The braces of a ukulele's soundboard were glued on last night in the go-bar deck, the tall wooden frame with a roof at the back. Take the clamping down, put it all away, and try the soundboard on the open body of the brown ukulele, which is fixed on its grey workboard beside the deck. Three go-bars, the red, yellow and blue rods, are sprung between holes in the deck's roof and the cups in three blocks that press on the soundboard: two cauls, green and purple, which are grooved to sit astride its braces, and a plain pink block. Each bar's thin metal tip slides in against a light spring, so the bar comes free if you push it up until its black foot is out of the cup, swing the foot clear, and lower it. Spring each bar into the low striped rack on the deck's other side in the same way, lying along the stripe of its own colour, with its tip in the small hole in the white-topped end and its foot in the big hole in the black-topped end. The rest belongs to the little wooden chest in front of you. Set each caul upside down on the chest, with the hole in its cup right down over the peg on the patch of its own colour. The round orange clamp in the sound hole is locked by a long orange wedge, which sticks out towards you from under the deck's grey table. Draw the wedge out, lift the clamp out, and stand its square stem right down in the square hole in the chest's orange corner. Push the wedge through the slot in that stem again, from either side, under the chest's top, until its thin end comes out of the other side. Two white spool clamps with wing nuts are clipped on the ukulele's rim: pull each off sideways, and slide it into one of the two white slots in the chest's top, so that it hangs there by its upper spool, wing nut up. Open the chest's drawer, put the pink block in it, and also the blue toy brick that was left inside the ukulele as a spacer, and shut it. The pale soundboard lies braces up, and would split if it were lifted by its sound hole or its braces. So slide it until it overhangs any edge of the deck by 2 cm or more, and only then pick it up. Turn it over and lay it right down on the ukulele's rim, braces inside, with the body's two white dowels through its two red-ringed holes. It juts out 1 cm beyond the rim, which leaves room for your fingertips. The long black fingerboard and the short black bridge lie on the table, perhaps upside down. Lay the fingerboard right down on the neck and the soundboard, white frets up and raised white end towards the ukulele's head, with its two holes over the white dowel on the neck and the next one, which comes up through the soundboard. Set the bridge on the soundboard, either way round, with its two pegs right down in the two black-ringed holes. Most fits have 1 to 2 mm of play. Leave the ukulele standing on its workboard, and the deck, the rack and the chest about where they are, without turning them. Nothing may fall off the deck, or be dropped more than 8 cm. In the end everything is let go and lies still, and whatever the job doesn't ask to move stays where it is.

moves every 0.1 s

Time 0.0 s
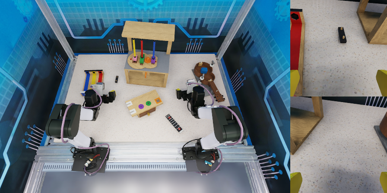C560 R565715392488544589598491517093 L436718389523541588597486482093

R494476504510504503460
R487452508520509506460
R467430510529506508460
R453411512535503509476
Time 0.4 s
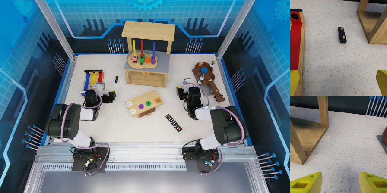C560 R557709392488534593598492516038 L436718389523541588597486482093

R445406517536501510485
R444404524535500511500
R443405535534500512500
R443416539531500511500
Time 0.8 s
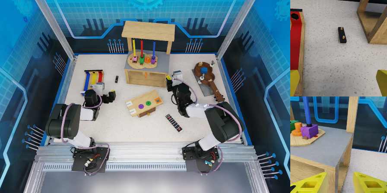C560 R536687400481506598598494519030 L436718389523541588597486482093

R442431541525499509500
R441439542522497508500
R453448538518498507500
R465457534514499506500
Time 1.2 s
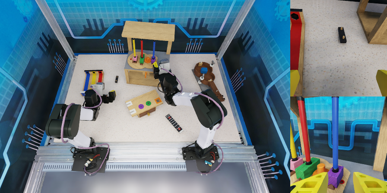C560 R518675412477489597597497523030 L436718389523541588597486482093

R483467527510501504500
R493472523508502504500
R498477517506502503500
R499481514505502502500
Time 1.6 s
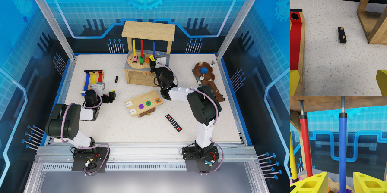C560 R513668419477481596597499523030 L436718389523541588597486482093

R500486510504501501500
R501490508503501501500
R502493507
R503493507
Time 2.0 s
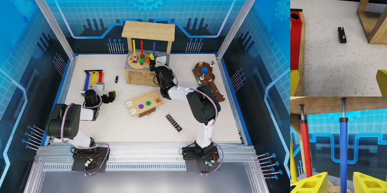C560 R513667420478480595597499523030 L436718389523541588597486482093

R503493507502502500500
R503492507503502501500
R502493505
R501495503
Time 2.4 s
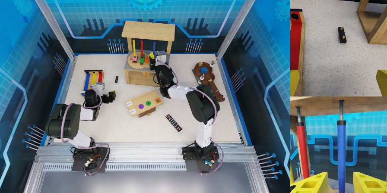C560 R513666422478479595598499522030 L436718389523541588597486482093

R501496500
R501496500
R501497500
R501497500
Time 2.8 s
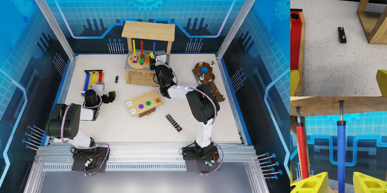C560 R513666422479479595598499522030 L436718389523541588597486482093

R500497500
R500497499
hold
hold
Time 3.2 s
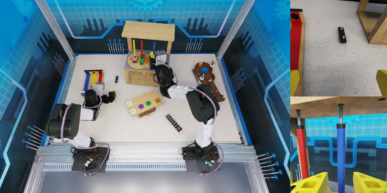C560 R513665422479478595598499522030 L436718389523541588597486482093

hold
hold
R497502509498500499500
R495503518497500498500
R494501522497500498500
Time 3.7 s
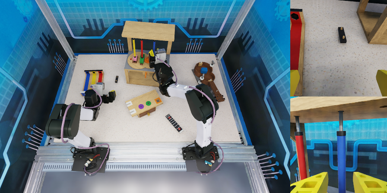C560 R512662425480475595598500521030 L436718389523541588597486482093

R496505522496500498500
R497508516495500498500
R496509513496500498500
R496511508495499498500
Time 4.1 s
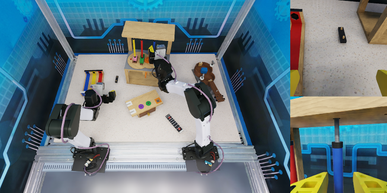C560 R512660429481474595598501519030 L436718389523541588597486482093

R497512506495499497500
R498513504495499497500
R498513504495499497500
R497512503495499497500
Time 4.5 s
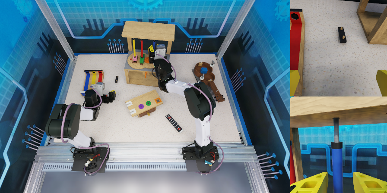C560 R512660430482474595598501519030 L436718389523541588597486482093

R497512503495499497500
R497511503496499498500
R497507502497499499500
R498504501
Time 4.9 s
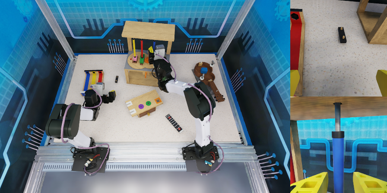C560 R512663430481478596598499519030 L436718389523541588597486482093

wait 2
R499498499
R499497499
R500498499
R500498499
R500498500
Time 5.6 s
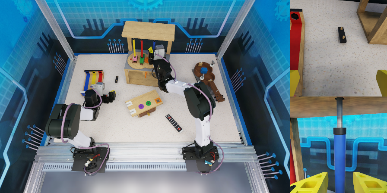C560 R512664430480479596598499520030 L436718389523541588597486482093

R500498499
R500498500
hold
R500498500501500500495
R500498500501500500495
R500498500501500500494
R500499500501500500494
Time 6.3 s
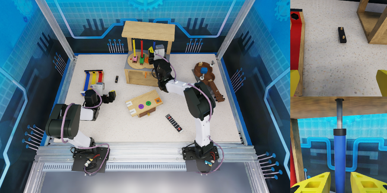C560 R512663430480479596598499520022 L436718389523541588597486482093

R500499500501500500494
R501499500501500500494
R500499500501500500494
R501499499501500500494
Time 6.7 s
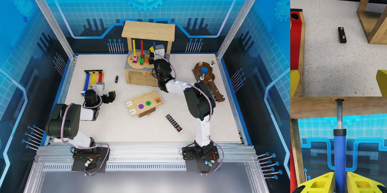C560 R512663430480479596598499520014 L436718389523541588597486482093

R500499499500500500495
R501499499500500500495
R501500500500500500495
R501500500500500500495
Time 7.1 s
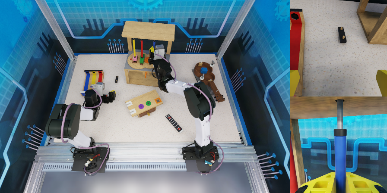C560 R511663430480479596598499520010 L436718389523541588597486482093

R501500500500500500495
R500495499501500501507
R500491499
R500488499503500501500
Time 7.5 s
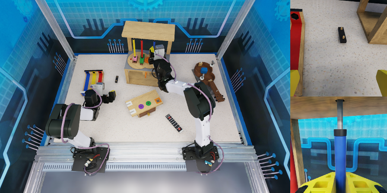C560 R511663430480479596598499520010 L436718389523541588597486482093

R500484499503499502500
R500481499504499502500
R500479499504499503500
R500480499504500502500
R500482498504500502500
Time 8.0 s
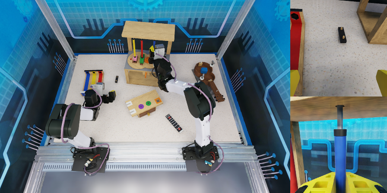C560 R511662431480478595598499521010 L436718389523541588597486482093

R500484498503500502500
R500484498503500502500
R500484498503500502500
R500484498503500502500
R500485498503500502500
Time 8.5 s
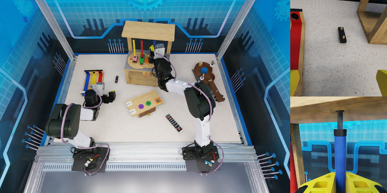C560 R511661431480477595598500521010 L436718389523541588597486482093

R500488498
R501490498
R500492498
R501493498
R501493498
R501493498
R501493498
R501493498
R501494498
R501494498
R500494498
R501494498
R501494498
R500494498
R501494498
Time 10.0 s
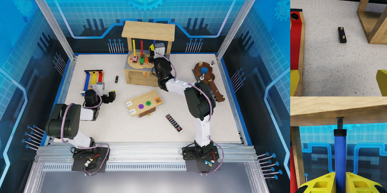C560 R511660431480476595598500521010 L436718389523541588597486482093

R501495498
R501496499
R500498499
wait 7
R500499494
R500498489500499500500
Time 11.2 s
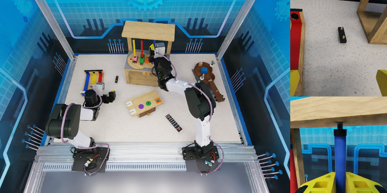C560 R511659431480475595598500521010 L436718389523541588597486482093

R502498487
R503499486
R502498488
R502498491
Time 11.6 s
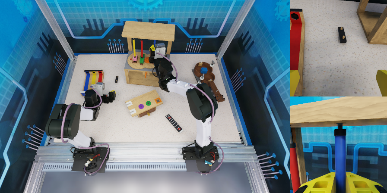C560 R512659429479477595598500521011 L436718389523541588597486482093

R501517493486500497500
R501536494472500492500
R501532492469500492500
R501527493471501492500
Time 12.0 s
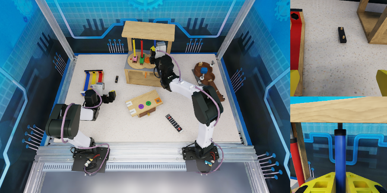C560 R513659426478494597597499522010 L436718389523541588597486482093

R500519495478501495500
R500515495483501496500
R501524493486501497500
R501530492488501497500
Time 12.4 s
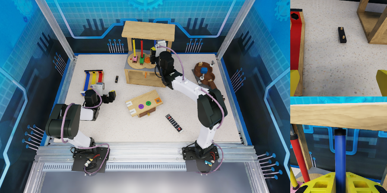C560 R513659424478506597597500523010 L436718389523541588597486482093

R500530492490501497500
R500531492491501496500
R500529493492501496500
R500527495493501497500
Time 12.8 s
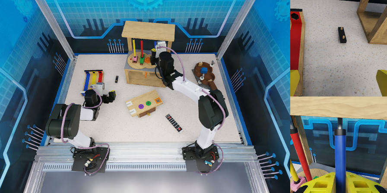C560 R513661423478510597597500522010 L436718389523541588597486482093

R500526496494501497500
R499525496494501497500
R500525496494501497500
R500525497494501497500
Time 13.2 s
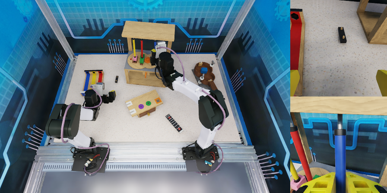C560 R513662422478511597598500522010 L436718389523541588597486482093

R499523498495501497500
R499520499496500498500
R499519500496500498500
R499517501496500498500
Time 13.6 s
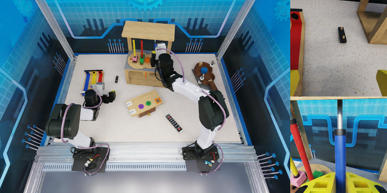C560 R514664421479512597598500521010 L436718389523541588597486482093

R499514502497500498500
R499512502497500498500
R498512502497500498500
R498512502497500498500
R499512502497500498500
R499511502497500498500
R499511502497500498500
R499511502497500498500
R499510502
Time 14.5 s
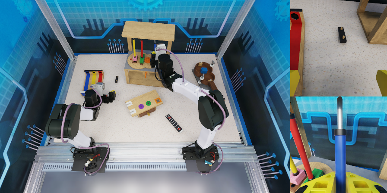C560 R513666421479514597598500521010 L436718389523541588597486482093

R499506501
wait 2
R500497500
R500497500
R500497500
R500497500
R500497500
R500497500
R500497500
R500497500
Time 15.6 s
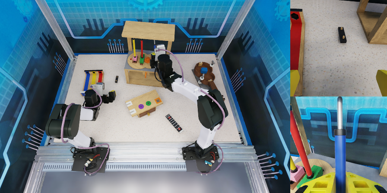C560 R513667422479516597598499521010 L436718389523541588597486482093

R500487485506497500490 L505506493491502494460
R499478471510495500490 L510512485483504487460
R493470457518488499490 L513506484481505483463
R487452450526482499490 L515492488483505481482
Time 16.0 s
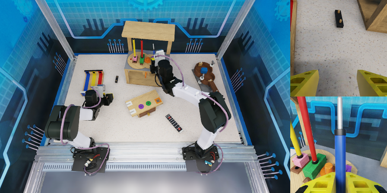C560 R513671416477517596597496524010 L437723385527551582596478482046

R480446447535474498490 L514482491485505479491
R475450445539469495490 L516480490484505478500
R470463441543465491490 L518479485479506474500
R467470437545462489490 L521477481476507471500
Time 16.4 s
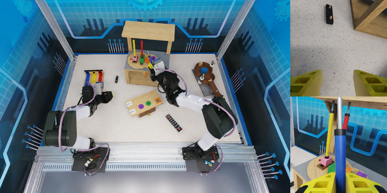C560 R506667400449494586585479548010 L441718384541557572588456485037

R464476435548460488490 L523468478472507465500
R463482435549458487490 L525461475469508461500
R461498440547458486490 L526452474465509456500
R460515443545458484490 L527444473462509452500
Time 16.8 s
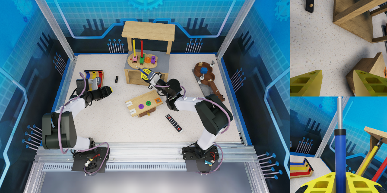C560 R493667385418476553557448564010 L445706381562555555568427496037

R458528450542458483490 L526440475460510449500
R456533455540457482490 L524442477457510447500
R455525465539459486490 L518449489464509454500
R455521470538461490490 L512452501472506460500
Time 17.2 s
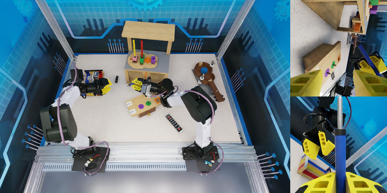C560 R480678376403481514523425561010 L449692380583541538537409517037

R462517476532468493490 L515465503481504472500
R467518478525473493490 L519477501486503480500
R477516482518480494490 L523486498491504486500
R483514489513485495490 L525492495494505490500
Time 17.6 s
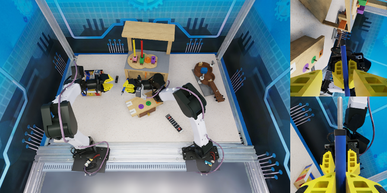C560 R468680371403485482506409540010 L453686383590529533519407530037

R489512494508490496490 L522497491495506492500
R491510497504493497490 L517497490497505493500
R494509498501495497490 L511495492498504494500
R496508499500496497490 L507494492499504495500
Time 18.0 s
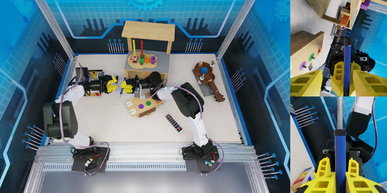C560 R465681370404488474503406533010 L458688382592528529517408534037

R498508499499497497490 L505491494500504495500
R498508500499498497490 L505491494500504496500
R498508500499498497490 L505491494500504496500
R498508500499498497490 L505491494500504496500
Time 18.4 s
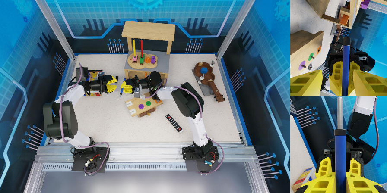C560 R465682370404488473502405533010 L458688381592527529516408534037

R499507500499498498490 L504492494500503496500
R499506500 L503493495500503497500
R500503500 L502495497
L501496498
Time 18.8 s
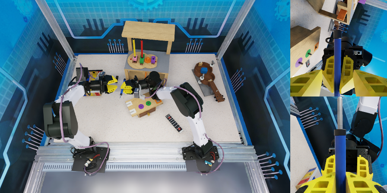C560 R465684370405490472500406534010 L459687380593524526514407534037

R500498500 L501497499
R500498500 L500498500
L500498501
L500498501
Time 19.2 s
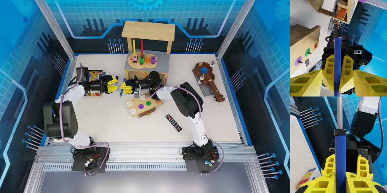C560 R465684370405490472500406534010 L459686380594524525514407535037

L499498501
hold
hold
hold
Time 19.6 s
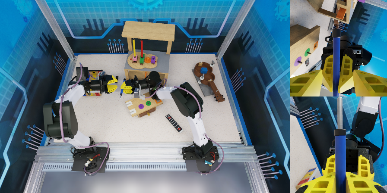C560 R465684370405490472500406534010 L459686380594524525514407534037

hold
L508500506502500499500
L517500512503501498500
L522504513503501498500
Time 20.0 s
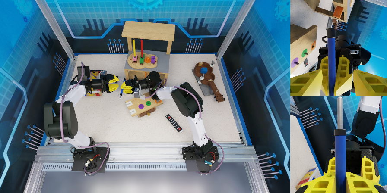C560 R465684370405490472500406534010 L461685381594523525514406532037

L521510511500500499500
L516518509497499500500
L513522508496498500500
L511525506495498501500
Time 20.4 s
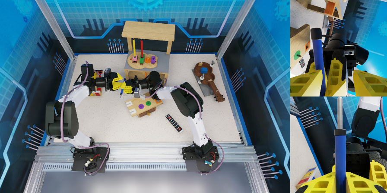C560 R465684370405490472500406534010 L467682382596519523512405528037

L513527503494499501500
R499499498 L512527501493500502500
R498499497 L510527500493500502500
R498499496 L510527499493500502500
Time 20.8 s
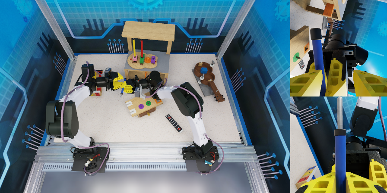C560 R466684371404490473500406534010 L468682383595519523512404527037

R498499496 L510527499493500502500
R498499496 L510527499493500502500
R498499496 L510527499493500502500
R498499497 L510527499493500502500
R498499496 L510527499493500502500
R498499496 L510527499493500502500
R498499496 L510527499493500502500
R498499497 L510527499493500502500
R498499497 L510527499493500502500
R498499496 L510527499493500502500
R498499496 L500500500500500500500
R498499497
R498499496
R498499497
R499499498
R499499498
R499499498
R499499498
R499499498 L500500500
R499499498
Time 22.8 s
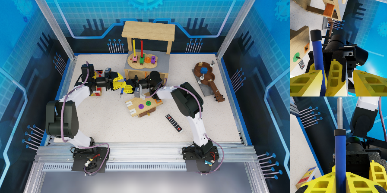C560 R465683371404490472500406534010 L467682383595519523512405527037

R499499498
R499499499
hold
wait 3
L493499500500497500509
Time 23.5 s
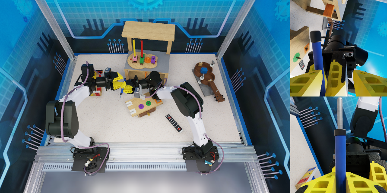C560 R465683371404490472500406534010 L467682383595519523512404527037

L486499500501494500509
L485504499499493501506
R504500506 L484511497497493501500
R508500513500504499490 L486519497494493501500
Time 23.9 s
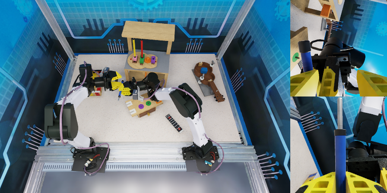C560 R463683366406490469499406533010 L466680382595518526512404524046

R509500513500504499490 L487523498493493501500
R507500511500503499490 L490522497493494501500
R506500510499503499490 L491520498494494501500
R504500507 L491514501496494502500
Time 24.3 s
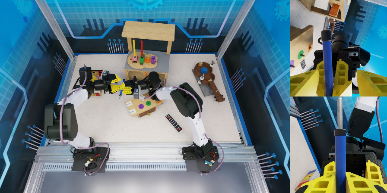C560 R464683369405490471500406533010 L465685380595519526511405530046

R501500503 L491510503497494502500
L491508504498494502500
L491508504498494502500
L491508504498494502500
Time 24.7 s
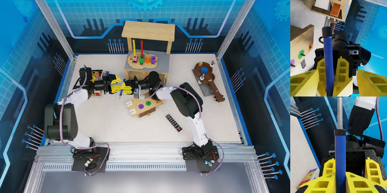C560 R464684369405490471499406534010 L465685380595519526511405530046

R500498499 L491508504498494502500
R501497499 L492508503498495501500
R501497499 L494505503499496501500
R501497499 L497501502
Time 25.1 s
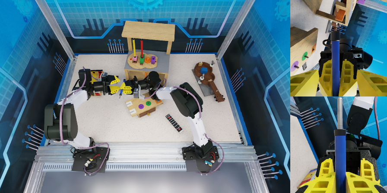C560 R464684370405491472499406535010 L463687380593521529511406534046

R501497499 L499498502
R501497499 L500498501
hold
hold
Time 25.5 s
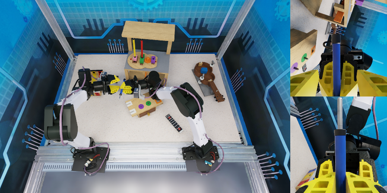C560 R464683369405490472500406534010 L462687381593521531511406532046

hold
R500502499
hold
R500502499 L508501499499503500500
L517502499499506500500
L521503500499508500500
L524504503499508500500
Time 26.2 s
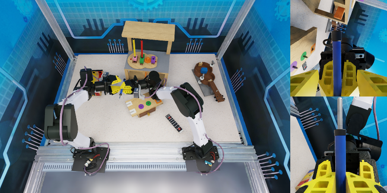C560 R464683369405490472500406534010 L465687380594521527512406532046

L520504506498507500500
L516505507498506500500
L511503507499504500500
L508502505499503500500
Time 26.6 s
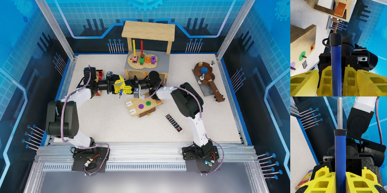C560 R464683369405490472500406534010 L469688381595522524513406532046

L506502504
L506502504
L506502504
L506502504
L505503502
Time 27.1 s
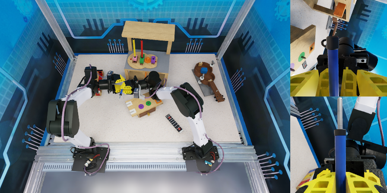C560 R464683369405490472499406534010 L470688382595522523514406532046

L502502501
hold
hold
hold
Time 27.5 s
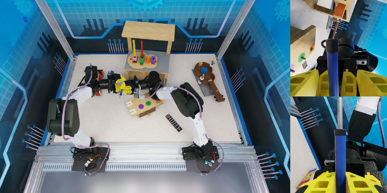C560 R464683369405490472499406534010 L470688382595522522514406532046

L500501498
hold
hold
hold
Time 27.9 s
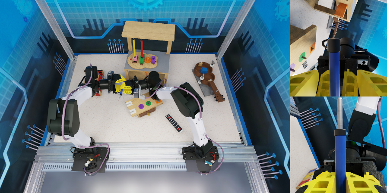C560 R464683369405490472499406534010 L470688382595522522514407533046

hold
L500500499500500499460
L500500499500500499460
L500500499500500499476
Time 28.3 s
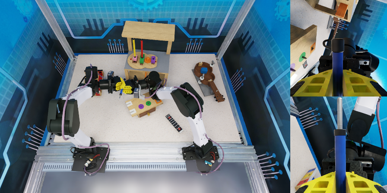C560 R464683370405490472500406534010 L470688382595522522514407533010

L500499499501500499491
L500499499501500499491
L500499499501500499491
hold
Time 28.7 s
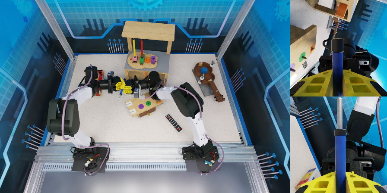C560 R465683370405490472500406534010 L470688382595522522514407533010

hold
hold
hold
hold
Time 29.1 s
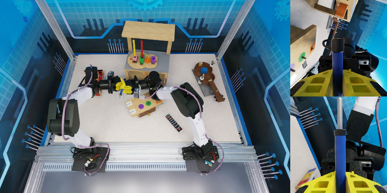C560 R465683369405490472500406534010 L470689382595522522514407533010

R500501500500500500534
R500501500500500500534
R500501500500500500524
hold
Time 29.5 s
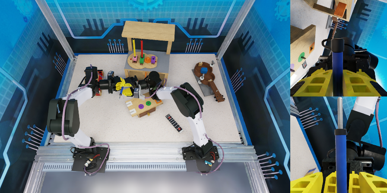C560 R465683369405490472500406534043 L470688382595521522513406532010

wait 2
R506502503499501499500 L488500496500496501491
R513502506499503499500 L475499493500492501491
R515502506498503499500 L466505486499490504491
R515498507499503500500 L461510482499489506491
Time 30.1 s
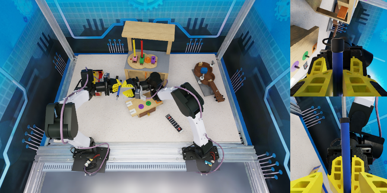C560 R466686370404491474498407537043 L465689380594522527512406533010

R511490505 L467512489500493511491
R506487501503501502500 L472514497500496515491
R505486500503501502500 L472515508502499522491
R504486499503501502500 L468516516504500527491
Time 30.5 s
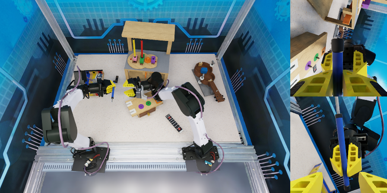C560 R468687371403492475498408538043 L455689379589531534522407528010

R497492508492506499500 L456525526505502535491
R490498516481511495500 L446533530505502542491
R484506525470516492500 L431534545509503550491
R481511531463519490500 L420532553512503556491
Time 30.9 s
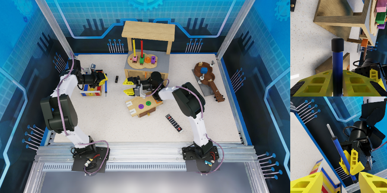C560 R467687374402492483498413549043 L442692392575553539550415518010

R472516533457521488500 L413530561514503559491
R464519534453522488500 L409530563515501561491
R459524534452523487500 L410531561513500560491
R458537535450524486500 L410530562513499560491
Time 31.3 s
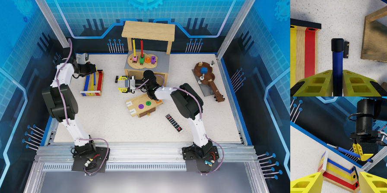C560 R457689383400501505503443582043 L417698415536577552590457501010

R460555534450523485500 L418530559512498553491
R462568532450522484500 L425529555511497547491
R466565527457519486500 L443529541508496533491
R468555522465515489500 L457527531506496523491
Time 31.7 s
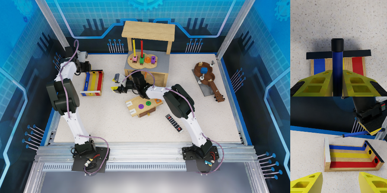C560 R447702390403517518514478596043 L402707427509581558600491498010

R474540516475511493500 L470527516502496514491
R478530513483508495500 L478531504498496509491
R483521508489505497500 L482531495495496507491
R485515506494503498500 L484532489493496505491
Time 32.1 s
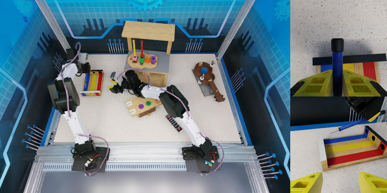C560 R441709395406527523523497597043 L399713429504580560600498497010

R489512503497502499500 L484527490494496505491
R490512501 L484522491495495504491
R492512500 L484516495496496505491
R492512500 L485512498498496505491
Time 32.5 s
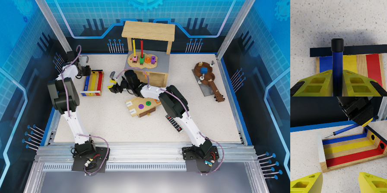C560 R440709395407527524524499597043 L399717426504582557600497498010

R492512500 L485510499498496505491
R492512500 L486510499498496505491
R493510499 L486509499498496505491
R496505499 L486509499498496505491
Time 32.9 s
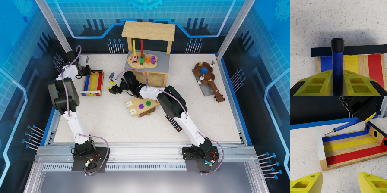C560 R438713395407528523524499597043 L398717426502582557600499499010

R498499501 L488509499498497504491
R499495502 L491509499498498503491
R500496502 L495508500
L499506500
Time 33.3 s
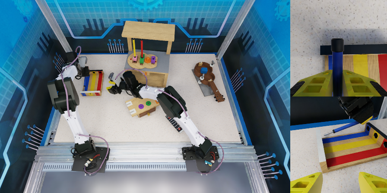C560 R438712395407528523524499597043 L395719426498583555600502501010

hold
L501498501
L501498501
L501498501
L501498501
L501498501
L501498501
L501498501
L501498501
L500498501
L501498501
hold
L500498501
L500498501
L500498501
L500498501
L500498501
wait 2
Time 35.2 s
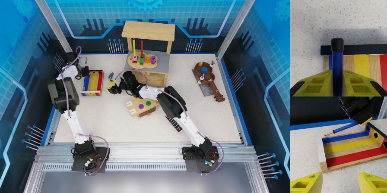C560 R438712395407528523524499597043 L395719426497583555600502501010

hold
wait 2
L501501497500499500506
L501501494499499499500
L501502492
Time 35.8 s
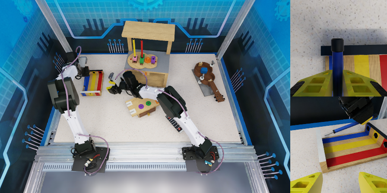C560 R438712395407528523524499597043 L395719426497583555600502501010

L501503490
L501505488498499499500
L500505486
L499502487498499499500
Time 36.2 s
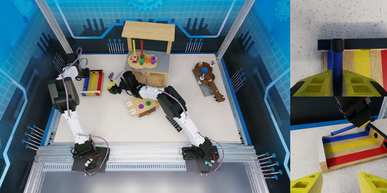C560 R438712395407528523524499597043 L395722424498585553600502501010

L498500488
L498498487499498499500
L498500485
L498500483497498499500
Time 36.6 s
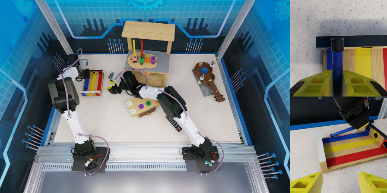C560 R438712395407528523524499597043 L395723424498585553600502501010

L498499482497498499500
L498497484498498499500
L498497484498498499500
L498495485
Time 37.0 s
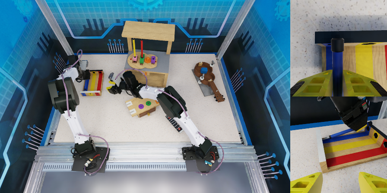C560 R438712395407528523524499597043 L395724423498585552600501501010

L498494486
L498493486
L498493489
L499493493
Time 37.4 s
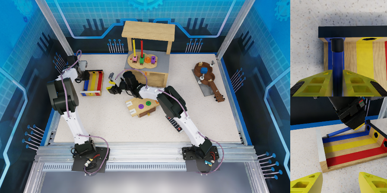C560 R438712395407528523524499597043 L394723421498585553600502502010

L500498494
L501503494497500499500
L502508494496500499500
L502508495496500499500
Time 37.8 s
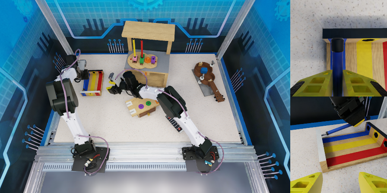C560 R438712395407528523524499597043 L394721421497585553600502503010

L502507496497500499500
L502506497
L502505498
L501505499
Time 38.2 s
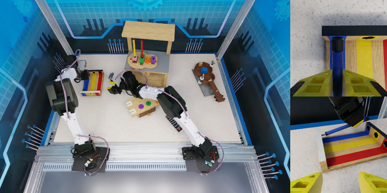C560 R438712395407528523524499597043 L394721420497585552600501503010

L501505499
L501504500
L501504500
L501504500
L501504500
L501504500
L501503501
L501503501
L501503501
L501503501
L501503501
L501502501
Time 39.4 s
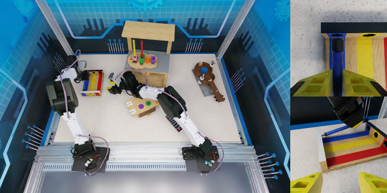C560 R438712395407528523524499597043 L394722419498586551600501503010

hold
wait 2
L500503502500500500508
L499506503
L501508503
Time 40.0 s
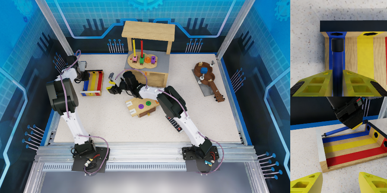C560 R438712395407528523524499597043 L394724419498587550600501503011

L502508504499501500500
L501506505
L500505506500500500500
L500504506
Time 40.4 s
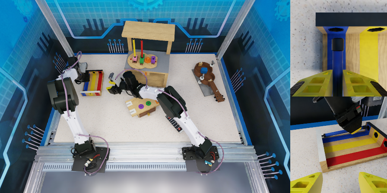C560 R438712395407528523524499597043 L394727419499588547600500503011

L500502506
L500499506
L500497506
L500496506
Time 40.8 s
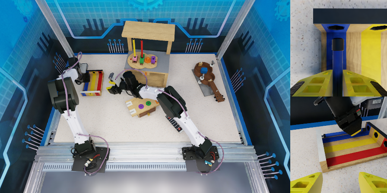C560 R438712395407528523524499597043 L394729419499588547600500503011

L500495506
L500495506
L500495506
L500495506
L500495505
L500496504
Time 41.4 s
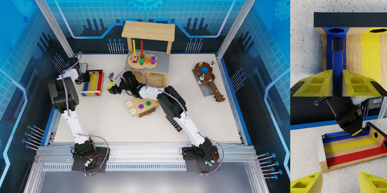C560 R438712395407528523524499597043 L394728420499588548600500503011

L500496503
L500497503
L500497502
L500497502
L499498501
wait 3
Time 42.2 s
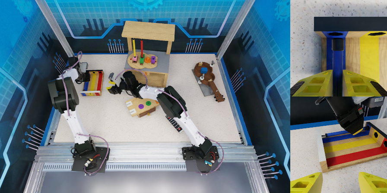C560 R438712395407528523524499597043 L394728420498587549600500503011

L497500501
L495500501
L496501502
L498503502
L500503503
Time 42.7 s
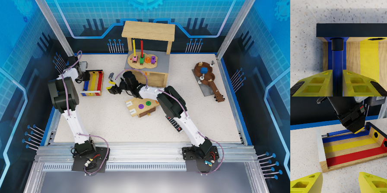C560 R438712395407528523524499597043 L394727422498587549600500503011

L499504502
L498504503
L498504505
L498504505
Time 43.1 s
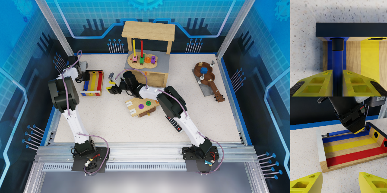C560 R438712395407528523524499597043 L394728422499588548600500503011

L499503505
L499502505
L499502505
L499502505
L499502505
L499502504
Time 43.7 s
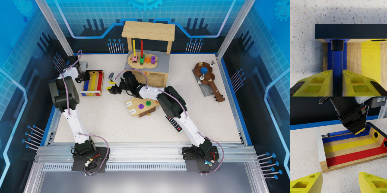C560 R438712395407528523524499597043 L394728422499588548600500503011

L499500503
hold
hold
hold
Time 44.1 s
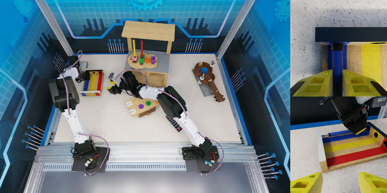C560 R438712395407528523524499597043 L394728423498587549600500503011

R514479510504510505486 L499499499500500500514
R528458521508520509486 L500498499500500500512
R546436521510527511493 L500498499500500500507
R556405523514531515500 L499498499
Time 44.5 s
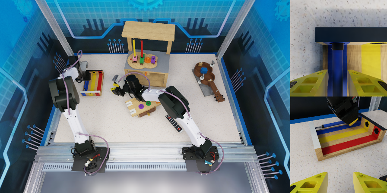C560 R446714394411529535536498593030 L394728423498587549600500503022

R565386526518534519500 L500486492498499499500
R570384528520537520500 L500475484496499499500
R576396529520540520500 L499466485497499499500
R582409528518543520500 L498457491501499500500
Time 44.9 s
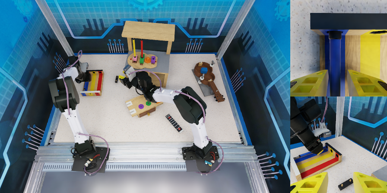C560 R465685399424508565564490576030 L395729420500590543600499503022

R587422532518546520500 L498451498505500501500
R591428534519548521500 L497451502507500502500
R581450538515545519500 L497458502506500502500
R570471540512540515500 L498466500505500501500
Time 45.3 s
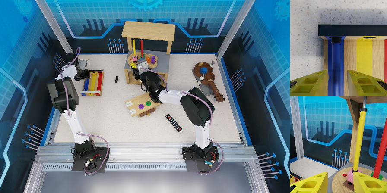C560 R484671408452489587588493547030 L394723421499589545600499503022

R547485538508529510500 L498471498504500501500
R527496538504520506500 L498472497504500501500
R513494534503513503500 L498472498504500501500
R508486527504509503500 L498472498504500501500
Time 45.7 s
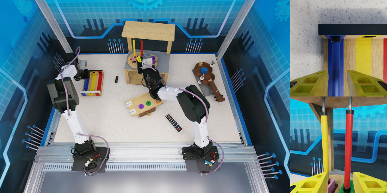C560 R494669419474481595596498526030 L395721420499589545600499503022

R507483520504506503500 L498474499504500501500
R506486517503505502500 L497481500504500501500
R505493514501505501500 L497491501
R504497511500504500500
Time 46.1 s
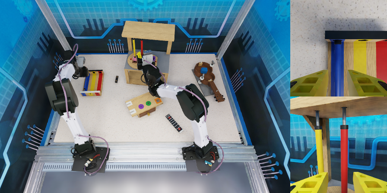C560 R495664422476477594597500525030 L394715420498587549600500504022

R504500509500504500500 L500504500
R504501509500504500500 L501504500
R504501509500504500500 L501504500
R504501509500504500500 L501504500
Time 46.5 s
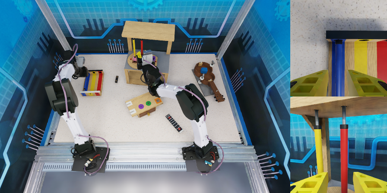C560 R495665423477477595597500524030 L394715420498587549600500504022

R504499507500503499500 L501504500
R504499504 L501504500
R502500502 L501504500
L501504500
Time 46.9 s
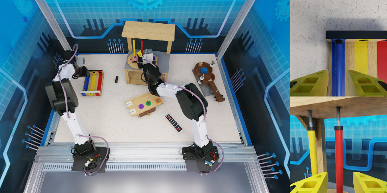C560 R496664424479477595598500521030 L394715420498587549600500503022

L501504500
L501504500
R499502500 L501504500
R499502500 L501504500
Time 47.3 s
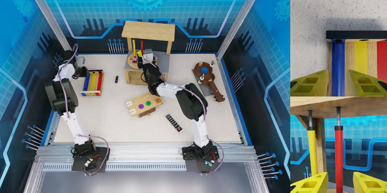C560 R496664424479477595598499521030 L394715420498587549600500503022

L501504500
L501504500
L501504500
L501503501
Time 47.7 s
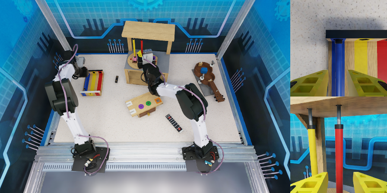C560 R496665424479478595598499521030 L394715420498587549600500503022

L501502501
L501502501
R496501509498500500500 L501502501
R492502518497499498500 L501502501
R493500522498499499500 L501502500
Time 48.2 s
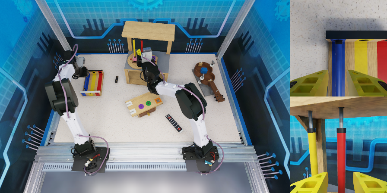C560 R495663426479478595598499521030 L394715420498587549600500503022

R496501521 L501502500
R497502516499499500500 L501502500
R496500511 L501502500
R495500505 L500502500
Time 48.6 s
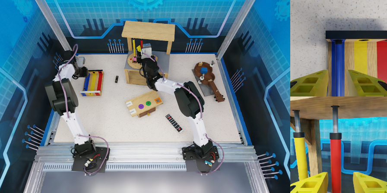C560 R495662432481478596598499519030 L394715420498587549600500503022

R495501502 L500502500
R496502501 L500502500
R496502501
R496501501
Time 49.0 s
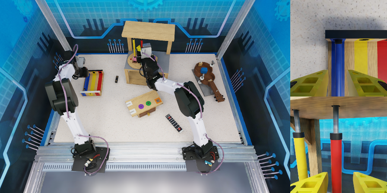C560 R495662432481478596598498519030 L394715420498587549600500503022

R496501501
R497501501
R498501501
hold
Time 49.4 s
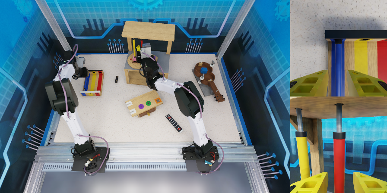C560 R494663433479478595598498521030 L394715420498587549600500503022

hold
hold
hold
hold
R500500500501501501495
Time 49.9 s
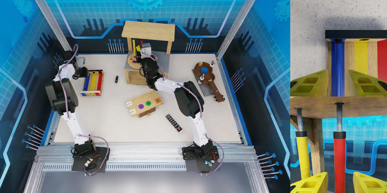C560 R494663433479479595598499521029 L394715420498587549600500503022

R500500500501501500495
R500500499501501500494
R501498499501501501494
R501497499501501501494
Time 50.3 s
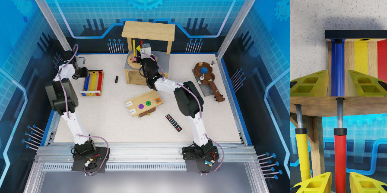C560 R494663433479479595598499521020 L394715420498587549600500503022

R501497499501501501494
R501497499501501501494
R501497499501501501494
R501497499501500501494
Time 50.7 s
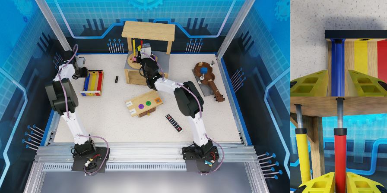C560 R494663433479479595598499521013 L394715420498587549600500503022

R500497499501500501495
R500498499501500500495
R500497499501500500495
R500497499501500500495
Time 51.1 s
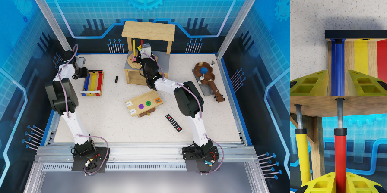C560 R494663433479479595598499521010 L394715420498587549600500503022

R500493498502500501507
R500489498502500502500
R499486497503499502500
R497482497504499503500
R498480497504499503500
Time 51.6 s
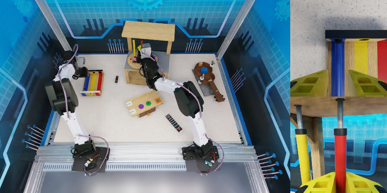C560 R494663433479479595598499521010 L394715420498587549600500503022

R499478497505500503500
R500480498504500503500
R500482498504500503500
R500483497504500503500
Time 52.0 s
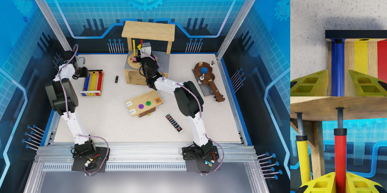C560 R493662433479477595598499521010 L394715420498587549600500503022

R500484497503499502500
R500485497503500502500
R500485497503500502500
R500485497503500502500
R500487497503499502500
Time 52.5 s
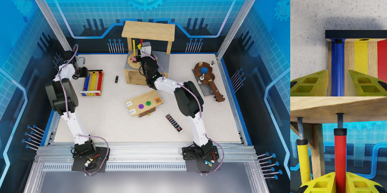C560 R493661433479477595598500521010 L394715420498587549600500503022

R500489497
R500490497
R501491498
R501491498
R501491498
R501491498
R501492498
R501493498
R501493498
R501493498
R501494498
R501494498
R501494498
R501495498
R501495498
R501495498
R501495498
R501495498
R501495498
R501495498
R501496499
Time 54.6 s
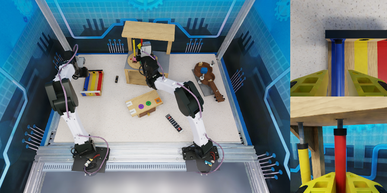C560 R493659433479476595598500521010 L394715420498587549600500503022

R500496499
R501497499
R500497499
R500498499
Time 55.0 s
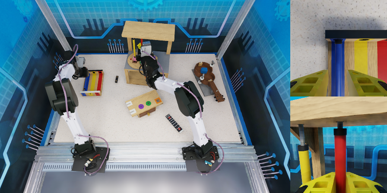C560 R494659433479475595598500522010 L394715420498587549600500503022

hold
R501498495
R502498490499500499500
R503498488
R503498487
R502498491
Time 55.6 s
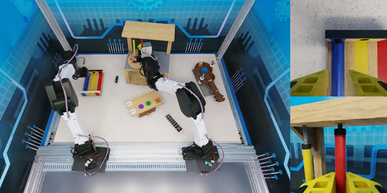C560 R494659430478476595598500522011 L394715420498587549600500503022

R501498494
R501517497486501496500
R501535498472501492500
R502531496468501491500
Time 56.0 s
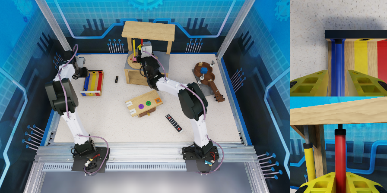C560 R494659429478486597598500522010 L394715420498587549600500503022

R502526496470501491500
R502521497476501493500
R501518497481501495500
R502525496485501495500
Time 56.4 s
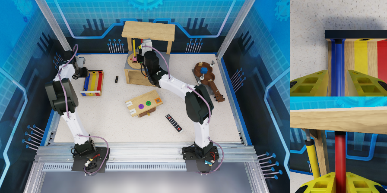C560 R495658426477503597597501523010 L394715420498587549600500503022

R502531494487501495500
R501533494488501495500
R501534494489501494500
R501533496490501494500
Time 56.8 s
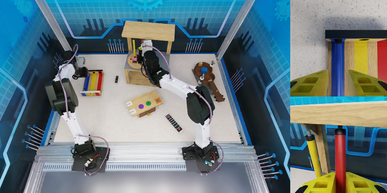C560 R495659425477506597597502523010 L394715420498587549600500503022

R501532497491501494500
R501531498491501495500
R501530498491501495500
R501530498492501495500
R501530498492501494500
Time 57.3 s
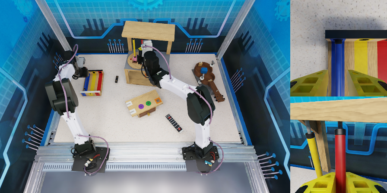C560 R495660424477507597597502523010 L394715420498587549600500503022

R501529499492501494500
R501526500493501495500
R500525501493501495500
R500523501494501495500
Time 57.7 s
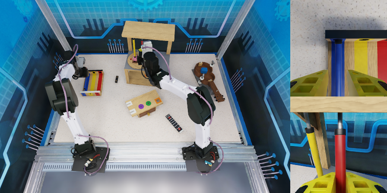C560 R495661424477509597597502522010 L394715420498587549600500503022

R500521502494501495500
R500519502495500496500
R500518502496500496500
R500518502496500496500
R500518502496500496500
R500517502496500496500
R500517502496500496500
R500517502496500496500
R500517502496500497500
R499516502496500497500
R499514501497500497500
R499514501497500497500
R499514501497500497500
R499514501497500497500
R499514501497500497500
R499514501497500497500
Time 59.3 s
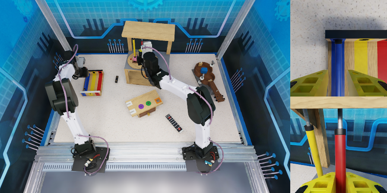C560 R495664423478512597598501522010 L394715420498587549600500503022

R499513501497500497500
R499503502
R499469502508500507500
R499456501511500509500
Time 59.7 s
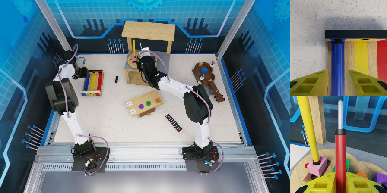C560 R495677423480526595597494522010 L394715420498587549600500503022

R500500500500500500500
R500500500
hold
R500496501
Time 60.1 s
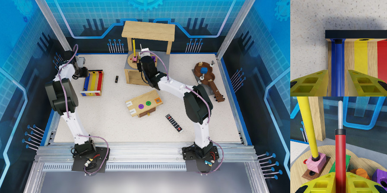C560 R496679423480529594597492523010 L394715420498587549600500503022

R499493501503500502500
R499491502503500503500
R499493501503500502500
R499497501501500501500
R500499500
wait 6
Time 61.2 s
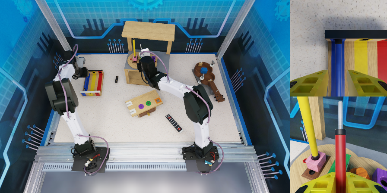C560 R496679423480529594597492523010 L394715420498587549600500503022

hold
hold
hold
hold
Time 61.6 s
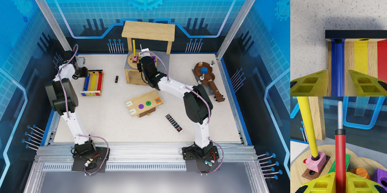C560 R496679423480528594597492523010 L394715420498587549600500503022

hold
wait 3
R501492499501500501490 L530493486496501480524
R502485498 L559486471492501460524
R503478497503500502490 L577470462492502447512
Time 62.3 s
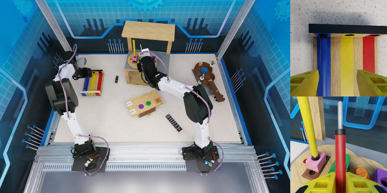C560 R496679423480528594597492523010 L401716418515588545598482502046

R503471496504500503490 L584453457493503443500
R504467488504498503490 L584437458497504443500
R504463481505497503490 L584429459500504442500
R495457468509487500490 L581433458499505443500
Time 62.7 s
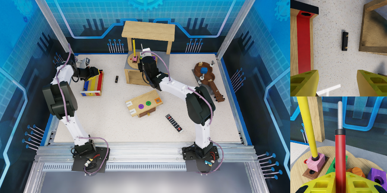C560 R498676420480527594597492523010 L423703408558570543576436502046

R482452458513477498490 L578438457498505444500
R470460453519465492490 L572446459497507450500
R464467453524456488490 L566450459498508456500
R464477450530451484490 L552455466500507465500
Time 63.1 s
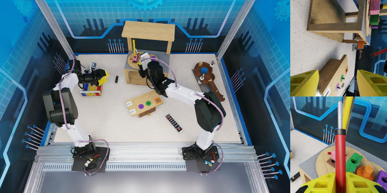C560 R492673407453521586584479550010 L444694396584540537540409507046

R464480446536448482490 L541460471501506471500
R468479443542448484490 L531463478503505478500
R472473442547448487490 L525467481504504481500
R474471442552449491490 L521469483504504485500
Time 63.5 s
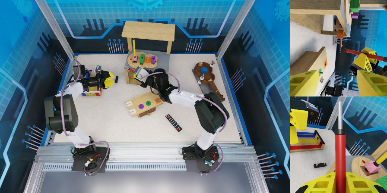C560 R483677392419513558544449574010 L453689390591522535520402509046

R476472441555450494490 L519471483505504486500
R478480443558451497490 L517471484505503488500
R481495446558452498490 L516473482505503489500
R484513458553456499490 L516475482505503490500
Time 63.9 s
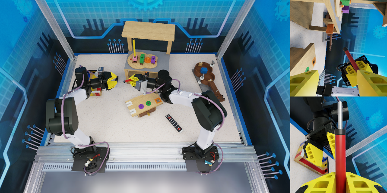C560 R477673378402498522514418555010 L457686388593513534510401511046

R486520467548460501490 L515478481505503490500
R490510479541467504490 L518486481504505492500
R493502485535473506490 L521493481502507494500
R496497491526480506490 L523495486502508497500
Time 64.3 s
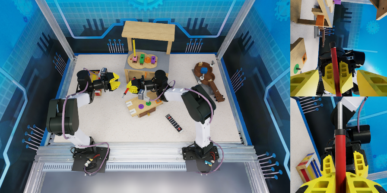C560 R473681370401496484500402520010 L464683384595505531502400509046

R498499496519486505490 L522499490501508498500
R498501501512491503490 L518502493500507499500
R499502505507494502490 L514500496501505499500
R499500507504497501490 L508497497503504499500
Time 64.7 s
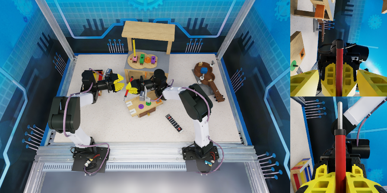C560 R472681368404495474503400509010 L469684383597504525501401512046

R499499507 L504494497504502500500
R499499507 L502495497504502500500
R499499507 L502495497503502500500
R499499507 L502495496503502500500
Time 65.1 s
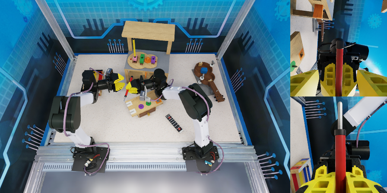C560 R472681368404495473503400507010 L469684383597504524501401511046

R499500506 L502496496503501500500
R500502504 L502497496
R499503502 L502497497
R499503501 L501497497
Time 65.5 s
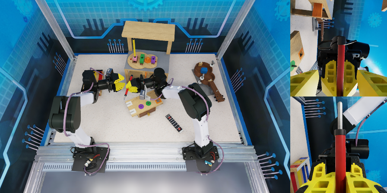C560 R472681370404495473504400506010 L470684383597504524501401511046

R499502501 L500497498
L500498498
L500498498
L500499498
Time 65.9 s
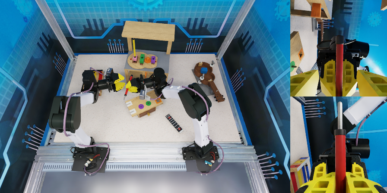C560 R472681370404495473503400506010 L470683383597503523501400509046

L500499498
L500499498
hold
hold
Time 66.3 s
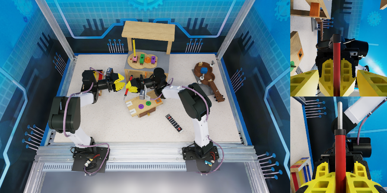C560 R472681370404495473503400507010 L470683382597503523501400508046

hold
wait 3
L507501501500503500500
L514501501500505500500
L519501503500506500500
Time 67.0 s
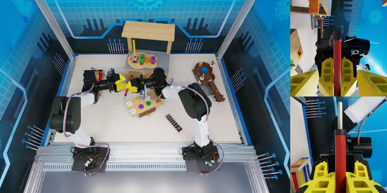C560 R472681370404495473503400507010 L472683381598503520502400508046

L520501506500506500500
L517502510500505500500
L515505510499505500500
L512506510498504500500
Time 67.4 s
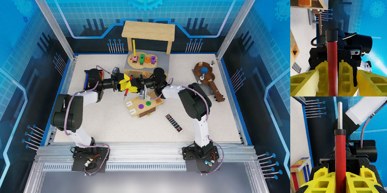C560 R472681370404495473503400507010 L478681381599503515502400506046

L510506510498503500500
L507505509
L504505509
L502505509
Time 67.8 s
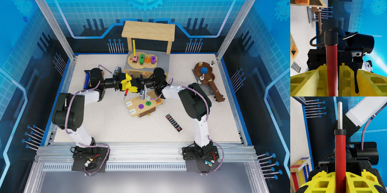C560 R472681370404495473503400507010 L480682381599503512502400506046

L501505509
L501505509
L501505507
L500503504
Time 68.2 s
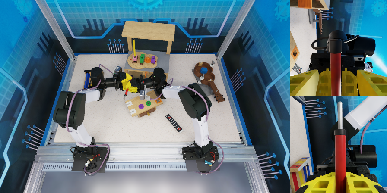C560 R472681370404495473503400507010 L480683383599503512502400507046

L500501502
hold
hold
hold
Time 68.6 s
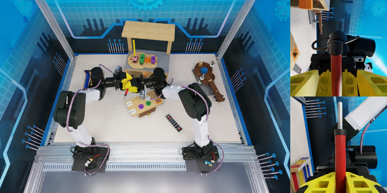C560 R472681370404495473503400507010 L480683383599503512502400507046

hold
hold
hold
L500500500501500500460
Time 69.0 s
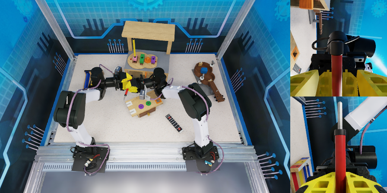C560 R472681370404495473503400507010 L480683383599503512502400508035

L500500500501500500460
L500500500501500500476
L500500500501500500491
L500500500501500500491
L500500500501500500491
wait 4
R500500500500500500534
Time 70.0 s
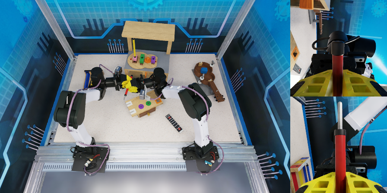C560 R472681370404495473503400507014 L480683383599503512502400508010

R500500500500500500534
R500500500500500500525
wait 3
R506500501499501499500 L487500497499496500491
R512501503499502499500 L475500495498493500491
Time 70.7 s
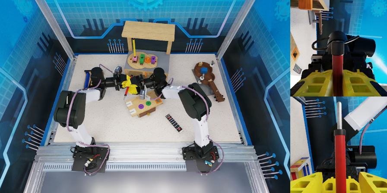C560 R472681370404495473503400507043 L480684383599503513502400508010

R514501504498503499500 L467508489496491502491
R516501504498503499500 L461510485495489503491
R513501499498502499500 L470503487497492505491
R509499496 L479501491498495507491
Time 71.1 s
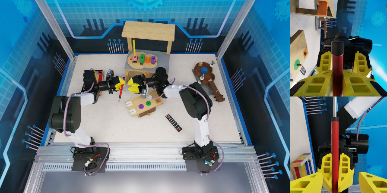C560 R475682373403496476502400508043 L470686382597506523503401510010

R507497494 L486500496499497508491
R506495495 L487499500499498509491
R506495495 L486498502500497511491
R506495495 L485500503500497512491
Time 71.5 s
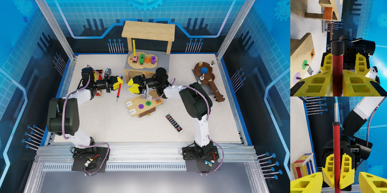C560 R475683372403496476502400509043 L467687383596513524511401509010

R506494495 L483503503500496515491
R505491497 L482506503500496517491
R503492498 L478511505500495521491
R501496499 L474519506498495524491
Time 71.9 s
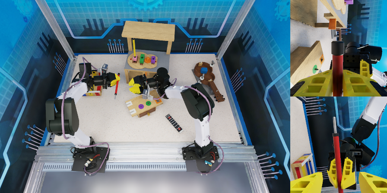C560 R477681371403496476502400509043 L462684388592527529527404501010

R488503514478508494500 L464527515498494532491
R476508529455515487500 L455533522499493539491
R466512538443519485500 L443533535503492547491
R459514542442521485500 L434531543506491552491
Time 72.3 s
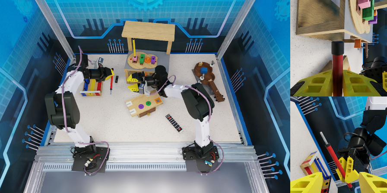C560 R474681377401498486497406535043 L452688398578550537555416497010

R456526539442521486500 L429529551509490555491
R456544539441521486500 L427529554510488556491
R459558538440522486500 L428531552509487556491
R462563536441524487500 L429531552509486555491
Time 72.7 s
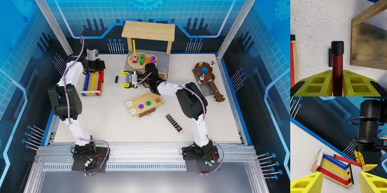C560 R462684386400505502498436577043 L433694418541574553589455494010

R463562531446524489500 L440534547507487547491
R463560527451523491500 L453535544507489539491
R466556520460519493500 L470533530505492527491
R469553515468516494500 L480529520504494517491
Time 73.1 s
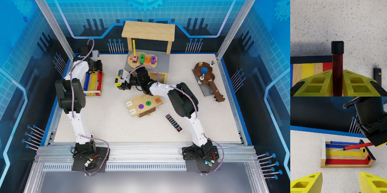C560 R452699394404520518514482597043 L420708431506581558600493500010

R477546509477512495500 L486524506501496510491
R481539506484508496500 L490528495497496507491
R485531504491505497500 L492529487494497505491
R486526503495503498500 L494527485494497504491
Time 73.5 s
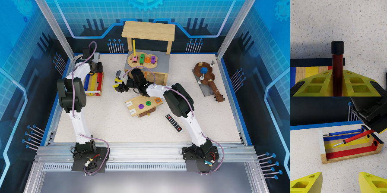C560 R449707395406526522522497598043 L418714431501581558600498501010

R488521501497502498500 L495520486495497503491
R488518500 L495515487496497503491
R488516500 L495509491497497503491
R489515500 L495505493498497503491
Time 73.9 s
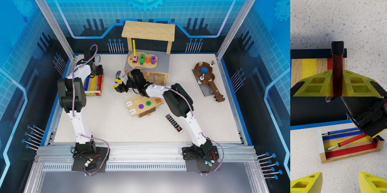C560 R449708395406526522523499597043 L418718428501583555600498501010

R489515500 L495503495499497503491
R489516499 L495503495499497503491
R491515498 L495503495499497503491
R495511498 L496503495499498502491
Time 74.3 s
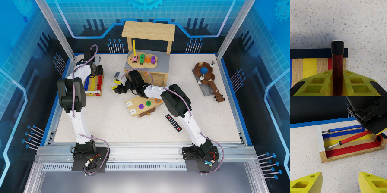C560 R446712395406528522523500597043 L417719428500584555600499502010

R498503501 L497502495499498502491
R500497503 L498498497
R500496503 L499496499
R501499501 L499495500
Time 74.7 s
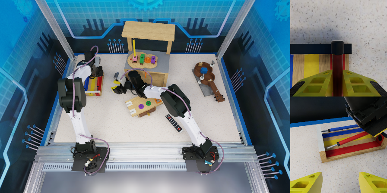C560 R445712395407528522523500597043 L417720427498584554600501503010

L500495500
L500495500
L500495501
L500494501
L500494501
L500494501
L500495501
L500495501
L500497501
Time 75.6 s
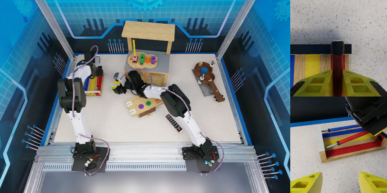C560 R445712395407528522523499597043 L417719427498584554600501503010

hold
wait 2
L500500498499500500507
L500502496
L499503494
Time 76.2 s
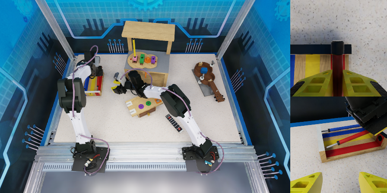C560 R445712395407528522523499597043 L417719427498584554600501503010

L498505492498499499500
L498507491497499499500
L498508492497500500500
L500509491497500500500
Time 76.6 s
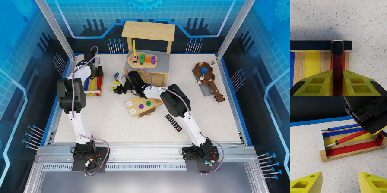C560 R446713395407528522523499597043 L417719425498584554600501503010

L500509489496500500500
L499509488496500500500
L499510487495500500500
R500498501 L499510487495500500500
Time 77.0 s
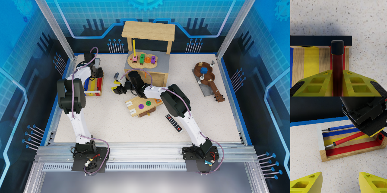C560 R446713395407528522523499597043 L417720424498585553600501503010

L499510488495500500500
L499509488496500500500
L499510488495500500500
L499510489495500500500
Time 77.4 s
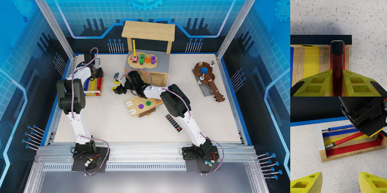C560 R446713395407528522523499597043 L417720424498584553600501503010

L499510489495500500500
L499513490494500500500
L498517490493500500500
L498519491493500500500
L499522492493500499500
L499524493492500499500
L500527495492500499500
L500527495492500500500
L500527494492500499500
L500527494492500499500
L499527494492500499500
L500527495492500499500
L500527495492500499500
L500524494492500500500
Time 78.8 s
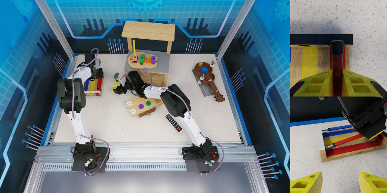C560 R446713395407528522523499597043 L417723424498586552600501503010

L500519493493500500500
L500511494495500500500
L500507495497500500500
L500507495
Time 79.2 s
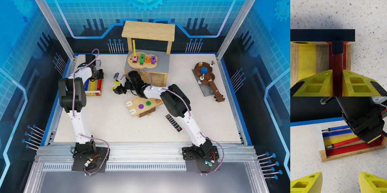C560 R446713395407528522523499597043 L417725423498587550600501503010

L500507496
L500507496
L500506496
L500506497
L500506497
L500506497
L500506497
L500506497
L500505497
L500506497
L500506497
L500506497
L500506497
L500506497
L500505496
L500504494
L500503493
L500503491
L500503491
L500503491
L500505492
L500507492497500500500
L500508493497500500500
L500510493497500500500
L500510493497500500500
L500510493497500500500
L500510493497500500500
L500510493497500500500
L500510493497500500500
L500510493497500500500
L500510493497500500500
L500510493497500500500
L500510493497500500500
L500510493497500500500
L500510493497500500500
L500510493497500500500
L500510493497500500500
L500508492497500500500
L500507491497500500500
L500509490496500500500
L500510488496500500500
L501510488496500500500
L500504492
L500494499
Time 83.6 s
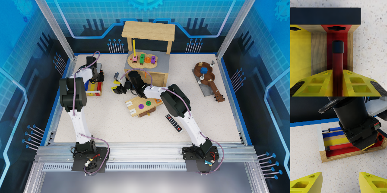C560 R446712395407528522523499597043 L417730420498590544600501503010

L500491500
L500490501
L500490503
L500489504503500500500
L500489505503500500500
L500489505503500500500
L500490505503500500500
L500489505503500500500
L500489505503500500500
L500490505503500500500
L500490505503500500500
L500490505
L500490505503500500500
L500490504
L500491504
L500491504
L500492503
L500493502
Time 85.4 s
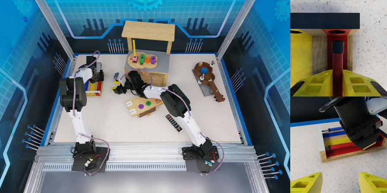C560 R446712395407528522523499597043 L417729421498589545600501503010

L500495501
L500495500
L500495500
L500495500
L500497500
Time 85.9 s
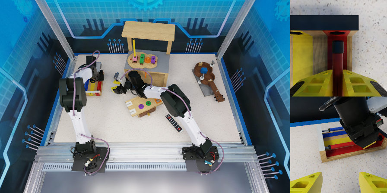C560 R446712395407528522523499597043 L417729421498589546600501503010

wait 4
L500500501
L500499503
L501500504501501500500
L502500506
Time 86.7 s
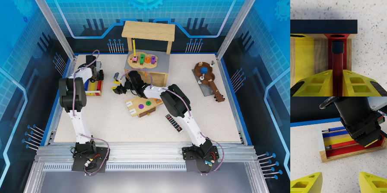C560 R446712395407528522523499597043 L417727422498588547600501503010

L502502506
L502503506
L501504507
L500507506
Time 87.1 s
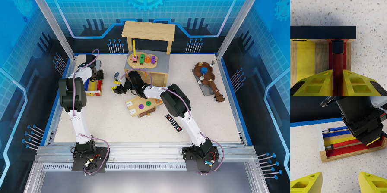C560 R446712395407528522523499597043 L417726423498588548600501503010

L500509505
L500511505
L500512505
L500513505
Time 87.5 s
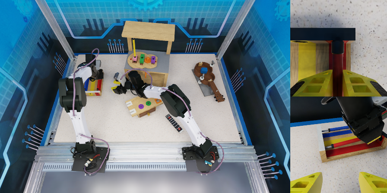C560 R446712395407528522523499597043 L417725423498588548600501503010

L500513506
L500513506
L500513506
L500515504
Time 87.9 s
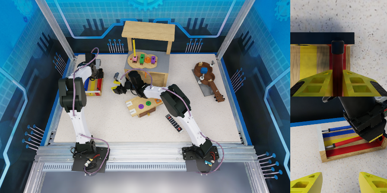C560 R446712395407528522523499597043 L417724424498587549600501503010

L500518502
L500518500
L500514500
L500514500
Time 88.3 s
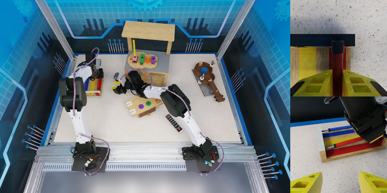C560 R446712395407528522523499597043 L417725425498587549600501503010

L500514499
L500514499
L500514499
L499508498499500500500
L497502497500500500500
L497497496501500500500
L499493494502500500500
L499494491
L499495489501500500500
L499496486
L499497483498500500500
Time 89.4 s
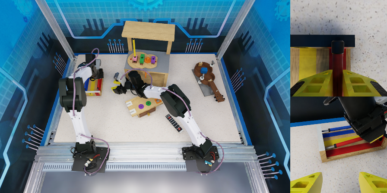C560 R446712395407528522523499597043 L417725425498586551600501503010

L499497483
L500497483497500500500
L500497483497500500500
L499497483497500500500
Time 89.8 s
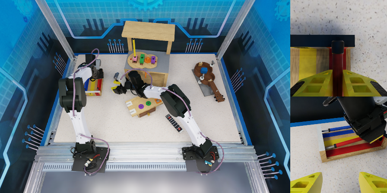C560 R446712395407528522523499597043 L417725425498586552600501503010

L499497483496500500500
L499497483496500500500
L499496486497500500500
L499496489
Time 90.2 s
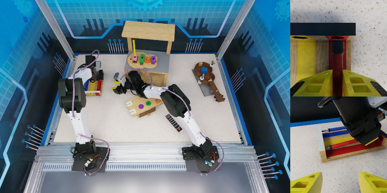C560 R446712395407528522523499597043 L417726421498588548600501503010

L499492496
L499488503
L499488503
L499489503
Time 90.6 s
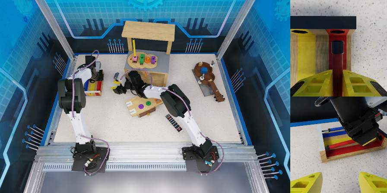C560 R446712395407528522523499597043 L417725420498588548600501503010

L499492503
L499496503
L500498503
L500498502
L500498502
L500498503
L500498502
L500498502
L500498502
L500498502
L500498502
L500498502
L501501502
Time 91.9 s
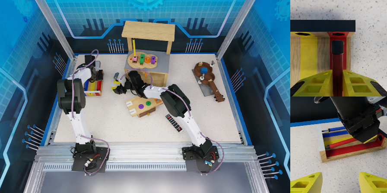C560 R446712395407528522523499597043 L417724420498587549600501503010

L503505502499501500500
L503508501
L503511501497501500500
L504515500497501500500
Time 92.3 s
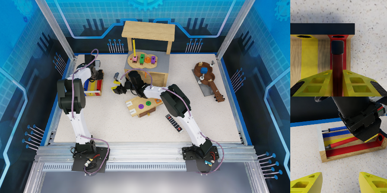C560 R446712395407528522523499597043 L417723421498587550600501503010

L504517501496501500500
L504521500496501500500
L503522501495500500500
L504524500495501500500
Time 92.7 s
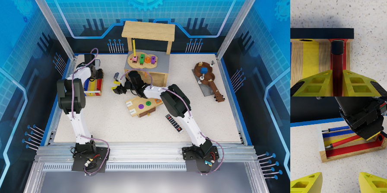C560 R446712395407528522523499597043 L417722422498586551600501503010

L504525499495501500500
L504526497494501500500
L504527497494501500500
L504527497494501500500
L504527497494501500500
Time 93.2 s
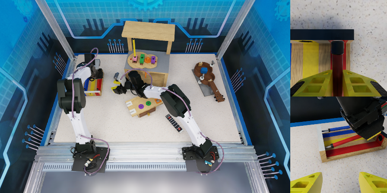C560 R446712395407528522523499597043 L417723422498587550600501503011

L503525497495500500508
L502519497496500500500
L501512498
L502505500
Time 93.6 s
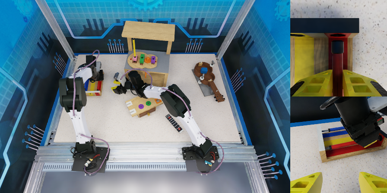C560 R446712395407528522523499597043 L417728421498589546600501503011

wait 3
L500501501
L498502501
L498502502
L498503503
L498502504
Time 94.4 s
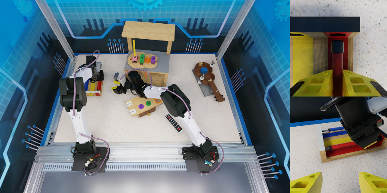C560 R445712395407528522523499597043 L417729421498589545600501503011

L498501506
L498498507
L498496508503499500500
L497495508
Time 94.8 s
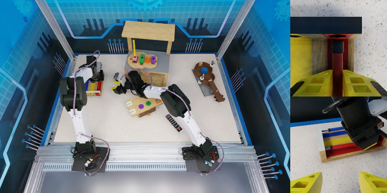C560 R445712395407528522523499597043 L417730422498589545600501503011

L497495508
L498496508
L498496507
L498496506
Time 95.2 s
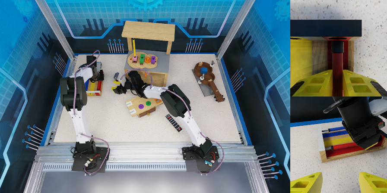C560 R445712395407528522523499597043 L417730423498589545600501503011

L498496506
L498496506
L498496505
L498496505
L498496505
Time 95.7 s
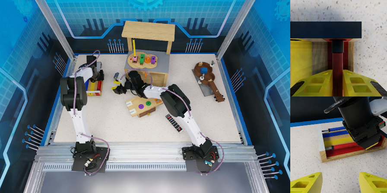C560 R445712395407528522523499597043 L417730423498589545600501503011

L498496504
L498496504
L499496504
L499496504
L500496504
L499496504
L500496504
L499496504
L500495505
L499494505
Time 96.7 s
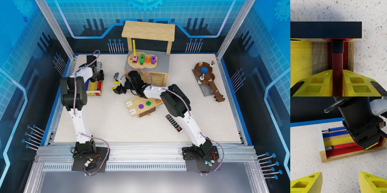C560 R445712395407528522523499597043 L417730423498589545600501503011

L500494505
L500493506503500500500
L500493506504500500500
L499493506504500500500
L500494505503500500500
L500494505503500500500
L500494505503500500500
L500494505503500500500
L500494505503500500500
L500494505503500500500
L500494505503500500500
L500495505503500500500
L500495505
L500495505
L500495505
L500495504
L500495504
L500495504
L500495504
L500495504
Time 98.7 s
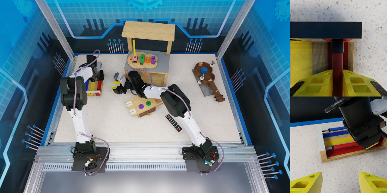C560 R445712395407528522523499597043 L417730423498589545600500504011

L500496504
L500496503
L500496502
L500497502
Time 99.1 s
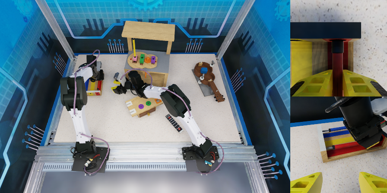C560 R445712395407528522523499597043 L417730424498589546600500504011

L500497502
L500497502
L500497501
L500497501
L500497501
L500497501
hold
L500503493497501500500
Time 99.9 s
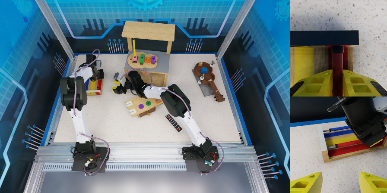C560 R445712395407528522523499597043 L416728426497587549600501504011

L500503493497501500500
R511481510503510503486 L500500496498500500514
R522462519505519506486 L500498499500500500512
R536440520507527508492 L500501496498500500506
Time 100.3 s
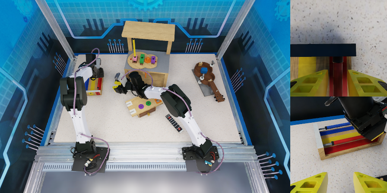C560 R448713396409529529530499595030 L416725429497583556600501504023

R545413519510530511500 L501509488494500500500
R551390520515534515500 L501504476488500499500
R554383521518536517500 L502496465484500499500
R561389524519540520500 L501490465484500499500
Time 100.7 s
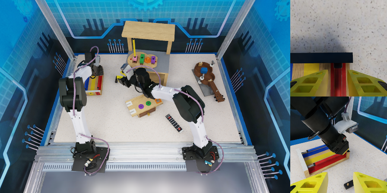C560 R461684400419514556556491583030 L416719431497581559600501504023

R567400524519544521500 L502489467485500499500
R569422527518547521500 L502499470486500499500
R570437529518549522500 L502511470484500499500
R557473534514544518500 L502523469482500499500
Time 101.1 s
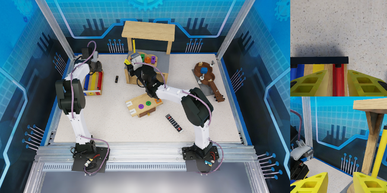C560 R476663408444492582583491555030 L416709431497578563600501504023

R542504535509539514500 L501527470482500499500
R523523538504528508500 L501527471482500499500
R510528540501519504500 L501527471483500499500
R508506531502512503500 L501527472483500499500
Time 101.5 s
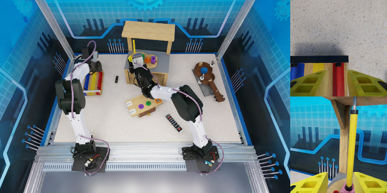C560 R482669419470484594596495529030 L416709430497579562600501504023

R508486523505508505500 L501527472483500499500
R512480518505507505500 L501526473484500499500
R510487515504506504500 L501524475485500499500
R508499511501505501500 L501521479487500499500
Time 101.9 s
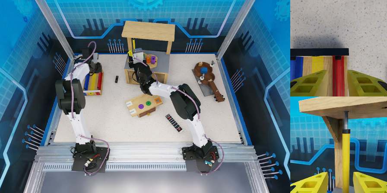C560 R483663424476478594597499525030 L416711427497582557600501504023

R506506508500504500500 L501519482489500499500
R506506507500504500500 L501515486491500500500
R506505506500504500500 L500512491494500500500
R506505506500503500500 L500510494496500500500
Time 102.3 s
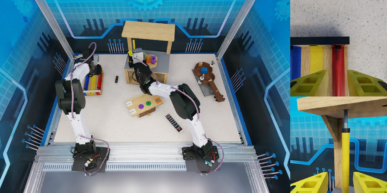C560 R483663424476478595597499524030 L416713424497586552600501504023

R506504506500503500500 L500508498
R505503505 L500507499
R504501504 L500506500
R502499501 L500506500
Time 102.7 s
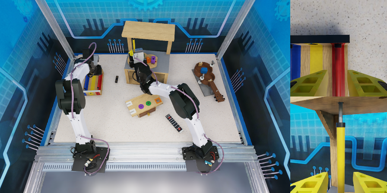C560 R484665426478479595598499522030 L416714423497586551600501504023

R501497500 L500506500
R500498499 L500504500
L500502500
hold
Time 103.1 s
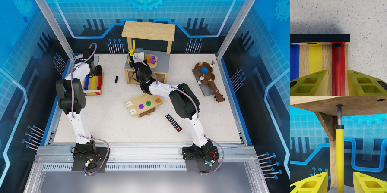C560 R484665426479478595598499522030 L416715423497587550600501504023

hold
hold
R496501509498499498500
R493503518497498497500
R493502522497499497500
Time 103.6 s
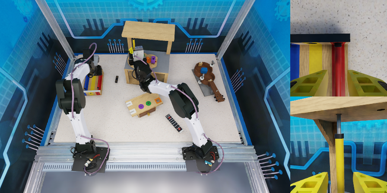C560 R484662428480476595598501521030 L416715423497587550600501504023

R494507521496499497500
R493511516496498496500
R492511512496498497500
R492511507496497497500
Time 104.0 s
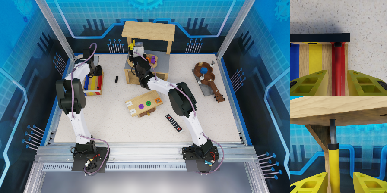C560 R484659433482474595598502519030 L416715423497587550600501504023

R493511504496497497500
R494512503496497496500
R494512503496497496500
R494513503496497496500
R494512503496497496500
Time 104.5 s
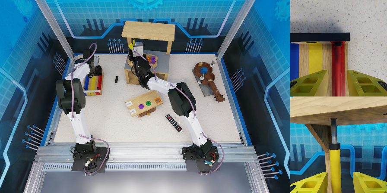C560 R483660434481475595598501519030 L416715423497587549600501504023

R495511502496497497500
R496508502497498498500
R498505501
R499502500
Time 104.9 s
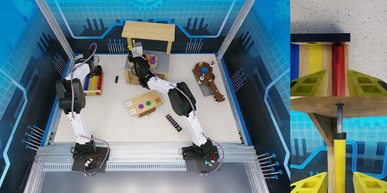C560 R482663434479478595598498521030 L416715423497587550600501504023

hold
hold
hold
R501499500500500501495
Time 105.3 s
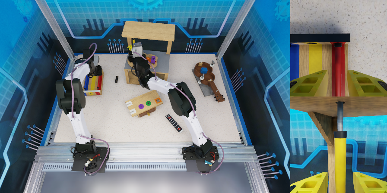C560 R482663434479479595598499522028 L416715423497587550600501504023

R500499500500500501495
R501499500501500501494
R501499500501500500494
R501499500501500500494
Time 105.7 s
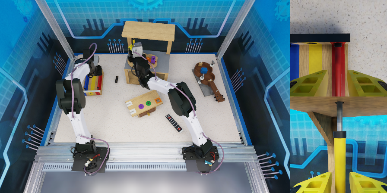C560 R482663434479479595598499522020 L416715423497587550600501504023

R500499500501500500494
R500499499501500500494
R500499499501500500494
R500499499501500500495
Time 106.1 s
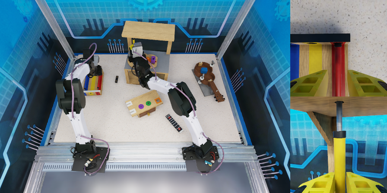C560 R482663434478479595598499522012 L416715423497587550600501504023

R500499499501501500495
R501499499500501501495
R501499499500501501495
R501499500500501501495
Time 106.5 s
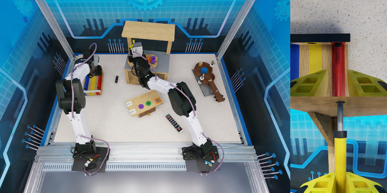C560 R482663434478479595597499522010 L416715423497587550600501504023

R501495499501501501507
R501491499502501502500
R499487498503500502500
R497483497503500503500
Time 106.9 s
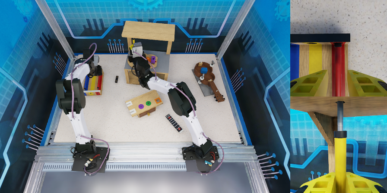C560 R482663434478479595597499522010 L416715423497587550600501504023

R497481497504500503500
R498479496504500504500
R499479496504500503500
R500479496504500503500
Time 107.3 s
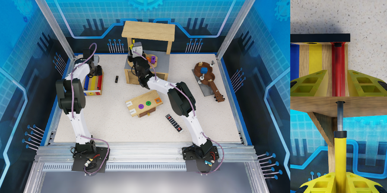C560 R482663435478478595598499522010 L416715423497587550600501504023

R500479496504500503500
R500479496504500503500
R499479496504500503500
R499479496504500503500
R500481497503500503500
R501487497502500502500
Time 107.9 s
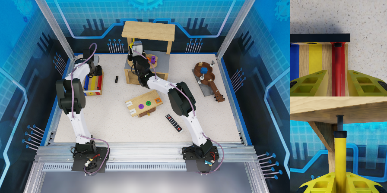C560 R482660435479476595598500522010 L416715423497587550600501504023

R501490497
R501491497
R501491498
R501492498
R501492498
R501492498
R501492498
R501492498
R501492498
R501493498
R501493498
R501493498
R501493498
R501493498
R501493498
R501493498
R501494498
R500496499
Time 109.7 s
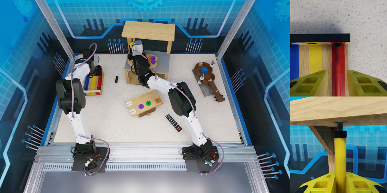C560 R482659435479476595598501522010 L416715423497587550600501504023

R500497499
R500498499
R500498499
R500498499
R500498499
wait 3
R501499495
R502498490499499499500
R502499488
R503499487
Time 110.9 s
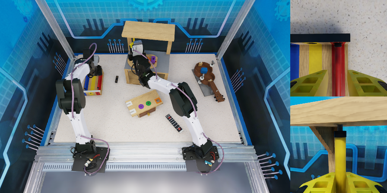C560 R483658433479478595598500522011 L416715423497587550600501504023

R502499490
R501499492
R500508495495500499500
R500516497488500497500
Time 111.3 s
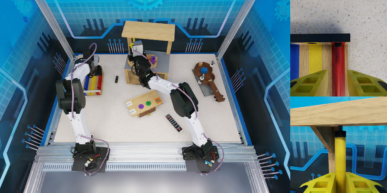C560 R483658432479480596598499521010 L416715423497587550600501504023

R500517496486500496500
R500518497485499496500
R500518498486499496500
R500519498486499496500
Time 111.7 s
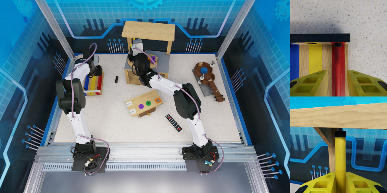C560 R483658430478491597598499522010 L416715423497587550600501504023

R500519499487500496500
R499519500487500496500
R499518501487500496500
R499520501486500495500
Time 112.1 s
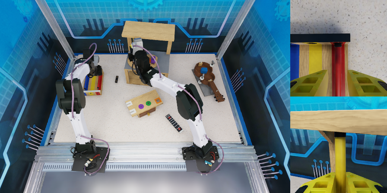C560 R483658429478499598598500522010 L416715423497587550600501504023

R499516501488500497500
R500511501491500498500
R501516499492500498500
R501522497492500498500
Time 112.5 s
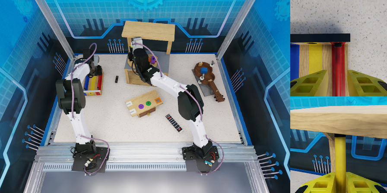C560 R484658428478506597598500522010 L416715423497587550600501504023

R501526496492500498500
R501530494492500497500
R501531494492499497500
R501531494493499497500
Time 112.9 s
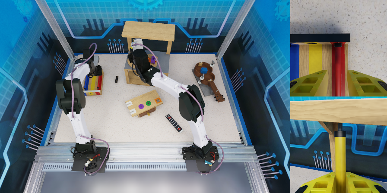C560 R484660426478510597598500522010 L416715423497587550600501504023

R500528496494500497500
R500525498495500497500
R500524499495500497500
R500524499495500497500
R500524499495500497500
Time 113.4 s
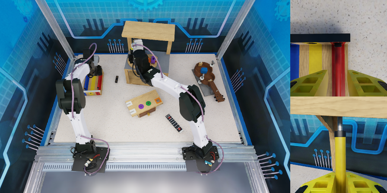C560 R484661426478511597598500522010 L416715423497587550600501504023

R500524499495500497500
R499523500496500497500
R499521501496500497500
R499520502496500497500
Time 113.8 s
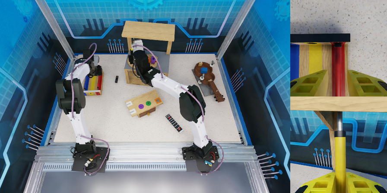C560 R484661425478511597597501522010 L416715423497587550600501504023

R499520501496500497500
R500519501496500497500
R499519501496500497500
R500519501496500497500
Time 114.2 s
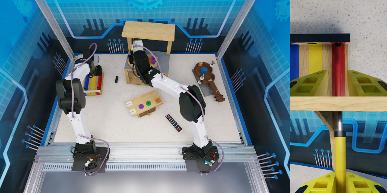C560 R484661425478510597597501522010 L416715423497587550600501504023

R500519501496500497500
R500518501496500496500
R500517501496500496500
R499505502
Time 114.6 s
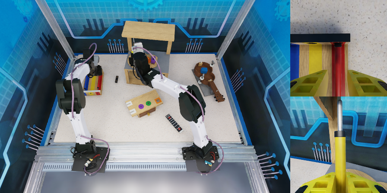C560 R484667425478515596597499522010 L416715423497587550600501504023

R499499503
R499498503
R499497503
R499497503
R499497503
R499497503
R498497503
R499498503
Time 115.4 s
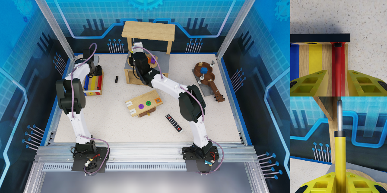C560 R484666425478515596597499522010 L416715423497587550600501504023

R499500502
R500502501
hold
hold
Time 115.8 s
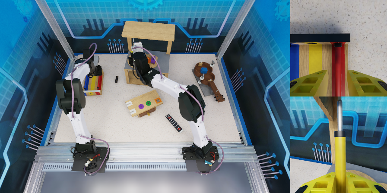C560 R484666425478515596597499522010 L416715423497587550600501504023

hold
hold
R501490485504499501490 L523493478491500479524
R502482470508497502490 L547486455482500459524
R498477460514492501490 L556469443479500447513
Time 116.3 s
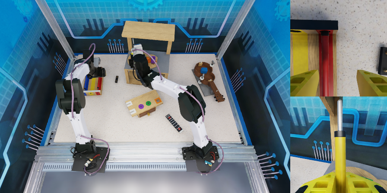C560 R484670422477515596597497524010 L423717418514590541598483504046

R493462453519487501490 L555446442482499443500
R488452455527481500490 L552429446486498443500
R487454456532477499490 L551423447487498443500
R485466453536473495490 L551427448487499443500
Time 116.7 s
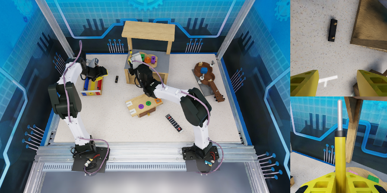C560 R480668411461499592591486539010 L435701405555577533578439511046

R482476449539470491490 L549433447485500442500
R480484444542466488490 L544442447485500447500
R480488440544463487490 L539447448486501452500
R479499439544462485490 L535459455488503464500
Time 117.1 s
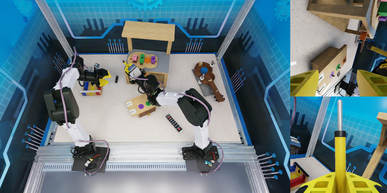C560 R473668397432478570571459557010 L447691390583550524545414523046

R481515443543462483490 L533469464491505474500
R480531446539462480490 L529479477494506483500
R480539446537461478490 L528486485495507488500
R482537449534463480490 L523486491498506491500
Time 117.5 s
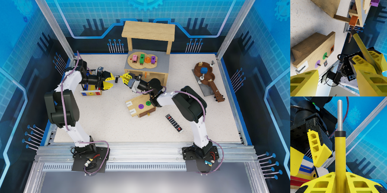C560 R467675386411474536544430557010 L453689385590540518535410527046

R484533453533464482490 L517488494498505492500
R486519463529469487490 L511489496498503493500
R489509470525474491490 L508489496498502493500
R492506478517481493490 L506489497499502493500
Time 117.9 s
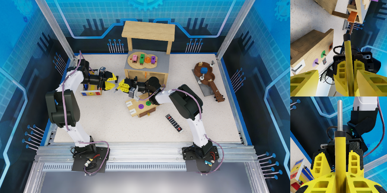C560 R462681374402480498517410540010 L456688384591539516534410527046

R494510483511486493490 L506490497499502493500
R495512491504491493490 L506490497499502494500
R496511495500494494490 L506490497499502494500
R497511498497497494490 L505492497499501495500
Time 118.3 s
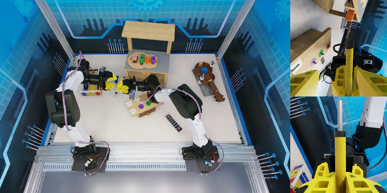C560 R460680370403483485512405529010 L457687384592537515532409527046

R498511500496498495490 L503493498499501496500
R498511501495499495490 L502496499
R498510501495499495490 L501498499
R498510501494499495490 L500499500
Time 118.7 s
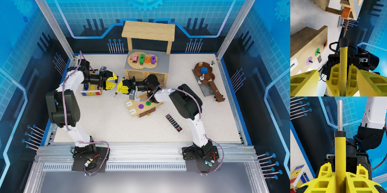C560 R460681370403484484511405529010 L458686383593534514529408526046

R498509501495499496490
R499506501496500497490
R499504501497500498490
hold
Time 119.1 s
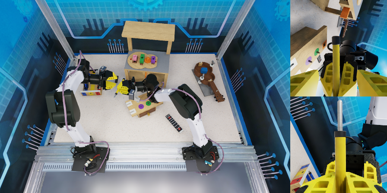C560 R460682370402487484508405532010 L458685384593534514529408526046

hold
hold
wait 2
L506504500499502501500
L513507499498504500500
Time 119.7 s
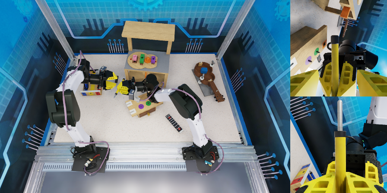C560 R460683370402487484507406533010 L459685383593534513529408527046

L518509499498506500500
L518510499498506501500
L515507500499505501500
L513505500499504501500
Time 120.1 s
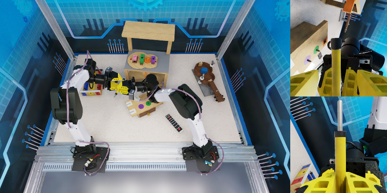C560 R460683370402487484507406533010 L465688383594534506531409527046

L511505500499503501500
L509505500499503501500
L505505501
L501503501
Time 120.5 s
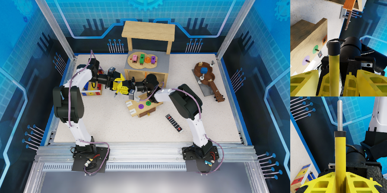C560 R460683370402487484507406533010 L468689383594534503532409526046

L499503500
L499502500
L499502500
L499502500
L499502500
L499502500
L499502501
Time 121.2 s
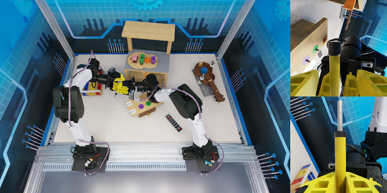C560 R460683370402487484507406533010 L468689383594534502532409527046

L499502500
L499502500
hold
hold
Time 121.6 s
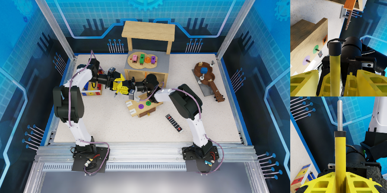C560 R460683370402487484507406533010 L468689383594534502532409526046

L499502500500499500460
L500501500500499500460
L500501500500500500476
L500500499499500500491
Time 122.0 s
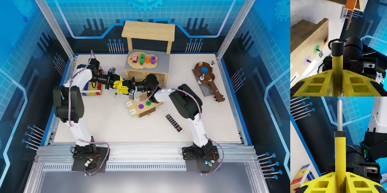C560 R460683370402487484507406533010 L468689383594535502533409526010

L500500500500500500491
L500500500500500500491
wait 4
R500500500500500500534
R500500500500500500534
R500500500500500500524
hold
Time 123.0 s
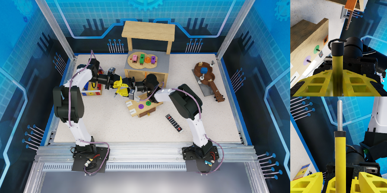C560 R460683370402487484507406533043 L468689383594535502533409527010

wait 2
R507501502500501499500 L487499498500496500491
R514502504499503499500 L475498496499492500491
R516502504498503498500 L462505489499490506491
R518503503498503498500 L454507483500489513491
R514497501 L449501503510493525491
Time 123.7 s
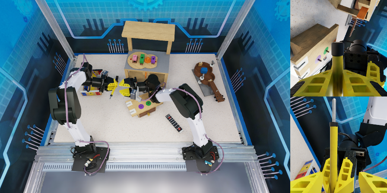C560 R463686372402488487506406535043 L456694382590541511536413534010

R510493498 L446499524518497536491
R507490496 L436498555527500547491
R507490496 L426503574531500554491
R498502511478508495500 L421515580528498557491
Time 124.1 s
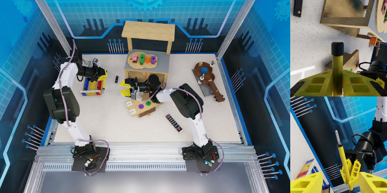C560 R463685372401489488506407536043 L438691399566569529569429512010

R488515528455516489500 L418522579527496559491
R479526536443519485500 L420521579527495558491
R474532538440519485500 L420515581529495557491
R469534533443518486500 L431519574526495550491
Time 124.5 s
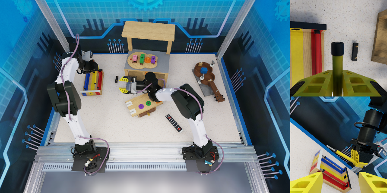C560 R459688382400498508507431572043 L418700419524585547596471504010

R467544530443517486500 L441523567523495543491
R468560528445515485500 L459525549517496530491
R469573527446514485500 L475529534512497520491
R472573523454512486500 L487529517506499512491
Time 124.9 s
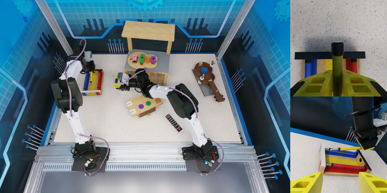C560 R450697391403513519515470594043 L407711429502583555600495504010

R474564518462509488500 L492527508503499508491
R478549511472506492500 L493518503502499506491
R482537507479504494500 L493512500501498505491
R485528503486502496500 L493507501502499504491
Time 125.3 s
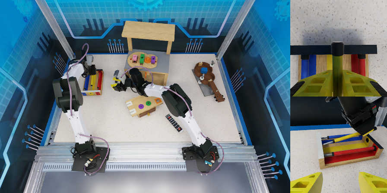C560 R446707397406524523522493597043 L406718427500585553600498504010

R486523501491500497500 L494504501502499504491
R488521498495499497500 L494500503503499504491
R490520496496499497500 L494498505504499504491
R491520494497498497500 L494497505504499504491
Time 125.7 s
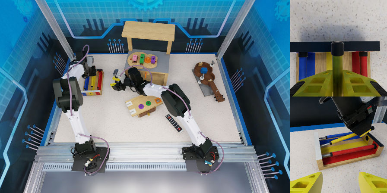C560 R444707398406525523523496597043 L406720427500585552600498504010

R492519494497498497500 L494496505503499504491
R492519495497498498500 L494495505503499504491
R492518495497498498500 L494495505503499504491
R493517495497498498500 L494495504503499503491
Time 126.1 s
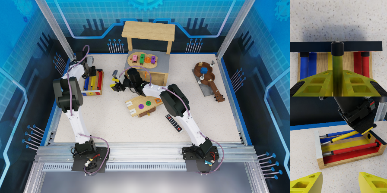C560 R443710398406527522522498597043 L406720427498585552600499504010

R496511496 L496495504503499502491
R498502498 L498496504503499501491
R499496500 L499496503
R500495501 L499496502
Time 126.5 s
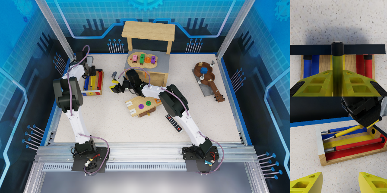C560 R442713397406528521522499598043 L405720428497584554600501505010

R500497500 L500496501
L501497500
L501497500
L500497500
L500497500
L500497500
L501496500
L501497500
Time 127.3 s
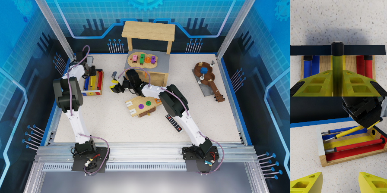C560 R442712397406528521521499598043 L405720428497584554600501505010

L501497500
L500497500
L500497500
L500497500
L501497500
L501497500
L501497500
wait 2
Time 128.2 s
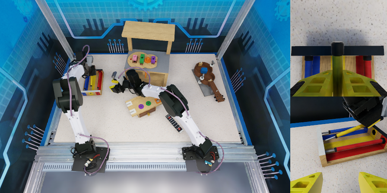C560 R442712397406528521521499598043 L405719428497584555600501505010

hold
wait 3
L502499498500500500506
L504498497
L504498496499501500500
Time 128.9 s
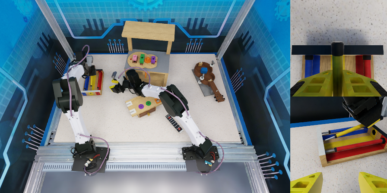C560 R442712397406528521521499598043 L405719428496584555600501505010

L504499495
L503503494
L501506492497500500500
L501507492497500500500
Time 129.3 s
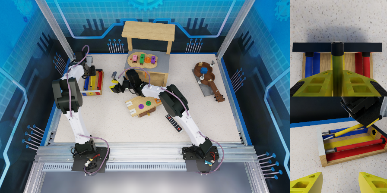C560 R442712397406528521521499598043 L405718426497584555600501505010

L501507492
L501508490497500500500
L501511488496500500500
L501512488495500500500
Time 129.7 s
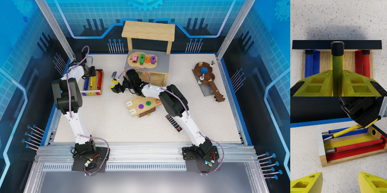C560 R442712397406528521521499598043 L405718425496583555600501505010

L501513487494500500500
L500513487494500499500
L500514486494500499500
L501514487494500500500
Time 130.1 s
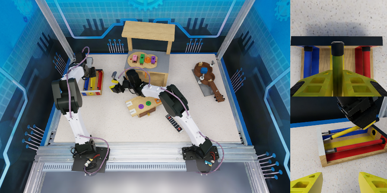C560 R442712397406528521521499598043 L405719424497584554600501505010

L502512488494501500500
L501511490495501500500
L500511490495500500500
L501511490495500500500
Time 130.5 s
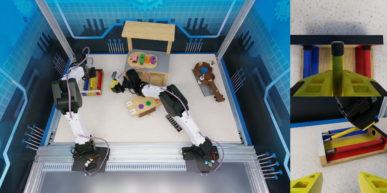C560 R442712397406528521521499598043 L405720424497584554600501505010

L502510490495501500500
L501509491495500500500
L501507492495500499500
L501507493496500499500
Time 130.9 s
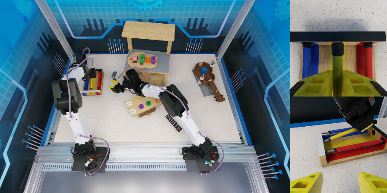C560 R442712397406528521521499598043 L405721423496585553600501505010

L501506494496500499500
L501504495
L501504497
L500503498
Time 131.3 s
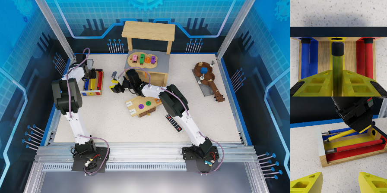C560 R442712397406528521521499598043 L405721422496586551600501505010

L500502499
hold
hold
hold
L500504501500500500508
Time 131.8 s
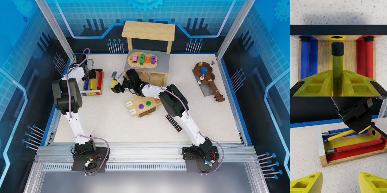C560 R442712397406528521521499598043 L406722421497586550600501505010

L500507501
L499510502499500500500
L499512502498500500500
L499515502
L499518502497500500500
L499520503497500499500
L499521504497500499500
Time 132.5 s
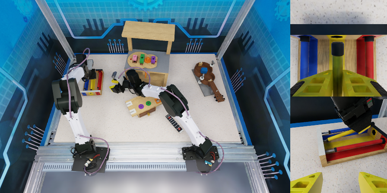C560 R442712397406528521521499598043 L406722421497587550600501505010

L499521505497500499500
L500521506497500500500
L500519505
L500517504
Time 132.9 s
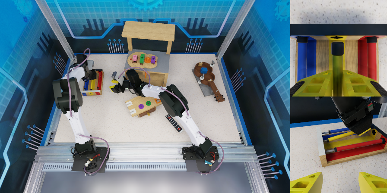C560 R442712397406528521521499598043 L405724422497587549600501505010

L499515503
L499515503
L499515503
L499515503
L499513503
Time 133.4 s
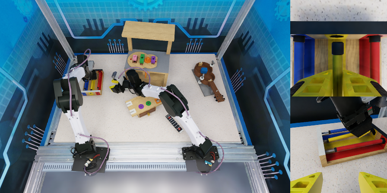C560 R442712397406528521521499598043 L405727422497588547600501505011

L500508502
L500501503
L499497503
L499497503
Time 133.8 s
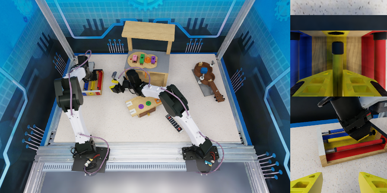C560 R442712397406528521521499598043 L405729422497589546600501505011

L499497503
L500497503
L500497503
L500497503
L500498502
L499498502
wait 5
L500500501
L499501502
L499501503
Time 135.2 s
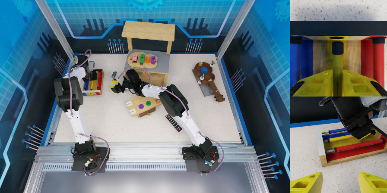C560 R442712397406528521521499598043 L405728423497588547600501505011

L499502503
L501503503
L502503503500501500500
L502504503
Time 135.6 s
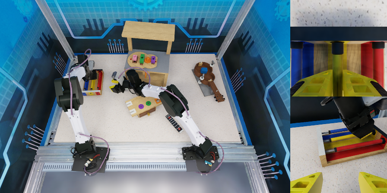C560 R442712397406528521521499598043 L405727424497588548600501505011

L501504504
L500504504
L500503504
L500502503
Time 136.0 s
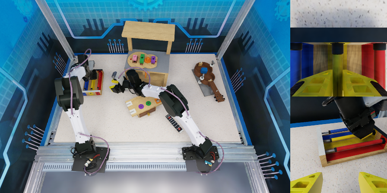C560 R442712397406528521521499598043 L405728424497588547600501505011

L500502502
L500502502
L500501502
hold
hold
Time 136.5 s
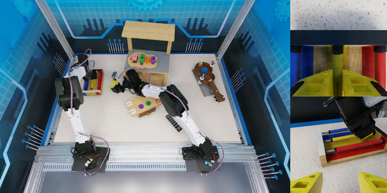C560 R442712397406528521521499598043 L405728425497588548600501505011

hold
hold
hold
R520488508499514500494 L500500499500500500514
R540476516498528500494 L500498499500500500512
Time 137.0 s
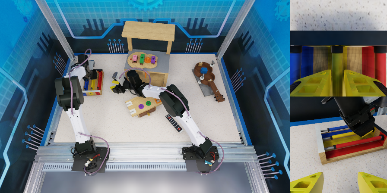C560 R443714397407529522523500597040 L405728425497588548600501505016

R563462510496537498500 L500498499500500500506
R573442507499541498500 L500498499
R581431504501544499500 L499486492498500500500
R585435504501546498500 L499474484496499499500
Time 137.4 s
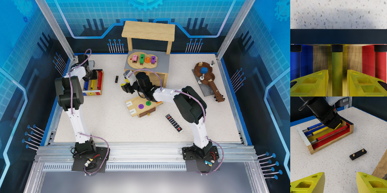C560 R467699394424535554559502581037 L405729424497589546600501505023

R590448506498550497500 L498466486
R595462508496553495500 L498455493502500500500
R594475515494557494500 L498450501506500501500
R593483519494559494500 L498450503508500501500
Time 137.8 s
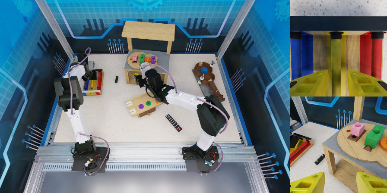C560 R493681397458534584590502544037 L406726421498591542600500505023

R576490529495556495500 L498456504508500501500
R561485539498552496500 L498463503507500501500
R537483546501540499500 L499467502506500501500
R523496548501528499500 L498468502506500501500
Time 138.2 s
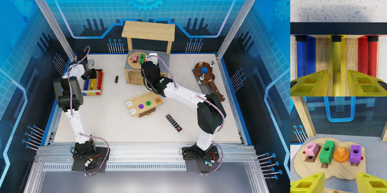C560 R505672406493532594600505506037 L405724422498590543600500505023

R520517537498519496500 L498468502506500501500
R518526527496512494500 L499468502506500501500
R514524517495509494500 L498470503506500501500
R511518513496507495500 L498477503505500501500
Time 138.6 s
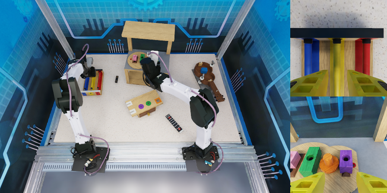C560 R509677415506533594600503493037 L405718422497589546600500505023

R508512510497505496500 L499489502
R508509507498505496500
R507508507498504496500 L499506498
R506508506498504496500 L499506498
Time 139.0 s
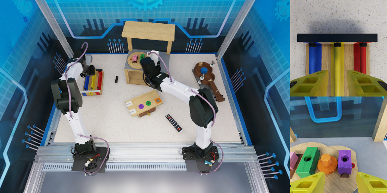C560 R509678416507534594600503492037 L405714423497587548600501505023

R506508506498504496500 L499506499
R506508506498504496500 L499506499
R506508505498504496500 L499506499
R504505503498503497500 L499506499
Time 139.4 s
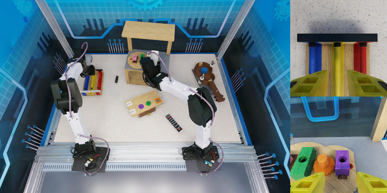C560 R510680418510535593599501489037 L405714423497587548600501505023

R503502501 L499506499
L500506499
L500505499
L500505499
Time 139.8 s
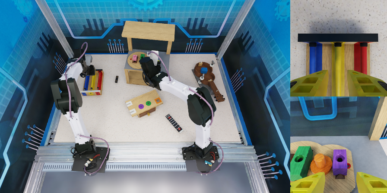C560 R511680418512535593599499488037 L405714423497587548600501505023

L500505499
L500505499
R498506511501499501500 L500505499
R497512521502498502500 L500505499
R498517524 L500505499
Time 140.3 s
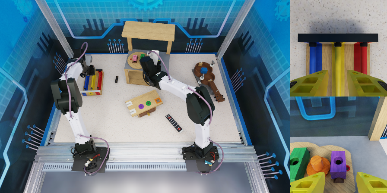C560 R512683421514536592599499486037 L405714423497587548600501505023

R497517522501498501500 L500505499
R495508515502497502500 L500505499
R493501512503497502500 L500504500
R492496508503496503500 L500503500
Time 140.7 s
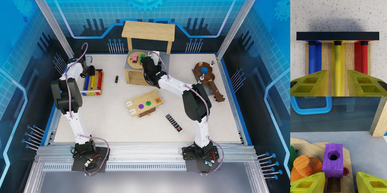C560 R514688425515537591599497484037 L405715422497588548600501505023

R492494506503496502500
R492495504503496502500
R492495504503496502500
R492496504503496502500
R492496504503496502500
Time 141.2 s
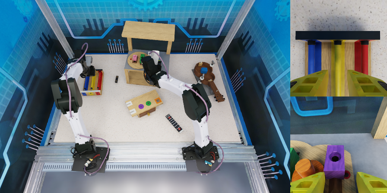C560 R513687426514536592599498486037 L405716422497588547600501505023

R493497503502497502500
R495499502
R497501501
hold
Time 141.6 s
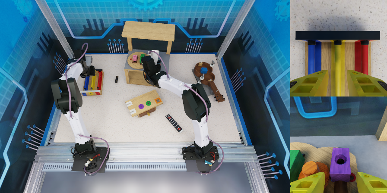C560 R512687426512535593599500488037 L405716422497588547600501505023

hold
hold
hold
R500499499500500500462
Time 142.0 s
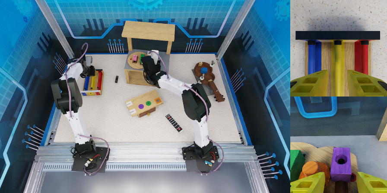C560 R512687426511535593599500488030 L405716422497588547600501505023

R500500499500500500462
R500500499500500500478
R500500499500500500478
R500500499500500500478
R503496495499503499490 L520490499507512501522
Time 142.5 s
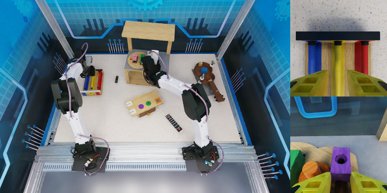C560 R512687426511535593599500488023 L405716422497588548600501504027

R506492490497505499490 L540481498513524502522
R501495471492502501490 L564471482515532501512
R498498453487500503490 L581450476520537500500
R501493442482500509490 L589438471523539500500
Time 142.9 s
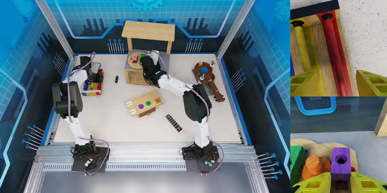C560 R511687424512539591599501487023 L417720414506588548599503483044

R506489439478501515490 L588439469523539499500
R512490442473504523490 L584448466521538499500
R514493443468506528490 L583456462518538499500
R511491442464507535490 L583459459517538499500
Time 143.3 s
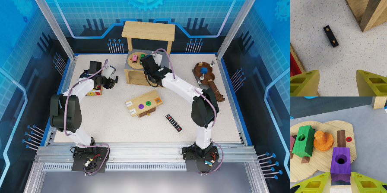C560 R510683408500561579597520484023 L446708400527579555583510445044

R511488440461508540490 L583458458517538499500
R513487441460509543490 L582457457518538498500
R511487441459508544490 L581458456517538498500
R506489444460506544490 L580459455517538498500
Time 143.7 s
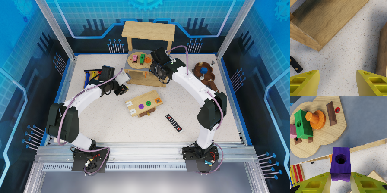C560 R513680398480578559583546468023 L467702388544574551560518422044

R501490448461505544490 L580460453516538498500
R498492452463503544490 L578457456516534496500
R497495453463502544490 L576453461517531493500
R498503453462501544490 L564455476515523491500
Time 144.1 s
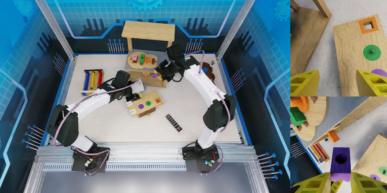C560 R515678390450579536557561445023 L491698374559571539528527408044

R497505458462500544490 L553458489513516490500
R498511463464501543490 L539473498508510492500
R500514467466501541490 L530488501504507495500
R500517470471501534490 L522494501502505496500
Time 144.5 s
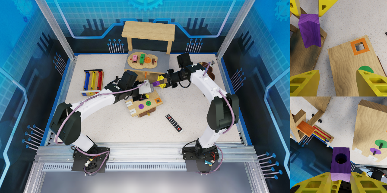C560 R519689381422561511528550418023 L503695371565566537518533407044

R499515475476501528490 L519492499501505496500
R496512481482500521490 L516484499503504495500
R496513484485500516490 L515481499503504495500
R497514487488499511490 L514479498504504494500
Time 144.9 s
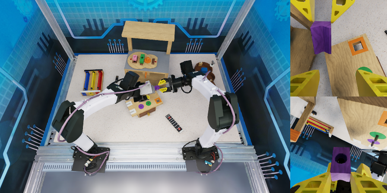C560 R519694378413549505519543412023 L504697371565567535517532407044

R499517486487499507490 L514479499503504495500
R500513487489499505490 L513479499503503495500
R500508487490499504490 L513480498503503495500
R500505487491499503490 L511484497502503496500
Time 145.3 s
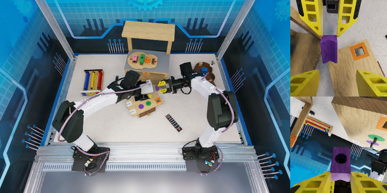C560 R518696378411546504517541410023 L506694372567565536517534407044

R500505487491499503490 L506490497501502497500
R501506487491500503490 L503492499501501497500
R501506487491499503490 L501495499
R501505488492500502490 L501495500
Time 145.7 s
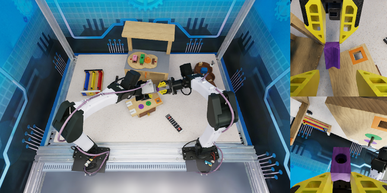C560 R518697377410544502517538409023 L507693371569564535516534407044

R500502492494500501490 L500496500
R500502493496500501490 L499497500
R500501495 L499497499
R501500496 L499498499
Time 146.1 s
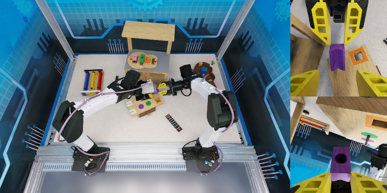C560 R518698375410543500516535408023 L508693371569563535516534407044

R501498499 L499498499
R500498499 L499498499
R500498499 L499498499
R500498500
R500498500
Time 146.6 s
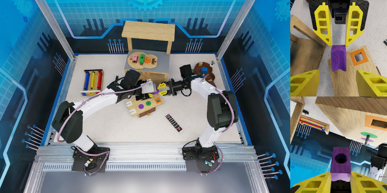C560 R518698375410543500516534408023 L508692371569562536516535408044

R500498500 L499502499
R500498500 L499503499
R500498500 L499502499
R500498500 L499502499
R500498500 L499502499
L506506506500499499500
R500498500 L513510512501498496500
L516517513500498497500
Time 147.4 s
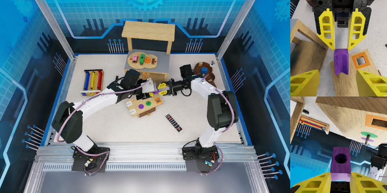C560 R518698375410543500516535408023 L509690372571559537518536408044

L517528512498498500500
L514534509496499503500
L512532508496499504500
L509526508497499503500
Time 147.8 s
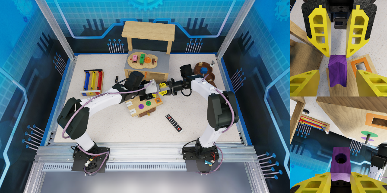C560 R518698375410543500516535408023 L513696373572560536518534407044

L508522509498499503500
L506517508499498503500
L505514508499498503500
L504511508
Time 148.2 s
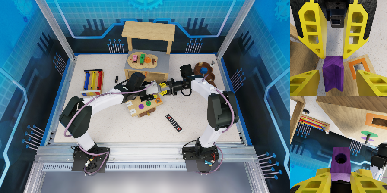C560 R518698375410543500516535408023 L514698373572561534517532407044

L503511509
L502511509500498502500
L502511509500498502500
L502509508
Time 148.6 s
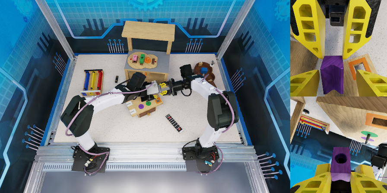C560 R518698375410543500516535408023 L515700374571562534517532407044

L501504507
L501498505
L500497503
hold
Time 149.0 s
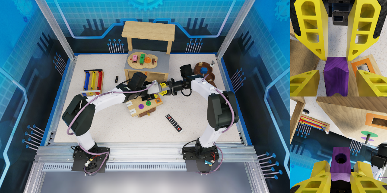C560 R518698375410543500516535408023 L515700375570562536518533407044

hold
hold
L499501500500500500460
L499501499500500500460
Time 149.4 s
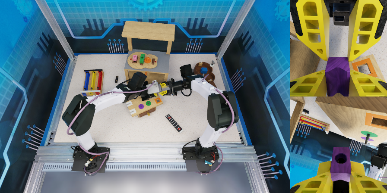C560 R518698375410543500516535408023 L515700376570562536518533407023

L500501499500500500478
L500501499499500500478
L499501499499500500478
hold
hold
L500501498
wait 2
R500500500500500499515
R500500500500500499515
R500500501500500500514
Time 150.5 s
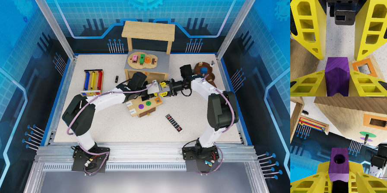C560 R519698375410544500516534407036 L515700376570562536519533407023

hold
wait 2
R512494496499498500500
R524489490499496500500
R536486503501501501500
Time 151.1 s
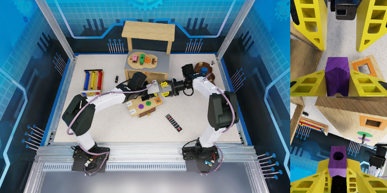C560 R521698375411545500517533407037 L515700376570562536519533407023

R541487514503506502500
R538494517502508502500 L491506497493489503490
R533500516501508502500 L481511495486478504490
R525502512500506503500 L472516493480467507490
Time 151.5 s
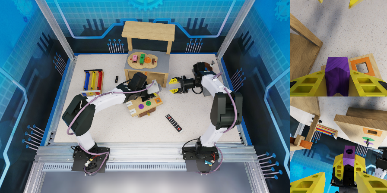C560 R536696380412546511507535407037 L514702375566566537527525407023

R519503510499505503500 L465517492477461508490
R513504507499503503500 L462507484474452508490
R509505505498502503500 L460495478473445507490
R505505503498501503500 L463484474472440507490
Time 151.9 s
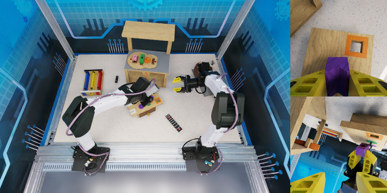C560 R540696382412546515503536407037 L506708369544581538562503421023

R502505502498500503500 L465476474473438506490
R500505502498499503500 L465479474471436506490
R500505501498499503500 L463490470468436507490
R500505501498499503500 L463502470465437510490
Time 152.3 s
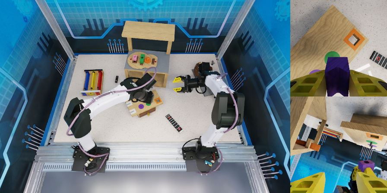C560 R540696382412546515502536407037 L503699363527591532594484469023

R500505501498499503500 L464511470463438512490
R501504501 L469513477467443511490
L473510483471449509490
L479510493480462507490
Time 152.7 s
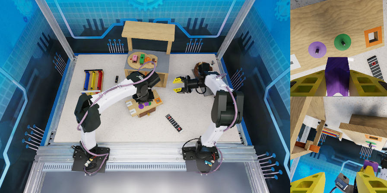C560 R541697382411544514502534406037 L499701359512598514596485523023

R500498500 L483511502487472505490
R500498501 L484517498491484506490
L484520494493491507490
L483520491494495508490
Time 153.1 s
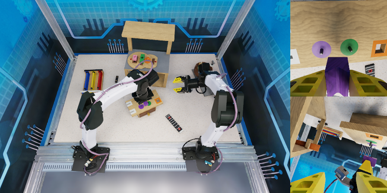C560 R541697383411544514502535406037 L497704359509599508591488540023

L482521490494497509490
L485515493495498507490
L488510496497499506490
L489508497497499506490
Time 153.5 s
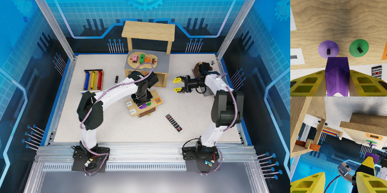C560 R541697383411544514502534406037 L496707358507600506591492541023

L489508497497499506490
L489508497497499506490
L489508498497499506490
L490507498498499505490
L491505498498499504490
L492503497498499504490
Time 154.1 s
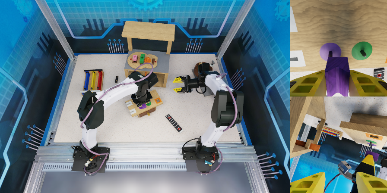C560 R541697383411544514502534406037 L495708358505600505591493542023

L494501497499500503490
L495501498
L497500499
L497500500
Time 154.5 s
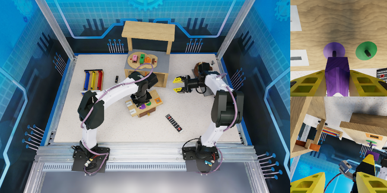C560 R541697383411544514502534406037 L494709357504600503590496542023

hold
hold
hold
hold
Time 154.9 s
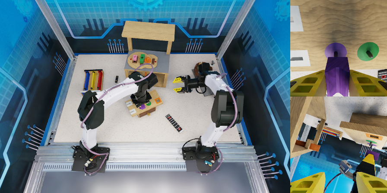C560 R541697383411544514502534406037 L494709357503600503590496542023

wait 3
L500501502500499500490
L499504504499498501490
L498506506
L497508507498498501490
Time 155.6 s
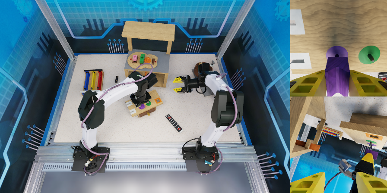C560 R541697383411544514502534406037 L493710358502600503590497544023

L498508507498498501490
L499508507498498501490
L501505505
L503502503
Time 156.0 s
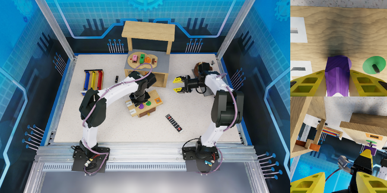C560 R541697383411544514502534406037 L491712359500600501589500545023

L504499502
L504498502
L504498502
L504498502
L504498502
L504498502
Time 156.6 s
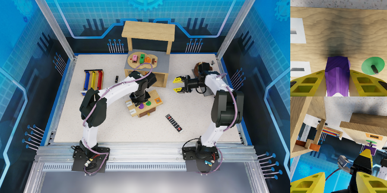C560 R541697383411544514502534406037 L491712360500600501589500546023

L503499501
L502500500
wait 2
L501500504506500502490
L501501508513499505490
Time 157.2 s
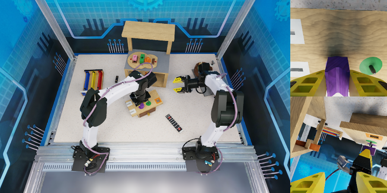C560 R541697383411544514502534406037 L492712360499600502589500546023

L500501508515499507490
L500502508517500507490
L500501507517500506490
L499502506517500506490
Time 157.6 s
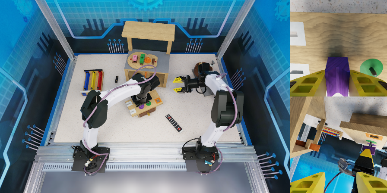C560 R541697383411544514502534406037 L492712360492599512590502544023

L499503504515500505490
L498505503514500505490
L499506500510500504490
L499508497507501503490
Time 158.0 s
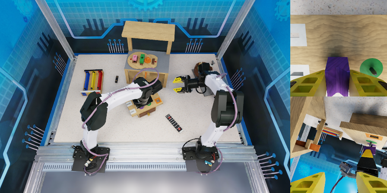C560 R541697383411544514502534406037 L492712360488597521590502543023

L499508498505500502490
L499507498504500501490
L499508498
L499508498
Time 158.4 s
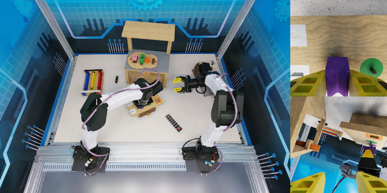C560 R541697383411544514502534406037 L492712360486596524591502542023

L500508498
L499508498
L499508498
L500508498
L499508498
L499508498
L499508498
L500508498
L499508498
L499509499
L498511500
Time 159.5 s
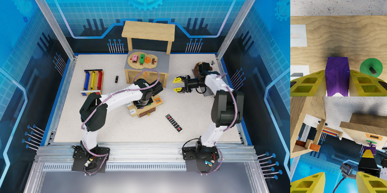C560 R541697383411544514502534406037 L492712360487596525591501542023

L498511500
L498511500
L498511499
L498511499
L497511499
L497511499
L498511499
L498511499
L498511499
L497511499
L498511499
L498511499
L498511499
L495505498499499502490
L493499497498499503490
L497496499499499502490
L500493500500499500490
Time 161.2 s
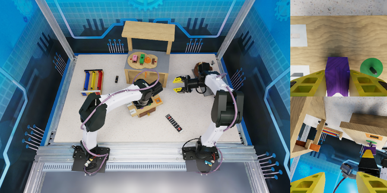C560 R541697383411544514502534406037 L492712360487596526591501542023

L500493500
L501493501
L501493501
L502493501
L502493501
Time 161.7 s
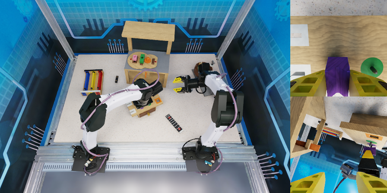C560 R541697383411544514502534406037 L492711360487596525590501543023

L501495501
L500498500
hold
hold
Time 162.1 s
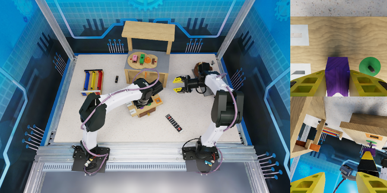C560 R541697383411544514502534406037 L492710360487596525590501543023

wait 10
L500502500500500501490
L500505500499500502490
L499505500
L499506500
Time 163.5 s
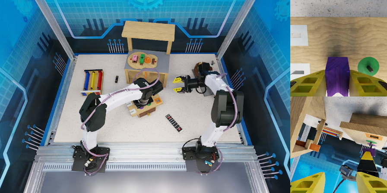C560 R541697383411544514502534406037 L492710360487596526590501543023

L498506499
L498506499
L498505499
L498505499
L498505499
L498503499
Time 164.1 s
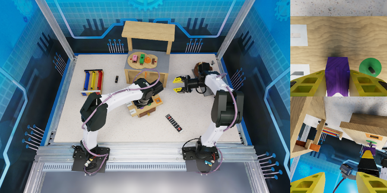C560 R541697383411544514502534406037 L492711360486596525590502543023

L499502499
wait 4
L500503501501500499490
L502506503502500498490
L500507501502500499490
L500507500501501499490
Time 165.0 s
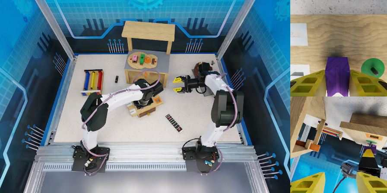C560 R541697383411544514502534406037 L492712360486596524590503543024

L499506501
L499503502
L499503502
L499503502
L499503502
L499503502
L499503502
L499503502
L499503502
L499503502
L499503502
L499503502
L499503502
L500504498496501497490
L501505494491502495490
L501505494489502494490
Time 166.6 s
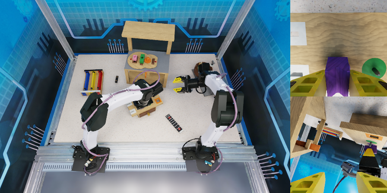C560 R541697383411544514502534406037 L492713359486596524590502543024

L501505494487502493490
L501504494486502493490
L501503493486503493490
L501503494486503494490
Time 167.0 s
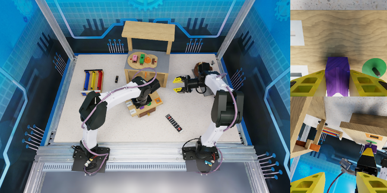C560 R541697383411544514502534406037 L492714360493599514590500543024

L501502494486502495490
L502501496488502495490
L502501499490501495490
L501502500492501496490
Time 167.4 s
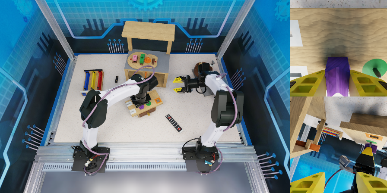C560 R541697383411544514502534406037 L492714360497600506590500543024

L500503501494500497490
L500502501495500498490
L500502501496500499490
L500502501497501499490
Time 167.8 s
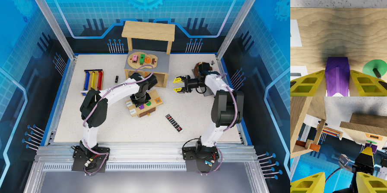C560 R541697383411544514502534406037 L492714360498600503590500543024

hold
hold
hold
hold
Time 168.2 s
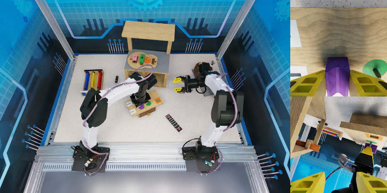C560 R541697383411544514502534406037 L492715360499600502590500543024

hold
hold
hold
hold
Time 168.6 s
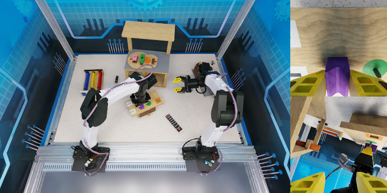C560 R541697383411544514502534406037 L492715360499600501591500542024

L500501501500499500514
L500501501500499500513
L500501501500499500512
L501497499
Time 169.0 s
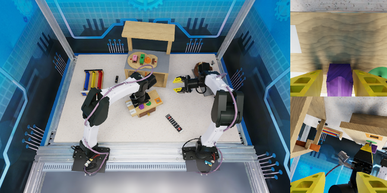C560 R541697383411544514502534406037 L491717360498600500590502543035

L503493498
L503493498
L496480493500502502500
L488466489497502505500
L492454506505507504500
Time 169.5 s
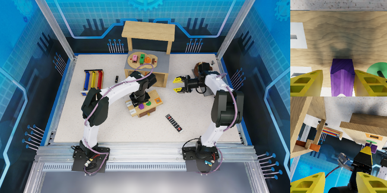C560 R541697383411544514502534406037 L490713360497600499590504543035

L498449523514512503500
L501451547524518504500
L502453564531521505500
L503453577536523507509
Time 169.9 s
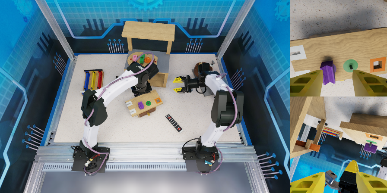C560 R541697383411544514502534406037 L493698370499598518595495530035

L504455588540523508509
L507456594542523507505
L509453595543523506500
L507455588540521506500
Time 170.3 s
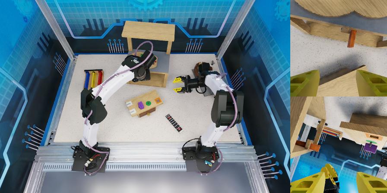C560 R541697383411544514502534406037 L493685395503585553600494503044

L506456582537519505500
L504464568531514503500
L503472556525509502500
L503487542518505501500
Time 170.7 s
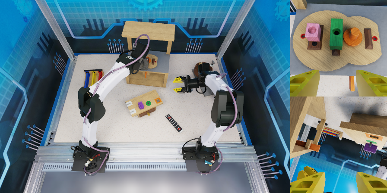C560 R541697383411544514502534406037 L492676411509571570599498489044

L503500532512502501500
L503507525507500501500
L502510520505499501500
L502506517505499500500
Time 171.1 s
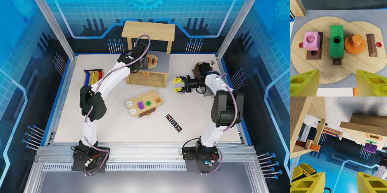C560 R541697383411544514502534406037 L492678416509568572599501486044

L502499515506499499500
L501496514506499498500
L501497514506498498500
L501497513506498498500
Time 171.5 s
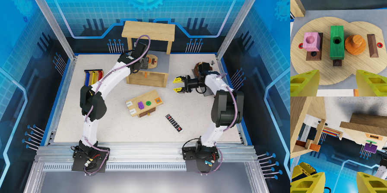C560 R541697383411544514502534406037 L492679416509568573599501486044

L502497513506498498500
L502498512505499498500
L501498509504499499500
L501499506
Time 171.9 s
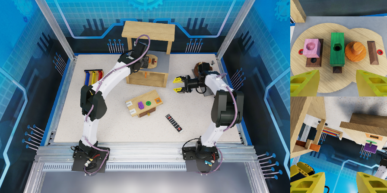C560 R541697383411544514502534406037 L492678419509565575599501487044

L501499503
hold
hold
hold
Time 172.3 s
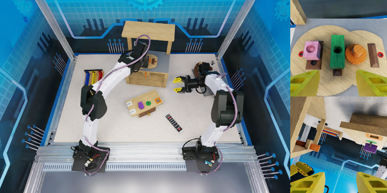C560 R541697383411544514502534406037 L493678420509564576599501488044

hold
L503508508501501499500
L505516516501502498500
L504522518
L502525515499501499500
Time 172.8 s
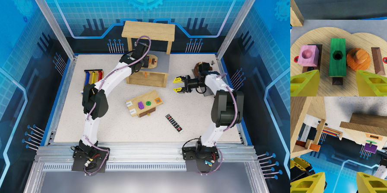C560 R541697383411544514502534406037 L493683424508563577599501488044

L502519509
L504511505498502499500
L504505502499502498500
L504502501499502498500
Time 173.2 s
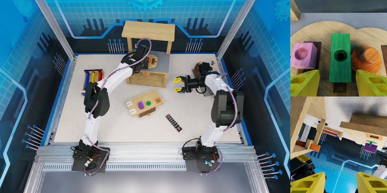C560 R541697383411544514502534406037 L492688425507565576599503489044

L504498501500502498500
L504497501500502498500
L504497501500502497500
L503497501500502497500
L503498500499502498500
L503498500
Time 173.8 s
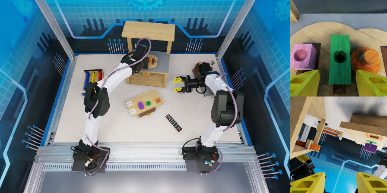C560 R541697383411544514502534406037 L493688426508565576599501488044

L503498499
L502498500
L501498499
hold
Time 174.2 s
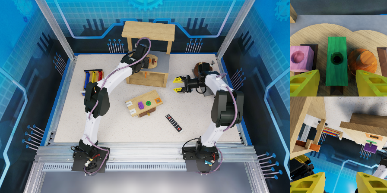C560 R541697383411544514502534406037 L493687426510564576599500487044

hold
L499502498
L499502498
L499502498
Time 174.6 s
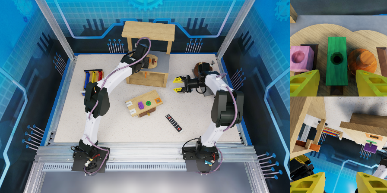C560 R541697383411544514502534406037 L493687426510565576599500487044

hold
hold
hold
hold
hold
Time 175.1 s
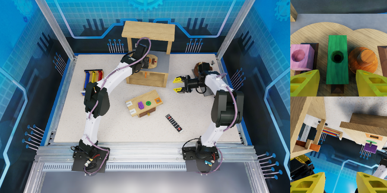C560 R541697383411544514502534406037 L493687426510565575599501487044

L500500500501500500460
L500499500501500500460
L500500500501500500478
L500500500501500500478
L500500500501500500478
R496484511522495501506 L499492498501499499490
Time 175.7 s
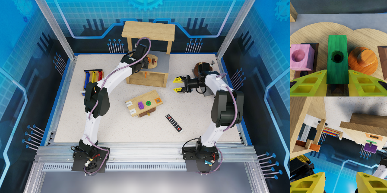C560 R541697383411544514502535406038 L493687426510565575599501487023

R492468523543490501506 L499485496501497499490
R489451529559487501500 L505472485503497491490
R486436529568485502500 L511458474505497484490
R485427526572484502500 L513450470507496474490
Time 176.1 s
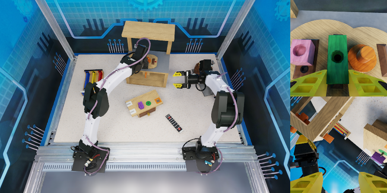C560 R540691390410537522508565424042 L493687424510565575599498489023

R483423522572483501500 L518443470509495465490
R484431522563487500500 L524439479511494455490
R486436524554491499500 L530441485512494449490
R482450519541494500500 L533444486510495443490
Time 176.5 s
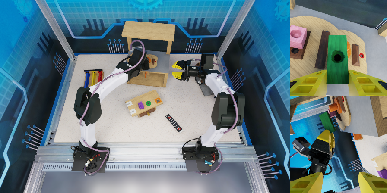C560 R537675398407522530514595473042 L498679416525556579593465496023

R477462514531495500500 L535444483508497439490
R475477508521495500500 L535441477506501435490
R476486506514496500500 L534436472506503432490
R481491506509497500500 L531433467504506432490
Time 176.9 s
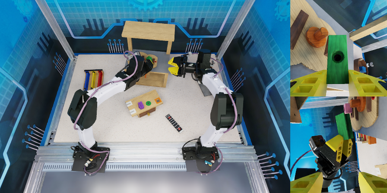C560 R531670399405517527514598489042 L505678410545538581564423500023

R485494506507498500500 L528432464503509433490
R489493506507499500500 L523439462502512438490
R493491506507500500500 L518447460500513443490
R494490506507501500500 L514455464500513452490
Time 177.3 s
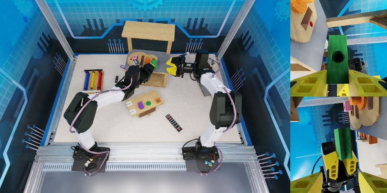C560 R529671400405517526514598489042 L511676401562516577519402504023

R495491506507501500500 L511459467501512460490
R495491506507500500500 L509461474503510468490
R495492505507500499500 L507466479503509475490
R495493505506500499500 L507474485503507482490
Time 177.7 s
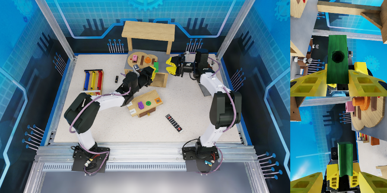C560 R528670400405516526514599491043 L513674396569502573495400507023

R497494504505501499500 L507485490502506488490
R499497503504501500500 L506489492502505492490
L506493492502504495490
L505495493501504496490
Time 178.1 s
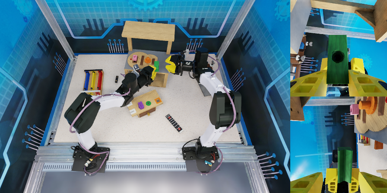C560 R527668401405515528514599496043 L513672395569497572490401507023

R500503499 L505495493501504496490
R500503498 L505494493501504496490
R500504498 L505494493502503497490
R500504498 L505495494501503497490
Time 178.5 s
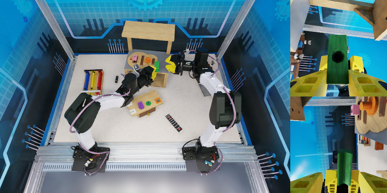C560 R528668401405515528514599497043 L514671394571496571488401506023

R500504498 L503497496501502498490
R500504498 L501498498
R500504498
R500503498
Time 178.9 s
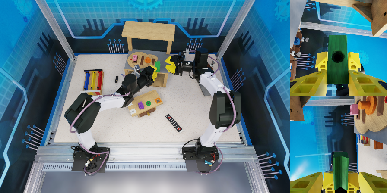C560 R528668401405515528514599495043 L515670393572494570486401506023

hold
hold
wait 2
R492499505
R483499510500501500500
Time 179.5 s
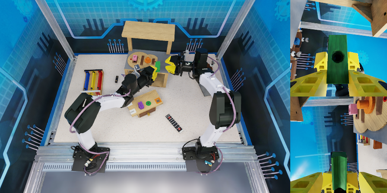C560 R527669401405515528514599494043 L515670393572494569486401506023

R477499511
R477499512501501500500
R482495512503501500500
R486491512504501500500
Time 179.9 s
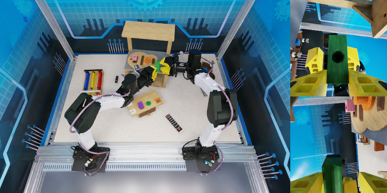C560 R520672402405517526515598491043 L514670394571494570486401506023

R487491510504500500500
R486491508504499500500 L503499498
R488491506504498500500 L504499496
R490491505504498500500 L505500496
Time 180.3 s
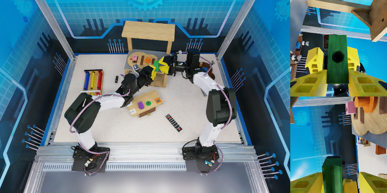C560 R519672403405517527515598491043 L513670395569494572486401505023

R491491504503498500500 L506500495500503500490
R491491504503499500500 L506499495500504500490
R491491504503499500500 L506499495500504500490
R491492504503498500500 L506499495500504500490
R492492503503499500500 L507500494500504500490
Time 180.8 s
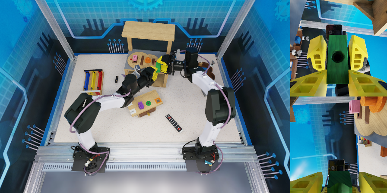C560 R516671404405516526515599493043 L515670393573494569486401506023

R500497502 L498500503
R507501504 L489499512500494500490
R507501503 L489499512500493500490
R505501502 L489499512500493500490
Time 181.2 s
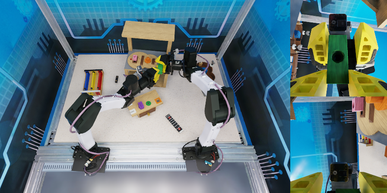C560 R514670403404516524515599495043 L518671390576494565487401507023

R505501502 L491499510500494500490
R505501502 L493499508500495500490
R504501501 L495499505500496500490
L498499503
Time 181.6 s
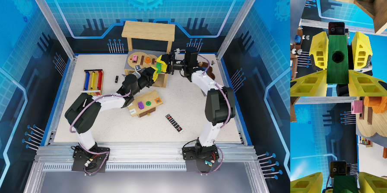C560 R515670404405516526515599495043 L516671392573494568487401506023

L499499502
hold
hold
hold
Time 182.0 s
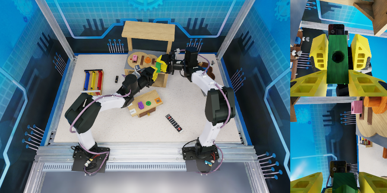C560 R516670404405516526515599495043 L515671393572495569487401506023

hold
R503502499
R507503500499501501500
R507503500
R505503499
R501503497
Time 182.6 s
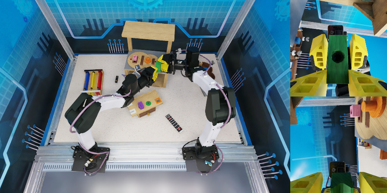C560 R517670405405516527515599495043 L515670393572494569486401506023

R500502496
R499502496
R499500497
R499498497
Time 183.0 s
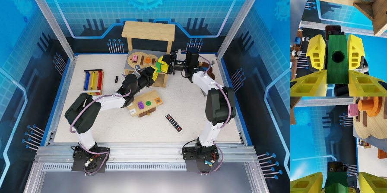C560 R518672405405516527515599494043 L515670393572494569486401506023

R500497498
R499498498
R499498498
R500498498
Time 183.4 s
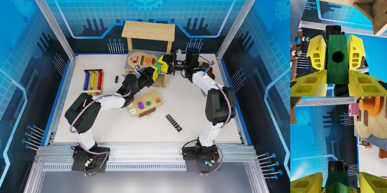C560 R517671405405516527514599494043 L515670393572494569487401506023

R500498499
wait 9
R498498498501499500500
R496497496
R496497496
R496497496
R497498497
R498498497
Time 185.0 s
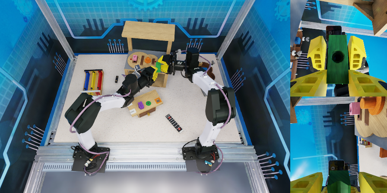C560 R517671404405515526514599494043 L515670393572494569487401506023

R498499498
R498500499
R498502499
R498502499
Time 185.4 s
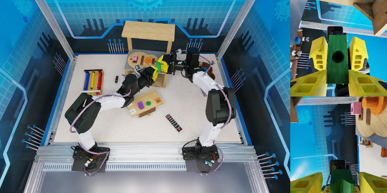C560 R517670404405515526514599494043 L515670393572494569487401506023

R499502499
hold
hold
hold
R500500501500500500460
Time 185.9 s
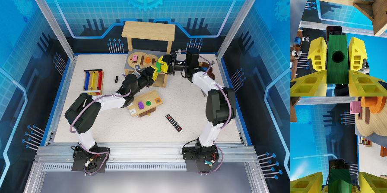C560 R517671404405515526514599494033 L516670393572495569487401506024

R500500501500500500460
R500500501500500500477
R500500501500500500477
R500500500500500500477
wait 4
L500500500500500500515
L500499500500500500515
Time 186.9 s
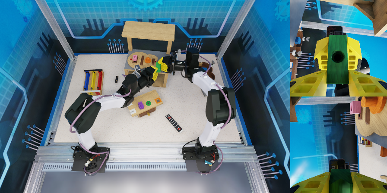C560 R517671404405515526514599494024 L516671393572495569487401506024

L500499499500500500514
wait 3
L489500491
L478500483501500499500
L464502482500497500500
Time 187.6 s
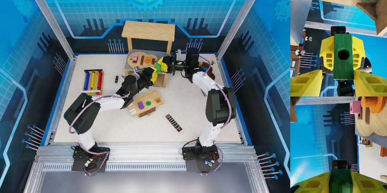C560 R517671404405515526514599494024 L514672392572496569488401507037

L453497486501494499500
R503518495497502488490 L438495501501489500500
R504537489494503477490 L427494511501485499500
R505542483494504468490 L418492517501482499500
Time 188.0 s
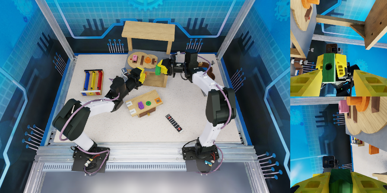C560 R517677402407526526525596491024 L494672393562497578487401506038

R504537478495503464490 L416493518501481499500
R505532473496502459490 L420494516501482500500
R507530469496502455490 L424497515500483500500
R508532464495502451490 L439500510499486500500
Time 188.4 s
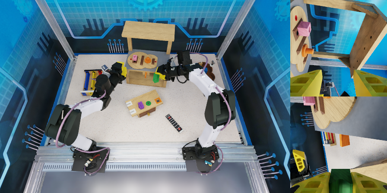C560 R515686395423558526557581488024 L467669402542494591485401500038

R509534459493503448490 L453502506499490500500
R512534457492504446490 L469504501498494500500
R515533456492505444490 L476504498498496500500
R509532460495503446490 L484504496498498500500
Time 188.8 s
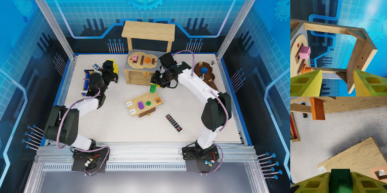C560 R510692381457587523588547489024 L456668405533493594485401498038

R502536463495502448490 L488504495498499500500
R490541475497500459490 L493504493
R483541485499498469490 L496503492
R497535493499501479490 L498503492
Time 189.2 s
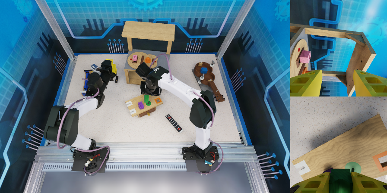C560 R501700372483596521598518496024 L454668406531494595485401498038

R509530498498503485490 L498503492
R518524499497505488490 L499503492
R520525497496504488490 L499503492
R519524497496504489490 L499503493
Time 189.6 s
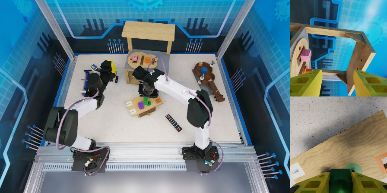C560 R500704370490597521599511497024 L453668404532494595485401499038

R517521498496504490490 L499503496
R515517499497504491490 L499503499
R514516500497504491490 L500502500
R514516500497503491490
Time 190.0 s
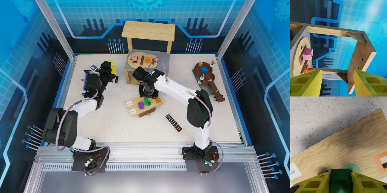C560 R501705370491597521599510497024 L453669404533495594486401500038

R514516500497503491490
R512515499497503492490
R510511499497502494490
R508506498498502496490
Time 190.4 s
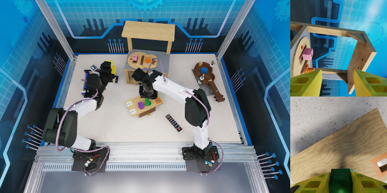C560 R502708371496598520600505495024 L453669404533495594485401500038

R506502498
R504501499
R502501499
hold
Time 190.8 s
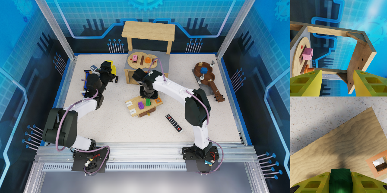C560 R504709370498598519600503493024 L453669404533495594485401500038

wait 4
R500502501
R502505502499500500490
R502507502499500499490
R500507503499500499490
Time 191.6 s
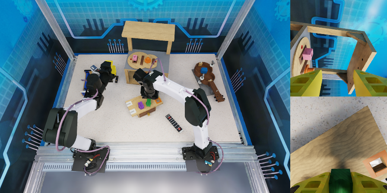C560 R505710370499598518600502492024 L453669404533495594485401500038

R499509503498500499490
R499510502
R498506502
R498503502
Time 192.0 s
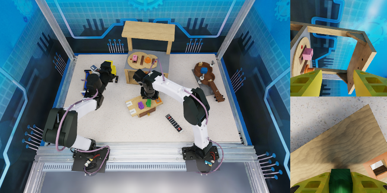C560 R505712371501599517600500492024 L453669404533495594485401500038

R498502502
R498503502
R498502502
R498503502
R498503502
R498502502
R498502502
R498502502
R498502502
R498502501
R499502501
R499502501
R499502500
R499502501
R499502501
R499502501
R499502501
R499502501
R499502501
R497499500
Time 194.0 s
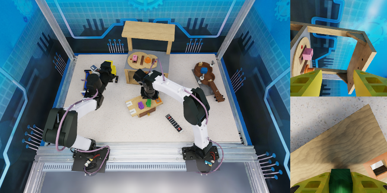C560 R505712371501599516600501492024 L453669404533495594485401500038

R494495499501499501490
R494495499
R495495499
R495495499
R495496499
R495496499
R495496499
R495496499
R496496500
R497496500
R497496500
R497496500
R497496500
R497496500
R497496500
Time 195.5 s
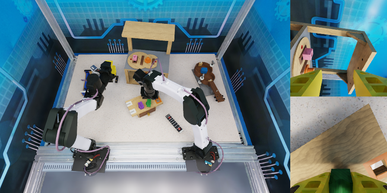C560 R505712371501599516600500492024 L453669404533495594485401500038

R497496500
R498496500
R501496501
R502497501
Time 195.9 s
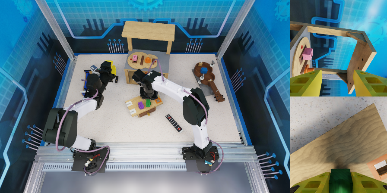C560 R504712370500599517600501493024 L453669404533495594485401500038

R502497501
R502497501
R502497501
R502497501
R501497500
R501497500
R501497500
R500497500
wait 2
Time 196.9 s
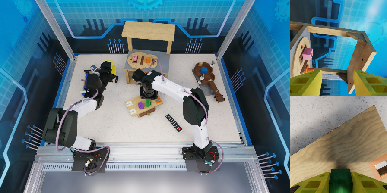C560 R504712371499598517600502493024 L453669404533495594485401500038

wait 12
R503503500500500499490
R505505501499501498490
R505505501
R504505501
R504505501
R504505501
R504505501
R504505501
R504505500
R504505500
R503505500
R503505500
R502505499
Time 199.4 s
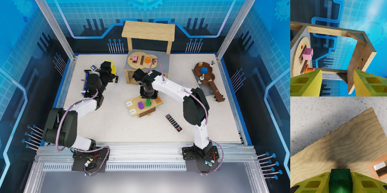C560 R504712371500598518600502492024 L453669404533495594485401500038

R502505499
R501505498
R501505498
R501505498
R501505498
R501504499
R501504499
R501504499
R500503499
hold
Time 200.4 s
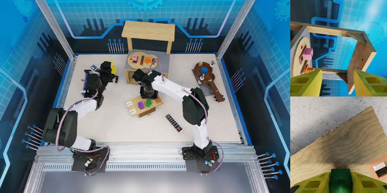C560 R505712371501599517600501492024 L453669404533495594485401500038

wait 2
R499498498500499501490
R497495497501498502490
R497495497
R497494498
R497493499
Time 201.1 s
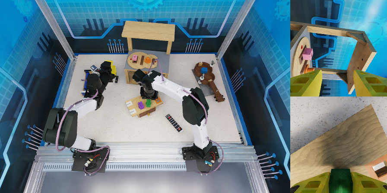C560 R505713371501599516600500492024 L453669404533495594485401500038

R497493498
R496493498
R496492498
R497493499
R498493500
R498493500
R498493500
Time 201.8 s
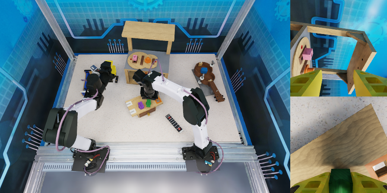C560 R505713371501599517600501492024 L453669404533495594485401500038

R498493500
R498495500
R498497500
R498499500
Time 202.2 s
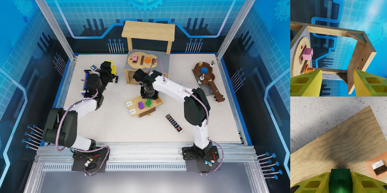C560 R505711371500598518600502493024 L453669404533495594485401500038

hold
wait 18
R499503501499500499490
R499506501
R500507500
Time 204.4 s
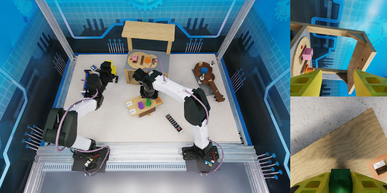C560 R504710371498598518600503493024 L453669404533495594485401500038

R501509499498500498490
R502509499498500497490
R502509499498500497490
R501509499498500498490
R502509499498500498490
R502509499498500497490
R502509499498500498490
R502508499
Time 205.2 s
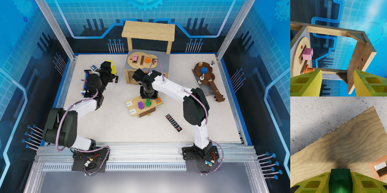C560 R504712371499598517600502493024 L453669404533495594485401500038

R501503499
R501502499
R501502499
R501502499
R501502499
R501502499
R501501499
R501502499
R501501499
R501502499
R501502499
R501504500
R500507501
R501509500499500499490
R501510499
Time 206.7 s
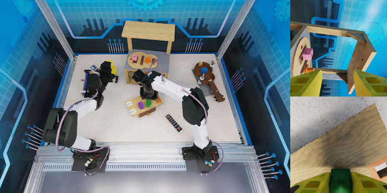C560 R504714371501599516600500493024 L453669404533495594485401500038

R501507500
R500504500
R500502501
R500502501
R500502500
R500502500
R500502500
R500502500
R500502500
R500502500
R500502500
R500502500
R500502500
R500502500500500499514
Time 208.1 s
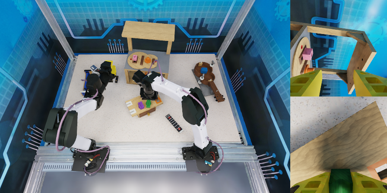C560 R505714370501599516600500493024 L453669404533495594485401500038

R500502500500500499512
R500502500500500499511
R499499502
R498496502
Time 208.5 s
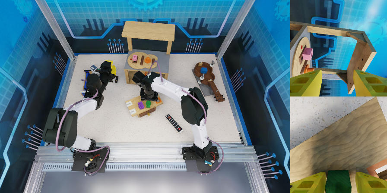C560 R505716370502599514600499493035 L453669404533495594485401500038

R498496502
R504483497500500498500
R509470492498500495500
R497454507508497500500
R486444521518495505500
R491450502525488506500
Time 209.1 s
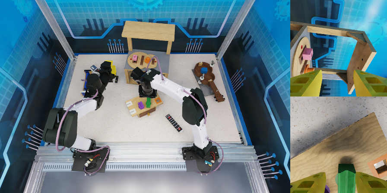C560 R503708372501598520600500495035 L453669404533495594485401500038

R498452480530483506500
R502455459534479508500
R499456455537477511500
R493472466537479514494
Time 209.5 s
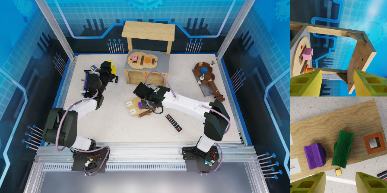C560 R505701354489589544597501522034 L453669404533495594485401500038

R492487473535482514494
R491503481529485514500
R491510484525486514500
R492512495518491513500
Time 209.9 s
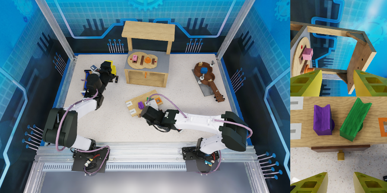C560 R507712342475578557591498542030 L453669404533495594485401500038

R492512502514494511500
R490503512510499510500
R490500516508501508500
R492498516506502506500
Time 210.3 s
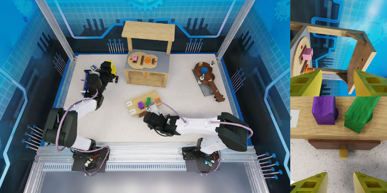C560 R506718342470574560589499546030 L453669404533495594485401500038

R497501514504503503500
R501498512504503503500
R501495511504503503500
R500493509504503504500
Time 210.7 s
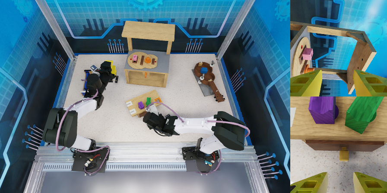C560 R506720343470574560589498546030 L453669404533495594485401500038

R500492509503503504500
R500492509503503503500
R500492509503503503500
R500493507503502503500
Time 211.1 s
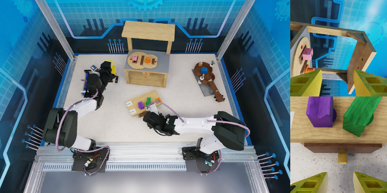C560 R506720344471574561589498545030 L453669404533495594485401500038

R499494505503501503500
R500495503
R500496502
R500496501
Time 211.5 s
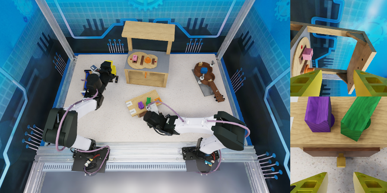C560 R506719345470572563590499544030 L453669404533495594485401500038

R500496500
R500497499
hold
hold
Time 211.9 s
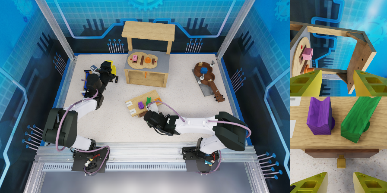C560 R506718345469571563590500544030 L453669404533495594485401500038

hold
hold
R492508508501500502500
R484515516502499504500
R486521517501499503500
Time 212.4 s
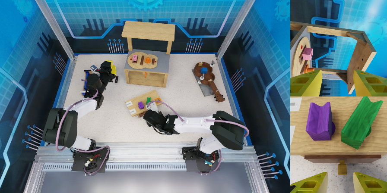C560 R505718347468569565590501544030 L453669404533495594485401500038

R490526513499499500500
R494522506498499499500
R495519503497499499500
R497515500497498499500
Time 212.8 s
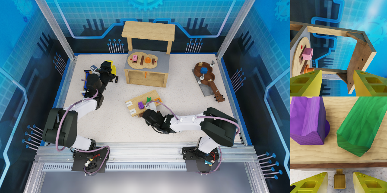C560 R504724351470569566591499542030 L453669404533495594485401500038

R497512499497498499500
R497511498497498499470
R497510497497498499470
R499511498497499498487
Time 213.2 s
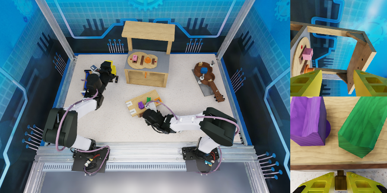C560 R504725351469569566590500543014 L453669404533495594485401500038

R499511498497499498487
R499511498497499498487
R499511498497499498490
R499510498497499498490
R499510498497499499490
R499510498497499499490
R498510498497499499490
R499510498497499498490
R499510498497499499490
R499510498497499499490
R499510498497499499490
R498510498497499499490
R499510498497499499490
R499510498497499499490
R499510498497499499490
R510512486497502498490
R521514474497506497490
R528515463497506496490
R533515455496506496490
R530514456495504496490
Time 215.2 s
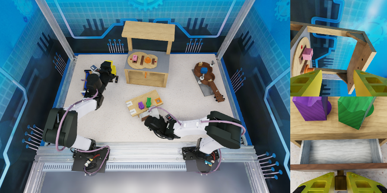C560 R508725343469567567591499542014 L453669404533495594485401500038

R527513458495502496490
R522513465495501496490
R518512470495500497490
R514511476495499497490
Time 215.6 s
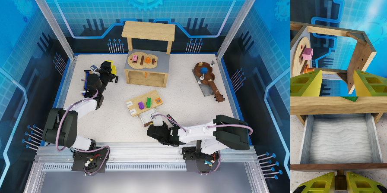C560 R511725334469567568591499542014 L453669404533495594485401500038

R510510479495498497490
R508510483494498497490
R507510486494498497490
R507510487494498497490
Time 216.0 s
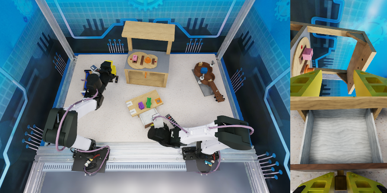C560 R512725333469567568591499542014 L453669404533495594485401500038

R507510487494498497490
R507510487494498497490
R507510487494498497490
R507509489495498497490
R506509491496498497490
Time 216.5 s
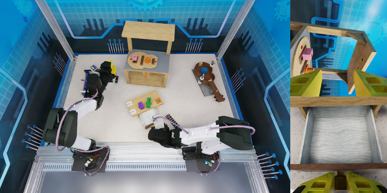C560 R513725331469567567591500542014 L453669404533495594485401500038

R505509493496499497490
R503508495496499498490
R503508495496499498490
R502508495496499498490
R502508495496499498490
R502508495496499498490
R502508495496499498490
R502508495496499498490
R502508495496499498490
R503508495496499498490
R503508495496499498490
R502508495496499498516
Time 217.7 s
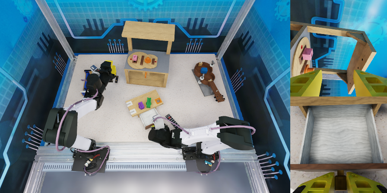C560 R513725331469567567591500542014 L453669404533495594485401500038

R502508496496499498516
R503508496497499497514
R499497505
R496490509505501502500
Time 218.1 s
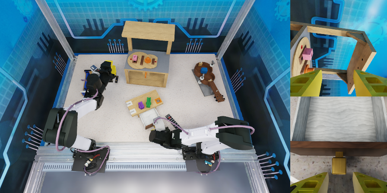C560 R515730327470574560589500545029 L453669404533495594485401500038

R495489509506501502500
R503482504505502499500 L498510497497498513506
R511476499504503497500 L496520495494496525506
R508471497503503498500 L494530492491494535500
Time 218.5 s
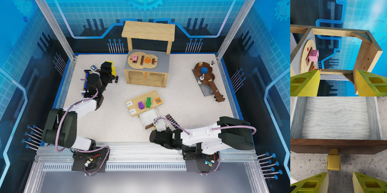C560 R517728327473574561589497545029 L453672403532500595497400502043

R502468497503502502500 L489533491490492541500
R497473499503502503500 L500528497490495552500
R496477499503501504500 L509522503490499562500
R495481501503501504500 L520514511490504569500
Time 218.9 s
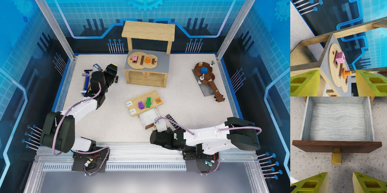C560 R517723325472574561589497545029 L455676403525519595542410507043

R495484502503501504500 L523513515490508572500
R495485503503502504500 L525526518486510574500
R495486503502502504500 L525535518483512576500
R495486503502501504500 L529530522485514569500
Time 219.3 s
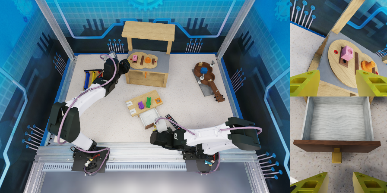C560 R517722325472574561589497545029 L468674411518537591589454501043

R494486503502501504500 L532521525487516562500
R495488503502501504500 L530511529492513545500
R497492503 L528505532496510532500
R500497501 L514510526496504520500
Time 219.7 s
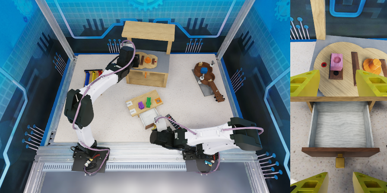C560 R516719326470572563590499544029 L480673421515545588599490489043

L504516521496501513500
L497522511495499510500
L495523507495498508500
L496519504495498506500
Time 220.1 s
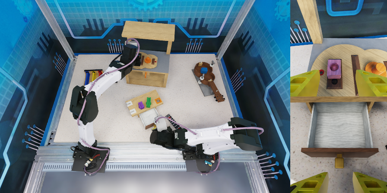C560 R516719326470571563590499544029 L483675426513547587599498486043

L496514503496498504500
L496511503497498504500
L496510502497498503500
L496510502497498503500
L496510502497497503500
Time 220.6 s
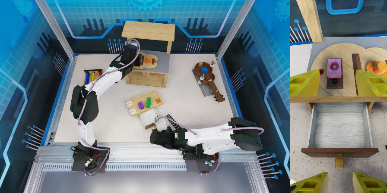C560 R516719326470571563590499544029 L483676426513548587599499486043

L496509502497498503500
L497508501498498502500
L498505500
hold
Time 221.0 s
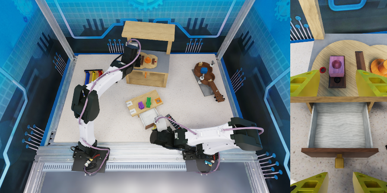C560 R516719326470571563590499544029 L482679427510550586599501487043

hold
hold
hold
L502507510
L504515520501501499500
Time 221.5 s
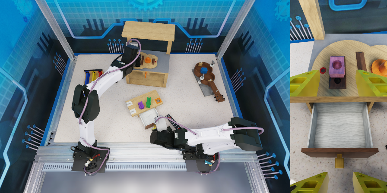C560 R516719326470571563590499544029 L482680428510550586599501488043

L503519522
L501519520
L502508515502502498500
L504499512504502498500
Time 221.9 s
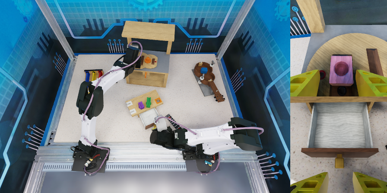C560 R516719326470571563590499544029 L481689432507554584599504490043

L506493509504502497500
L506491508504503497500
L506490506504503497500
L505491505504502497500
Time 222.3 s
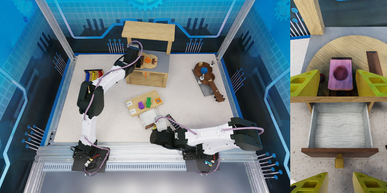C560 R516719326470571563590499544029 L481689433507553584599504490043

L505493505503502497500
L505493505503502497500
L505493504503502497500
L503495503502502498500
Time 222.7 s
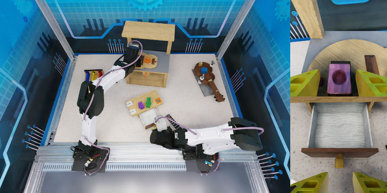C560 R516719326470571563590499544029 L482687434508551586599503489043

L502498502
hold
hold
hold
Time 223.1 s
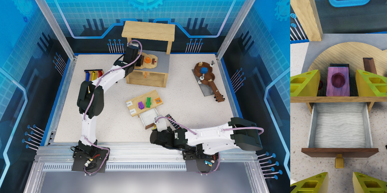C560 R516719326470571563590499544029 L482687434509550586599502488043

hold
hold
L500501500500500500460
L500501500500500500460
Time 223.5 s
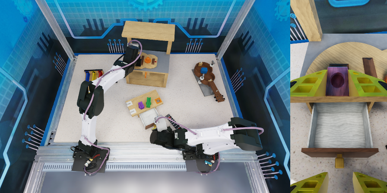C560 R516719326470571563590499544029 L482687434510550586599502488023

L500501500500500500478
L500501499500500500478
L500501499500500500478
R519501499496496493500 L497496492498498500490
R539502497493492486500 L495491485496496500490
R551496510492494489500 L490492462491493498490
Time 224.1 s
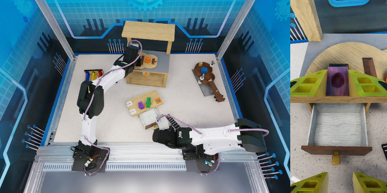C560 R518717325468573561589500546029 L482687434510550586599501488023

R557496524493498492500 L486492439486490497490
R555502531494500493500 L486493413481487496490
R547507528494498492500 L490493397479485495490
R539510527494496492500 L493494391480482495490
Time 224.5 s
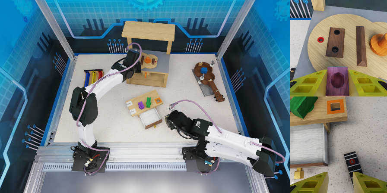C560 R534709338472573562593504537029 L482685417507561579600495495023

R533508528495495493500 L488496391481479496490
R531504533496496495500 L483501394482476498490
R529499539498496497500 L479505396483474499490
R532495550498501498500 L482511400486472501490
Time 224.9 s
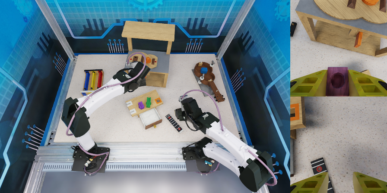C560 R552710351484579559596500526029 L488684383503574567598486511023

R536493559499504499500 L486515404488472502490
R529493557500504500500 L496527416493473506490
R522494550501503501500 L503537428496474509490
R510494539503500501500 L511551450500476512490
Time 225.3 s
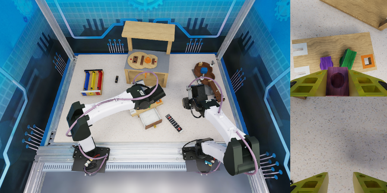C560 R564711366493583555599498515029 L497693357494581558595486529023

R504496533503499502500 L517559468503479514490
R501499524502499502500 L514550483506485513490
R500500520502498502500 L512539492507490510490
R498499515503498502500 L498522496507494509490
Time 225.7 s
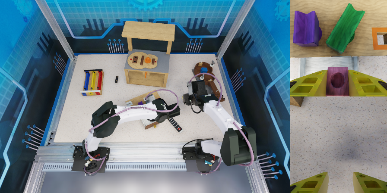C560 R565712370494584554599498514029 L508714350480581555591495540023

R498498513503498502500 L489512499506496508490
R498498511503498502500 L482504499505497509490
R498498511503498502500 L479504498505498511490
R498498510503498502500 L477504497504499512490
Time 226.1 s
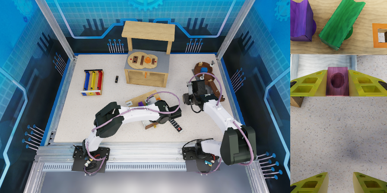C560 R565712371494584554599498514029 L509716350480580556590493543023

R498498510503498502500 L477504497504499512490
R499498509503498501500 L479501497503500511490
R499498507503498501500 L480500498503500511490
R499498504 L480500497503500511490
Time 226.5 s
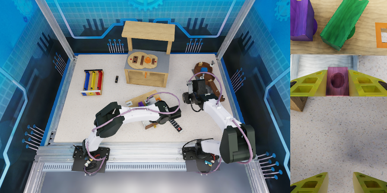C560 R564711373492583556599499515029 L508717350479580556590494543023

L479500497503500511490
L481499497503500510490
L484498497502500509490
R501501499 L488497498501500507490
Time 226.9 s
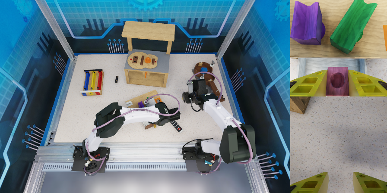C560 R564711374491582557599499516029 L506718350475577558590497543023

L491498498500500505490
R501501498 L494499498499500503490
L497500498
L498500499
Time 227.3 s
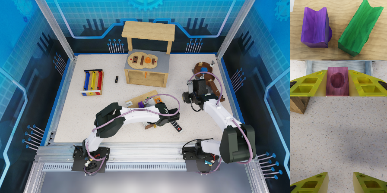C560 R564711374491582557599499516029 L503717350472576559590501543023

R500501498
R500501498
hold
R500501498
L505511502500500497490
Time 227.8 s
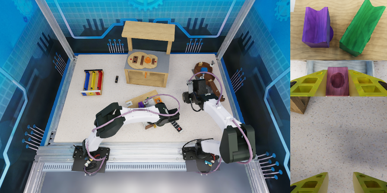C560 R564711374491582557599499516029 L503717350471576558590502543023

L508523505501499495490
L508527505500499496490
L508527504500499496490
L506522503500500497490
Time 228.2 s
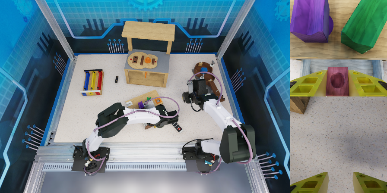C560 R564711374491582557599499516029 L502724350470576558590503543023

L504517502500500498490
L505512502
L507509503
L506507503500500497514
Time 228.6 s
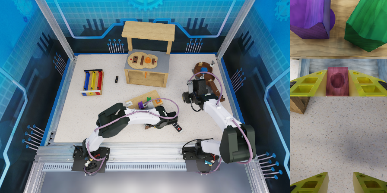C560 R564711374491582557599499516029 L502726349470576558590503543024

L506506503500500497514
L506506503500500497512
L506505502
L505505502
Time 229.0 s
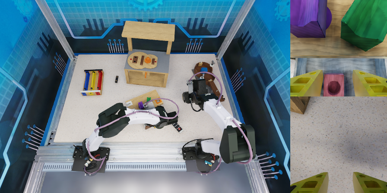C560 R564711374491582557599499516029 L503726350471576559590501543036

L503504501
L502503500
R501502499
R501502499
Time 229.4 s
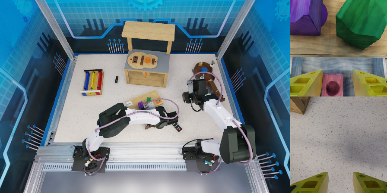C560 R564711374491582557599499516029 L504727350472576559590500543036

R501502499
R500502499
hold
hold
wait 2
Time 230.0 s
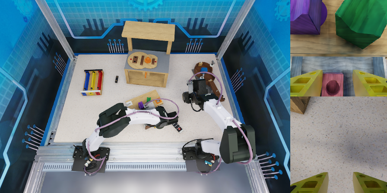C560 R564711374491582557599499516029 L504727350472576558590500543036

hold
R507498507496499500524 L496485494499499503500
R515494514492497500524 L494471488498499505500
R530483537493500500512 L498465488499499503500
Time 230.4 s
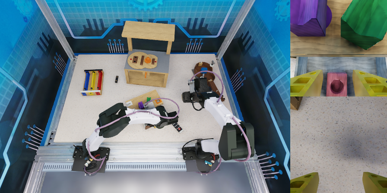C560 R568711375493585552599500514052 L503725349470576557590503543036

R539471557496503501500 L503462490
R545469568499505501500 L505468491501500498500
R546474569498506501500 L506471493501500496500
R547486567496506502500 L503477495501499497500
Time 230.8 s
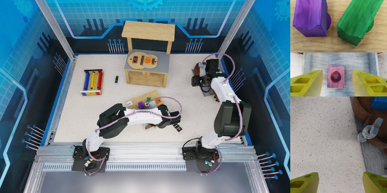C560 R584702398498586551600500504052 L504721348469576557590505542036

R547494566495506502500 L503478496501499496500
R548500569498505502500 L503479497502499496500
R548501573502505501500 L502481496502499496500
R537505562504503500500 L502481497502499496500
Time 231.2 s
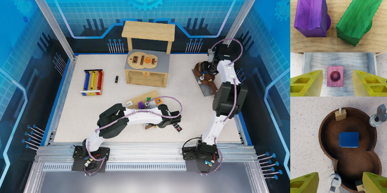C560 R601701421503585552600500495052 L505720348470576557590504543036

R526509550505501500500 L502481497502499497500
R510516529502499501500 L502482497501500497500
R502519519500498501500 L502484499501500496500
R500518512 L500489500
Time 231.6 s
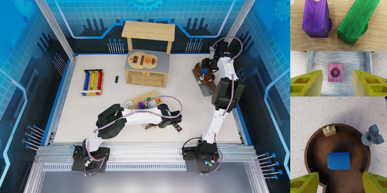C560 R604706429504586552600500494052 L505716347471577558590501543036

R499514512500498501500 L500495500
R499510512
R499508512 L500503500
R500505511 L500503500
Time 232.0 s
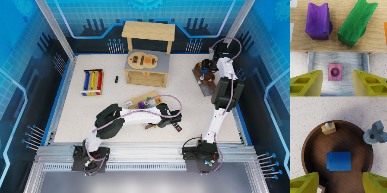C560 R604708429503586550600500494052 L505715347472577558590500543036

R500503511 L500503500
R500503512502498501500 L500503500
R499503512502498501500 L500503500
R499502510 L500503500
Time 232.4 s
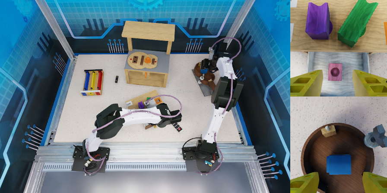C560 R604709430502586551600501494052 L505715347472577558590500543036

R499501506 L500503500
R500498504 L500503500
R500497504 L500503501
R500498503 L500503500
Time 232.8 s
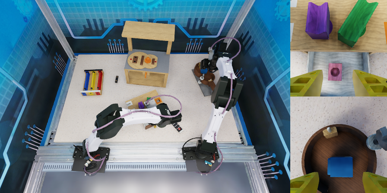C560 R604709431501586551600501495052 L505715347472577558590500543036

R501499502 L500503500
R501499502 L500503501
L500503500
L500503500
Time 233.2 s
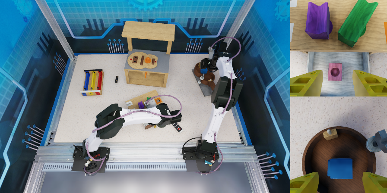C560 R604709432501586552600501496052 L505715347472577558590500543036

L500503500
L500503500
R500504496496501498500 L500503500
R499507492491502497500 L500502500
R499505495492502497500 L500502501
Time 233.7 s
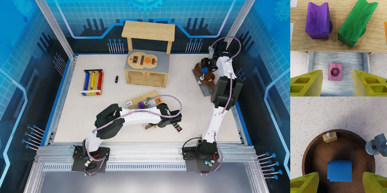C560 R604708433502585552600501496052 L505715347472577558590500543036

R498504496493501497500 L500502501
R497505493493501498500 L500502500
R497506491494501498500 L500502500
R498507489494501499500 L500502500
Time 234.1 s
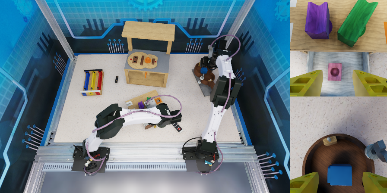C560 R604708435503586552600499496052 L505715347473577558590500543036

R499507489494501499500
R499507489494501499500
R499507489494501499500
R499507490494501499500
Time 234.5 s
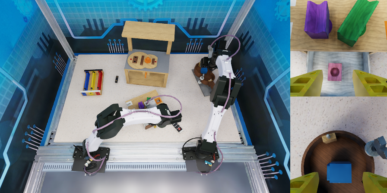C560 R604709433503587549600499495052 L505715347472577558590500543036

R498505493496501499500
R498503496
R499502498
hold
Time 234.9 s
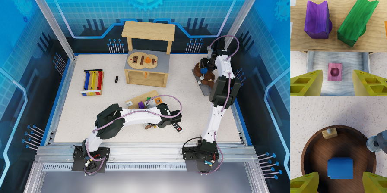C560 R604709432504588547600498495052 L505715347472577558590500543036

hold
hold
R501511507502500500500
R501521515504500500500
R501527516503500500500
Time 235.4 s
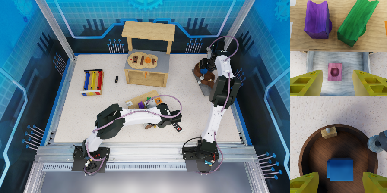C560 R604712433504588547600498495052 L505715347472577558590500543036

R501529516
R500523512502500500500
R499516510502500500500
R499507510503500500500
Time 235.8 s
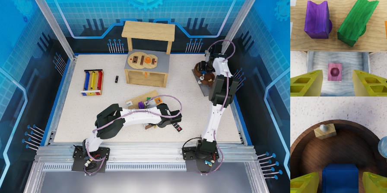C560 R604719434504589545600498495052 L505715347472577558590500543036

R499504510503500500500
R500502509503501500500
R500501509504501500500
R500500509504501500500
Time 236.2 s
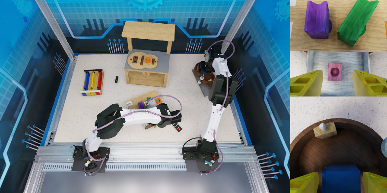C560 R604720434504590544600498495052 L505715347472577558590500543036

R500499509504501500500
R500500507503500500500
R500502505
R500502503
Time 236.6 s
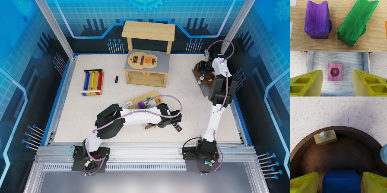C560 R604720436504588547600498495052 L505715347472577558590500543036

hold
hold
hold
hold
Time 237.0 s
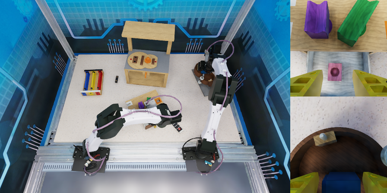C560 R604720436504588548600498495052 L505715347472577558590500543036

R500500499500500500460
R500500499500500500460
R500500499500500500460
R500500499500500500460
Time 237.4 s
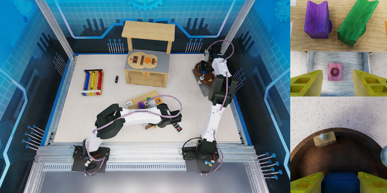C560 R604720436505588548600498495040 L505715347472577558590500543036

R500500499500500500460
R498495488494500501490 L481487491500495503500
R496490477489500502490 L461474482499489505500
R495468480491500502490 L439460481499484505500
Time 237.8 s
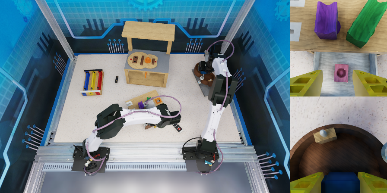C560 R604720434504589545600498495040 L501715345467576556588504547036

R495447486496500501490 L425445483500481502500
R484428484502499500490 L419439492501479499500
R471423474503497500490 L416443499502478498500
R454426453501495500490 L414458510502476499500
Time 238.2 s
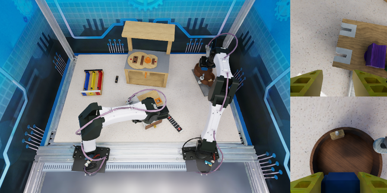C560 R601708433503589545600499496040 L483702343460576550580502560036

R446424441502495500490 L416470515501477499500
R443434432501495500490 L419480523502476498500
R444445432501495500490 L420486528503475496500
R445460432500496500490 L422496534504474496500
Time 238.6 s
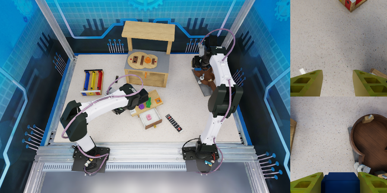C560 R578687414498588548600499506040 L453697353446577535556502583036

R446470431499496500490 L426504540505473496500
R446475432500497500490 L436515542505474497500
R446478433502497500490 L444522542505475499500
R446483434503498501490 L462527536503483501500
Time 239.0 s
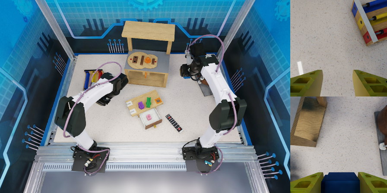C560 R557683394493588547599499515040 L430703364439578516526500597036

R446487436504498501490 L476527530501488502500
R446493440505498502490 L489517523503494501500
R446498444506498503490 L496509519503497501500
R445504448507498505490 L498502516504498501500
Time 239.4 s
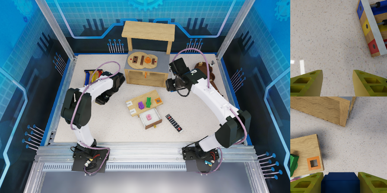C560 R535685373488588546597500526040 L427711369437577509518504598036

R444507451508499506490 L497499514504499501500
R442512454508498508490 L497496510504499501500
R441516456508497509490 L497494509504499501500
R447526459506495508490 L497493507504499501500
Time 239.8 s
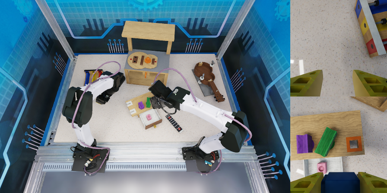C560 R514695353480587545593502538040 L427713370437577508518504598036

R452533461504494506490 L497492507504499501500
R470537474503496503490 L497492507504499501500
R484539486502499501490 L497492507504499501500
R497530497502502500490 L497493506503500501500
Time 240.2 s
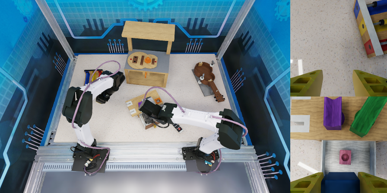C560 R505709341476588542589502546040 L427712371437577509518503598036

R501520502503503500490 L497494504
R502510503503502500490 L498496502
R504507501502501499490 L499497502
R504503502 L499497501
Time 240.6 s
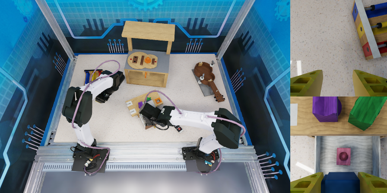C560 R506716341478588542590501544040 L426711372436576510517502598036

R503500502 L500498501
R502498502
R503498502
R503498502
R503498502
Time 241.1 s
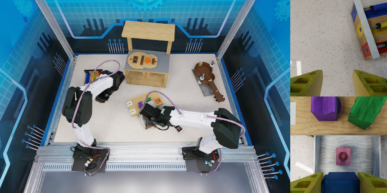C560 R506716341479588542590501544040 L426711372436576510518502598036

R503497502
R502498502
R502498501
R501498500
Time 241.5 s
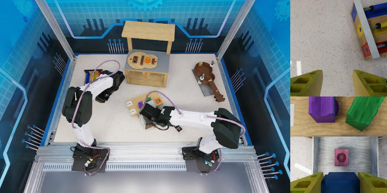C560 R506716341479588543590500544040 L426711372436576510518502598036

hold
hold
hold
hold
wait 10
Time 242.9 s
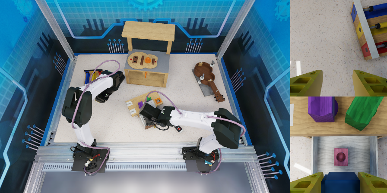C560 R506716341480588543590499544040 L426711372436576511518501598036

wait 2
R498506504502501503490
R496512508503501505490
R497519508503501505490
R497522508503501504490
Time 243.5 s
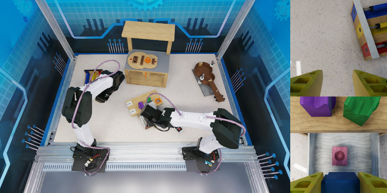C560 R507719341479587544590500544040 L426711372436576511518501598036

R495520508502500503490
R495520509
R498521508500501499490
R501522507
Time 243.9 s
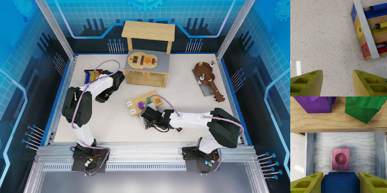C560 R507723341478587544590501544040 L426711372436576511518501598036

R502518507
R502514506
R501511506500501499514
R500511506500500499509
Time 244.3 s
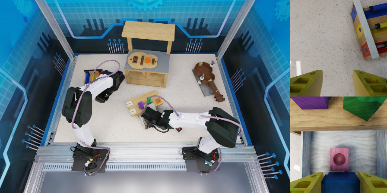C560 R507724341478587544590501543040 L426711372436576511518501598036

R501511506500500499508
R501511506
R501509504
R500505502
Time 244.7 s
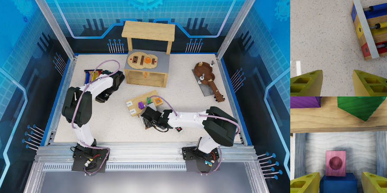C560 R507727343479587544591500542049 L426711372436576511518501598036

R499502501
hold
hold
hold
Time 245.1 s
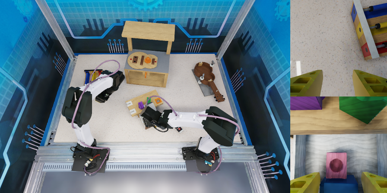C560 R507727343479587545590500543049 L426711372436576511518501598036

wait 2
R510490493498501495500
R519480487496502491500
R521464488500506495500
R519448492506510500500
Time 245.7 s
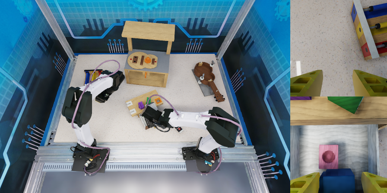C560 R511724341484589543591496541049 L426711372436576511518501598036

R516445483513509510476
R512448472517506518476
R511477464514501515488
R510507465510499508500
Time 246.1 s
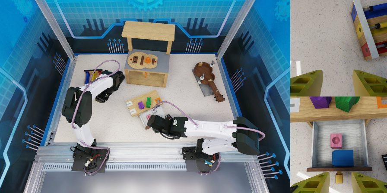C560 R514713331472580554591503542026 L426711372436576511518501598036

R503521479507500502500
R498519489506501501500
R496510497505503502500
R497507499504502502500
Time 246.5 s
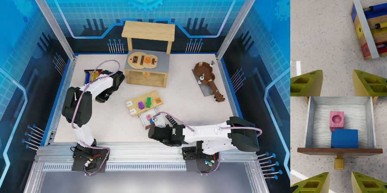C560 R516721326474579555589499545026 L426711372436576511518501598036

R498501500503502502500
R498498500503502502500
R497495500503502503500
R498495500503502503500
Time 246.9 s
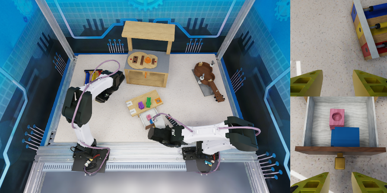C560 R515722326474579556589498545026 L426711372436576511518501598036

R498495500502502502500
R499495500502502502500
R499495500
R500496501
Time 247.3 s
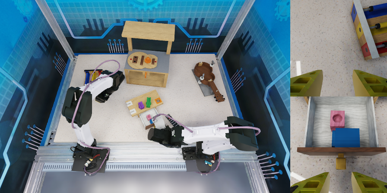C560 R515722326474578557590499543026 L426711372436576511518501598036

R500497501
R500497501
R500497500
R500498500
R500498500
R499498500
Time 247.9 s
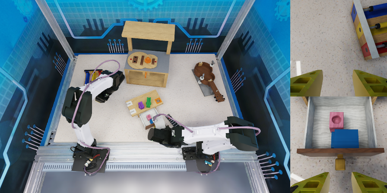C560 R515722326474577558590499543026 L426711372436576511518501598036

hold
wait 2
R489508506500496502500
R478518512500492504500
R475520523500492503500
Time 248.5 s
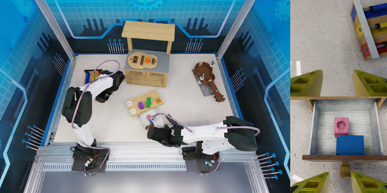C560 R512723329471576558590501544026 L426711372436576511518501598036

R479522531499494500500
R479513535499495500500
R477507536499495500500
R473499538500497502500
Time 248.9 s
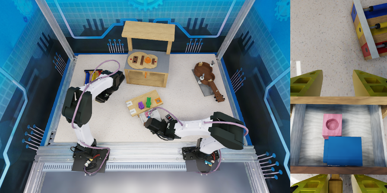C560 R511729339475579557590497544026 L426711372436576511518501598036

R471495540501498504500
R475495534501499504500
R478496529502499504500
R482496523502499504500
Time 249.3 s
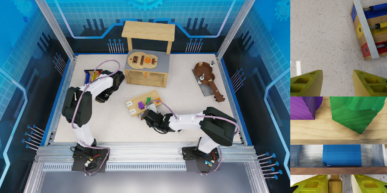C560 R507729347476579557590497543026 L426711372436576511518501598036

R484497520502499504500
R486497515501499504500
R487497512501499504500
R488497510501499504500
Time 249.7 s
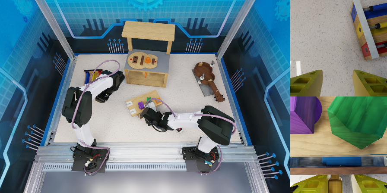C560 R506729350476578557591497542026 L426711372436576511518501598036

R488497510501499504500
R488497509501499504500
R488497510501499504500
R489497507501499504500
R491497504501499504500
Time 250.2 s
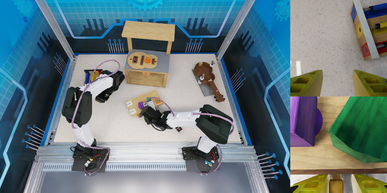C560 R505728352475578558591498542026 L426711372436576511518501598036

R493497501501499503500
R494497501
R495497501
R495497501
R495497502
R495497502
R495497502
R496497502
R496497502
R496497502
R496497502
R496497502
R507491492499501498500 L485500499500494500500
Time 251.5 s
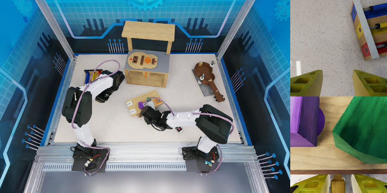C560 R504729351475578557590498543026 L426711372436576510518501598036

R518484482497502494500 L470500498500489500500
R526473477496505493500 L462500497500486500500
R535465472496508491500 L463500496500486500500
R545466474493512487500 L473500496500490500500
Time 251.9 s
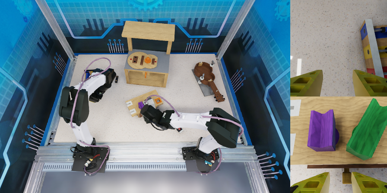C560 R502716349470575559591504542026 L414711372435576501503501600036

R553472478491516482500 L480500497500493500500
R551466494490519482500 L487500498500495500500
R547457507490521483500 L490500498500496500500
R540458528490523484510 L494500499
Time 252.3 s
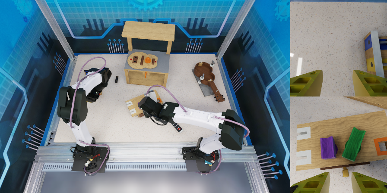C560 R503701350475577559595507532026 L410711371435576498498501600036

R537467545490525483510 L496500499
R532490551487524479506
R527503549485522478500
R524507543485519479500
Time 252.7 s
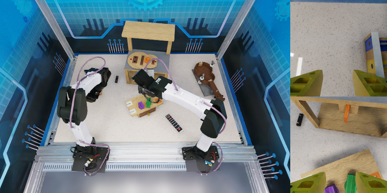C560 R499684377489578562599508507035 L409711371436576497497501600036

R523508537486517480500
R518506533489514484500
R512506532492511488500
R513513525493509490500
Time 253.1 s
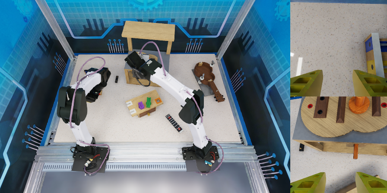C560 R492679397494577564599511496035 L409711371436576497497501600036

R516521519494508490500
R524533503490506487500
R529539493488505485500
R531538487487505485500
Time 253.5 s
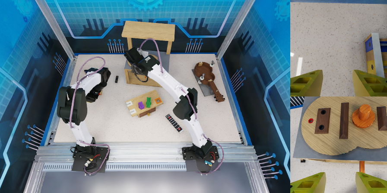C560 R492682404495576564599512493035 L409711371436576497497501600036

R531538484487504484500
R528533484488504486500
R526527484489504487500
R524522485491503488500
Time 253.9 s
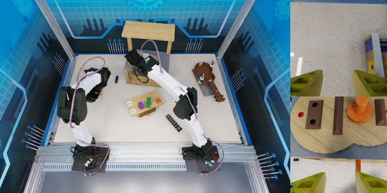C560 R493685404498578562599509492035 L409711371436576497497501600036

R524521485491503488500
R524521485491503488500
R524520485491503488500
R523517485491503489500
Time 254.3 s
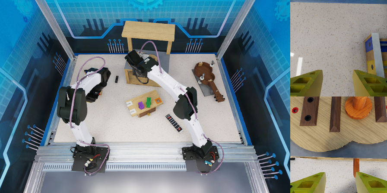C560 R494688403500579561599506492035 L409711371436576497497501600036

R521512486492503490500
R518509487493502492500
R514507488494502493500
R510506490495501495500
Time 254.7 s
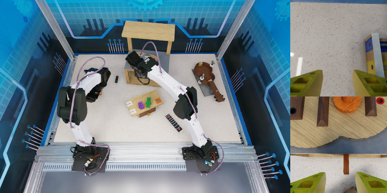C560 R498690402506581558599500490035 L409711371436576497497501600036

R507503492497500497500
R504502495
R502500497
R500493499
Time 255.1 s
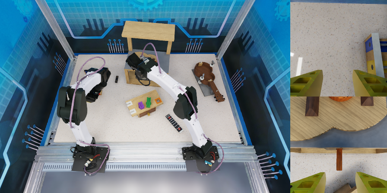C560 R500693400509583555599496489035 L409711371436576497497501600036

R499491500
R499491500
R499491500
R499493500
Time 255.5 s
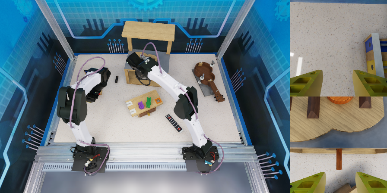C560 R500691400508583556599497489035 L409711371436576497497501600036

R498496501
R498500501
R498502501
R498502501
R495511510501500502500
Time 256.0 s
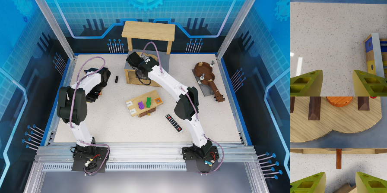C560 R500690400508582556599498489035 L409711371436576497497501600036

R492520519503500503500
R494527520502500502500
R497531517
R498529512499500499500
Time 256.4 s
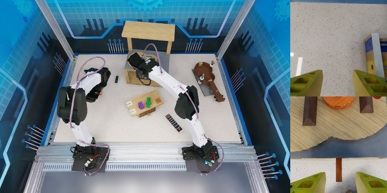C560 R501695403508582557599499488035 L409711371436576497497501600036

R498526508
R495518507
R496518505
R496515505
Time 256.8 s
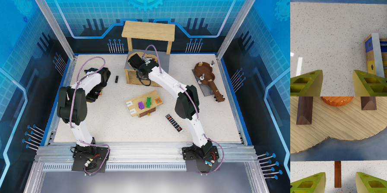C560 R501697404508582557599499487035 L409711371436576497497501600036

R496515504
R496514504
R497514504
R497514503
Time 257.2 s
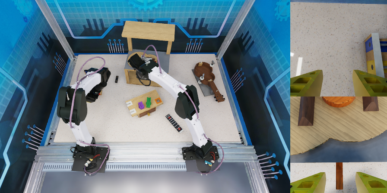C560 R500697405507581558599500488035 L409711371436576497497501600036

R498514502497499498500
R498512502497499498500
R498509501
hold
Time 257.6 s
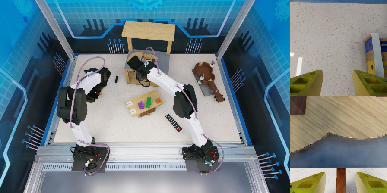C560 R500703405509583555599497488035 L409711371436576497497501600036

R499491500
R499490500
R501493499
R502497498
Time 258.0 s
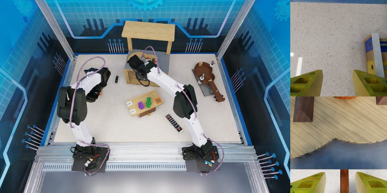C560 R499701406508582556599498489035 L409711371436576497497501600036

R502498497
R502498498
R501497498
R501497499
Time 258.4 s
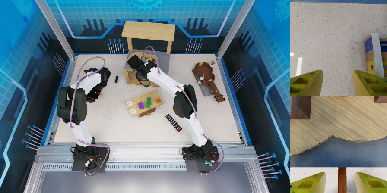C560 R500701405509583556599497489035 L409711371436576497497501600036

R500498500
R500497500
R500497500
R500497500
R500498500
R500498500
R500498500
R500498500
R500498500
R500498500
R500498500
R500498500
R500498500
R500498500
R500498500
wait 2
R500498500501500501464
R500498500501500501464
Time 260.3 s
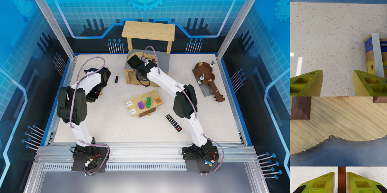C560 R500701405508583556599498488010 L409711371436576497497501600036

R500500500501500501486
R499500500501500500493
R499500500501500500493
R499500501501500500493
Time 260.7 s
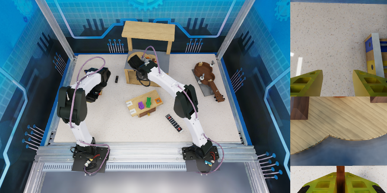C560 R500701405508583556599498488007 L409711371436576497497501600036

R496500496501501501493
R494499491502501501493
R495499486502503502493
R496498482502504502493
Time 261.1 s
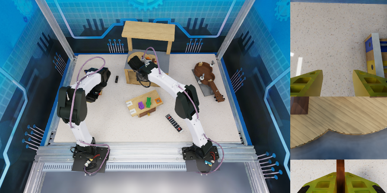C560 R500701403507583556599499488007 L409711371436576497497501600036

R496499474502504501493
R496500468502504500493
R496500463502504500493
R496501462501504499493
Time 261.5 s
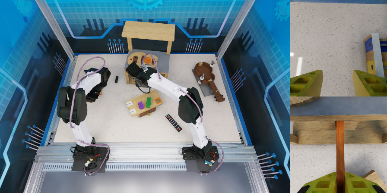C560 R498700392507583556599499488007 L409711371436576497497501600036

R496501463501503499493
R496502464501503499493
R497502469501502498493
R497502475
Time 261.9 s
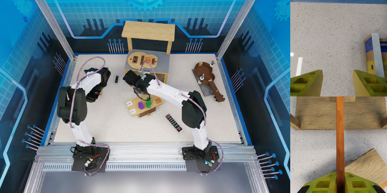C560 R497700381507583556599500488007 L409711371436576497497501600036

R498502482500501498493
R498502484
R499502487
R500504490
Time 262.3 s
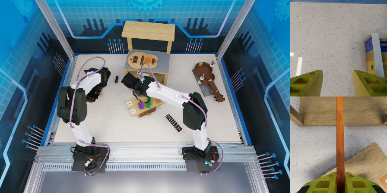C560 R495699378505582557599501489007 L409711371436576497497501600036

R503506493499501497493
R505507495499501497493
R504506496499501497493
R503505497500501497493
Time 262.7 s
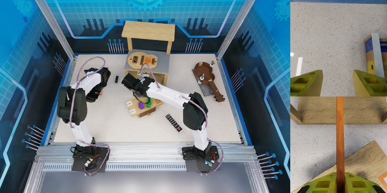C560 R496700377506582556599500489007 L409711371436576497497501600036

R502504497
R502504497
R502504498
R503504499
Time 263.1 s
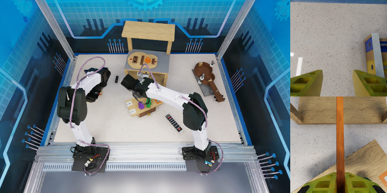C560 R495700377507582557599500489007 L409711371436576497497501600036

R503504499
R503504499
R502504499
R501504499
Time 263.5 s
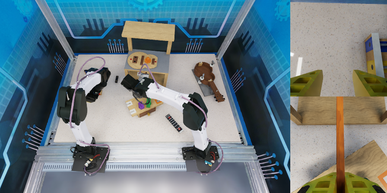C560 R496700377507582557599499489007 L409711371436576497497501600036

R500503500
R500503500
R500503500
R500503500
R500502500
R500503500
R500502500
R499502500
R499502500
hold
R513501497501502502493 L514490518504515504500
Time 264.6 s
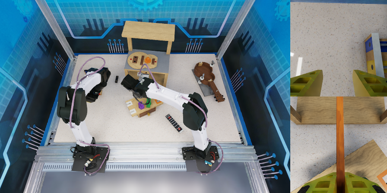C560 R496700377508582557599499489007 L409711371436576497497501600036

R527499494502504503493 L528480536507530508500
R550496485502505503493 L552468550512544511500
R559479482505506507493 L569460557516552511500
R569471482506506508493 L578458556518553511500
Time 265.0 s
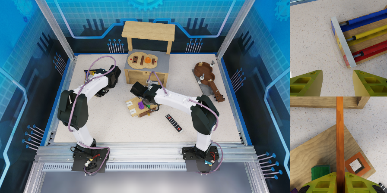C560 R511707368516584552599489487007 L423704380437573525531495595036

R572474482506505508493 L579458553518553510500
R572482484504504506493 L577460549518551510500
R570488485503502505493 L576460547519550509500
R567488491503501506493 L576459546520550509500
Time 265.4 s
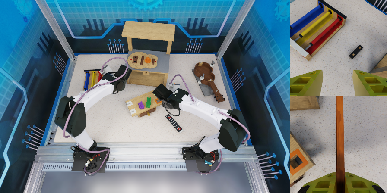C560 R541703360520583552597491477007 L448693393459563566579488560036

R566488495504500507493 L580457544521551508500
R566487501505502507493 L587457542522555507500
R565487504507504506493 L593456539523558507500
R552488506507503505493 L593458537523559506500
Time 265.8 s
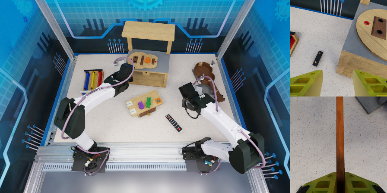C560 R565701358523583550594494467007 L465687402487554584597491520036

R540489507506502504493 L593460536523559507500
R524490509506500504493 L585466538522552505500
R517490510507499504493 L579468542521546503500
R510490510507499504493 L560473542519532500500
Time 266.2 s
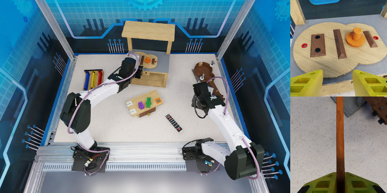C560 R580701357527584547591494459007 L489681412529544585595499468036

R507489510508500504493 L545477540517521497500
R501488510509499504493 L533486531514513496500
R498488510509498504493 L527493526511509496500
R496488510509497504493 L522494521510506496500
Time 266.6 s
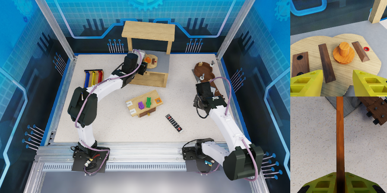C560 R582701357528584547590494458007 L495683419538542583591502458036

R496488511508497504493 L519492520509505495500
R496489511508498503493 L516487517510504495500
R496488511508498503493 L515484515510504494500
R497489509508498503493 L514484514510504494500
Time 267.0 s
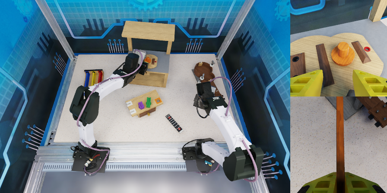C560 R581700358526583550591496458007 L496684420538542582590502457036

R498492507506498502493 L514484514510504494500
R499495505503499501493 L514484514510504495500
R498500502 L514484514510504495500
L512485512509503495500
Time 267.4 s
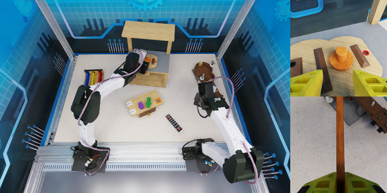C560 R581698359524581554591500459007 L498684422540540582590502455036

L508486508508502495500
L506485506507501496500
L504486505506501496500
L502490503504500498500
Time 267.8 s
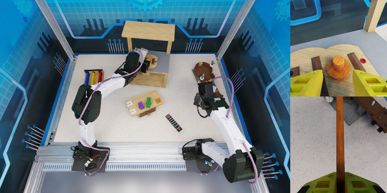C560 R581698359524581553591499459007 L500681423543534584589502454036

L501495502
hold
hold
L499502500
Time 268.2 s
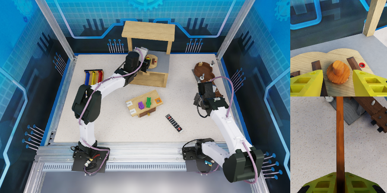C560 R581699359524581553591499459007 L500679424543533584589502454036

L499503500
L499502499
L499502499
L499502500
L499502499
hold
L499502499
L505509508500500500500
L510516517501500499500
L512519520
L510518518
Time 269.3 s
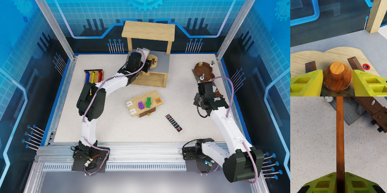C560 R581699359524581553591499459007 L502686428543535584589502454036

L506507513501500499500
L505497511503500498500
L502496507
L501498505
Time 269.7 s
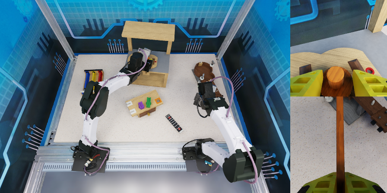C560 R581699359525581553591499459007 L504688430543534584589502454036

L500498503
L500496503
L500496503
L500496503
L499496503
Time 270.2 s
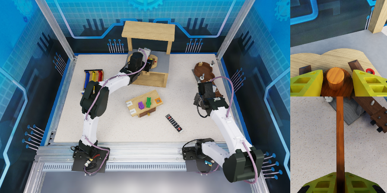C560 R581699359525581553591499459007 L504688431543533584589502454036

L499498502
hold
hold
hold
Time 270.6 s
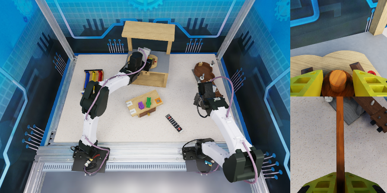C560 R581699359525581553591499459007 L504687431543532584589502454036

hold
L500501500499500500465
L500500500499500500465
L500500499499500500484
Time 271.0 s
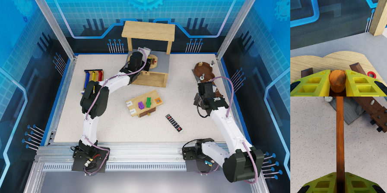C560 R581699359525581553591499459007 L504687431543532584589502454017

L500501499499500500484
L500502499499500500484
L499501497497500502490
L498501495495500503490
L498491496496500503490
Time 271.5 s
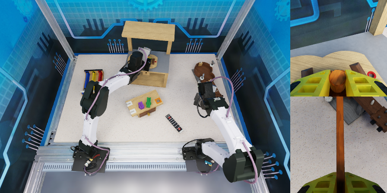C560 R581699359525581553591499459007 L504687431543534584589502454017

L498480497497500502490
L499475497499500500490
L499473497
L499473497502500499490
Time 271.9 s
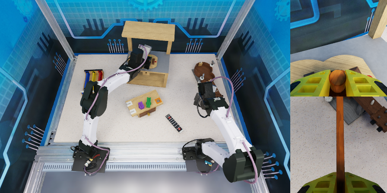C560 R581699359525581553591499459007 L504683432542536583589502454017

L499471498503500498490
L499474497504500498490
L499475497504500498490
L499476497504500498490
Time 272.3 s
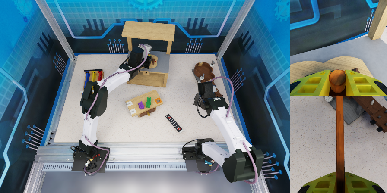C560 R581699359525581553591499459007 L504682432542536583589502454017

L499476497504500498490
L499476497504500498490
L499476497504500498490
L499476497504500498490
L499477497504500498490
L499479497503500498490
L499484498
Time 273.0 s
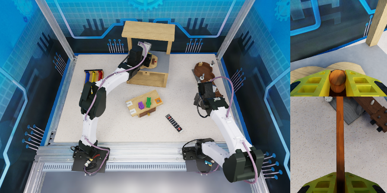C560 R581699359525581553591499459007 L504676431543533584589502454017

L500495499
L500507499
L500512499
L500513499
L500513500
L500512500
L500512500
L500512500
L500512500
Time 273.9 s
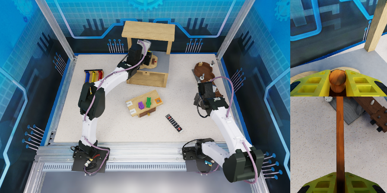C560 R581699359525581553591499459007 L504673431543531585589501454017

L500511500
L500511500
L500509500
L500507500
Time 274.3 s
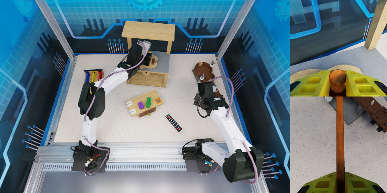C560 R581699359525581553591499459007 L504675431543532584589502454017

L501506501
L501505501
L501504501
L497503488499498500490
L493502476498495501490
L483500465496489502490
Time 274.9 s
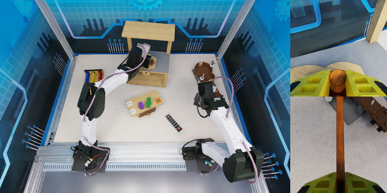C560 R581699359525581553591499459007 L502679428541534585590502456017

L475495458493482503490
L493477458496478501490
L511458461500474499490
L526448456505473494490
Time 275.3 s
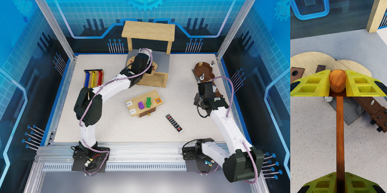C560 R581699359525581553591499459007 L502678418527540588595503469017

L531439452511471488490
L520470445510471488490
L508501441506471490490
L494533439503472495490
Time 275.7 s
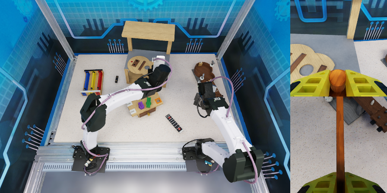C560 R581699359525581553591499459007 L519670396512531594599496489017

L486551438501474499490
L486553443501479500490
L490549449503483499490
L496540463503488499490
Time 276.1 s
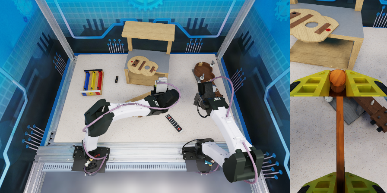C560 R581699359525581553591499459007 L520688377499533594600496502017

L499536474503492500490
L495527487503494501490
L491521494503494502490
L491514499503495502490
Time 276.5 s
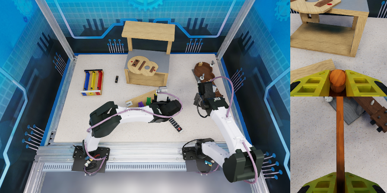C560 R581699359525581553591499459007 L520699372496535594600498505017

L493510499503496502490
L494504500503496502490
L495501500504496501490
L496499500504496501490
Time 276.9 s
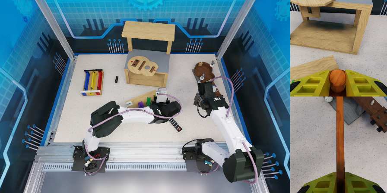C560 R581699359525581553591499459007 L519701372495535593600499506017

L496497500504496501490
L496497500504497501490
L496497500503497501490
L497497500503497501490
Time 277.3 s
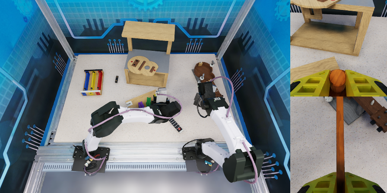C560 R581699359525581553591499459007 L519701372494533594600498507017

L498499499
hold
hold
hold
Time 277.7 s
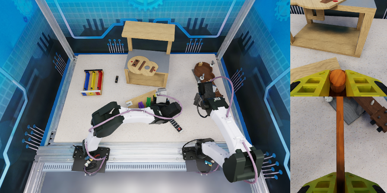C560 R581699359525581553591499459007 L518701372492532595600499509017

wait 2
L501502500
L502505500499501502490
L502508500
L502511500498501503490
L503511500498501503490
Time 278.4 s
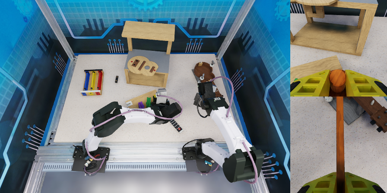C560 R581699359525581553591499459007 L518703372491532594600500509017

L503511500498501503490
L503507500
L501505501
L501503501
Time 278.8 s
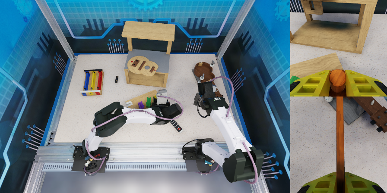C560 R581699359525581553591499459007 L519705371491532594600502509017

L501502501
L501502501
L501502501
hold
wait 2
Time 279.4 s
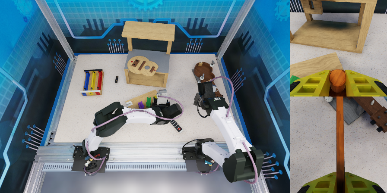C560 R581699359525581553591499459007 L519705371491533594600503509017

hold
L503505500501500497490
L504510501502500495490
L503516501501500495490
L501519501501500496490
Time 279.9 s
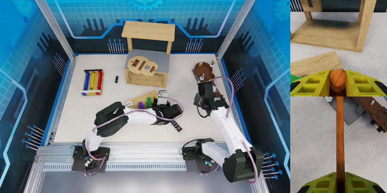C560 R581699359525581553591499459007 L519707372491532594600503509017

L500520500501500497490
L500521499500500498490
L500515499
L499509499500500497490
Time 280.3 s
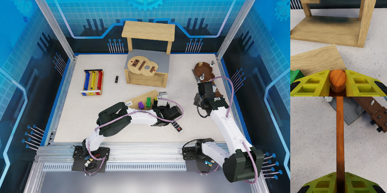C560 R581699359525581553591499459007 L519711372490532594599505509017

L499505499501500496490
L499504499501500496490
L499504499501500496490
L499504500500500496490
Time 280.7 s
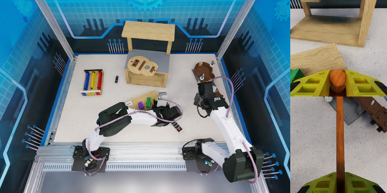C560 R581699359525581553591499459007 L519712371490532594600504509017

L499502500500500497490
hold
hold
hold
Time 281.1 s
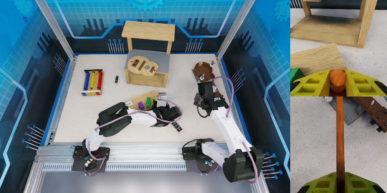C560 R581699359525581553591499459007 L519712371490531594600502509017

hold
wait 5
L500501499499501500514
L500501499499500500514
L500500499499500500512
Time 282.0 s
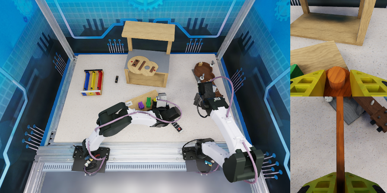C560 R581699359525581553591499459007 L519713371492533594600501508029

L499497500
L499497501
L499497501
L496487491500499503500
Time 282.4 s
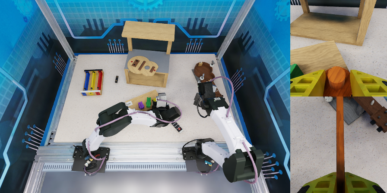C560 R581699359525581553591499459007 L519713371492533594600500509030

L493479482499498506500
R483507499503486501493 L505467480500503502500
R465513497506473502493 L523455481501508496500
R453525488507464503493 L522456491502512494500
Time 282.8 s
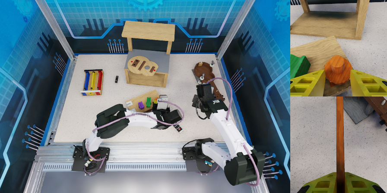C560 R578699359520580556594500467007 L519711366493537593600506505030

R449534481507462503493 L516462500502515495500
R449536480507462503493 L509472505501520499500
R448535481508462503493 L508481505500525501500
R448533481509463504493 L504483508500529502500
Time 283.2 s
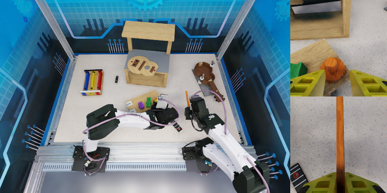C560 R562712349493578562600501509007 L521707363512543590598508483030

R447531481509463505493 L501481508500532502500
R457533482507472504493 L498478508500534502500
R467534484505481504493 L499477507500535501500
R473524489505490505493 L501479506500535501500
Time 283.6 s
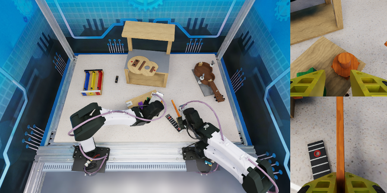C560 R550724341474576559593502538007 L514708365533553579588513455030

R476514494505496506493 L501482504500534501500
R475506497505499506493 L502484502499534500500
R477507496503501505493 L501484501499534500500
R481511493501501503493 L499485500499534500471
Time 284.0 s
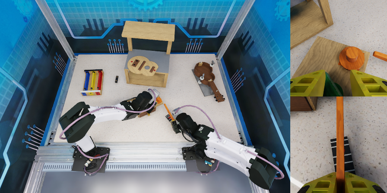C560 R541726338468575558589503546007 L510708367550560562572511431021

R485512493500501502493 L497488498499534500471
R489511493500500501493 L496490497499534501489
R492511493500499500493 L495491496499534501500
R496508497 L496488497499534500500
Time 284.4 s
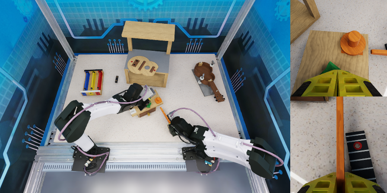C560 R537729334467577555587502549007 L506710367561566544553507416000

R499506500 L496485500500534499500
R501504502501503503493 L495486504500532499500
R502504501501502503493 L496490506499531499500
R502505501501502502493 L497496506499529500500
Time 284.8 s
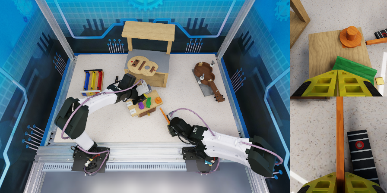C560 R536729334468577555587502549007 L501706370569569521527503404000

R502505501 L496499505498527500500
R502504501 L496500503499524500500
R501502501 L496499503499522500500
L498499507501520499500
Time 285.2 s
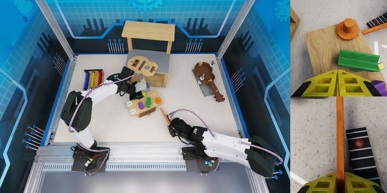C560 R537731334467577555588502548007 L499707372570571506510499400000

L500498512502518498500
L502501518504513497500
L504505522506509496500
L504512515504506497500
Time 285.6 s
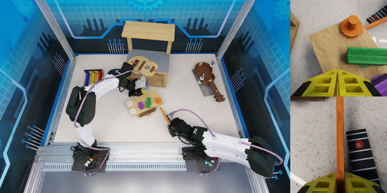C560 R537730334467576556588503548007 L498707376570571499498500400000

L504517509502505497500
L503515505502504498500
L503514504501503498500
L503511504501503497500
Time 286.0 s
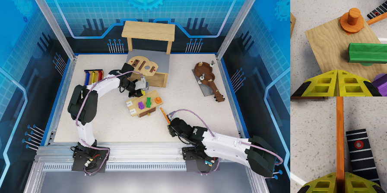C560 R537730334467576556588503548007 L498710376569572497497499400000

L503510504502503497500
L503509505502503497500
L503508505502502497500
L504509507503502496500
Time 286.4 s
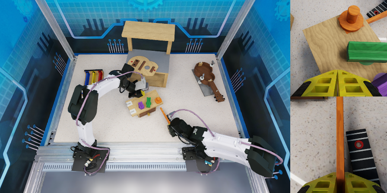C560 R537730334467576556588503548007 L498711376569572496496498400000

L504511509504503496500
L503513509504502496500
L502512508504502496500
L501513505503502497500
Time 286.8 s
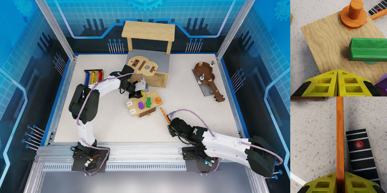C560 R537730334467576556588503548007 L498715376570572496496499400000

L500513504501501498500
L501510504
L501507504
L502506505
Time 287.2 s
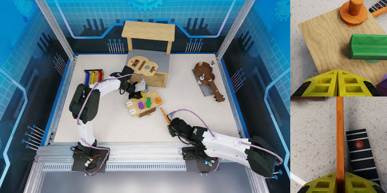C560 R537730334467576556588503548007 L498716376570571496495499400000

L501506505
L501506504
L501506504
L501506504
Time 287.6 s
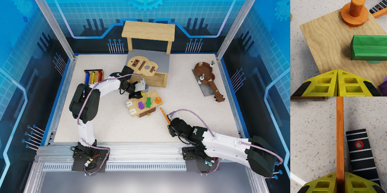C560 R537730334467576556588503548007 L498716377571570496495500400000

L500506503
L500505501
L499505500
L498505500
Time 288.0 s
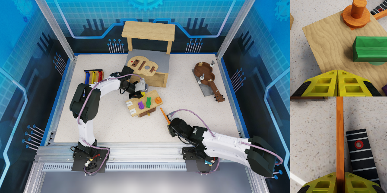C560 R537730334467576556588503548007 L498716377572569496494501400000

L498505499
L498505499
L498505499
L498505499
L498505500
L498505499
L498505500
R500499502499501499493 L498505500
R499498505 L498505500
R497497507498502498493 L498505499
R494494509498502498493 L498505499
R490490511 L498505500
R487485513500502501493 L498505500
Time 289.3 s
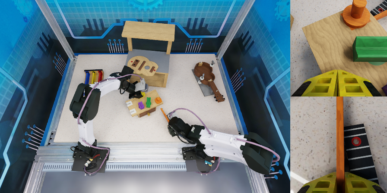C560 R538732335473580554589500546007 L498716377572569496494501400000

R488485513 L498505500
R488485512 L498505499
R489486511 L498505500
R489486511501501502493 L498505500
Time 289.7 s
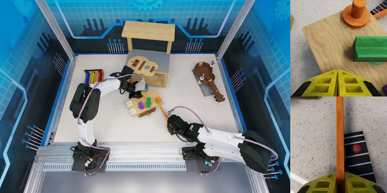C560 R536731337474580554589499545007 L498716377572569496494501400000

R488486511 L498505500
R489486511 L498505500
R491488509 L498505499
R492489508 L498505499
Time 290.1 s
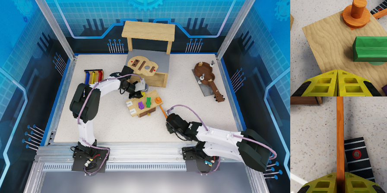C560 R535730338474580554590499544007 L498716377572569496494501400000

R492490506 L498505500
R492490506 L498505500
R492490506 L498505500
R492490506 L498505499
R494492505 L498505500
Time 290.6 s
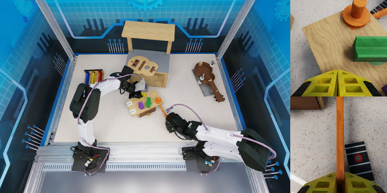C560 R534728339473579555590500544007 L498716377572569496494501400000

R497496503 L498505500
L498505500
L498505500
L498505499
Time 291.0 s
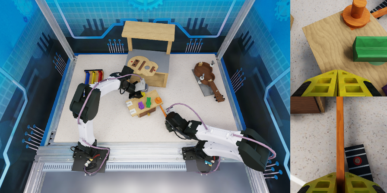C560 R534728340473579555590500544007 L498716377572569496494501400000

L498505499
L498505500
L498505500
L498505500
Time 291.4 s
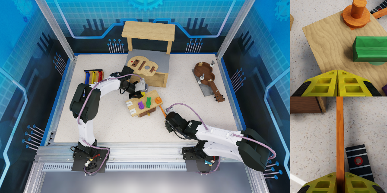C560 R534728340473579555590500544007 L498716377572569496494501400000

L498505500
R499499502 L498505500
R498498503500501500493 L498505499
R496498504 L498505500
R496498505499502499493 L498505500
R496499506 L498505500
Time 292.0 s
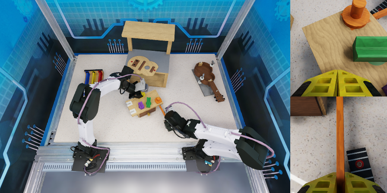C560 R533727341474580554590500544007 L498716377572569496494501400000

R497498506 L498505499
R497498504 L498505499
R499499502 L498505500
L498505500
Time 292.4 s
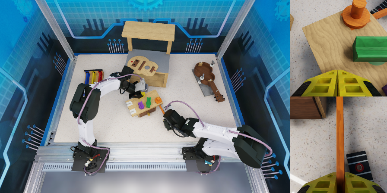C560 R532727342475580554590499543007 L498716377572569496494501400000

L498505500
L498505499
L498505500
L498505500
L498505500
L498505499
L498505500
L498505499
L498505500
L498505499
L498505500
L498505500
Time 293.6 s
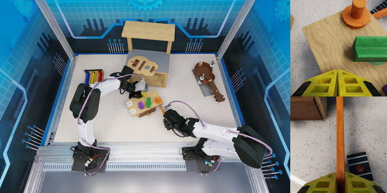C560 R532727342474580554590500543007 L498716377572569496494501400000

L498505500
R499500502500501499493 L498505500
R498500504 L498505499
R496499507499501498493 L498505500
R495497508 L498505500
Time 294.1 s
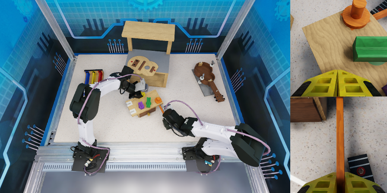C560 R531727343475580554591500542007 L498716377572569496494501400000

R495497509499502498493 L498505500
R495498508 L498505499
R495498508499501498493 L498505500
R496498508499501498493 L498505500
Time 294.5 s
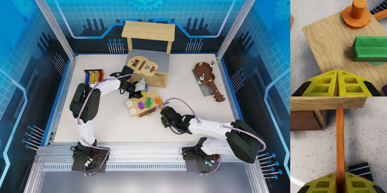C560 R529727346477581554591499540007 L498716377572569496494501400000

R497499505 L498505500
R499499502 L498505500
R499499502 L498505500
R499499502 L498505499
R499499502 L498505499
R499499502 L498505500
R499499502 L498505500
R499499502 L498505500
R499499502 L498505500
R499499502 L498505500
R499499502 L498505500
R499499502 L498505500
R499499502 L498505499
R499499502499500498531 L498505499
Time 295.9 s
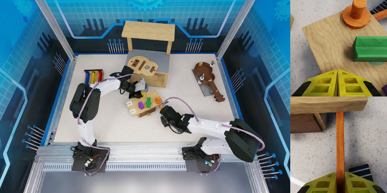C560 R529726346477581554592499540007 L498716377572569496494501400000

R499499502499499498531 L498505500
R500499502499499498522 L498505500
L498505500
R501500498 L498505500
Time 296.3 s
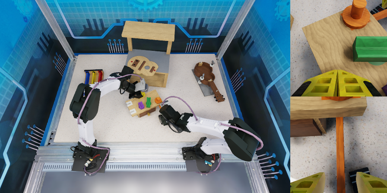C560 R528726348478581554592499539037 L498716377572569496494501400000

R501501497 L498505500
R512498484496499495500 L499504500500500501500
R522495471494499492500 L500502500500500500500
R509475475497494496500 L501502500
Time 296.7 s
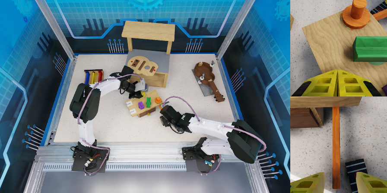C560 R530726345480583552592497540037 L498716377572569496494501400000

R492459485501488502500 L500503500
R498459508503491504500 L498492494497500502500
R511467523504493504500 L495481489493500503500
R534479537505499502500 L493468494495499502500
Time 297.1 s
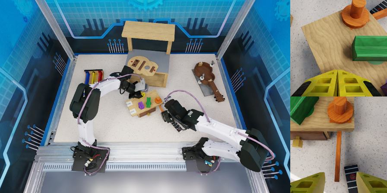C560 R532712349474580554590500544037 L498716376571570495494498400000

R542482544506500501500 L491455501498498500500
R545479550507500502500 L474449519503492497500
R544474555509500503500 L457447535507486495500
R546474561510500503500 L439451547510481495500
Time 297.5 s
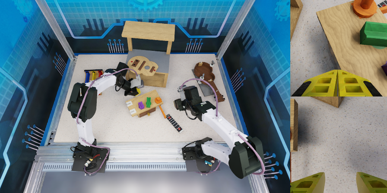C560 R550708363481579559594498533037 L491714381569572497502495400000

R547476564511501502500 L432452552512479494500
R549477565511502502500 L436462545512481495500
R550477566511502502500 L440472539510482496500
R552477567511503502500 L455477530509486496500
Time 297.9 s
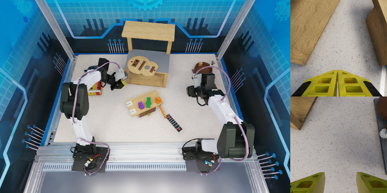C560 R571704382488576563597497522037 L467712395568572516527497404000

R553479567510504503500 L466483523507490496500
R553482565510504503500 L479486515506493496500
R553485564509505503500 L485488512505495497500
R554488563508505503500 L491489509504497497500
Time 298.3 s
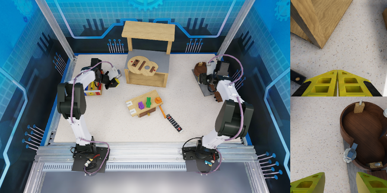C560 R594700404494573568599499510037 L456714400565572525536499407000

R554489563507506503500 L493488509503498497500
R555487565509506501500 L496486507504498497500
R555486564510506500500 L499483507504499497500
R541494553509504500500 L501481506505499497500
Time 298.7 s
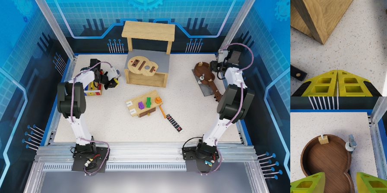C560 R612696423501568574600497501037 L454715400565572525538498407000

R529502543507502500500 L501481506505499497500
R510513529504500502500 L501481506505500497500
R499516523503498502500 L501480506505500497500
R495515516502498502500 L501481505504500497500
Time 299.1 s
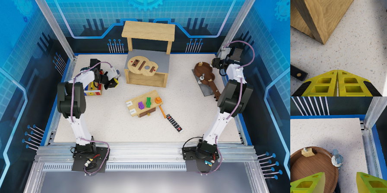C560 R619700433503567574600497499037 L454715401565572525538498407000

R494510515503498502500 L501481505504500497500
R495503514504498501500 L502481505504500497500
R496500513505498501500 L503482504504500497500
R496498512505498501500 L503484503504500497500
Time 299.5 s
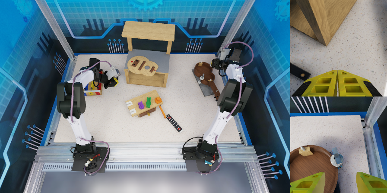C560 R620702433503568574600497499037 L454713401566571526538499408000

R496499511505498501500 L502487502503500498500
R495499511505498501500 L502492501
R495499511504498501500 L501497501
R496500509503499501500
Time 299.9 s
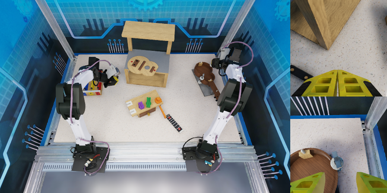C560 R620702435502566575600497499037 L455710402567569528538501408000

R496500506
R496499504
R496498502
R498499501
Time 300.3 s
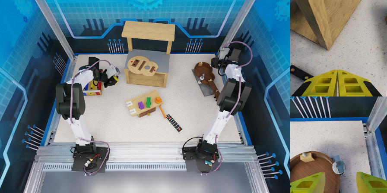C560 R619702436501565576600498500037 L455710402567569528538501408000

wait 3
L500502499
hold
R501509508502500501500
R501517517503501501500
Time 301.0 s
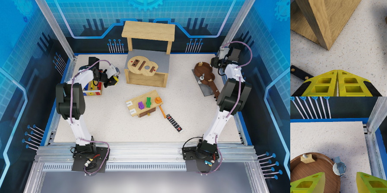C560 R619702437501564577600498500037 L455710402567569528538501408000

R500523519
R498523516501500501500
R498515511
R501506509501500499500
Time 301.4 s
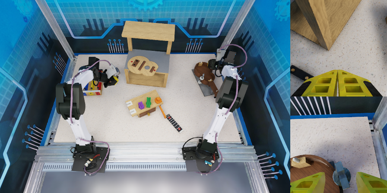C560 R618711441500565576600500500037 L455710402567569528538501408000

R502500507
R501498505
hold
hold
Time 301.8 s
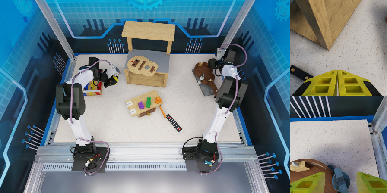C560 R618710443500564577600500500037 L455710402567569528538501408000

R501502501
R501502501
R501502501
hold
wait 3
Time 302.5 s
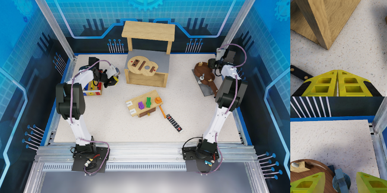C560 R618711443500564577600500500037 L455711402567569528538501408000

R501500499500501500462
R501500499500501500462
R501500499500500500485
R500501498499500500493
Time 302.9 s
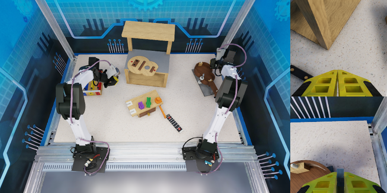C560 R618710443501563577600499500008 L455711402567569528538501408000

R500501498499500500493
R500501498499500500493
R506505498497500501493
R512509497495499502493
R517508496493500503493
R518508494492500504493
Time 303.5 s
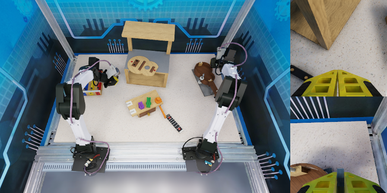C560 R620710445500565576600500500007 L455711402567569528538501408000

R517491493494501503493
R516473493496502501493
R502450493501501499493
R488437492505500498493
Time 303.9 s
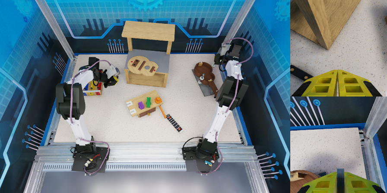C560 R624703446502564576600500497007 L455711402567569528538501408000

R464446470501500499493
R443445452499499500493
R426447439498498501493
R424452438498498502493
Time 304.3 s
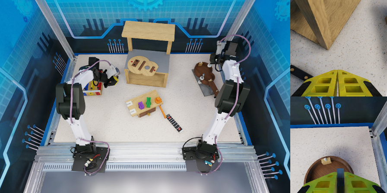C560 R610691436501565576600499499007 L455711402567569528538501408000

R430463438497499502493
R435473437495501502493
R436479438495502501493
R435480439496502501493
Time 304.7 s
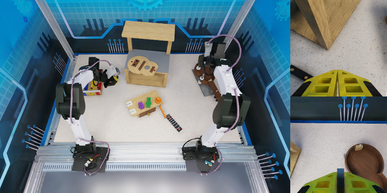C560 R585679420497565576600500504007 L455711402567569528538501408000

R435481440497502500493
R437482441497502500493
R438487443498503500493
R439491445498503500493
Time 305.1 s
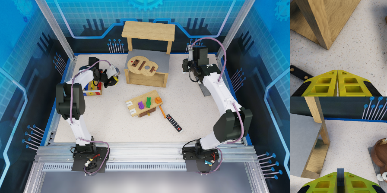C560 R558670405492563577599500510007 L455711402567569528538501408000

R438497447498503500493
R438499449498503500493
R438504452499503500493
R438505454499502500493
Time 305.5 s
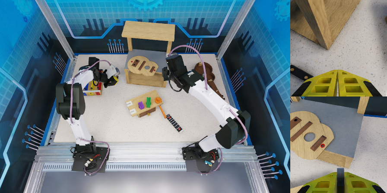C560 R526669388485563576598501519007 L455711402567569528538501408000

R438508458500502500493
R436512463499502499493
R434515467499502499493
R434516468499501499493
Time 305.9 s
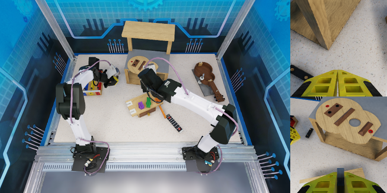C560 R498674375479563574596502526007 L455711402567569528538501408000

R436518468499501498493
R437520469499500496493
R423511473502498503493
R410502477505496511493
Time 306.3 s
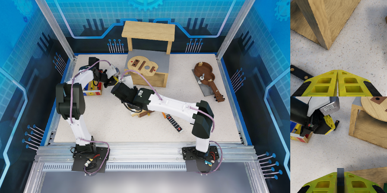C560 R470680363472563572594503534007 L455711402567569528538501408000

R438526485504497507493
R469551493503499503493
R502563503501502497493
R515564509501503494493
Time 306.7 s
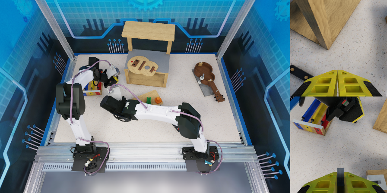C560 R457696357467563570592505539007 L455711402567569528538501408000

R519546512501504495493
R523530515501504497493
R523517515501504497493
R523513512501504497493
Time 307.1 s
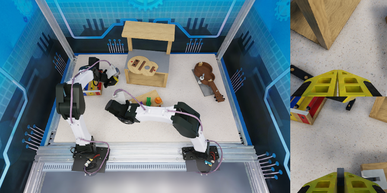C560 R462707360471565570593502537007 L455711402567569528538501408000

R518505508501503497493
R514500506502502498493
R512496506
R512496506
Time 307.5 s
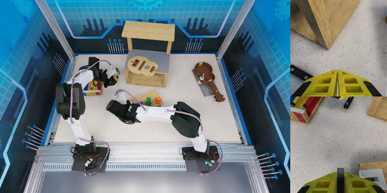C560 R462708360472565570593502536007 L455711402567569528538501408000

R513497505502502498493
R513497505501502498493
R512495505
R508491505
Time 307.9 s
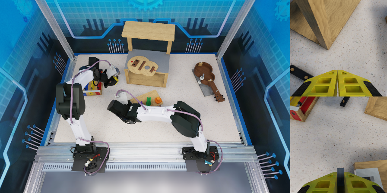C560 R465710361474565571594500535007 L455711402567569528538501408000

R505490502
R503494500
R502499499
R501504498
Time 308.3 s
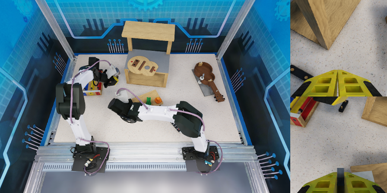C560 R465707362473564572594501534007 L455711402567569528538501408000

R501505498
R501504498
R501504498
R501504499
R501504499
R501503499
R500503499
R500503499
R500502499
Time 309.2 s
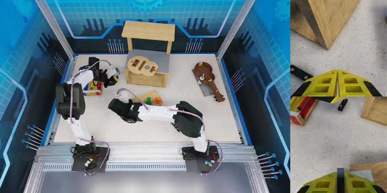C560 R466707362474564572594500534008 L455711402567569528538501408000

R499502499
R505501502
R511501505500502499493
R515500507
R516494511500503501493
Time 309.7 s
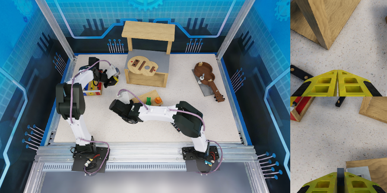C560 R468709361476566571594498534008 L455711402567569528538501408000

R520494513500504500493
R519496514500504500493
R516500511501504498493
R516503512501504497493
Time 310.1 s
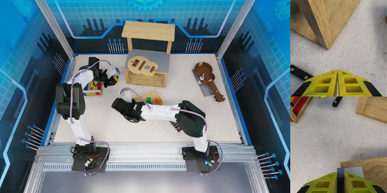C560 R470709362475566571594500534008 L455711402567569528538501408000

R516503511501505496493
R516503511501505496493
R516503511501505496493
R516502511501505496493
R516502511501505496493
R516503511501504496493
R515502510501504496493
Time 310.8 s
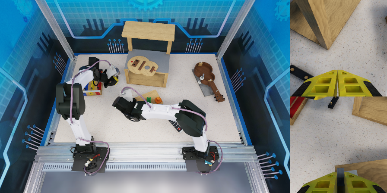C560 R473710365478566572595499530008 L455711402567569528538501408000

R508501504501502497493
R496498496
R496498496
R496498496
R496498496
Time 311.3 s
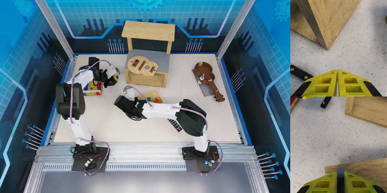C560 R475710366480566572596497529008 L455711402567569528538501408000

R496498497
R496499497
R496499497
R497500498
R497500498
R498500499
R498500499
hold
hold
R498500499
R498500499
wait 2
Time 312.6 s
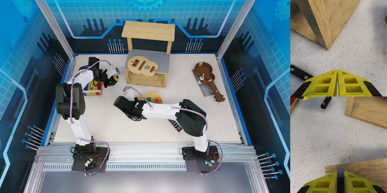C560 R475710366481566573596496529008 L455711402567569528538501408000

hold
hold
R498500499499499501517
R498500499499499501517
R498500499499500501513
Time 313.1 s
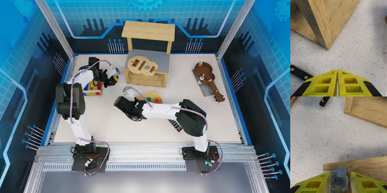C560 R475710366482567572595494529023 L455711402567569528538501408000

R496498500500500503500
R495497501500500504500
R495497502500500504500
R502487492499501501500
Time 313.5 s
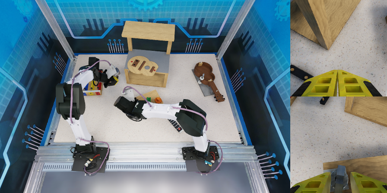C560 R476711365482567572595494530023 L455711402567569528538501408000

R509478483497501498500
R512468482496501499500
R511458483495499503500
R532464499493503504500
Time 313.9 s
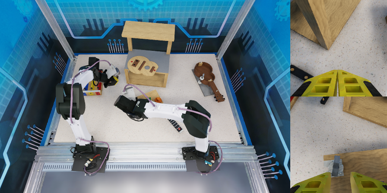C560 R478703361481570569595495531023 L455711402567569528538501408000

R556476512490506502500
R577488524488510499500
R591500529486512496500
R591507525485511495500
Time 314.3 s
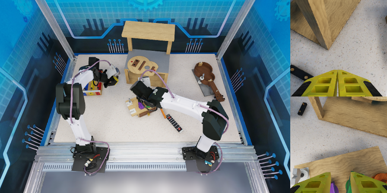C560 R500694371487575565598502518023 L455711402567569528538501408000

R587509521484509495500
R585508520484508496500
R585507520484508497500
R584508519484509498500
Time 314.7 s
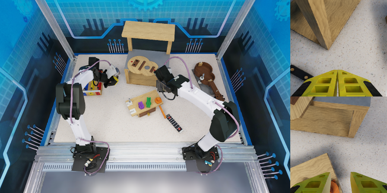C560 R530694383498583556600502502023 L455711402567569528538501408000

R583507518484509499500
R580502519484509500500
R577498523485509501500
R576502524484510500500
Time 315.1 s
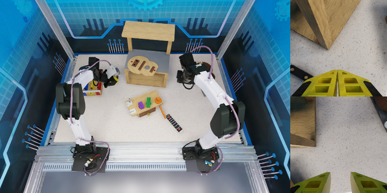C560 R559691392506588547599502484023 L455711402567569528538501408000

R577511522482510500500
R577512528485511501500
R577508536490512501500
R561510537495510501500
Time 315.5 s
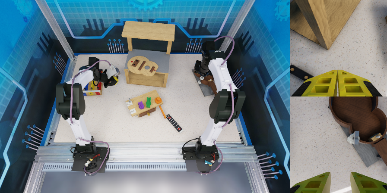C560 R587690405514592538594500466023 L455711402567569528538501408000

R545516533498507501500
R521526516496502502500
R508531506494500502500
R500528501494498502500
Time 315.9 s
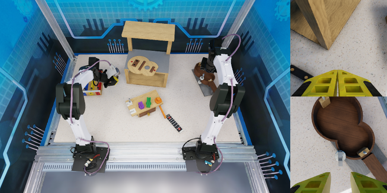C560 R595693410515592536592500462023 L455711402567569528538501408000

R500529499494499502500
R500528499494499502500
R500526500495499502500
R501522502496499501500
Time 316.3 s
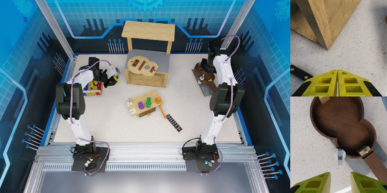C560 R595695410515593534592499462023 L455711402567569528538501408000

R501521502496499501500
R501520502496500501500
R501520502496500501500
R501518501497500501500
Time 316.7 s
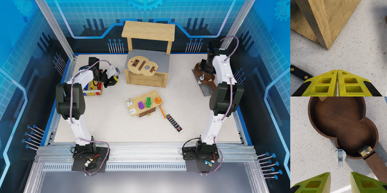C560 R594699410514594532593499462023 L455711402567569528538501408000

R501511500
R501503501
R502498502
R501498501
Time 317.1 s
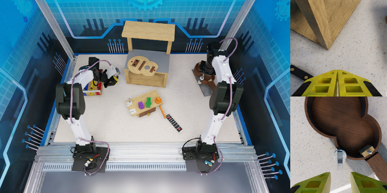C560 R595701410514594531593499462023 L455711402567569528538501408000

hold
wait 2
R501510508502499500500
R502520516504499500500
R502528514
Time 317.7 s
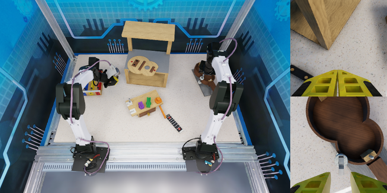C560 R595703412514593533593500463023 L455711402567569528538501408000

R502531509500500500500
R501523503498500500500
R501515502
R501508500
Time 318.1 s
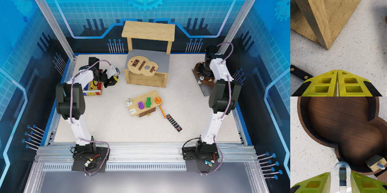C560 R595710413513594532593499463023 L455711402567569528538501408000

R500506499
R500503499
R500503499
R500503498
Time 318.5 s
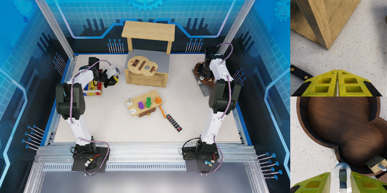C560 R595711413513594532593499463023 L455711402567569528538501408000

R500503498
R500502498
hold
hold
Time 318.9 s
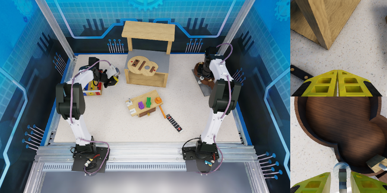C560 R595711413513594531593499463023 L455711402567569528538501408000

hold
hold
hold
R500499500500500500476
R500499500500500501476
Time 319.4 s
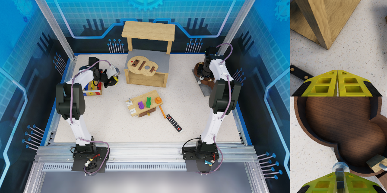C560 R595712413513594531593499463007 L455711402567569528538501408000

R500499500500500501492
R500499500500500500493
R501499500500500500493
R494499497499501500493
R487500493499502500493
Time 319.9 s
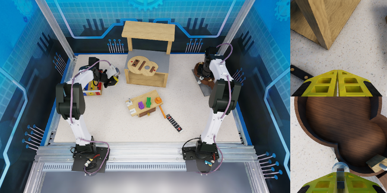C560 R595712413513594531593499463007 L455711402567569528538501408000

R480501483495501501493
R476501472491500501493
R475484470490498501493
R478471471490496501493
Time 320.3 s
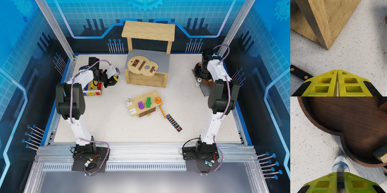C560 R591713409512596525593498464007 L455711402567569528538501408000

R485449485497495501493
R490426504507493500493
R468428492508486500493
R445443469503479500493
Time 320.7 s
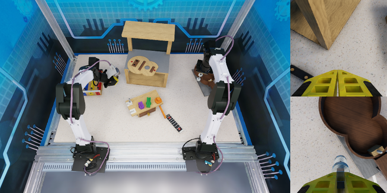C560 R590700411512594530595498468007 L455711402567569528538501408000

R425455449498473501493
R418461443496470501493
R421466445497470500493
R426470447497471500493
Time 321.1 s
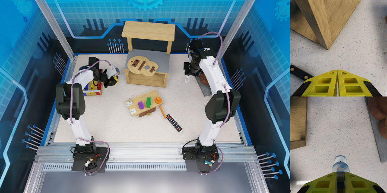C560 R565687399503594533600499496007 L455711402567569528538501408000

R426474447498471500493
R426476448499471500493
R425478448500470500493
R425479448500470501493
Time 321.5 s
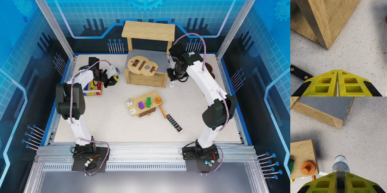C560 R536682384491594531595498532007 L455711402567569528538501408000

R425482449501469501493
R425481451502469502493
R424483453502468503493
R424488454502468502493
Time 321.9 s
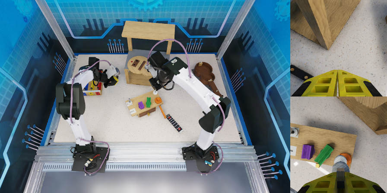C560 R510678370479593529578499562007 L455711402567569528538501408000

R425500453499468500493
R426508451498468498493
R423508454500469500493
R419505457502470503493
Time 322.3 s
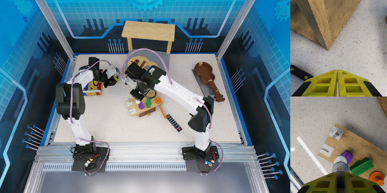C560 R485682356472594520554498584007 L455711402567569528538501408000

R418503468505475508493
R417502479507480513493
R448525487505488509493
R474545492502493505493
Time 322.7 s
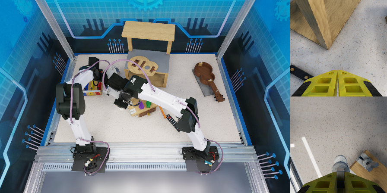C560 R465691349464592516537498593007 L455711402567569528538501408000

R498552494499496500493
R506539496500497501493
R504509501502497506493
R505493505503499508493
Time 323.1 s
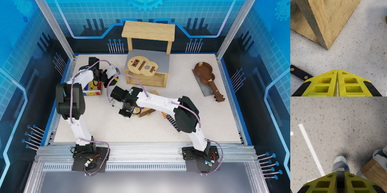C560 R470712346474596511534499594007 L455711402567569528538501408000

R504483506503500508493
R505482504503500507493
R501483501502499506493
R500484499501499505493
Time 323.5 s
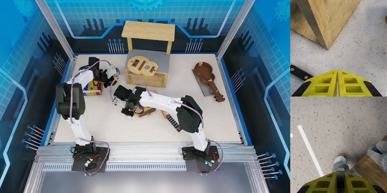C560 R472712348472595512535499594008 L455711402567569528538501408000

R497483499501499505493
R497483499502499505493
R497483498502499505493
R497483498502499505493
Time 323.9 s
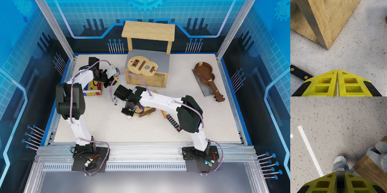C560 R472712348471595512535499594008 L455711402567569528538501408000

R498484498501499504493
R498488498501499503493
R499495499
hold
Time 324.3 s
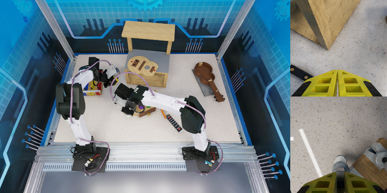C560 R472708348468594513534499594008 L455711402567569528538501408000

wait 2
R505500502500501500493
R510499504500503500493
R515500506499504499493
R518499509499505499493
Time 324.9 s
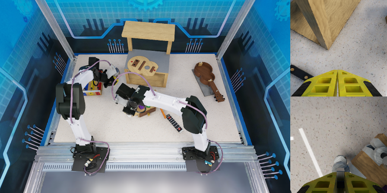C560 R474708348468594513536499593008 L455711402567569528538501408000

R518501510499505499493
R518504508499505498493
R513506506498503498493
R508508504498503497493
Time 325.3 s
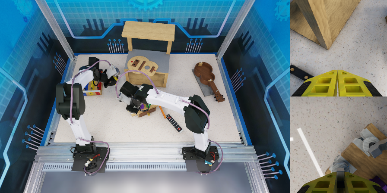C560 R479708351470594514539499592008 L455711402567569528538501408000

R505507503499502498493
R504506501
R504507501
R504506501
R504506501
R503505501
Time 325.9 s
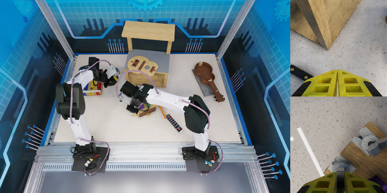C560 R479709351470595513539499592008 L455711402567569528538501408000

R503505502
R503504502
R502504501
R502503501
R501503500
R501503500
R501503500
R501503500
R501503500
R501503500
R501503500
R501503499
R501503499
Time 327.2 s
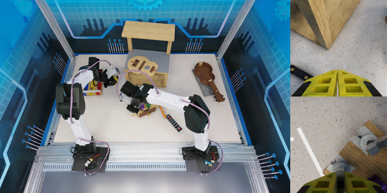C560 R479709351471595513540500592008 L455711402567569528538501408000

R500503499
R500502500
R500502500
R500502500
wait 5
R500499500500500500517
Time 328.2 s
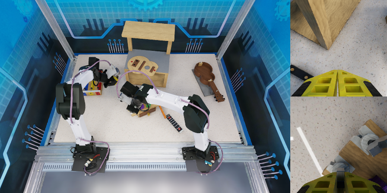C560 R480710351471595513540500592009 L455711402567569528538501408000

R500499500500500500517
R500499500500500500513
hold
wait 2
R495483494497498504500 L509484506492490482536
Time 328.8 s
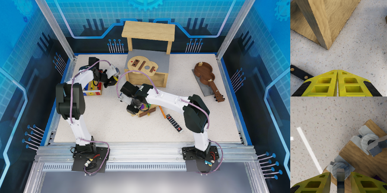C560 R480710351471595513540500592023 L455710402567569528539500408006

R490467488494497508500 L518468513484480464536
R492452492489498519500 L521464509479476456523
R495443497485500530500 L518466502476476455500
R518442505480506537500 L515465498480479460500
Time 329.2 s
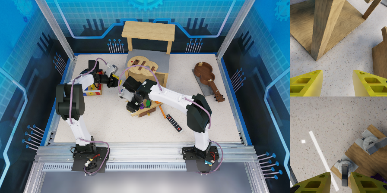C560 R480703351460592503541515590023 L460708402580551532554463424036

R533439510478510543500 L514460500484481464500
R538440512478510546512 L511459503488482468500
R534440514478510549512 L510460504490483470500
R531441515479508551507 L509461504492483472500
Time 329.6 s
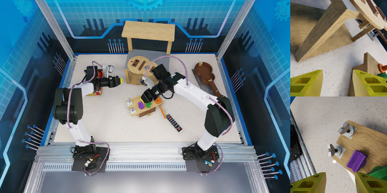C560 R496693358433574495548547574034 L461705400584536541554437444036

R532440516480508551500 L509461504492484472500
R535442517484508549500 L509459504493483471500
R539444516487508545500 L507459506493481470500
R534449510492505538500 L503458507490476466500
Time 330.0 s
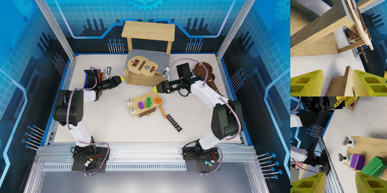C560 R513685369407537501533583545035 L465701399583521551540414469036

R527453506496502532500 L501456509488472463500
R518457499500499526500 L505462502486472462500
R514461496502498521500 L510467496484474462500
R512463495504498517500 L515472497489480470500
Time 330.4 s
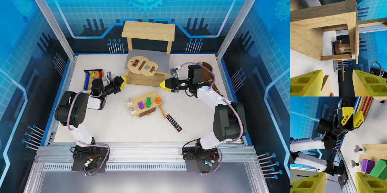C560 R520680373402516506518593532035 L470700395575511565516401499036

R511465494506499515500 L516474502494485478500
R510467493507499513500 L512472512502489486500
R509469492507499512500 L509475516505492491500
R508468492508498510500 L506476518507494494500
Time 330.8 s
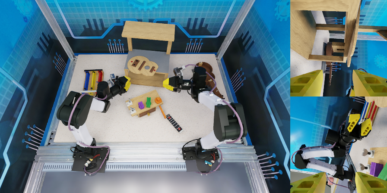C560 R524677374401506510508596527035 L476697395572507569504400506036

R508472491508498509500 L506478518508495495500
R508477491507499509500 L503485514507496497500
R508483492505499508500 L501489510506496497500
R508490497502501508500 L499489509506496498500
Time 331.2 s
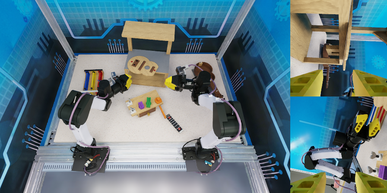C560 R526673374401498512501597526035 L477696397572506569503400505036

R509493500501503507500 L499487509506496498500
R502498501501503505500 L499487508506496498500
R495500502501503504500 L499487508506496498500
R487496500504502503500 L500489507506497498500
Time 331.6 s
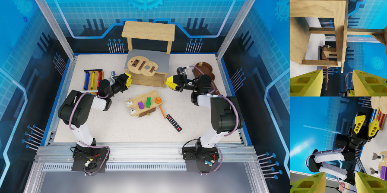C560 R527674376401495513497598521035 L477695398571504570502400504036

R482493497505501502500 L500492505504498498500
R481489493506499501500 L500495502
R484489493507498501500 L500497501
R491488496507500501500
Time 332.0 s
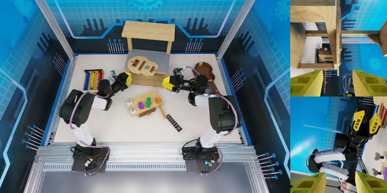C560 R522675375401494512496598519035 L477692400569500572500400500036

R494487497508500501500
R496487498508501501500
R496487498508501501500
R496487497508501501500
R496487497508501501500
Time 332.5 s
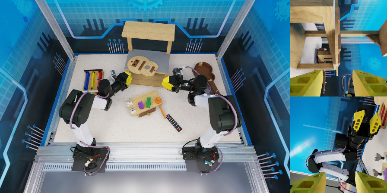C560 R522675375401494512496598520035 L477692400569500572500400500036

R497488497507500501500
R498489498506500501500
R500490498505500501500
R500492499505500500500
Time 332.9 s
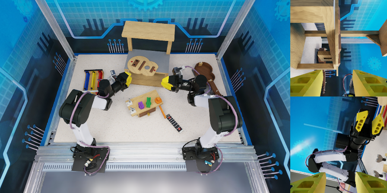C560 R521673374401493512496597523035 L477692400569500572500400500036

R500493499504500500500
R500496499
hold
hold
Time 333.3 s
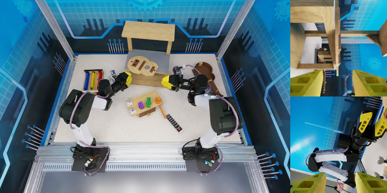C560 R521671374401492512496596527035 L477692400569500572500400500036

R500502500
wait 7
L506502509
L513504518498499501500
L516503520
L513503516498499501500
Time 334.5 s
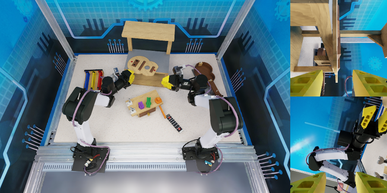C560 R521671374401492512496596527035 L481692404571500571500400499036

L508503512499499501500
L505503510
L502503507
L500503504
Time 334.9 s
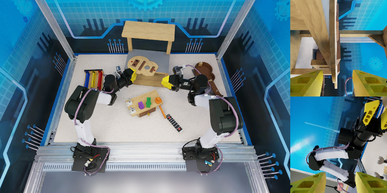C560 R521671374401492512496596527035 L484692406571500570500400499036

L498503503
L497503503
L497503503
L497503503
L498502502
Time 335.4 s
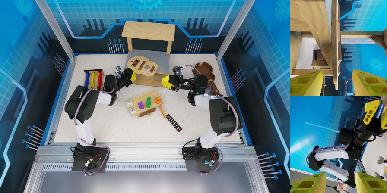C560 R521671374401492512496596527035 L484692407571501571500400500036

L498502502
hold
hold
hold
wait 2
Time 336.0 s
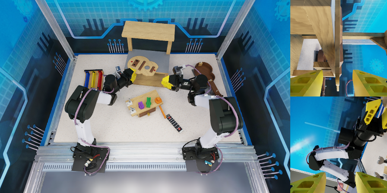C560 R521671374401492512496596527035 L484693407570501571501400501036

L500499500501500500465
L500499500501500500465
L500499500501500499486
hold
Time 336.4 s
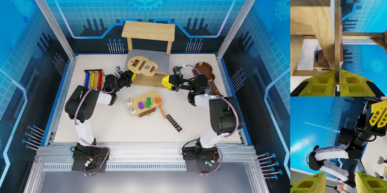C560 R521671374401492512496596527035 L484693407570501571501400500004

hold
hold
L503494496498504501497
L507489492497507503497
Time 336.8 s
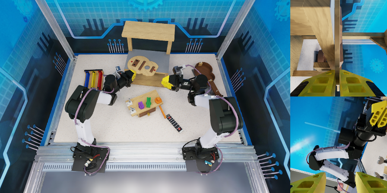C560 R521671374401492512496596527035 L484693407570501571501400500004

L506482476498514506497
L505477458501521508497
L496477428503530509497
L485481406504535509497
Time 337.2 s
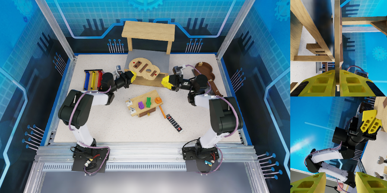C560 R521671374401492512496596527035 L485688400578506562507400500004

L480478399507537508497
L482472400511539505497
L493468420514538503497
L500471438513536501497
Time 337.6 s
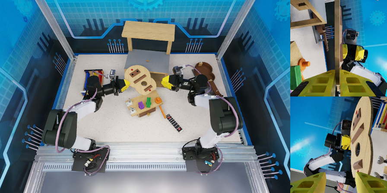C560 R521672374401492512496596527035 L478678374594506534511402485004

L507480458509531501497
L508480472507525500497
L506482483506518499497
L504490488503513499497
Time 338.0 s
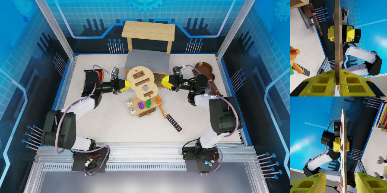C560 R521672374401492512496596526035 L480673369599504515507404475004

L502497490500509500497
L501497490500507500497
L501495490500506500497
L501496490500505500497
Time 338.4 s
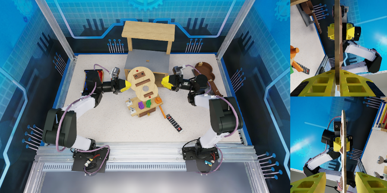C560 R521672374401492512496596526035 L481673369599504513507404474004

L500496491500505500497
L500496491500505500497
L500496492500504500497
L500496493500503499497
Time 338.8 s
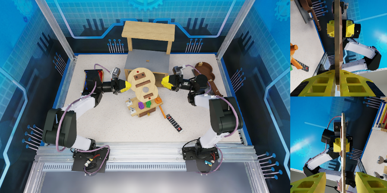C560 R521672374401492512496596526035 L481673368599504510506403475004

L500496495
L500496497
L500496498
L499496499
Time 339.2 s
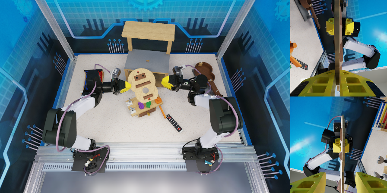C560 R521672374401492512496596526035 L481673367600504508506403476004

L499497499
L500497499
hold
hold
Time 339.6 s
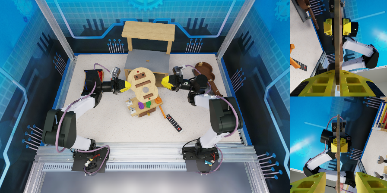C560 R521672374401492512496596526035 L481671367600503508505404474004

L499503500
L499503500
L500503499
L500503499
L500502500
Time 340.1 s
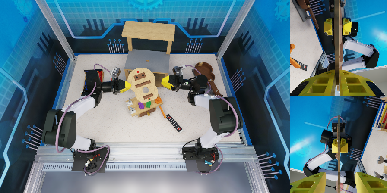C560 R521672374401492512496596526035 L481672366600503508505403474004

hold
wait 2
R491501504499502500500
R482501508498504500500
R477499508499503500500
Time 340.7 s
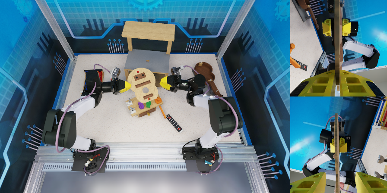C560 R518673373401493511496597524035 L481672366600503508505403474004

R479495509500504500500
R484490511502504501500
R486486511504503501500
R488484510505502502500
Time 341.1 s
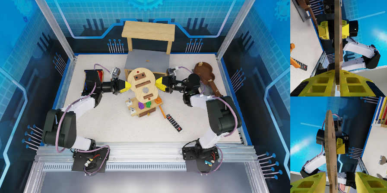C560 R512674373401494511497598521035 L481672366600503508505403474004

R489484508505502502500
R493485507505502502500
R496485507505502502500
R498485508506502502500
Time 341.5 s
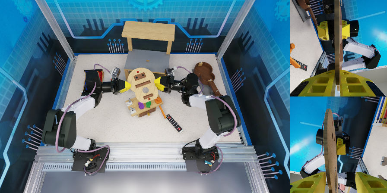C560 R511674373401494510497598521035 L481672366600503508505403474004

R498485509506502502500
R498485508506503502500
R498484508506503502500
R499486506505502502500
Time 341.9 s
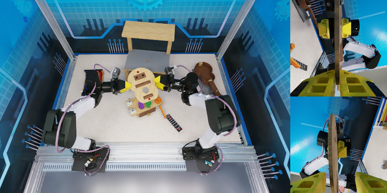C560 R510673375401493511496597523035 L481672366600503508505403474004

R499490503503501501500
R500494501
R500497499
R500498499
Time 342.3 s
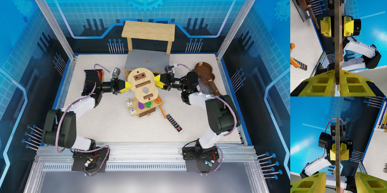C560 R510671376401493512496597525035 L481672366600503508505403475004

R500498499
R500498499
R500498499
R500498499
R500498499
R500498499
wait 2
R502499500
R504499501501501500500
R504499501
R503498501
R503498500
R503499500
R503499501
R503499501
R502500500
hold
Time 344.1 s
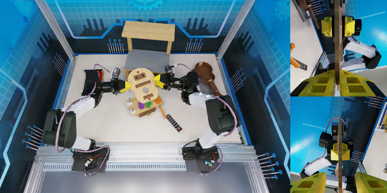C560 R510671375401492512496596526035 L481672366600503508505403475004

hold
hold
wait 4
R501501500499500500464
R501501500499500500464
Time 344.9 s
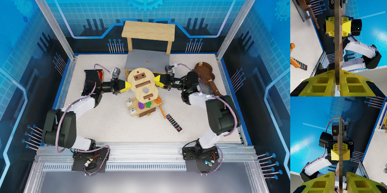C560 R510671375401492512496596526008 L481672366600503508505403475004

R501501500499500500487
hold
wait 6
L500500500500500500537
L500500500500500500537
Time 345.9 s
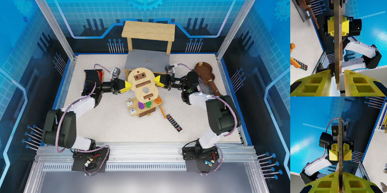C560 R511671376401492512496596526004 L481672366600503508505403474027

L500500500500500500525
R498501498
R498501498
R498501498
R498501498
R498501498 L487500500500496500500
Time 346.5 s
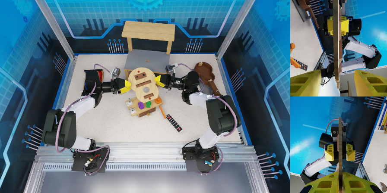C560 R511671376401492513496597525004 L481672366600503508505404474040

R498501498 L475500500501491500500
L468500499501488500500
L469504496500489500500
R514500507515515496497 L477507496499492500500
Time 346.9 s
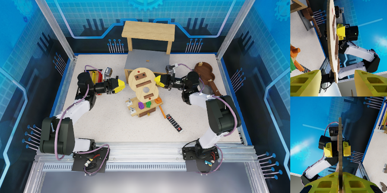C560 R511671376401493513496597525004 L473669367598502518507405471040

R528501514530531492497 L482509497498494500500
R546497510541542485497 L487509497498495500500
R559492509546549480497 L489507497498496500500
R566491509547551473497 L493507497498497500500
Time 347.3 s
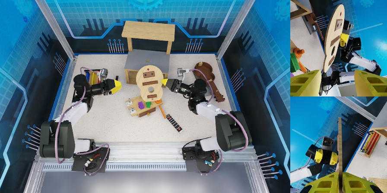C560 R523669373410493543520581555004 L468669367597502524509405471040

R568493509545552468497 L495507497
R568495513541553462497 L497508497
R569497514538554458497 L497508497
R568494516535555455497 L498508497
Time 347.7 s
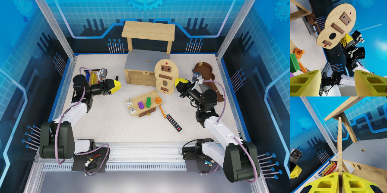C560 R539665373433489574563545564004 L467669367597502525509405471040

R568491517533556454497 L498508497
R566493520527556452497 L498507498
R565495522522557451497 L499504499
R562501526515556450497 L499502500
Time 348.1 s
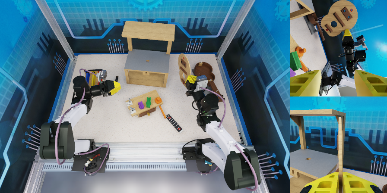C560 R559665379476486596597488522004 L467671366597502525509404473040

R558506529510555449497
R554516535502553448497
R551519537497552448497
R548520541491549449497
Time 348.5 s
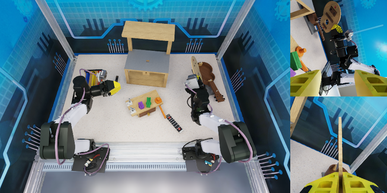C560 R572682391517498599577438486004 L467671366597502525510404473040

R545514545489546450497
R543513550484543451497
R541522552478541452497
R537524554478538459497
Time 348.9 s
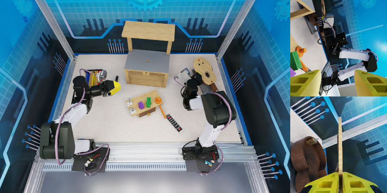C560 R582696409551503586530406485004 L467671366597502526510404473040

R533525556479535465497
R526516547488527477497
R521509538496520485497
R515509519500513492497
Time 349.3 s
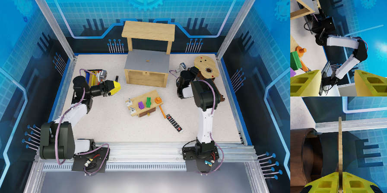C560 R587704424568500573504400496004 L467671366597502526510404473040

R511513509501508496497
R509515502500505497497
R508513502500504498497
R507508502501504499497
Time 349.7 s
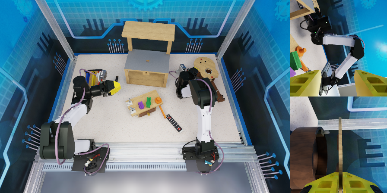C560 R588708426571499571500400499004 L467671366597502526510404473040

R507503502502504500497
R506501503503504500496
R506500503503504500496
R506500503503503500497
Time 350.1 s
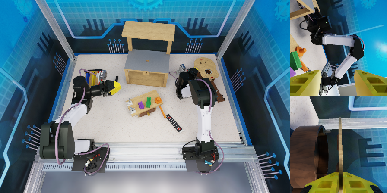C560 R588709426571500570500400500004 L467671366597502526510404473040

R506500503503503500496
R505500502503503500496
R504500501
R502499501
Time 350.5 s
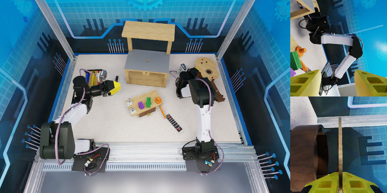C560 R589710426573498568500400498004 L467671366597502526510404473040

hold
hold
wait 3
R498505500498500500496
R496509500
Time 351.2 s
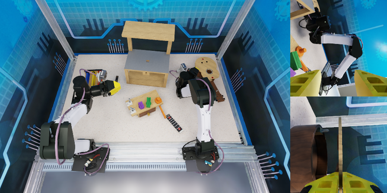C560 R590709426573497568500400497004 L467671366597502526510404473040

R495511500
R494513500497500500496
R494508500
R494503501
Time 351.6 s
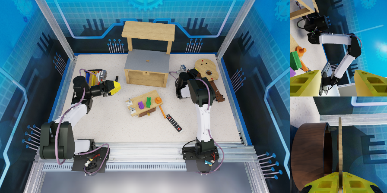C560 R590712426574499567499400499004 L467671366597502526510404473040

R495501501
R495501501
R495502500
R495503500
R496503500
R496503500
R496502500
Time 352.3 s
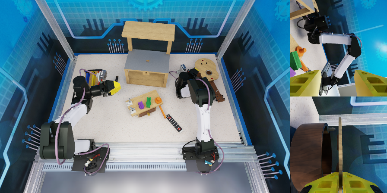C560 R590712426574498567499400498004 L467671366597502526510404473040

R496502500
R498502500
R499502500
hold
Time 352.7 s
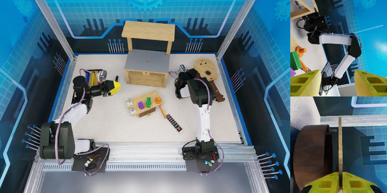C560 R589713426574499567499400499004 L467671366597502526510404473040

hold
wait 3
R502502500
R503505500499500499496
R504507500
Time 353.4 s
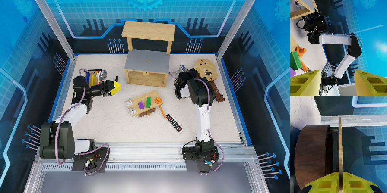C560 R589713426574499567500400500004 L467671366597502526510404473040

R504509500
R503506500
R502504500
R502504500
R503504500
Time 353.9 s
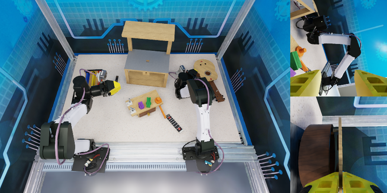C560 R589714426574500567499400501004 L467671366597502526510404473040

R503504500
R502504500
R500503500
hold
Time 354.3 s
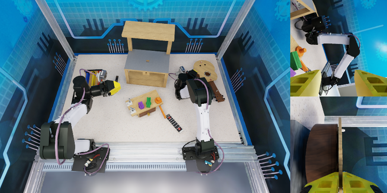C560 R589716426574500568498400502004 L467671366597502526510404473040

R500496500
R500494500
R500494500
R501494500
R500494500
R500496500
R500497500503501500496
R499500500
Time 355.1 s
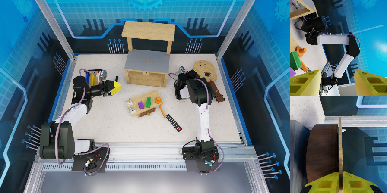C560 R589716426574499568499400501004 L467671366597502526510404473040

R497504501502500500496
R497507501
R499508501
R500507501
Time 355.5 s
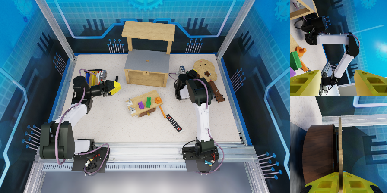C560 R589716426574498568499400498004 L467671366597502526510404473040

R500507501497500499496
R499507501497500499496
R499507501497500499496
R499507501
R500506500
R500502500
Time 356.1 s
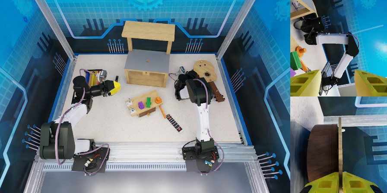C560 R589717426574498568499400499004 L467671366597502526510404473040

hold
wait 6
R500501500499500500524
R500501500499500500524
R500501500500500500517
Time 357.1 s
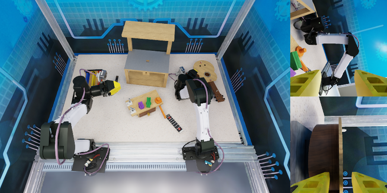C560 R589717426574499568498400500026 L467671366597502526510404473040

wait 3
R487502493502498502500
R475503486504496504500
R467508474500489508500
R467511463497484511500
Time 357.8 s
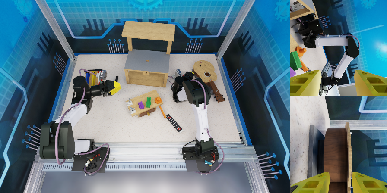C560 R582721423570502571500400503026 L467671366597502526510404473040

R474505449494482515500
R500500500500500500500
R500500500500500500500
R499497523505503499500
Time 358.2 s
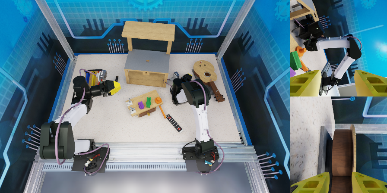C560 R579722421567505574502400505026 L467671366597502526510404473040

R502499501
R503500496
R503500496
R502500497
R501500499
R500500500
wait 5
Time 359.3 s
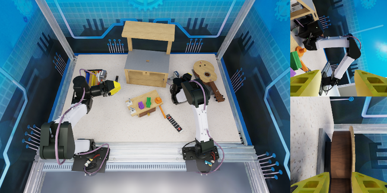C560 R579722422568504574502400504026 L467671366597502526510404473040

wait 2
R504487500503499501500
R509473501506499503500
R510463501508499504500
R512453500509499506500
R511447497509497508500
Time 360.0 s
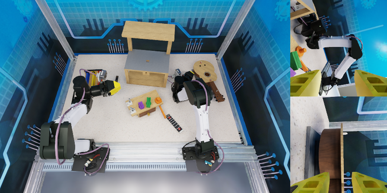C560 R581717422569503572503400501026 L467671366597502526510404473040

R508449493507494510500
R505454485502491513523
R502459479499489516523
R494470473494486519511
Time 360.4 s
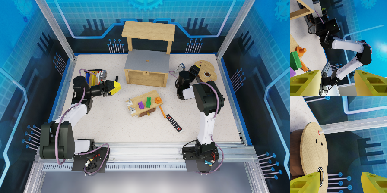C560 R583702419566506575512401497049 L467671366597502526510404473040

R487483471491485521500
R480502467486484522500
R475517463482484524500
R467530456478484525500
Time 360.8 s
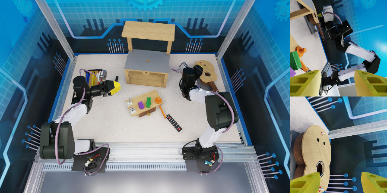C560 R580693411552524582533406507049 L467671366597502526510404473040

R459535450476484527500
R454539441473486528500
R456540434471488529500
R458541423468492530500
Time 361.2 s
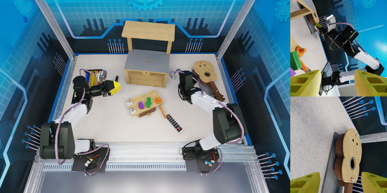C560 R566700397530552580551421533049 L467671366597502526510404473040

R460542414466494531500
R463542403462498530500
R467542394459502529500
R473538389456507526500
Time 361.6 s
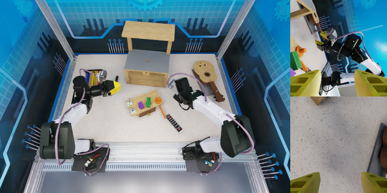C560 R554708374508580560567451556049 L467671366597502526510404473040

R478533386455510524500
R482525393458512521500
R484518401462512519500
R487517424472509514500
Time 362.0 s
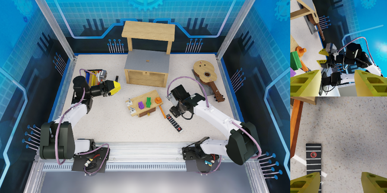C560 R547712352496594533576482562049 L467671366597502526510404473040

R491518444481505511500
R497522461486504506500
R502524471489503503500
R504521476491502501500
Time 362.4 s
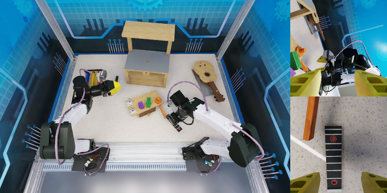C560 R545718340491598519579495561049 L467671366597502526510404473040

R504519479492501501500
R502513484494501501500
R500510487495501502500
R499507489496501502500
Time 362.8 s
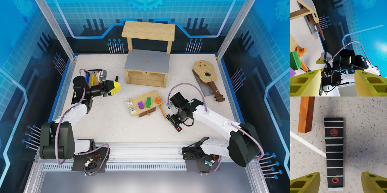C560 R546721338493598516580496560049 L467671366597502526510404473040

R499506489497501502500
R500507489497501502500
R500506489497501502500
R500504491497500502500
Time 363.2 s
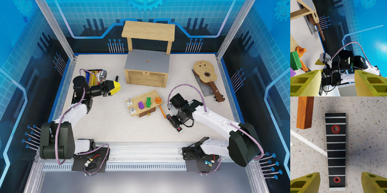C560 R546722337493599514580498560049 L467671366597502526510404473040

R499500494
R499499497
R500499498
hold
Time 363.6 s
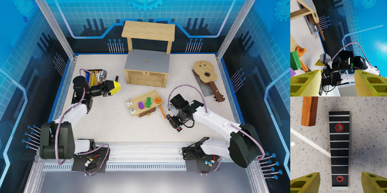C560 R546722336490599513580500560049 L467671366597502526510404473040

hold
hold
R495511506502500501500
R490523513505500503500
R492528511504500502500
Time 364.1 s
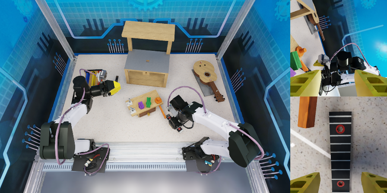C560 R545726336490598514580500560049 L467671366597502526510404473040

R494527509502501501500
R496518507501501500500
R499514504500500499500
R499509503
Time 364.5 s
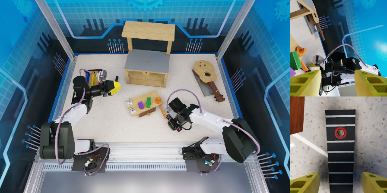C560 R545732336490599514580500560049 L467671366597502526510404473040

R500506502
R500504503
R500504502
R500504502
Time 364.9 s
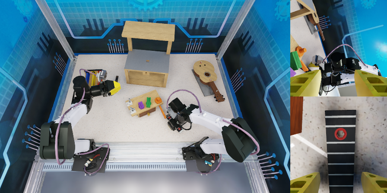C560 R545733336490599514580500560049 L467671366597502526510404473040

R500504501
R501503501
hold
hold
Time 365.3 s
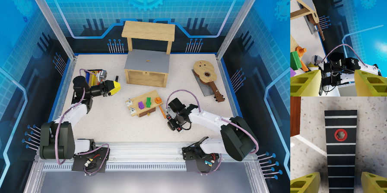C560 R545733336490599513580500560049 L467671366597502526510404473040

hold
R501500501500500499460
R501500500500500500460
R500500500500500500471
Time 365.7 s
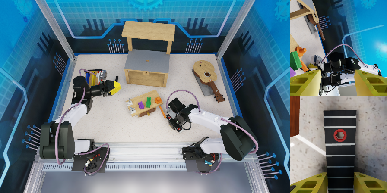C560 R545734337490599513580500560029 L467671366597502526510404473040

R500500500500500500471
R500500500500500500471
R509492491495498497490
R518484482490496494490
R515466491494492497490
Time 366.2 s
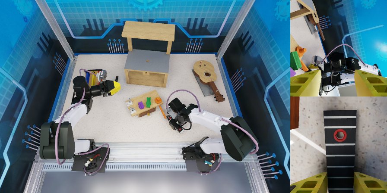C560 R546732335493599510579499562030 L467671366597502526510404473040

R510450503498490500490
R520449523501495503490
R534457535501501503490
R553468539498506501490
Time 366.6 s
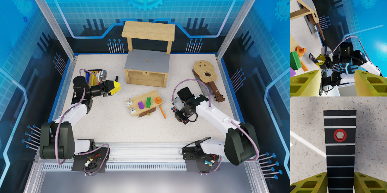C560 R552720344491599514579499561030 L467671366597502526510404473040

R557472541496507500490
R557473545496507501490
R556473547497507502490
R557475546497508502490
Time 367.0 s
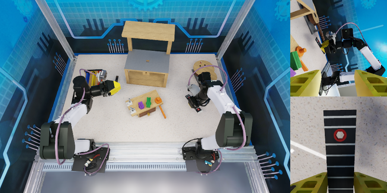C560 R576713363495599514589498546030 L467671366597502526510404473040

R556477544497508503490
R556479543496509503490
R556481543496510504490
R556483548498510503490
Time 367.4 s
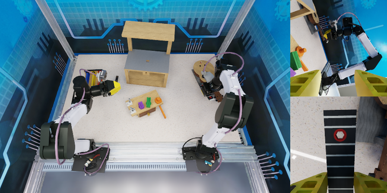C560 R594708379497599514594498534030 L467671366597502526510404473040

R556485551501510502490
R546490545504507501490
R536494538506505501490
R517503517502502502490
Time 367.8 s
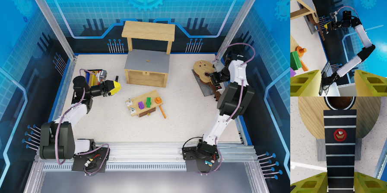C560 R612706396500598520597495524030 L467671366597502526510404473040

R506509505499501503490
R499511496497500504490
R497512493497500504490
R497511493497500504490
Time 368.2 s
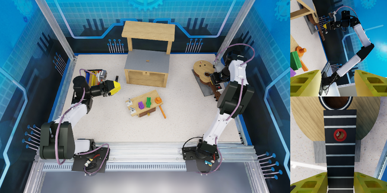C560 R613708397500598518597496523030 L467671366597502526510404473040

R498509496498500504490
R500503500
hold
R500502500
R500502500
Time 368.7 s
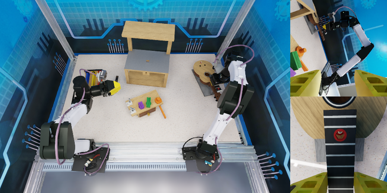C560 R612710396498599517597498523030 L467671366597502526510404473040

R501502500
R501502500
hold
hold
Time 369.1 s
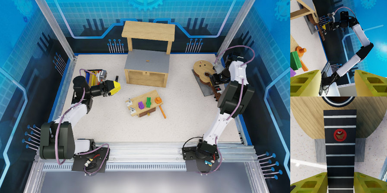C560 R612711396496599516597500523030 L467671366597502526510404473040

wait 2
R500498500
R499501501499499499490
R498504501
R498506501498499500490
R498508501
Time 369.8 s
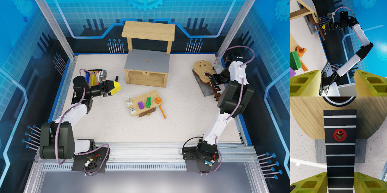C560 R612712396496599515597500524030 L467671366597502526510404473040

R498509502497499500490
R498508502
R498505502
R498501502
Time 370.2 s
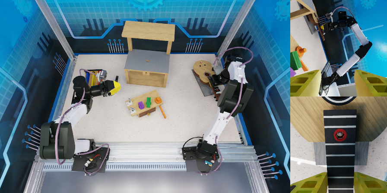C560 R612714396495599514597502524030 L467671366597502526510404473040

R498499502
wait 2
R500503504502500498490
R503505508505500497490
R501509503503500498490
R499511497
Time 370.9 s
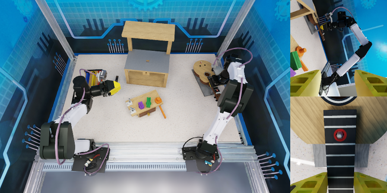C560 R612716396495599515597501524030 L467671366597502526510404473040

R499506498
R499504498
R500504498
R500504498
R500504498
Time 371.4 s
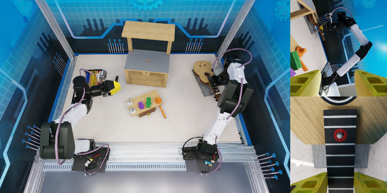C560 R612716396496599516597500524030 L467671366597502526510404473040

R499504498
R499504498
R500504498
R500504498
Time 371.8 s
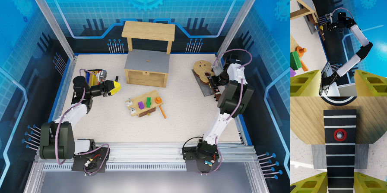C560 R612716396496598518597499524030 L467671366597502526510404473040

R500504498
R500504498
R500504498
R500504498
R501505498
R502507498
R502507498
R502506498
R502506498
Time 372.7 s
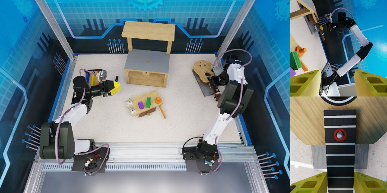C560 R612716396496598518597499524030 L467671366597502526510404473040

R502506498
R501506498
R501506498
R501506498
R502506498
R502506498
R502506498
R501506498
R501506498
R501506498
R502506498498501500514
R502506498498501500512
R502506498498500500511
R501502500
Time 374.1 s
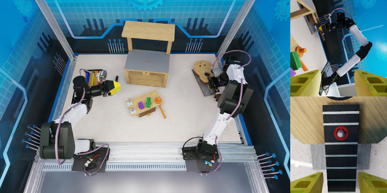C560 R612718396496599516597500524041 L467671366597502526510404473040

R501498501
R501497501
R499486496498500501500 L498511498498500505500
R497475491496500501500 L495523495496499509500
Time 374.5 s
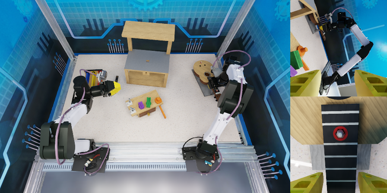C560 R612718396496599516597500524041 L467674366597505526511404475040

R498470493 L493523497497498512500
R499470494499500500500 L492516498499498513500
R499476495 L491512500501498515500
R499479496500500500500 L490514501501498517500
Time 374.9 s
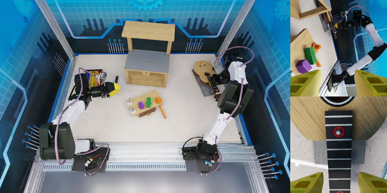C560 R613712396497599516597499524041 L464678367594517528524406477040

R499481498 L487523504499497522500
R499486497 L484531507497496526500
R499488496 L478539517496495534500
R499488496 L474543524495494539500
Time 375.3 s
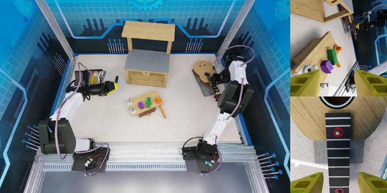C560 R613711396497599516597499524041 L459685373585540533549415479040

R499488497 L470544534495494544500
R499488497 L469545538494494547500
R499489497 L469546540493494548500
R499492497 L470545540493493548500
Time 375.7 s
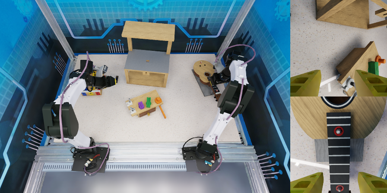C560 R613710396497599516597500524041 L451697388557573537581443487040

R500494498 L470544540493493548500
R500494499 L470542542492493548500
R500494500 L481537552495495543500
R501494501 L490533561498496538500
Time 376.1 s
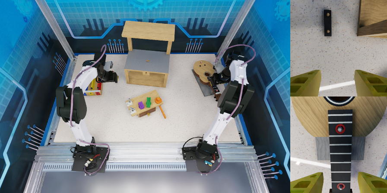C560 R612709395496599515597500524041 L446708402523591535597478493040

R501494501 L499529554501498526500
R501496501 L503526544502499517500
R501497500 L498523522500499510500
R500499500 L496521512499499507500
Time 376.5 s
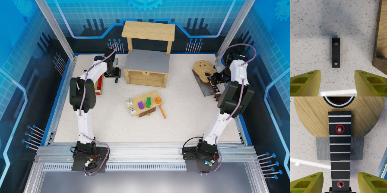C560 R613708396497599516597499524041 L447717418505593536600497494040

L496518503498500505500
L498516502498500504500
L500513502499501503500
L500511502
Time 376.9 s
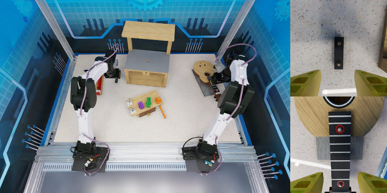C560 R613708396497599516597499524041 L446720418503594534600499495040

L500510502
L501510502
L501510501
L501510501
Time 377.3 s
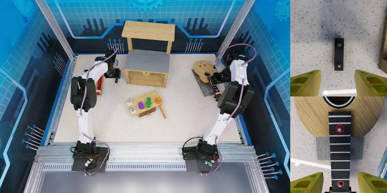C560 R613708396497599516597499524041 L446720418502594535600500494040

L500509500
L501506500
L502502500
L502501499
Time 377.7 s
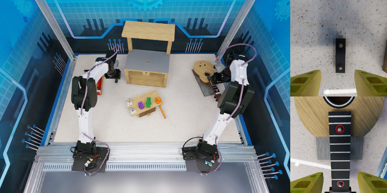C560 R613708396497599516597499524041 L446722418501594534600501494040

hold
hold
hold
hold
L501511505501500499500
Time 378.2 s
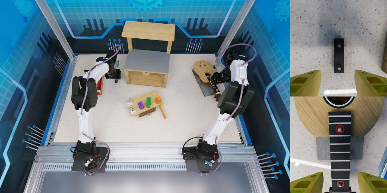C560 R613708396497599516597499524041 L446722418501594534600501494040

L503522512503501499500
L503527512502501499500
L502528508500501499500
L501519504499500499500
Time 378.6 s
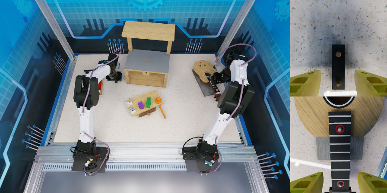C560 R613708396497599516597499524041 L446731420501594534600501493040

L501511502
L501504502
L501502501
hold
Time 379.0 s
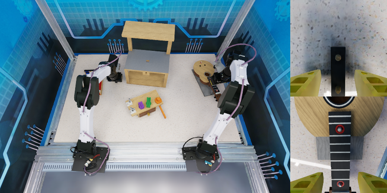C560 R613708396497599516597499524041 L446733421501594534600501493040

hold
hold
hold
L500501500499500499460
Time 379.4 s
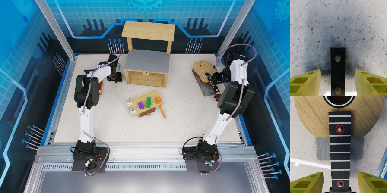C560 R612708395497599516597499524041 L446733421501594534600501493040

L500501500499500499460
L500501500499500499483
L500500500499500499487
L500500500499500500487
L500500500499500500487
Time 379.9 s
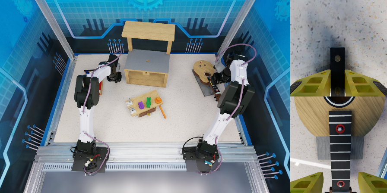C560 R612708395497599516597499524041 L446733421501594534600501493015

R488494494496508510536 L499493490495501501490
R475488487493516519536 L496486480490501502490
R463482482490524527519 L498466481493502500490
R457479481488528532500 L500447487498503497490
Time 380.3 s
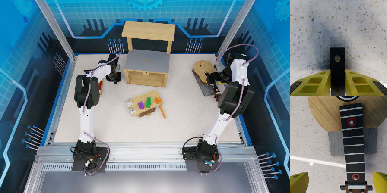C560 R607705392485598512598514510077 L446731418500596528600502493015

R452466484487535539500 L506429487505504490490
R449453489487542544500 L510411484512505484490
R449443496489547548500 L521401466515506476490
R448440499490549551500 L530404448514507471490
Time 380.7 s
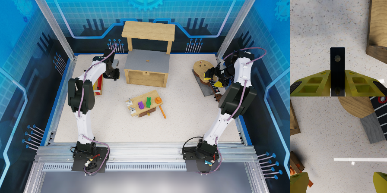C560 R597697390459590514587544477077 L449716413511594532599492489015

R448435497489549553500 L546415443513510466490
R448432493488549555500 L559422449514511463490
R449436490487545554500 L569426458516512461490
R451441489488541551500 L578426461517514460490
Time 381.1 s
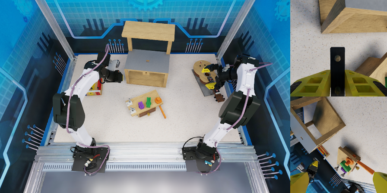C560 R580679383431563534530569434077 L464695394545581538589461478015

R459450491491534542500 L583425465519515459490
R466456494495529534500 L583424468519515459490
R471468501499519524500 L581429472519515460490
R471479505500512518500 L578431475518514461490
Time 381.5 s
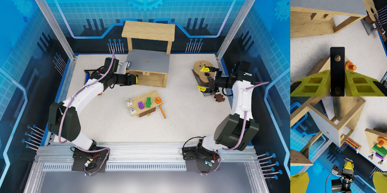C560 R569669376428547552489566426077 L489684384573557537568438461015

R474489512501505512500 L573436479517513463490
R477497515501501509500 L568436482517512464490
R482499513502498506500 L565438487517511465490
R485499509502497504500 L564445490516511466490
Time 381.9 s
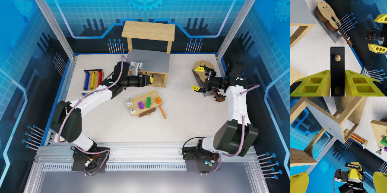C560 R563670378426542553482563424077 L508674379589533532546427449015

R490497507503497502500 L564458493513511468490
R492495506504497501500 L563462493511512469490
R494495505504498501500 L566469497511512471490
R495496505503498501500 L570468502511512472490
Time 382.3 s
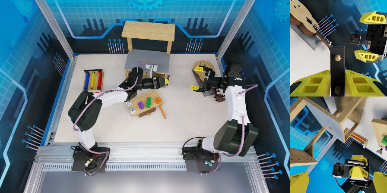C560 R562670378426542552482562424077 L533678379597511522522420444015

R495496505503498501500 L560467506512510476490
R495495504504498501500 L548469508511508480490
R496496504503498501500 L529467508510505484490
R497497503 L520468508510503487490
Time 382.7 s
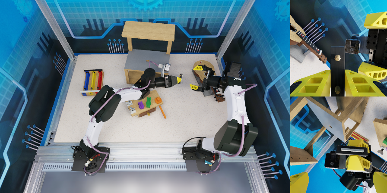C560 R561669379425541553482564425077 L549680383599500516510420440015

R498498501 L512470503508502489490
L510472500508502491490
L506474497507502492490
L504474496506502493490
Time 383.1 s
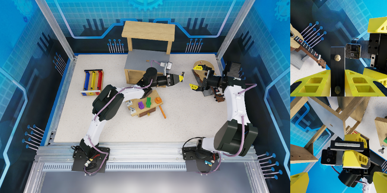C560 R561669379425540552482565426077 L552679386599496516507422438015

L502474495506502493490
L501474494506502493490
L501475494506502493490
L501475494506502493490
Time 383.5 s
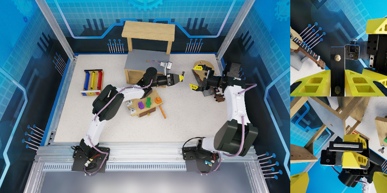C560 R561669379424539552482565426077 L552678386599494516505422437015

L501477495505502494490
L501482496504502495490
L500489497502501497490
L499494498
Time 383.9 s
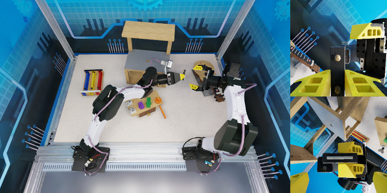C560 R561669379424539552482564426077 L553673385598489514500425434015

L499498499
hold
hold
R495501510502502501500
R491501520504504502500
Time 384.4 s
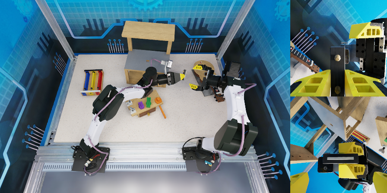C560 R560669380424538552482565426077 L553673384598488513500425434015

R487506521503504501500
R488509518502504500500
R491509515501504499500
R493510512501503499500
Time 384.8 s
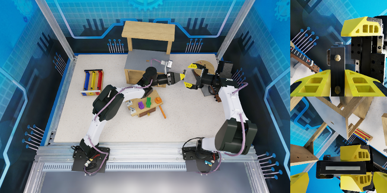C560 R554670383423536552481565426077 L553673384598488513500425434015

R495510509500502498500
R496511507
R499509505
R501507504500502498500
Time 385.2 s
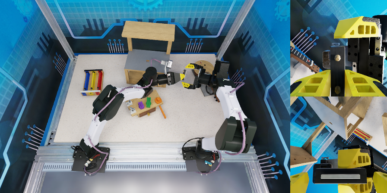C560 R552672384422536551481564426077 L553673384598488513500425434015

R503505504500503498500
R503505504501503498500
R503505504501503498500
R503505504501502498500 L500498500
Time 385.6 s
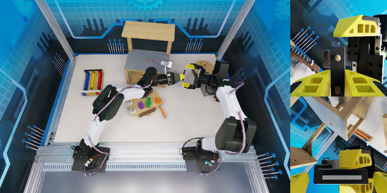C560 R552672385422536552481564426077 L553673384598489514500424434015

R503504503 L500498500
R502502502 L500498500
R501502501 L500498500
R501502501 L500498500
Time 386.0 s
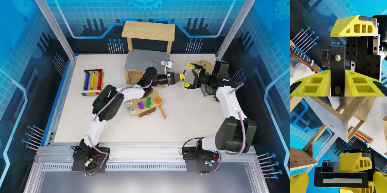C560 R552673385423537553480565426077 L552673384598489513500425434015

hold
hold
hold
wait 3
R500500500500500500460
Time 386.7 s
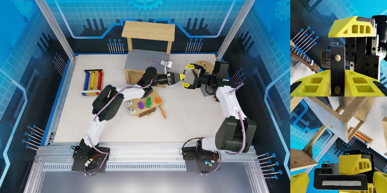C560 R552673386424537553480564426067 L552673384598489514501424435015

R500499500500500500460
R500499500500500500460
R500499500500500500460
R500499500500500500460
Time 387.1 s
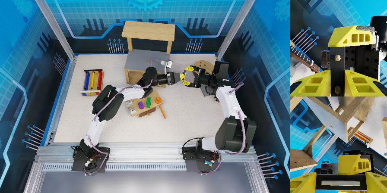C560 R552673386424537553480564426057 L552673384598489514501424435015

R500499500500500500460
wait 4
L500499500500500500516
L500500500500500500516
L500500500500500500514
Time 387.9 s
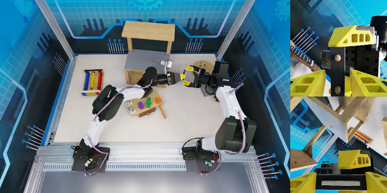C560 R552673386424537553480564426057 L552673384598489514501424435029

hold
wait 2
L488499498501501499500
L476498496502501499500
L472500496
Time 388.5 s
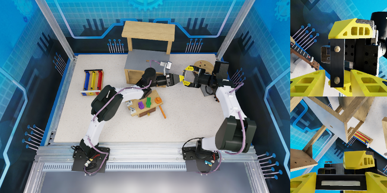C560 R552673386424537553480564426057 L551674383599490513501424435030

L472497499502500498500
R513517503507490482490 L478497504503499498500
R526535507514480464490 L483500503502499498500
R541540524519473452490 L489500502
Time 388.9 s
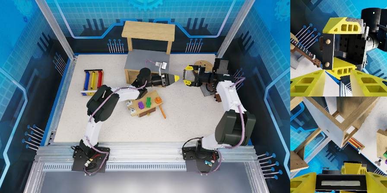C560 R556677390426547548500572431057 L545674382599491513502424435030

R552541534522470447490 L492500501
R558536544524467445490 L493498502
R560533549525465444490 L493497503
R561530554527464442490 L493497503
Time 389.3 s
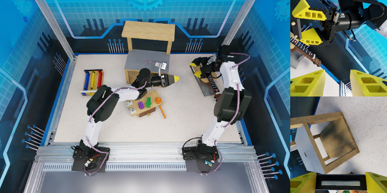C560 R573687409444569545556572460057 L544674382599491513501424435030

R563528559528465441490 L493497503
R562526560528466441490 L494498503
R563525561527468441490 L497498501
R558526557524472446490 L499498499
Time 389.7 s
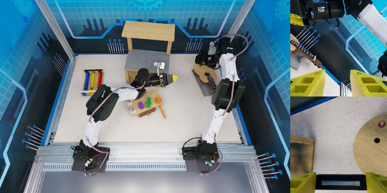C560 R587694427465579551591542497057 L543674383598489514501425434030

R555524557523476452490
R543522545518483465490
R534519536514489476490
R523517521509495486490
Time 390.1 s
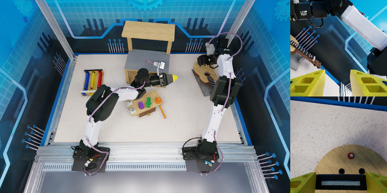C560 R598705440483579559597504523057 L543674383598488513500425434030

R516516513506498491490
R511515506503499495490
R509520500500500497490
R508517499
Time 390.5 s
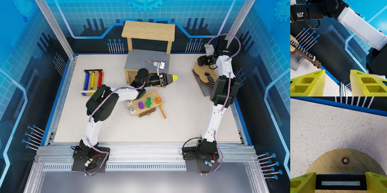C560 R599708442484578560597500526057 L543674383598488513500425434030

R508513499
R508509501
R508506501
R508506501
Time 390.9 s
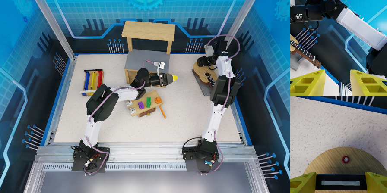C560 R599709442484579560597499526057 L543674383598488513500425434030

R508507501
R508505500
R506503500
R503502500
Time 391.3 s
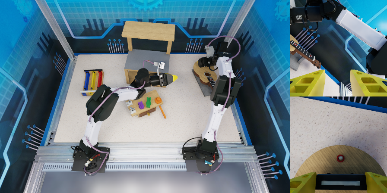C560 R601710442486578561597498525057 L543674383598488513500425434030

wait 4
R498503500499500501490
R498506500
R497509500498500501490
R495511501497499501490
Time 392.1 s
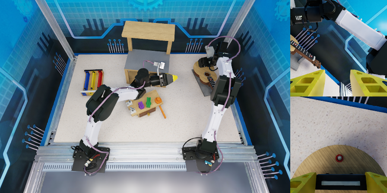C560 R602711442486578561597498524057 L543674383598488513500425434030

R495513501497499501490
R495514501497499501490
R496509501
R496505501
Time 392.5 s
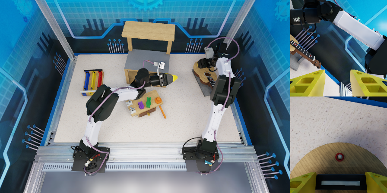C560 R602713442486579559597499524057 L543674383598488513500425434030

R496504501
R496504501
R496504501
R496504501
R497503501
R498503500
R498503500
R498503500
R498503500
R498503500
R499503500
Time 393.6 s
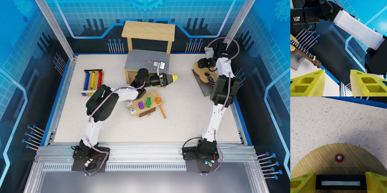C560 R602713442486579559597499524057 L543674383598489513500425434030

R498503499
R498503498
R499503498
R499503498
R498499498
R498496498500500500490
R498496498
R498496498
R498496499
R498496498
R498496498
R498496498
R498496498
R499497498
R498496499
R498497499
R499497499
R498497499
R498497499
R499497499
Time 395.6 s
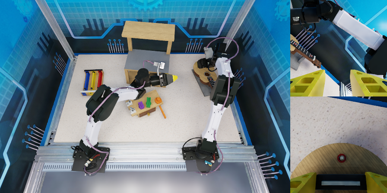C560 R601714442486580559597499525057 L543674383598489513500425434030

R501495500
R502495500
R502495500
R502495500
R502495500
R502495500
R502495500
R502495500
R502496500
R501499500
R500501500500500501490
hold
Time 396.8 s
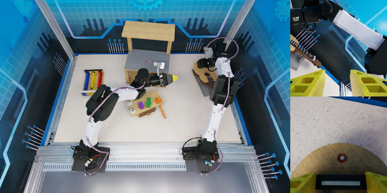C560 R601714442486580559597499525057 L543674383598489513500425434030

hold
hold
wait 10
R501505500
R502509500500501501490
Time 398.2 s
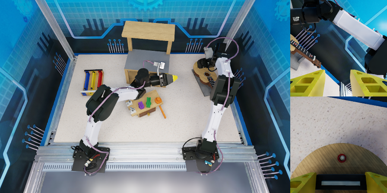C560 R601714442485580559597499525057 L543674383598489513500425434030

R502509500
R501509500
R501508500
R502507500
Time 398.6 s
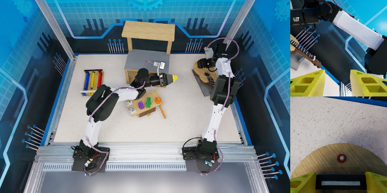C560 R601714442484579559597501524057 L543674383598489513500425434030

R502507500
R502507500
R502507500
R502506500
R502504500
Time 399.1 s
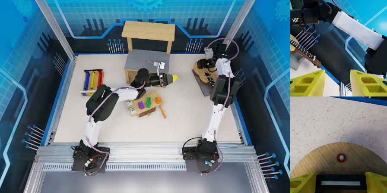C560 R601715442485579559597501524057 L543674383598489513500425434030

R502503500
R502503500
R502503500
R502503500
R502503500
R502503500
R501503500
R501502500
R502502500
R502502500
R501502500
R501502500
R501502500
R501502500500500500515
R501502500500500500515
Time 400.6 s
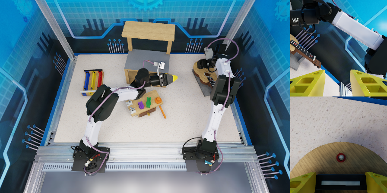C560 R601716442485579559597500524064 L543674383598489513500425434030

R500502500500500500514
hold
R499499502
hold
R498488495498499501500
R496478488495499502500
R495463485496499502500
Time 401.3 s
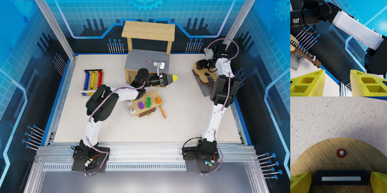C560 R601716441485581557597501523071 L543674383598489513500425434030

R495448486499499501500
R496447488502499500500
R496444490505499500500
R497444493507499499500
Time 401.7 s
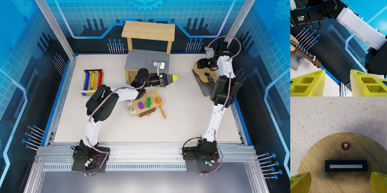C560 R601711437484584553597504523071 L543674383598489513500425434030

R498443497509499498500
R499448499509499499500
R499454500508499499500
R499457499507499499500
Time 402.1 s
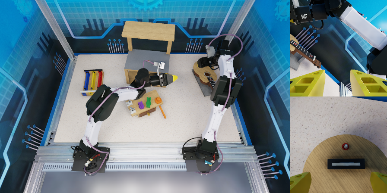C560 R600708437485583554597503523071 L543674383598489513500425434030

R499459499507499499500
R499459499507499499500
R499460499507499499500
R499463500507499499500
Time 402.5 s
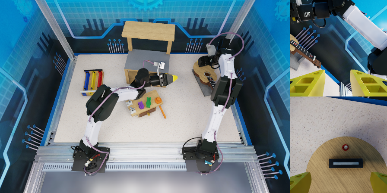C560 R600703437485582556597502523071 L543674383598489513500425434030

R499472500506499499500
R499487500
R499502500
R499510500
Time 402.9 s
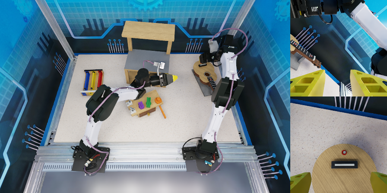C560 R600695437486578560597499524071 L543674383598489513500425434030

R500510500
R500510500
R500510500
R501510500
R501510500
R501510500
R501509500
R501509500
R501509501
R501508501
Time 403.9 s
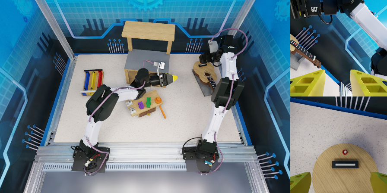C560 R600696437485579560597500524071 L543674383598489513500425434030

R501507501
R501504501
hold
hold
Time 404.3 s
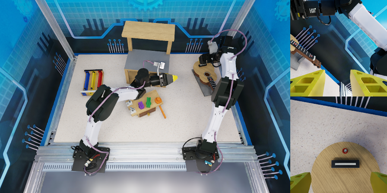C560 R600697437485579559597500524071 L543674383598489513500425434030

hold
hold
hold
hold
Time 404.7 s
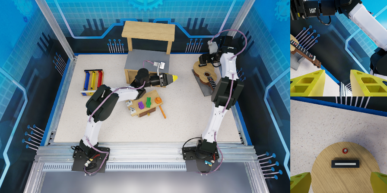C560 R600697437485579559597500524071 L543674383598489513500425434030

hold
hold
hold
hold
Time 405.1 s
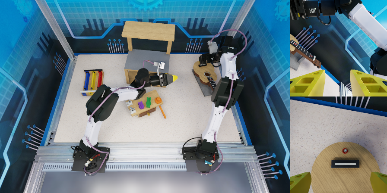C560 R600697437485579559597500524071 L543674383598489513500425434030

hold
hold
hold
hold
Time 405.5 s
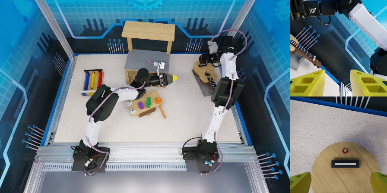C560 R600697437485579559597500524071 L543674383598489513500425434030

done
